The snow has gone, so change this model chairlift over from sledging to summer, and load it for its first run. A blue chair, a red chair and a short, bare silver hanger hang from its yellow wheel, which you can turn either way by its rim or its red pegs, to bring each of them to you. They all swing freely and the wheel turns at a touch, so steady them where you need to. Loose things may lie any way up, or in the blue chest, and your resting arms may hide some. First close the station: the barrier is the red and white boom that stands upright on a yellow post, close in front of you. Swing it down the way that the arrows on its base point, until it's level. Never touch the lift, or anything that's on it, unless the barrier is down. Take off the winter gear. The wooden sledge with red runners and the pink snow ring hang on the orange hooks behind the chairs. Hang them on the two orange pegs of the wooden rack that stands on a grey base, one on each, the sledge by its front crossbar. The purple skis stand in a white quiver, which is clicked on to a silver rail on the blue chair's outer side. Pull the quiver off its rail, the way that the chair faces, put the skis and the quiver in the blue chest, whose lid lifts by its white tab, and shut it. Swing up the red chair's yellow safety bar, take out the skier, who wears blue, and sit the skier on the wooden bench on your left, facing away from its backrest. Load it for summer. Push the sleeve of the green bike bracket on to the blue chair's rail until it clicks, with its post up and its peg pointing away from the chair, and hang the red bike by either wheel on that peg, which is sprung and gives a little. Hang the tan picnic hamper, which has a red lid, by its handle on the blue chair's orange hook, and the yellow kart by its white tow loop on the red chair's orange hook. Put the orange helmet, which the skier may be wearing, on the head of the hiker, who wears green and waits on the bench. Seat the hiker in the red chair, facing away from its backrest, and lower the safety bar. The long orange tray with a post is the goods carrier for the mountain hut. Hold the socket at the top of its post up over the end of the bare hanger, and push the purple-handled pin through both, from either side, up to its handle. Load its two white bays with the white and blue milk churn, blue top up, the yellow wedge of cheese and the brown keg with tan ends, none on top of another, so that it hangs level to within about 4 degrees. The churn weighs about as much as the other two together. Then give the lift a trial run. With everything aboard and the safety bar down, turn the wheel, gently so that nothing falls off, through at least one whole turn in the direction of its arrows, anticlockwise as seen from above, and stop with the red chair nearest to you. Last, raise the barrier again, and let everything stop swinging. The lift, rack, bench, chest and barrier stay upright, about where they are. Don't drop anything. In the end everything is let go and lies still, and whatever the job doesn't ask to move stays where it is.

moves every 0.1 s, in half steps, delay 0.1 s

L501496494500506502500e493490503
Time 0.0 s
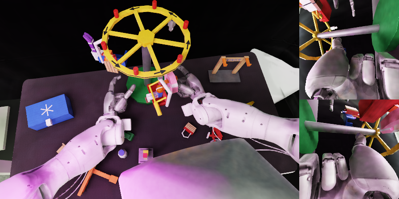C567 R520664350406487531479450416095e614621273 L479669342573494568443549566096e422622237

L505490481500522508500e476462505
L497488462496538516500e458432503
L479492442491546521500e448414492
L461502429485542519500e451412482
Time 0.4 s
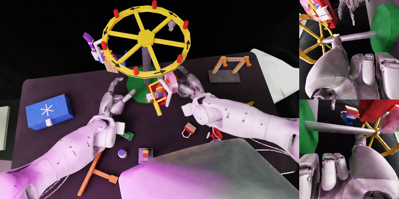C567 R520664350406487531479450416095e614621273 L479668336586502551454547575096e417613237

L455506430482532514500e460426478
L466504453488518509500e475454482
L484500482497506505500e490482491
L499500496
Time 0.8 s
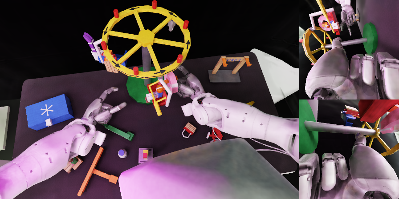C567 R520664350406487531479450416095e614621273 L472669324594515532465551579096e410600234

L500500500
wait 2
L500498500e500498500
L496490499503506507500e497488497
L488482497507512516500e491476494
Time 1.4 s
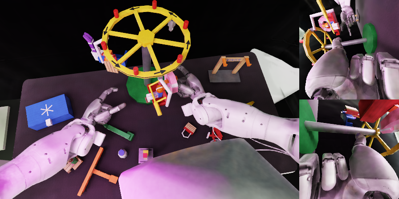C567 R520664350406487531479450416095e614621273 L472668324594516531465550579096e409599234

L481474495509516525500e488464491
L473470494509520531500e485456484
L463466491510520537500e484450480
L451466489510520544500e484446474
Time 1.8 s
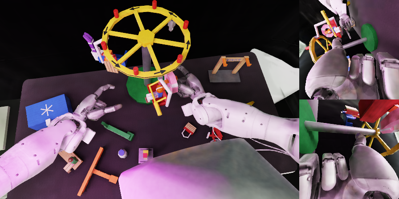C567 R520664350406487531479450416095e614621273 L467663322592533520467538587096e407592231

L441464488511518548500e484448465
L433466488513516550500e484450461
L427466489513514550500e487454458
L422464492513510550500e488462454
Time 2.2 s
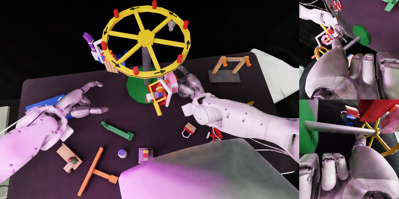C567 R520664350406487531479450416095e614621273 L452655319574566512470516594096e403580223

L417464493515506551500e489468450
L419466493513504548500e491474453
L425464497512502544500e492482455
L431464498513500540500e493488459
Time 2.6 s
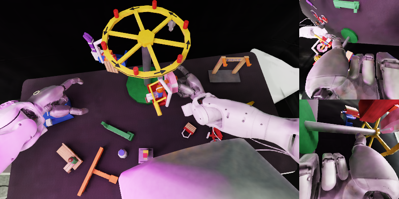C567 R520664350406487531479450416095e614621273 L437649318549585517472498596096e401574214

L440468500513498534500e496494464
L452474501510498527500e496498472
L465480500508498518500e499500479
L480488499504500509500e499500487
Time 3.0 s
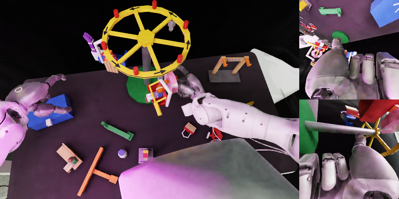C567 R520664350406487531479450416095e614621273 L425643318528593524473483595096e401573208

L494494501e499500496
hold
hold
hold
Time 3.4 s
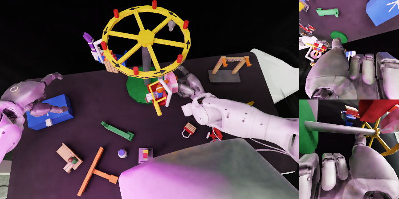C567 R520664350406487531479450416095e614620273 L424641318525593525474482595096e400573206

hold
R503502503502496492500e503492503
R513512507508488473500e507472512
R533522516515482454500e514452518
R556526525517480444500e519442517
R567524530515486446500e518446512
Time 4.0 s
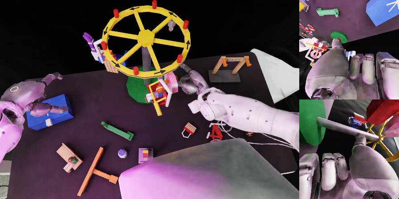C567 R525668352403509521477462411095e616615276 L424641318525593525474482595096e400573206

R552516525511492463500e513464507
R522504511503498486500e503486503
hold
hold
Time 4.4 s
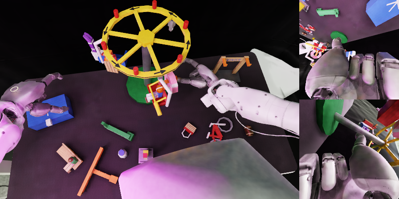C567 R533670356406529517474472407095e618608277 L424641318525593525474482595096e400573206

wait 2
R502496500502498499500e502496500
R506482499506490491500e508482500
R515464499512482482500e516464500
R527450500518478475500e526450496
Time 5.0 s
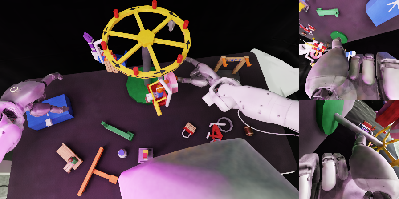C567 R534668356406533514478477405095e619605277 L424641318525593525474482595096e400573206

R540446497522474468500e531440491
R553444494521474462500e537434482
R568446491523476456500e541432473
R582450491522478452500e541434464
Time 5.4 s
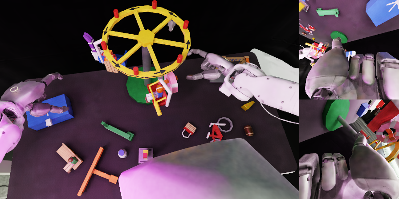C567 R544657355416555503493496400095e626592274 L424641318525593525474482595096e400573206

R591454490520482451500e541442456
R595460489519486453500e540452452
R595466489519490455500e539464449
R589472490516494459500e534474451
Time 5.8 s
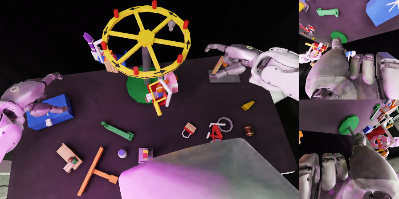C567 R564648352441581504508510401095e635581265 L424641318525593525474482595096e400573206

R578476492515498464500e529484455
R563480492511498472500e523490462
R546486494507500479500e515496473
R527492498505500489500e510498484
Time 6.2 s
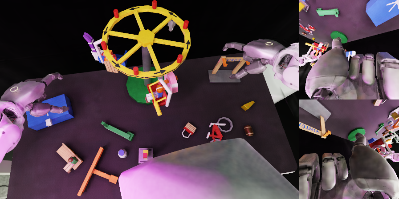C567 R579643351462592511514517402095e640577257 L424641318525593525474482595096e400573206

R511496498e504500493
hold
hold
hold
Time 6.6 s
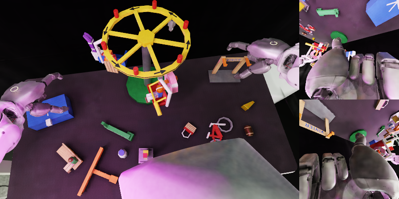C567 R582642351465593512514518403095e641577255 L424641318525593525474482595096e400573206

hold
L527514482491506496500e500500502
L598546431467526484500e502496509
L670568363442550468500e504490517
L702556305426562458500e505488524
L690520280420562455500e507488524
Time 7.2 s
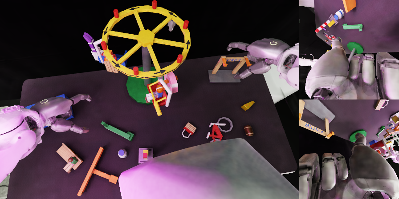C567 R582642350465593512514518403095e641577255 L450651296543589487499515599096e401572209

L643488302430550459500e505490522
L582478371455530473500e503492513
L530488452484512490500e503496507
L506498493
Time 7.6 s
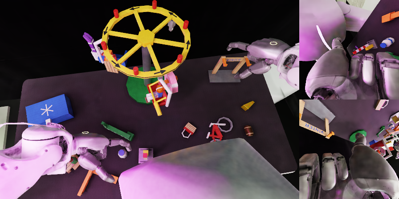C567 R582642350465593512514518403095e641577255 L476651262551561439535549579096e402570212

hold
hold
hold
L509506496
L518512494
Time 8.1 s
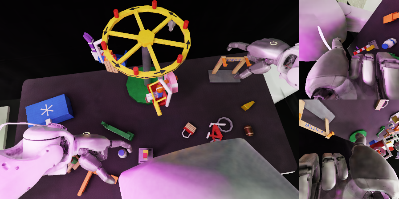C567 R582642350465593512514518403095e641577255 L477651262550561439536550579096e402570213

L520514492
L523514491499500498500
L522514493
L520514492
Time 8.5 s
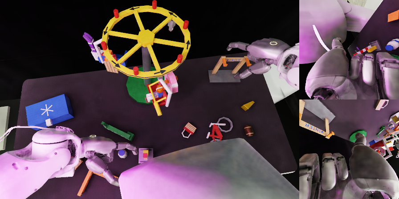C567 R582642350465593512514518403095e641577255 L481654260551560439536549579096e403570216

L522508495
L523504497
L523502499
L522500501500500502500
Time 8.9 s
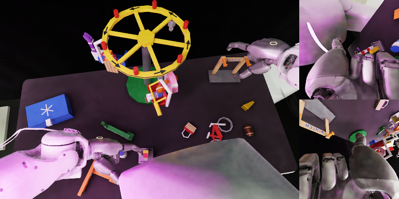C567 R582642350465593512514518403095e641577255 L486655259551560439537549579096e404570220

L525500500
L527502500497500503500
L523502499
L523504499
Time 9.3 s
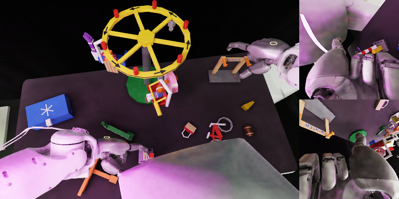C567 R582642350465593512514518403095e641577255 L491655260550560438535551578096e406569225

L527506500500500502500
L529506501497500503500
L518504500
L516508500
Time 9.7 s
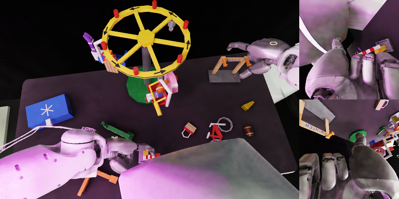C567 R582642350465593512514518403095e641577255 L496656260549560437535552578096e408568230

L523512499499500504500
L525512500
L516508500498500501500
L516510500
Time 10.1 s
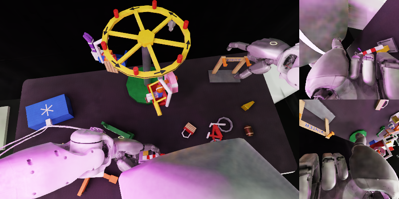C567 R582642350465593512514518403095e641577255 L500658260548561437534554577096e411569235

L520516501497500503500
L523518499
L515512499
L512514501498500501500
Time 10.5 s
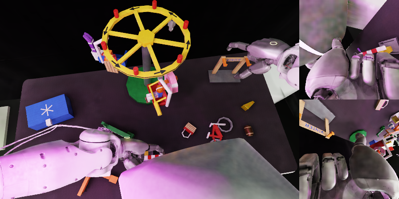C567 R582642350465593512514518403095e641577255 L504661260547560436533555576096e414570240

L516520502
L518522500497500503500
L511514498
L508516500
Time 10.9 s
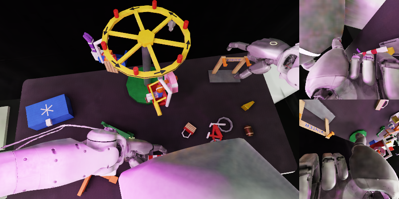C567 R582642350465593512514518403095e641577255 L507665260547560435532557576096e416572245

L512524501499498504500
L515526499
L508516500
L504518499498500501500
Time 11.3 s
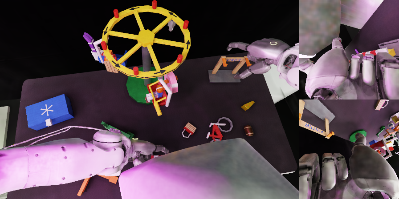C567 R582642350465593512514518403095e641577255 L510669260546560435530558575096e419575248

L506524499497500503500
L504514499
L504510501
L504516501498500501500
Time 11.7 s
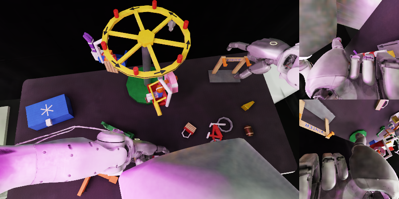C567 R582642350465593512514518403095e641577255 L510673260545560434530559575096e421577250

L502512500
hold
L498490500
L498482500
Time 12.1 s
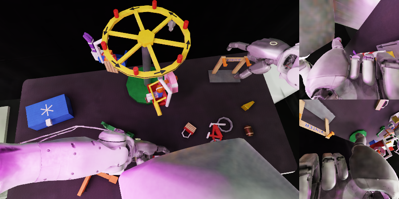C567 R582642350465593512514518403095e641577255 L511674260545560434529560574096e421577251

L492474508
L487470513
L484468517
L482466516
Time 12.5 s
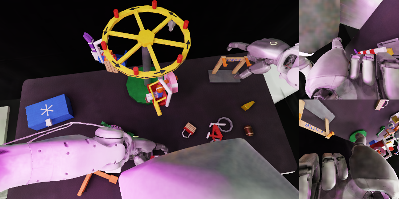C567 R582642350465593512514518403095e641577255 L509668262544560433529561574096e420574249

L490480508
L498496501
hold
hold
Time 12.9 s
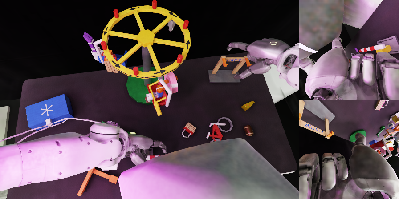C567 R582642350465593512514518403095e641577255 L507665264545560434529560574096e418571247

hold
L490502500503504503500e500494498
L464506504509516514500e503482497
L429508512514530528500e507466496
L396510523518540539500e510452492
L371504531518542547500e513446489
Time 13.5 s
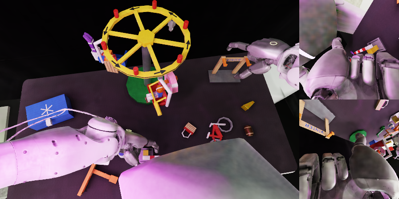C567 R582642350465593512514518403095e641577255 L496667265524570433532559574096e419566246

L359492539516538553500e512444484
L362480544514530553500e512450482
L386474539512520544500e510460484
L429480524508512527500e507474489
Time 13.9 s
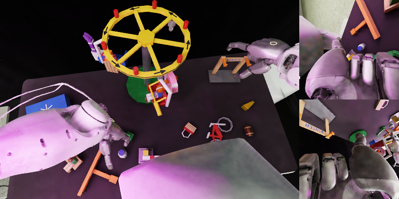C567 R582642350465593512514518403095e641577255 L467665273479578441528563572096e422556243

L473492510502504509500e503490497
L496498501
hold
hold
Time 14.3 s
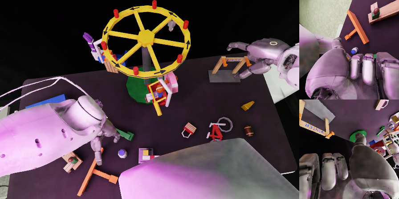C567 R582642350465593512514518403095e641577255 L461663275471577443526563573096e423554243

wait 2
L472516506501502513500e508504510
L401554520504508542500e523514534
L323582536510518572500e540530559
L284574552514530590500e551544570
L291542566516540590500e558552569
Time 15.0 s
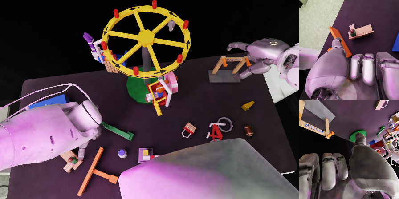C567 R582642350465593512514518403095e641577255 L433674282438562452507566575096e428558250

L339512571513544575500e553548556
L411498555507532547500e535534533
L472498524504514517500e513514513
L495500505
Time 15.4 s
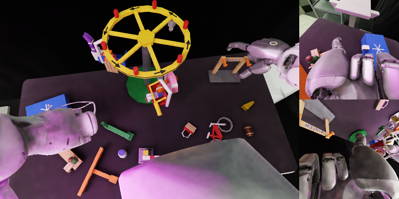C567 R582642350465593512514518403095e641577255 L405677294408529476498560580096e437566260

hold
hold
hold
L489496502
L479494501
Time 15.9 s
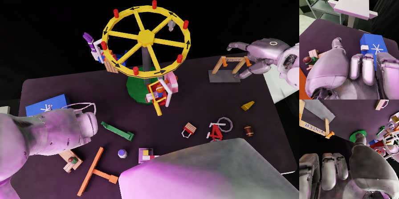C567 R582642350465593512514518403095e641577255 L405677294407529477498560580096e437566260

L475494502
L473494502
L475492500
L477490501
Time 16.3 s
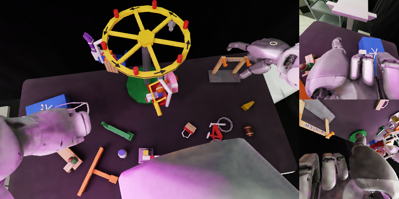C567 R582642350465593512514518403095e641577255 L399676294407529477498560580096e436565259

L487486501
L496482501
L498478501
L498476500502500500500
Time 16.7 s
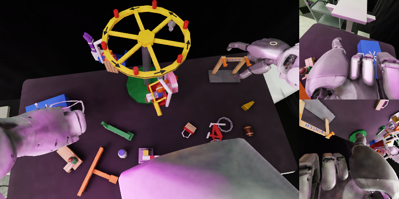C567 R582642350465593512514518403095e641577255 L397673294407529477498559580096e435562258

L498474501504502499500
L495472503506502499500
L494464507506502499500
L493458511506504499500
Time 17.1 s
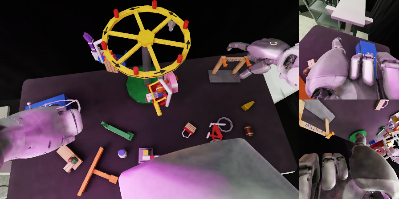C567 R582642350465593512514518403095e641577255 L396667295407530479499557582096e434557255

L492458515508504500500
L490460516509502498500
L489464522509502498500
L488466524508504500500
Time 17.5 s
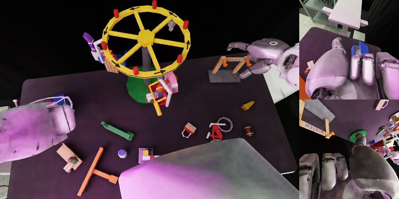C567 R582642350465593512514518403095e641577255 L395658298407532483502552585096e434551251

L485468527506504499500
L484472531507504497500
L487478528506502499500
L489484522506502499500
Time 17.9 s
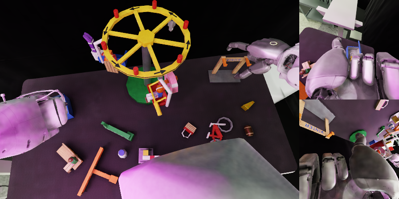C567 R582642350465593512514518403095e641577255 L392652304407533487505547588096e434548249

L489488522506502499500
L492492515
L492496515502502499500
L491494522504502499500
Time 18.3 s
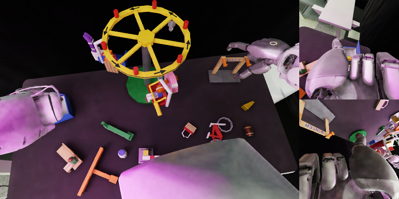C567 R582642350465593512514518403095e641577255 L390649308407534489506544590096e433548248

L488494524504502499500
L492498515
L492498515502502500500
L491498522504502499500
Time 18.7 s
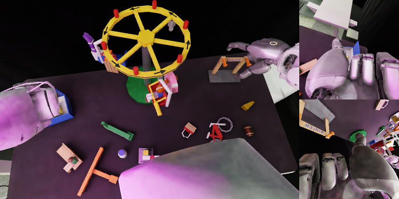C567 R582642350465593512514518403095e641577255 L387648313407535492507541591096e433549249

L491500522
L492502519504502501500
L492502517
L492502517504502499500
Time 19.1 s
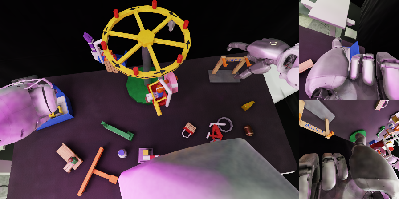C567 R582642350465593512514518403095e641577255 L385648317407535493508539592096e433551250

L494502517
L496502509
hold
L504498493
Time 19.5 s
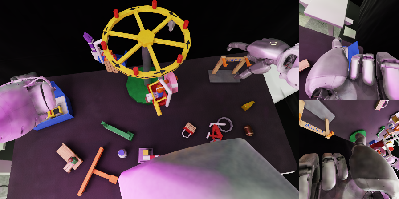C567 R582642350465593512514518403095e641577255 L384648319407536495509537592096e432552250

L508496485
L505496489
L511488490
L520478486
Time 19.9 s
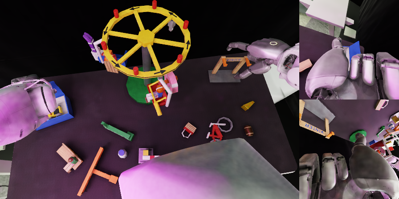C567 R582642350465593512514518403095e641577255 L386648317407536495509538592096e432550249

L524472487
L524470487
L514482493
L502494499
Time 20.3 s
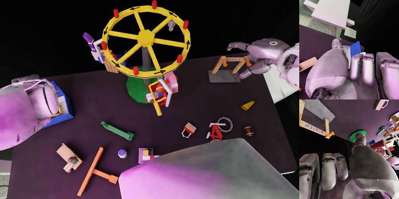C567 R582642350465593512514518403095e641577255 L390643314407536495509537592096e433545246

hold
hold
R492500500498500501500e497500503
R474502496490502508500e493502513
R451504491480502516500e489506522
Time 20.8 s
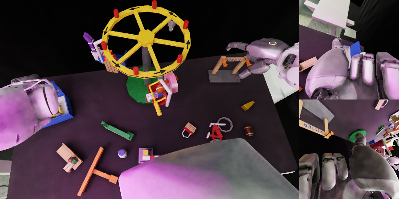C567 R580642350464593510514516402095e640577256 L391642314407536495509537592096e434545246

R426504483470502522500e482512531
R404504471463500528500e479518538
R388502461457496533500e474526539
R382496452454494537500e474534539
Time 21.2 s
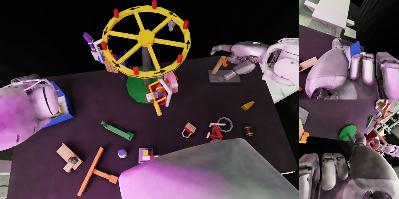C567 R563642345447584489512495401095e637581262 L391642314407536495509537592096e434545246

R383488446452492538500e473538535
R395480447454492537500e475540529
R413478453461492534500e478540522
R437480463469494526500e484532515
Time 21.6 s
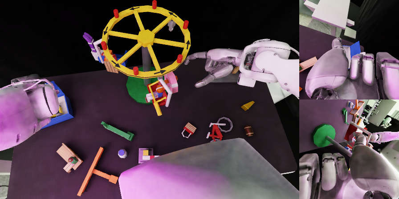C567 R537638333427554459525465410095e631588269 L391642314407536495509537592096e434545246

R464486477482496516500e490520508
R487494493494498507500e497508503
hold
hold
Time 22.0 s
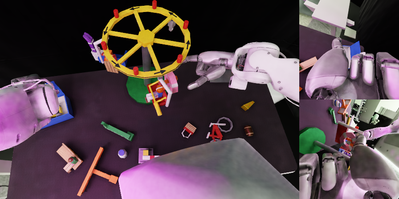C567 R532636330424546454529460413095e630592271 L391642314407536495509537592096e434545246

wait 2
R491502496
R481504492
R477504493
R477502493
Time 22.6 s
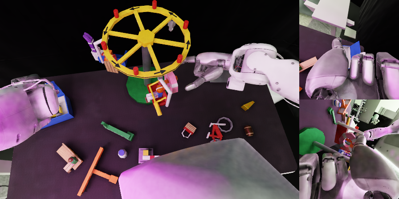C567 R529637329424546454529460413095e629592272 L391642314407536495509537592096e434545246

R478502491
R477502493
R477502493
R477502493
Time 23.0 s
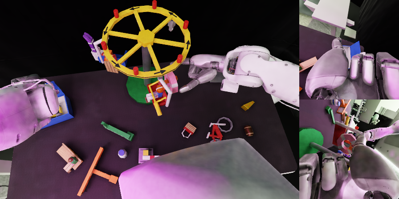C567 R525637328424546454529460413095e628593273 L391642314407536495509537592096e434545246

R483500494
R487500495
R492500498
R498500500
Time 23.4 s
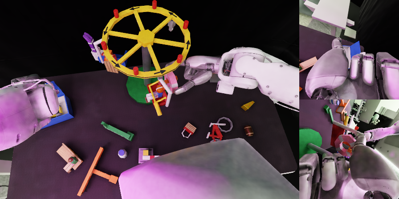C567 R522637326424546454529460413095e626593274 L391642314407536495509537592096e434545246

R500500500500500500460
R500500500500500500460
R500500500500500500460
R500500500500500500460
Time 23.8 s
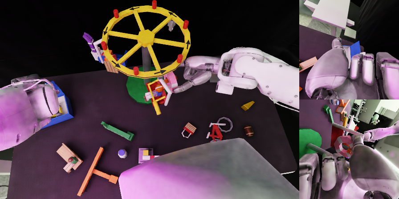C567 R522637326424546453529460413069e626593274 L391642314407536495509537592096e434545246

R500500500500500500460
R500500500500500500460
R502492500
R502482500
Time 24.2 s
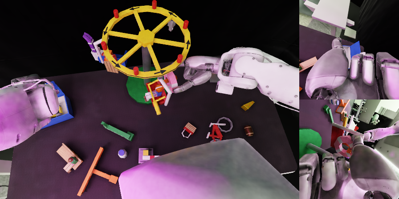C567 R522637326424546453529460413069e627593274 L391642314407536495509537592096e434545246

R507478504
R511480505
R517488506
R519496507
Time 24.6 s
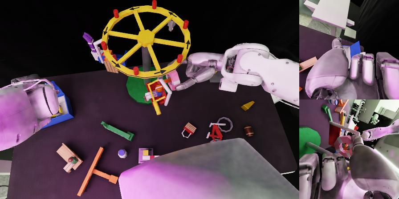C567 R523633327424546453529460413069e627592273 L391642314407536495509537592096e434545246

R517500506
R516500504
R514500503
R513500505
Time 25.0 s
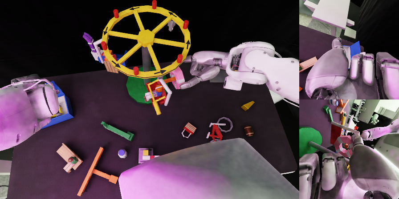C567 R527633328424545453529460413069e629591272 L391642314407536495509537592096e434545246

R509498504
R508498502
R510500502
R509500504
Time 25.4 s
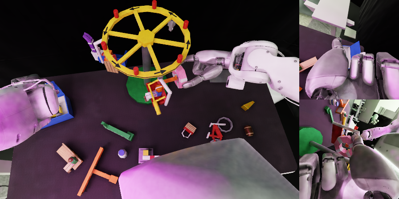C567 R529633329424545453529460413069e629591271 L391642314407536495509537592096e434545246

R507500504
R508500502
R508500502
R508500502
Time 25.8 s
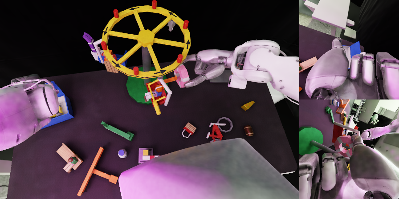C567 R530633329424545453529460413069e630591271 L391642314407536495509537592096e434545246

R508498502
R507498504
R507500504
R508500502
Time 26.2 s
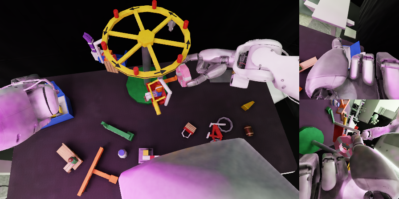C567 R532633330424545453529460413069e630591271 L391642314407536495509537592096e434545246

R508500502
R508500502
R504500501
hold
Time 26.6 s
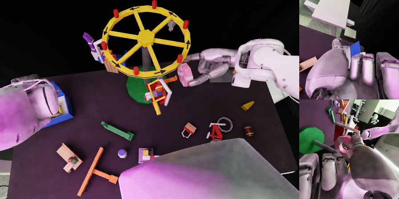C567 R533633330424545453529460413069e631591270 L391642314407536495509537592096e434545246

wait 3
R500500500498502501490e502500499
R500500498491508510490e508504492
R501500496485518519490e514506483
R503504495480526526490e520508476
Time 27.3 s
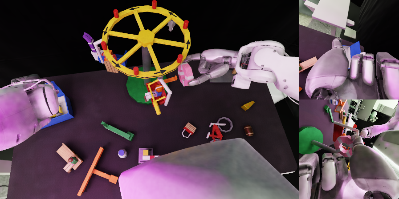C567 R533633330420539455527458414069e632592269 L391642314407536495509537592096e434545246

R513506499472534530490e523510471
R524514504467542533490e527510465
R537524509464550533490e528508461
R551538512459556527490e529506457
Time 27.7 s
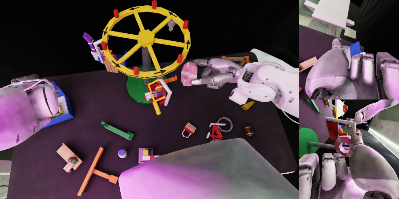C567 R536634330404511475515445418069e637593262 L391642314407536495509537592096e434545246

R563552511458558521490e527506457
R570562506457556517490e524502458
R574568499458554511490e522500460
R572570490462550505490e519498463
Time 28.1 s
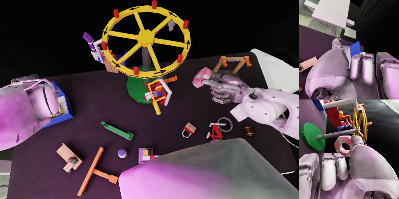C567 R551647332403494522491420440069e642594253 L391642314407536495509537592096e434545246

R563566484467540502490e516498469
R549552483473530502490e509498478
R530530486484518500490e505498487
R512512495494506501490e503498495
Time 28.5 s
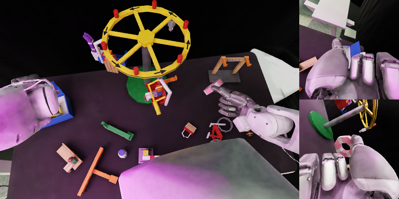C567 R561657329410499543481411459069e645594248 L391642314407536495509537592096e434545246

hold
hold
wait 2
R503500507500504500490e500500502
R509498523498512501490e496502507
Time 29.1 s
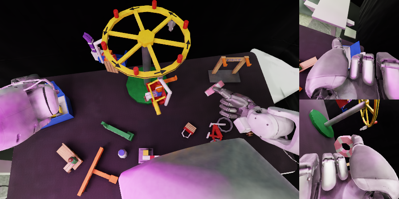C567 R562658329411500545481410461069e645594248 L391642314407536495509537592096e434545246

R519496543495524503490e494504515
R527496558493532503490e491504521
R534500564489538504490e488506524
R539504563487542503490e485506527
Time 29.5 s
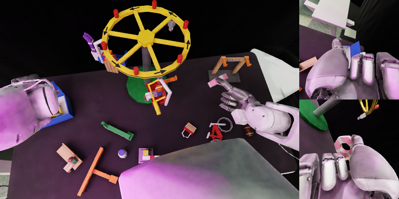C567 R566657339421500562476408469069e643594251 L391642314407536495509537592096e434545246

R538510556483540502490e485506529
R534512547482538500490e483506527
R529514535482532500490e484506525
R521516523484526500490e487504522
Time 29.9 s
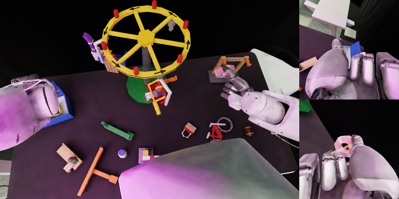C567 R574660350443509581471405490069e640596257 L391642314407536495509537592096e434545246

R515510514488520499490e490504516
R506506508492510500490e494502509
R501504502e497500503
hold
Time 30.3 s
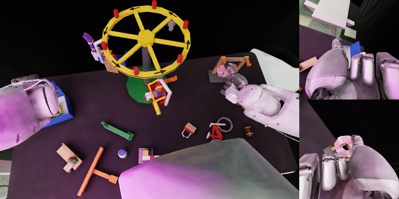C567 R577662353453515587470405501069e638596260 L391642314407536495509537592096e434545246

hold
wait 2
R498500508
R498502516499500504490
R499502520
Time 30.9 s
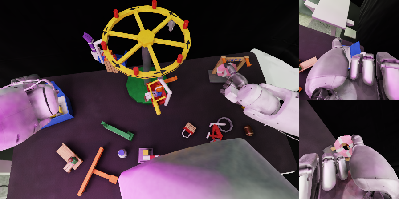C567 R577662354453516587471404501069e638596260 L391642314407536495509537592096e434545246

R498500524
R498498524
R498500524
R498500524
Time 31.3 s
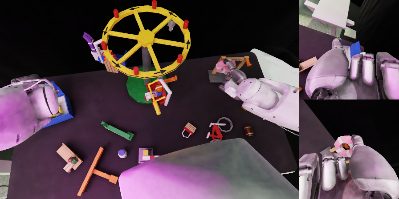C567 R577662359453515587472404502069e636597263 L391642314407536495509537592096e434545246

R498500524
R499504520e488490518
R499506514e488490516
R498508508
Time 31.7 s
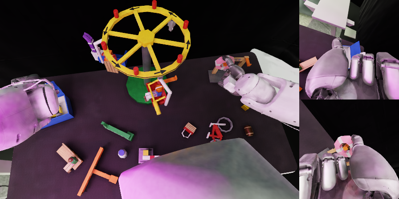C567 R577663364452515587472404502069e633596266 L391642314407536495509537592096e434545246

R500514502
R500516500
R500516500
R500510500
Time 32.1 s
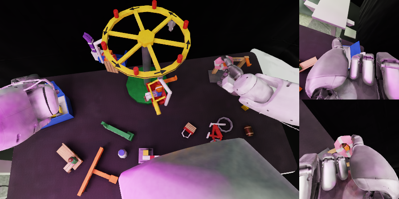C567 R577665365452515587472404501069e632596267 L391642314407536495509537592096e434545246

hold
R500500500500500500528
R500500500500500500528
R500500500500500500522
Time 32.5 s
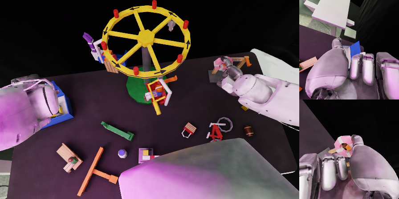C567 R577666365452515587472404501079e632597268 L391642314407536495509537592096e434545246

hold
hold
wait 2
R500500490
R500500482
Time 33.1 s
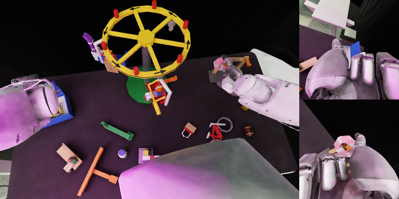C567 R576666364452515587472404501091e632597267 L391642314407536495509537592096e434545246

R502500482
R504500484
R504500484
R501500486
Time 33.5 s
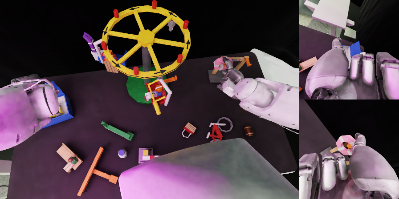C567 R577666361452515587472404501091e634597266 L391642314407536495509537592096e434545246

R502500490
R502500490
R503500488e502490500
R502502490e502488500
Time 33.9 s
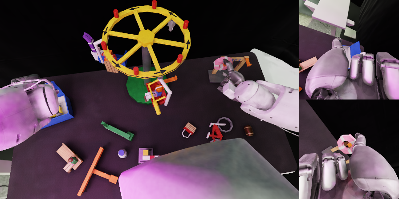C567 R577666358452515587472404501091e635596264 L391642314407536495509537592096e434545246

R499496494
R500498492
R502500492
R502500492
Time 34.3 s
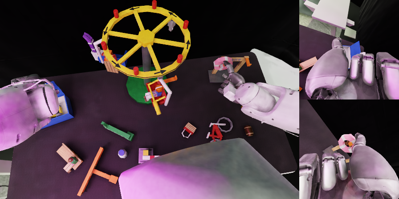C567 R577665356452515587472404501091e636595264 L391642314407536495509537592096e434545246

R502500492
R502500492
R502502492
R502502492
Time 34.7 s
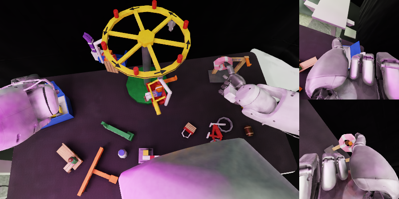C567 R577665355452515587472404501091e636595263 L391642314407536495509537592096e434545246

R502500492
R502500492
R501500494
hold
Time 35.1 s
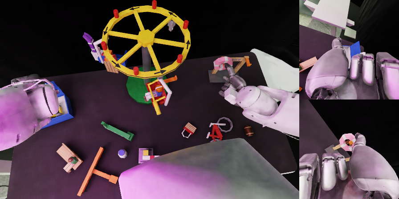C567 R577665354452515587472404501091e637595262 L391642314407536495509537592096e434545246

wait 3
L500502498e500500500
L500504498500498498500e500502502
L501510496501494494500e501502502
L504514493502492492500e501504504
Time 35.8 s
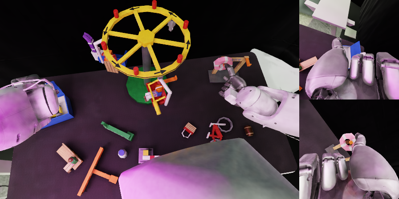C567 R577665353452515587472404501091e637595262 L391643314407537494508537593096e434545246

L504518491502490490500e503504505
L505522489503486486500e503504507
L507524489504484484500e504506507
L509526488506482485500e504506509
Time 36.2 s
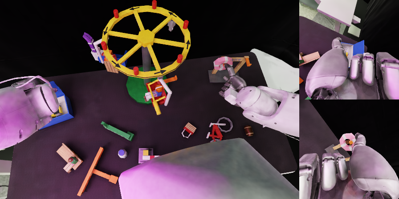C567 R577665353452515587472404501091e637595262 L392648311413547485502534594096e434546247

L509528488506480483500e506508510
L509530488507478481500e505508512
L513532489508476481500e505510512
L514532491510474482500e505510512
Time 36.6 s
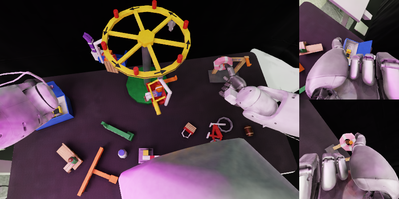C567 R577665353452515587472404501091e637595262 L394653309422558475492530595096e435547249

L514532493511472480500e505512512
L514532493513470480500e507512512
L515530495515468481500e507512514
L515528499515466481500e507512514
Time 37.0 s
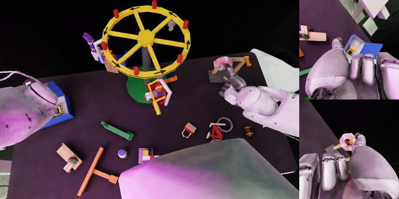C567 R577665353452515587472404501091e637595262 L397661307441573465472523593096e437550252

L514528503517464481500e509514514
L513528505519464482500e509514514
L513526507521464482500e509514514
L510522511520462484500e509514512
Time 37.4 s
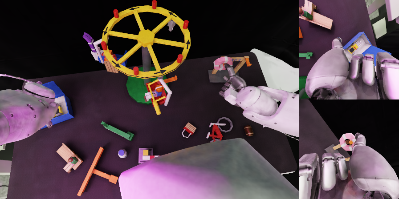C567 R577665353452515587472404501091e637595262 L400666308460584462453517586096e438552255

L507520512520460486500e507516514
L505520512520460486500e507516514
L501520513521458489500e509516514
L499518514521458490500e509516512
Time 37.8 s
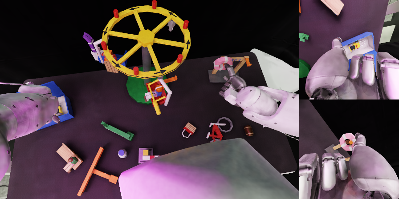C567 R577665353452515587472404501091e637595262 L401670310481593467430511570096e440555257

L497516514521458490500e509516512
L495514513520458492500e509514512
L493512511520460494500e510514511
L494512509520460494500e508514510
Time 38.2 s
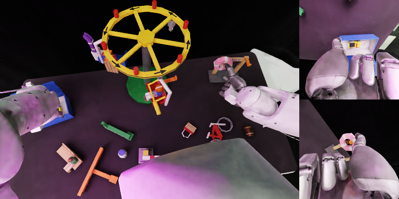C567 R577665353452515587472404501091e637595262 L400673313497598479411507546096e442559260

L492512508518460494500e508516510
L490512508516460493500e508516510
L488510505515462495500e508516510
L489510504515464497500e508514508
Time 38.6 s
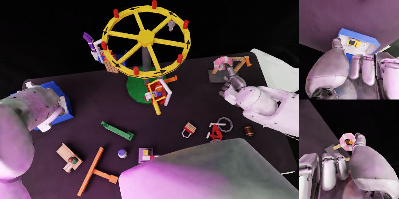C567 R577665353452515587472404501091e637595262 L398676315507600495401507515096e444562262

L489510502515464497500e508514508
L492510500513466497500e506512508
L492508498511470498500e507512506
L492508498511472498500e507510506
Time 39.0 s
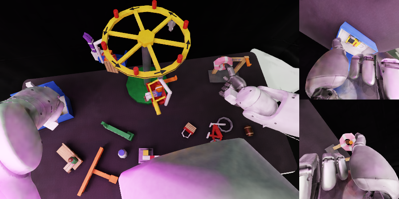C567 R577665353452515587472404501091e637595262 L397678315509599506401509493096e445565264

L495508497509474498500e507510506
L495506497506476499500e505510505
L495506497506480499500e503508503
L497506497506484499500e503506503
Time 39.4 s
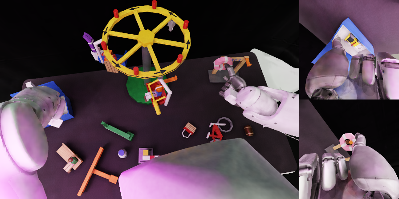C567 R577665353452515587472404501091e637595262 L395679314508599514404511475096e446567265

L499504498504488499500e503506503
L499504498502492499500e501504502
Le502502500
Le500502500
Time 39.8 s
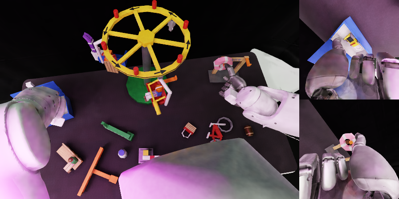C567 R577665353452515587472404501091e637595262 L395680314508598517406513468096e447568265

hold
hold
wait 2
L500510502500498500480
L499520504500496500480
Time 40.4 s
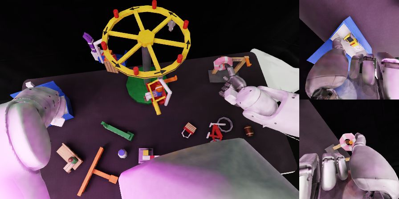C567 R577665353452515587472404501091e637595262 L395680314507598517406513467090e447568265

L500524502500498500493
L500524502
L501524504e512526509
L503524505e516526510
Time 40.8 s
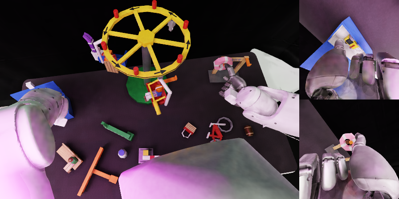C567 R577665353452515587472404501091e637595262 L395685315507598517407513466075e447573266

L505522505
L501522502
L501518502
L501514502
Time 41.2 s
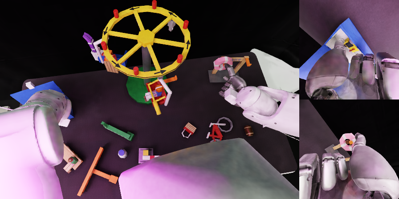C567 R577665353452515587472404501091e637595262 L395689316507598517407513466075e448577268

L502508500
L500502498
L500500500500498500460
L500500500500498500460
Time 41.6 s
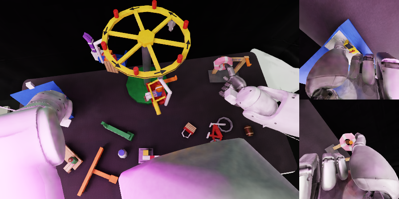C567 R577665353452515587472404501091e637595262 L395691316507598517407513466068e448579268

L500500500500500500460
L500500500500500500460
L500500500500500500460
L500492500
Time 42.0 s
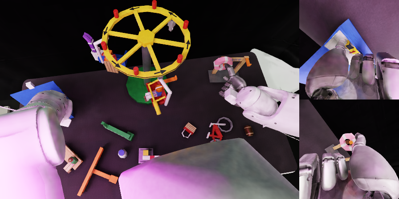C567 R577665353452515587472404501091e637595262 L395691316507598517407513466061e448579268

L500484500
L500478502
L500478500
L500480500
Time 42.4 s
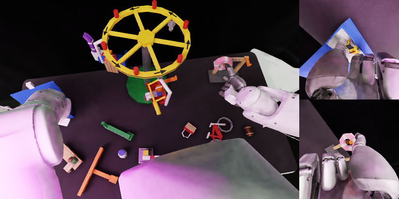C567 R577665353452515587472404501091e637595262 L395688316507598517407513466061e449576267

L500480500e514486503
L500476500e516482502
L501472502
L500464502
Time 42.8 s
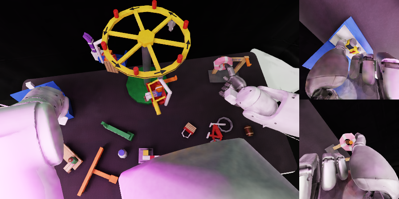C567 R577665353452515587472404501091e637595262 L395683315507598517407513466061e450572267

L500458502
L500454502
L500454500
L500474500
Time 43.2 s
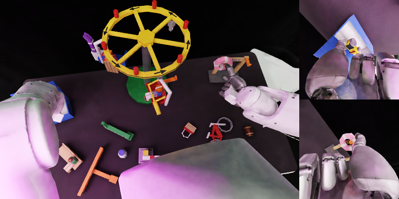C567 R577665353452515587472404501091e637595262 L395674316507598517407513466061e452566266

L500494500
hold
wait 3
L500500498500502500490e496498499
L497498493500510498490e489490493
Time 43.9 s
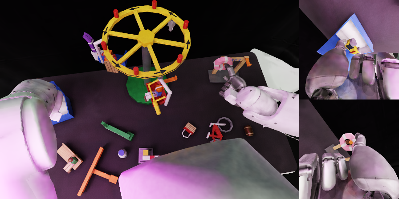C567 R577665353452515587472404501091e637595262 L395672315507598517407513466061e452563265

L496494489500520498490e480480487
L504494482503530497490e472470479
L521496480504538491490e466464471
L540496477508544485490e461460466
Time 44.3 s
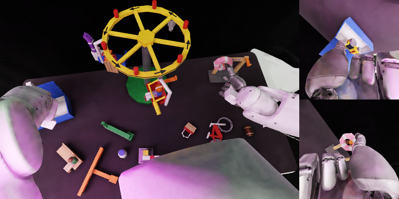C567 R577665353452515587472404501092e637595262 L396671313512598516403515484061e447558262

L567496477511550480490e458458459
L596492475512556474490e457460455
L624484472516560467490e458462451
L643474468519562463490e459466449
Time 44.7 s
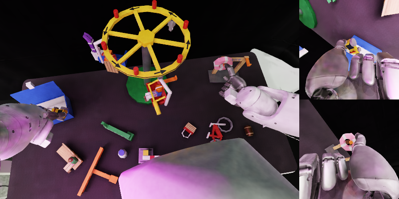C567 R577665353452515587472404501092e637595262 L413670307535593515408531524061e439550254

L655462462521560462490e461470448
L656452459522556460490e464476451
L646446456521550464490e469482456
L623446457518542469490e474486461
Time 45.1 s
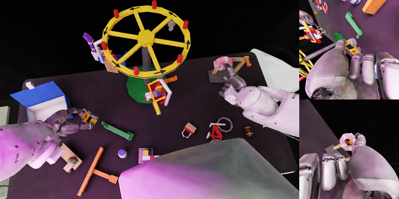C567 R577665353452515587472404501092e637595262 L445662299564577505439546565061e431544244

L590454466514532475490e480490471
L552470479510518484490e490496483
L520488492503508495490e496498493
L504496499
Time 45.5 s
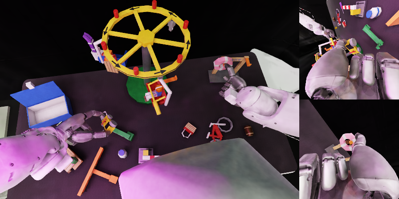C567 R577665353452515587472404501092e637595262 L461655293575566498460547578061e428543238

L502498500
hold
hold
L512502495501502496490e490508498
L538512480505510489490e470528495
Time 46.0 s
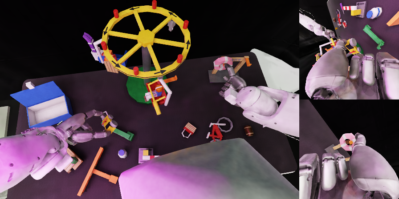C567 R577665353452515587472404501092e637595262 L462655293575566497461548579060e427544238

L567518467509518479490e448554492
L586512459513520470490e432576482
L586498457520520466490e427588469
L575484462527516465490e430592455
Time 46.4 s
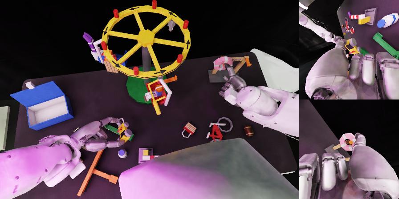C567 R577665353452515587472404501092e637595262 L477657286584553491480545587060e416555235

L554474470530508470490e439588445
L534472477528504476490e453574440
L518474486525500483490e467554447
L506484493514498491490e482530465
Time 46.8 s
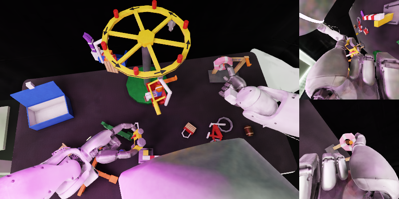C567 R577665353452515587472404501092e637595262 L488652280593537495494529596060e405571225

L500492498505500497490e493510486
hold
hold
hold
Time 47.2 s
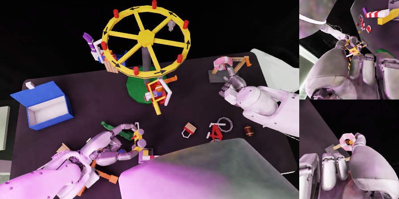C567 R577665353452515587472404501092e637595262 L488650280594535496495525597060e403575221

hold
R489500493500496502500e500500500
R456500475502484511500e503502495
R417496450503468521500e506502491
R392492419504454528500e510502486
R381484394503444531500e510502482
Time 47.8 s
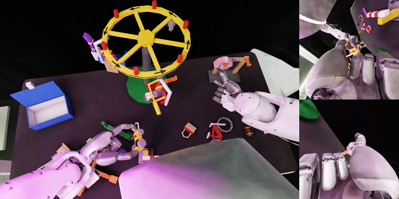C567 R561664342433505574486401494092e638595260 L488650280594535496495525597060e403575221

R385478378500442533500e510502482
R398474375499444531500e510502486
R423478389497454522500e507502487
R457484430497472514500e504500493
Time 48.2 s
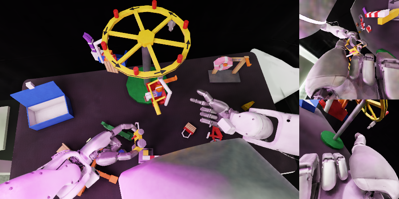C567 R542660319411490545508401493092e640595257 L488650280594535496495525597060e403575221

R486494474499490506500e503500497
R497498495
hold
hold
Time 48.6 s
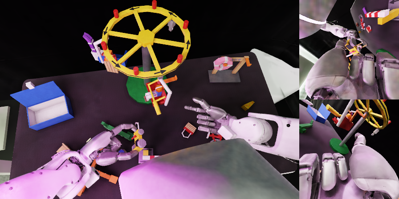C567 R538658313408487537513401496092e640596257 L488650280594535496495525597060e403575221

hold
R487500495501494502500e497504505
R454500477499478512500e484516523
R413498449497458522500e468534540
R387494420495444530500e454552549
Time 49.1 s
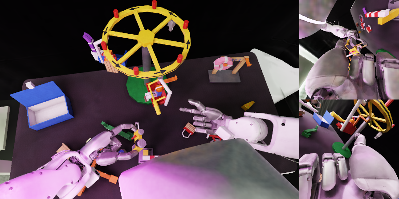C567 R531658309405481526519402497092e637599260 L488650280594535496495525597060e403575221

R383490396492436535500e442566546
R393486387493436537500e437574539
R415484392493442537500e439572525
R441484410495454530500e450562513
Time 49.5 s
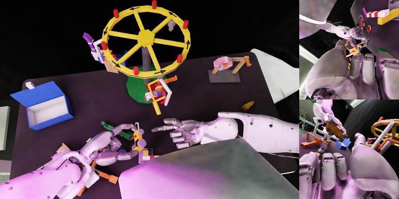C567 R509655288411456485541410516092e627611268 L488650280594535496495525597060e403575221

R466490443498472518500e468538505
R489496479498490508500e487514501
R499500496
R500500500
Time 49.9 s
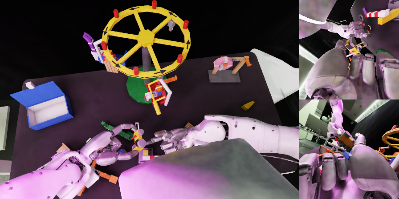C567 R503654278421446471548416525092e620619270 L488650280594535496495525597060e403575221

hold
hold
R492496498500500500479
R485492494500500500479
R487492495500500500492
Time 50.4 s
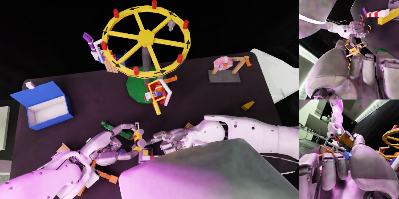C567 R502653278421446471548416525076e620619270 L488650280594535496495525597060e403575221

R488492497
R488492497
R489492495
R493494496e495488511
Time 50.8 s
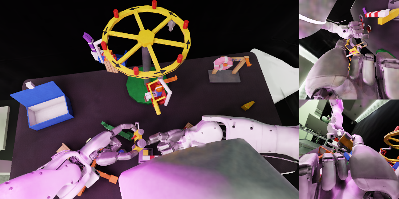C567 R500652277421447471548416525071e619619271 L488650280594535496495525597060e403575221

R488492497e492488515
R481488493
R479486493
R481486493
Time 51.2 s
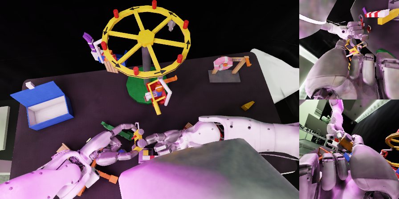C567 R497650276421447471548416525071e617618273 L488650280594535496495525597060e403575221

R485490494
R489492495
R494496499
hold
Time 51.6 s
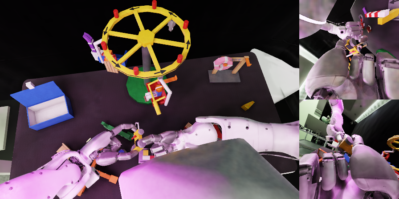C567 R494648275421446471548416525071e616618273 L488650280594535496495525597060e403575221

R500498500500502500460
R500498500500502500460
R500500500500500500460
R500502500500500500460
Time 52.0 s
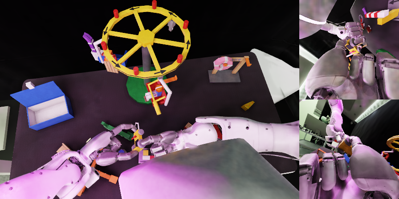C567 R494648275421446472548416525049e616618273 L488651279594535496495525597060e403575221

R500500500500500500460
hold
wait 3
L500500500500500500515
L500500500500500500515
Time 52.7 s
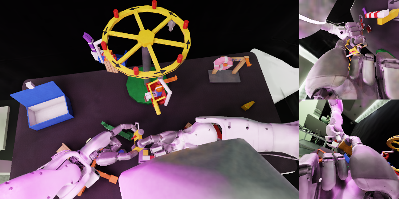C567 R494648275421446472548416525049e616618273 L488651279594535496495525597060e403575221

L500500500500500500514
hold
hold
hold
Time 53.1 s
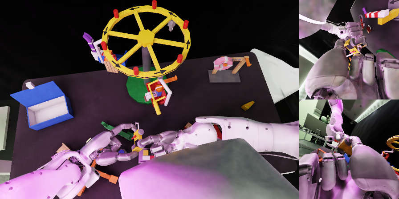C567 R494648275420446472548416525049e616618273 L488650280594535496495525597069e403574220

hold
L485484503
L470468505
L463464508
L463462508e485514423
L478478505e488518446
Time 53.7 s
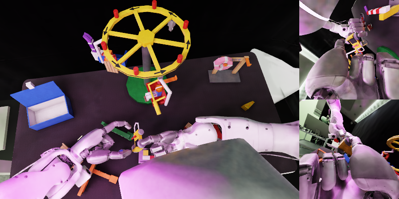C567 R494648275421446472548416525049e616618273 L482644280594535496495525597069e401573212

L493494504
hold
hold
hold
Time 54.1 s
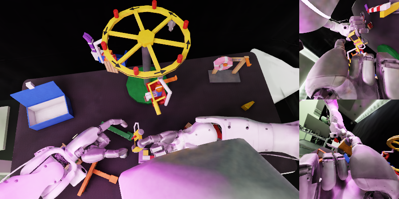C567 R494648275421446472548416525049e616618273 L480642281594535496495524597069e400574207

L499500512501498502500e502496509
L495500546508492508500e506488536
L498500586515484514500e516480572
L517496613521482515500e528482601
L545486624524482510500e540494616
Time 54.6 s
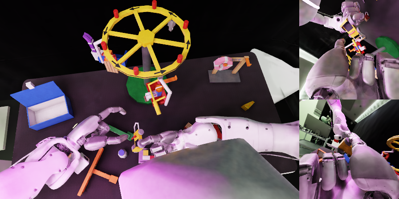C567 R494648275421446472548416525049e616618273 L480642295591541508485515598069e403573217

L573480618524482502500e548510618
L588480599521484497500e553522607
L582484571516488493500e548526583
L554490540508492494500e532520549
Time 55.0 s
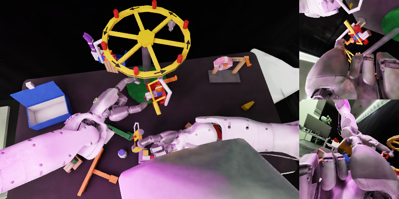C567 R494648275421446472548416525049e616618273 L494637318588539527472498596069e412574239

L522498513e512508517
L503500503
hold
hold
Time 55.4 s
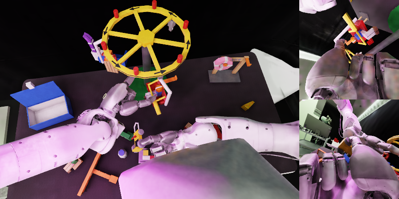C567 R494648275421446472548416525049e617617273 L499636321588536530469497595069e415576244

hold
R518514512507504497490e511494496
R564542544521510490490e539478482
R619568571535518484490e566462466
R653574575540520479490e577452452
R648562560536516478490e567454450
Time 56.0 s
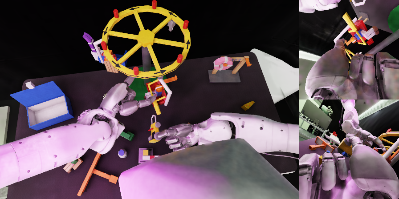C567 R511658285414459470542409504049e625613269 L499636322588536530469497595069e415576244

R603538534522510485490e543470465
R542514512507504496490e516488485
R508502502
hold
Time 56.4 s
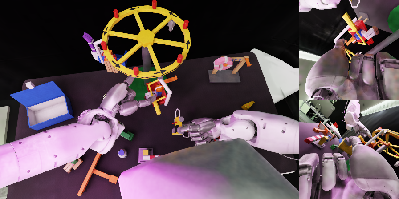C567 R529665291409470471534406490049e633607262 L499636322588536530469497595069e415576244

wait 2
R499500504504500499490e500500502
R499500514511500498490e498500501
R498502526521502497490e498504501
R499500539532504495490e498504501
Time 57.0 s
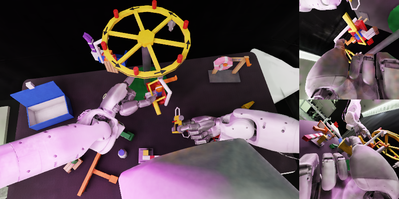C567 R528665293409473469533407484049e633607263 L499636322588536530469497595069e415576244

R499498549540504495490e496506501
R498492559548504497490e495508503
R499486564554506498490e495508503
R499480566560506498490e495508503
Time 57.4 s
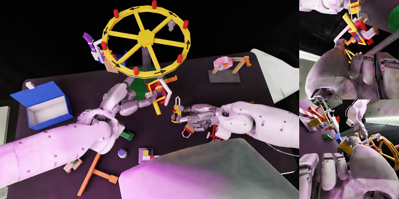C567 R528664304407487465529417453049e632609263 L499636322588536530469497595069e415576244

R501474566562504498490e493510503
R501468564564502499490e493510503
R503466558562500498490e493510503
R504462552560500500490e493508503
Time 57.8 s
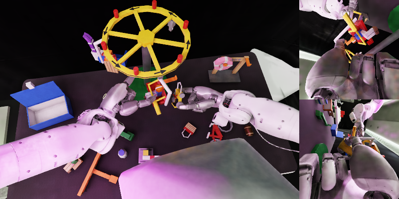C567 R528659318406505465527447419049e631610264 L499636322588536530469497595069e415576244

R506464545557498501490e496508501
R506466536551498500490e496508501
R504472528546498498490e496506499
R506478520537496499490e496506501
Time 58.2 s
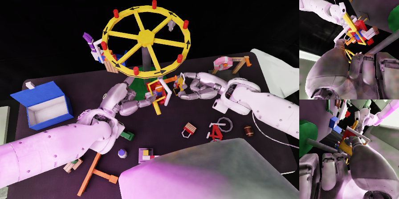C567 R530651328407520469528484405049e630612264 L499636322588536530469497595069e415576244

R505484514525496500490e498504500
R503490507515500499490e498502500
Re500500500
hold
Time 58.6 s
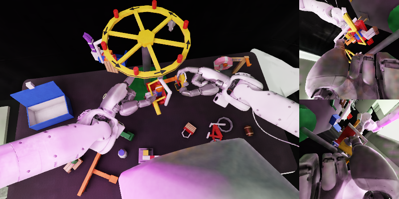C567 R530648330408525471530500405049e630613264 L499636322588536530469497595069e415576244

hold
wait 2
R490500500498498500490
R482500498496496499490
R475500494
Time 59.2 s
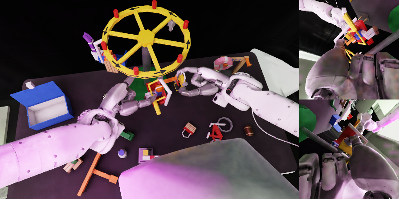C567 R529648330408526470530499405049e629613264 L499636322588536530469497595069e415576244

R473500492
R473500492
R473500492
R476502490
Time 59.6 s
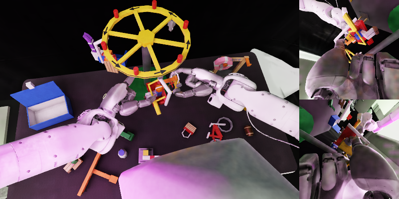C567 R524648329408525470531498405049e627614266 L499636322588536530469497595069e415576244

R478502491
R485508494
R492514498
R496518499
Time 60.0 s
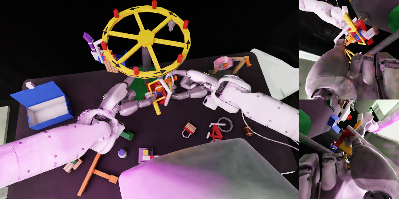C567 R520649327408525469531498405049e626615267 L499636322588536530469497595069e415576244

R496518499
R498510500
hold
R500500500500500500526
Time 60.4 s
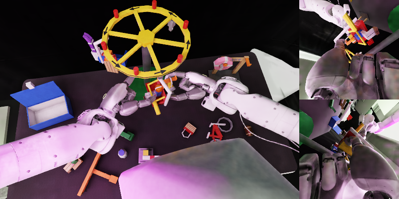C567 R519652327408525469531498405049e625616267 L499636322588536530469497595069e415576244

R500500500500500500526
R500500500500500500521
hold
hold
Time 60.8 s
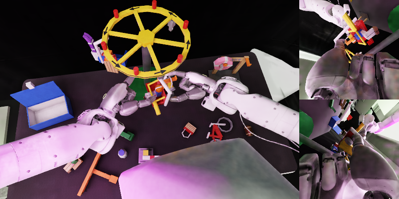C567 R519652327408525469531498405070e625616267 L499636322588536530469497595069e415576244

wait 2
R508498502
R516496504
R519496507
R517494506
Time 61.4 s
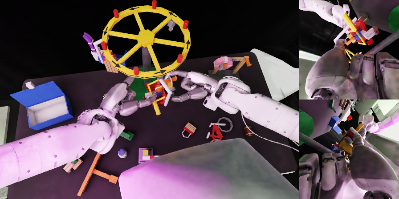C567 R522652328408525469531498405070e626616266 L499636322588536530469497595069e415576244

R513494505
R511496505e504506493
R509496504e504508493
R510500502
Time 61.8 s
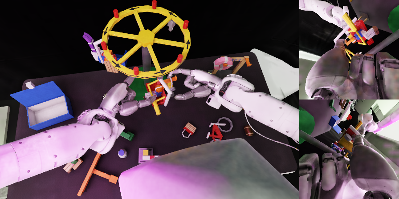C567 R524650329408525469531498405070e627616265 L499636322588536530469497595069e415576244

R510498502
R510498502
R508498502
R508496502
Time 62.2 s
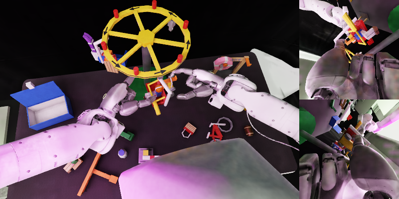C567 R526650329408525469531498405070e627615265 L499636322588536530469497595069e415576244

R508496502
R507496504
R505496503
R507498504
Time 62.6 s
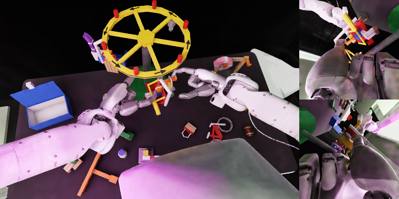C567 R527650330408526469531498405070e628615264 L499636322588536530469497595069e415576244

R508498502
R508496502
R507496504
R505496503
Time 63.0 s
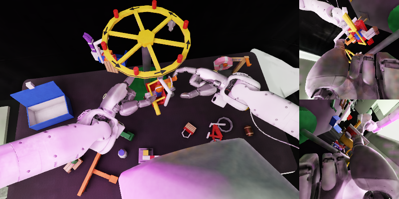C567 R529650330408526469531498405070e629615264 L499636322588536530469497595069e415576244

R506496501e501508494
R504498501e499510494
hold
hold
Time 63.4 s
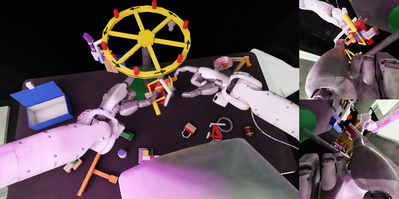C567 R530649331408525469531498405070e629616263 L499636322588536530469497595069e415576244

hold
R515564481492508490500e508506485
R547680433478520470500e524514458
R558696411477522468500e526514453
R532594450487510485500e514506475
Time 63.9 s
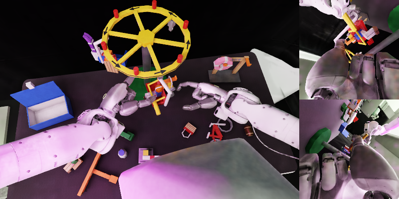C567 R536672322410535475521486403070e631617259 L499636322588536530469497595069e415576244

R507516489
R500498500
hold
hold
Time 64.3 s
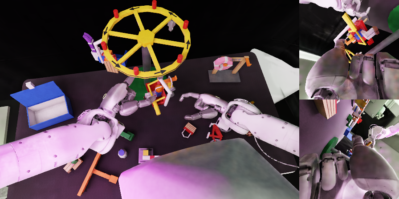C567 R538679318410537476518482403070e633618256 L499636322588536530469497595069e415576245

hold
L509504504500500500470
L517508506501500502470
L519510507500500502488
L521508507
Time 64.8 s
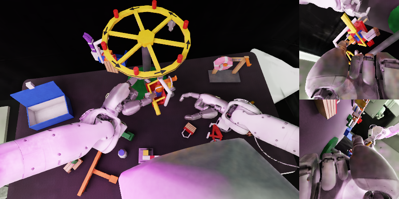C567 R538679318410537476518482403070e633618256 L502637323588537530469497595039e417577247

L521508507
L521510507e508520510
L519510507e506520510
L517508506
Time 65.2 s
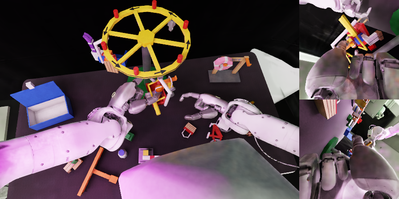C567 R538679318410537476518482403070e633618256 L506639324588537530469497595039e419579249

L516506504
L512506503
L505502503
hold
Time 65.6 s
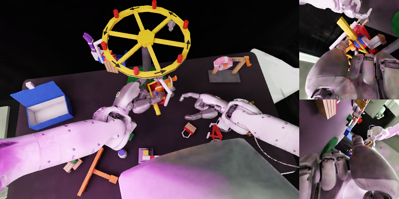C567 R538679318410537476518482403070e633618256 L509640325588537530469497595039e421581251

L500500500500500500460
L500500500500500500460
L500500500500500500482
L500500500500500500483
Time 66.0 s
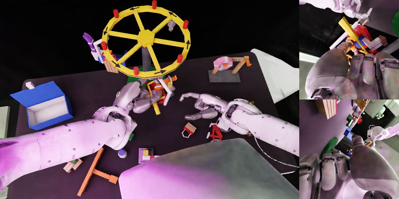C567 R538679318410537476518482403070e633618256 L509640325588537530469497595020e421581251

L500500500500500500483
L500492500
L500482500
L493480496e485498484
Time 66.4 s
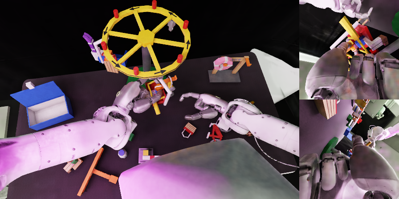C567 R538679318410537476518482403070e633618256 L509638325588537530469497595020e420580250

L487482495e480502479
L481492493
L481496493
L483498494
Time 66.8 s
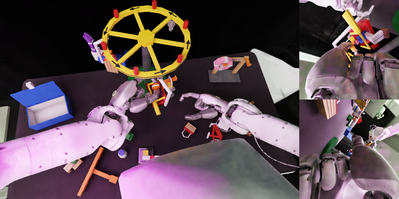C567 R538679318410537476518482403070e633618256 L506636324588537530469497595020e418580247

L486498497
L486500497
L487498495
L491498496e487510487
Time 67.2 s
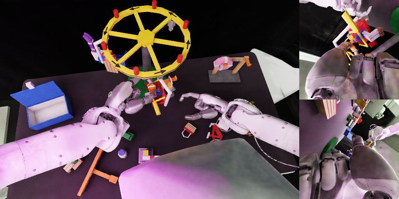C567 R538679318410537476518482403070e633618256 L503636323588537530469497595020e416579245

L493498496e489514487
L491502496
L492500498
L492500498
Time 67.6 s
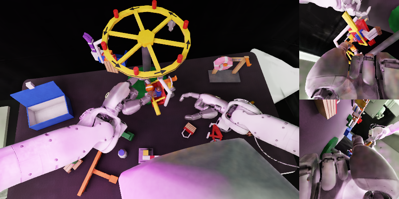C567 R538679318410537476518482403070e633618256 L501636322588537530469497595020e413581243

L493500496
L495498497
L495498497
L493498496e491510488
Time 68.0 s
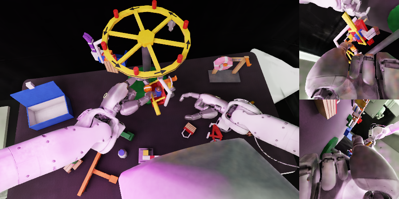C567 R538679318410537476518482403070e633618256 L499636322588537530469497595020e413581241

L492500498e491512488
L492502498
L494500499
L495498497
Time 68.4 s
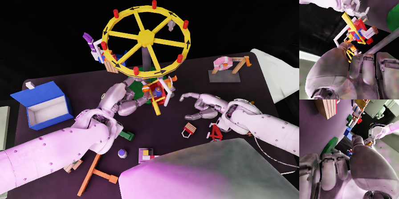C567 R538679318410537476518482403070e633618256 L498636321588537530469497595020e411582240

L493498496
L494498499
L498500500
hold
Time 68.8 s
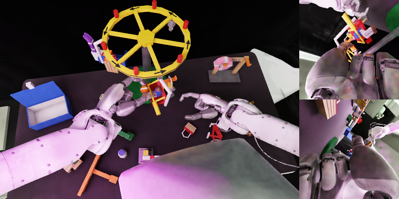C567 R538679318410537476518482403070e633618256 L497636321588537530469497595020e411582239

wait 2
L502500499e500502500
L507500497500500498490e500508500
L511498498499500494490e500514500
L515498497500502492490e499522498
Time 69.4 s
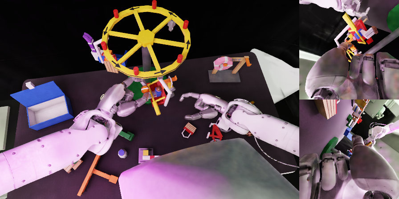C567 R538679318410537476518482403070e633618256 L498636321589536530469498595020e410584238

L518500494498502491490e499528498
L520500492496502489490e497534495
L520498494497502485490e497540493
L517496496497500485490e498546489
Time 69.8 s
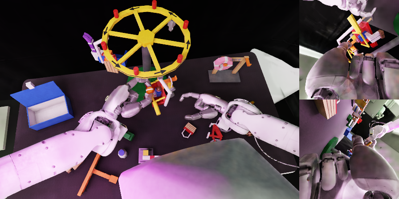C567 R538679318410537476518482403070e633618256 L502635320591529528471501596020e410589238

L515496497498498483490e497550485
L509496498496498483490e498552481
L500496498496496483490e498554475
L491498502498492483490e499556469
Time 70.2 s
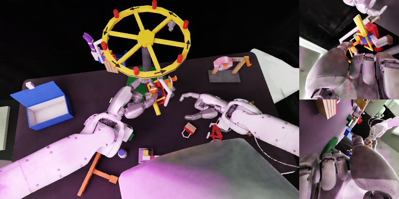C567 R538679318410537476518482403070e633618256 L504633319594516529469507595020e410601233

L483502504498492483490e500554465
L472504504495490485490e499552459
L462506505497488485490e501550453
L452514505497486487490e502548449
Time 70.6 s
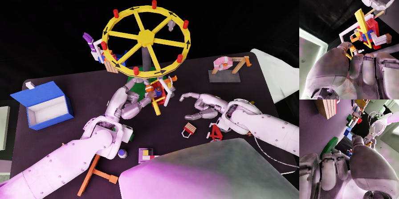C567 R538679318410537476518482403070e633618256 L500633320593507535464512593020e410611226

L439518504496484491490e501542443
L430524502494482492490e500536438
L420530498495480495490e501532434
L413534494494480499490e501526433
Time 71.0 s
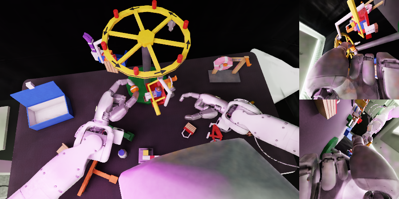C567 R538679318410537476518482403070e633618256 L486637321589501546454517587020e410620214

L408538489493480503490e502518431
L403540483493480504490e502510431
L401542477490480506490e501504433
L402542471490482508490e501498434
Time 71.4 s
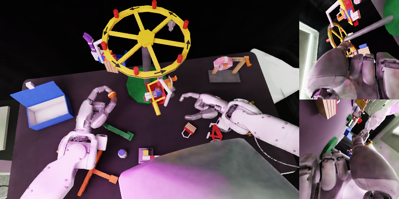C567 R538679318410537476518482403070e633618256 L466644319581505559441520579020e410623200

L403542467491482512490e503492437
L404538463490484514490e502486441
L409534460489486514490e501482445
L413532459488488516490e502478449
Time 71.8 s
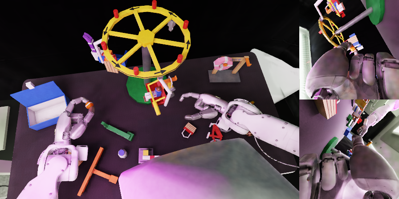C567 R538679318410537476518482403070e633618256 L445652311572516568430519569020e411621187

L417528458490488516490e500476455
L424524457490490516490e499474459
L432520459490492516490e500474463
L439516463490494516490e499474469
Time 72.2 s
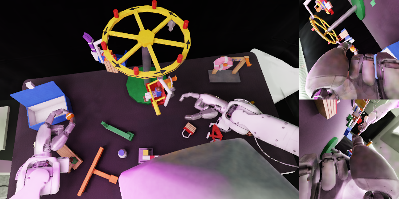C567 R538679318410537476518482403070e633618256 L428657303563529572423515562020e411616177

L446514467490496514490e500474473
L452510468491496512490e499476477
L459506472493496511490e500478482
L468506478493498511490e499482485
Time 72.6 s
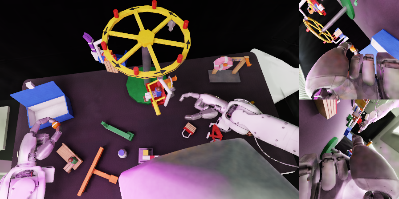C567 R538679318410537476518482403070e633618256 L416659296557540572419510558020e411611172

L477504484494498509490e498486489
L484502488497498505490e499488494
L491500494e499494496
L497500497e500498498
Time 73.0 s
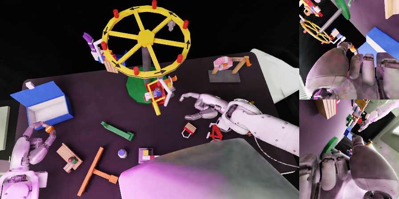C567 R538679318410537476518482403070e633618256 L412660293554545571418508557020e411608170

hold
hold
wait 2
L508512485500498500490e509504490
L528538449506490499490e532520460
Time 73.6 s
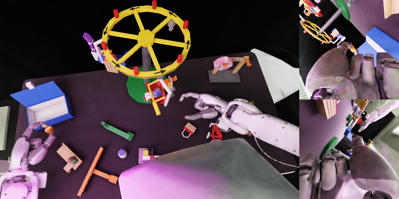C567 R538679318410537476518482403070e633618256 L412660292554545571418508557020e412609168

L552554410513480499490e562532428
L567548390516474500490e584530413
L563526400516474502490e584518423
L542508434510480500490e559508450
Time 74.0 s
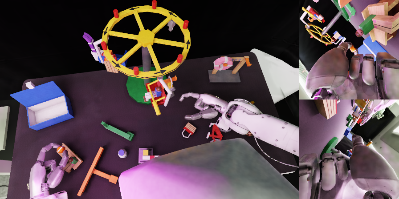C567 R538679318410537476518482403070e633618256 L423669274542538582411502545020e423613156

L516502475504492499490e525502481
L503500497
hold
hold
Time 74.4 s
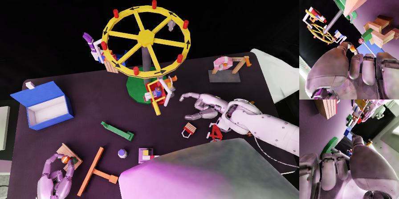C567 R538679318410537476518482403070e633618256 L427670268537535586408501540020e430614150

hold
L500510500
L499520498501500502490
L500522498
L500520500e521524497
L500516500e524522495
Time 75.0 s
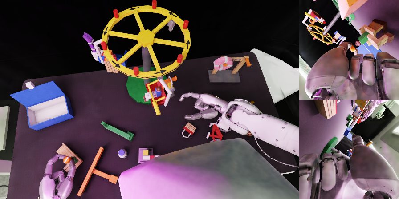C567 R538679318410537476518482403070e633618256 L427674268537535586408500540020e431617151

L500514500
L500514500
L500514500
L500508500
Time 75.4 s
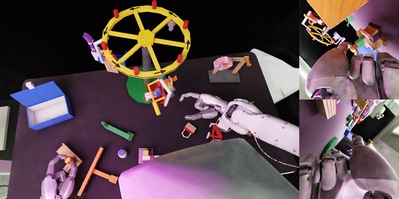C567 R538679318410537476518482403070e633618256 L427677268537535586408500539020e434620151

hold
L500500500500500500524
L500500500500500500524
L500500500500500500519
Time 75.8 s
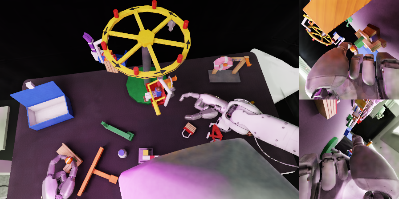C567 R538679318410537476518482403070e633618256 L427677268537535586408500539028e434621151

hold
hold
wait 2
L495484486
L488468473
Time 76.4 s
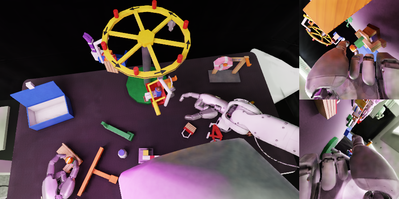C567 R538679318410537476518482403070e633618256 L426677267537535586408500539039e434620150

L485464466
L487462466e516460469
L492480480e513478480
L497498493
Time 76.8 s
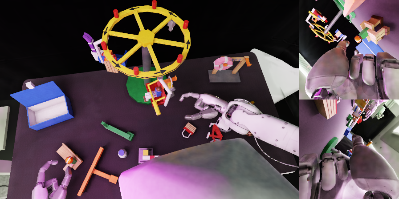C567 R538679318410537476518482403070e633618256 L424669261537535586408500540039e435613145

hold
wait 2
L518482521506500485500e506510501
L561438564518506451500e514534510
L596398588527516428500e523552516
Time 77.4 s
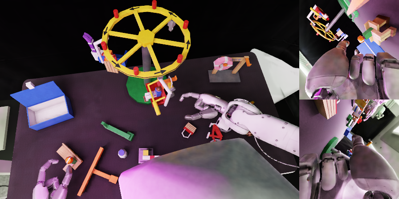C567 R538679318410537476518482403070e633618256 L428666265541527587409508541039e436614145

L582406569523516444500e519544515
L534456529511508478500e508520508
L507492506
hold
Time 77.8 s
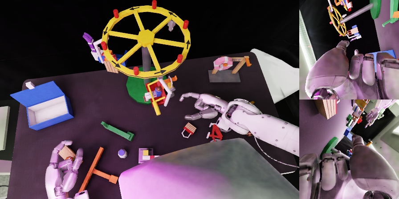C567 R538679318410537476518482403070e633618256 L440652276553502585419529550039e439621148

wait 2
L509502506499502494500e499506504
L536508521498510481500e494518517
L571514537498522467500e488534534
L606514548496534454500e482546551
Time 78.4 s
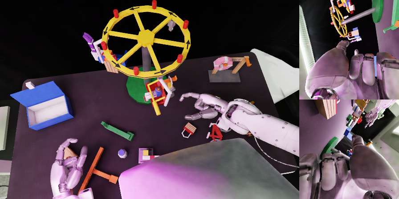C567 R538679318410537476518482403070e633618256 L446653279558496582425538555039e438624151

L632506550496544448500e479550565
L650496545496552448500e474550576
L657488533495556452500e472544584
L649480514494558457500e472534584
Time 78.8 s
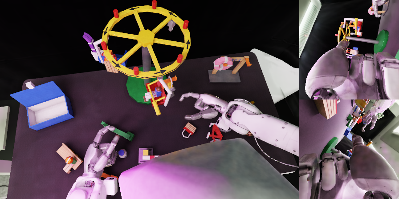C567 R538679318410537476518482403070e633618256 L476654288576473558467562572039e434634164

L631478500492556465500e475524578
L605480490494548474500e478516567
L575486487496536483500e484508552
L542492489496522491500e489502530
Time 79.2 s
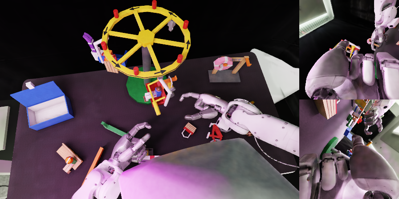C567 R538679318410537476518482403070e633618256 L502650288584455529511568572039e429639179

L515496495499508496500e495500511
hold
hold
hold
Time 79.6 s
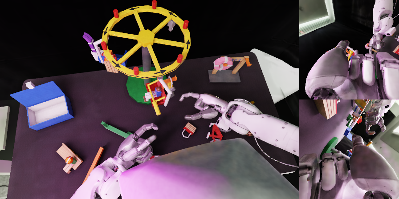C567 R538679318410537476518482403070e633618256 L506649287585453524518568571039e428639183

hold
L504496507500500500540
L508490516500500502540
L510488519500500502535
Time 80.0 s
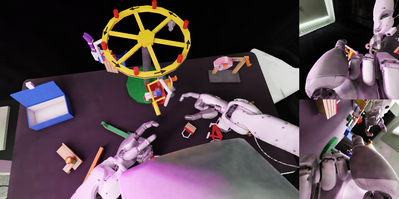C567 R538679318410537476518482403070e633618256 L506649288585453524518568571067e428640184

L510486519500500500518
L510486519498500500508
L510486519
L505484512
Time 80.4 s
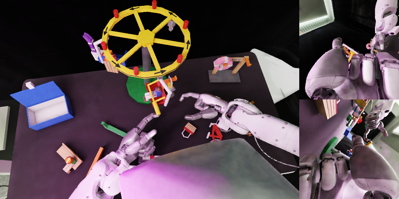C567 R538679318410537476518482403070e633618256 L508646292585454525517569570093e429641186

L499482504
L492482498
L488482497
L489474495
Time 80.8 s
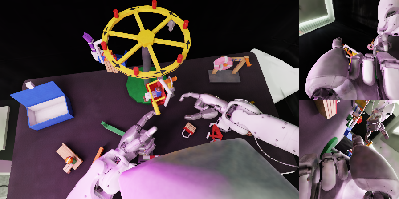C567 R538679318410537476518482403070e633618256 L508642293585453524518569570093e429641187

L489466495
L495462497
L500460500
L510462502
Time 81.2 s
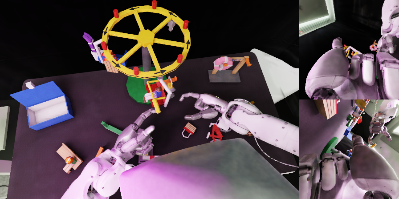C567 R538679318410537476518482403070e633618256 L506634292585453524518569570093e426639187

L516466504
L516476504
L511484505
L505492503
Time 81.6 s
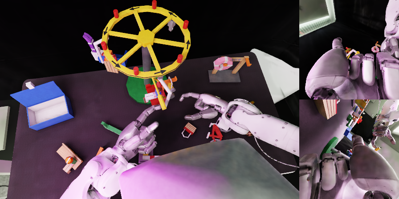C567 R538679318410537476518482403070e633618256 L509628293585454525517569570093e426639188

hold
L493502496
L487504495
L490502498
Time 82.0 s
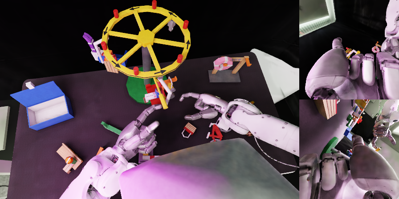C567 R538679318410537476518482403070e633618256 L509628292585454525517569570093e426639188

L484490496
L477478495
L473474494
L472474496
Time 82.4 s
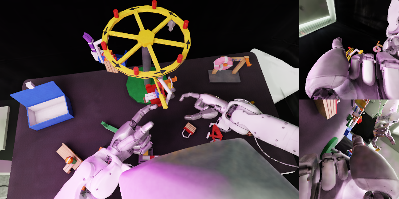C567 R538679318410537476518482403070e633618256 L504625292585453525517569570093e423637187

L484486496
L496496499
hold
hold
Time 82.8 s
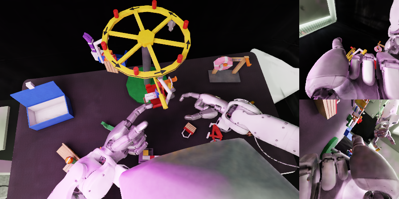C567 R538679318410537476518482403070e633618256 L502622291585454525517569570093e421634186

hold
L503504503506502510500e493496511
L505512515519504533500e475484535
L499520531532506557500e457466560
L484524543539506569500e451452567
L471520546536502566500e458450556
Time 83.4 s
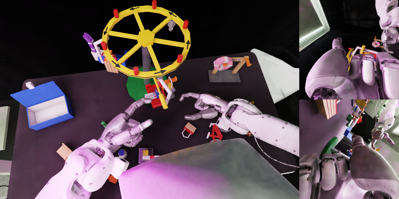C567 R538679318410537476518482403070e633618256 L501626297598484514497555583093e415629195

L472510532522500544500e474464533
L487504513508500516500e489484512
hold
hold
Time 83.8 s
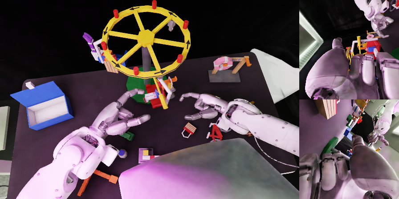C567 R538679318410537476518482403070e633618256 L497627301599501514487545588093e410623200

hold
hold
L503504505503500505500e501500506
L508520518508500518500e501500523
L513536534513498534500e501498541
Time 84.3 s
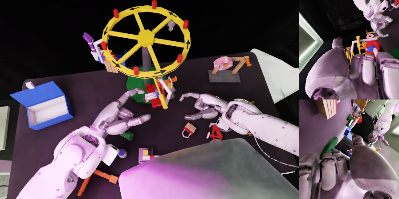C567 R538679318410537476518482403070e633618256 L498629302599505514486543589093e410623202

L514544544518498545500e501492558
L510544554523498551500e501486566
L503538558526498553500e501480566
L499528555527498550500e502476560
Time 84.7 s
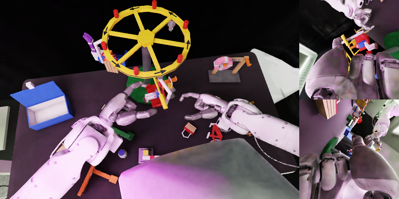C567 R538679318410537476518482403070e633618256 L500638312592536518473522594093e411621213

L495516546523498540500e501478548
L495508530515498524500e501484529
L497502512506500508500e500494510
hold
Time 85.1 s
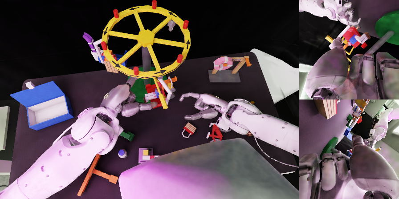C567 R538679318410537476518482403070e633618256 L499641320580554526468501595093e411617222

hold
hold
hold
L506504501500500500460
L511508505502502500460
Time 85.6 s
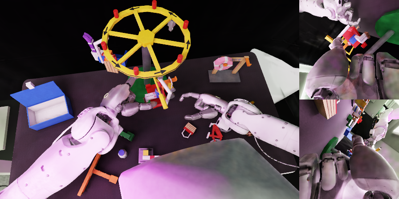C567 R538679318410537476518482403070e633618256 L499641320580554526469501595082e411617222

L513508505502502500468
L513506505500502500488
L513508505500502500495
L513508505
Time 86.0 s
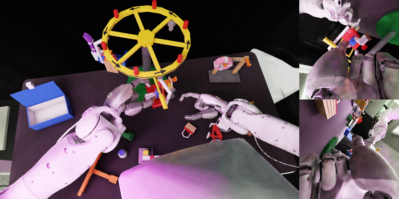C567 R538679318410537476518482403070e633618256 L501643322580554525470501595038e413619224

L517510506
L519512507
L519512507
L519510507
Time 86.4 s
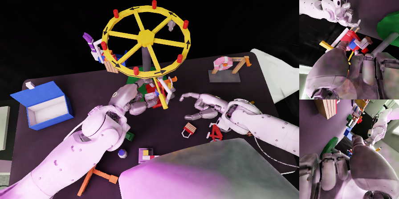C567 R538679318410537476518482403070e633618256 L505646323580554525471500596038e415621226

L515508506e507498516
L511506505e503496513
L505502503
hold
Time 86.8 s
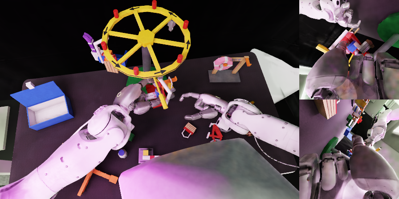C567 R538679318410537476518482403070e633618256 L508647324580554525470501596038e416621229

L500500500500500500462
L500500500500500500462
L500500500500500500484
L500500500500500500485
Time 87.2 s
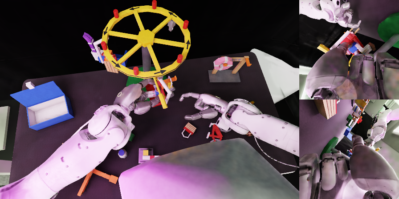C567 R538679318410537476518482403070e633618256 L508647324581554525471501596018e416621229

L500500500500500500485
hold
L496492499
L492484498
L482488496
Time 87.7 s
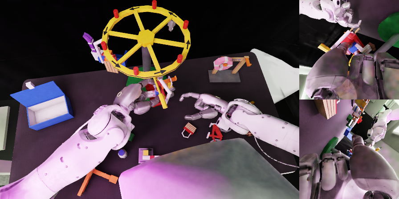C567 R538679318410537476518482403070e633618256 L507646324581554525471500596018e416621229

L477496493
L479498491
L483498494
L485498494
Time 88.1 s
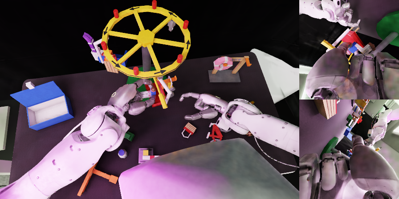C567 R538679318410537476518482403070e633618256 L503645322580554525470500595018e413619226

L485498494
L485500494
L487500495
L489500495
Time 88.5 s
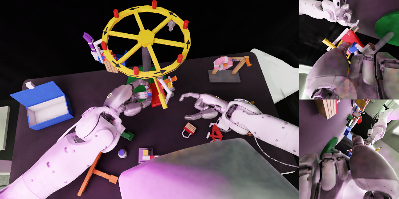C567 R538679318410537476518482403070e633618256 L500645321580554525470500595018e412618224

L489498495
L493498496
L493500496
L493500496
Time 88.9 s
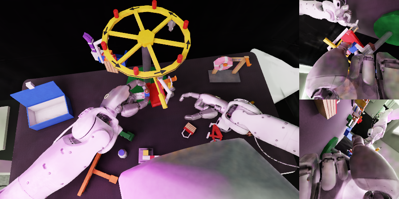C567 R538679318410537476518482403070e633618256 L498644321580554525470500595018e411616223

L493500496e492486498
L495498497e494486501
L492496498
L493498496
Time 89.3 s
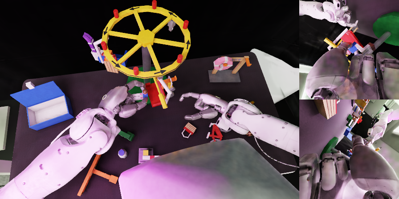C567 R538679318410537476518482403070e633618256 L496644320580554525470501596018e409615222

L495500497
L494500499
L492498498
L493500496
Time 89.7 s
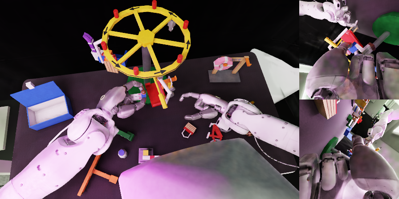C567 R538679318410537476518482403070e633618256 L495644320580554525470500595018e409614221

L495500497
L495498497
L497498497
hold
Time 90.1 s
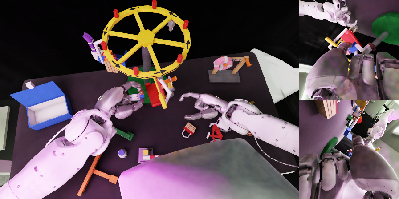C567 R538679318410537476518482403070e633618256 L494644319580554525470500595018e408613220

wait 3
Le500502498
L498500500500500498490e501508494
L498498500501498494490e503514488
L494498499502496490490e506522483
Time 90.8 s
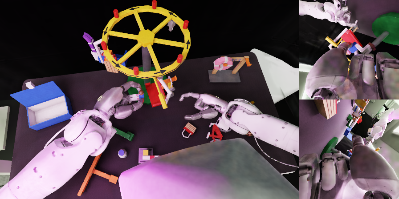C567 R538679318410537476518482403070e633618256 L493644319581553525470501595018e408614219

L490498498503496488490e508528475
L484500498503494488490e509532469
L474502498501490488490e511534462
L464506496501488486490e513536454
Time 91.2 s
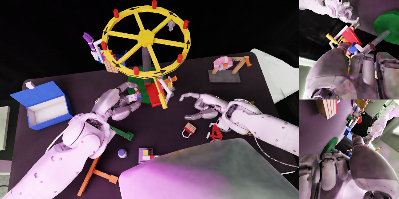C567 R538679318410537476518482403070e633618256 L491643319584546529466501594018e410620214

L454510493503486486490e515534446
L443516491503484488490e514530440
L431520486500482492490e516526434
L420526481499480494490e517522428
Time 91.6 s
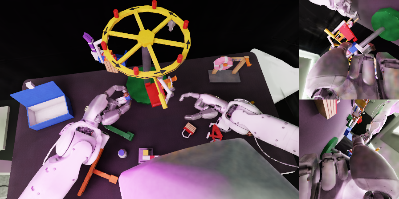C567 R538679318410537476518482403070e633618256 L480645317584537539456503590018e413626202

L412530473499478496490e517514426
L405534467498478500490e518508424
L402534461498478501490e518500424
L402536454497478505490e517494426
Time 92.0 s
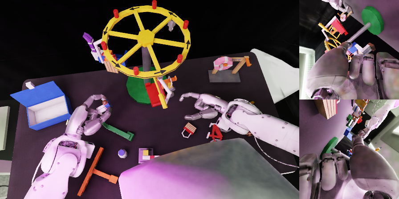C567 R538679318410537476518482403070e633618256 L458652311576536554441505581018e417629185

L403534450496480507490e516488430
L408530447496482509490e515482436
L414528447493482511490e514480442
L424524449493486511490e512478447
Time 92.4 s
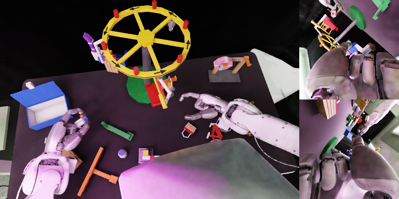C567 R538679318410537476518482403070e633618256 L441657301567541562431503573018e419626173

L435518454496488509490e510478457
L448514461496490509490e508480465
L462508470496494507490e506484475
L476504480e504490484
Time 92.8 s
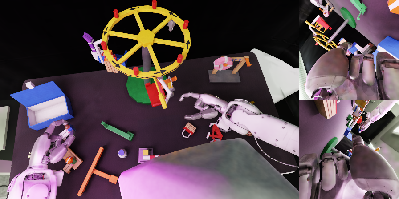C567 R538679318410537476518482403070e633618256 L429660293559547565426500567018e421622165

L490502491e502496492
L495502497
L497502497
L497502497
L497500497
L497500497
hold
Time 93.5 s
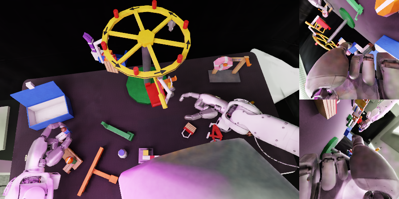C567 R538679318410537476518482403070e633618256 L427661291558548565425500567018e422622163

L468534472498488500490e516502483
L412596411494468499490e544502451
L405608389492466498490e552500446
L453554438494484499490e527500471
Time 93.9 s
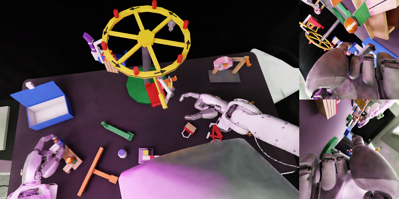C567 R538679318410537476518482403070e633618256 L416673280549550571417502556018e426622159

L491508488
hold
hold
hold
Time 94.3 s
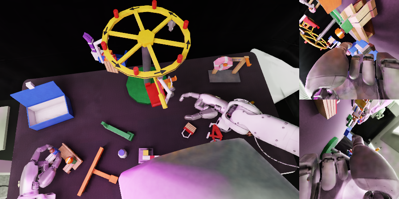C567 R538679318410537476518482403070e633618256 L412677275547551573415503552018e430622156

L501510502498498501490
L503518507498496501490
L504520509
L506520508
L505518505
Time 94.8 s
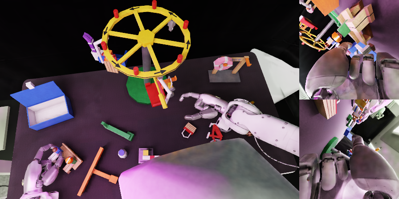C567 R538679318410537476518482403070e633618256 L413680277545552573414503551018e430624157

L503516505
L503514505
L501514504
L500508502
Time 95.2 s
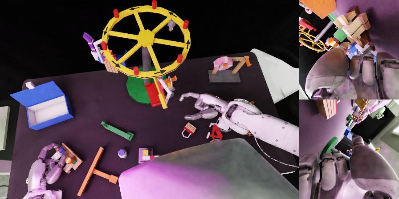C567 R538679318410537476518482403070e633618256 L414684277545552573414504551018e430626159

hold
L500500500500500500523
L500500500500500500523
L500500500500500500518
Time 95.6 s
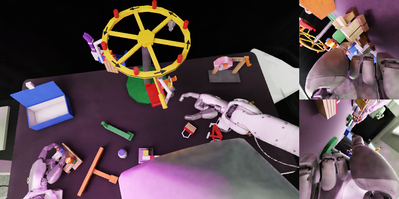C567 R538679318410537476518482403070e633618256 L414684278545552573414503551026e430626159

hold
hold
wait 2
L495494495
L488490489
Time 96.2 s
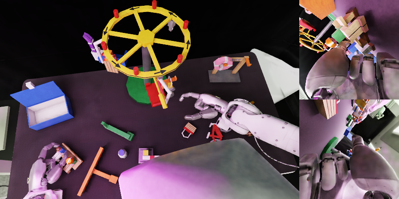C567 R538679318410537476518482403070e633618256 L414684277545552573414503551036e430626159

L488492489
L490492489
L492492492
L492494492
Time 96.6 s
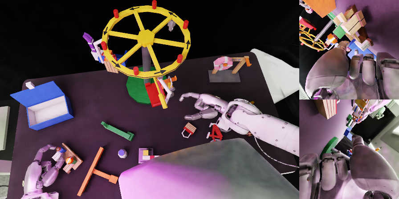C567 R538679318410537476518482403071e633618256 L411682275545552573414503551036e430624157

L493496494
L495496495
L495496495
L495496495
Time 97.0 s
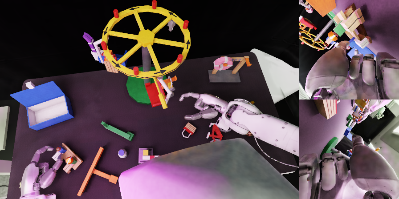C567 R538679318410537476518482403071e633618256 L410681274545552573414503551036e430623156

L495496495
L495496495
L495496495
L497496495
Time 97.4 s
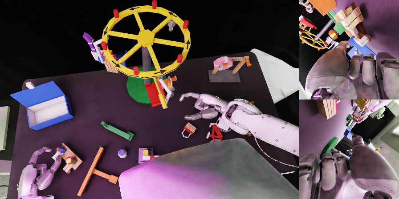C567 R538679318410537476518482403071e633618256 L409681273545552573414503551036e430622156

L497496495
L495496497
L495496497
L497496495
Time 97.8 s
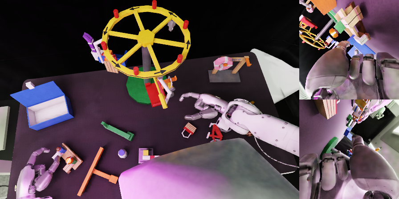C567 R538679318410537476518482403071e633618256 L408680272545552573414503551036e430622155

L497496495
L495496497
L497498497
hold
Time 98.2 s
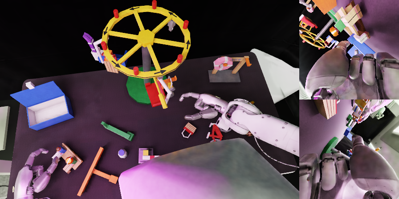C567 R538679318410537476518482403071e633618256 L407679271545552573414503551036e430621154

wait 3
L510496482493502504500e512490482
L524486450482506516500e533472454
L522486443479506518500e536466451
L509494469488502509500e518482475
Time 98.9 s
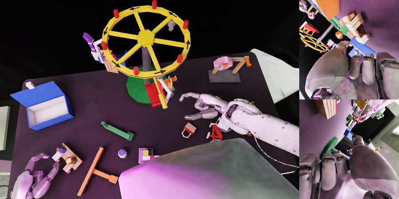C567 R538679318410537476518482403071e633618256 L410677265543560567415501553036e433618150

L502500492
hold
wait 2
L511502496
L522504495500502500500
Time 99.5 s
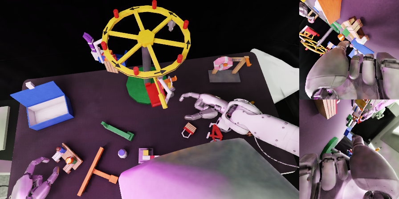C567 R538679318410537476518482403071e633618256 L411676263542564565416501554036e435616147

L526504494
L527504492500504502500
L524504493
L523506497
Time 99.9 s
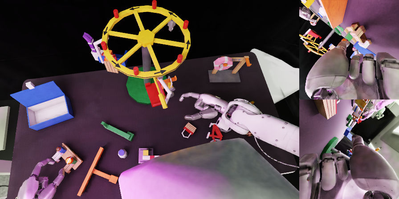C567 R538679318410537476518482403071e633618256 L416677261543564564417501555036e437615146

L525510500500502500500
L522510501500504500500
L514510510
L510514517
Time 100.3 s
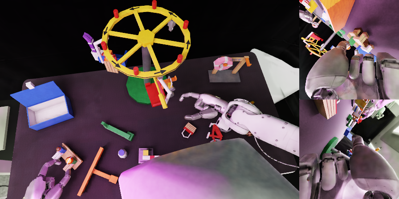C567 R538679318410537476518482403071e633618256 L421679261544565563418501557036e437616146

L510516519500502500500
L510516519
L510516517
L510514517
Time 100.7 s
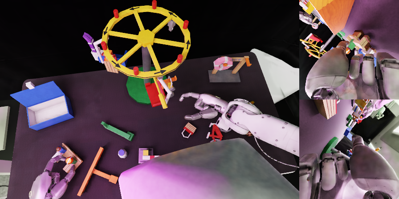C567 R538679318410537476518482403071e633618256 L424683265545564562418501558036e436619148

L506508510
L504506507
L504508509
L503504507
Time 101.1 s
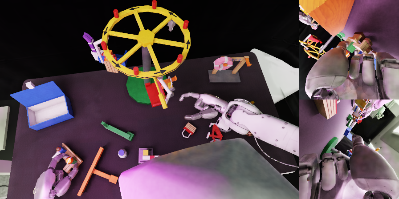C567 R538679318410537476518482403071e633618256 L425685267545564562419501558036e436621150

hold
L500500500500500500495
L500500500500500500495
L500500500500500500492
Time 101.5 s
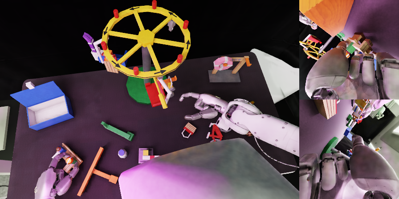C567 R538679318410537476518482403071e633618256 L425685267545564562418501558035e436622150

L500500500500500500492
L500500500500500500492
L500500500500500500492
L500500500500500500492
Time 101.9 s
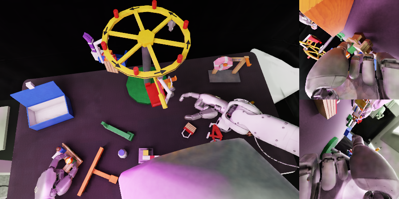C567 R538679318410537476518482403071e633618256 L425685267545564562418501558022e436622150

L500500500500500500492
L500500500500500500495
L500500500500500500495
L498492500500500500506
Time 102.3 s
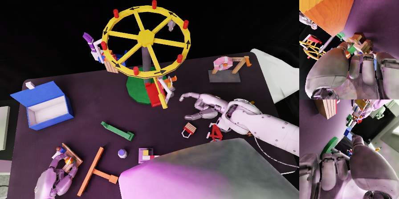C567 R538679318410537476518482403071e633618256 L425685267545564562418501558021e436621150

L497484497
L496474493
L494470492
L494466490
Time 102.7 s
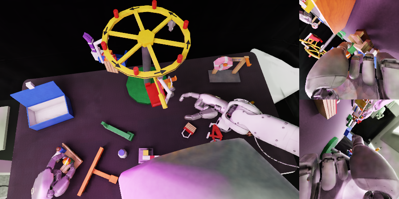C567 R538679318410537476518482403071e633618256 L424681267545564562418501558021e436619149

L492460490
L496476493
L499496498
hold
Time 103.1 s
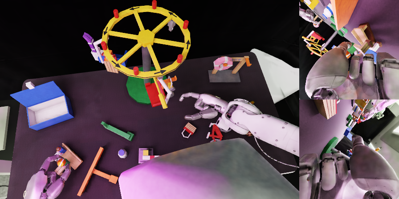C567 R538679318410537476518482403071e633618256 L423675265545565562419500558021e436616146

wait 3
L511496507500502500500
L519492515500504500500
L521490517500506502500
L521490515500506502500
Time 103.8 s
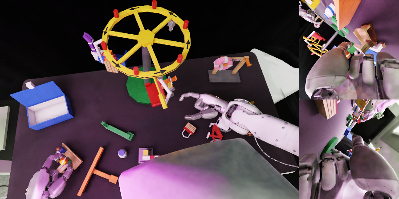C567 R538679318410537476518482403071e633618256 L426674267546565561420501559021e435616147

L521492515500506500500
L519492515
L519490517500504502500
L521490517500506502500
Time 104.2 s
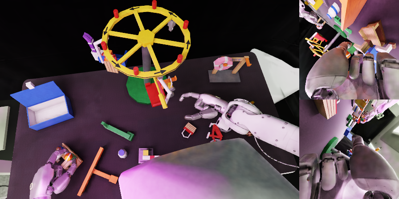C567 R538679318410537476518482403071e633618256 L430673270548565559422500562021e434617149

L521492515500506500500
L521492515500506500500
L521490517500506502500
L521490517500506502500
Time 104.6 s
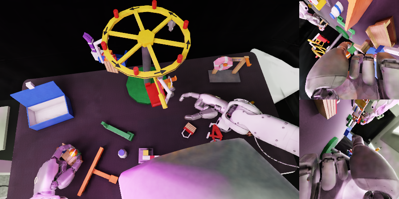C567 R538679318410537476518482403071e633618256 L435671274550565557425500566021e432617151

L521490515
L521490515500504500500
L521492517500506500500
L521492517502506500500
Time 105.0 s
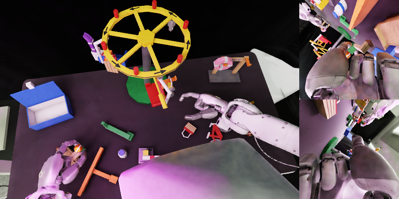C567 R538679318410537476518482403071e633618256 L439669277552566555427500568021e430619153

L521490517502506500500
L519490517500506502500
L519490515
L521490515500504500500
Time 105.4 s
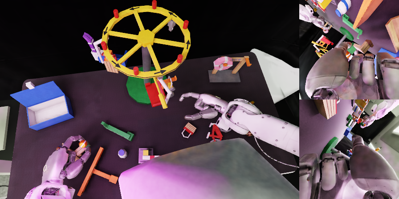C567 R538679318410537476518482403071e633618256 L443667281553566553430500571021e427620156

L521492517500506500500
L521492517500506502500
L521490517500506502500
L521490515
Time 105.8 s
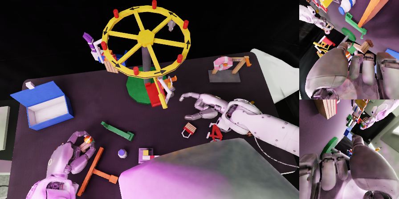C567 R538679318410537476518482403071e633618256 L448665285555566550433499574021e425622160

L519490515500504500500
L521490517500506500500
L521490517500506500500
L521490515500506500500
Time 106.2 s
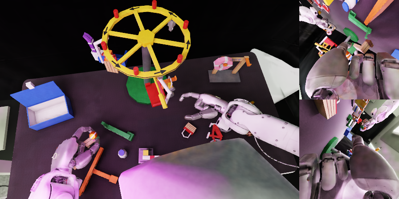C567 R538679318410537476518482403071e633618256 L452663288557566549435499576021e424623163

L521490517500506502500
L519490517
L519490517502504500500e503516515
L521490515502506500500
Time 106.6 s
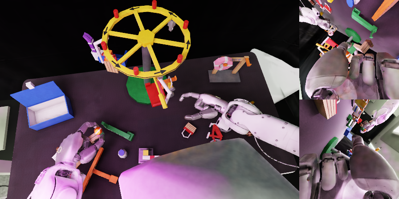C567 R538679318410537476518482403071e633618256 L457661291558567546438499579021e422626167

L521490515500506500500
L521490517
L521490517500504500500
L519490517500506502500
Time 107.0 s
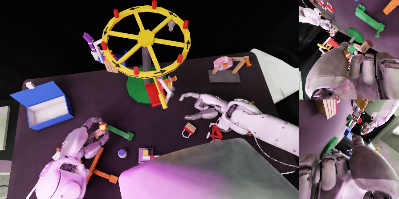C567 R538679318410537476518482403071e633618256 L462659295560567544442499581021e422629172

L519492517500506502500
L521490517500506500500e510522519
L521490517e514524518
L521490517502504500500
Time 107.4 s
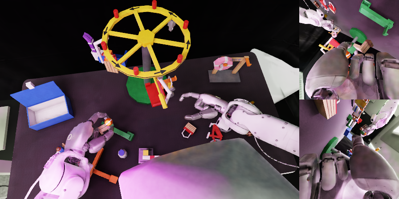C567 R538679318410537476518482403071e633618256 L466657298561567541445499583021e423632176

L519490515501506502500
L519490515500506502500
L521492517
L521490517500504500500e517524523
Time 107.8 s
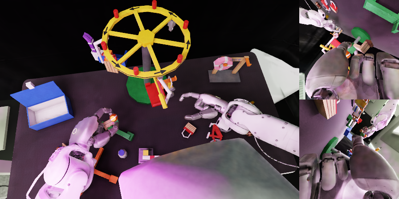C567 R538679318410537476518482403071e633618256 L470655301562568539448499585021e424635181

L519490517500506500500e520524521
L521490517
L521490517500504500500
L521490517500506500500
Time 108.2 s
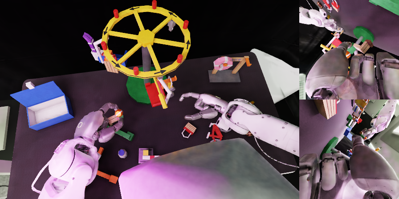C567 R538679318410537476518482403071e633618256 L475653305564568537451499587021e426639186

L519490517500506500500
L521490517500506500500
L521490517e524522522
L521490515502504500500e528524521
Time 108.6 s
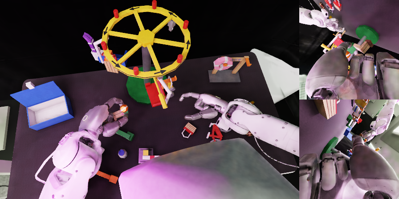C567 R538679318410537476518482403071e633618256 L479652308565568534455499589021e428641192

L521490515500506500500
L521490517500506502500
L519492517
L517492514500504500500e526516520
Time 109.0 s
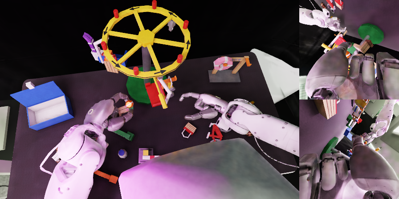C567 R538679318410537476518482403071e633618256 L483650312566569532458498591021e431644197

L516492512e529518517
L514492511500504500500
L512494511
L512494511500502500500
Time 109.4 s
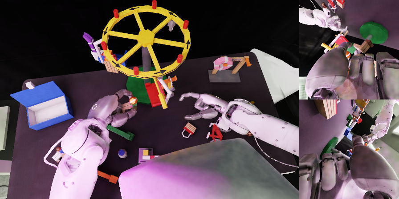C567 R538679318410537476518482403071e633618256 L487648314566569530461499592021e436647201

L512496509500502500500e524514510
L511496507500504500500e529516509
L509494506
L506496508
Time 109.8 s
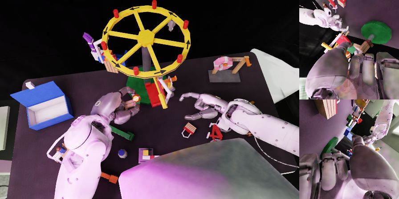C567 R538679318410537476518482403071e633618256 L489647316567569528462499593021e439649203

L505498505
L505498503e524510504
L505498505500502500500e530512505
L507496506
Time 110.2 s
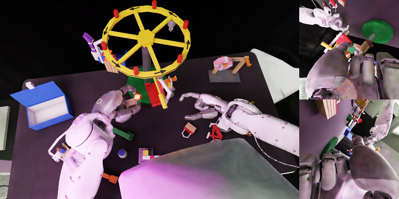C567 R538679318410537476518482403071e633618256 L490647317567569528463499593021e442650205

L505496505
L505498503502502500500
L505498503e523510505
L505496505e532512505
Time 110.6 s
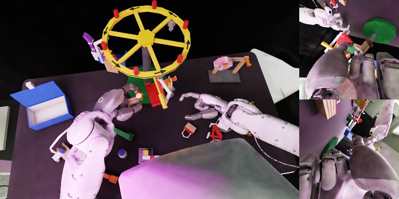C567 R538679318410537476518482403071e633618256 L491646318567569527464498593021e444651206

L507498504
L505498503500502500500
L505498505
L505496505e527508508
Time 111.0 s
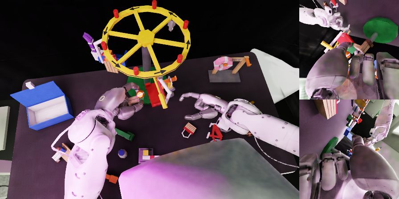C567 R538679318410537476518482403071e633618256 L492646319567569527465498594021e448652207

L505498503e534510506
L504500501
hold
hold
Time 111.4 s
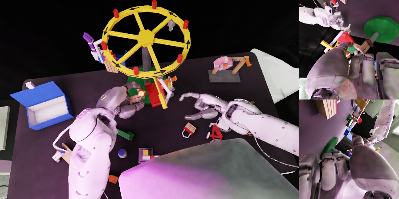C567 R538679318410537476518482403071e633618256 L493645319568569527465498594021e452653208

hold
L507500504500504498500
L512498509501506496500
L519498508
L523502507
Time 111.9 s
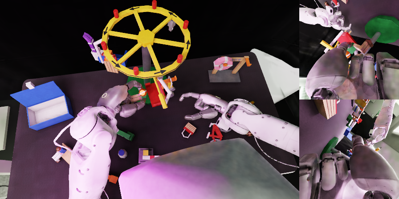C567 R538679318410537476518482403071e633618256 L495645320569568525467498595021e452653209

L523502507e533506508
L522502509e535506508
L525502508
L523500507
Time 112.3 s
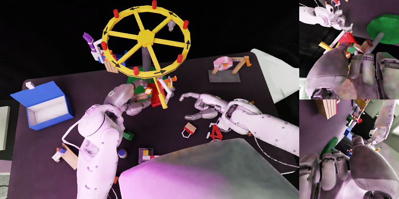C567 R538679318410537476518482403071e633618256 L500646322569568525468498595021e457654211

L523500507
L523502507
L521504509
L519504508
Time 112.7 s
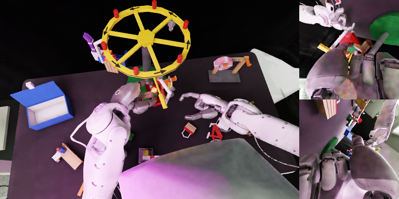C567 R538679318410537476518482403071e633618256 L505647323570567525468498595021e459654212

L513508505
L506512501
L502506500
hold
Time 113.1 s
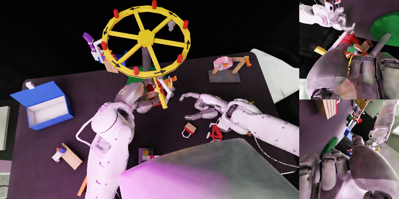C567 R538679318410537476518482403071e633618256 L507648324570567525468498595021e460654213

L500500500500500500520
L500502500500500500520
L500500500500500500511
hold
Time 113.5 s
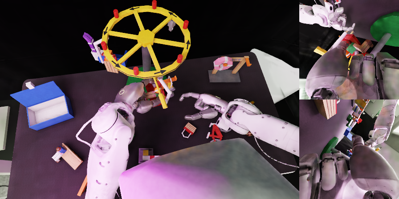C567 R538679318410537476518482403071e633618256 L507648324570567525468498595034e460654213

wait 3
L485486494
L470470489
L462466487
L462466487
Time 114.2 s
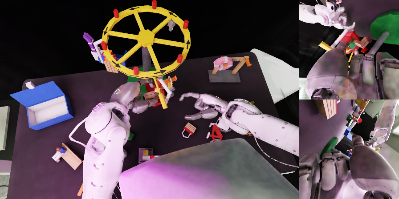C567 R538679318410537476518482403071e633618256 L503644323570567525468498595035e459654213

L479482493
L494496499
hold
hold
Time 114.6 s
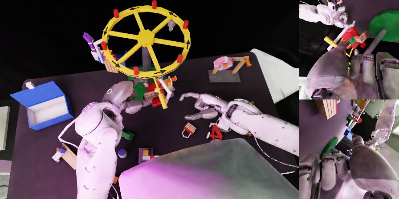C567 R538679318410537476518482403071e633618256 L499641321570567525468498595035e457654211

L498492489506502499500e485500486
L499472459522510495500e449494453
L507450419537522490500e412482418
L522438388542532489500e397464404
L534440381535534490500e407454416
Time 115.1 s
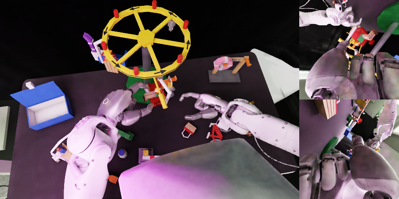C567 R538679318410537476518482403071e633618256 L501632309576558529478480596035e446652202

L529462412522524493500e439464447
L513488464509510498500e474484478
L501498494
hold
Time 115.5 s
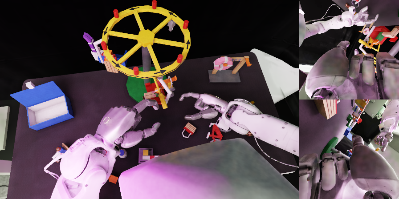C567 R538679318410537476518482403071e633618256 L505625295582551526490468594035e435646191

hold
hold
L509506496502502500540
L518514492502502499540
L523516491502502499539
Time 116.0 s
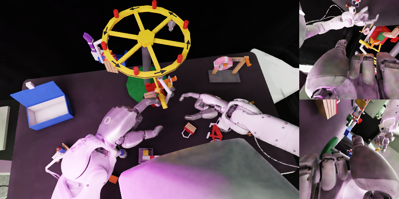C567 R538679318410537476518482403071e633618256 L506626295583550525491467594063e435646191

L523514491502502499522
L521514490502502499510
L520516492
L522516493
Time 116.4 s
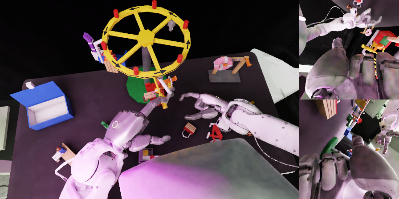C567 R538679318410537476518482403071e633618256 L511629293583549525492466594092e436646189

L522516493502502499500
L520516492
L514512495
L505514505
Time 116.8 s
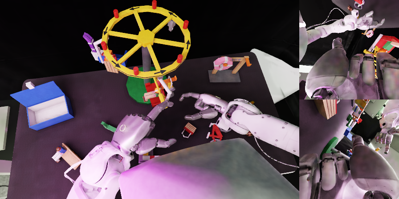C567 R538679318410537476518482403071e633618256 L515633291584549525493465593092e438647188

L501518513
L500520516
L500520518502500500500
L496518516
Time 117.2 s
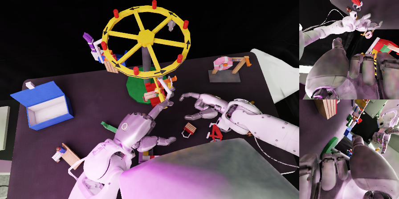C567 R538679318410537476518482403071e633618256 L516637294584549525493465593092e439648189

L495518511
L487514503
L482508496
L477508493
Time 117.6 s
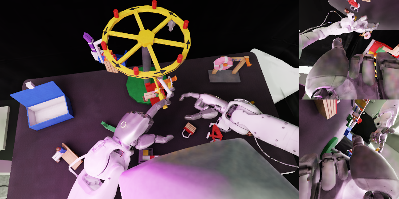C567 R538679318410537476518482403071e633618256 L513640295584549525493464593092e438647189

L475510492
L479510493
L481516493
L481520495
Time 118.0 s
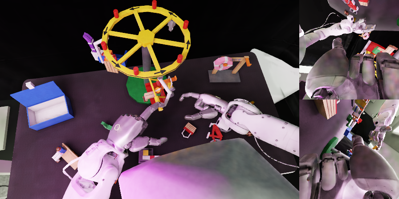C567 R538679318410537476518482403071e633618256 L509642294584549525493464593092e436646187

L481520495
L489514495
L492518498
L492524498
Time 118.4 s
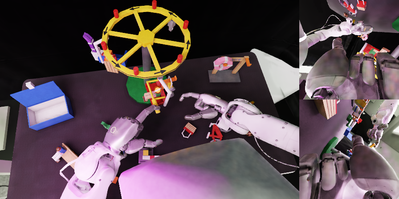C567 R538679318410537476518482403071e633618256 L506646293584548525493464593092e434644185

L490526498
L494518499
L498516500
L500518500
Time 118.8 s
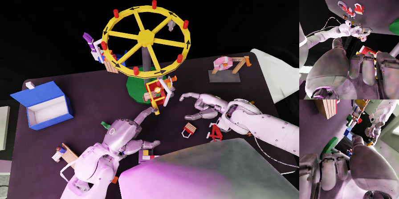C567 R538679318410537476518482403071e633618256 L504650293584549525493464593092e434644184

L500510500
hold
L497492497
L493484496
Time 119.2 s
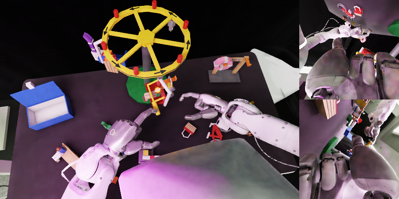C567 R538679318410537476518482403071e633618256 L504652293584549525493464593092e434644184

L489474493
L488468489
L487468487
L487468487
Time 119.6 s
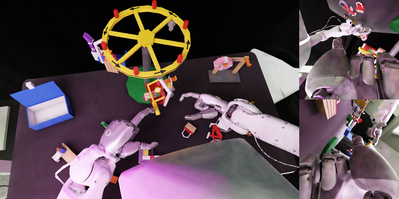C567 R538679318410537476518482403071e633618256 L502646291584548525493464593092e432642182

L492482492
L498496500
hold
hold
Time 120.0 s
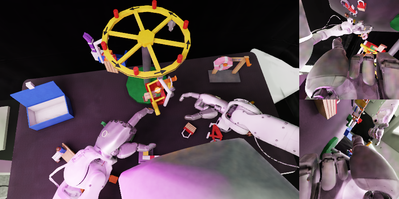C567 R538679318410537476518482403071e633618256 L501643290584549525493464593092e431641181

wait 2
L501494506501498496500e499502506
L504480528502494484500e496506524
L508466555499488471500e493508548
L505462575497482462500e491508564
L498464586491478461500e489506571
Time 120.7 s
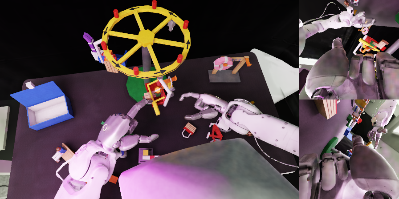C567 R538679318410537476518482403071e633618256 L502637300589531532478468592092e430642190

L494474587486476462500e489500573
L492486578485478468500e490496568
L490496561485482476500e492494553
L493498539491488486500e494494534
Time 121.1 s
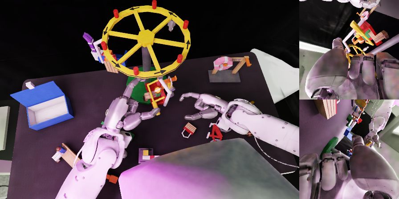C567 R538679318410537476518482403071e633618256 L500634315589515543459484590092e428642201

L496498516497496495500e499498514
hold
hold
hold
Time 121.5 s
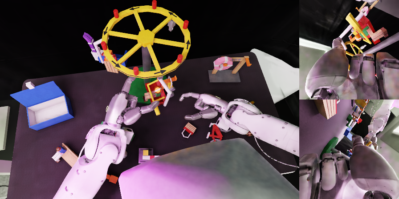C567 R538679318410537476518482403071e633618256 L500634318588513546456489589092e428642205

hold
L504504501498498500495
L509508504498496500495
L511508505500496500495
L511506507500494500495
L511506507498494500495
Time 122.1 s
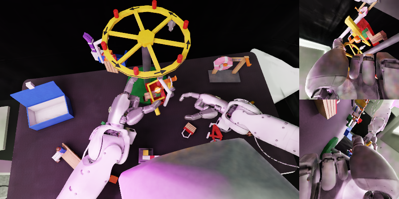C567 R538679318410537476518482403071e633618256 L501635319587513548453490588087e429643206

L511508507499496498495
L505506503500498500495
L505504503500500500495
L507504506500500500495
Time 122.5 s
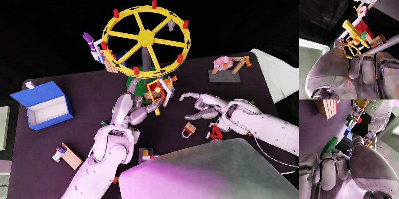C567 R538679318410537476518482403071e633618256 L503637320586513550451491587077e431644206

L509504506500500500495
L507504504500500500495
L503502503500500500495
L503502503502500500495
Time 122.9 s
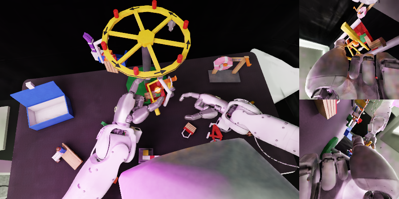C567 R538679318410537476518482403071e633618256 L505638321586513550451491587068e433645207

L505504503502500500495
L505504503500500500495
L505502503500500500495
L505502503500500500495
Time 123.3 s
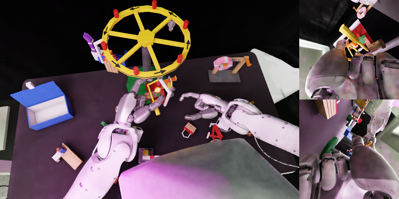C567 R538679318410537476518482403071e633618256 L506639322586513550451491587059e434645208

L505504503500500500495
L503504503500498500495
L503502503500498500495
L505504503500500500495
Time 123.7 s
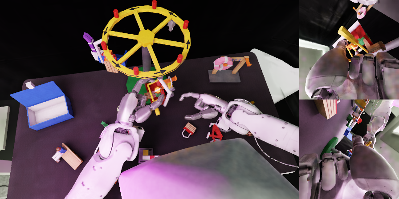C567 R538679318410537476518482403071e633618256 L507639322586513550451491586049e435646209

L505504503500500500495
L505502503502500500495
L501500502502500500495
L500500500500500500495
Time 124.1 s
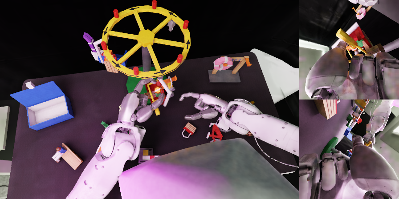C567 R538679318410537476518482403071e633618256 L508640323586513550451491586040e435646209

L500500500500500500495
L500498500500500500495
L500498500500500500495
L500500500500500500495
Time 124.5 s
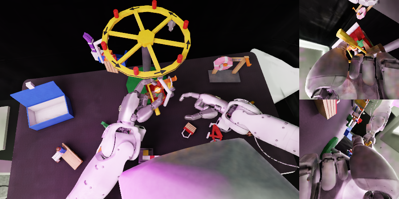C567 R538679318410537476518482403071e633618256 L508640323586513550451491586030e436646209

L500500500500500500495
L500500500500500500495
L500500500500500500495
L500500500500500500495
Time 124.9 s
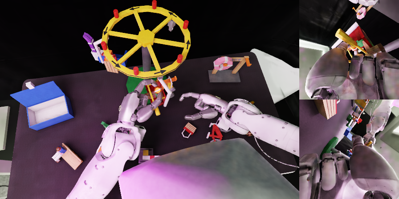C567 R538679318410537476518482403071e633618256 L508640323586513550451491586022e436646209

L500500500500500500495
L500500500500500500495
L500500500500500500495
L500500500500500500507
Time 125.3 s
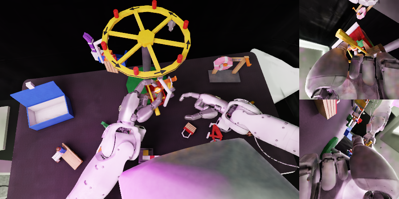C567 R538679318410537476518482403071e633618256 L508640323586513550451491586022e436646209

hold
hold
hold
L500500500491502502500
L500498502481502504500
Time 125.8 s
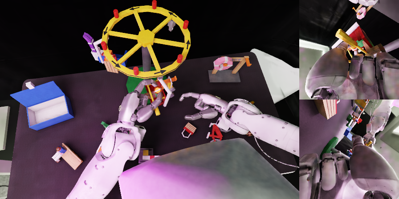C567 R538679318410537476518482403071e633618256 L508640323586514549451493587022e435646210

L500498502477502503500
L500498502477502503500
L500498502479500503500
L500498502479500503500
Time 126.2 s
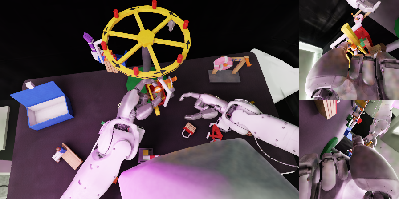C567 R538679318410537476518482403071e633618256 L508640323586525545452507587022e433644212

L501498502478502505500
L500498502478502505500
L500498502477502503500
L500498502477502503500
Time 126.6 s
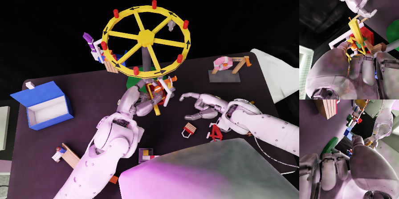C567 R538679318410537476518482403071e633618256 L508640323585533540453518586021e430641216

L501498502479502503500
L493500504480500506500
L486500507480500508500
L497498503478502505500e472386559
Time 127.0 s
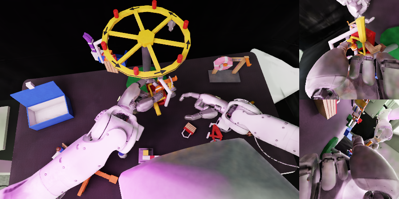C567 R538679318410537476518482403071e633618256 L508640324586542531454534582021e417618232

L497498503478500505500e484402550
L497500503478500505500
L497500503487500503500
hold
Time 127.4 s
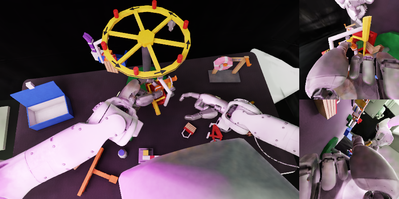C567 R538679318410537476518482403071e633618256 L508640324584548525453543577021e414603240

hold
hold
hold
hold
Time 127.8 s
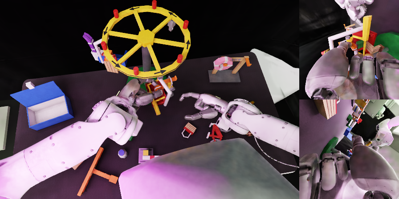C567 R538679318410537476518482403071e633618256 L508640324584548524453543577021e414602240

hold
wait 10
L500500500500500500514
hold
L500500500500500500496
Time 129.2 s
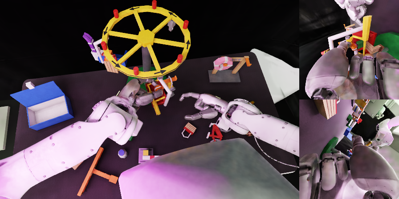C567 R538679318410537476518482403071e633618256 L508640324584548524453544577026e414602240

L500498500500500500495
hold
hold
hold
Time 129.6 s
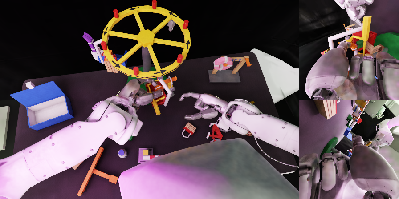C567 R538679318410537476518482403071e633618256 L508640324584548524453544577023e414601240

hold
hold
L500500500502500500507
L500500500500500500507
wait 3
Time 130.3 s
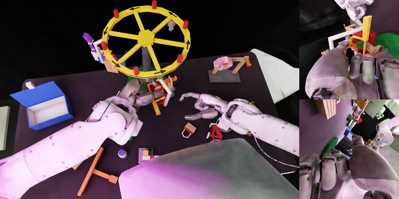C567 R538679318410537476518482403071e633618256 L508640324584548524453544577029e413601240

hold
L489492493
L478484487
L475480486
L475480486e482462481
L475480486e482458481
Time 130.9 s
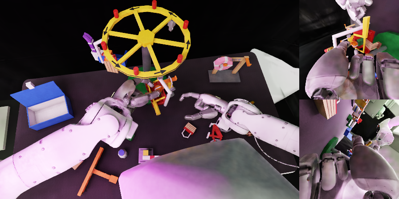C567 R538679318410537476518482403071e633618256 L504637321584548524453544577029e411598237

L474478488
L485488492
L494496499
hold
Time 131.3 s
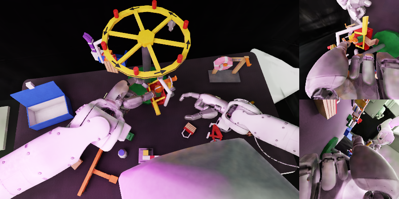C567 R538679318410537476518482403071e633618256 L500634319584548524453544577029e408593233

hold
L493502503500502502500e499496498
L471508508499506506500e494482492
L441512515495508511500e490464483
L415508519494508515500e485454476
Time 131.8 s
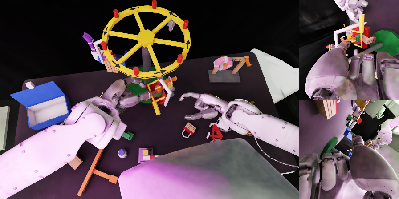C567 R538679318410537476518482403071e633618256 L495635320583551521454543578029e407590232

L399500517493508513500e485450470
L394490514492506508500e486452464
L399482509493504503500e488462464
L419480502494504499500e491472469
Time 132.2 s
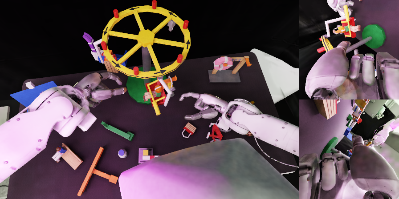C567 R538679318410537476518482403071e633618256 L475635323580559513455544578029e404581226

L451484499e494484480
L484492500e497494493
hold
hold
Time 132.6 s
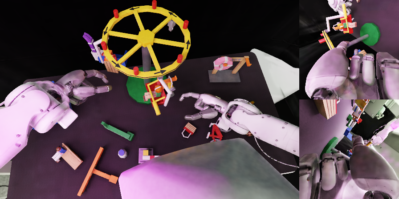C567 R538679318410537476518482403071e633618256 L466632323580559511456546577029e403577222

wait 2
L496492509499502504500e504492507
L484466531504510511500e513472524
L473430553506518520500e524448538
L464398566508520529500e533430543
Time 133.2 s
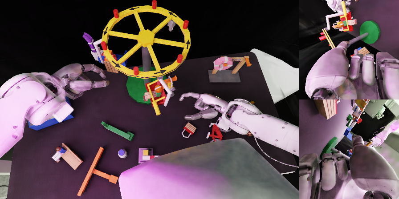C567 R538679318410537476518482403071e633618256 L463627328577563507458543580029e405573225

L459380560509518531500e539422536
L461384542508514527500e538428523
L476418523504508517500e526452512
L492468508503502507500e511482505
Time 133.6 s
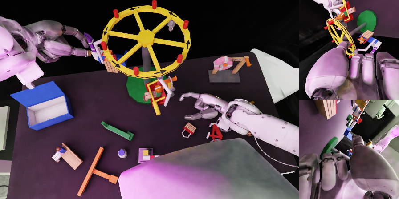C567 R538679318410537476518482403071e633618256 L455604339564577503460530587029e412560232

hold
hold
hold
hold
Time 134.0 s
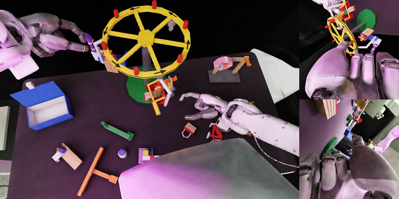C567 R538679318410537476518482403071e633618256 L455602339563578503460529587029e413558232

L511496498498502501540
L523492497495506503540
L528490496495506505540
L526492496495506505527
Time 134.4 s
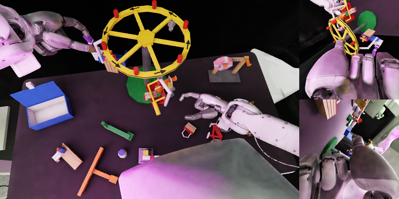C567 R538679318410537476518482403071e633618256 L458601339562579500462530587072e414556233

L526492496495506505516e522472511
L528494496495506503505e524470510
L528494494495506503500
L528496494493506504500
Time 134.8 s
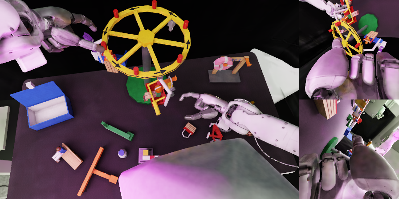C567 R538679318410537476518482403071e633618256 L463600338559580494465533588093e418552235

L519496496495504503500
L509510496
L501524494e507490497
L499522496e509486498
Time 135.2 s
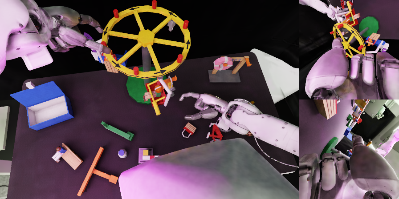C567 R538679318410537476518482403071e633618256 L467601337558581491466534588093e420551237

L500518498
L501524496
L501520496
L501516494
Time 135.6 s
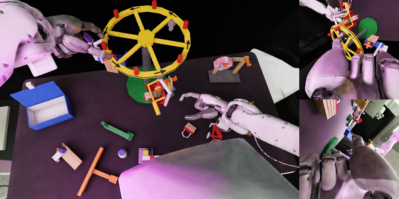C567 R538679318410537476518482403071e633618256 L467605336558581491466534588093e420550236

L500516490
L501510486500502500500
L502502484
L503500480500502498500
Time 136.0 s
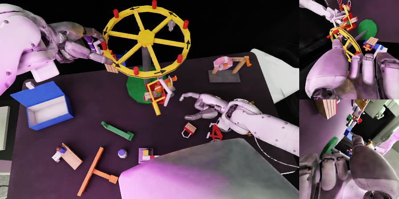C567 R538679318410537476518482403071e633618256 L467608334558581490467534588093e419550235

L506500475
L506500473500502498500
L508500473
L508500475502502499500
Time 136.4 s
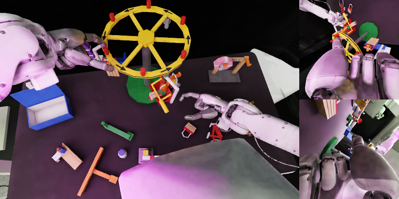C567 R538679318410537476518482403071e633618256 L469608329559580490469535588093e417550231

L510500476
L512500476500502498500
L512500476
L511500480500502498500
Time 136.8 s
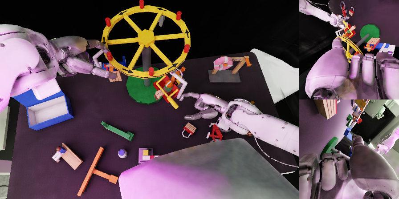C567 R538679318410537476518482403071e633618256 L471608323560580489471534589093e415551227

L513500480
L515500479500502500500
L518500477
L517500479500502498500
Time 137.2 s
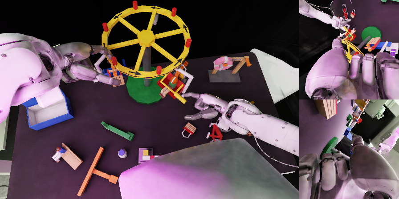C567 R538679318410537476518482403071e633618256 L474608319560579489472534590093e413551225

L517500481
L519500482
L521500482500502498500
L520500484
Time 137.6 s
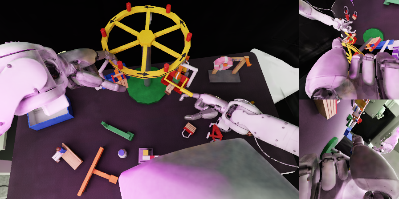C567 R538679318410537476518482403071e633618256 L478608315561579488473534590093e413551223

L522500487
L524500487500502498500
L524500485e496506501
L524500487
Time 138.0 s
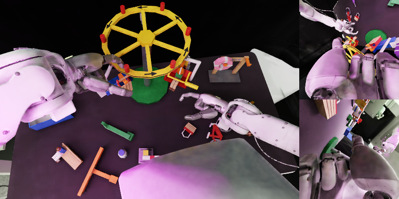C567 R538679318410537476518482403071e633618256 L484608311561578488475534591093e412551223

L523500489
L525500489500502500500
L527502490
L525502491
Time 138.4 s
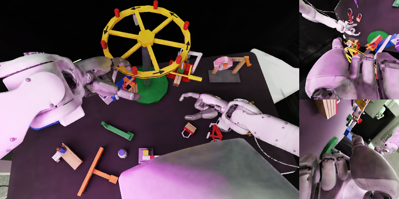C567 R538679318410537476518482403071e633618256 L488608309562578487476534591093e413551224

L524500493500502498500
L528500496
L530502497
L526502496
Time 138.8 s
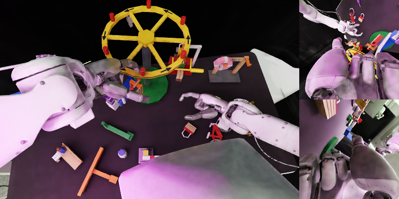C567 R538679318410537476518482403071e633618256 L494608308562577487477534591093e414549225

L525502498
L527500498
L529500499
L527502500
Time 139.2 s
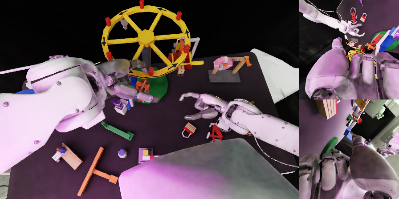C567 R538679318410537476518482403071e633618256 L499608308562577487477534591093e417548228

L526502502
L526502504e525478514
L528502504e527476515
L520500503
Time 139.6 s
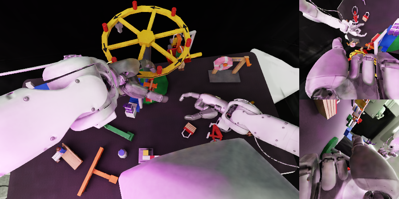C567 R538679318410537476518482403071e633618256 L505608309562577487477534591093e421545232

L519500505
L524500510
L519500507
L517502506
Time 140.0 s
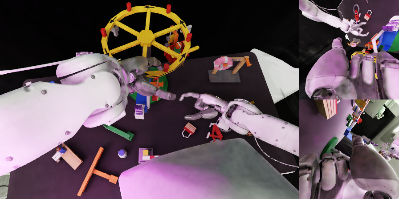C567 R538679318410537476518482403071e633618256 L509608310562577487477534591093e425543235

L521502509e524484510
L513500505e519484505
hold
hold
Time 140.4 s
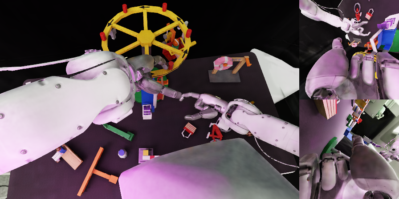C567 R538679318410537476518482403071e633618256 L512608311562577487477534591093e428541236

hold
L493478496
L487456493
L485446494
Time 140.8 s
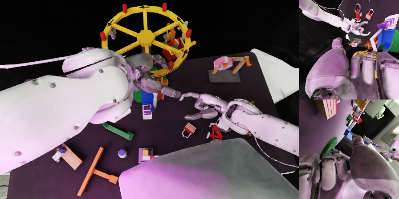C567 R538679318410537476518482403071e633618256 L511605311562577487477534591093e427540235

L485446494
L490470498
L498492501
hold
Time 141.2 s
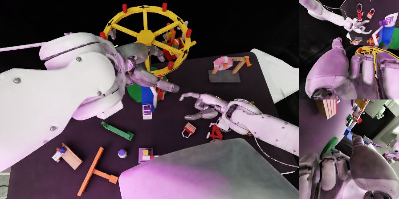C567 R538679318410537476518482403071e633618256 L509596310562577487477534591093e426539230

hold
hold
hold
hold
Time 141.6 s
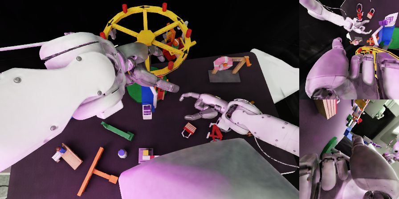C567 R538679318410537476518482403071e633618256 L509596310562577487477534591093e426539230

hold
hold
hold
hold
hold
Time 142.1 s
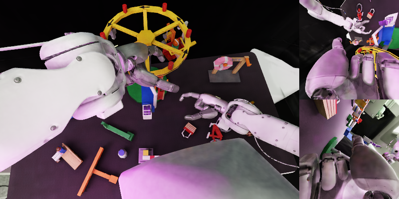C567 R538679318410537476518482403071e633618256 L509596310562577487477534591093e426539230

hold
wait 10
L475510486490496498500e485508486
L425530452464490494500e456520459
L399538421445490487500e440532441
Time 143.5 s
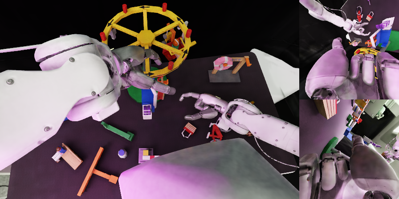C567 R538679318410537476518482403071e633618256 L504599307563575482476541588093e423540228

L426524431458494486500e452530450
L470508470483498492500e479514477
L495500495
hold
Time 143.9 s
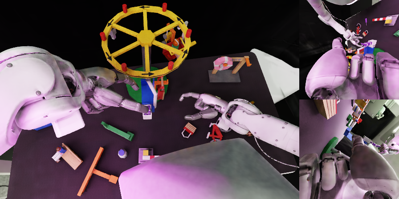C567 R538679318410537476518482403071e633618256 L492603296569565468476562575093e416544221

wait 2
L500506502496498499500e503500507
L491528510481494495500e509502525
L483556521462490489500e519506550
L477580527448488484500e526514572
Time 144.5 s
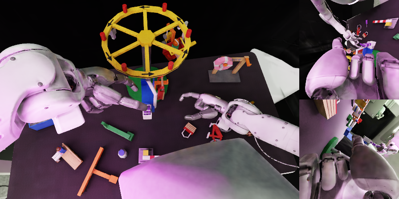C567 R538679318410537476518482403071e633618256 L491607298572559464476570567093e417545225

L476594531443484480500e533526586
L477604536443482478500e539540596
L479610538448482477500e547554597
L485610536454482477500e550568594
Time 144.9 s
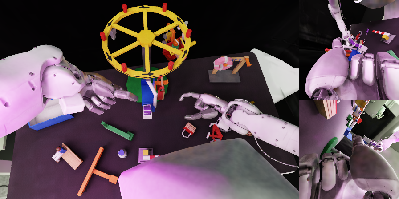C567 R538679318410537476518482403071e633618256 L486627305585529455484594530093e425552243

L492602533462484479500e550576584
L499590529472488481500e549578569
L507574522481492483500e543572551
L509556514489496487500e535558535
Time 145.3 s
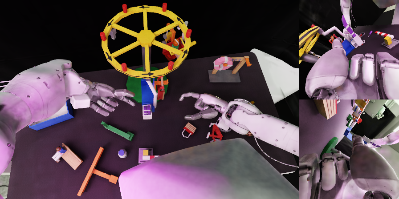C567 R538679318410537476518482403071e633618256 L485647312592504461497600504093e435566259

L507534506493498494500e522534520
L504512501e509512506
hold
hold
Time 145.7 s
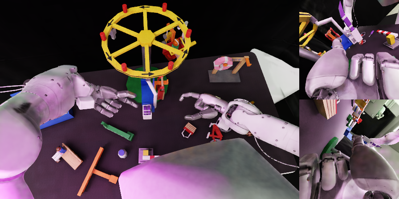C567 R538679318410537476518482403071e633618256 L486653313593499462502600500093e439573263

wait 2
R477454517508506508500e501494504
R432348544520516527500e503478515
R411272545523522540500e504468519
R437312522517518533500e505472514
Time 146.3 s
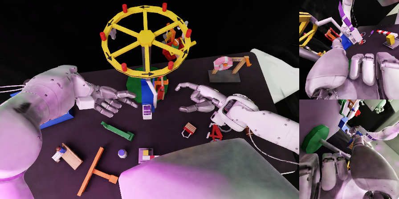C567 R529657324404526486512493401071e633615258 L486653313593499462501600500093e439573263

R476420505507506514500e503488507
R498486501
hold
hold
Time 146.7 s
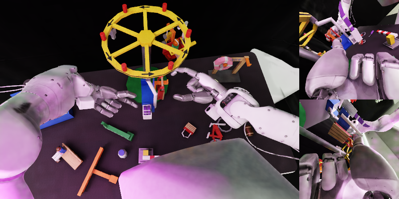C567 R523641325402517492508499400071e633612259 L486653313593499462501600500093e439573263

hold
R490502500498500500486
R480504499498500500486
R475504500500500500494
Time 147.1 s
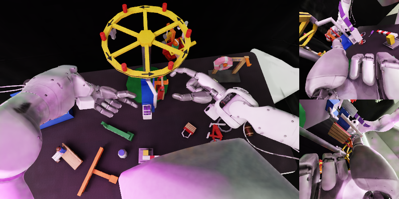C567 R522641325402517492508498400061e633613260 L486653313593499462501600500093e439573263

R477504501
R476504498
R476504498
R478504499
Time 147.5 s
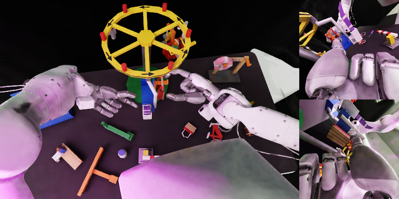C567 R517642325402517492508498400058e630615262 L486653313593499462501600500093e439573263

R478504499
R482502498
R486502499
R492502500
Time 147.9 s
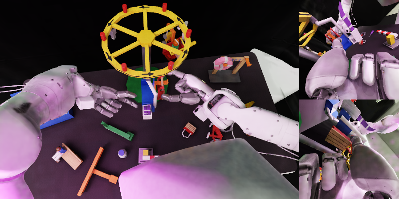C567 R513642325402517492508498400058e628617264 L486653313593499462501600500093e439573263

hold
R500500500500500498460
R500500500500500498460
R500500500500500500462
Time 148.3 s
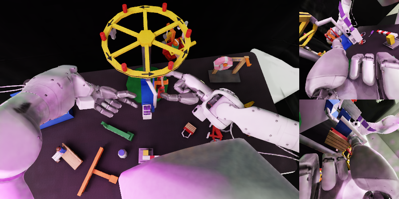C567 R512642325402518492508498400041e627617264 L486653313593499462501600500093e439573263

R500500500500500500462
R500500500500500500462
R502490500
R504480501
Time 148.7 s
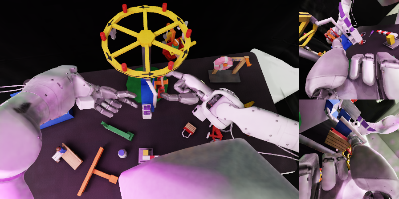C567 R512642325402518492508498400041e627617264 L486653313593499462501600500093e439573263

R512482501
R520488501
R514492501
R514496501
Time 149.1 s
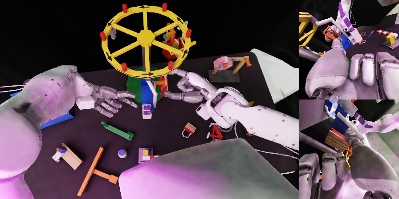C567 R515639325402518492507498400041e629615263 L486653313593499462501600500093e439573263

R516498500
R518500502
R516500502
R514500501
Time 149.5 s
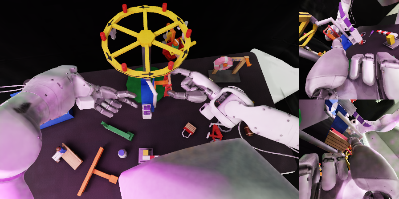C567 R518639325402518492508498400041e631614262 L486653313593499462501600500093e439573263

R514500501
R510498500
R508500500
R508500500
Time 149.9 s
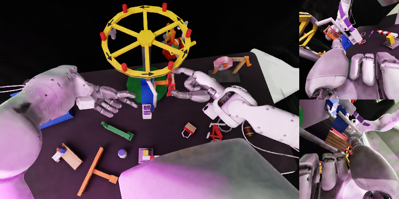C567 R521639325402518492507498400041e633613260 L486653313593499462501600500093e439573263

R510500500
R508500500
R508500500
R508498500
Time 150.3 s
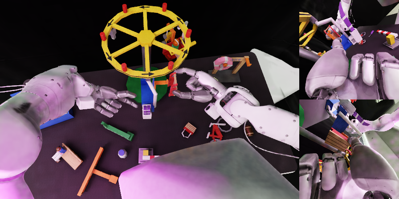C567 R522639326402518492507498400041e633612260 L486653313593499462501600500093e439573263

R508498500
R506500499
R506500499
R508500500
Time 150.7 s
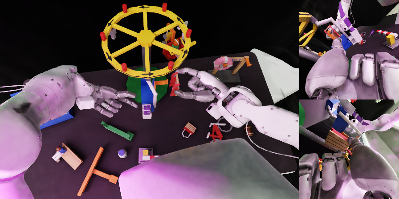C567 R524639326402518492507498400041e634611259 L486653313593499462501600500093e439573263

R508500502
R506500501
R506500499
R506500499
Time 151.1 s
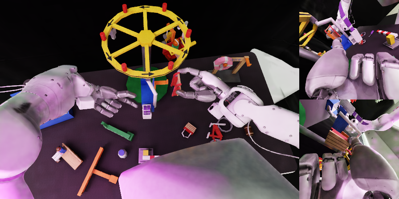C567 R525639326402518492507498400041e635611258 L486653313593499462501600500093e439573263

hold
hold
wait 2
R500500502500502500490e498504500
R498502510502506500490e494514499
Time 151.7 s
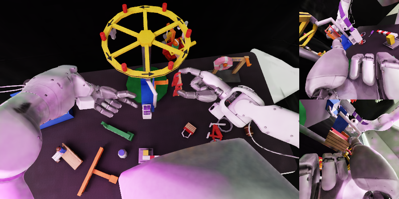C567 R526639326402518493507498400041e635611258 L486653313593499462501600500093e439573263

R495508519503514503490e491528496
R499512531503520505490e486542490
R507516539503526505490e484552482
R522520544503536507490e482560471
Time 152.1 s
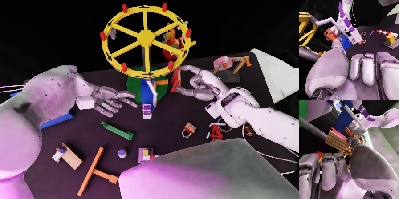C567 R526640332401515507493501400041e632619255 L486653313593499462501600500093e439573263

R542528549502542509490e481564460
R566538552500548508490e479564450
R589550548496554507490e480562438
R612560539493558504490e480556428
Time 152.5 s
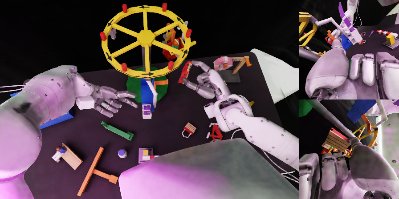C567 R540648343409509541458500409041e628632245 L486653313593499462501600500093e439573263

R629568526491558502490e483548424
R639570510492556500490e485538423
R639568496490550498490e486528427
R623560486490542498490e490518436
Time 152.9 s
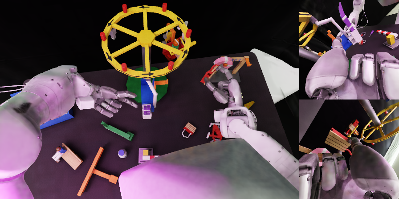C567 R565660346430512570429496430041e625640232 L486653313593499462501600500093e439573263

R597546482492532498490e493512451
R559528487497520497490e495506470
R522510495499508498490e498502489
R506502499
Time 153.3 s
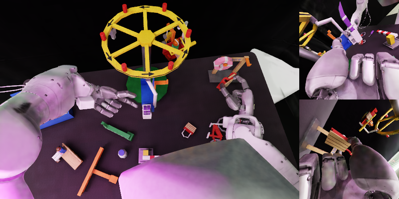C567 R581668344445516582416495445041e623642223 L486653313593499462501600500093e439573263

hold
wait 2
R531498518502512500490e484514500
R593498551502536500490e448538504
R634510560499554504490e420552510
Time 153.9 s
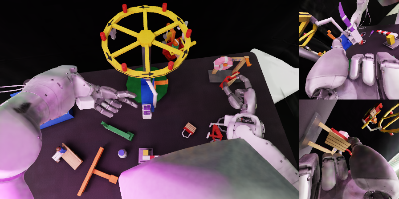C567 R591668349456516588410496456041e619645223 L486653313593499462501600500093e439573263

R609522536497544505490e432540511
R545514511497518503490e468516505
R510504502
hold
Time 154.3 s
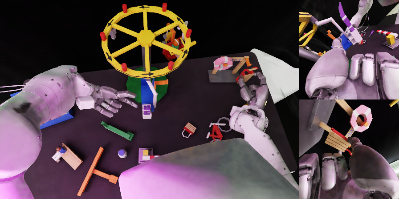C567 R605671354473517595404493474041e610651225 L486653313593499462501600500093e439573263

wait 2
R500498508
R502498519
R500498525e467514517
R500500527e459516517
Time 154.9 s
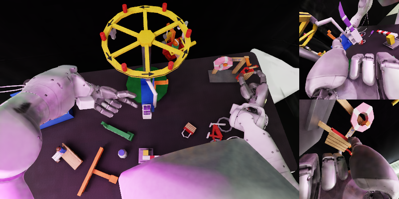C567 R605670356473517595404493474041e609651227 L486653313593499462501600500093e439573263

R498502526
R500500527
R500500525
R501502523e475506521
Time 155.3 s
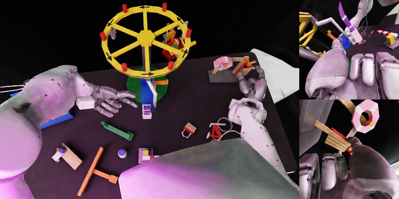C567 R605670362474517595404493474041e603653231 L486653313593499462501600500093e439573263

R499508514e473508512
R497514505
R500514502
R502514500
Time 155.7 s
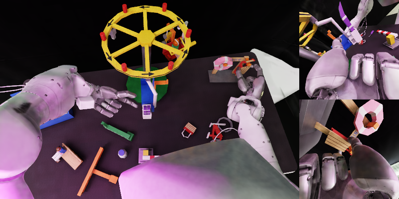C567 R605672364473517595404493474041e600654233 L486653313593499462501600500093e439573263

R502508500
Re490504500
R500500500502502500520e490504500
R498502500502502500520
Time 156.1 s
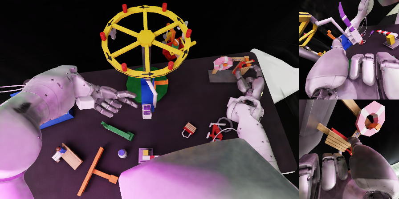C567 R605674364474516595404493474041e599654234 L486653313593499462501600500093e439573263

R500500500500500500518
hold
hold
hold
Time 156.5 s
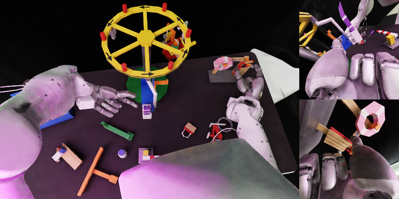C567 R605674365474516595404493474056e599654232 L486653313593499462501600500093e439573263

hold
R506488483
R510474465
R514470460
R514470460
R507484477
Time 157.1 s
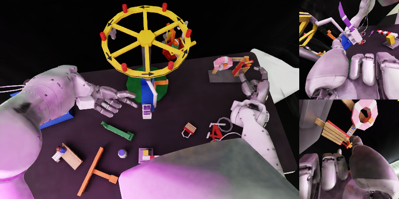C567 R607668357474516595404493475056e602654227 L486653313593499462501600500093e439573263

R501496494e492504492
Re488504497
hold
hold
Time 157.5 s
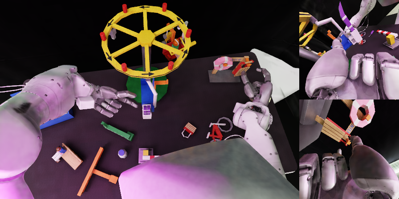C567 R608667356474516595403493475056e602654224 L486653313593499462501600500093e439573263

hold
R500498498500500502500e505498497
R503494495499498506500e522492495
R505490489495496511500e542484489
R498488481492494517500e561474486
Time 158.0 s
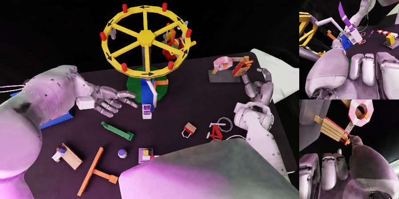C567 R608666355472516595404490474056e605653223 L486653313593499462501600500093e439573263

R489494475489490522500e572464484
R476504470482486523500e577454485
R464514463476484523500e576448489
R455524455472484522500e570444492
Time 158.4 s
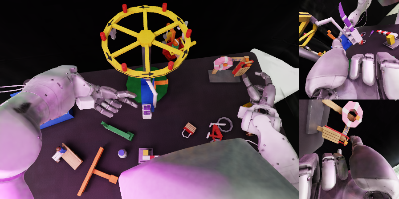C567 R604666349462521590410471468056e620645221 L486653313593499462501600500093e439573263

R453532448470486522500e563444496
R455534448469488517500e551450500
R463530454474490512500e536460502
R478520470484494507500e520476501
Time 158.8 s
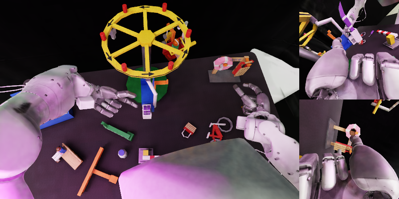C567 R594672339449532580419451468056e631635220 L486653313593499462501600500093e439573263

R493510488493498503500e508490500
R499502498
hold
hold
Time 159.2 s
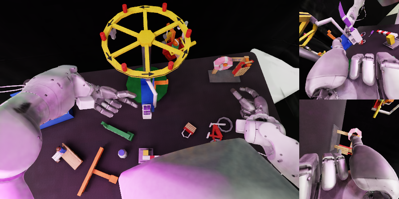C567 R592674336447535578420448469056e634632220 L486653313593499462501600500093e439573263

hold
R492502500500498502500e500500502
R473500502498494508500e500502510
R447496506497490514500e497504522
R424492511494486517500e496504534
R401486510493480523500e494504544
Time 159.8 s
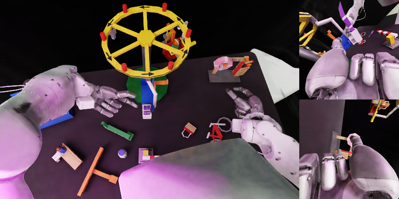C567 R584673337441532574426442466056e633632224 L486653313593499462501600500093e439573263

R386480506492476527500e494500552
R374474501489472528500e494496560
R368468494487468528500e493492564
R368462483485466527500e492486568
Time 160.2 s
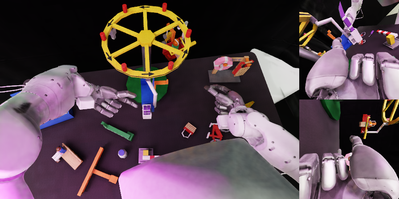C567 R559669337422524558447426460056e632632235 L486653313593499462501600500093e439573263

R373460474484466525500e494478570
R383458466482466523500e494470570
R396458461480466522500e495462567
R412462457481468518500e496456563
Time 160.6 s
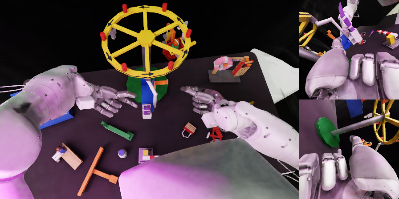C567 R529660329405512530476411462056e630625251 L486653313593499462501600500093e439573263

R428464456480472516500e497452557
R444466458476476513500e498446551
R462470462477480509500e500444545
R477472468480484508500e502444535
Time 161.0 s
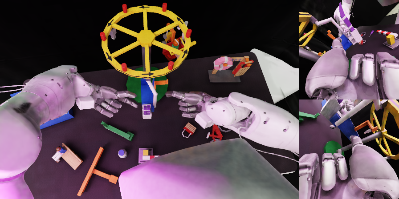C567 R518654321401507513490404473056e630616261 L486653313593499462501600500093e439573263

R488474474480488508500e503444530
R494476480480492506500e503446523
R501478488483496504500e504452517
R506480493483498504500e504458511
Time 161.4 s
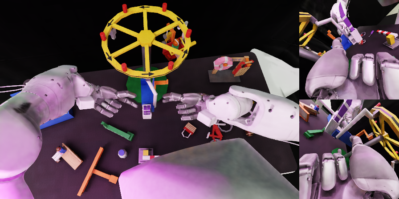C567 R515649315400503504497401488056e630605267 L486653313593499462501600500093e439573263

R507482496485500505500e504464507
R509484498489500504500e503470503
R506488499493500503500e504478501
R504494501e502488500
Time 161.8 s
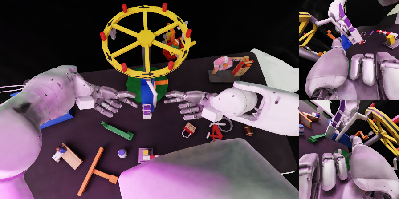C567 R517645314400500504499400498056e631598269 L486653313593499462501600500093e439573263

Re500496500
hold
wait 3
R492502500500502502509
R484504500500502502509
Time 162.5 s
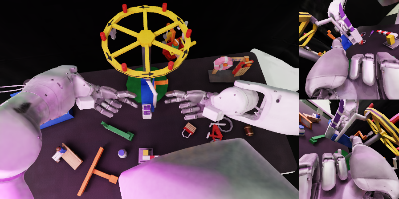C567 R517645314400500504500400499058e631597269 L486653313593499462501600500093e439573263

R486504499498500500505
R486502499
R485504501e486488515
R485504501e486486515
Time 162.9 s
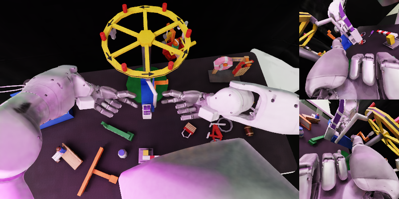C567 R514645314400500504500400500064e629597271 L486653313593499462501600500093e439573263

R490500500
R492502500
R490504500
R490504500
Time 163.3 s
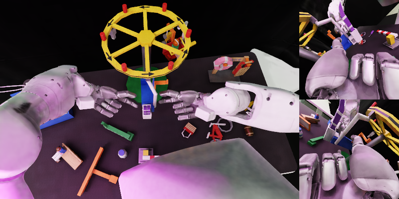C567 R511646314400500504500400500064e627596273 L486653313593499462501600500093e439573263

R490504500
R492502500e491486510
R492502500e491484510
R492500500
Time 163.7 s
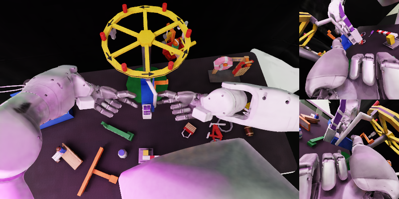C567 R509647314400500505500400500064e625595275 L486653313593499462501600500093e439573263

R492502500
R494502501
R494502501
R494502501
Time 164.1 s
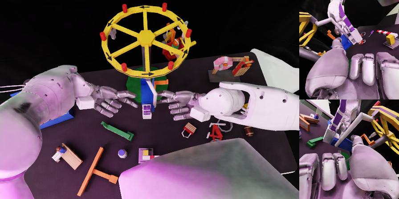C567 R508647315400500504500400500064e624595276 L486653313593499462501600500093e439573263

R494502499
R494504499e492488508
R494504501e489486510
R492500500
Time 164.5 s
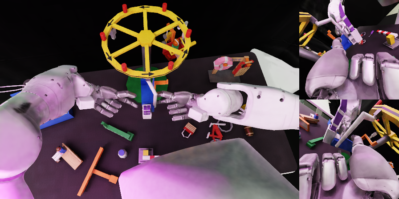C567 R507647315400500505500400500064e623594277 L486653313593499462501600500093e439573263

R494500501
hold
hold
R500500498500500500495
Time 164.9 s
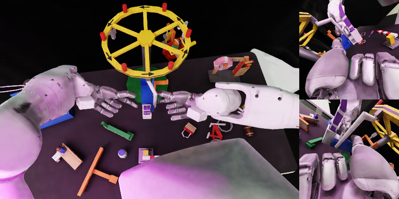C567 R506647315400500504500400500064e622593278 L486653313593499462501600500093e439573263

R500500500500500500495
R500500500500500500492
R500500500500500500492
R500500500500500500492
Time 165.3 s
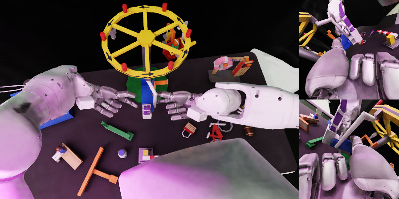C567 R506647315400500504500400500056e622593278 L486653313593499462501600500093e439573263

R500500500500500500492
R500500500500500500492
R500500500500500500492
R500500500500500500492
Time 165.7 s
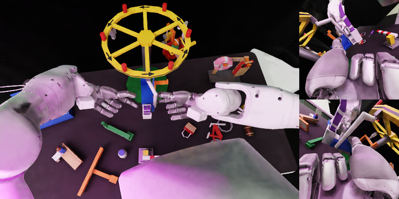C567 R506647315400500505500400500045e622593278 L486653313593499462501600500093e439573263

R500500500500500500495
R500502500500500500495
R500500500500500500506
R499500498
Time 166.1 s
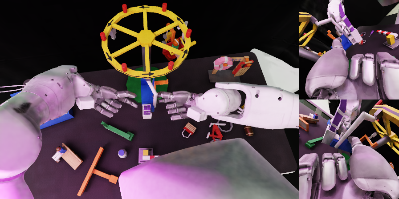C567 R506647315400499505500400500044e622593278 L486653313593499462501600500093e439573263

hold
hold
L506502499500500500460
L515502497502500500460
L519502496502500500473
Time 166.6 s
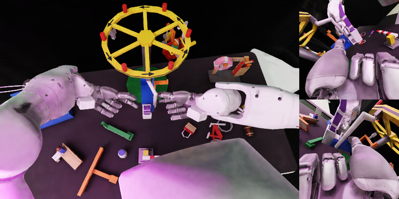C567 R506647315400500505500400499044e622593278 L487653313593499462501600500062e439573263

L517502496502500500492
L520502494
L522500495
L522500493
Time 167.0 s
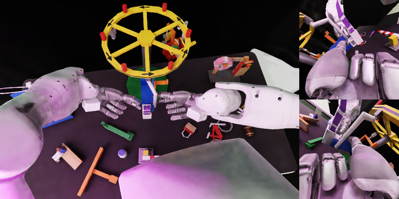C567 R506647315400499505500400500044e622593278 L491653312593499462501600501043e440571263

L525500489
L521498490e514486503
L515498495e514488503
L509500498
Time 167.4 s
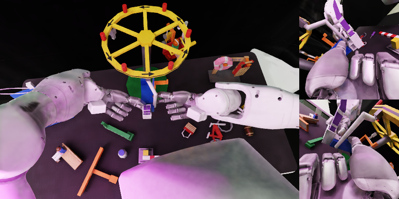C567 R506647315400499505500400500044e622593278 L495653310593499462501600501043e442569264

hold
L500500500502498500460
L500500500502498500460
L498504500500500500476
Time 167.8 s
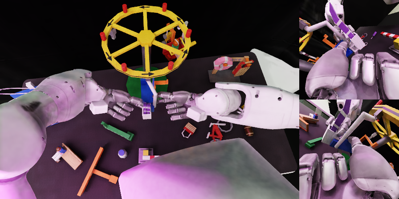C567 R506647315400499505500400499044e622593278 L496653311593499463502600502027e442569264

L499504498500502502476
L499504498500500502476
L488504497
L480504497
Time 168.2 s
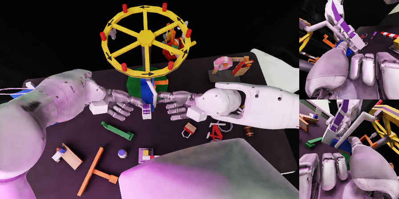C567 R506647315400499505500400499044e622593278 L496653310593499463502600502027e442569263

L476504496
L476504496
L484504498
L486504499
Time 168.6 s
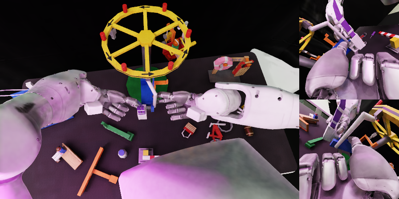C567 R506647315400499505500400499044e622593278 L492653310593499463502600502027e440569263

L484504496
L482504496
L484504498
L486502499
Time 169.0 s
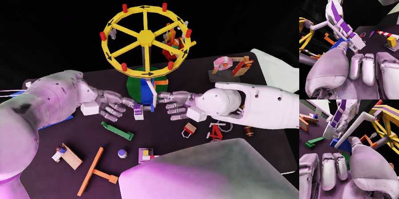C567 R506647315400499505500400499044e622593278 L489653310593499463502600502027e439569262

L488500499
L490500498
L490500498
L492500500
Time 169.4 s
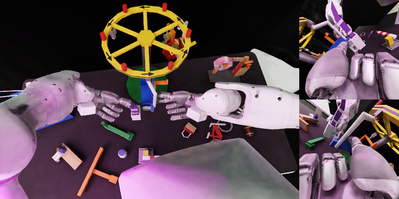C567 R506647315400499505500400500044e622593278 L487653310593500463501600502027e438570262

L492500500
L492500498
L492500498
L492500498
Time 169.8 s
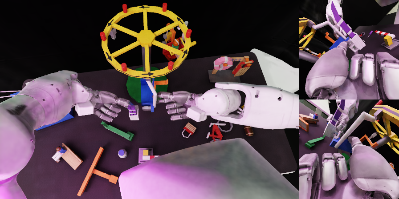C567 R506647315400499505500400500044e622593278 L485653310593499463501600502027e438570262

L492500500
L492500500
L492500498
L492500498
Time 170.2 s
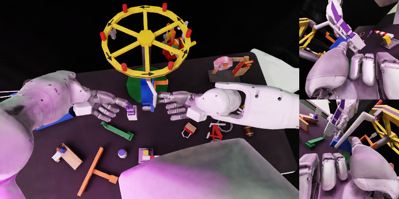C567 R506647315400499505501400500044e622593278 L484653310593499463501600502027e437570261

L492500500
L494500499
hold
hold
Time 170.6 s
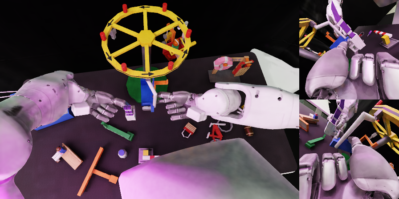C567 R506647315400499505501400500044e622593278 L482653309593500463501600502027e437570261

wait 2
L493504503501500504490e500500500
L469516509503494515490e497492497
L439530516505486530490e492484490
L409540522506480543490e485476484
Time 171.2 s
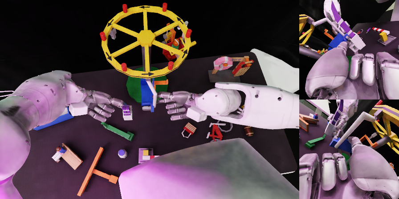C567 R506647315400499505501400500044e622593278 L477656311594508466493600503027e436569260

L381540523510476552490e484470480
L357536522511474556490e483466477
L341526520513472559490e482468473
L330514514515474559490e480466471
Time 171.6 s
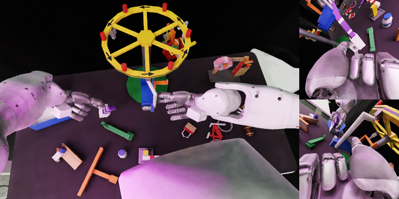C567 R506647315400499505501400500044e622593278 L450664315587546485454589505027e433562256

L334502506516476555490e482468471
L348492501515478551490e484472474
L371484496513482542490e487476476
L404484496509486531490e490484481
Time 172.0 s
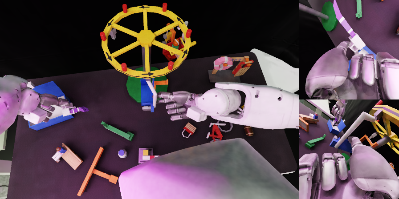C567 R506647315400499505501400500044e622593278 L416664316563578505422563503027e429556250

L443490497506492518490e495492488
L478496497503496507490e497496495
hold
hold
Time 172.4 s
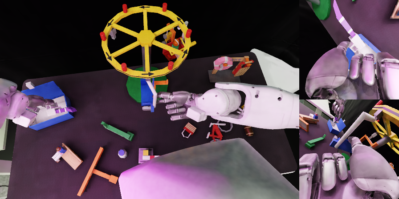C567 R506647315400499505501400500044e622593278 L405662315553584511415553500027e428554248

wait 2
L493504503499498504490e503504505
L472518504498494516490e510510517
L449534507499488531490e522520530
L433540507500484543490e530528538
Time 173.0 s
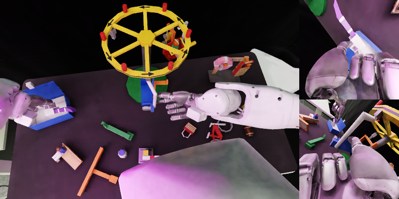C567 R506647315400499505501400500044e622593278 L401665316545588513411546497027e430556251

L429538506503486548490e536534541
L435530507503488548490e537538542
L445520508504490546490e535536535
L459510507504494536490e529530527
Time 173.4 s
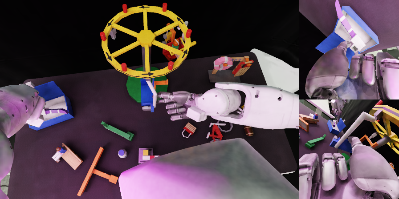C567 R506647315400499505501400500044e622593278 L386672318510598518402513488027e436563258

L479506503503496521490e519520517
L493502503500500508490e507508506
hold
hold
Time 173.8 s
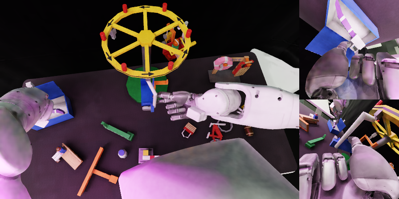C567 R506647315400499505501400500044e622593278 L382673319497598519401499486027e440567262

hold
hold
L502512500501494494490
L502522500503490488490
L502526500503492488490
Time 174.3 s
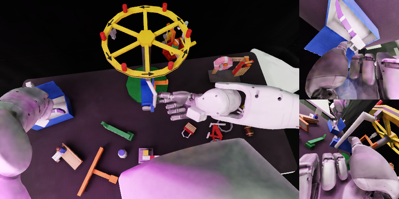C567 R506647315400499505501400500044e622593278 L382674319499598520401502483027e439568262

L500524500502494490490e503520507
L500520500501496494490e512518511
L501516502
L502516500
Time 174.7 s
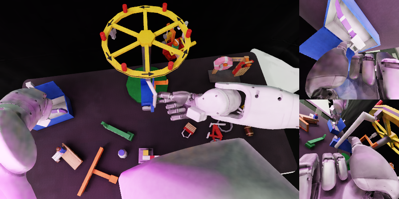C567 R506647315400499505501400500044e622593278 L382679319504598521403508479027e439572263

L500516500
L500516502
L500516500e514516510
L500516500e516516510
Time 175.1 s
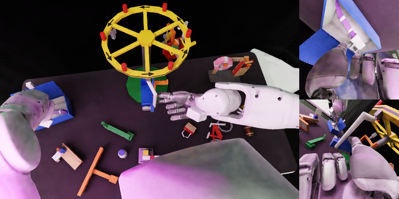C567 R506647315400499505501400500044e622593278 L382682319504598521403508479027e439575263

L501516502
L502516500
L502516500
L500510500
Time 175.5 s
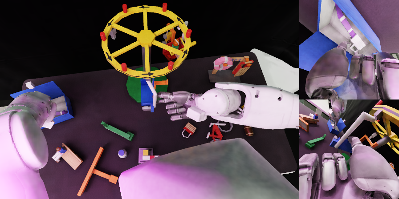C567 R506647315400499505501400500044e622593278 L382685319504598521403508479027e441578265

hold
L500500502500500500514
L500498502500500500514
L500500500500500500514
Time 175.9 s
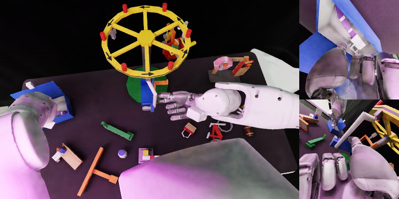C567 R506647315400499505501400500044e622593278 L382686319504598521403508479030e441579265

hold
hold
hold
hold
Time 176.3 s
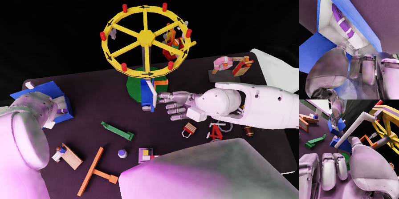C567 R506647315400499505501400500044e622593278 L383686319504598521403508479036e441578265

L499478496
L498456489
L498446491
L498446491e519452498
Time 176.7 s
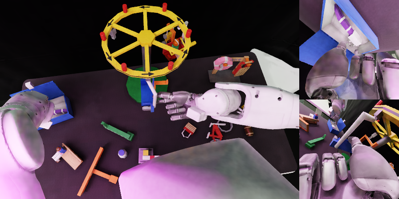C567 R506647315400499505501400500044e622593278 L382681317504598521403508479036e441573264

L501468496e518474502
L502492500
hold
hold
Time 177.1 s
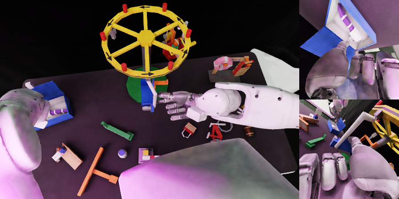C567 R506647315400499505501400500044e622593278 L382675316504598521403508479036e442567263

hold
L498490501503502497500e491490494
L494466501505502489500e469468474
L492438500509504479500e442442449
L497414503515508471500e426430423
L511400507521512464500e419430401
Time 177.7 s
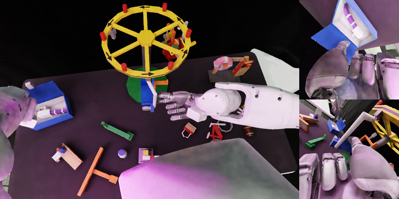C567 R506647315400499505501400500044e622593278 L382663317519594527404523485036e433558253

L524394510523518464500e421444389
L530396511523520471500e433462392
L530414511522518478500e451480412
L521446507515512487500e472492446
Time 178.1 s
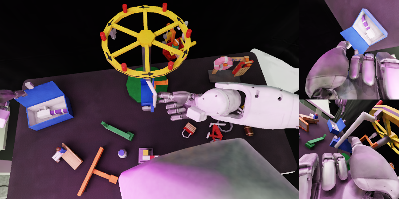C567 R506647315400499505501400500044e622593278 L387645319541584536410543501036e420549236

L508478502505504495500e489498479
L502496500
hold
hold
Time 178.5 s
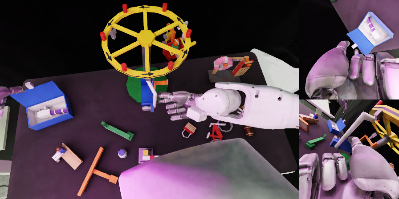C567 R506647315400499505501400500044e622593278 L389640320545581538412546506036e417549230

hold
L501502513502506500500e497510505
L503506548507518506500e491532521
L500514578512528509500e485560536
L492524585514532510500e484580541
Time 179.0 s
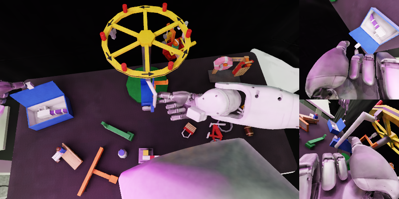C567 R506647315400499505501400500044e622593278 L389641327546581537411543517036e416553233

L478532567512526511500e484584533
L470534540508518510500e487574522
L473526518505510505500e493548511
L488512505e497520503
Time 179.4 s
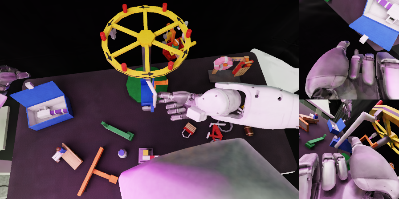C567 R506647315400499505501400500044e622593278 L384647340546581535413534535036e413568239

hold
hold
hold
hold
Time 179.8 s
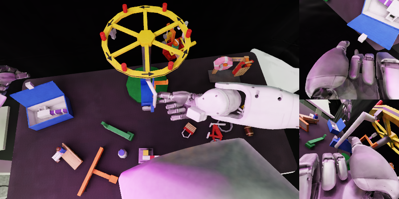C567 R506647315400499505501400500044e622593278 L383647340546581536413534536036e413570239

L505510495
L508520492
L509522490
L511522490
L511522490
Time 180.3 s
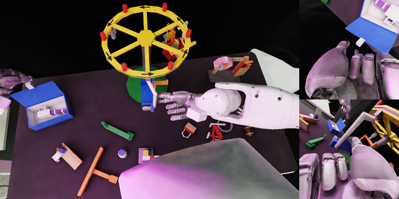C567 R506647315400499505501400500044e622593278 L386651338546581535413534536036e412571238

L509522490500498498500
L507512487
L508502483
L508496481
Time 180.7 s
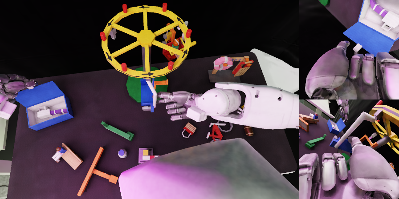C567 R506647315400499505501400500044e622593278 L387654335547581536413535535036e411571237

L507496481
L507494479
L507494477
L507496477
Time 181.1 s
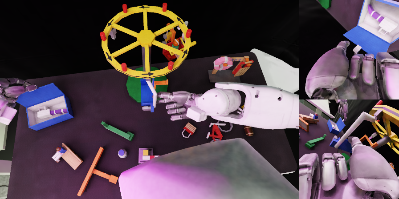C567 R506647315400499505501400500044e622593278 L389654331547581536413535535036e409568232

L510498476
L510498476
L505496487
L504500484
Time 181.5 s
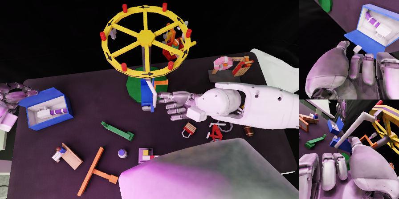C567 R506647315400499505501400500044e622593278 L391653326547581536413535535036e407567227

L507502477
L508502475
L506500485
L506504485
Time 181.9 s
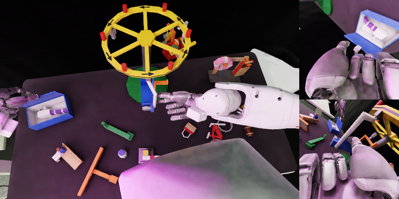C567 R506647315400499505501400500044e622593278 L393654322547581536413535535036e406566222

L509508479
L510508476
L506504485
L506506485
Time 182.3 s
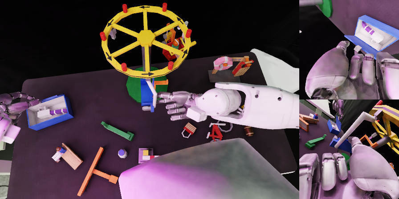C567 R506647315400499505501400500044e622593278 L395655318547581536413535535036e404566219

L507510479
L507512477
L505508487e501494496
L505510487e502494500
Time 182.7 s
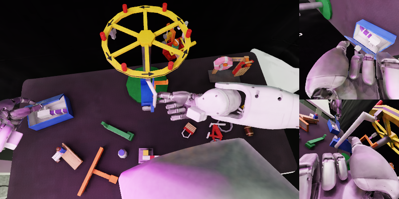C567 R506647315400499505501400500044e622593278 L396658313547581536413535535036e403567216

L508512485
L508516481
L505510487
L505512489
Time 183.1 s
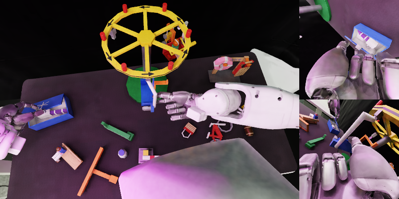C567 R506647315400499505501400500044e622593278 L398661310547581536413535535036e403566215

L505516487
L506520483
L505514489
L504516491
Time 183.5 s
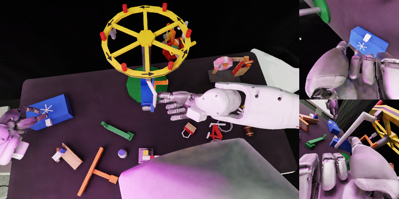C567 R506647315400499505501400500044e622593278 L399664307547581536413535535036e403568214

L505520489
L505524487
L504516493
L504516493
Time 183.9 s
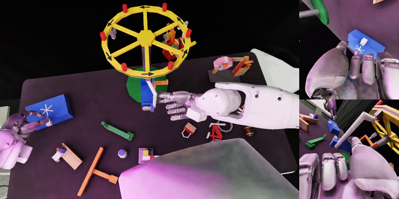C567 R506647315400499505501400500044e622593278 L400668305547581536413535535036e402569214

L504522493
L504522493
L503518495
L503516497
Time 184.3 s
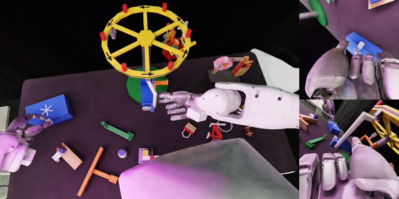C567 R506647315400499505501400500044e622593278 L401672303547581536413535535036e402571215

L500516498
L500516498
L500510498
hold
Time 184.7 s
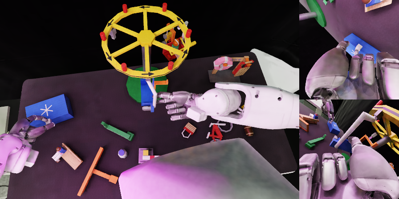C567 R506647315400499505501400500044e622593278 L401675303547581536413535535036e402572216

L500492500
L499482498
L493472494
L488466491
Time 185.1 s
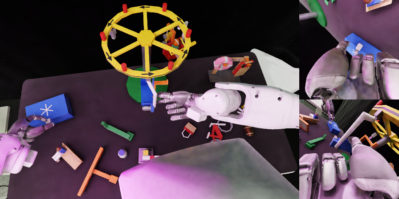C567 R506647315400499505501400500044e622593278 L400673302547581536413535535036e402571214

L486464490
L486464489
L493478494
L500492500
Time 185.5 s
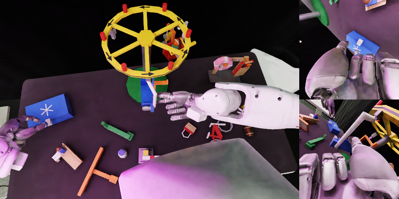C567 R506647315400499505501400500044e622593278 L398667300547581536413535535036e401569207

hold
hold
hold
L501500502499504504500e501496506
L508498508497514514500e506488518
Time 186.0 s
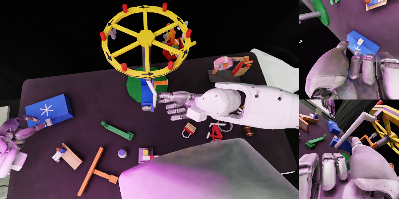C567 R506647315400499505501400500044e622593278 L398666300547581535413535535036e402568207

L523496516496528524500e510476535
L538496521496540534500e519466552
L556498525494552542500e526462566
L576504528495564546500e535462578
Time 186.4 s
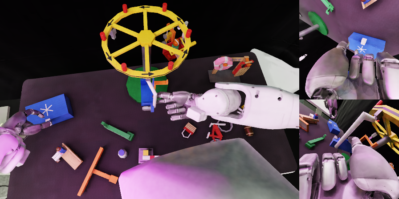C567 R506647315400499505501400500044e622593278 L404665303536590523418518555036e405564216

L594512528495572546500e545466587
L614520523496580544500e554472593
L631528512497584538500e562480593
L645536497497586532500e567488590
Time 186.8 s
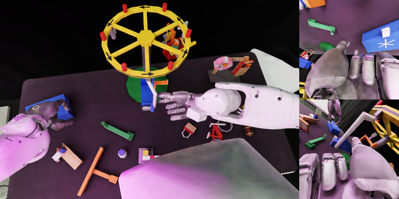C567 R506647315400499505501400500044e622593278 L425668309512599508457498590036e414557233

L649542479496584526500e571496584
L642544466495578519500e569502574
L630542455495572513500e565508563
L608536451496560507500e556510550
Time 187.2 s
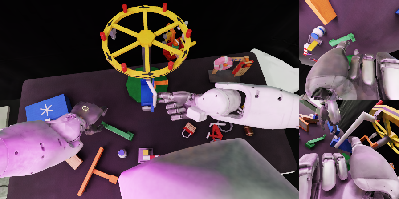C567 R506647315400499505501400500044e622593278 L456676304497600503516498599036e428556249

L580528457497544503500e543510535
L546518472498526501500e526506520
L519506490498510501500e510502509
L505502497
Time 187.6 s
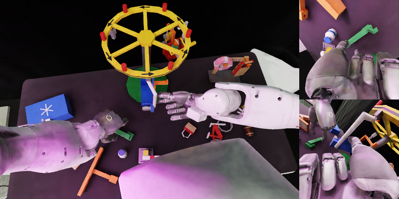C567 R506647315400499505501400500044e622593278 L470681297495600502542500591036e436558256

hold
hold
hold
L502510499500502500496
L502520499
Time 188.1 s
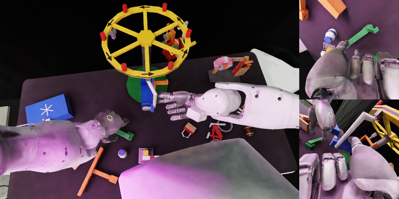C567 R506647315400499505501400500044e622593278 L470681297494600502543501590036e436558256

L502524499
L502524500
L502524500
L502524500
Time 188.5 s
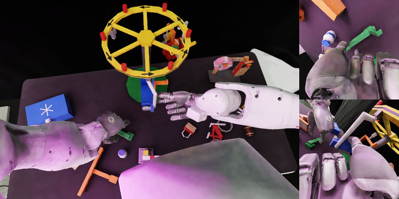C567 R506647315400499505501400500044e622593278 L470686297494600502543501590035e437562259

L500524500
L500524500
L500520498
L500514498
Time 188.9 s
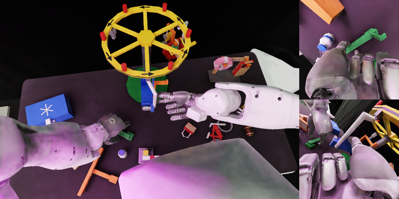C567 R506647315400499505501400500044e622593278 L470691297494600502543501590035e437566260

L502506500
hold
L500502500500502498467
L500502500500502500467
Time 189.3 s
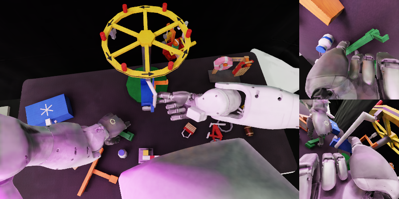C567 R506647315400499505501400500044e622593278 L470692297495600502544500590024e437568261

L500500498500500500488
L500500498500500500488
L500502498500500500488
L500484500
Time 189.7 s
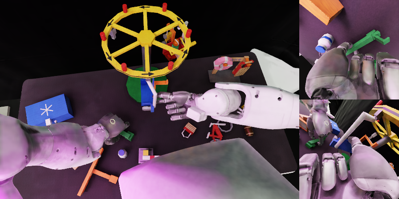C567 R506647315400499505501400500044e622593278 L470692297495600502544500590014e437567261

L500468500
L500460502
L500460500
L500460502
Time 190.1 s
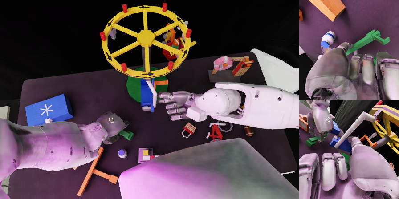C567 R506647315400499505501400500044e622593278 L470686297495600502544500590014e437562259

L500460502
L500478502
L500494502
hold
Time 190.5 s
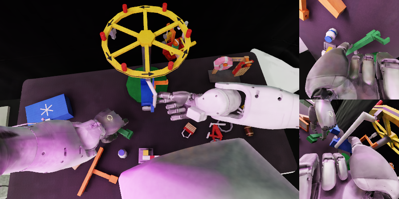C567 R506647315400499505501400500044e622593278 L470680297495600502544500590014e436557256

hold
L500500500499498498490e496500499
L500500502497490495490e489504495
L497498505496480493490e476508488
L494498507491470488490e465514482
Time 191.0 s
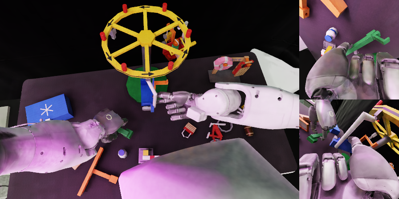C567 R506647315400499505501400500044e622593278 L470680297497600500539501592014e434558255

L492498506488460483490e456518475
L490496506485454478490e450522470
L491492504479450475490e445526462
L493488503476446470490e441528453
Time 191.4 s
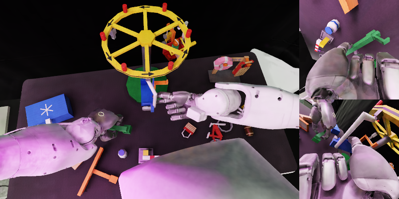C567 R506647315400499505501400500044e622593278 L468679299512599491510508599014e425562249

L493482503476444463490e441532447
L493476503475444459490e444532442
L493470503474446455490e447534438
L493460504475448451490e452534433
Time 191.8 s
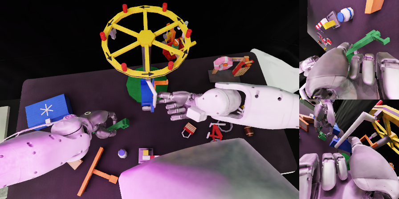C567 R506647315400499505501400500044e622593278 L467675299544588484474530592014e413568238

L492452508477450447490e457532430
L487446511482454446490e463532430
L482440514485458449490e469530431
L478436515489464452490e474526434
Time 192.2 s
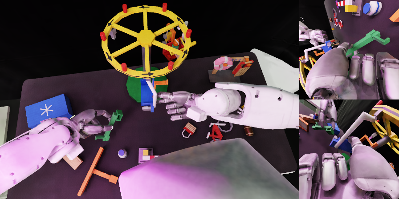C567 R506647315400499505501400500044e622593278 L465665300578562493462557573014e404575224

L474438514492468455490e481522440
L472444514495472460490e486520447
L473452512498478467490e490516456
L478464507500484475490e493510468
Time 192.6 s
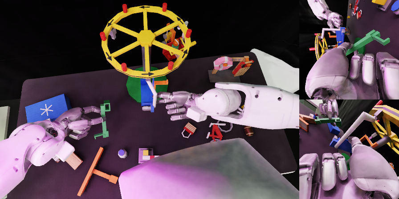C567 R506647315400499505501400500044e622593278 L460653303593535509467572561014e400579212

L486478505501490486490e496506481
L495490503e500502492
hold
hold
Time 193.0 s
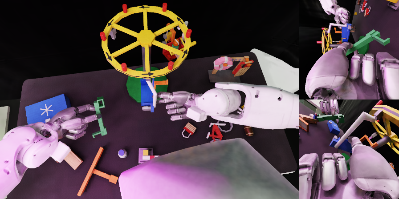C567 R506647315400499505501400500044e622593278 L458649304595526515470575559014e400581208

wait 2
Le500500500
L504498501497498497490e500500502
L510498500494496490490e500502502
L515498497491496486490e501504504
L519498496488494483490e501504504
L525496498484492480490e501506506
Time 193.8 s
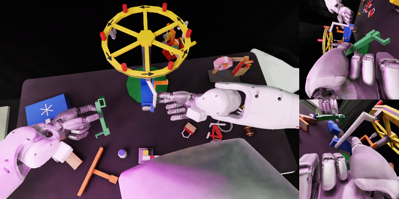C567 R506647315400499505501400500044e622593278 L460648303597519517475580554014e400581209

L528496496483492475490e501508506
L530496495480490471490e501510506
L532494495477488468490e500510508
L534492496475488465490e502510509
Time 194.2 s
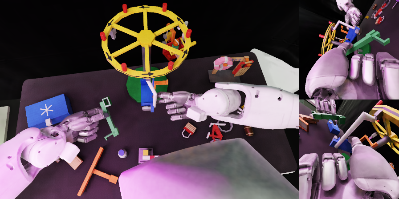C567 R506647315400499505501400500044e622593278 L466647303597502523489590541014e400583210

L536492496474488463490e502512509
L536492496472488461490e502514509
L534490496470488460490e502516509
L534490496469488458490e503516507
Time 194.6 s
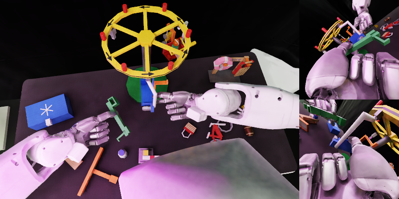C567 R506647315400499505501400500044e622593278 L474645302592480534513597522014e400586212

L531490497467486455490e502518509
L529490499465486455490e503518507
L529490501465488455490e503520507
L524490502467488455490e503520507
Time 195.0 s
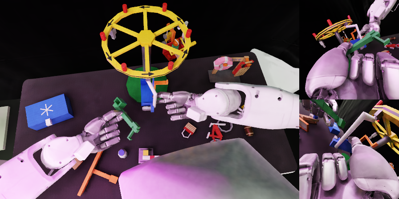C567 R506647315400499505501400500044e622593278 L480642302577462551544590501014e401589214

L520490503465486455490e503520505
L518492502465486455490e503520503
L516496504465486455490e503522503
L511496505467486455490e503522503
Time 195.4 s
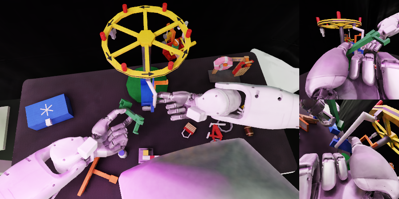C567 R506647315400499505501400500044e622593278 L484640303556455570572568487014e401594214

L509500504469486458490e504520501
L505502503468486460490e504520501
L503502505470486460490e502520499
L501504504474486463490e504520499
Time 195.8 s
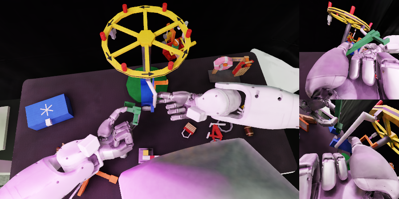C567 R506647315400499505501400500044e622593278 L486639304533459585591538483014e402598214

L501506504475488465490e504518499
L499508504476490470490e502516499
L500508502480490473490e502514499
L500508502481490475490e502512499
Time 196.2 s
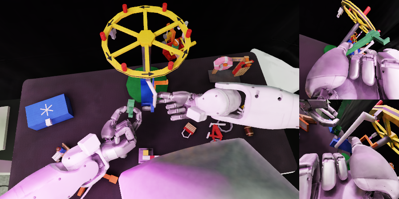C567 R506647315400499505501400500044e622593278 L485640306515470594599512488014e402601214

L498508501484492480490e502510499
L498506500489494485490e501508496
L500504500492496490490e500506498
L500502500496498493490e500502500
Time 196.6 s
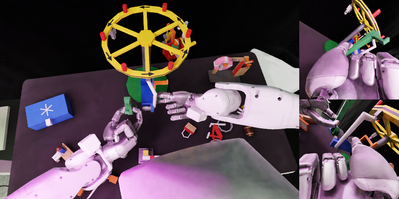C567 R506647315400499505501400500044e622593278 L485642306506479597600498493014e403603214

Le500502500
hold
hold
hold
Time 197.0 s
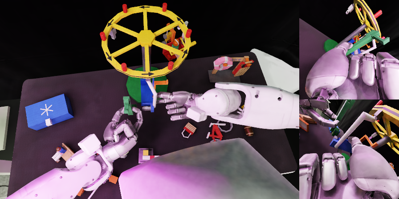C567 R506647315400499505501400500044e622593278 L485642306505480598600495494014e403604214

hold
L504500499
L506500499
L506500499
L508500500
L508500500
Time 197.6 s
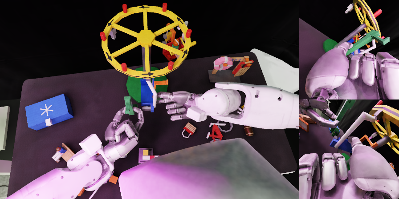C567 R506647315400499505501400500044e622593278 L486642306505480598600495493014e403604214

L507500497
L507502497500502502490
L504502499
L504500501
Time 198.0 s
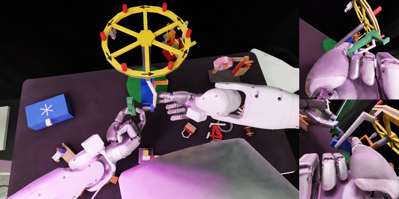C567 R506647315400499505501400500044e622593278 L487642306506480598600495493014e403605215

L506500499
L508500500
L508500500
L506500499e503512497
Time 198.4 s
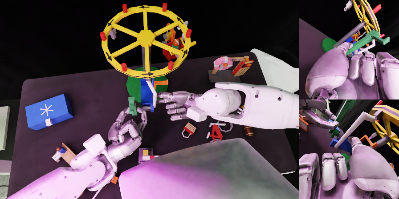C567 R506647315400499505501400500044e622593278 L489642306506480598600496493014e404605215

L506500499e503512495
L508502500
L506500499
L504500499
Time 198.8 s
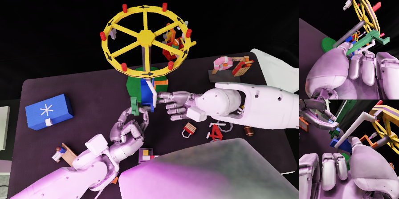C567 R506647315400499505501400500044e622593278 L490642306507480598600496492014e404607215

L506500499
L508500500
L506500501
L506500501
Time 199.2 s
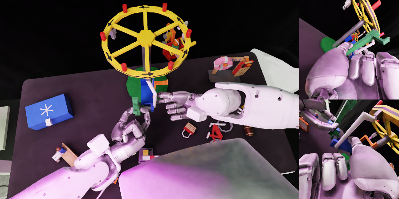C567 R506647315400499505501400500044e622593278 L491642306506480598600496493014e405607216

L508500500
L508500500
L504500499
L504500499
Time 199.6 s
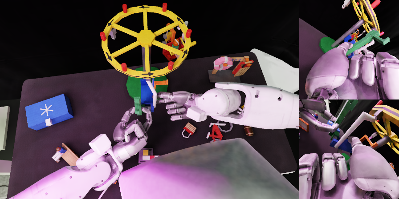C567 R506647315400499505501400500044e622593278 L493642306506480598600496493014e405608217

L508500500
L508500500
L508500500
L508500500
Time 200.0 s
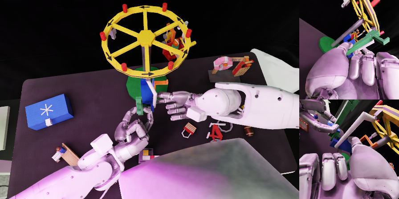C567 R506647315400499505501400500044e622593278 L494642306506480598600496493014e406609217

L508500500
L508500500
L504500499e503510495
L504500499e503510495
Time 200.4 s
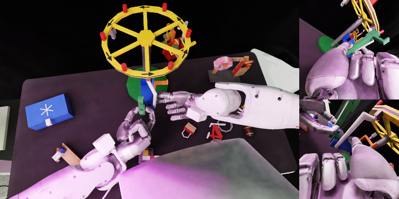C567 R506647315400499505501400500044e622593278 L495642306506480598600496493014e406610218

L506502499
L508502500
L508500500
L508500500
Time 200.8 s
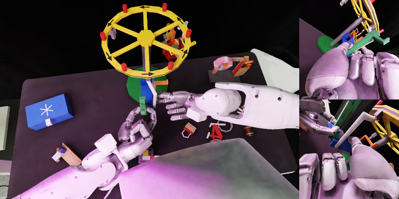C567 R506647315400499505501400500044e622593278 L497642306506480598600496493014e407611218

L508500500
L508500500
L504500499
hold
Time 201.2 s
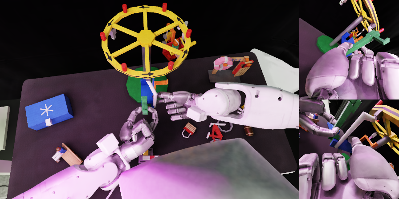C567 R506647315400499505500400499044e622593278 L498642306506480598600496493014e407612219

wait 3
L504500499
L506500499
L506500499
L504500499
L500500498
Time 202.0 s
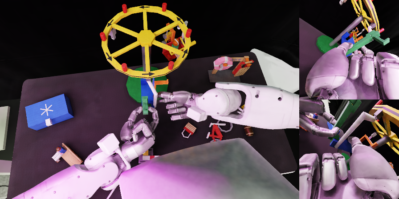C567 R506647315400500505500400499044e622593278 L498642306506480598600496493014e407612219

L499500498
L496500499
L494500499
hold
hold
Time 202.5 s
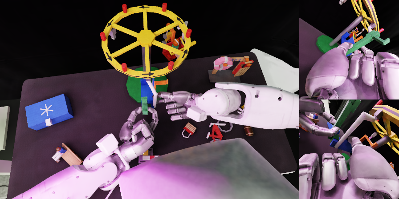C567 R506647315400499505501400500044e622593278 L498642306506480598600496492014e407612218

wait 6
L504500501
L508500502
L506500501
hold
L500500498
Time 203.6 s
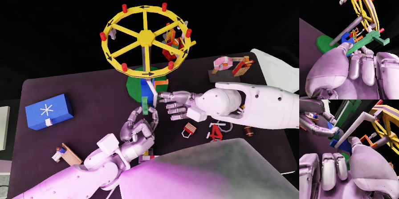C567 R506647315400500505500400499044e622593278 L498642306506480598600496493014e407612219

L498500500
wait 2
L502500500502500500523
L502500500502500500523
L500500500500500500517
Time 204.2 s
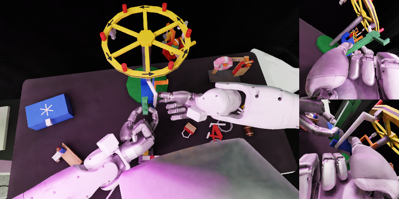C567 R506647315400500505500400499044e622593278 L498642306506479598600496493022e407612219

hold
hold
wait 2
L502502490
L502502482
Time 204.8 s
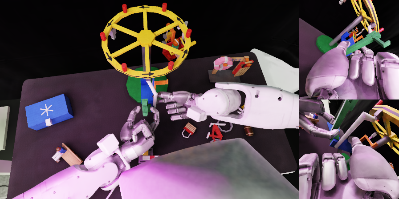C567 R506647315400500505500400499044e622593278 L498642306506479598600496493031e407612219

L502504482
L502504484
L503504486
L503504488
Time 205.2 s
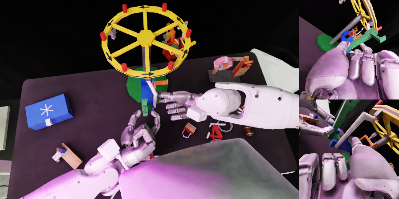C567 R506647315400499505500400499044e622593278 L499643302506479598600496492031e407612217

L500502490
L500502490
L502502490
L502502492
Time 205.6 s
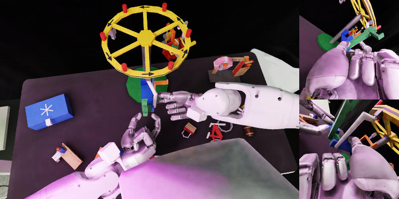C567 R506647315400499505500400499044e622593278 L499643300506479598600496493031e406612216

L500502492
L500502492
L502502492
L502502492
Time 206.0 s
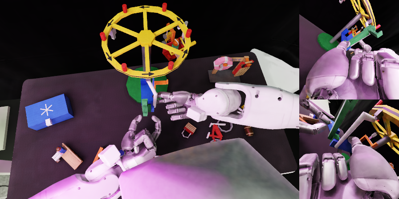C567 R506647315400499505500400499044e622593278 L499643298506479598600496493031e406612216

L501502494
L499502494
L500502492
L502502492
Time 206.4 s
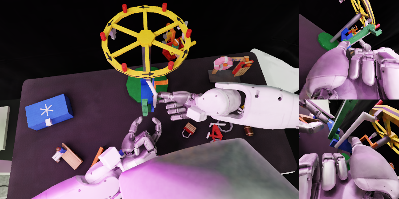C567 R506647315400499505500400499044e622593278 L500644297506479598600496493031e406612215

L501502494
L501502494
L501502494
L499502496
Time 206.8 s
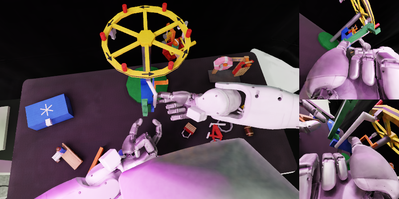C567 R506647315400499505500400499044e622593278 L500644296506479598600496493031e406612215

hold
hold
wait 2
R508500502500494500500
R516500504500490500500
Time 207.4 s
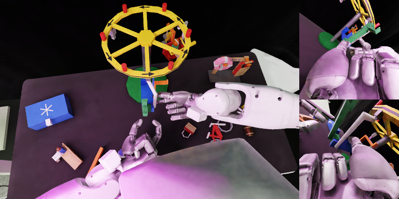C567 R506647315400499504501400500044e622593278 L500644295506479598600496493031e406612215

R519500507500488500500
R519500507500488500500
R519500507502488500500
R519500508502486500500e495476505
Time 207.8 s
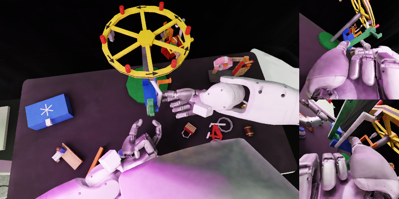C567 R510647316400499495501400500044e623592277 L500644295506479598600496493031e406612215

R519500508500486500500e492472508
R517500506500488500500
R517500508500488500500
R517500508502488499500
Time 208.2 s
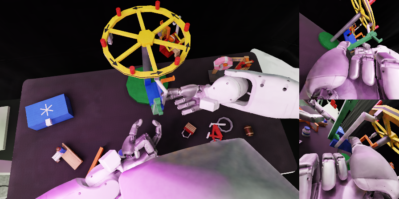C567 R514647317401499484501400500044e621587279 L500644295506479598600496493031e406612215

R517502508502488499500e486474509
R517500508500486500500e481470512
R516502510500486500500
R516500510500488500500
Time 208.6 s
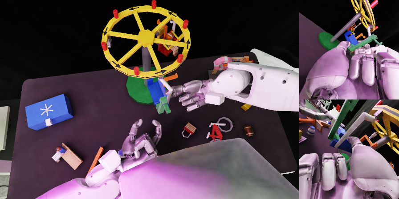C567 R517647319403499475501400500044e619584280 L500644295506479598600496493031e406612215

R516500510500488500500
R516502510502488500500e474472514
R509502506502494500500e479472511
R503500503
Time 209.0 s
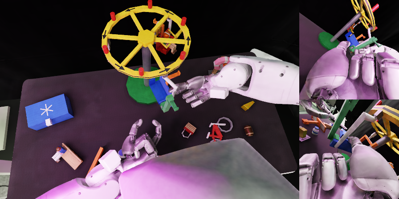C567 R520647321405498468502400500044e616582282 L500644295506479598600496493031e406612215

R502500500500498498525
R502500500500498498525
R500500502500500500514
hold
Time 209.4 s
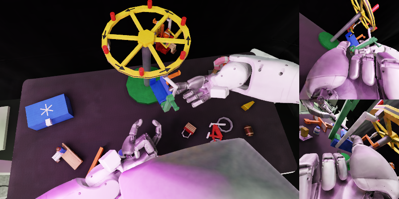C567 R521648320406499467501400500063e615581282 L500644295506479598600496493031e406612215

hold
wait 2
R509498498
R517498498
R519500498
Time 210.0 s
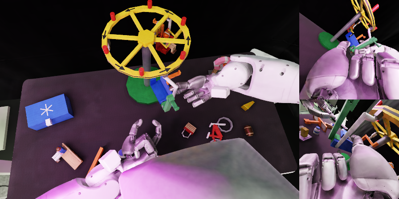C567 R522647320406499467501400500064e616580282 L500644295506479598600496493031e406612215

R517502498e494472501
R517502498e487466503
R513498499
R509500498
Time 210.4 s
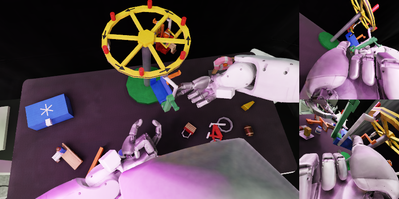C567 R525648320406499467501400500064e615577282 L500644295506479598600496493031e406612215

R509500498
R511500498e485472505
R510500500e478466507
R506498499
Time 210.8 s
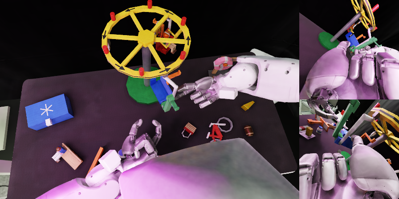C567 R527648320406499467501400500064e615574282 L500644295506479598600496493031e406612215

R509500498
R508500500
R508502500e481478504
R509502498e476472507
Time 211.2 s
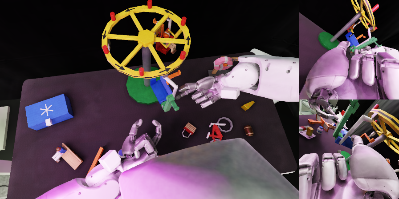C567 R529648320406499467501400500064e614572282 L500644295506479598600496493031e406612215

R504498499
R506500499
R506500499
R509500498e485482503
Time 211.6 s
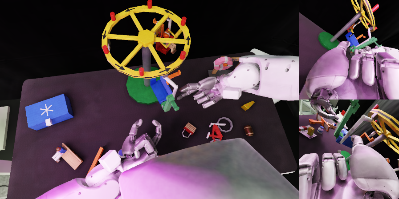C567 R530648319406499467501400500064e611568282 L500644295506479598600496493031e406612215

R509500498e479478503
R504498499
hold
hold
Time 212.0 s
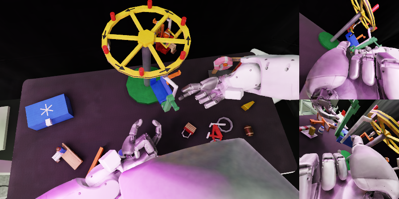C567 R532647319406499467501400500064e609566283 L500644295506479598600496493031e406612214

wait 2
L502498500e500500500
L507496497504502501500e502504499
L511492496506504501500e503508497
L514486495508504500500e503514495
L518482492512504501500e506518491
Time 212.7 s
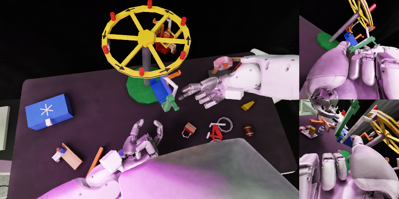C567 R532647319406499467501400500064e609566283 L501643295508476597600497491031e406613214

L521480490516504504500e509522490
L521476490518504504500e510526486
L521474489518502502500e512528482
L519472488521500505500e513530480
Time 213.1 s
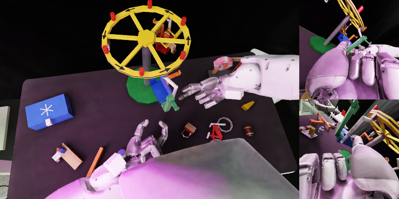C567 R532647319406499467501400500064e609566283 L505638292511464593599500488031e408618211

L515470487523500505500e514532475
L511472488525498508500e518534469
L507472489526494510500e518534465
L500474490526490512500e520532459
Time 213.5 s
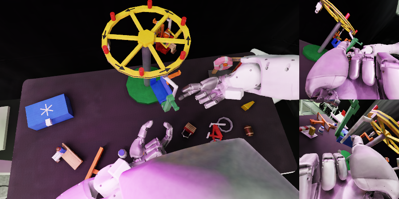C567 R532647319406499467501400500064e609566283 L508631290513446583599509491031e412625204

L492478490525488514500e521530454
L483484492526484519500e523528448
L477490493526480520500e525524444
L471494493523478524500e526520440
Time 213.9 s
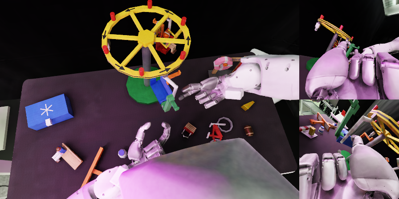C567 R532647319406499467501400500064e609566283 L505627288512432572597524506031e417631193

L463502493522476530500e528514435
L457510492521474534500e529508431
L451518491518472537500e529502429
L445524489515470541500e529496429
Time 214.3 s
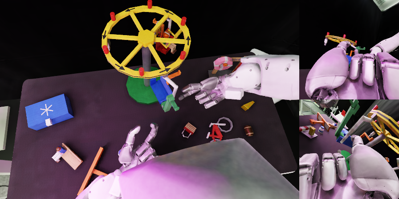C567 R532647319406499467501400500064e609566283 L498628286517425564587542526031e422633181

L440530484512470544500e530488427
L437536481509470547500e530482427
L434542476507472551500e529474429
L431544471502474554500e529468431
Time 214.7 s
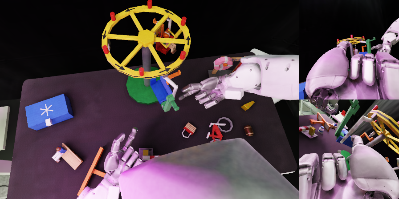C567 R532647319406499467501400500064e609566283 L485635283530427561560564547031e428630166

L430546467499474555500e528462435
L431546463499476557500e526458440
L432546459497482557500e525454444
L432544455493484556500e525450448
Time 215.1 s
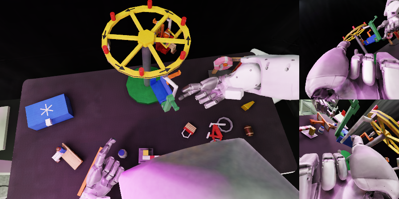C567 R532647319406499467501400500064e609566283 L470644276547443568519581555031e434622152

L435542452491486555500e523448454
L438536450491490555500e520446459
L442532451490494551500e518448465
L445528452489496547500e518450469
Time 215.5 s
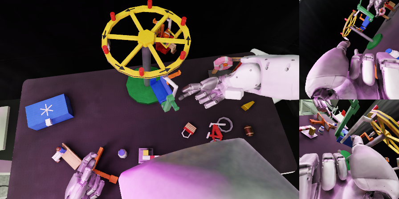C567 R532647319406499467501400500064e609566283 L456653265560470575479584550031e438611143

L451524454489498545500e516452475
L457520457488500540500e515456479
L462514462490500535500e512460484
L469512468491500529500e509466488
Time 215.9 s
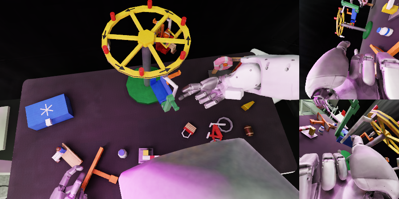C567 R532647319406499467501400500064e609566283 L446658256565497576453577543031e441601138

L475508474495502523500e508474492
L482504481496502516500e506482493
L490502489498500508500e503490497
L497500497e500496498
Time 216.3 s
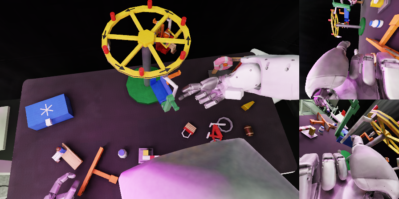C567 R532647319406499467501400500064e609566283 L441660251565510575442571541031e442596136

hold
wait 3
L499504498500500502500e500500500
L499512496496500507500e502500499
L497524493492498515500e504502499
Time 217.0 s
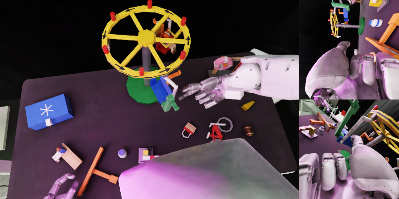C567 R532647319406499467501400500064e609566283 L441660251565511576441570540032e443596136

L496534489493498523500e509506498
L493540486491498529500e511508496
L492542484490496535500e513508497
L492542484491496539500e513510497
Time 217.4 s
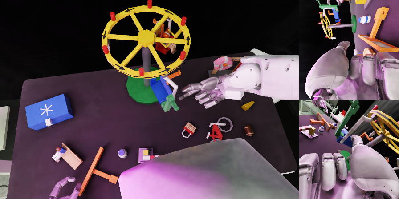C567 R532647319406499467501400500064e609566283 L440668248560528575428559535032e444597136

L491538486494498542500e515512497
L493530486496498542500e515512497
L495522488498498545500e517510496
L498516491500500543500e517512496
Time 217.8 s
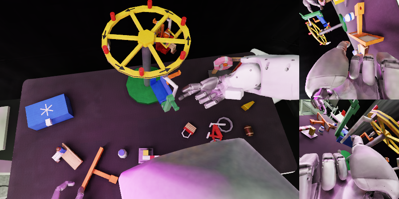C567 R532647319406499467501400500064e609566283 L438675245546548575412534532032e448599135

L501506494503502542500e517512498
L505498497507502541500e515510497
L510492500510502537500e515510499
L514488501509502533500e513508499
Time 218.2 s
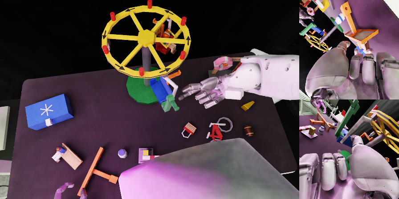C567 R532647319406499467501400500064e609566283 L438675244530558576406504534032e451602134

L514486501508502527500e513508499
L514486503510504521500e511506498
L512490503507504516500e506506499
L508494502504502509500e504502499
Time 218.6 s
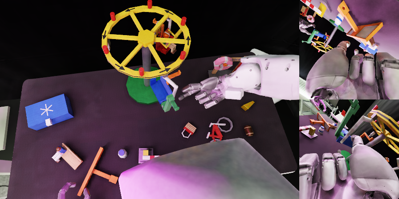C567 R532647319406499467501400500064e609566283 L441672244521557579408484536032e453603134

Le502502500
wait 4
R500502498e500500500
R501506494502496499500e502500500
R503510486507492496500e502500499
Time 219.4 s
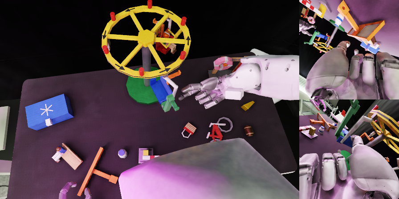C567 R532648319406500466501400500064e609566283 L442672245520557580409481536032e454603134

R505514481508488492500e502498499
R505516477511484490500e502498499
R509520471515480489500e503498497
R511522470517478488500e505496497
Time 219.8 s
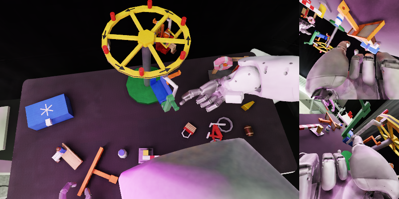C567 R533652313411510455494401490064e609566282 L442672245520557580409481536032e454603134

R511524470518474486500e503498497
R513524470522472487500e505498497
R516526469524470487500e505496495
R517524471526468486500e505496495
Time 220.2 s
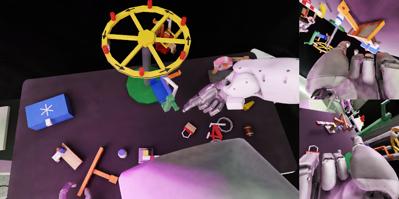C567 R536657307422525442488404475064e610565282 L442672245520557580409481536032e454603134

R518522475528466486500e505496495
R519522482529464488500e505496495
R518520484531464491500e505496495
R515518487533464491500e505496495
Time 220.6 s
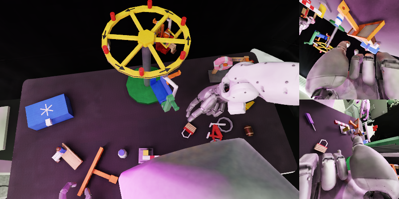C567 R541662303443545431488413452064e611564281 L442672245520557580409481536032e454603134

R514514493532462493500e505496495
R511510496530462495500e505496495
R509508498530464495500e505496495
R506506501531464497500e505496495
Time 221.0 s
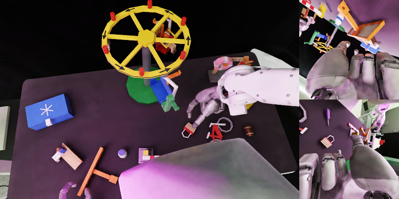C567 R544665301466564432501427431064e612563280 L442672245520557580409481536032e454603134

R503504503529466499500e505496495
R501502504527468498500e505498497
R499500504527468498500e505498497
R497498503523472499500e505498497
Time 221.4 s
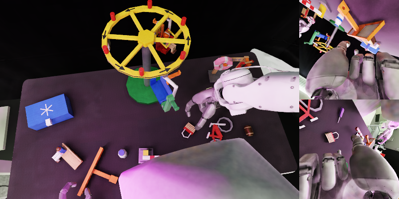C567 R545666303484579441519444419064e613563279 L442672245520557580409481536032e454603134

R497496505520476501500e503498497
R497496505518478500500e503498497
R497498503514482501500e502500499
R496498501508488500500e500500500
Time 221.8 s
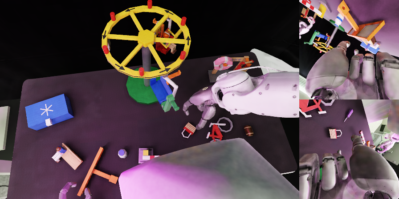C567 R545665304494587451534456417064e614562278 L442672245520557580409481536032e454603134

R498498501504494499500e500500500
Re500500500
hold
hold
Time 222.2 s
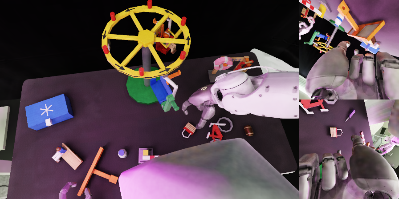C567 R544665304496589454537458417064e614562278 L442672245520557580409481536032e454603134

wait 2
R500504498502498500500e502502500
R503512495502494499500e504510501
R509520490505488495500e505518503
R511528486510484492500e509524504
R512534484512480493500e511530505
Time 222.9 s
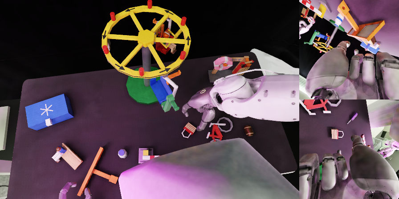C567 R545668303501590457542461418064e615565278 L442672245520557580409481536032e454603134

R512538484514478491500e514536503
R511540486518476492500e514540501
R509538490522474493500e516542500
R504532493524474495500e517542498
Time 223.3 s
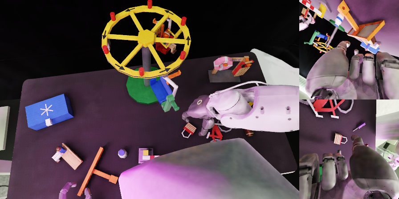C567 R548676300514595471554468422064e618573279 L442672245520557580409481536032e454603134

R501528494526476496500e518542494
R499524498527478498500e518542492
R496518501527478500500e519540490
R493510503527482500500e517536490
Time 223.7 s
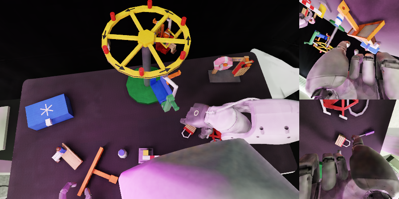C567 R548681300519598494567482428064e622581278 L442672245520557580409481536032e454603134

R491506502524484502500e515530489
R491502502522486503500e512526491
R493498504518490502500e511520490
R493498503514494501500e508516494
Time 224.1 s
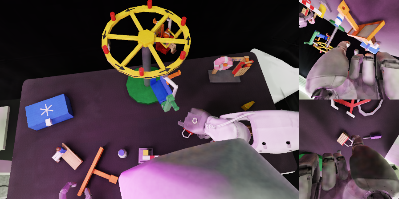C567 R546682301518598513575495434064e625588276 L442672245520557580409481536032e454603134

R496498501508496502500e505510495
Re502502499
hold
hold
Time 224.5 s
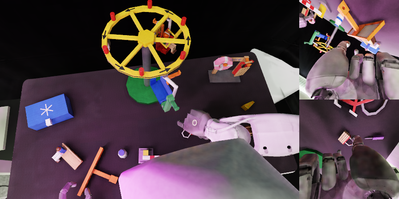C567 R545682301517597519577499436064e626589275 L442672245520557580409481536032e454603134

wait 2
R501510502
R503520507
R504524507
R505522505500502500500
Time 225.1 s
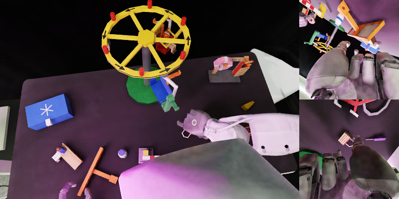C567 R545684302516597519577499436064e625590275 L442672245520557580409481536032e454603134

R505522505e501524496
R503524505e503526495
R505524503
R503522505
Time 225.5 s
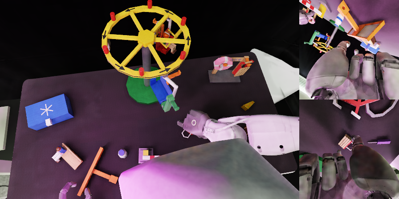C567 R546689303516597519576499435064e625594275 L442672245520557580409481536032e454603134

R503518503
R504514501
R501508502
hold
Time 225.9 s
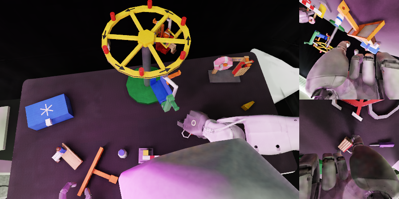C567 R547692304516597518576499435064e624595276 L442672245520557580409481536032e454603134

R500500500500500500460
R500500500500500500460
R500500500500500500461
R500500500500500500463
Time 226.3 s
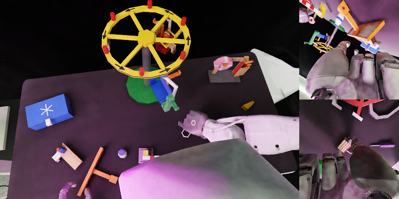C567 R547693304516597518576499436040e624596276 L442672245520557580409481536032e454603134

R500500500500500500463
R500500500500500500463
R500484500
R500466500
R502460500e521492482
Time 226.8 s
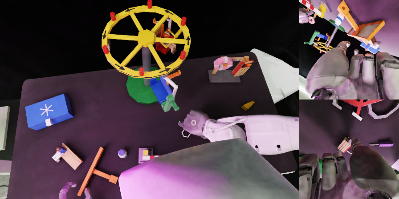C567 R547690304516597519577499436040e625595275 L442672245520557580409481536032e454603134

R502460500e521496482
R502462500
R500462502
R500478500
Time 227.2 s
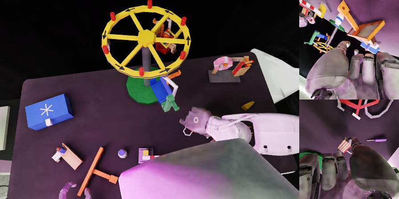C567 R547682304516597519577499436040e628593272 L442672245520557580409481536032e454603134

R500494500
hold
hold
R501502502496502499490e500502500
R503508507485508503490e500508498
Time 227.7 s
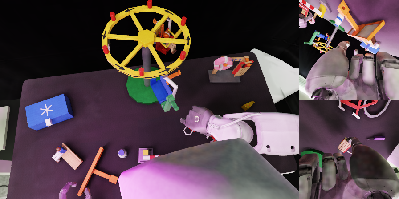C567 R547680304516597518576499435040e629592271 L442672245520557580409481536032e454603134

R499512512471516512490e503518495
R494508517460522519490e507524489
R491496522452528528490e507530487
R484478531448530539490e508530483
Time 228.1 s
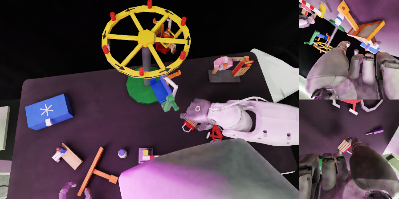C567 R546682307506599492568490427040e630596270 L442672245520557580409481536032e454603134

R482456543449530550490e508530481
R486438552456530555490e511528480
R495426558466530556490e511524480
R505424559475526552490e508520481
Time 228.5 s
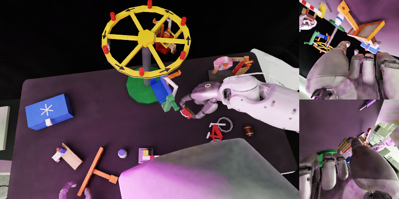C567 R542671316465585461555486418040e632602267 L442672245520557580409481536032e454603134

R511436550484518541490e507514487
R511460531490510524490e504508493
R505486512496504509490e500504498
hold
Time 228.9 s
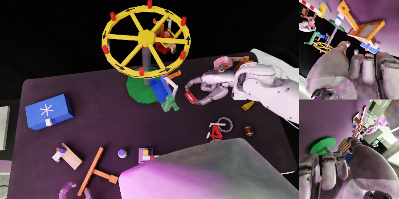C567 R544660325441569458549489413040e633605264 L442672245520557580409481536032e454603134

hold
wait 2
R484474517497504512490e493508504
R457418553487514538490e477524517
R445378575480518559490e464538522
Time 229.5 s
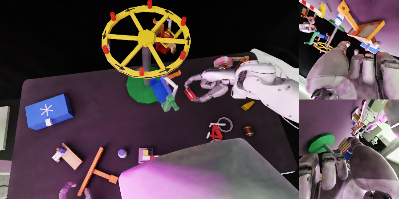C567 R541655328433562459546491412040e632606265 L442672245520557580409481536032e454603134

R463398559484514550490e469532517
R486456523493506521490e486514507
R497492503
hold
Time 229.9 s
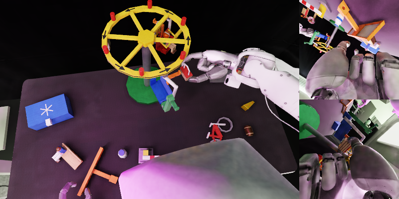C567 R535639337417539461541495409040e627611268 L442672245520557580409481536032e454603134

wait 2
R497502497491502512490
R494504492482504523490
R486504490488504516490
R478502489
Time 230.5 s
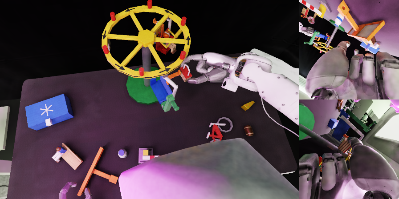C567 R533640336413528459540492409040e627613267 L442672245520557580409481536032e454603134

R474500488
R476500488
R476500488
R474500488
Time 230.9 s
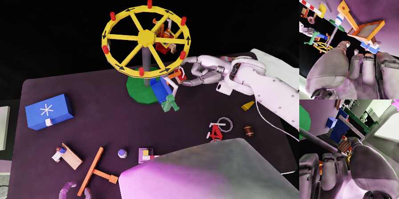C567 R528640334412526460539492408040e626614267 L442672245520557580409481536032e454603134

R478502491
R481506492
R489512495
R495516497
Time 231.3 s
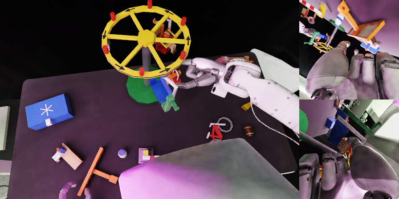C567 R524640332412526460540492408040e625616267 L442672245520557580409481536032e454603134

R498516500
R498516500
R498510500
hold
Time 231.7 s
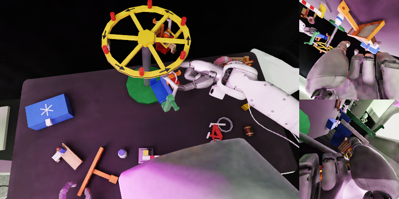C567 R523644331412526460540492409040e624617267 L442672245520557580409481536032e454603134

R500500500502500500525
R500500500502500500525
R502500500500500500520
hold
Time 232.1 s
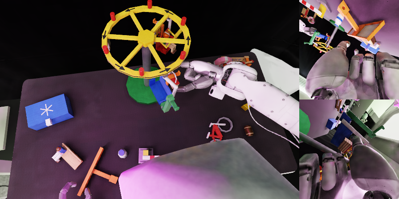C567 R523644332412526460540492408058e624617267 L442672245520557580409481536032e454603134

hold
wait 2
R507498504
R515496508
R517494508
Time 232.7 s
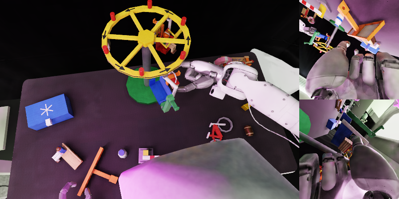C567 R525644332412526460540492409059e625616267 L442672245520557580409481536032e454603134

R515494506
R513494505
R511496507
R509496506
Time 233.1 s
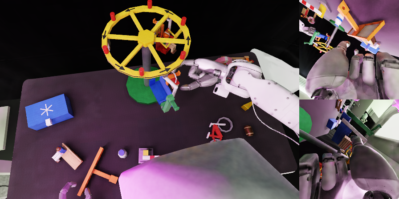C567 R528643333412526460540492409059e625616267 L442672245520557580409481536032e454603134

R509496504
R509496504
R507496504
R507496504e499508496
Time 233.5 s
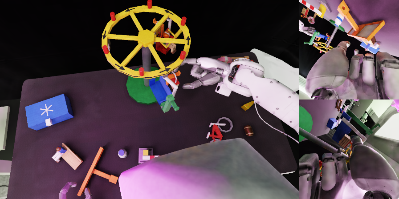C567 R530642334412526460540492409059e626615267 L442672245520557580409481536032e454603134

R507496504e499508496
R506500501
R506498501
R505498503
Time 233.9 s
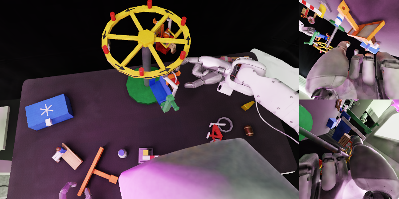C567 R531642335412526460540492409059e626616266 L442672245520557580409481536032e454603134

R507498504
R507498504
R505498503
R505496503
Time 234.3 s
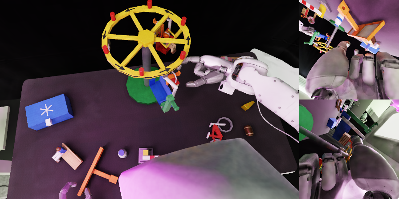C567 R532641335412526460540492408059e626616266 L442672245520557580409481536032e454603134

R507496504
R506498501
hold
hold
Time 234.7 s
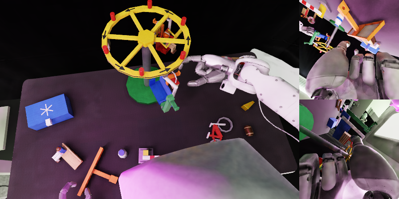C567 R533641336412526460539492408059e626615266 L442672245520557580409481536032e454603134

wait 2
R500502498503498497500e501496502
R502510490509496490500e505484503
R505518481519492482500e514470503
R513528472527486473500e518458502
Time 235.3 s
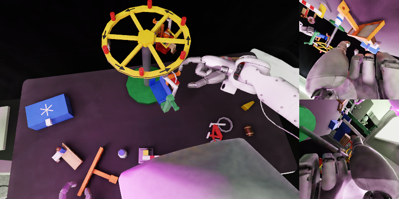C567 R534643334415533459541495409059e628613266 L442672245520557580409481536032e454603134

R525538465530484470500e523450497
R538544460532484469500e529446490
R550546454532482469500e530446485
R557546452529480472500e530450478
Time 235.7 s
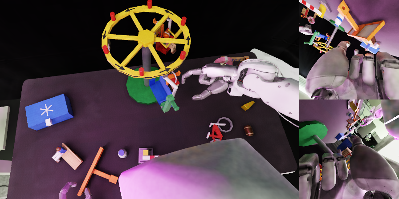C567 R540651326430559460552504415059e633603265 L442672245520557580409481536032e454603134

R561542451526482475500e528456476
R559538450521484480500e527462471
R549530456516484485500e520472474
R535522465512488491500e515480481
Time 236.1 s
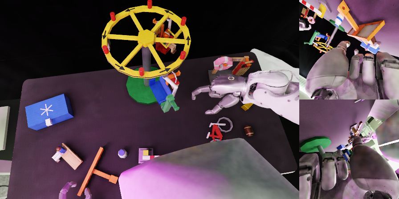C567 R552660316447576464564508424059e638594260 L442672245520557580409481536032e454603134

R522512478507494496500e510488486
R510504492e503496495
hold
hold
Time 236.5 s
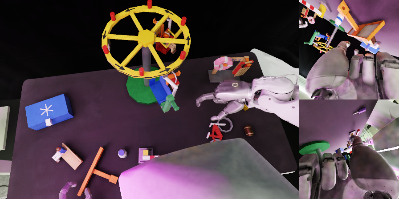C567 R556662312451580465568509427059e640592258 L442672245520557580409481536032e454603134

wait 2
R500504498502498499500e500498502
R499512494503496495500e499496504
R497522485505494489500e497492505
R499532479508494485500e497488505
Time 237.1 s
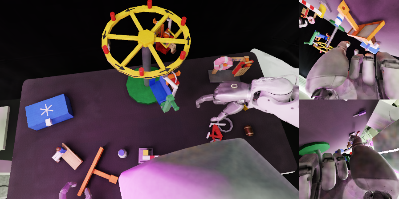C567 R556664311454582465569509429059e640591258 L442672245520557580409481536032e454603134

R502538474512490482500e496484507
R507542471515488479500e496480509
R512542468517488479500e494476509
R516540467517486479500e494474507
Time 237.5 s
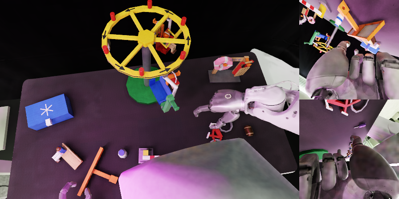C567 R557673305469590470576505435059e639587260 L442672245520557580409481536032e454603134

R520538466518484477500e494472507
R525534465519484480500e495470505
R529526466520486484500e496466501
R532520469518486486500e496466499
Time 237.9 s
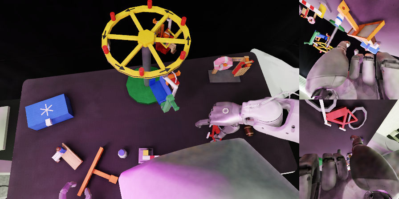C567 R562681297486597481583501444059e638581261 L442672245520557580409481536032e454603134

R532514470517488488500e497468497
R530510470517490490500e497468495
R527506473514490493500e497472493
R522502476510492494500e499476494
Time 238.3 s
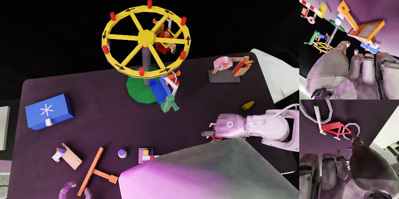C567 R569684290496600494588500453059e637574260 L442672245520557580409481536032e454603134

R519500480507496496500e499478494
R513498487507496497500e499484496
R508498494e499490496
Re500496498
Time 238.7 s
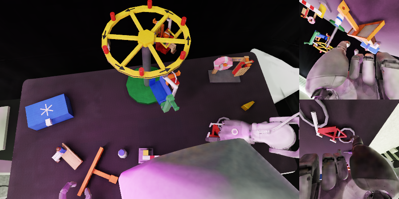C567 R572684287499600498589500455059e637571259 L442672245520557580409481536032e454603134

hold
hold
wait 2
R500510498500500500521
R502520499502500500521
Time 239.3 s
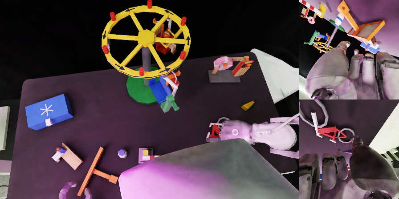C567 R572684286499600498590500456065e637571260 L442672245520557580409481536032e454603134

R505524497500500498511
R505522497e487506522
R507524497e484504523
R507524497
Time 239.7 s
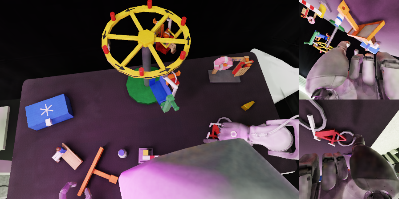C567 R573689286499600498590500456080e636573262 L442672245520557580409481536032e454603134

R505522497
R505522497
R505518497
R502514499e483498521
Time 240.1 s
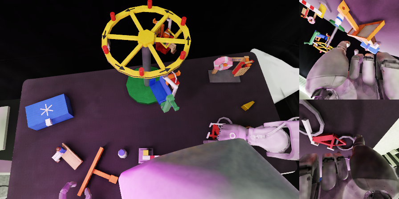C567 R574693285499600498590500456080e634575265 L442672245520557580409481536032e454603134

R500508500e483494519
hold
R502500499500502500460
R502500500500502500460
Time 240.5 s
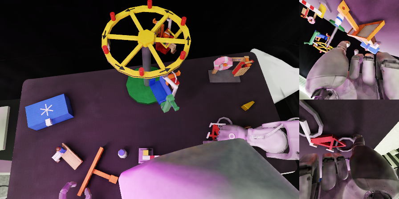C567 R575694285500600498590499456064e632575267 L442672245520557580409481536032e454603134

R501496502502500500460
R502498499500500500460
R500498500500500502460
R500482498
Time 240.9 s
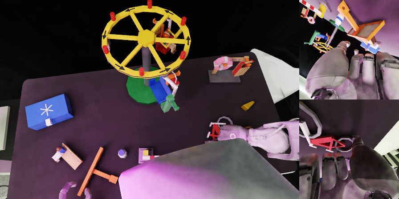C567 R575694285499600499590500456064e633574266 L442672245520557580409481536032e454603134

R500466498e500468490
R500462502e496462493
R500462502
R500460500
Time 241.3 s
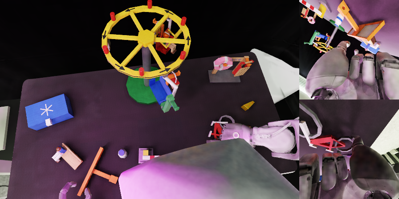C567 R575687285499600499590501456064e633569264 L442672245520557580409481536032e454603134

R500460500
R500478502
R500496502e490488506
R502500500e490494508
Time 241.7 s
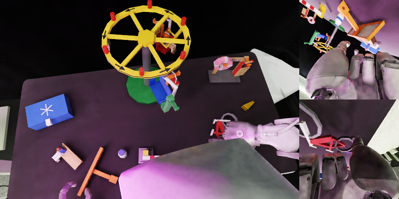C567 R574681285499600499590501456064e632563262 L442672245520557580409481536032e454603134

R502500500
hold
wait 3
R496500501498504500490e502502500
R481498504495514505490e509512498
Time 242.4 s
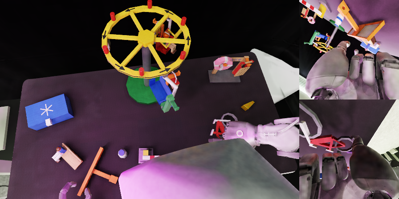C567 R574681285499600498589500455064e632563263 L442672245520557580409481536032e454603134

R464496506489526512490e516526492
R453492509483536519490e524538487
R446486510478542522490e529544482
R446482512474544523490e530548476
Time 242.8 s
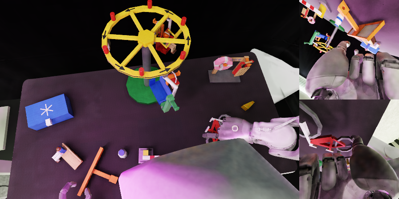C567 R566680287487599490577503436064e635569261 L442672245520557580409481536032e454603134

R448476512469546526490e529550472
R456472512469544528490e528546468
R466468513471540526490e524540467
R475470511475532521490e519532470
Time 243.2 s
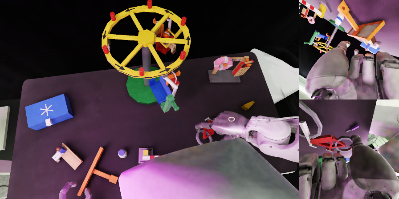C567 R556675289463590477552499414064e641578255 L442672245520557580409481536032e454603134

R482476508479524518490e514524477
R491484504487514511490e508514485
R498494501495504503490e504506493
hold
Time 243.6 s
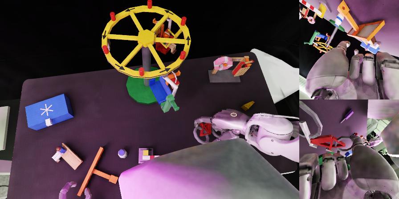C567 R553670291451582472539492408064e644583251 L442672245520557580409481536032e454603134

hold
hold
hold
R500500502e500500500
R496498501498504501490e500502500
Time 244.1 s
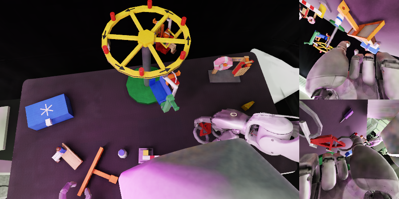C567 R553670291451582472539492408064e644583250 L442672245520557580409481536032e454603134

R494496501495506505490e500502500
R489494502492508506490e500502502
R487492503490510508490e499504504
R483490504488512509490e499506504
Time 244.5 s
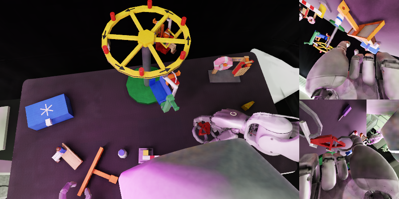C567 R551669291446579471535489407064e644584251 L442672245520557580409481536032e454603134

R481490504485516511490e499506506
R481490504483518512490e499506506
R478486507480520514490e499508506
R476486507478522515490e497510505
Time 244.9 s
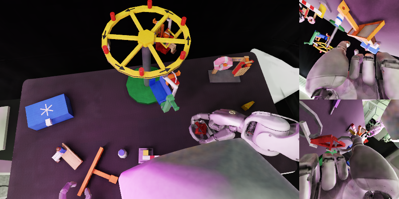C567 R547667292436570469524480405064e643585252 L442672245520557580409481536032e454603134

R476486507477522517490e497512505
R475486509474524516490e497512505
R477486511472526516490e497514505
R477486511469526517490e497514505
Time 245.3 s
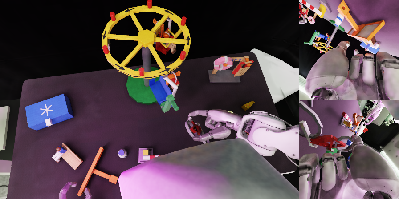C567 R542664293423556470511465407064e643587253 L442672245520557580409481536032e454603134

R479488510467528519490e497516505
R479490511465530518490e497516503
R481490512463530518490e497518503
R481492510460530519490e498518501
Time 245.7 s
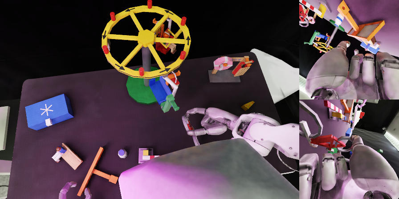C567 R537661296410537476498442418064e642591254 L442672245520557580409481536032e454603134

R483492510459530519490e498520501
R486494509457530519490e498520500
R488496507456530521490e499520498
R488498505454530520490e499520498
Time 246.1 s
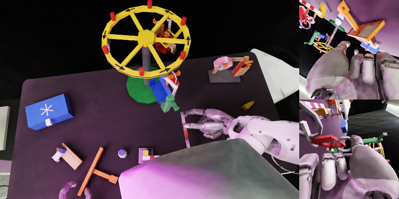C567 R533659298402517490492419442064e642595254 L442672245520557580409481536032e454603134

R488500505452528520490e499520496
R491500504450528519490e499522496
R493500503450528519490e500520492
R492500498450526519490e500520492
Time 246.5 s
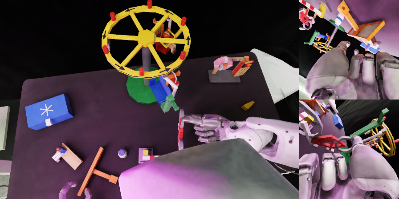C567 R531658299400502508496403476064e642599253 L442672245520557580409481536032e454603134

R493502496450524519490e500520492
R495500497450524519490e500518490
R497500497450524519490e501518488
R497498495452522522490e501518486
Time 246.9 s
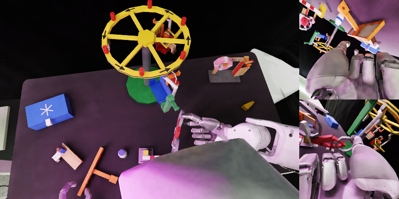C567 R530657299404494528510401513064e642603251 L442672245520557580409481536032e454603134

R497496493452520522490e501516486
R497496493454518520490e501514486
R497496495456518521490e501514486
R499494496456518521490e501512486
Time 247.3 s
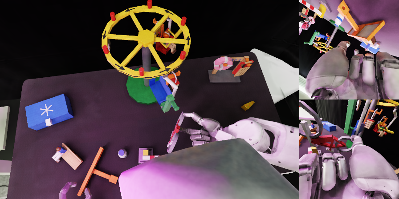C567 R529656298411492545529415543064e642606248 L442672245520557580409481536032e454603134

R501492496459516519490e501510486
R501490496463514518490e501510486
R500490498465514518490e501510486
R502490499467512517490e501508486
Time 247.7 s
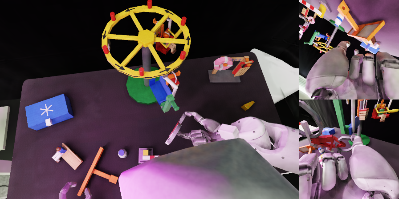C567 R529654298418495557546436561064e643608245 L442672245520557580409481536032e454603134

R502490499470510515490e503506488
R502490499474510516490e503506488
R502492500476510515490e502506490
R504492501479508511490e502504492
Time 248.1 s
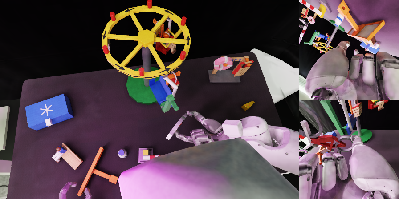C567 R530652298423499564558457569064e643610242 L442672245520557580409481536032e454603134

R504492501484506508490e502504492
R502494500488504507490e501502494
R500496500490504506490e501502496
R502498500495502505490e500502498
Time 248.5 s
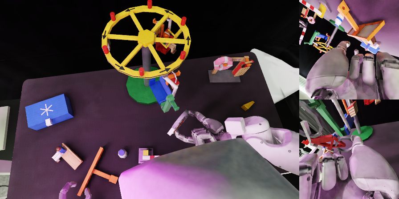C567 R530650298426501567563468570064e643610241 L442672245520557580409481536032e454603134

R500500500e500502498
hold
hold
hold
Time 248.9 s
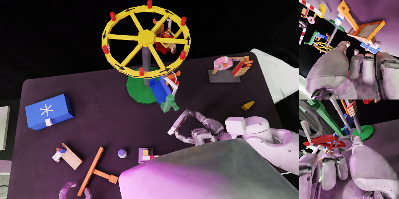C567 R530650298426501567564470571064e643611241 L442672245520557580409481536032e454603134

hold
R496498509502500500490
R492496519504500501490
R489496522
R489498522
R488498524
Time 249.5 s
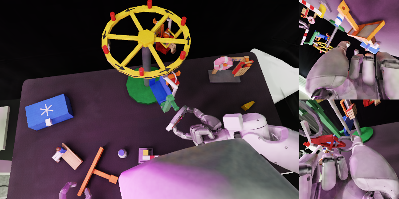C567 R529650302426500568564470570064e642614242 L442672245520557580409481536032e454603134

R488498524
R488500524
R488500524
R490504516
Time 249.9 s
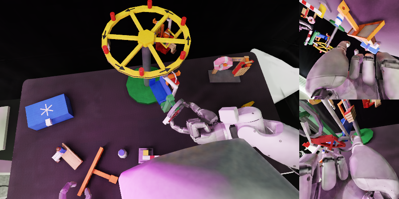C567 R526650307426500568564470570064e639618244 L442672245520557580409481536032e454603134

R493508511
R497512505
R497514503
R497514503
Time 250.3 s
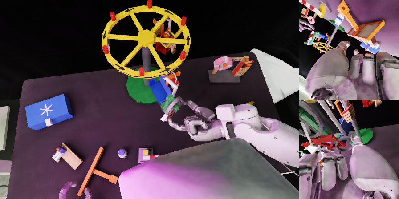C567 R525652309426500568564469570064e637621245 L442672245520557580409481536032e454603134

R497514503
R497514503
R498514501
R500506502
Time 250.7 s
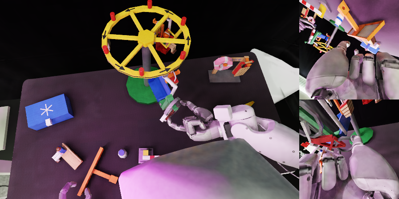C567 R525655310426500568564469570064e636622245 L442672245520557580409481536032e454603134

hold
R500500500500500500521
R500500500500500500521
R500500500500500500518
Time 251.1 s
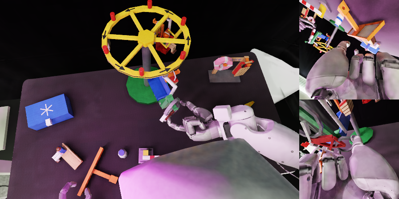C567 R525655310426500568564469570077e635623245 L442672245520557580409481536032e454603134

hold
hold
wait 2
R506500493
R513500489
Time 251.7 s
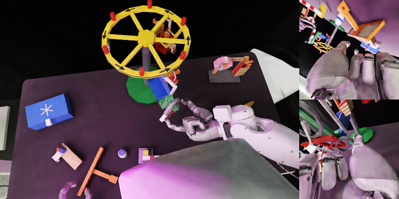C567 R525655310426500568564469570079e636622245 L442672245520557580409481536032e454603134

R515500487
R513500489
R511500490
R511500490
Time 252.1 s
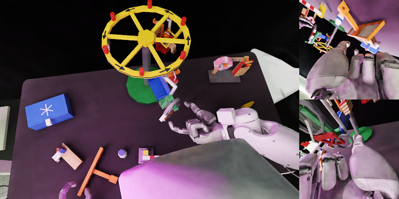C567 R528655307426500568564469570079e638620244 L442672245520557580409481536032e454603134

R508500494
R506500493
R506500493
R508500494
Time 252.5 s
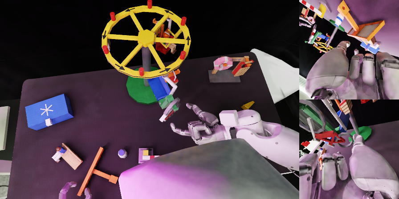C567 R529655306426500568564469570079e639618243 L442672245520557580409481536032e454603134

R508500494
R505500495
R505500495
R505500495
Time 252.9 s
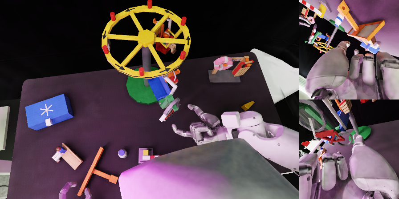C567 R531656305426500568564469570079e640616242 L442672245520557580409481536032e454603134

R505500495
R505498495
R505498495
R505500495
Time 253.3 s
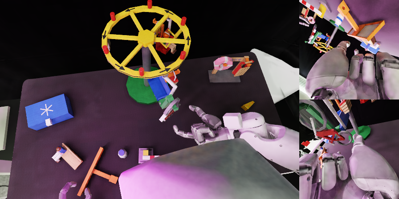C567 R532655304426500568564469570079e641615241 L442672245520557580409481536032e454603134

R506500493
R506500493
R505500495
hold
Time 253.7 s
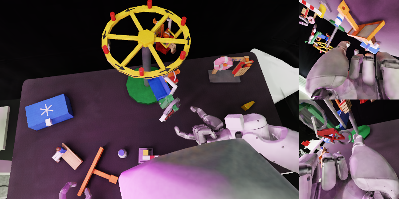C567 R533655302426500568564469570079e642613241 L442672245520557580409481536032e454603134

hold
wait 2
R478470480513492507500e501494506
R438402432538472523500e502480517
R422356385553456535500e505468522
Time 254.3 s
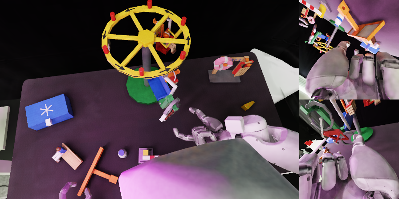C567 R529649298423490563562467571079e642612242 L442672245520557580409481536032e454603134

R449384395542464530500e505472515
R482452453517484514500e503488505
R498492491
hold
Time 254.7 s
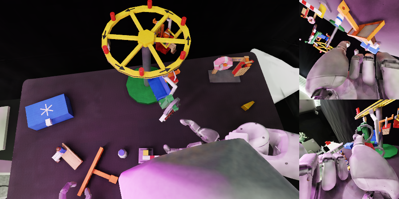C567 R521631282416465541554460574079e643608245 L442672245520557580409481536032e454603134

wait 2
R498496501504500499500e500500502
R491486504512498501500e496502507
R482472506524494502500e492506517
R475460509538492503500e488506526
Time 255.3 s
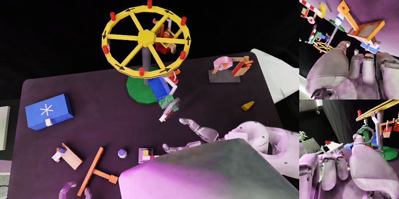C567 R519629282416462537553455572079e642608246 L442672245520557580409481536032e454603134

R469448509549488503500e484504535
R463440508557486503500e477502544
R460434505565484505500e474496551
R459432501569482504500e470488557
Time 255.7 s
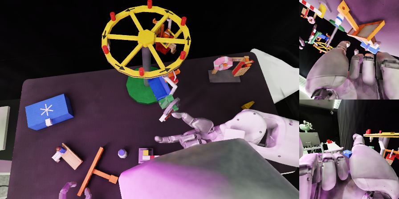C567 R512618283414450512548431554079e638608254 L442672245520557580409481536032e454603134

R456432494574480501500e468478558
R457436490578480500500e465468560
R460440488581480498500e466458558
R462446489579480496500e465448553
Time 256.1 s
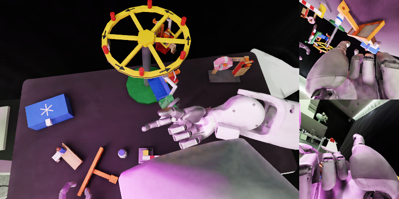C567 R504605282416455471543411514079e632603266 L442672245520557580409481536032e454603134

R466454488576482493500e466442548
R469460491572484492500e470438538
R475468494565486493500e473440529
R480474497557488493500e477444521
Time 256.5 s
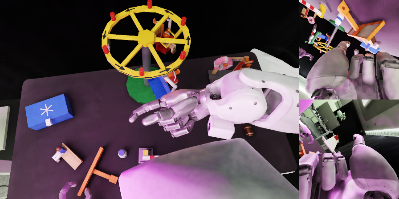C567 R497597280420484443539413469079e625591275 L442672245520557580409481536032e454603134

R486480499546490494500e482452514
R490486500534494496500e488464507
R494490501519496496500e493478504
R498496501506498499500e496492501
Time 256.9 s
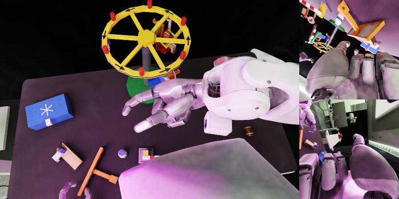C567 R494593280423506436538425447079e622582278 L442672245520557580409481536032e454603134

hold
hold
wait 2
R498502501504500499500e496494501
R489508504518494494500e486476507
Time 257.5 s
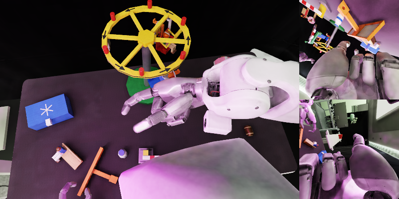C567 R494593280424508436539426445079e621580279 L442672245520557580409481536032e454603134

R480518508536488488500e470454514
R478528515550484481500e460434513
R481534528562482473500e451416507
R488536544571482467500e445404497
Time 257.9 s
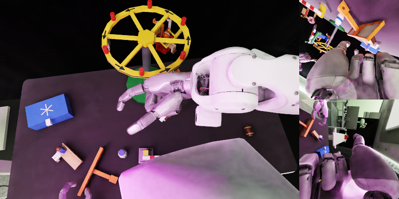C567 R490598284432536436537440429079e614570280 L442672245520557580409481536032e454603134

R502532562575482462500e444398485
R516522580571484459500e445398471
R526508588567488458500e449404461
R534494584561492461500e456420459
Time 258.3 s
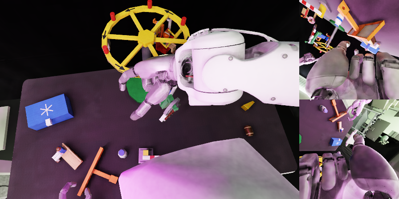C567 R493604299456581461534475410079e603550277 L442672245520557580409481536032e454603134

R533484569546496470500e470442462
R523486542527498482500e481466475
R508494516510500494500e492488490
hold
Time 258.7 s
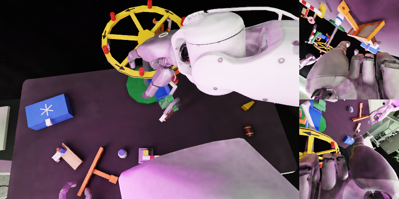C567 R498602312474595485534495406079e598538270 L442672245520557580409481536032e454603134

hold
hold
hold
R500512498500500500515
R503524497498500500515
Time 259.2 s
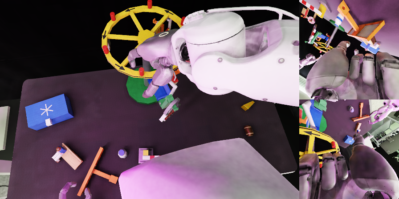C567 R498602312474595486534495406083e597538270 L442672245520557580409481536032e454603134

R504522499498500500508
R504520499
R505524497
R504520499e495494497
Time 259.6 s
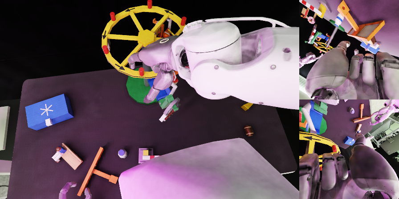C567 R499607311474595485534495406093e598539271 L442672245520557580409481536032e454603134

R504520499e493492496
R505522497
R511514496
R517504496
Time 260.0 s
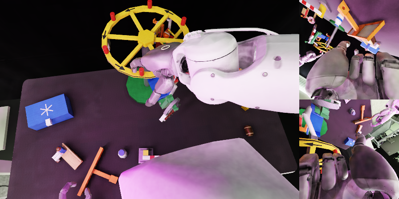C567 R500611311474595485534494406093e597539271 L442672245520557580409481536032e454603134

R519500496
R521500497500498498500
R525500498
R529500499
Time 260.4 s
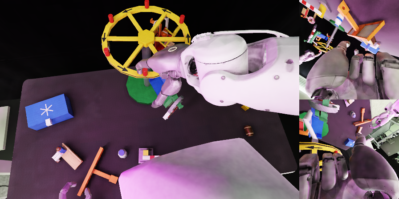C567 R505611310474595485535494406093e601539270 L442672245520557580409481536032e454603134

R525500500
R524500502
R526500502
R528500503
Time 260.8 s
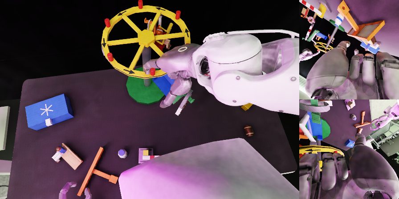C567 R510611310475596485535494406093e606540268 L442672245520557580409481536032e454603134

R524500502e531520501
R524500504e531524501
R525500506
R527500506
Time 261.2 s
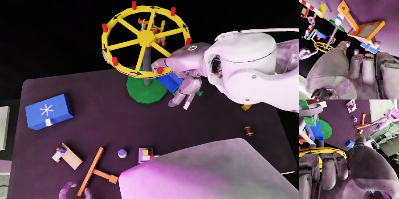C567 R515611311475596485535494406093e612543267 L442672245520557580409481536032e454603134

R525500506
R525500508
R526500510e529528501
R526500512e530532503
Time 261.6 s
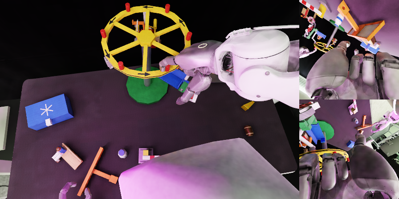C567 R521611313475596485535494407093e616545266 L442672245520557580409481536032e454603134

R524502512
R524500512
R525500516500502498500
R525500518
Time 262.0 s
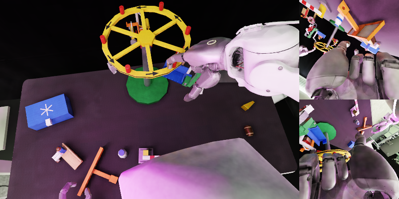C567 R526611315475596485535494406093e621550265 L442672245520557580409481536032e454603134

R521500515e520526503
R521500515e519530505
R520502519500504500500
R520500521
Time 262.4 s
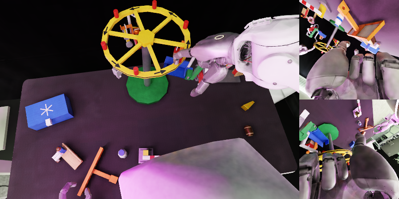C567 R530611319475596485534494406093e624554265 L442672245520557580409481536032e454603134

R520500519
R518502519
R515502522500502500500e507518506
R517502525e507520506
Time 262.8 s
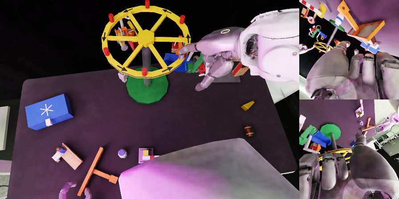C567 R534611324475596486533495406093e626556265 L442672245520557580409481536032e454603134

R515502522500504500500
R513500522
R512500526500504500500
R512502526
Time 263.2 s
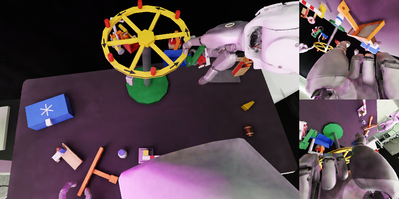C567 R537611328474596487531495405093e626558266 L442672245520557580409481536032e454603134

R510502519
R508500520498502500500
R506500526
R505502522
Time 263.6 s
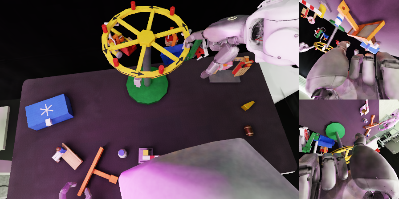C567 R539611333474596486529494404093e625558267 L442672245520557580409481536032e454603134

R504502517500502500500e498510510
R503502521500504500500e496510509
R503502513
hold
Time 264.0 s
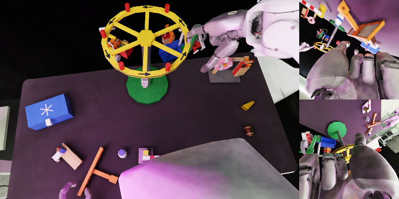C567 R540611337473595487527494404093e624559269 L442672245520557580409481536032e454603134

hold
hold
R499478494
R499454487
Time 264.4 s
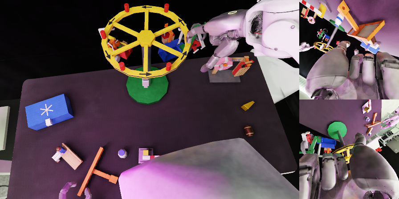C567 R540610337474596487527494404093e624558269 L442672245520557580409481536032e454603134

R497446485500498500500
R497448485
R498470491
R500492498
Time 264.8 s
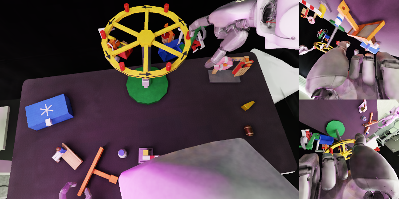C567 R539601334474596487528494404093e624556267 L442672245520557580409481536032e454603134

hold
hold
hold
hold
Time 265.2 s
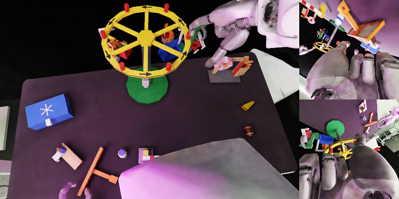C567 R539600334474596487528494404093e624555266 L442672245520557580409481536032e454603134

hold
hold
hold
hold
hold
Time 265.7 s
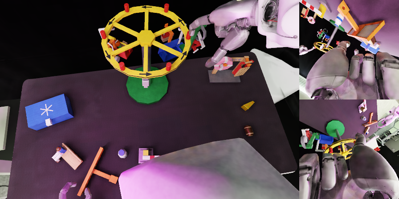C567 R539600334474596487528494404093e624556266 L442672245520557580409481536032e454603134

hold
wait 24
R510510494504496499500e510502492
R530538476511488498500e535512471
R545564449516478502500e559528448
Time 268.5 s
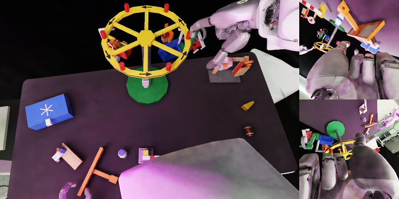C567 R541602333475596488531496405093e627557264 L442672245520557580409481536032e454603134

R535574420517470506500e568542438
R513564409512466509500e556546443
R500540432508474510500e535534463
R496514472503490505500e514514485
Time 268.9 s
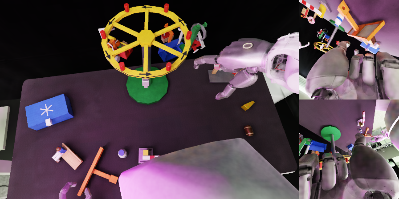C567 R546616317473596492550507414093e638564254 L442672245520557580409481536032e454603134

R499500496
hold
hold
hold
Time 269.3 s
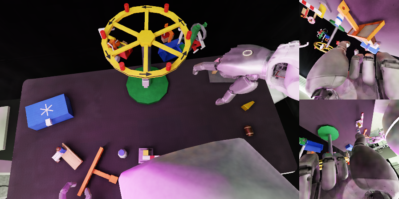C567 R546617315472596492553508415093e639565253 L442672245520557580409481536032e454603134

R498510501500498500500e497500503
R492536500503490497500e490494516
R484570496504478493500e478488532
R479602485502466490500e464488549
R477630466501454488500e455494561
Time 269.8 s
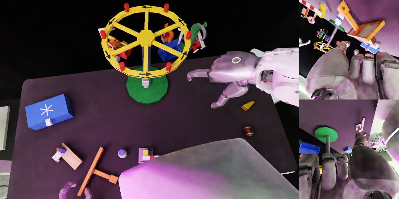C567 R543631314477597490565508425093e634564259 L442672245520557580409481536032e454603134

R480648438499440487500e444502571
R489656405495428488500e437512574
R502654377488422491500e434526573
R516638360483420494500e433536568
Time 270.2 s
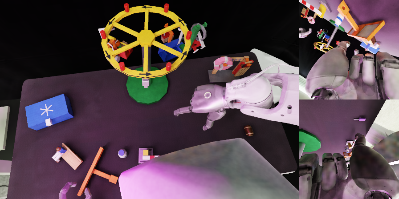C567 R540659299491598481591501460093e624565272 L442672245520557580409481536032e454603134

R530616357480422497500e437542557
R537590369479430501500e446544545
R536562398483448502500e458536531
R524534440489468502500e475522517
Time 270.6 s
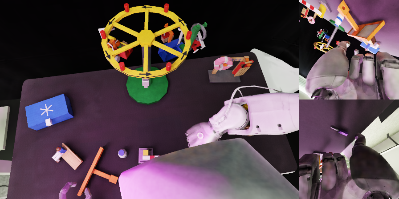C567 R547683269507594466599498516093e612574283 L442672245520557580409481536032e454603134

R509512478496488501500e490510506
R501502496
hold
hold
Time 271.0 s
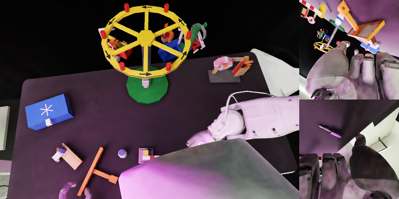C567 R548685266509593464598499521093e609576285 L442672245520557580409481536032e454603134

hold
R500504500500498500460
R500510502500498498460
R500514502500498498460
R500514502500500500478e468494513
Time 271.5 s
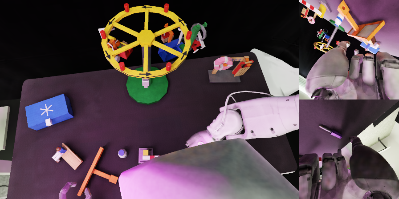C567 R548686266510593465597499522045e608576286 L442672245520557580409481536032e454603134

R500514500500500500490e464492514
R500514502
R500520502
R500522502
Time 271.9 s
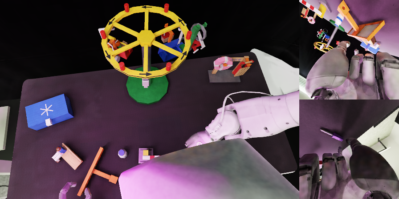C567 R548689267510593465597498523028e603576288 L442672245520557580409481536032e454603134

R500524502e469508511
R500526502e464508512
R500522502
R500516500
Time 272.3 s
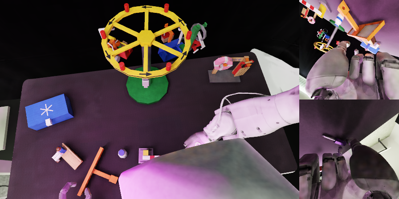C567 R548694267510593465597498523028e598579290 L442672245520557580409481536032e454603134

R500508500
Re489498502
R500500500500498500472e491496502
R500500502500500500472
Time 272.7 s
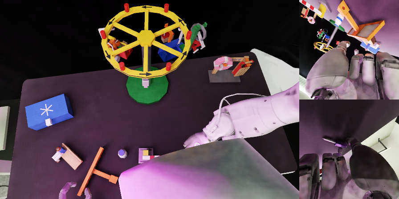C567 R548696267510593465597498523021e597580290 L442672245520557580409481536032e454603134

R500500500500500500489
R500500500500500500489
R500500500500500500489
R500494502
R499486504
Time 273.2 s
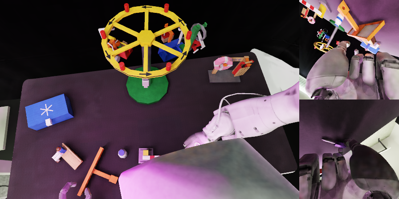C567 R548695267510593465597498523014e596579290 L442672245520557580409481536032e454603134

R498478508
R498476510e486470499
R497470512e482464500
R496464516
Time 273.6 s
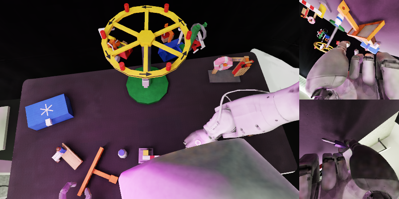C567 R547690269510593465597498523014e596574289 L442672245520557580409481536032e454603134

R496462516
R496462516
R498478510e488476497
R500494502e485488501
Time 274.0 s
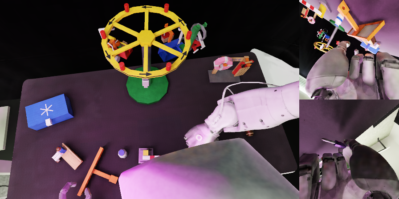C567 R547684272510593465597498523014e596569288 L442672245520557580409481536032e454603134

hold
hold
hold
R463496526507514504490e506504499
R402482578518542512490e521510497
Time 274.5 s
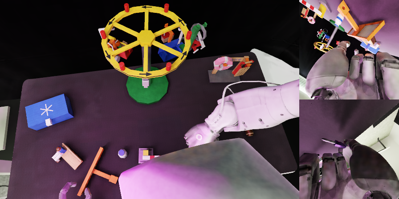C567 R545683273509594466598499521014e594568288 L442672245520557580409481536032e454603134

R399474589517548514490e523510497
R455486545507524506490e513506499
R492498508
hold
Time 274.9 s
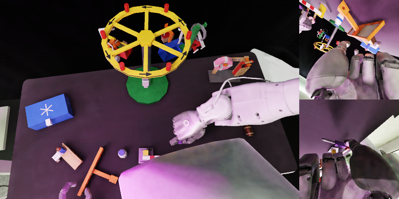C567 R531680285496596473600504498014e597569288 L442672245520557580409481536032e454603134

hold
hold
R488502505502504500490e498506501
R455510516503512503490e490522508
R413518531504524507490e478544515
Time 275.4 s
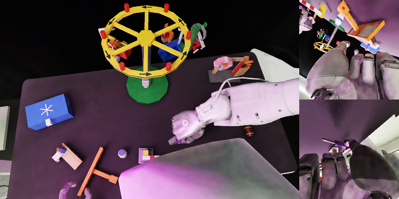C567 R528680287494596474600505495014e597571288 L442672245520557580409481536032e454603134

R378520539506536510490e467562519
R358518543504546511490e461578518
R350516545500554510490e458592513
R356512544494560509490e456600504
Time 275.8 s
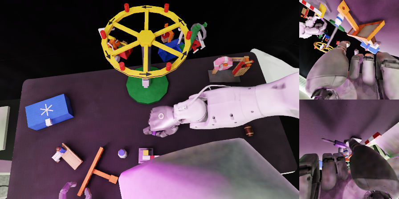C567 R502684296481596482593512466014e590585291 L442672245520557580409481536032e454603134

R375510541488564507490e458602494
R403514535483564502490e462598487
R432518529480560497490e466588480
R457522519478550497490e473574477
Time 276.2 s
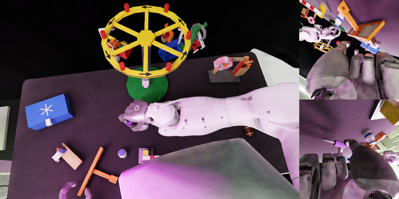C567 R478686305470594485566510426014e582605290 L442672245520557580409481536032e454603134

R477520511481538495490e480556481
R489514504489522495490e489532487
R496506501496506499490e495512495
hold
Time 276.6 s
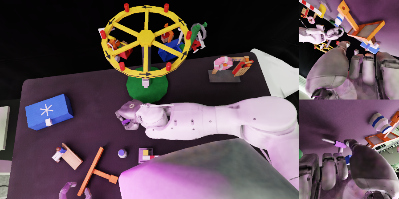C567 R474690307468593482548499412014e578615287 L442672245520557580409481536032e454603134

hold
hold
hold
R500506500500502500490
R498510500
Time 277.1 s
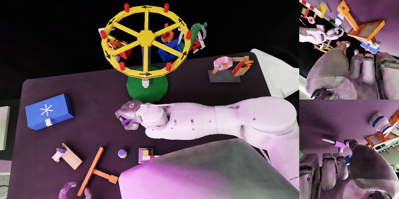C567 R474690307468593482547499412014e578616287 L442672245520557580409481536032e454603134

R498512500498504500490
R498512500
R498514500
R498514501500502500490
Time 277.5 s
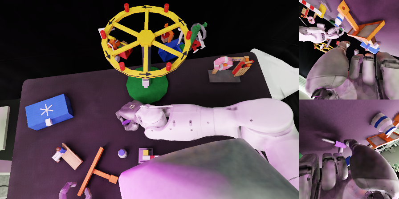C567 R473693307468593482545498411014e577617286 L442672245520557580409481536032e454603134

R498512500500504498490
R498512500
R498508500
hold
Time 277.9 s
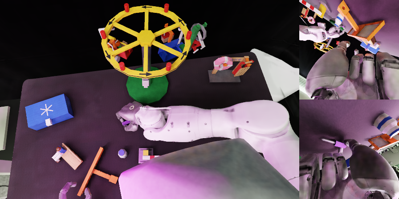C567 R473695307469593482544498410014e576618286 L442672245520557580409481536032e454603134

R500500500500500500517
R500500500500500500517
R500500500500500500513
hold
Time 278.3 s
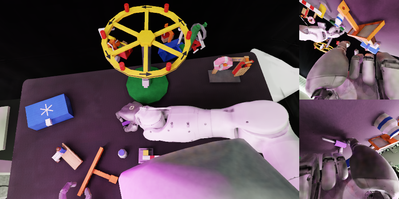C567 R473695307469593482544498410025e576618285 L442672245520557580409481536032e454603134

hold
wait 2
R507478504
R515458508
R518450512
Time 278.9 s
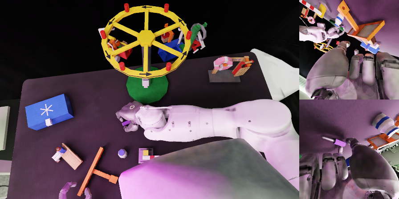C567 R474692307469593482544498410026e577617286 L442672245520557580409481536032e454603134

R518450510
R511472507
R503494503
hold
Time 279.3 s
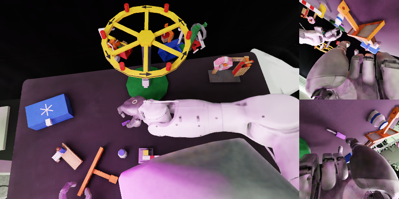C567 R477685309468593483544498410026e581613288 L442672245520557580409481536032e454604134

hold
L498510500
L496520501
L495522503e539528501
L497522503e548530499
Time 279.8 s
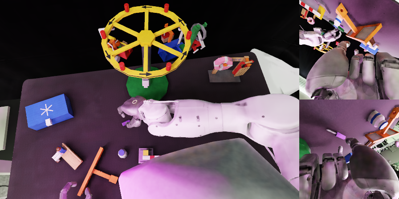C567 R477685309469593482544498410026e581613288 L441674245520557580409481536032e454606135

L495522503
L495522503
L496522501e523524505
L496520501e530524505
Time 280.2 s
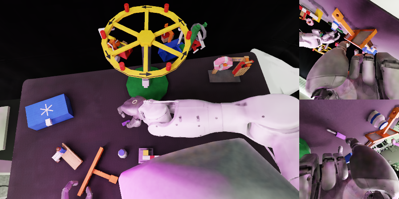C567 R477685309469593482544498410026e581613288 L440679245520557580409481536032e460611135

L498516501
L498512501
L500508502
Le510506502
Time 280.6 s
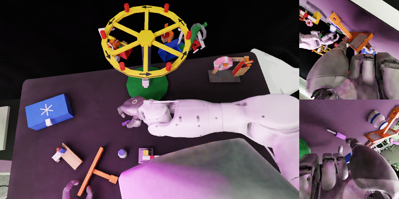C567 R477685309469593482544498410026e581613288 L440682245519557580409481536032e463614136

L500500500500500500467
L500500500500500500467
L500500500500500500493
hold
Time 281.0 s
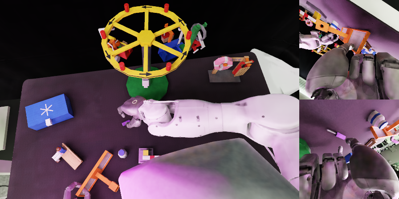C567 R477685309469593482544498410026e581613288 L440683246519557580409481536003e464615136

hold
hold
L501492502
L503484505
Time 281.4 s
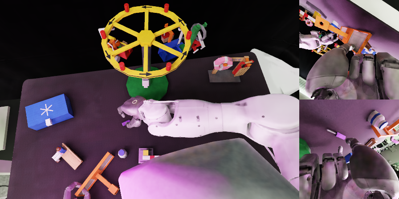C567 R477685309469593482544498410026e581613288 L440682246520557580409481536001e464614136

L504480507
L504478507
L507470512
L512464517e517494496
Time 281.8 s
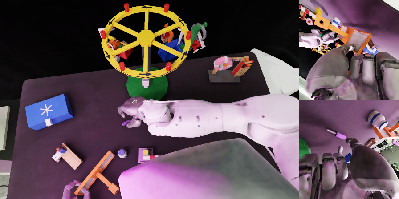C567 R477685309469593482544498410026e581613288 L441678247520557580409481536001e465613135

L514464520e517496496
L512464519
L505478512
L501494502
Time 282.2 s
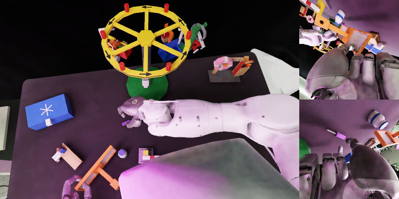C567 R477685309469593482544498410026e581613288 L444670251520557580409481536000e467611135

hold
hold
L499502504e498504501
L496504509499502494500e485508505
L492506519498506489500e467512509
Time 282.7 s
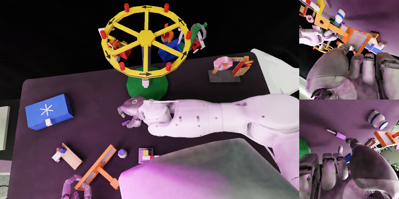C567 R477685309469593482544498410026e581613288 L443670252520557580408482536000e466612135

L489506530495510485500e452516513
L488506540494512480500e438520520
L489502549492516480500e426522528
L491496557491520477500e418520534
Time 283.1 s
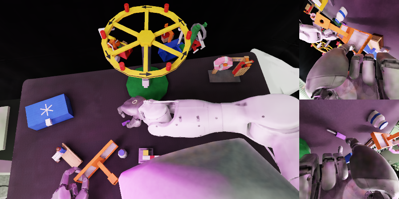C567 R477685309469593482544498410026e581613288 L441672259534556575410496543000e455615138

L496486563491522477500e412516543
L499474566491526477500e408510550
L504464569490530479500e408504559
L509452566488532481500e409496565
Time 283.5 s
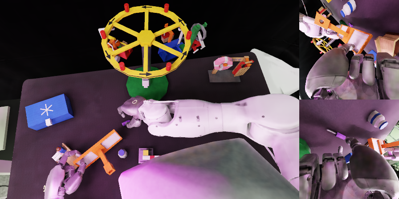C567 R477685309469593482544498410026e581613288 L441668272556553563420515558000e436618148

L516440561488534483500e414486568
L522430555489536487500e420478570
L526422547490536489500e428472569
L530420538492534492500e437466567
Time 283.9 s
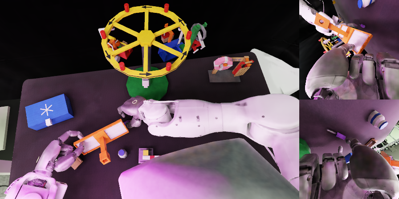C567 R477685309469593482544498410026e581613288 L445655285576550541440530574000e419615162

L530420528491532494500e447462561
L531424518491530496500e456460555
L528432511494528499500e464462547
L523444505496524499500e475468537
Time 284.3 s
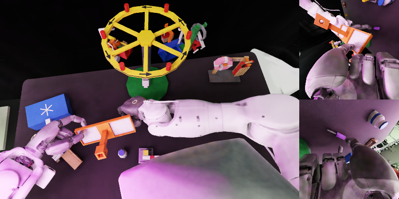C567 R477685309469593482544498410026e581613288 L452639290586548519460538584000e408607174

L518460502496516499500e483476527
L510476500498508500500e490484514
L504490499e497494505
hold
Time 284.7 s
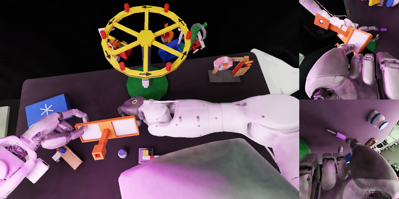C567 R477685309469593482544498410026e581613288 L455632290587548510469540586000e405603179

hold
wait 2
L500502502e499498504
L499508504496500499500e498500508
L498512508491498496500e497504514
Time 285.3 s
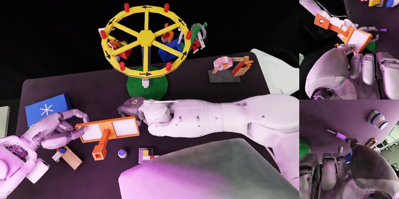C567 R477685309469593482544498410026e581613288 L455632290587548509469540586000e404603180

L500518510489498493500e496504518
L499524512487498493500e495504523
L497528514483498492500e494502527
L492532515479496493500e493500531
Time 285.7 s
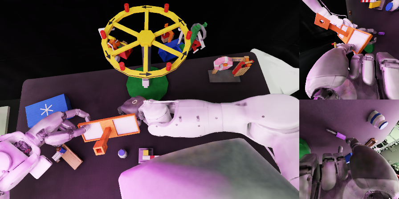C567 R477685309469593482544498410026e581613288 L455637292590544506470550581000e404603184

L490536514479496495500e493498531
L489538512479496495500e493496531
L483538510476496496500e493492529
L478538507476494498500e493490529
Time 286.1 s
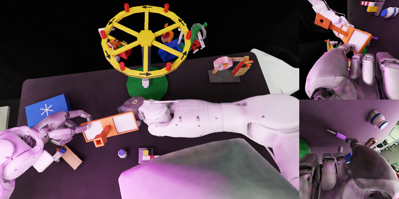C567 R477685309469593482544498410026e581613288 L453646295591540501470565570000e402603190

L474536506477494501500e494486525
L470534503477492501500e495486523
L467528500479492501500e496484518
L466528498481492502500e496484516
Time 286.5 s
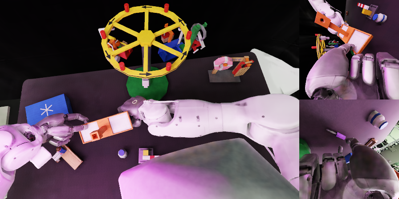C567 R477685309469593482544498410026e581613288 L447654295592540499467576556000e401600195

L467522499485494503500e497486512
L472516497487494503500e498488510
L478510499491494502500e499492506
L486506499e500496502
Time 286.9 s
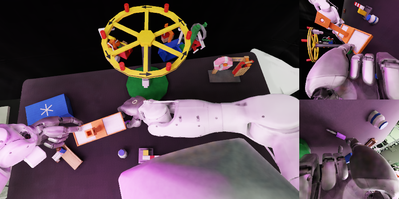C567 R477685309469593482544498410026e581613288 L441658294591541499464581546000e400598198

L496502501e500498502
hold
hold
hold
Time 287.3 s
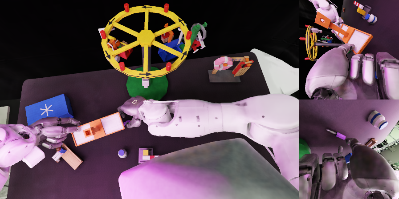C567 R477685309469593482544498410026e582613288 L440659294591542499463582544000e400597198

hold
R502490500499500504500e508496500
R509468498499500514500e530484503
R518438494500502525500e554470505
R527414488500504533500e573460503
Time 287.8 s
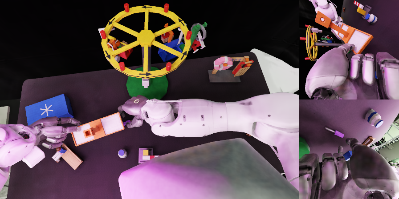C567 R478680308462591482544500410026e586611288 L440659294591542499463582544000e400597198

R533396481499504539500e583454497
R536390478497504538500e583452489
R537396476498504534500e575458485
R530414476497504528500e559468483
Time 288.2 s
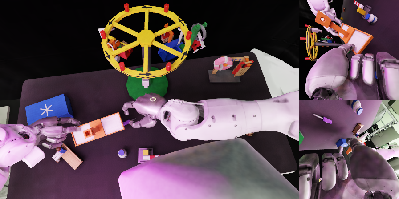C567 R484658303438576482540511409026e602602287 L440659294591542499463582544000e400597198

R520446486498504518500e536480488
R509478496500502508500e514492495
R502496500
hold
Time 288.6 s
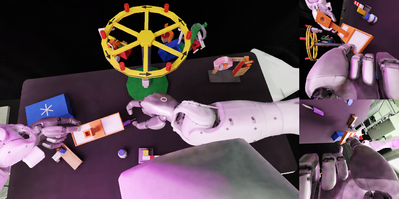C567 R487649300430569482537514408026e608599285 L440659294591542499463582544000e400597198

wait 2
R468490488501496515500e483520504
R403470459501488548500e445570508
R368450434501484572500e418608497
R402454444500488560500e431592488
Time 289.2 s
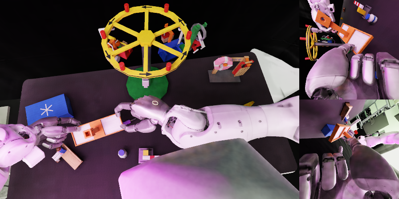C567 R474644295416550479537524410026e603606286 L440659294591542499463582544000e400597198

R461480474498496526500e471540491
R493496496
hold
hold
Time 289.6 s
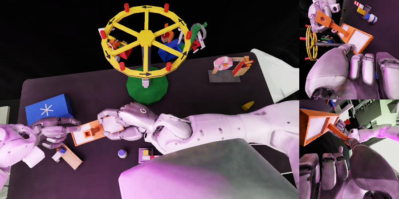C567 R465640290409533476535530411026e595616284 L440659294591542499463582544000e400597198

hold
R492504498502500499507
R485508494502502499507
R487506495
R489506495
R486506497502502500500
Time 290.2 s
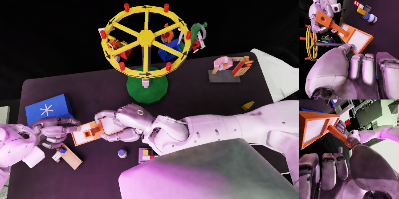C567 R462641289409534477534531411032e592617284 L440659294591542499463582544000e400597198

R486506497e489518493
R490504498e496518491
R492504498
R491504496
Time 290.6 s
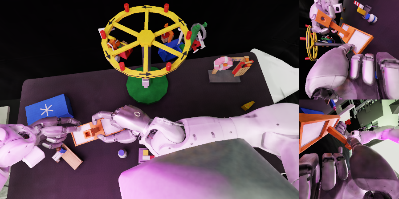C567 R460642289409534478533532411032e590619284 L440659294591542499463582544000e400597198

R491504496
R490502498
R492502498
R494502499
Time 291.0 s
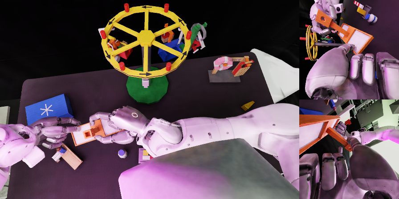C567 R458643288409534478534532411032e589620284 L440659294591542499463582544000e400597198

R494504499e496516493
R492504498e496516491
R492504498
R494502499
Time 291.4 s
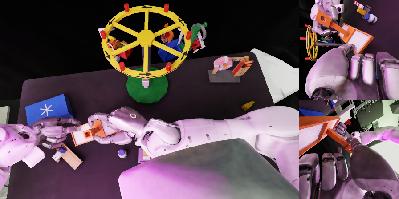C567 R457644288409534478533532411032e588622283 L440659294591542499463582544000e400597198

R494502499
R494502499
R494502499
R492502498
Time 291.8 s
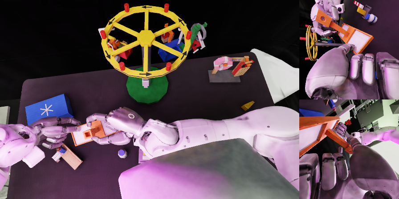C567 R456644288409534478533532411032e586623283 L440659294591542499463582544000e400597198

R493502496
R495502497
Re499510494
Re501510494
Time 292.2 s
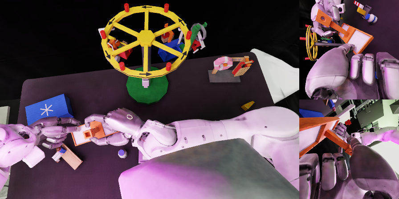C567 R454644287409534478534532411032e585623283 L440659294591542499463582544000e400597198

R500502502502500500466
R501502502502500500466
R500500500500500500489
R500500500500500500489
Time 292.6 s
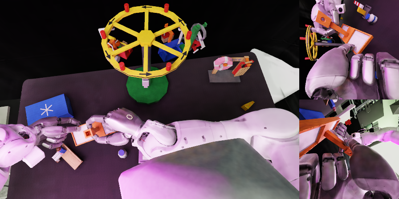C567 R454645287409534478533532411013e585624282 L439659294591542499463582544000e400597198

R500500500500500500489
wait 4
L500500500498500500540
L500500500498500500540
L500500500500500500529
L500500500500500500506
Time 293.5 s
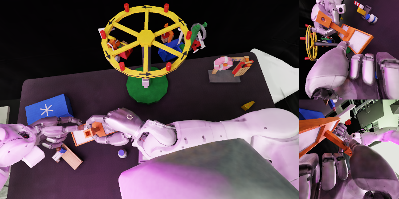C567 R454645287409534478533532411013e585624282 L440659294591542499463582544036e400597198

hold
hold
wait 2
L484488508
L467476517
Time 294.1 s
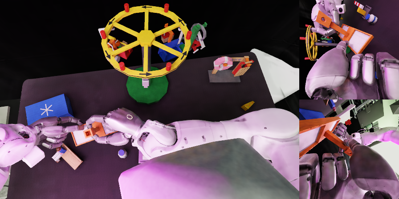C567 R454645287409534478533532411013e585624282 L439658295591542499463582544039e400597198

L462470522
L462470522
L478480513
L495492505
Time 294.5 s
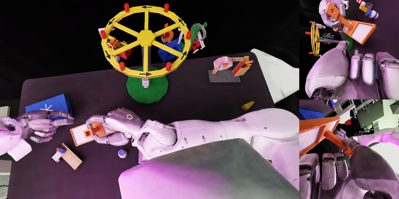C567 R454645287409534478533532411013e585624282 L432653299591541499463582544039e400596201

hold
hold
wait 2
R529504527488508505490e527512490
R595514586467528517490e583532460
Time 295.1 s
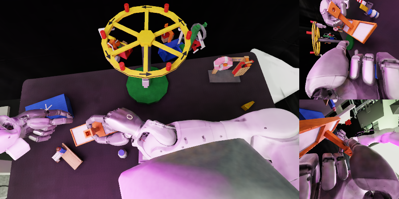C567 R456644289408532479531530410013e590626279 L431652299591542499463582544039e400595201

R655528627458544523490e622538436
R641532601471536518490e602522442
R568516543488516507490e545506474
R513502507
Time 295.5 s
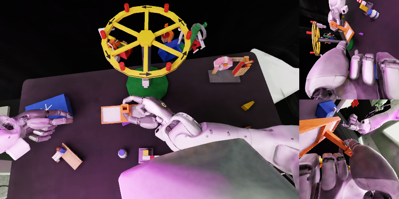C567 R480649307402517495507513401013e605630272 L431652299591542499463582544039e400595201

hold
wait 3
R533500534493506494490e525484500
R596494588479516483490e568458491
R612486592478518480490e577452487
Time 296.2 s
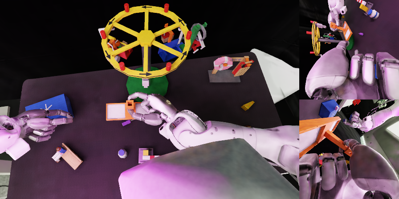C567 R486649313402520498504507400013e609628271 L431652299591542499463582544039e400595201

R559490545490510491490e539474491
R512498509
hold
hold
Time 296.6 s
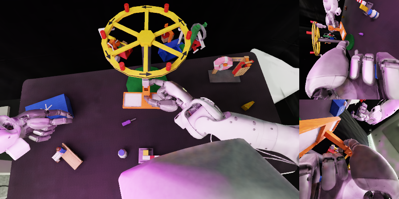C567 R497647322403526502498499400013e617623269 L431652299591542499463582544039e400595201

hold
R500498498
R500494500
R500492500
R500492500
R500492500499498498490
R500492500
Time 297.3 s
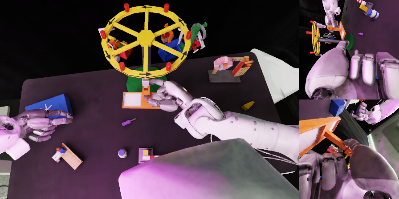C567 R497646322404527501498499400013e617622269 L431652299591542499463582544039e400595201

R500494500
R500496500
R500492500
R500492500
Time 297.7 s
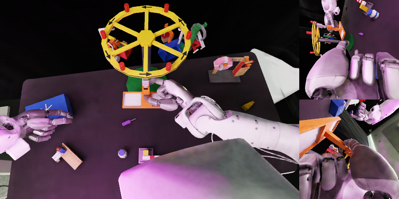C567 R497645322404527501498499400013e618622270 L431652299591542499463582544039e400595201

R500492500
R500492500
R500492500
R500494500
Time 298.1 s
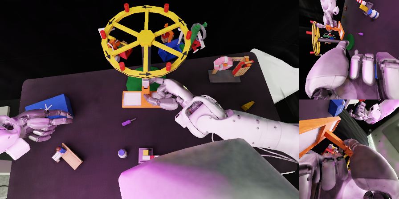C567 R497643322404527501498499400013e618621270 L431652299591542499463582544039e400595201

R500494500
R502494500
R502492500
R500492500
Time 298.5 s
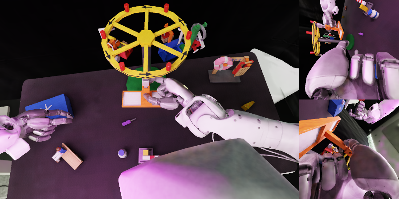C567 R497642322404527501498499400013e618621270 L431652299591541499463582544039e400595201

R500492500
R500492500
R500494500
R500494500
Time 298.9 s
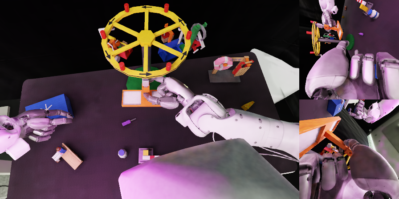C567 R497641322404527501498499400013e618620270 L431652299591542499463582544039e400595201

R500492500
R500492500
R500492500
R500492500
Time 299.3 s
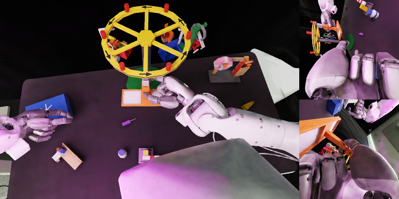C567 R497639322404527501498499400013e618620270 L431652299591541499463582544039e400595201

R500492500
R502494500
R502498500
hold
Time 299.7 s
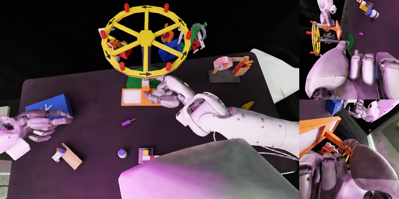C567 R497638322404527501498499400013e619619271 L431652299591541499463582544039e400595201

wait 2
L502508500500500502500e500502502
L507530504500498510500e501506506
L515558508500498518500e501510513
L522578509500500525500e504516519
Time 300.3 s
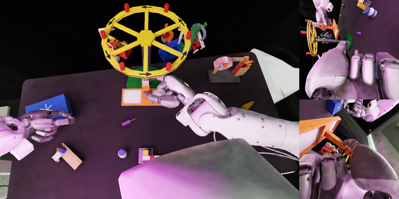C567 R497638322404527501498499400013e619619271 L432657299588547500458580543039e400596202

L528588513505500532500e504520526
L537590517512504538500e506520528
L545584519519508540500e508520535
L555570521528514539500e510518537
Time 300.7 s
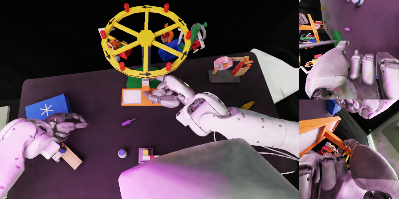C567 R497638322404527501498499400013e619619271 L439679303571570503438560550039e401600209

L564554523534520537500e511516540
L575534522540524532500e511514540
L584516518541526526500e512512538
L587502512541526518500e512510536
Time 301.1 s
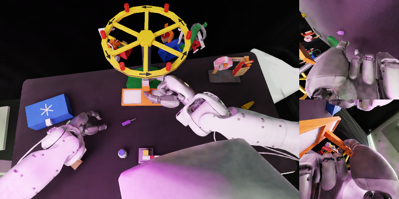C567 R497638322404527501498499400013e619619271 L452687307554583513436531570039e403603215

L585490506538528511500e511506531
L575486497533524508500e509502525
L559486495526518504500e508502520
L536490496514512501500e504500511
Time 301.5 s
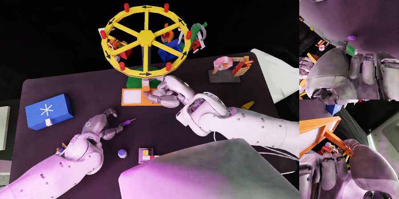C567 R497638322404527501498499400013e619619271 L468685307550582526448505585039e405604221

L515494499506506499500e501500504
L504498499
hold
hold
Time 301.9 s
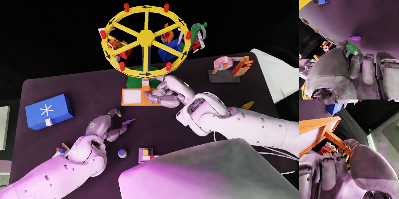C567 R497638322404527501498499400013e619619271 L471684307551581527452501588039e406605223

hold
L501508502500500500486
L503516503500500500486
L504514501500500500494
L504512501
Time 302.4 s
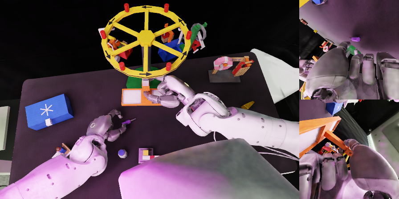C567 R497638322404527501498499400013e619619271 L472686307551581528452501588027e406605224

L503512503
L504514501
L502510500
L502508500
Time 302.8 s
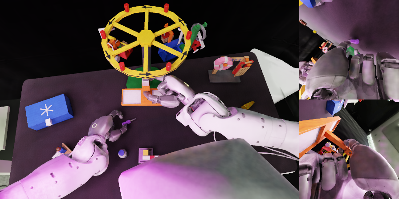C567 R497638322404527501498499400013e619619271 L472688308551581528452501587027e407607225

L502508500
L502510500
L502510500
L502508500
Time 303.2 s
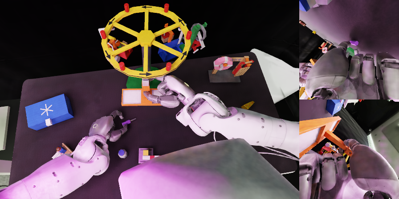C567 R497638322404527501498499400013e619619271 L472690308551581528452501588027e408608226

L502508500e504496511
L502508500e503496513
L501504502
L502506500
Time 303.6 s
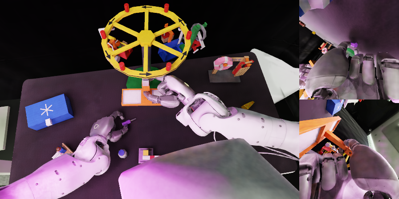C567 R497638322404527501498499400013e619619271 L473692308551581528452501588027e409608227

L502508500
L502508500
L502504500
L502504499
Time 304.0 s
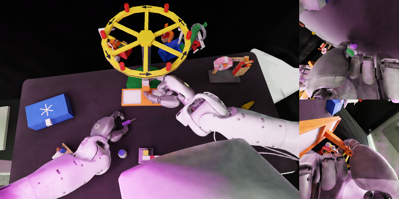C567 R497638322404527501498499400013e619619271 L473693308551581528452501588027e409609228

L500506500
L500508500
L502506500
hold
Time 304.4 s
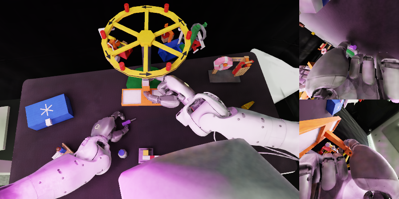C567 R497638322404527501498499400013e619619271 L473695308551581528452501588027e410609228

hold
L500500500502500500473
L500500500502500500473
L500500500500500500490
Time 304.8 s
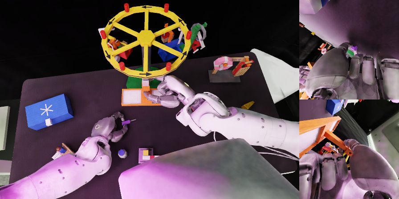C567 R497638322404527501498499400013e619619271 L473694308551581528452500588013e410609228

L500500500500500500490
L500500498500500500490
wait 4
L500476500
L500450500
L497440503
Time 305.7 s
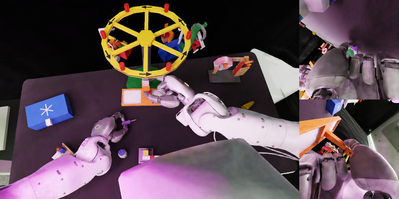C567 R497638322404527501498499400013e619619271 L474691308551581528452500588013e409608227

L498442501
L498466501
L498490501
hold
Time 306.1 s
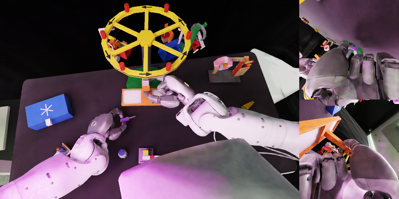C567 R497638322404527501498499400013e619619271 L473682308551581528452500588013e406603225

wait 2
L500494500502500499490e497502493
L496480499512498495490e494508474
L487460495523498489490e487510450
L474442490531498489490e484506430
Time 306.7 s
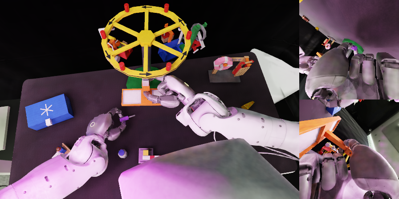C567 R497638322404527501498499400013e619619271 L472677308555576536451494587013e405604219

L460428485536500494490e481498422
L454422479539502499490e484486420
L453422473538504505490e486476427
L462430470535508510490e489470440
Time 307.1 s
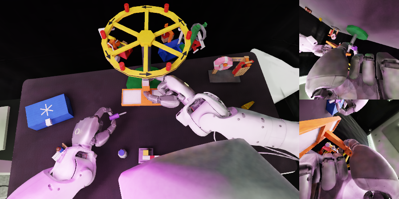C567 R497638322404527501498499400013e619619271 L465662305557563553452473583013e402603206

L475446474526510512490e494472457
L488470481514506510490e495480476
L496490491505502503490e498492491
hold
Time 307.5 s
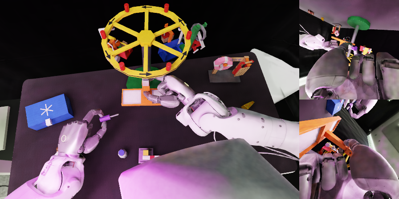C567 R497638322404527501498499400013e619619271 L461653301555558560458457580013e400598197

hold
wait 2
L508492508506504499490e501508504
L530472530520514501490e507530516
L556446550536524504490e514558528
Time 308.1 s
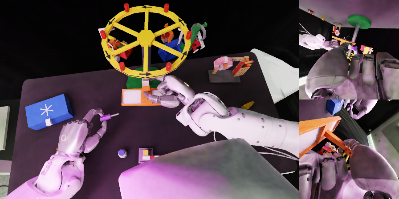C567 R497638322404527501498499400013e619619271 L462651302557555561461453579013e401601198

L568430559548530505490e525580535
L566426559556528507490e536592537
L553434554556522507490e549596536
L532448547550514508490e555592527
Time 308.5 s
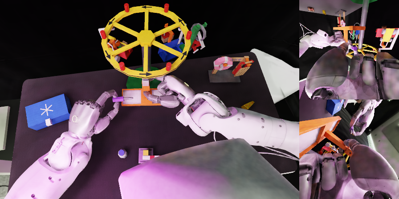C567 R497638322404527501498499400013e619619271 L475636314567535565479425562013e407616205

L516466537539508507490e555578519
L504484526527502506490e546560513
L501494515514500503490e530536505
L501500506e512514501
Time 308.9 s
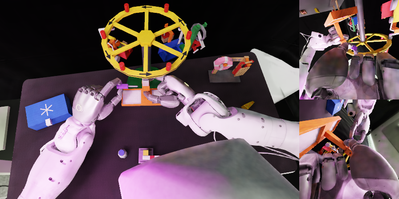C567 R497638322404527501498499400013e619619271 L478629321569521569486410542013e417631209

hold
hold
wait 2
L502500499
L507500497502498500490
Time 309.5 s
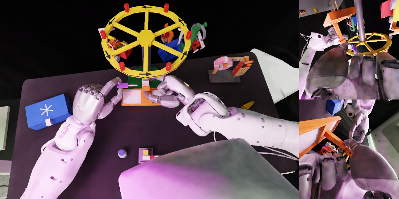C567 R497638322404527501498499400013e619619271 L478629322569521569486410541013e418632209

L506500499
L506498499
L507498497e516518492
L507500497502498500490e521522489
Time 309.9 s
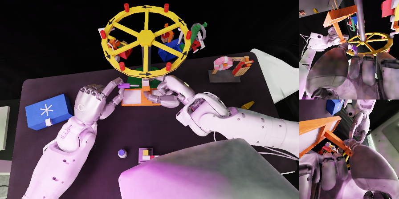C567 R497638322404527501498499400013e619619271 L479629321569520570486409540013e419633209

L509500498
L506498499
L506500499
L506500499e514514495
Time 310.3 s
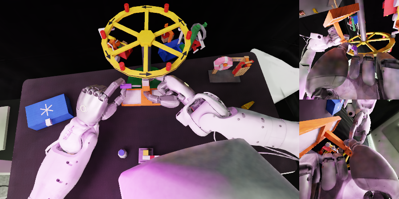C567 R497638322404527501498499400013e619619271 L481629321568520571486409539013e421636208

L506500499e516516493
L508500500
L508500500
L508500500
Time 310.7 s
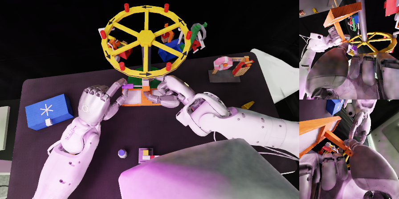C567 R497638322404527501498499400013e619619271 L482629321568520571486409539013e424638207

L508500500
L506500499
L506500499
L508500500e513510497
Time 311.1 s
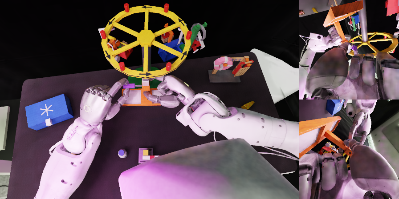C567 R497638322404527501498499400013e619619271 L483629321568520571486409539013e424639207

L508500500e513512497
L508500500
L508500500
L508500500
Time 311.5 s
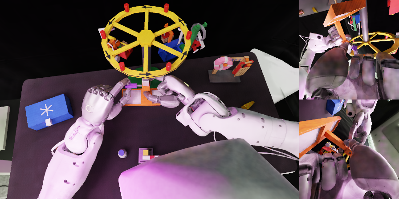C567 R497638322404527501498499400013e619619271 L485629321568520571486409539013e426640207

L508500500
L506500499
L506500499
L508502500
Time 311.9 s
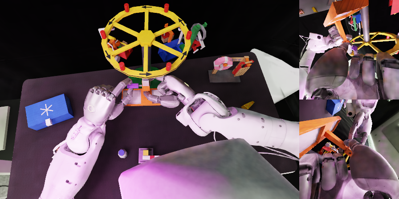C567 R497638322404527501498499400013e619619271 L486629321568520571486409539013e427641208

L508502500
L508500500
L508500500
L508500500
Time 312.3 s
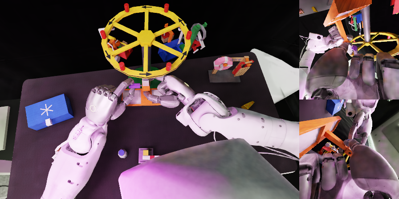C567 R497638322404527501498499400013e619619271 L487629321568520571486409539013e427641208

L508500500
L506502499
L504502499
hold
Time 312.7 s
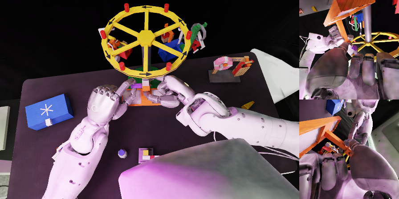C567 R497638322404527501498499400013e619619271 L489629321568520571486409539013e428641208

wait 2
R500500500500500500525 L500500500500500500514
R500500500500500500525 L500500500500500500513
R500500500500500500518 L500500500500500500510
hold
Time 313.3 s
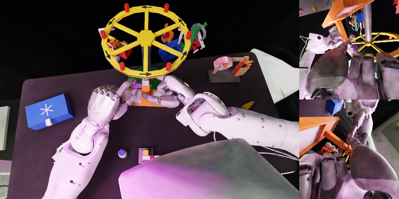C567 R497638322404527501498499400033e619619270 L489629321568520571486409539020e428641208

hold
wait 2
R508498500 L498496491
R516496500 L495494485
R516496500 L493496484
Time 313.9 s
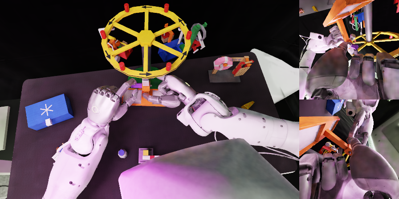C567 R498637322404527501498499400033e620619270 L489629320568520571486409539020e427641207

R515496499 L495494486
R515496499 L495494486
R515498499 L495496488
R511500498 L496498491
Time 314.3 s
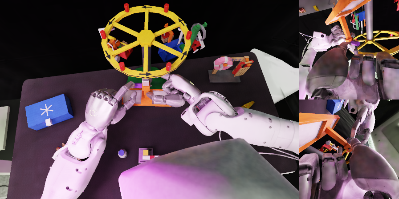C567 R502636322404527501498499400033e623617269 L488628317568520570486409539020e425640204

R509498498 L496496491
R509498498 L496496493
R508498500 L496496493
R508500500 L496496493
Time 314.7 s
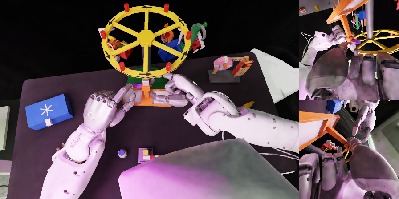C567 R503636322404527501498499400033e624617268 L487627315568520570486409539021e425639203

R508500500 L497498493e505504489
R507500497 L497498493e507506489
R507498497 L497498493
R506498499 L497498493
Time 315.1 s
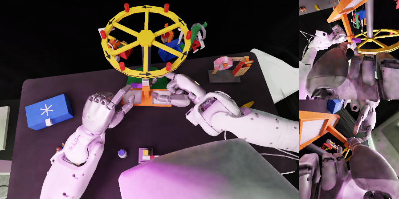C567 R505635322404527501498499400033e625616267 L487626314568520571486409539021e425640200

R506500499 L497498493
R506500499 L497496493
R506498499 L497496493
R506498499 L497498495
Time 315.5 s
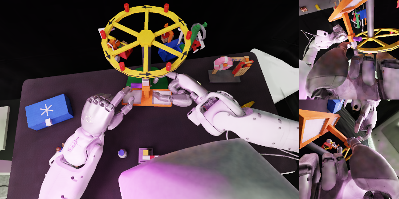C567 R506635322404527501498499400033e626615266 L486626312568520571486409539021e424639199

R509500498 L497498495
R507500497 L497498495
L499498498
hold
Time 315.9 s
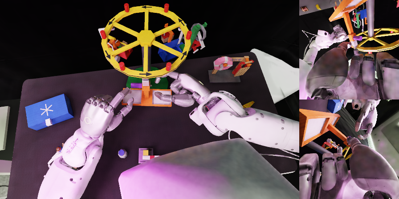C567 R508635321404527501498499400033e627615265 L486626311568520570486409539021e423638198

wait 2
L495516497494500501500e493494494
L484558488472504506500e475476484
L471610473446510510500e455452475
L457644449427514512500e441430470
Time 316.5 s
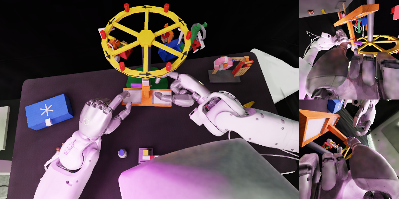C567 R508635321404527501498499400033e627615265 L484634309569532565489416553021e420634196

L442656425419516514500e437416471
L434644404417514513500e442408476
L436616399424510511500e453410483
L445582411439506506500e465426490
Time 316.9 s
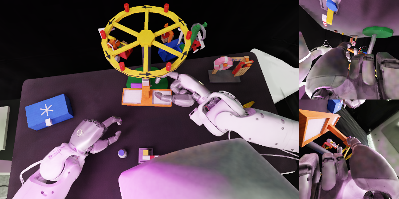C567 R508635321404527501498499400033e627615265 L472665293570566528502460592021e408618191

L464546442462504503500e481454495
L485516476485502501500e492482498
L497502495
hold
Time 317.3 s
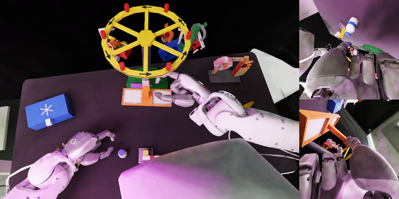C567 R508635321404527501498499400033e627615265 L466674283569572510505482598021e404609189

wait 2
R500500502e500502498
R501500502500502502500e499508496
R503500505e498516489
R506500510501504502500e497526485
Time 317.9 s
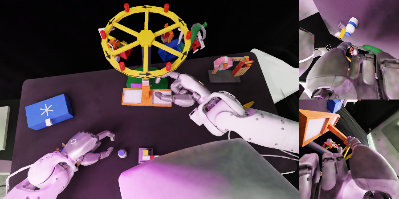C567 R508635322404526502498499400033e627616264 L466674283569572510505482598021e404609189

R509504512501506504500e497532479
R517508516499508504500e496538472
R526512522498510501500e498542465
R537520527498512501500e498544456
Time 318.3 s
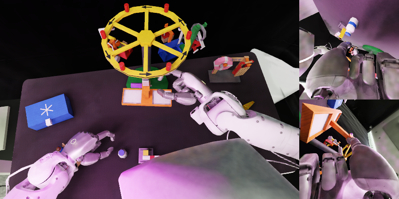C567 R511635325403524506493499400033e627623259 L466674283569572510505482598021e404609189

R550528532496516499500e500544449
R566536534495520497500e502542441
R584548536495524495500e503540433
R601560534492526490500e503536427
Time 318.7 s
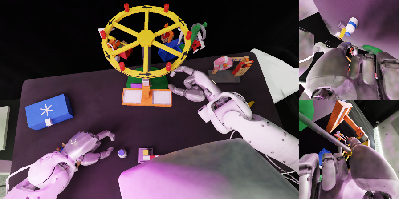C567 R523641332405526518481497402033e627631248 L466674283569572510505482598021e404609189

R616570529491528486500e504528421
R633580521490530483500e505522417
R646586510486532480500e506514415
R657590498485532478500e508506415
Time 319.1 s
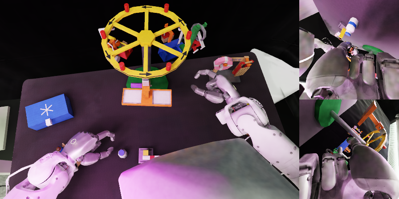C567 R548656337414537535460494409033e628637232 L466674283569572510505482598021e404609189

R664588485483530475500e507498417
R667582471482530473500e507492419
R663574462484528472500e505486425
R657566455484524474500e506482432
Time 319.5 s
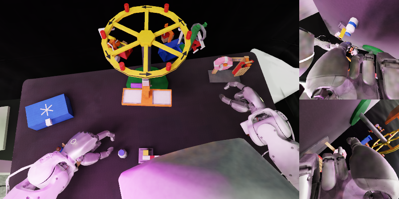C567 R583673333432557547440494420033e629636215 L466674283569572510505482598021e404609189

R643554449483522475500e506480440
R625540449485520476500e504480449
R603530454488516481500e503482460
R576520466491510486500e503486472
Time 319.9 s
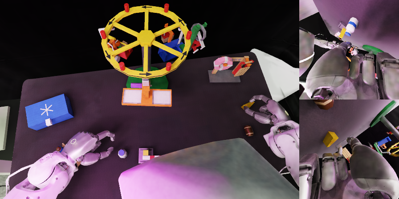C567 R611683324451572549428497431033e630633204 L466674283569572510505482598021e404609189

R546510478494506490500e502490484
R521504490e500496492
R507502496
R505502497
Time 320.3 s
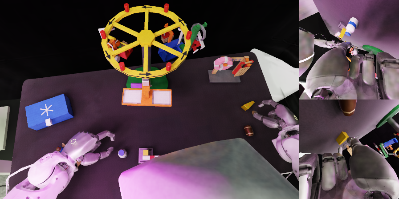C567 R618685320456576548425499433033e631631201 L466674283569572510505482598021e404609189

R507502497
R507500497
R507500497
R504502499
hold
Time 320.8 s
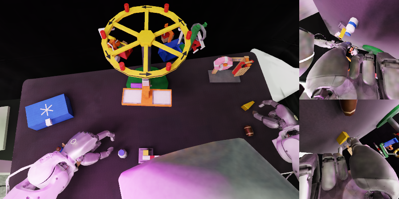C567 R618685320456576548425499434033e630631201 L466674283569572510505482598021e404609189

hold
hold
R499508506500500502528
R495516511500500502528
R494516515502500500515
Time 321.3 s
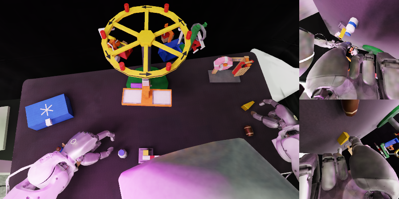C567 R618686321456576548425498434052e630632202 L466674283569572510505482598021e404609189

R494514515
R494516515
R494516515
R494514515
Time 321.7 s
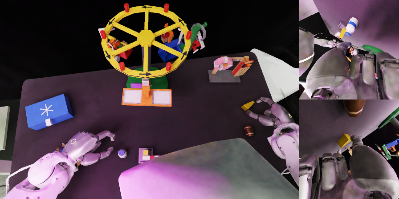C567 R617690324456576548425499434060e629634205 L466674283569572510505482598021e404609189

R494514515
R497512512e486516509
R498510510e486516507
R497504505
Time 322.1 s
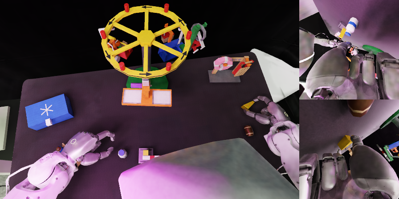C567 R617693326456576548425499434060e628636207 L466674283569572510505482598021e404609189

hold
R500500500500500500460
R500500500500500500460
R500500500500500500460
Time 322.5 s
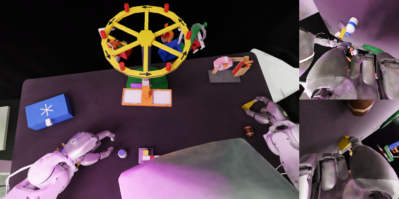C567 R616693327456576548425499434045e627637208 L466674283569572510505482598021e404609189

R500500500500500500460
R500500500500500500460
R500484500
R500468500
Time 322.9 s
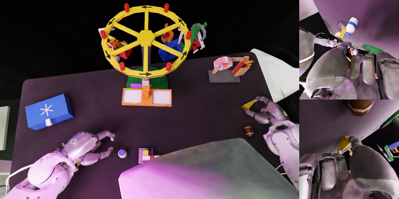C567 R616693327456576548425499434045e627637207 L466674283569572510505482598021e404609189

R500460500
R500460500
R502462500
R502462500
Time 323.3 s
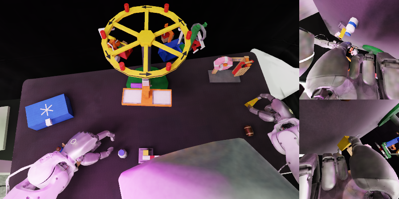C567 R616685327456576548425499434045e629635206 L466674283569572510505482598021e404609189

R500478500e495504495
R498494500e491508496
hold
hold
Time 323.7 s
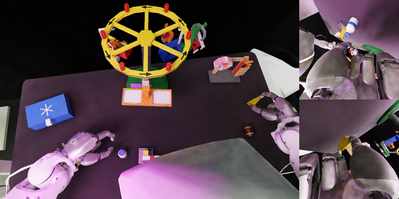C567 R616681326456576548425499434045e629635205 L466674283569572510505482598021e404609189

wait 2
R493494504501498502490e501500504
R469484519503494505490e505500515
R434470534508488510490e511500533
R407454544511482515490e514496546
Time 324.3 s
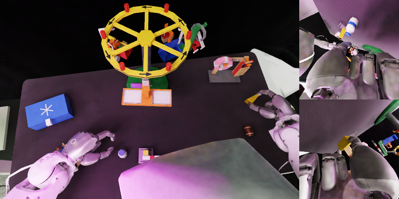C567 R611679329452574548427498431045e629635208 L466674283569572510505482598021e404609189

R388440548512478517490e517492559
R376428547512474517490e521486569
R370426537512472517490e521478575
R373424526510472517490e523468575
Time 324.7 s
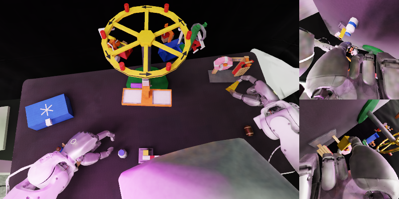C567 R586666339435562544441496419045e633633221 L466674283569572510505482598021e404609189

R382428511505474514490e524458573
R400436499502476511490e525448570
R422448492500480508490e525440561
R444460487497486505490e525434551
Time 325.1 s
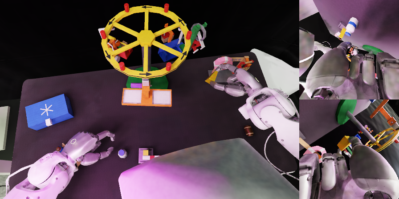C567 R562652340422554532458493410045e638623236 L466674283569572510505482598021e404609189

R465470484493490503490e523432540
R487480485492496500490e522432528
R507488487490502500490e521434517
R521492489488506499490e519438507
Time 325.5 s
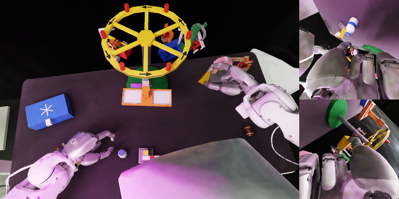C567 R556646337419554524463487408045e643610244 L466674283569572510505482598021e404609189

R531496491490508500490e515446497
R534498494492510500490e514454493
R532500495492510498490e510464492
R526500496494508499490e508474494
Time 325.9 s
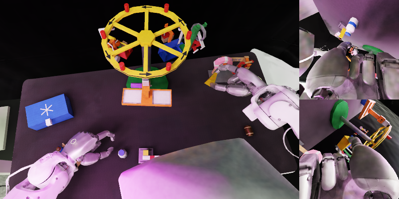C567 R562646334421556525457480412045e646598243 L466674283569572510505482598021e404609189

R515500497498506501490e503484495
R506498499e500494498
hold
hold
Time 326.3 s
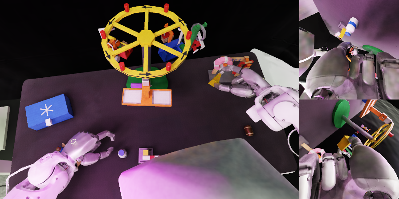C567 R564646334422556527455478413045e646596243 L466674283569572510505482598021e404609189

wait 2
R496500499e500502502
R484500498500498502490e496508507
R466500498499496506490e492514515
R449498496498494508490e488518524
R434494493498492510490e484520531
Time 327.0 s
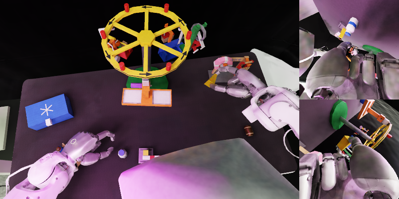C567 R559646333419554524458476412045e645598245 L466674283569572510505482598021e404609189

R418492489499490512490e478520540
R405490484500486510490e474516549
R398488478500482508490e468508556
R393486473501480504490e463498563
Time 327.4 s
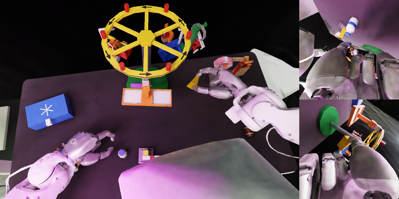C567 R541645330414548516467473409045e640601254 L466674283569572510505482598021e404609189

R395484467502478500490e460488567
R402486463505478495490e456476566
R414492463506478491490e454462565
R428496467508478485490e451450560
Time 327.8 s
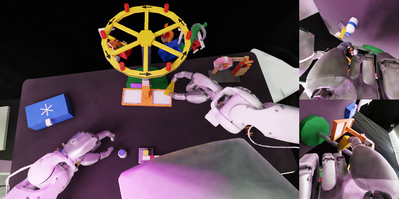C567 R520642323413549503482475405045e632597268 L466674283569572510505482598021e404609189

R447500471510482482490e453440553
R464506479513484478490e453432542
R480508487514486477490e455430533
R497508497514492477490e460430523
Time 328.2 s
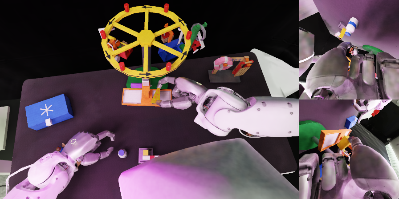C567 R510643318421561497492484402045e622585278 L466674283569572510505482598021e404609189

R509508506514494477490e464432514
R514504511513496478490e470440507
R517502514512498484490e475450502
R516500512509500488490e482462500
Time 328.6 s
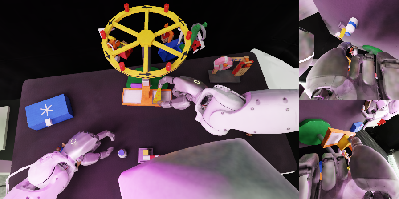C567 R512645319432573500494495400045e615572281 L466674283569572510505482598021e404609189

R508498508506500493490e490480500
R503500503e496494499
hold
hold
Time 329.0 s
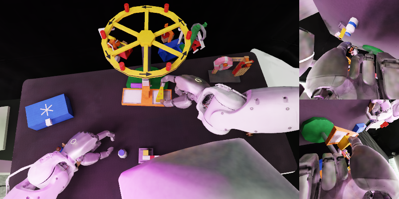C567 R514645320435576502494498400045e613568281 L466674283569572510505482598021e404609189

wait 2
R495502503
R489504504500502498490
R489512502e467480511
R492518500e462478512
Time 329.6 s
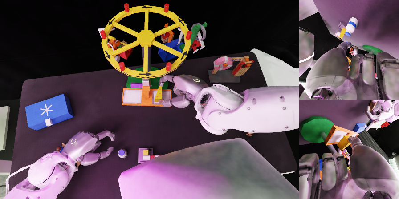C567 R512646321436576503493498400045e610567282 L466674283569572510505482598021e404609189

R492518500501500502490
R492518500501500506490
R487516501501500513490
R483510502502500517490e491522510
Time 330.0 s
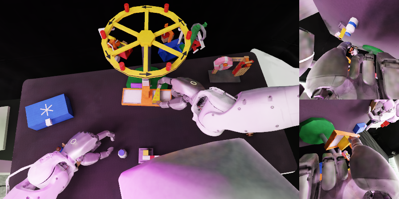C567 R511649321433574504493499400045e606567284 L466674283569572510505482598021e404609189

R485508501501500515490e494520509
R486506499499500512490
R487506501499500512490
R487506501499500512490
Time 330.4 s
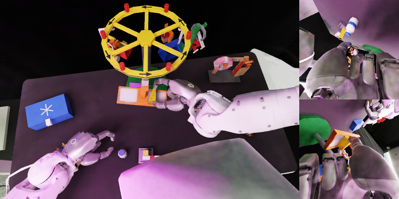C567 R507651321425566504494499400045e606572286 L466674283569572510505482598021e404609189

R494504501501502506490
hold
R500502500500500500520
R500502498498500500520
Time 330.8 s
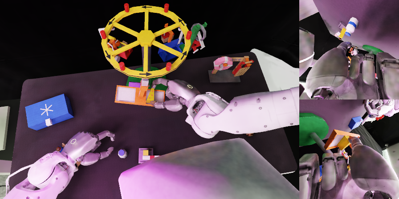C567 R506651321422563505493499400045e606575286 L466674283569572510505482598021e404609189

R500502498498500500517
hold
hold
hold
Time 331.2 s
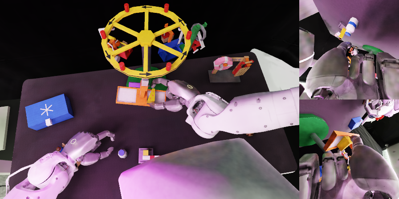C567 R506651321422563504493499400059e606575286 L466674283569572510505482598021e404609189

hold
R518486500
R535472498
R541464499
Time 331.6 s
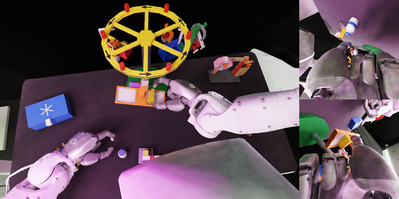C567 R508649321423563504493498400059e609574285 L466674283569572510505482598021e404609189

R540464497
R523480499e534498479
R506494501e514508493
hold
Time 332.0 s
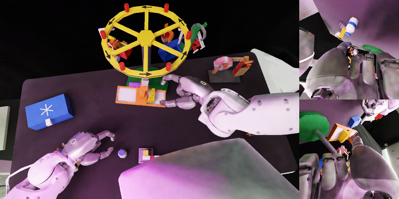C567 R514644320422563504493498400059e616571280 L466674283569572510505482598021e404609189

hold
hold
hold
hold
hold
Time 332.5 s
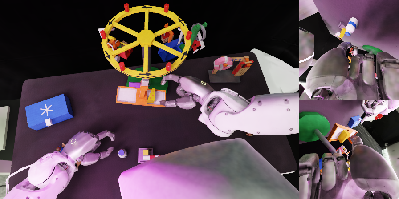C567 R514644320422563504493498400059e617571280 L466674283569572510505482598021e404609189

hold
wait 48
R504504501e500500500
R517512506503500497500e503498497
R536522513506500493500e508494494
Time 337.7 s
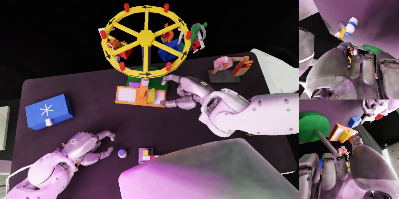C567 R515645321423563504493499400060e617571279 L466674283569572510505482598021e404609189

R553532519509500490500e511490490
R569540520510498486500e513488489
R586546520510498484500e516486485
R601550516510498482500e519484482
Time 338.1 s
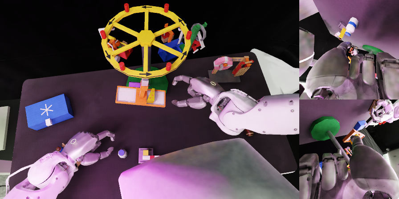C567 R528653324429570508494505400060e619569277 L466674283569572510505482598021e404609189

R615552511509496479500e519484480
R625554503507496479500e522484478
R631554492505494479500e522486476
R636550483504494476500e522486474
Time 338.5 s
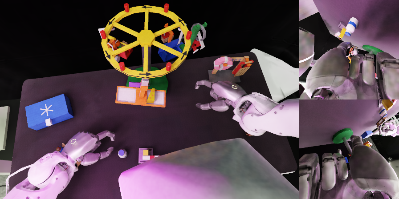C567 R558666325442581510500512401060e624566272 L466674283569572510505482598021e404609189

R638548471501492478500e522486474
R635544458497492479500e520488474
R629540448494492480500e520488474
R620534442494492482500e518492475
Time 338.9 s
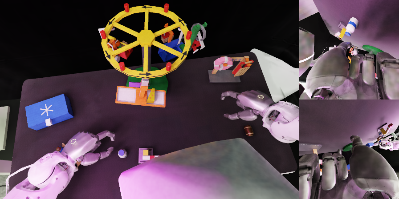C567 R587676316455589505508509401060e628563267 L466674283569572510505482598021e404609189

R609528437493492484500e518492475
R595524438491492488500e515494479
R580518441492494490500e512496482
R563514449494496492500e510496484
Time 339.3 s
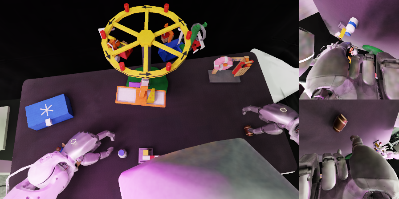C567 R606681304464593498513503401060e631562263 L466674283569572510505482598021e404609189

R544508463493496494500e507498487
R524504477e504498493
R508500492e500498498
hold
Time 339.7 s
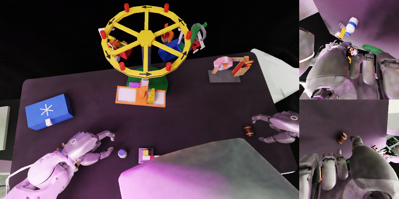C567 R614683297467594493516499401060e633562261 L466674283569572510505482598021e404609189

hold
hold
hold
L500510492494498501530
L499518485490496500530
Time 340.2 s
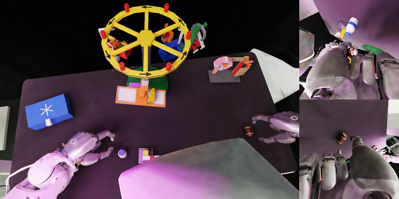C567 R614683297467594494516499401060e632562261 L466674283569572509504483598028e404609189

L498522481488496499516
L498522481486496499500
L498520483488496499500
L499520485490496500500
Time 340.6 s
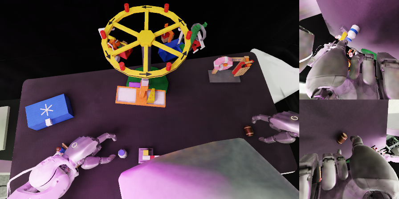C567 R614683297467594494516499401060e632562261 L465679279569572505502492600049e404608189

L502522484488496497500
L504524484488496497500
L502518490492498500500
L509514496498498500500
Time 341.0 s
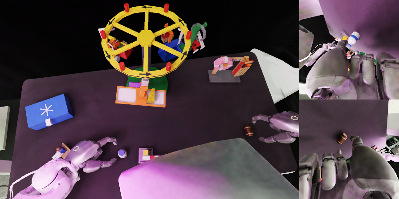C567 R614683297467594494516499401060e632562261 L466683276570572501499500600049e405609188

L516516500500496500500
L520518501
L520518501
L518518500
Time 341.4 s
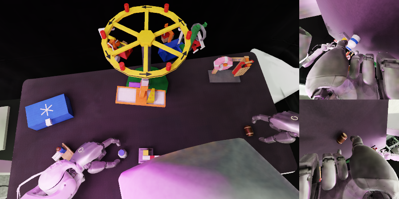C567 R614683297467594494516499401060e632562261 L469687276570572502497500600049e406613188

L518520500
L516516502
L512510501
L506506499
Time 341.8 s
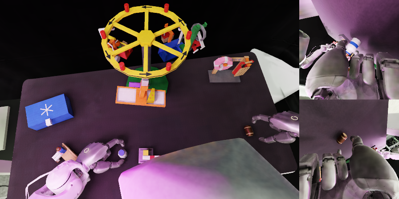C567 R614683297467594494516499401060e632562261 L472690276570572502497500600049e408617188

hold
L500500502500500500460
L500500502500500500460
L500500500500500500474
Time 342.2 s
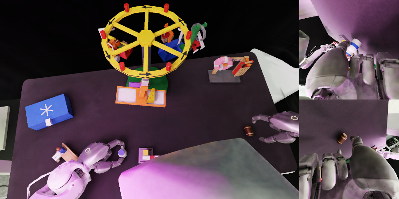C567 R614683297467594494516499401060e632562261 L473691276570571502497500600029e408618188

L500500500500500500475
L500500500500500500475
L500484500
L500466500
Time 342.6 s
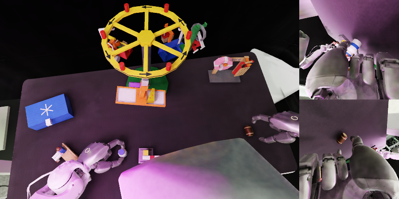C567 R614683297467594494516499401060e632562261 L473690276570571502497500600028e408617188

L498460500
L498462500
L500462500
L500460498
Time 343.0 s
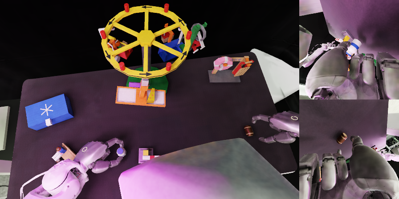C567 R614683297467594494516499401060e632562261 L473682276570571502497500600028e405611188

L500478498
L500494500
hold
hold
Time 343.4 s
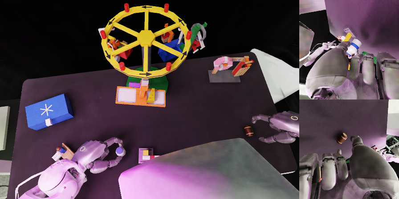C567 R614683297467594494516499401060e632562261 L473678276570572502497500600028e404608189

hold
L502478525504498499490e501506504
L510416580514498495490e504520517
L517344627525500491490e509532533
L522300633531502491490e510536545
L522304600529504490490e509530547
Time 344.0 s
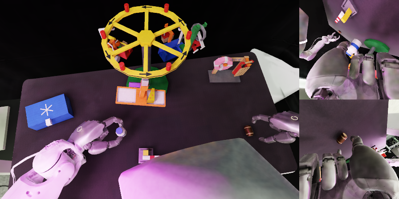C567 R614683297467594494516499401060e632562261 L475655294573568511496488599028e405612192

L514366553520504494490e506518534
L506446518507502497490e503508515
L501490504
hold
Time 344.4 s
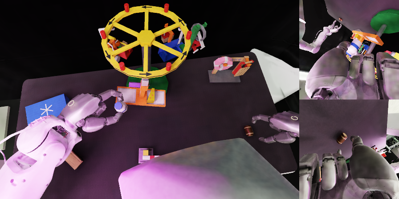C567 R614683297467594494516499401060e632562261 L478633304575564516498478597028e406616199

hold
hold
L498504508498500501490e502506509
L493516531490498508490e509520531
L491526555482498516490e519532560
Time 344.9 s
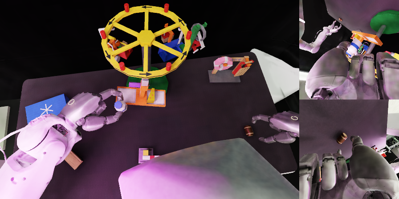C567 R614683297467594494516499401060e632562261 L477634306574565515498480598028e407617201

L499526567478500522490e527532585
L507518567478502524490e531522596
L511508556480504522490e529508587
L510502535488504516490e519500558
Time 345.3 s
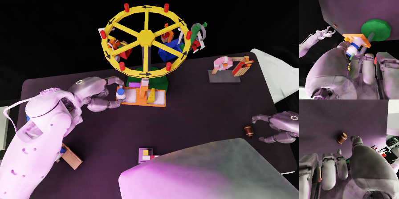C567 R614683297467594494516499401060e632562261 L477640319562578503500496600028e412622216

L505498514496502507490e509500523
hold
hold
hold
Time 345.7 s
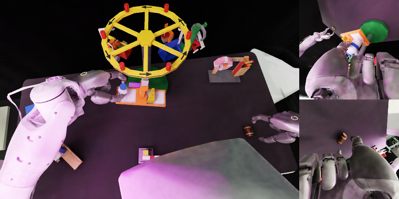C567 R614683297467594494516499401060e632562261 L478640322558581499501500600028e414622223

hold
L508506500
L517512498499502498490
L513518497
L504522499
L508522500500500492490
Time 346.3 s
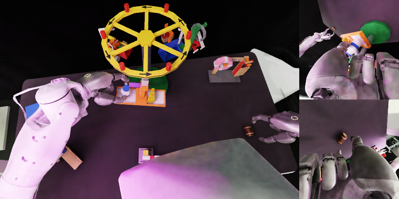C567 R614683297467594494516499401060e632562261 L480643322559581498502501600028e415624223

L515518499500500484490
L520516501499500479490
L522514501499500477490
L521510499501500480490
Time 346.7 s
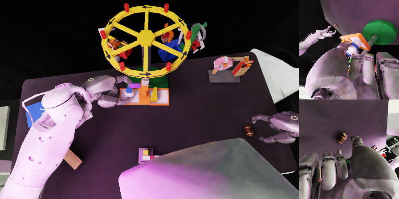C567 R614683297467594494516499401060e632562261 L483646322568573498502501600028e417627222

L517508498500500484490
L515506499499500485490
L515506499499500485490
L515506499499500485490
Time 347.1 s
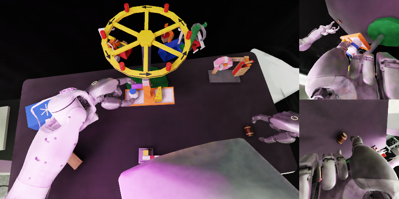C567 R614683297467594494516499401060e632562261 L487648322577564498502500600028e419630221

L515506499499500485490
L508504500500500492490
hold
L500502500500500500527
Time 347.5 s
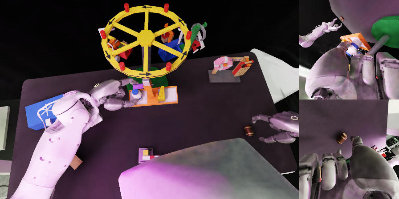C567 R614683297467594494516499401060e632562261 L489649322582558498502500600028e420632220

L500502500500500500527
L500500500500500500523
hold
hold
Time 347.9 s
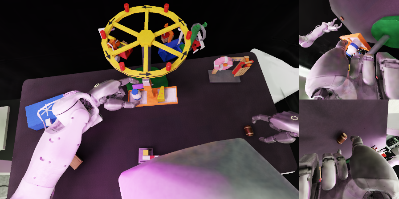C567 R614683297467594494516499401060e632562261 L489649322582558498502500600049e420632220

hold
hold
L482488500
L463474501
L456468502
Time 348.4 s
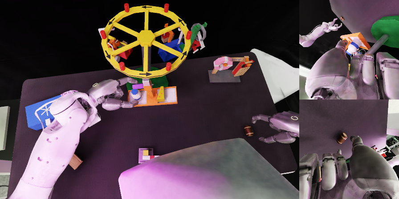C567 R614683297467594494516499401060e632562261 L487647322582558498502500600049e420631220

L456470502
L475484500
L494496501
hold
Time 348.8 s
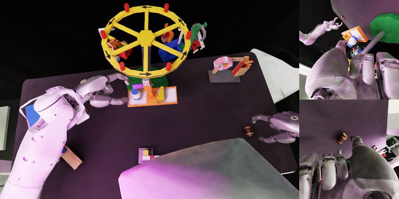C567 R614683297467594494516499401060e632562261 L480643322582558498502500600049e416627219

hold
L496496499500502502500e495492503
L482484500499506506500e483472510
L460468503495508511500e469446517
L437452506492508515500e460424519
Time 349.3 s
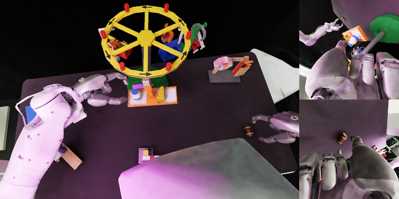C567 R614683297467594494516499401060e632562261 L477640322580560495505502600049e414623220

L415438503492506515500e456410512
L398424499493502513500e459404499
L390418495493496511500e464410487
L398420490494494507500e472424479
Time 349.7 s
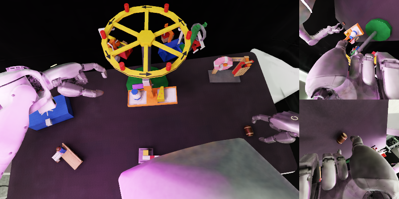C567 R614683297467594494516499401060e632562261 L459627322573567488508509599049e406606222

L417434487497494503500e481442477
L449456490500494500500e488466481
L481482495e496488491
L496498499
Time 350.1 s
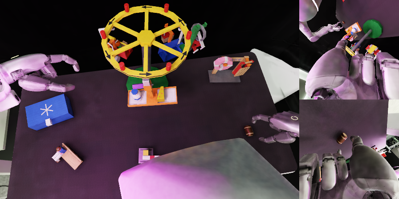C567 R614683297467594494516499401060e632562261 L445615320573568490504511599049e402595218

hold
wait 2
L506498501e501498502
L518490504e502494509
L535480510500502498500e503490515
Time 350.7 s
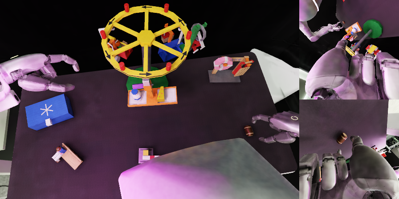C567 R614683297467594494516499401060e632562261 L446615320573568490504511599049e402594219

L550474516500504498500e505482524
L562468517502504500500e508474529
L572462515501504502500e507468530
L579460512497504503500e511460533
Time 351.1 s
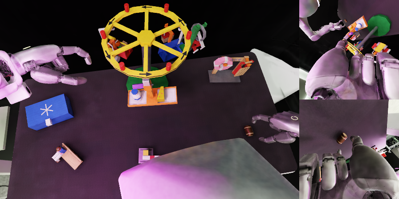C567 R614683297467594494516499401060e632562261 L459608323573568488507511599049e404589224

L580460509497504505500e513450534
L577462504494502507500e514442530
L570468498491498510500e517436525
L561476494490494514500e519430517
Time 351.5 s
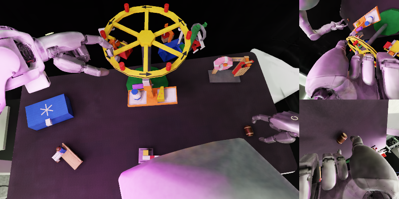C567 R614683297467594494516499401060e632562261 L474602324570570484507515599049e406579229

L547480491490492518500e520426511
L532486487489488520500e520426503
L516492485489484520500e522426493
L501494486487482520500e522428487
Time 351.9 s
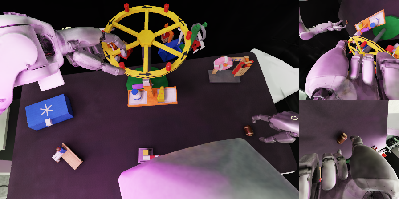C567 R614683297467594494516499401060e632562261 L482599322562577482497524597049e410564231

L489496487487480520500e523434483
L481496485490480518500e520442478
L477496486492480517500e518452475
L476496488495482513500e515462479
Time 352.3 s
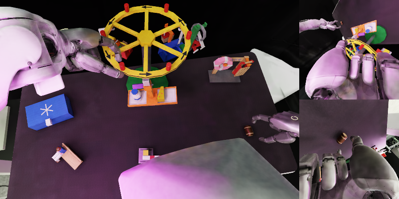C567 R614683297467594494516499401060e632562261 L480598318553583483479532593049e414551228

L479496491496486509500e510472482
L487498495497492505500e507484489
L494498499e503494497
hold
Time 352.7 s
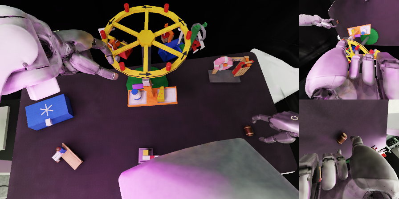C567 R614683297467594494516499401060e632562261 L476598317550586485470533590049e416546225

hold
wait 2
R498510501
R495520505500502498500
R493524503
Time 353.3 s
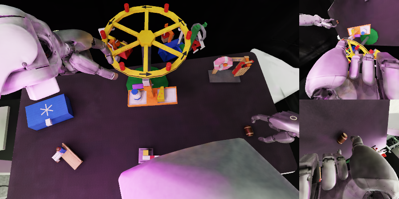C567 R614684298467594494515499401060e633563261 L476598317550586485470533590049e417546225

R493522503
R493522503e520526484
R493524503e525528479
R493522504
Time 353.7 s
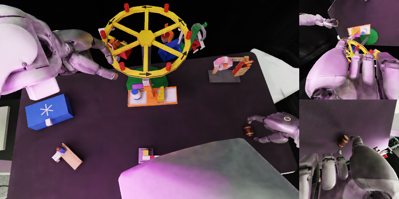C567 R612689299468595494515499401060e635567261 L476598317550586485470533590049e417546225

R493522503
R493518503
R496514501e517520479
R498508500e517514479
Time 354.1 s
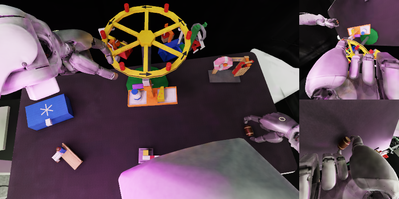C567 R611693300468595494515499401060e637572259 L476598317550586485470533590049e417546225

hold
R500500500500500500460
R500500500500500500460
R500500500500500500462
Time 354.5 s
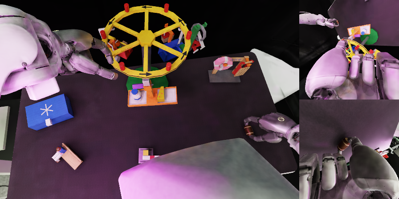C567 R610693300468595494515499401041e639573257 L476598317550586485470533590049e417546225

R500500500500500500462
R500500500500500500462
R500484500
R500466500
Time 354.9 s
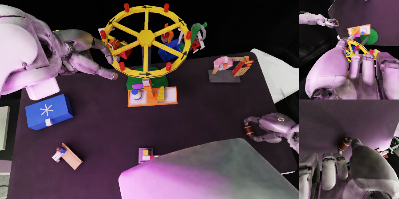C567 R610693299468595494515499401041e639572257 L476598317550586485470533590049e417546225

R500458502
R500460502
R500460502
R500460502
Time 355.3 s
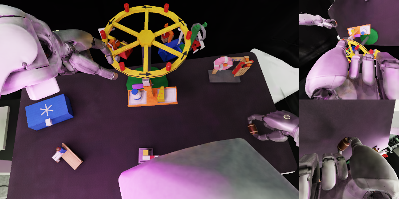C567 R611685299468595494515499401041e636565258 L476598317550586485470533590049e417546225

R500476502e481474512
R500494502e487490513
hold
hold
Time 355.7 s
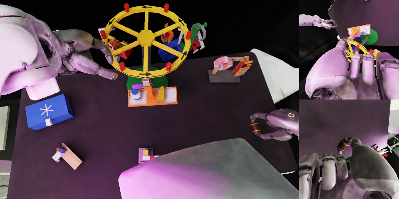C567 R611681300468595494515499401041e633560259 L476598317550586485470533590049e417546225

hold
R489494510501502502490e498498501
R465480535505504505490e492494506
R430464564508508508490e485488511
R396446582509510514490e479486518
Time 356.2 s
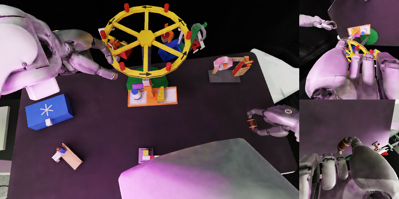C567 R605678305465594498512502401041e632559260 L476598317550586485470533590049e417546225

R369430586510508519490e475482521
R346418577508506520490e470480522
R332410557503504523490e466478523
R328410532498500524490e464480522
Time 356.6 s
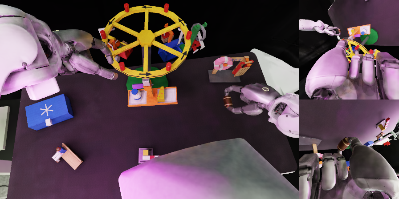C567 R575662322452587506505509401041e626555264 L476598317550586485470533590049e417546225

R334414506493498521490e467482519
R351424488492496517490e469484517
R376438475492494515490e472486514
R408454470491494510490e479490510
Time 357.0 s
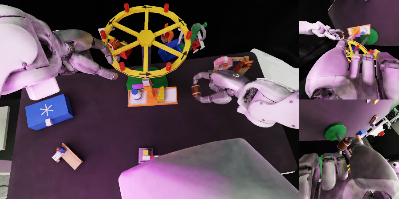C567 R541644323439579501505506400041e620552268 L476598317550586485470533590049e417546225

R445474479495496505490e488494505
R479492491e495498503
hold
hold
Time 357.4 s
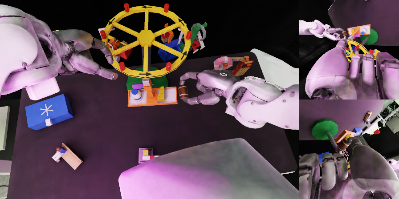C567 R531639320436577498508503400041e617551270 L476598317550586485470533590049e417546225

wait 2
R485504505498502500490e489504512
R452514511492508500490e466512533
R443516507490508500490e460516538
R469510501e479508520
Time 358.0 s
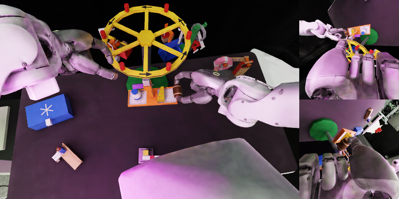C567 R525641321436577497504499400041e613552273 L476598317550586485470533590049e417546225

R494502501
hold
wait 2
R497506497505502497490
R493512496509504496490
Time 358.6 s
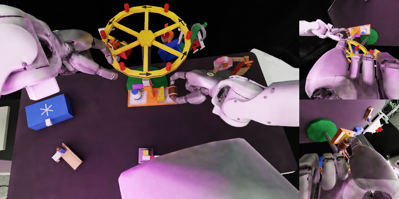C567 R523642321437577497503499400041e611553275 L476598317550586485470533590049e417546225

R493518496507502497490
R494522499
R492524498499500506490
R488522499499500512490
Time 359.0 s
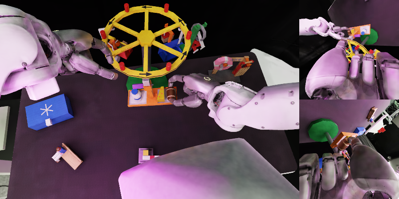C567 R521646321437578501501502400041e607554278 L476598317550586485470533590049e417546225

R488516499501500515490
R486512499499500514490
R486512499499500514490e518544510
R486510499499500512490e519544508
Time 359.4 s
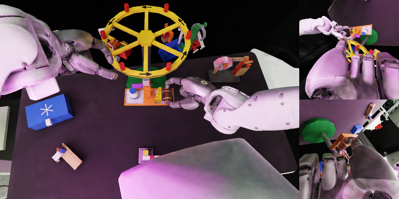C567 R518649320429571500502502400041e608561281 L476598317550586485470533590049e417546225

R494506501501502506490
hold
R500500500500500500520
R500500500500500500520
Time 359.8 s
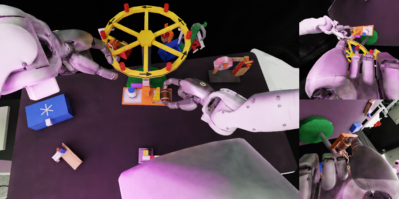C567 R517650321426568501501502400041e610566282 L476598317550586485470533590049e417546225

R500502500500500500518
hold
hold
hold
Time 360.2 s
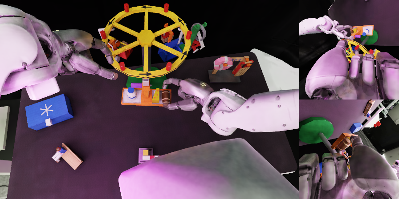C567 R517650320427568501501502400056e611566281 L476598317550586485470533589049e417546225

hold
R517484506
R533470510
R536464513
R536464513
R521480507
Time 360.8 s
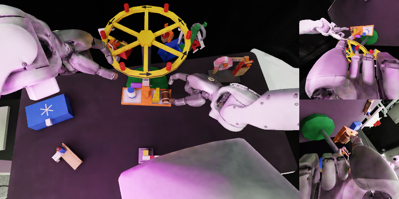C567 R523644323427568501501502400056e616563277 L476598317550586485470533589049e417546225

R506494501
hold
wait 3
R512508503492504500500e509506496
R533524508479514501500e523518489
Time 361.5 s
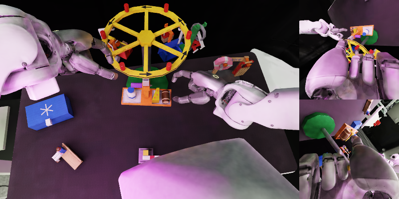C567 R525643323427568500500501400056e619562275 L476598317550586485470533589049e417546225

R537526511479516501500e525522489
R519514505489508502500e514512495
R504504501
hold
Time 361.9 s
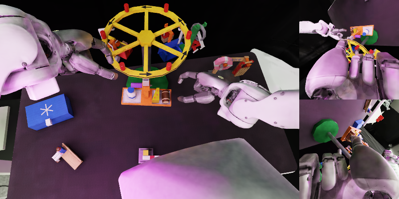C567 R530646324426567499493490401056e623565273 L476598317550586485470533589049e417546225

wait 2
R501528480488498497500e497506505
R501598418456494494500e487526520
R503658340419488493500e480550534
R504668281396486496500e475570537
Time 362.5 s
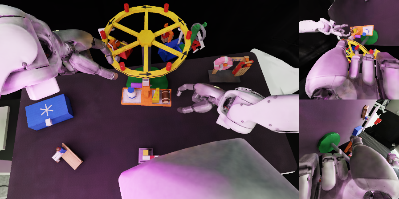C567 R530661311428566480496467406056e621569276 L476598317550586485470533589049e417546225

R506632263393488500500e476578533
R506582292409492503500e480570522
R505538366442498503500e487546511
R502512449479500501500e495516505
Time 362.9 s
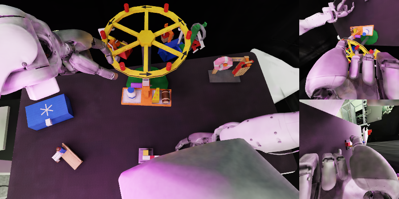C567 R532684267431536438502414449056e617583282 L476598317550586485470533589049e417546225

R500502490
hold
hold
hold
L502512499500500500540
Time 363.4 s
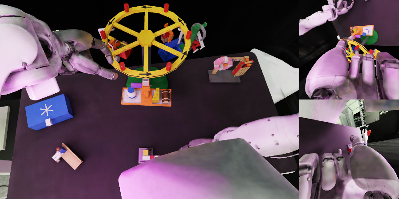C567 R532685263431532436502412453056e616585282 L476598317550586485470533589049e417546225

L505524497500500500540
L502522499500502500525
L502520499500502500507
L503526497
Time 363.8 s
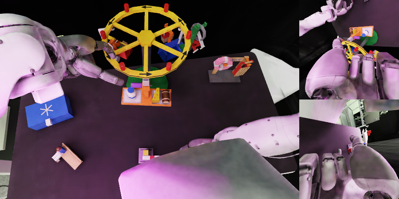C567 R532685263431532436502412453056e616585282 L477602316549586485470533590092e416547225

L503520497
L505518495499502498500
L508522494
L515514489498504500500e508490502
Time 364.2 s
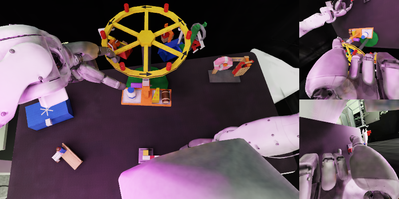C567 R532685263431532436502412453056e616585282 L477606315550585484471534590092e416547226

L520502484498508501500e512484501
L525496483498508501500
L517498488
L518500492498506500500
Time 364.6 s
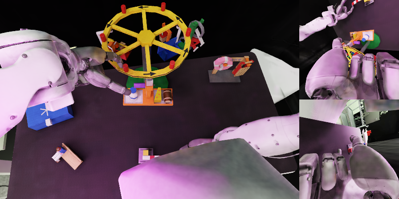C567 R532685263431532436502412453056e616585282 L481607312549585480475535590092e417546226

L523500491498508500500
L527498490499508498500
L529498490497506497500
L529500490496508499500
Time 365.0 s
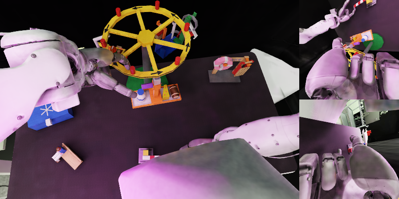C567 R532685263431532436502412453056e616585282 L486607311548585477479536591092e419545228

L527500490498508500500
L525500489498506500500
L528500494498506500500
L529500499498506500500
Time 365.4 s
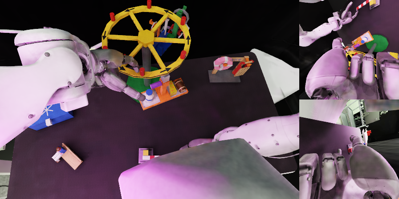C567 R532685263431532436502412453056e616585282 L492606309547584473484538591092e421544230

L529500501499506498500
L529500501499506498500
L531500501499506498500
L531500501499506498500
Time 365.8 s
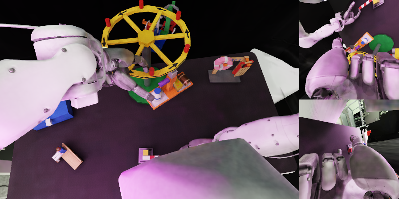C567 R532685263431532436502412453056e616585282 L497606309547583471488539591092e424543233

L531500501499506498500
L522500501
L521500505500504498500
L524500512e523490516
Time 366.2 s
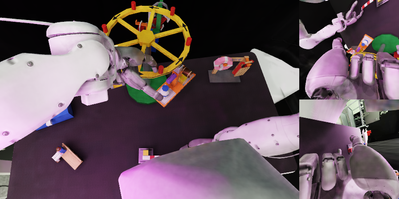C567 R532685263431532436502412453056e616585282 L503606310547582468492540591092e427542236

L526500512500504498500e525490516
L526500512
L526500512500504498500
L526500510
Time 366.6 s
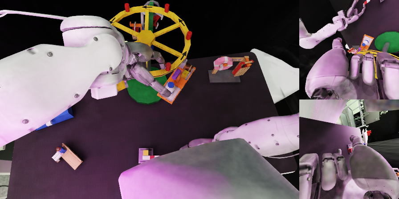C567 R532685263431532436502412453056e616585282 L509606313547582468495539592092e432541240

L528502511501504496500
L522502509
L518502512
L519500517
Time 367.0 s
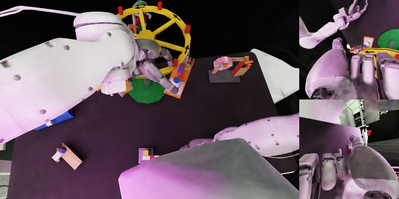C567 R532685263431532436502412453056e616585282 L513606315548581467497539592092e435542244

L522500520501502496500
L522502520
L520502519e523498514
L521502517501500496500e525496514
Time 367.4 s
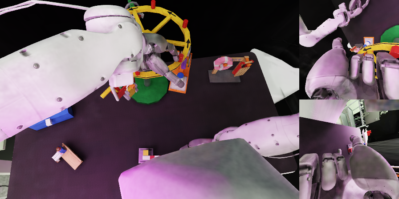C567 R532685263431532436502412453056e616585282 L517607319549581467498539592092e438542247

L523502518
L517500514502502499500
L515502516502502499500
L513502522503498497500
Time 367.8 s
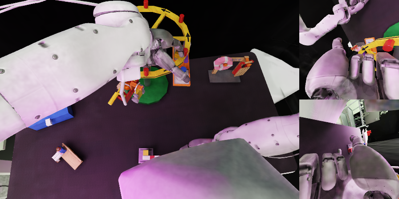C567 R532685263431532436502412453056e616585282 L521607323550580468499537593092e442542250

L513502524
L512502526501498496500
L515502524
L515502524503500497500
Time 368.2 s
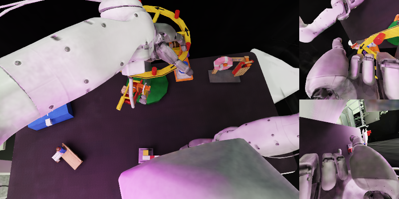C567 R532685263431532436502412453056e616585282 L523607328552580470498536593092e445544253

L515502522
L512502517502500499500
L510502519502498499500
L506502526503496497500
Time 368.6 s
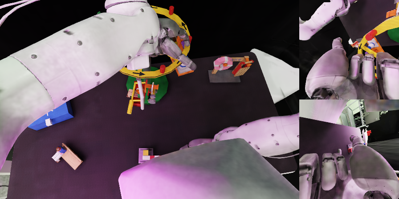C567 R532685263431532436502412453056e616585282 L526607333554579472498534594092e448546256

L506502528503496497500
L506502528503496497500
L506502526
L506502526503496497500
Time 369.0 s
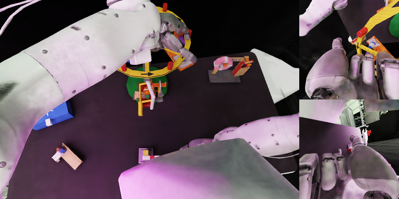C567 R532685263431532436502412453056e616585282 L527608339556579475496533594092e450548258

L506502526503496497500
L506502520
L502502519502496499500
L498502524503494497500
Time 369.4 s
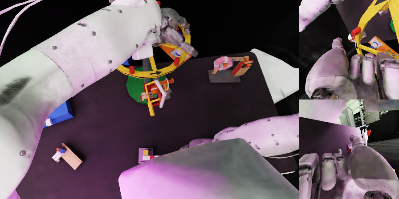C567 R532685263431532436502412453056e616585282 L527608344558578478494531595092e453551260

L497502528503494497500
L497504528502494499500
L498504526502496499500
L496504526503496497500
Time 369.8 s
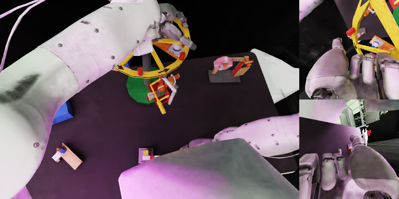C567 R532685263431532436502412453056e616585282 L527608350560578482491529595092e454553262

L496504526503494497500
L497502522
L493502519502496499500
L489504522502494499500e494518507
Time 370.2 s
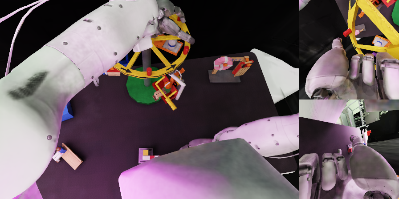C567 R532685263431532436502412453056e616585282 L526608355562577486488528595092e456556264

L486504525502492499500e494520507
L486504523502492499500
L486502523504492499500
L486502525504492499500
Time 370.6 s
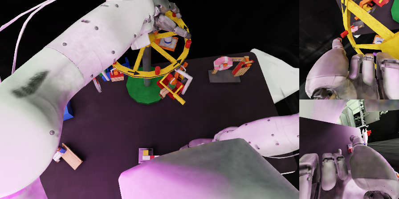C567 R532685263431532436502412453056e616585282 L523609360564576491483526595092e456559265

L486504525502494499500
L490504518502496500500
L487504513502494500500
L482502516502492499500e489514502
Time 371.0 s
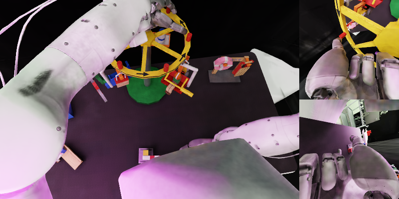C567 R532685263431532436502412453056e616585282 L520609364565576495479524595092e456561266

L477502519502492499500e489516504
L475504519502492499500
L475502517502492500500
L475502517502492500500
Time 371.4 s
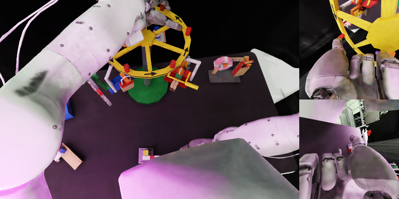C567 R532685263431532436502412453056e616585282 L516609368566576500474522594092e455563266

L477502519502492499500
L482504514502494499500
L480504508500494500500
L474502506500494500500
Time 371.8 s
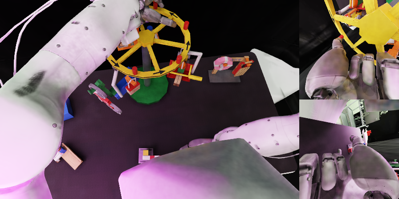C567 R532685263431532436502412453056e616585282 L512610371566575505469521593092e454564266

L471502508502492500500
L471502508502492500500
L471500508500494502500
L470500507500494502500
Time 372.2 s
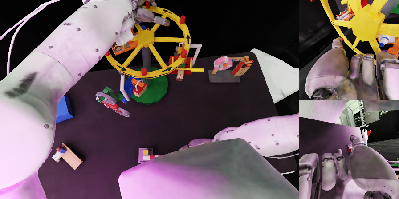C567 R532685263431532436502412453056e616585282 L506610372565575508465520591092e452563266

L472502506502492500500
L478502505502494500500
L477500501500496500500
L474500498500496500500
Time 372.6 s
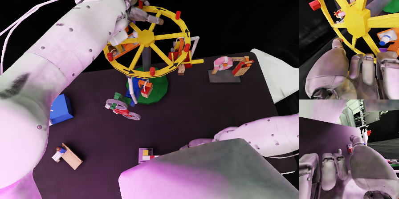C567 R532685263431532436502412453056e616585282 L501610373565576512461520590092e449563265

L470502497500494502500
L470502495500494502500
L468500495500494502500
L468500495
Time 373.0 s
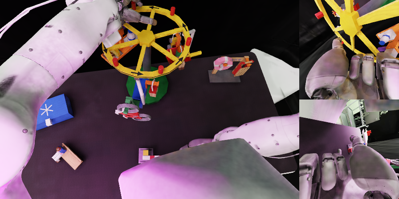C567 R532685263431532436502412453056e616585282 L494610372563576514457520588092e445562263

L470500495500494502500
L478500497
L479500493
L476500488500498502500
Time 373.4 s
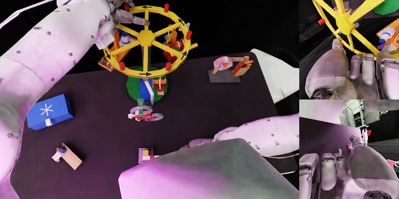C567 R532685263431532436502412453056e616585282 L490610371562577515455519587092e443561261

L475500486e489478485
L475500486500496502500e489478485
L475498486
L475498486500496502500
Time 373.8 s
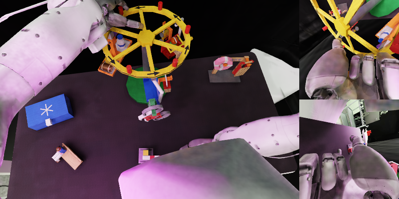C567 R532685263431532436502412453056e616585282 L485610368561578516453519586092e440557258

L475500486
L480500489
L483498486498498501500
L484498480e493480484
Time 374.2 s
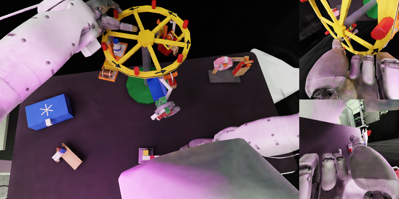C567 R532685263431532436502412453056e616585282 L480610365560578517451519585092e436556255

L480498479498500501500e493480484
L480498479497500503500
L482500479
L482500479498500501500
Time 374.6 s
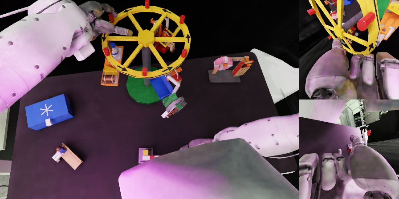C567 R532685263431532436502412453056e616585282 L477610361559580515451520584092e434552252

L480498479
L486498482498500501500
L488500481497502503500
L489500475e498480483
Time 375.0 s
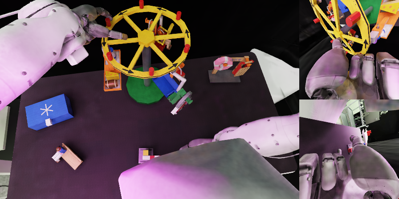C567 R532685263431532436502412453056e616585282 L473610357558580514451521584092e431550248

L490498473498502501500e496478481
L489496475
L489498475498502501500
L489498475497502503500
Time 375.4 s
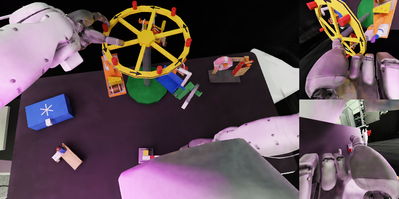C567 R532685263431532436502412453056e616585282 L471609350557582511452522585092e429547244

L489498475497502503500
L490500479
L495500478498502501500
L496498474496504501500
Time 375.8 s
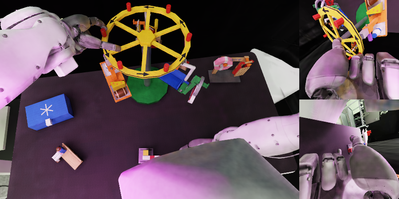C567 R532685263431532436502412453056e616585282 L470609346556583509452523585092e427546241

L496498472496504501500
L496498472497504503500
L498498473497504503500
L498498473496504501500
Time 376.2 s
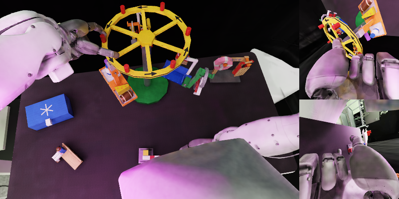C567 R532685263431532436502412453056e616585282 L469609340554584505455524586092e425544237

L496498472496504501500
L497500479
L501500478498504501500
L504498474498506501500
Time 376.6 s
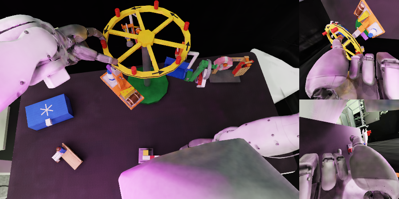C567 R532685263431532436502412453056e616585282 L469609335554584501457526586092e424543234

L506498473496506501500
L506498473496506501500
L506498473498506501500
L506498473497506503500
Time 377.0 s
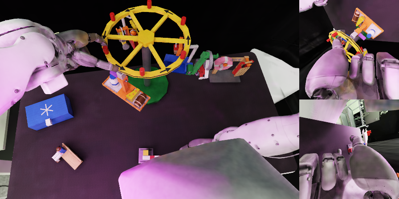C567 R532685263431532436502412453056e616585282 L470608329553585497461528588093e422543231

L504498474495506503500
L503500480e484510490
L508500481498504500500e483512492
L514498477496506499500
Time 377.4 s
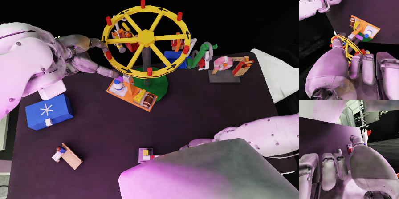C567 R532685263431532436502412453056e616585282 L471608324552585493463529588093e420543228

L516498475496508501500
L518498477498508501500
L518498477498506501500
L516498477496506501500
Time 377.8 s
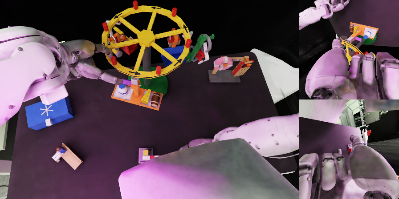C567 R532685263431532436502412453056e616585282 L475608319550586488468532589093e419543226

L516498477496508501500e489512495
L512498482498506500500e486514497
L514500485498504500500
L522500487496506499500
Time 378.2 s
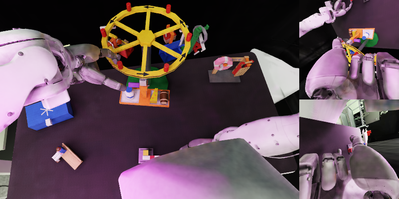C567 R532685263431532436502412453056e616585282 L478607315550585484472533590093e418544226

L526498486496508499500
L526498486498508500500
L525498483498508500500
L525498483496508499500
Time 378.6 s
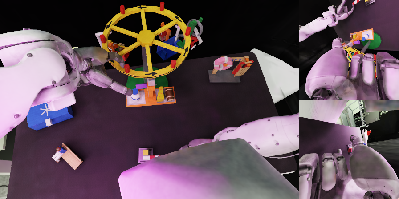C567 R532685263431532436502412453056e616585282 L483607312549585480476535590093e419543226

L526498486496508499500
L521500489498506500500e498506508
L522500493498506500500e500506510
L523500497498506500500
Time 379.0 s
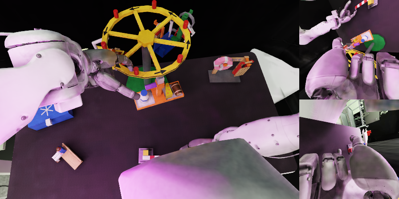C567 R532685263431532436502412453056e616585282 L488606310548584476481537591093e420543228

L528500496498506500500
L530500497498506500500
L530500497499508498500
L530500497499508498500
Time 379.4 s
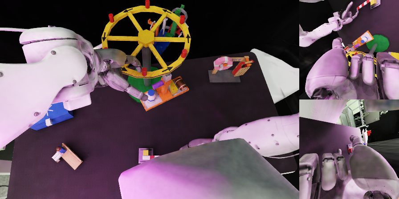C567 R532685263431532436502412453056e616585282 L493606309547584473485538591093e422542230

L530500497498506500500
L523500497
L522500501500504498500
L525500506500506498500
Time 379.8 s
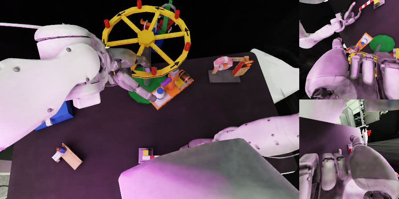C567 R532685263431532436502412453056e616585282 L499606309547583470489539591093e426541234

L527500508
L527500508499504498500
L529500509499504496500
L529500507500504498500
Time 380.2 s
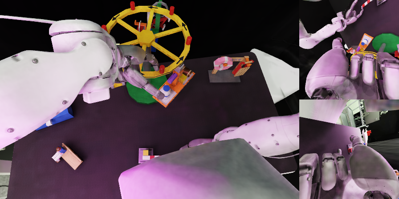C567 R532685263431532436502412453056e616585282 L504606311547583469492539592093e428541237

L529500507500504498500
L521500505
L519502508499504498500
L521502515
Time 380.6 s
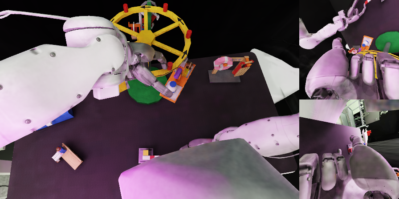C567 R532685263431532436502412453056e616585282 L509606312547582467495540592093e431541240

L525502516500502498500
L525500516503502497500
L523500516
L523502518501502496500
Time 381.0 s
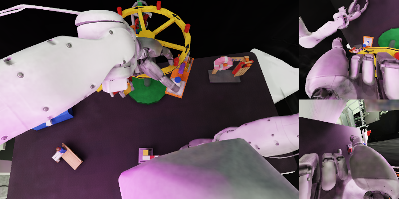C567 R532685263431532436502412453056e616585282 L514606316548581467497539592093e435542244

L525502518
L520502513e524494510
L517500514500502498500e522492509
L516500520503500497500
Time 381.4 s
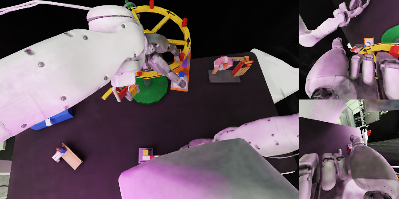C567 R532685263431532436502412453056e616585282 L518607319549581467498539592093e439542247

L517502523
L517502523503500497500
L518502521
L517502523
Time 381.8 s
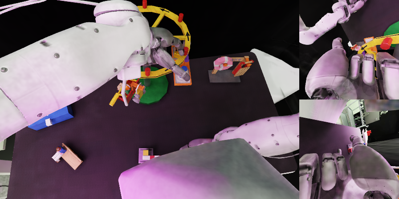C567 R532685263431532436502412453056e616585282 L521607324551580469499537593093e443543250

L517502523501500496500
L515502516
L510502517502498499500
L511502523503498497500
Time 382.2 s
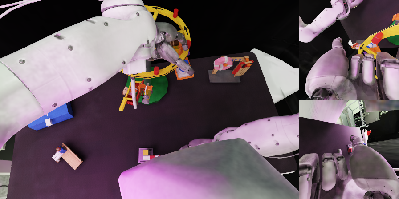C567 R532685263431532436502412453056e616585282 L524607329552580470499536593093e446545254

L510502527503498497500
L510502527503498497500
L511502525503496497500
L511502525
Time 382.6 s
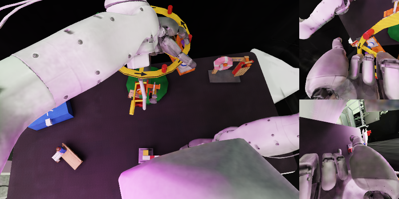C567 R532685263431532436502412453056e616585282 L526607334555579473498534594093e448547256

L510502527502498499500
L507502514
L503502513500498498500
L503502523503496497500
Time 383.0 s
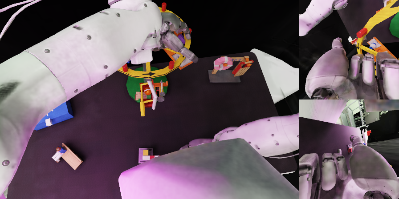C567 R532685263431532436502412453056e616585282 L527608339556579475496533594093e451549258

L504502528503496497500
L504502526503496497500
L503502515
L501502504
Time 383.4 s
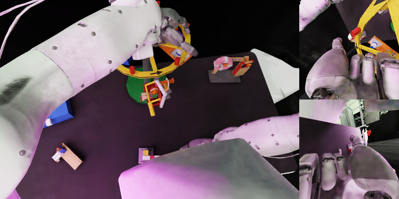C567 R532685263431532436502412453056e616585282 L527608344558578478494531595093e452551260

hold
hold
hold
L502476492
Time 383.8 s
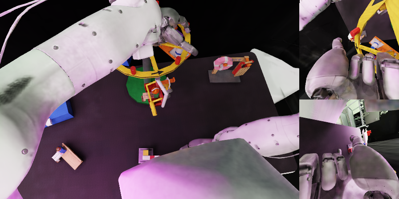C567 R532685263431532436502412453056e616585282 L528608344559578478494531595093e453551260

L501454486498502501500
L497444485
L497446485500502502500
L500468492
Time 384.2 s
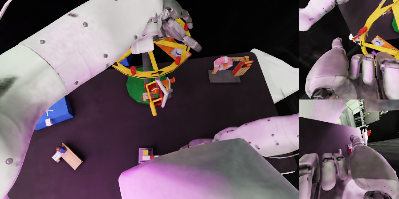C567 R532685263431532436502412453056e616585282 L528599341558578476495532595093e452547258

L500492498
hold
hold
hold
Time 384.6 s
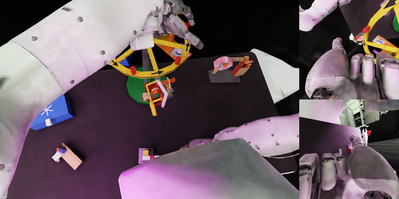C567 R532685263431532436502412453056e616585282 L528596341557578476496532595093e452546257

hold
hold
hold
hold
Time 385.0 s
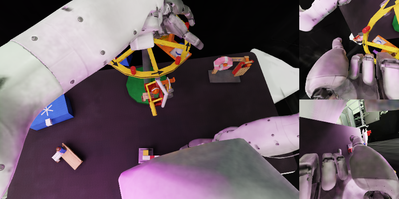C567 R532685263431532436502412453056e616585282 L528597341557578476496532595093e452546257

hold
hold
hold
hold
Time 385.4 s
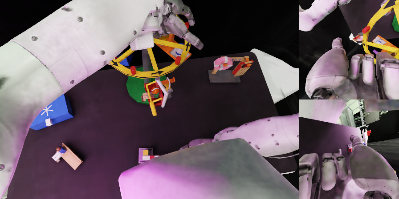C567 R532685263431532436502412453056e616585282 L528597341557578476496532595093e452546257

hold
hold
hold
hold
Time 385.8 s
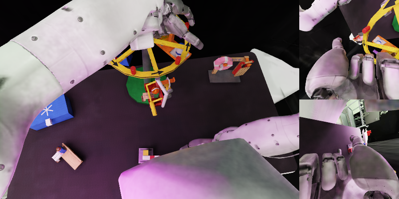C567 R532685263431532436502412453056e616585282 L528597341557578476496532595093e452546257

hold
hold
hold
hold
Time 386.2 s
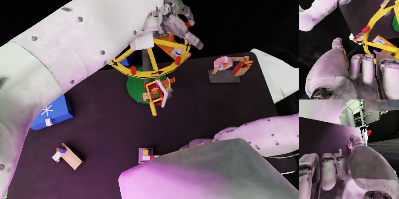C567 R532685263431532436502412453056e616585282 L528597341557578476496532595093e452546257

hold
hold
hold
hold
hold
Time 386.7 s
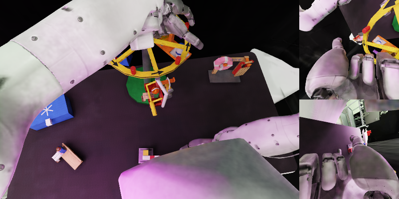C567 R532685263431532436502412453056e616585282 L528597341557578476496532595093e452546257

hold
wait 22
L500504498499500498500e493506503
L499514494498498489500e470522503
L499524487497492479500e439544504
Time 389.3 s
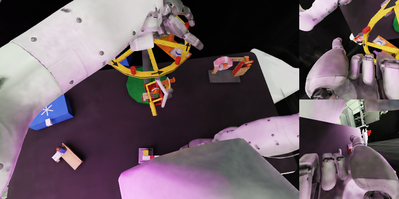C567 R532685263431532436502412453056e616585282 L528597340559577476496533594093e450548257

L492522482497486469500e416564499
L480508481503480462500e400580487
L463490483505474460500e394592471
L442472484510468459500e394596452
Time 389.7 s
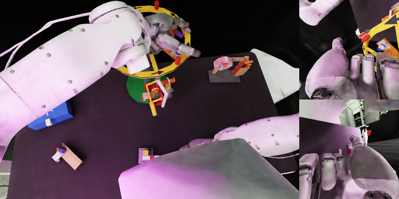C567 R532685263431532436502412453056e616585282 L526600336578561484493533594093e433562255

L417458487513462462500e401592433
L398452486516458469500e414582422
L393452485516458475500e429566418
L402458481515462481500e447548422
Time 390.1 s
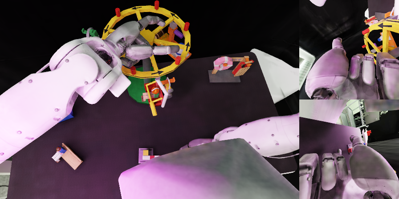C567 R532685263431532436502412453056e616585282 L508591333591538514474527593093e413579242

L422468482511470486500e464530436
L451482489508482494500e480516462
L481496495502494499500e493506486
L498500500
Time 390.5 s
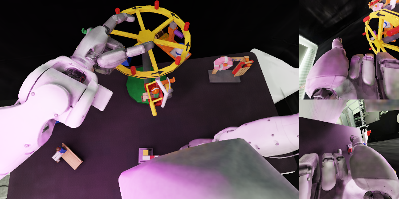C567 R532685263431532436502412453056e616585282 L495585330590529533460523589093e406586231

hold
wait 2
L496502501500498498500e499504498
L488508505503496495500e497514493
L477516509504492491500e496526489
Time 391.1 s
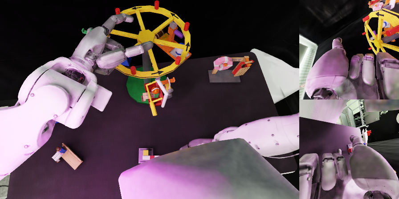C567 R532685263431532436502412453056e616585282 L494586330590528534459523588093e406587230

L464526512505488489500e494536480
L452536513505484487500e494544474
L440542511505482487500e494548466
L430548508507480489500e493548459
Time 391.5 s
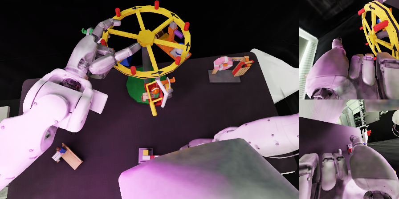C567 R532685263431532436502412453056e616585282 L485591332588518544453524585093e405595226

L425554503508476492500e494544454
L425558497508476494500e495538452
L426556491507476496500e495530452
L431552488506478499500e496522454
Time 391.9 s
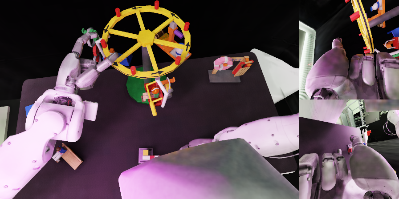C567 R532685263431532436502412453056e616585282 L470602333580510559440522577093e403603216

L440548484505482503500e497516458
L452540485505486503500e498512465
L466528488503490503500e500506475
L479516491501494502500e499502485
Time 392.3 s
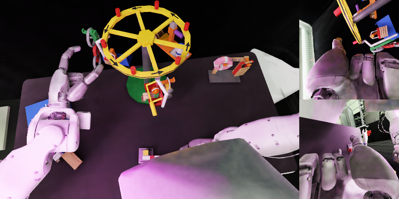C567 R532685263431532436502412453056e616585282 L458611330572509569431518570093e403607208

L493506496e499502494
hold
hold
hold
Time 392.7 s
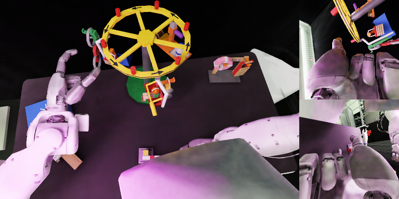C567 R532685263431532436502412453056e616585282 L456613329571509570430517569093e403608207

hold
L521518497500502500500e505514505
L577564487499508498500e523550518
L642604472496516493500e545588529
L679606454498520489500e562606527
L669576445501518488500e566596518
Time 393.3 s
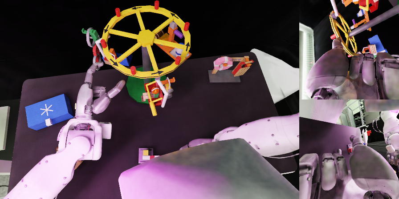C567 R532685263431532436502412453056e616585282 L477628325576508564436519574093e409619210

L615540457500512490500e547562509
L547512482501506494500e520524503
L509502498
hold
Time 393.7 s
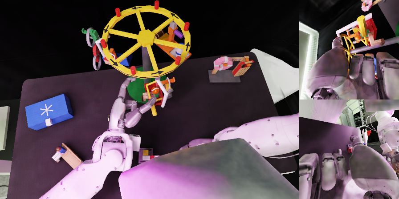C567 R532685263431532436502412453056e616585282 L497635318581503558443522579093e417631212

hold
hold
L504502501498502500460
L509506504499504498460
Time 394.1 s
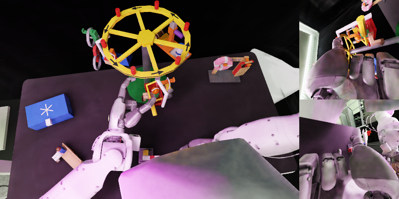C567 R532685263431532436502412453056e616585282 L497635318581503558443522579082e417631213

L511506507499506496464
L511506507497506495484
L511506507499506498494
L511506507e515516497
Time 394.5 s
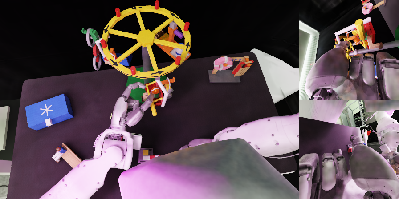C567 R532685263431532436502412453056e616585282 L499637319584502555447525581033e419632213

L507504506499502498500e514516495
L507506504
L507504506
L507506504
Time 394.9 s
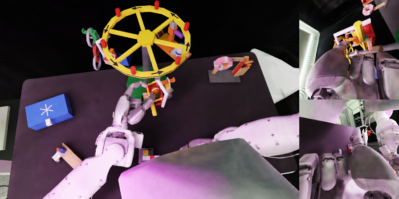C567 R532685263431532436502412453056e616585282 L501638321585501553448526581033e421635214

L507504504
L505502503
L503502503
L505504503
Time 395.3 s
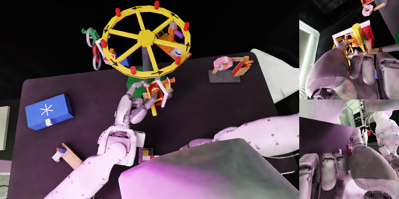C567 R532685263431532436502412453056e616585282 L502639321585501553448526582033e422635214

L505504503
L505504503
L505504503
L505502503
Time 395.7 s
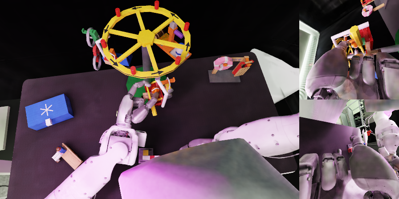C567 R532685263431532436502412453056e616585282 L503639322585501553448526582033e423636215

L505502503
L505504503e511510496
L505504505e511512496
L505504503
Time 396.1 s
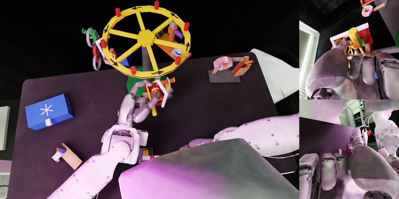C567 R532685263431532436502412453057e616585282 L504640322585501553448526582033e425637215

L503502503
hold
hold
L500502500500502500487
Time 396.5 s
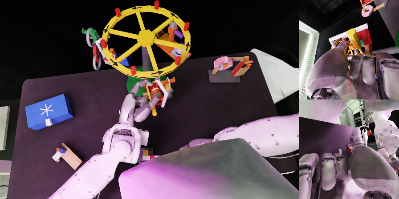C567 R532685263431532436502412453057e616585282 L505640323584501554448526581033e426638216

L500502500500502500487
L500500500500500500495
hold
hold
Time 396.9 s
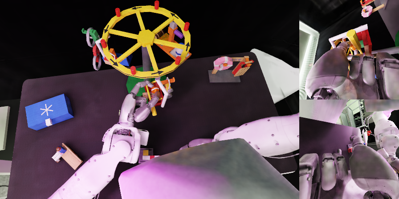C567 R532685263431532436502412453057e616585282 L505641323585501553449526582024e425638216

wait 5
L500498500502506511500
L502498500501510521500
L500498500501512523500
L500498500501512521500
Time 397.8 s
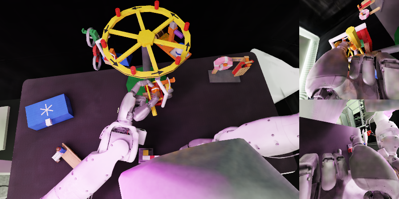C567 R532685263431532436502412453057e616585282 L505640323587509549451521585024e423635217

L500498502501512521500
L502498500501512523500
L500498500503512523500
L500498500503512523500
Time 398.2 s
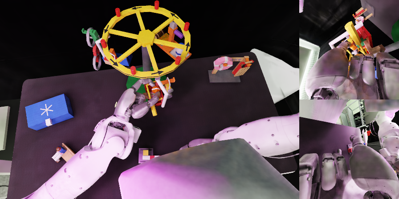C567 R532685263431532436502412453057e616585282 L506640323589523540456512589024e419630220

L500498502501512523500
L501498502501512521500
L502500500503512521500
L500500500503512523500
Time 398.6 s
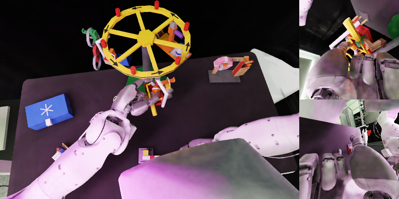C567 R532685263431532436502412453057e616585282 L506640323587537532463504593024e417626223

L500498502501512523500
L500498502501512523500
L500500500501512521500
L500500500501510521500
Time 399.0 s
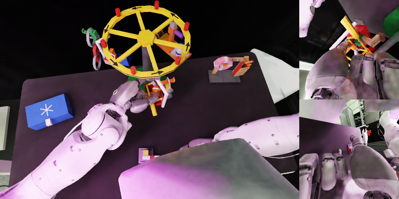C567 R532685263431532436502412453057e616585282 L506640323582551525472498596024e415622226

L500500500503510523500
L502498500503512523500e495472521
L502498500501508513500e497480514
L498498501
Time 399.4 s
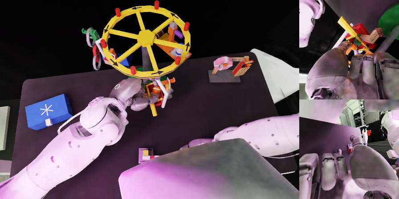C567 R532685263431532436502412453057e616585282 L506639323575563519481493598024e414618230

hold
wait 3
L502502500498500501500
hold
L502500500498500501500
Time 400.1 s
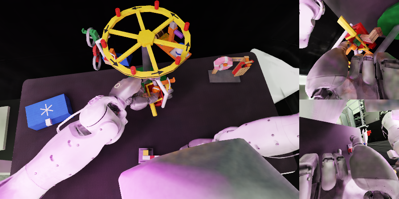C567 R532685263431532436502412453057e616585282 L506640323574564519481493598024e414617230

L502502500495500503500
hold
hold
hold
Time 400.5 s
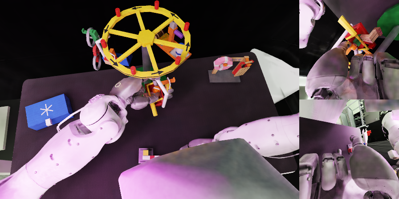C567 R532685263431532436502412453057e616585282 L506640323574565518481495598024e414617231

hold
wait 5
L500500500500500500519
L500500500500500500519
L500498500500500500509
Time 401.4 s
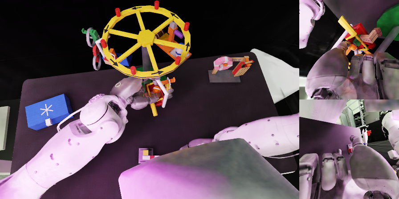C567 R532685263431532436502412453057e616585282 L506640323574566517481495598033e415617231

hold
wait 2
L492502500
L482504500
L487504501
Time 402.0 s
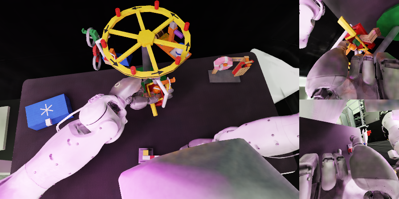C567 R532685263431532436502412453057e616585282 L505640323574566517481495598037e414616230

L488502499
L485502494
L485504494
L489502493
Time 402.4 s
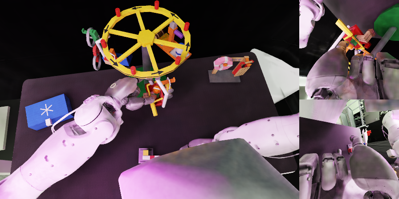C567 R532685263431532436502412453057e616585282 L502641323573566517481495598037e413616229

L492498492
L492498490
L492498490
L492498492
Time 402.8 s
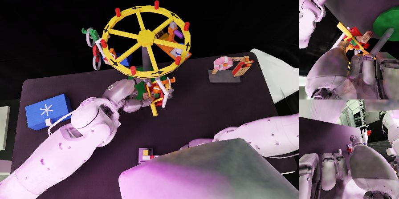C567 R532685263431532436502412453057e616585282 L501641321573566517481495598037e411615226

L494498492
L495500495
L497500495
L497498495
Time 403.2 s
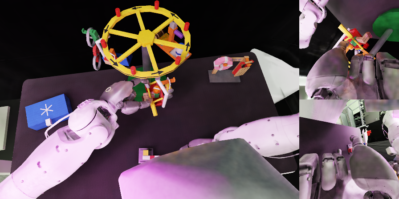C567 R532685263431532436502412453057e616585282 L499640319573566517481495598037e410614225

L495498495e492486498
L495500495e493486496
L495498495
L495498495
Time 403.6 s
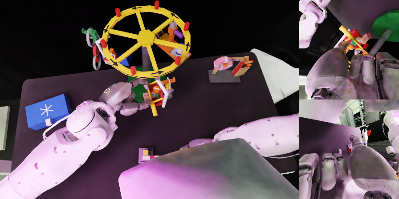C567 R532685263431532436502412453057e616585282 L499640318573566517481495598037e409612224

L495500495
L495500495
L495498495
L495498495
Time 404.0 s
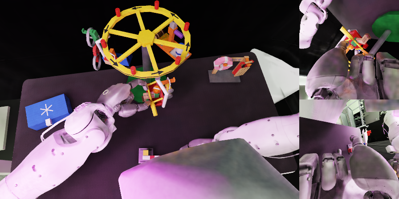C567 R532685263431532436502412453057e616585282 L497640317573566517481495598037e408611223

L497500495
hold
hold
hold
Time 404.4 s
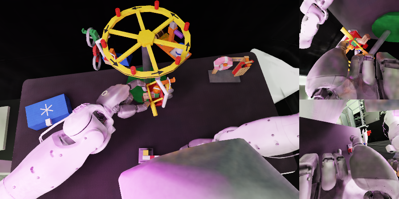C567 R532685263431532436502412453057e616585282 L497640316573566517481495598037e408610222

hold
L486504505499500504500e496490501
L451512517491502512500e489466504
L402514530483504519500e481440504
L366498536479502518500e478426497
L353478531480496514500e480426487
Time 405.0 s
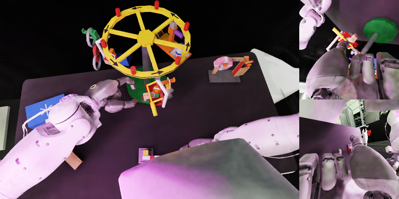C567 R532685263431532436502412453057e616585282 L483642321567573509484503599037e405603222

L369464523484494507500e484438482
L413468512491494502500e491462486
L467484502e496486493
L494498499
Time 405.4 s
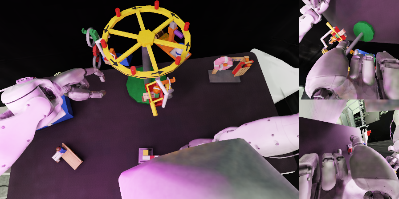C567 R532685263431532436502412453057e616585282 L460637324564577504480511597037e402592220

hold
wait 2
L499494504e501496506
L498478516496500501500e504486517
L497454528491500504500e509472533
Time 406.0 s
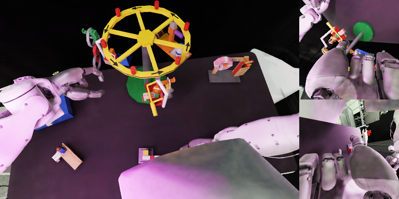C567 R532685263431532436502412453057e616585282 L460636325564577504480512597037e402590221

L495432538490500508500e513456542
L493412539489500510500e517442543
L490398535491498512500e520430538
L487392528492498515500e522426530
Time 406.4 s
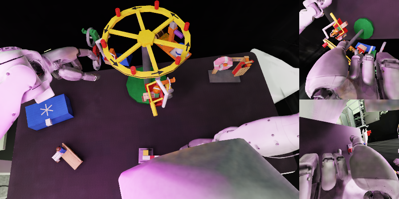C567 R532685263431532436502412453057e616585282 L458618333558581497478520596037e406579229

L485396519494498515500e522430520
L488412509497498512500e520442511
L491444504498498508500e512462503
L498480501e506486501
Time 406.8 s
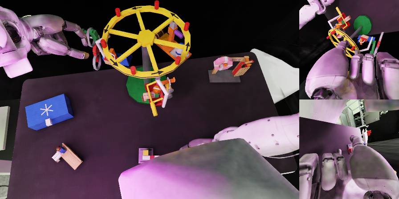C567 R532685263431532436502412453057e616585282 L455601336552585495475521595037e409568232

hold
hold
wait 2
L521500507503500507500e510486511
L559502518507502522500e529460525
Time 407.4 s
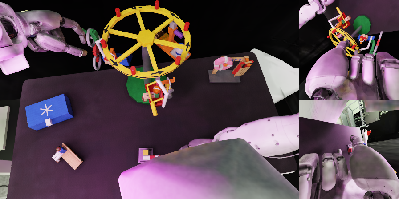C567 R532685263431532436502412453057e616585282 L456600336550586495474520594037e411565233

L566500518509504525500e534454529
L533498508503502513500e519476515
L506500501
hold
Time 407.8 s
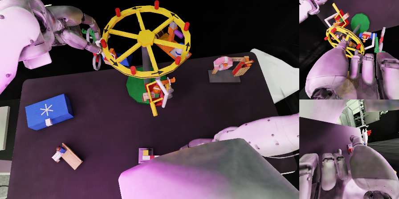C567 R532685263431532436502412453057e616585282 L465600338539592498473514595037e415559237

hold
hold
L500500500500500500540
L500500500500500500540
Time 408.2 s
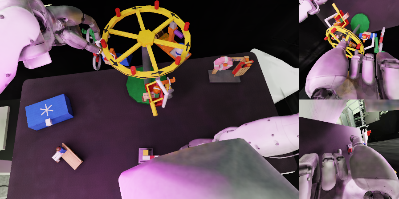C567 R532685263431532436502412453057e616585282 L465600338539592498473514595047e415559237

L500500500500500500537
L500500500500500500519
L500500500500500500509
hold
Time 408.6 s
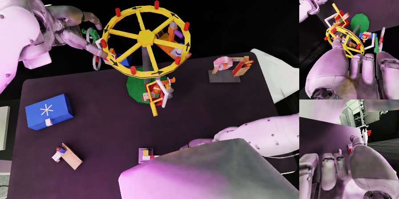C567 R532685263431532436502412453057e616585282 L465600338539592498473514595092e415560237

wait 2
L500512500
L498524500
L498524500
L499524498
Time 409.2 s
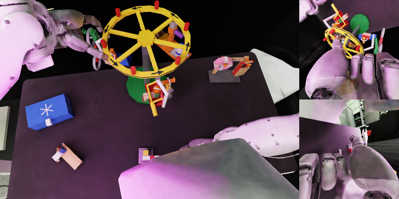C567 R532685263431532436502412453057e616585282 L465603338539592498473514595092e415560237

L499528496
L499522496e503490497
L501516494500502500500e503484495
L501512494
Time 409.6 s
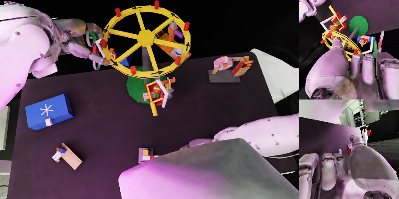C567 R532685263431532436502412453057e616585282 L464608337539592498473514595092e414560236

L499508494500502500500
L500502492498502501500
L500500492
L499498494
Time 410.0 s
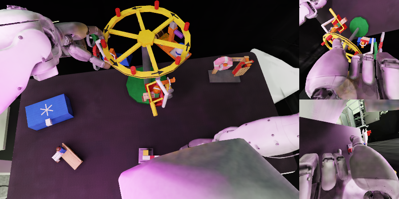C567 R532685263431532436502412453057e616585282 L465610336538592496475514596092e414560236

L499498494500502500500
L499500494e505484495
L500500492498502501500e507480496
L502496492
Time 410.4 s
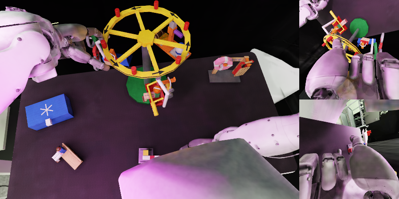C567 R532685263431532436502412453057e616585282 L464610335538592495475515596092e414558235

L502498490500504502500
L503500488
L501498486498502501500
L502498484496504501500
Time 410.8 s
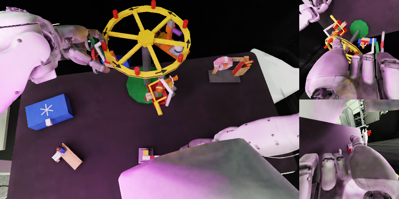C567 R532685263431532436502412453057e616585282 L465609332537593494477515596092e414557234

L503498480496504501500
L505498479495504503500e502482490
L507496477495506503500e506480491
L512494476495508503500
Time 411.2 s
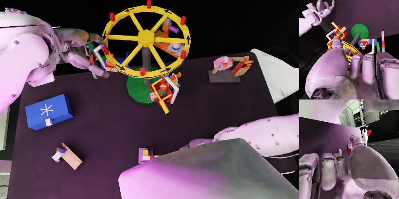C567 R532685263431532436502412453057e616585282 L466609328535593490479518596092e414555232

L512496474496506501500
L512498474496506501500
L510496474495506503500
L506498485
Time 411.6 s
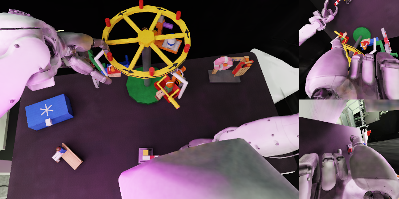C567 R532685263431532436502412453057e616585282 L469608323533593485484521596092e414554230

L510498486498504501500
L515498481496506501500
L518496477494506501500
L518496477494506501500e507484496
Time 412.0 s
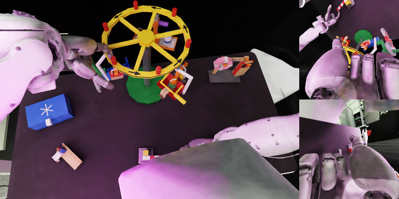C567 R532685263431532436502412453057e616585282 L471608319531593481487524596092e414553230

L517496479496506501500e509484496
L521496482496506501500
L523498483496506501500
L525498483496506501500
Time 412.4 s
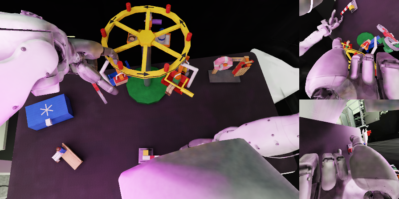C567 R532685263431532436502412453057e616585282 L475607315530592476491528596092e416550229

L525496483496504501500
L522496485496504501500
L524498487496506499500
L525498489494506499500
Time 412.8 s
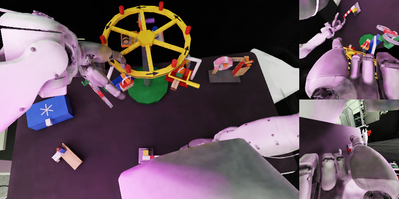C567 R532685263431532436502412453057e616585282 L480607312529592472494530595093e417549230

L527498490494504499500
L529498492496504499500
L527498492496504499500
L528498494
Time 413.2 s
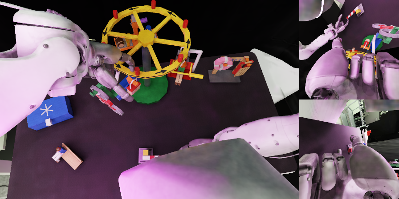C567 R532685263431532436502412453057e616585282 L486606310529590468497534594093e420547233

L528498496496504499500
L529498499
L529500499497504497500
L529500499
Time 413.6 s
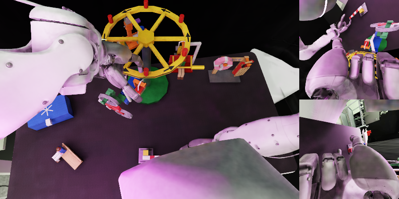C567 R532685263431532436502412453057e616585282 L491606309528589466500536593093e423546235

L517500498e515486506
L518498500499502498500e519486507
L526498504
L530500505497502497500
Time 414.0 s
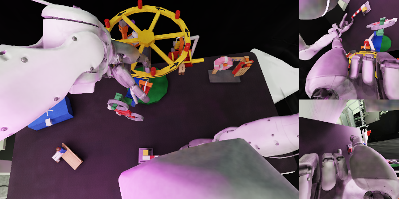C567 R532685263431532436502412453057e616585282 L496606309529589464501537593093e426544237

L528500504
L528500504497502497500
L519498505
L519500507
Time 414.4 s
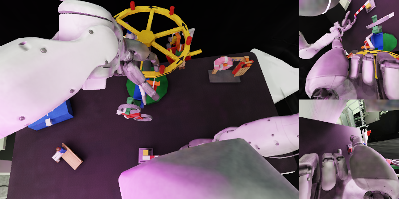C567 R532685263431532436502412453057e616585282 L502606311531587462503539592093e430543241

L522500509499500496500
L526500510
L526500510499500496500e524490512
L528500511e526488510
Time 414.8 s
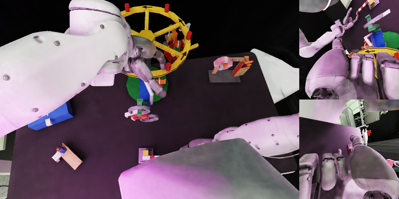C567 R532685263431532436502412453057e616585282 L506606313533586461504540592093e433543243

L521498509
L518500510499498496500
L519500515
L523500516501498496500
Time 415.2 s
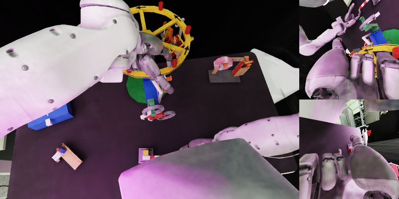C567 R532685263431532436502412453057e616585282 L511606316535585461504540591093e437542246

L525500516501498496500
L523502516499500496500
L518502512
L517500514501498496500e521492507
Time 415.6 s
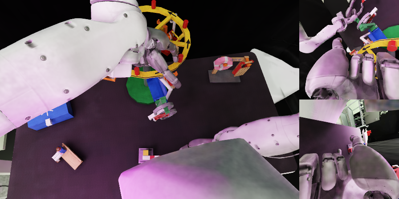C567 R532685263431532436502412453057e616585282 L515606319537584462504540592093e440543249

L518500519501496494500e523492507
L518500521
L518502521501498496500
L520502519501496494500
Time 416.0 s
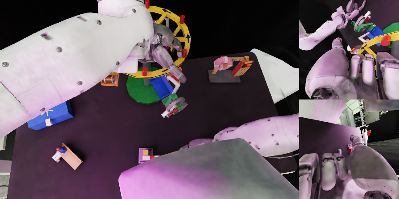C567 R532685263431532436502412453057e616585282 L519606323541584463503539592093e444543251

L517500514
L512500517501498496500
L513502522501496496500
L515502524503496497500
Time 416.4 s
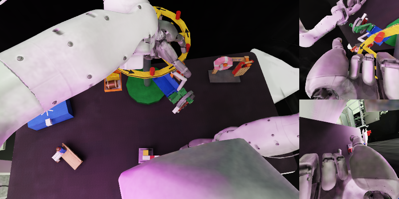C567 R532685263431532436502412453057e616585282 L522606327544582465502538592093e446544254

L515502524503496497500
L513502524501496494500
L510502519
L508502518503496497500
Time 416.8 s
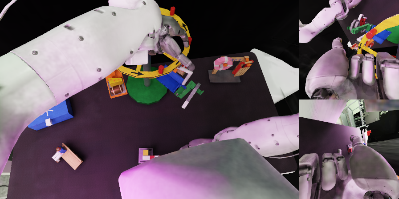C567 R532685263431532436502412453057e616585282 L525607332548582467500537593093e449546256

L509502523503494497500
L508500527503494497500
L508502527503496497500
L508502527503496495500
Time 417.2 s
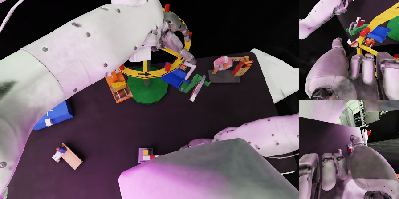C567 R532685263431532436502412453057e616585282 L526607337551581471498535594093e451548258

L506502518
L504502519503496497500
L502502525503494497500
L502502527503494497500
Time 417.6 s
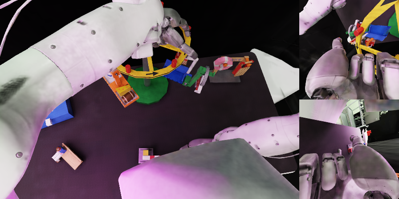C567 R532685263431532436502412453057e616585282 L527607342554580474496533594093e453550260

L502502527503494497500
L502502527503494497500
L502502519
L500502518503496497500
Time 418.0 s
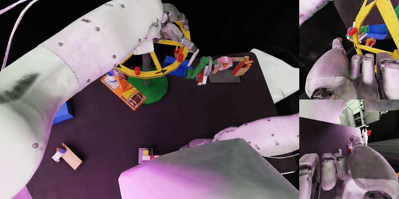C567 R532685263431532436502412453057e616585282 L527608348557579479492531595093e455553262

L495502523505494497500
L494502527505494497500
L494502527505494497500
L496502528505492497500
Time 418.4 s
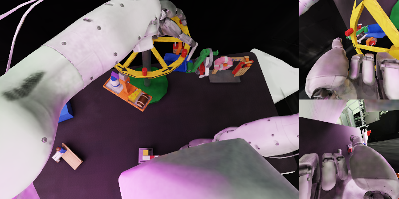C567 R532685263431532436502412453057e616585282 L526608352560578483489529595093e456555263

L496502518
L492502515502496499500
L489502522502494499500e494518507
L488504526505494497500e494522507
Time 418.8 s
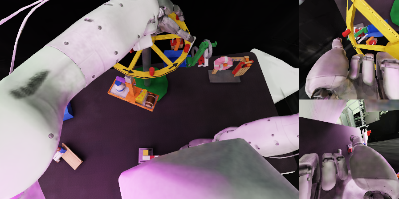C567 R532685263431532436502412453057e616585282 L525608357561578488485527595093e456557264

L486504523505494497500
L486502523504494499500
L492502515
L490502514502496499500
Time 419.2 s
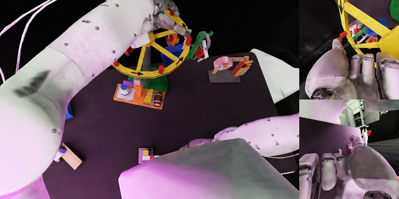C567 R532685263431532436502412453057e616585282 L522609361563577493481524595093e456560265

L483502519502494499500
L481502520504494499500
L481502520504494499500
L478502522504492499500
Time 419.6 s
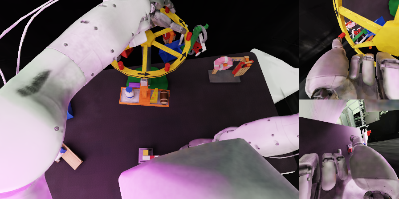C567 R532685263431532436502412453057e616585282 L519609365564577497478522595093e456561266

L477502519504494501500
L475502517504494501500
L476504515504494501500e485512501
L474504514504494501500e485514501
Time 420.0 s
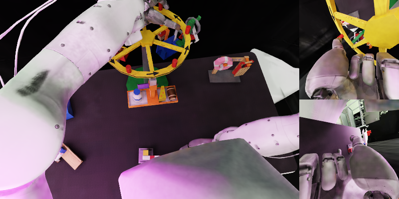C567 R532685263431532436502412453057e616585282 L515610369564577502474519594093e455563266

L474504514504494499500
L473502512504494501500
L471502510
L471502508501496502500
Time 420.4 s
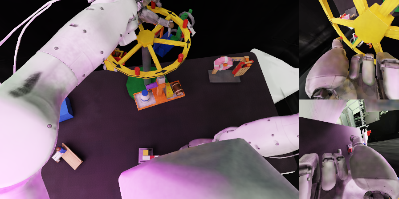C567 R532685263431532436502412453057e616585282 L509610372564577507470517594093e452564266

L471502508504496501500
L471502508504496501500
L482500506
L483500502501498502500
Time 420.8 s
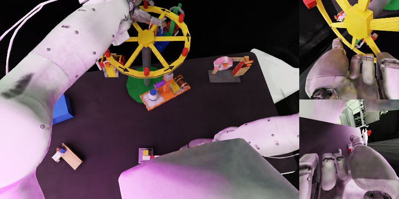C567 R532685263431532436502412453057e616585282 L504610373563577510467515593093e450564265

L475502500501496502500
L469502501501496502500
L469502501503496503500
L471500501
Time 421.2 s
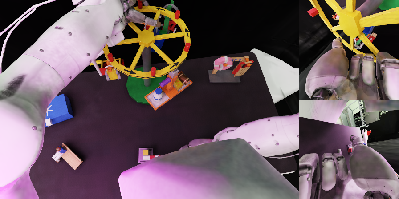C567 R532685263431532436502412453057e616585282 L499611373561578512465513593093e448564264

L479500501
L480500497501498504500
L477500495
L471498493501498504500
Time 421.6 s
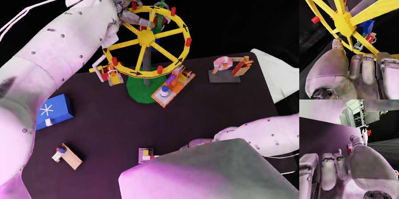C567 R532685263431532436502412453057e616585282 L494611373560579514463512592093e445563263

L471500493
L470500495501498502500
L478500497
L481498493501500504500
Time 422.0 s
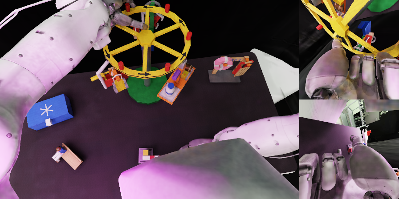C567 R532685263431532436502412453057e616585282 L489611371558580515462511592093e442562261

L478500489
L472498487499500504500
L472498487
L474500488501500504500
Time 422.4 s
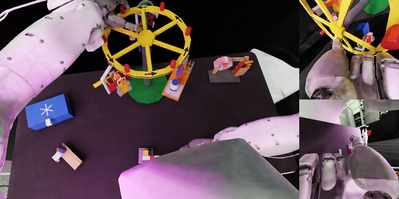C567 R532685263431532436502412453057e616585282 L484611369556582515462510592093e439560259

L479500491
L480498487499500504500
L479498483
L477498482499502504500
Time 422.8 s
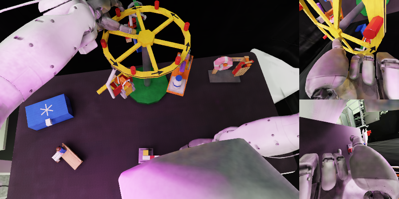C567 R532685263431532436502412453057e616585282 L480611366554583514462509592093e436559256

L477500482
L477500482499502504500
L481498485
L484498482499502504500
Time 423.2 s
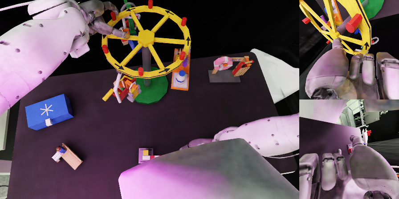C567 R532685263431532436502412453057e616585282 L475611363552585513463509592093e432557253

L482498479499504506500
L483498477497504505500
L483498477
L483498477499502504500
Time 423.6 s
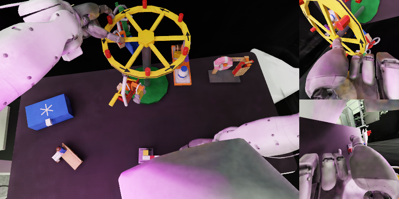C567 R532685263431532436502412453057e616585282 L472611358549586511464509593093e429555250

L484498482499502504500
L486498480497502503500
L488498474497504505500
L488498474497504505500
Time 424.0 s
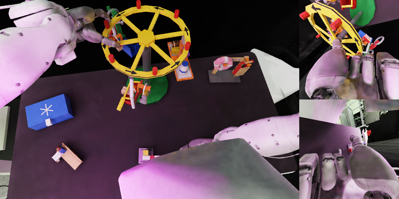C567 R532685263431532436502412453057e616585282 L469611354547588508466509594093e426554247

L488498474497504503500e482500481
L488498474497504503500e482502481
L489498479497504503500
L491498477497504503500
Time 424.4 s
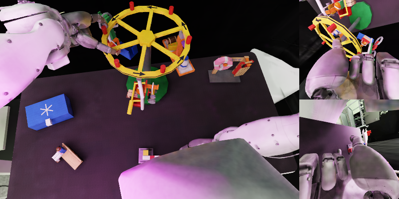C567 R532685263431532436502412453057e616585282 L467611348544589505468510594093e423553243

L494498474497504505500
L494498474497504505500
L495498476497504503500
L495498478497504503500
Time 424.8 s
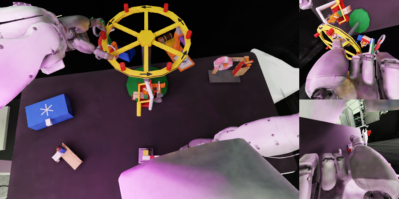C567 R532685263431532436502412453057e616585282 L466610343542591502471512595093e422552240

L494498480
L495498485498502501500
L497498487498504501500
L499498485
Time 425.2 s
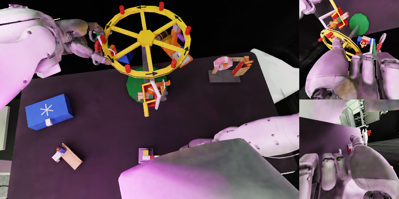C567 R532685263431532436502412453057e616585282 L465610339540592499473513595093e420551237

L501498486498502501500
L501498488
L500498490498502501500
L498500491
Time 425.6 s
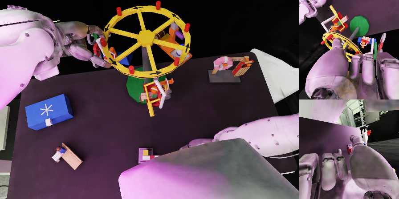C567 R532685263431532436502412453057e616585282 L465610337539592497474514596093e419550236

L500500492500502502500
L500498492500502502500
L500498492498502501500
L500500492
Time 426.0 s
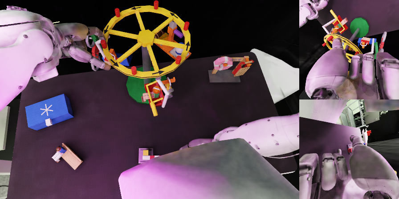C567 R532685263431532436502412453057e616585282 L465609335538592496476515596093e419550235

L500500492
L499500494500502502500
L499498494
L500498492498502501500
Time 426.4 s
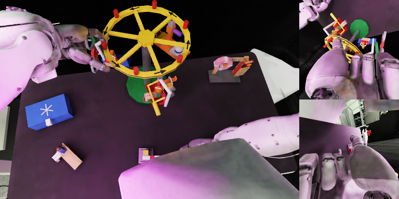C567 R532685263431532436502412453057e616585282 L465609333537593495476515596093e419550234

L500500492e493508496
L499500494e491510496
L499500494498502500500
L499500496
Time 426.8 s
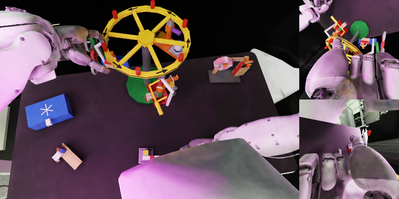C567 R532685263431532436502412453057e616585282 L465609332537593493477516596093e418551233

hold
hold
hold
hold
hold
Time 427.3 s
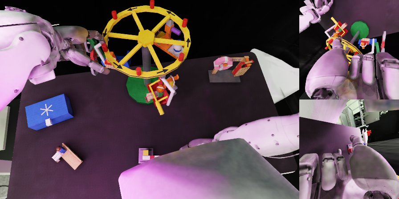C567 R532685263431532436502412453057e616585282 L465609332537593492478517596093e418551233

L501484506502498500500
L499470512
L501450515504498499500
L501436515
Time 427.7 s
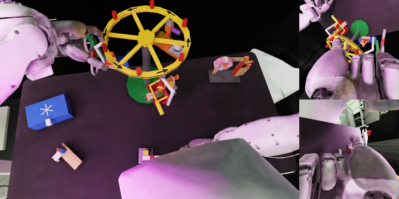C567 R532685263431532436502412453057e616585282 L465605333537593494477516596093e418550233

L500460508
L500490502
hold
hold
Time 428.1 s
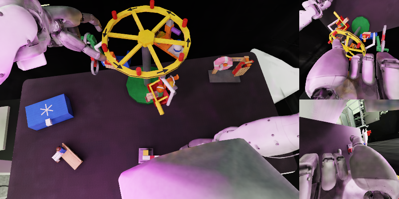C567 R532685263431532436502412453057e616585282 L465598335537593495477515596093e419548233

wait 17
L489506502502496500500e495502495
L460524503505494503500e483512486
L423546504513492505500e467526474
L398568499517490506500e456538461
L384584485519490508500e452548452
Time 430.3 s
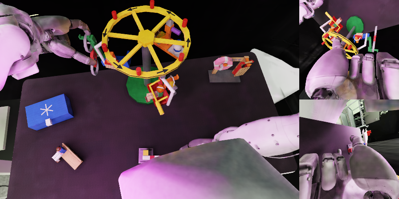C567 R532685263431532436502412453057e616585282 L453605335534594503471507596093e415552229

L388596471518494510500e452556443
L401602458519498508500e455560440
L420602448519502507500e462560436
L443592444517504506500e469556439
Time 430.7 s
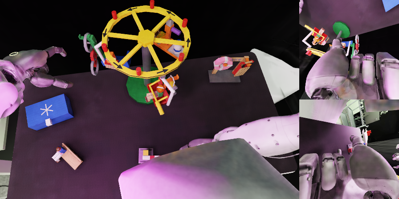C567 R532685263431532436502412453057e616585282 L431626328527595518468491594093e405563217

L466578445513506505500e478548445
L481558457510508502500e485538459
L492534473506504499500e493522476
L500512490e498508491
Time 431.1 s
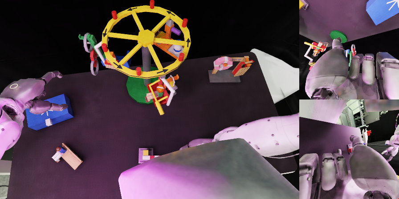C567 R532685263431532436502412453057e616585282 L424641318525594525473482595093e401572207

hold
hold
hold
hold
R488500505498500500477
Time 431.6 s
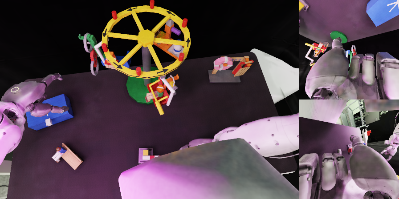C567 R532685263431532436502412453057e616585282 L424641318525593526473481594093e400573206

R479502511498500500477
R475502511500498498491
R475502511
R475500511
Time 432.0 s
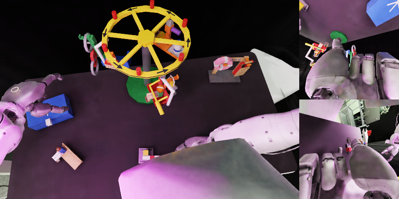C567 R527685265431533435502412453033e613585284 L424641318525593526473481594093e400573206

R477500509
R486492507
R495484503
R498478501
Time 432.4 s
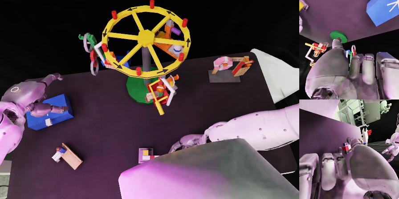C567 R524684267431533435502412453033e610585285 L424641318525593526473481594093e400573206

R500476500
R498470500
R496464501
R492460500
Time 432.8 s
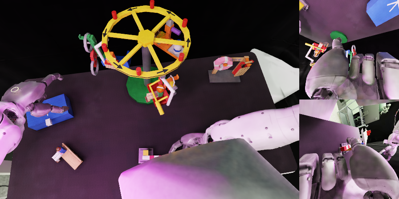C567 R523678267431533435501412453033e612582284 L424641318525593526473481594093e400573206

R487458501
R483458502
R479458501
R473462500
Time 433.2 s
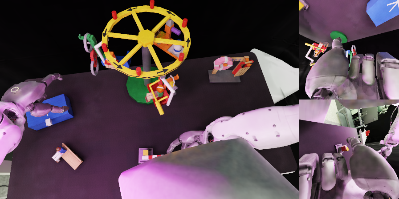C567 R520669267431533435501411453033e613577283 L424641318525593526473481594093e400573206

R469464499
R465468500
R463472500
R469480499
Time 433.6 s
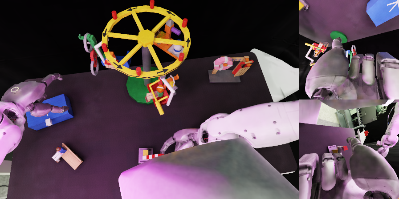C567 R514662267431533435502411453033e611573284 L424641318525593526473481594093e400573206

R473488500
R473490500
R482492500
R484494500
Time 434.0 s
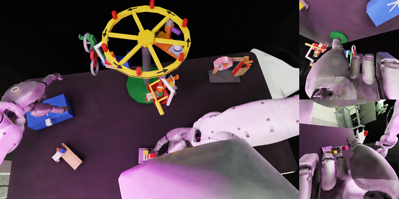C567 R508659267431533435502412453033e607573285 L424641318525593526473481594093e400573206

R477496501
R486498499
R488498499
R484498500
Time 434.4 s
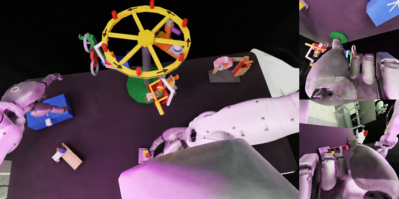C567 R504658267431533435502412453033e604573286 L424641318525593526473481594093e400573206

R490500500
hold
R508498500
R516496502
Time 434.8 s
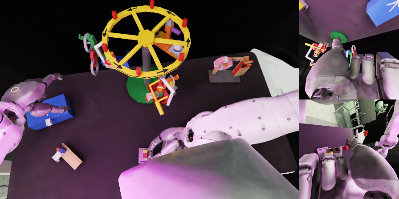C567 R503658267431533435502412453033e603573287 L424641318525593526473481594093e400573206

R512498501
R513486499
R518472500
R520466503
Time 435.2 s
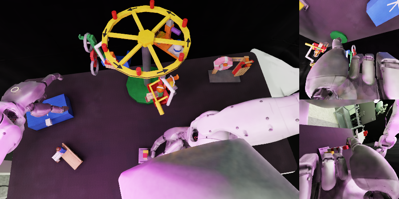C567 R506656267431533435502412453033e606571285 L424641318525593526473481594093e400573206

R520466501
R512480501
R504496501
hold
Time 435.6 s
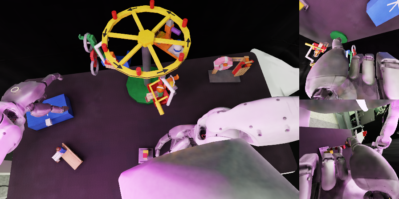C567 R509651267431533435502412453033e612568281 L424641318525593526473481594093e400573206

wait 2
R512498511e510498494
R543498537502502499500e537492476
R581496564505504497500e567488452
R614492576507506497500e588490430
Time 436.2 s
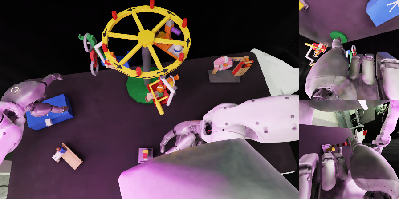C567 R516650272431534436501412453033e617567277 L424641318525593526473481594093e400573206

R634490568505506497500e597502412
R637492545e594520405
R626498522498500501500e582538406
R602506501495496505500e562548420
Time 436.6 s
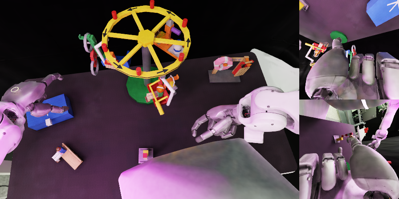C567 R544649283431537438498413451033e635569260 L424641318525593526473481594093e400573206

R572510490495496505500e543544438
R539506491e523530462
R515502497e510512486
hold
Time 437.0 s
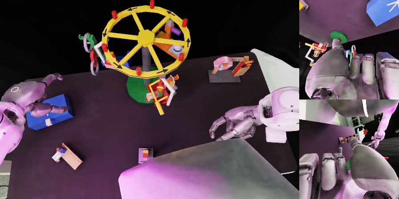C567 R557651282431533436501412453033e644576249 L424641318525593526473481594093e400573206

hold
hold
hold
hold
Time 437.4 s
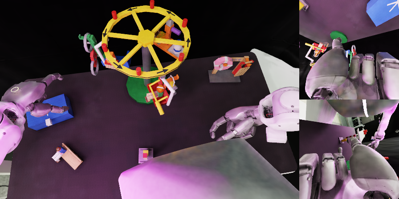C567 R557651282431533436501412453033e644576249 L424641318525593526473481594093e400573206

hold
hold
hold
hold
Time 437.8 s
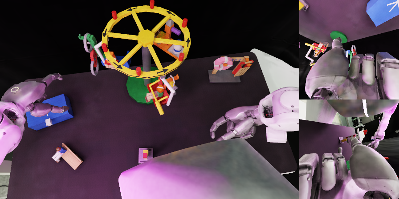C567 R557651282431533436501412453033e644576249 L424641318525593526473481594093e400573206

hold
hold
hold
hold
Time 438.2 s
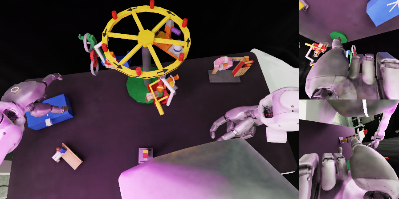C567 R557651282431533436501412453033e644576249 L424641318525593526473481594093e400573206

done
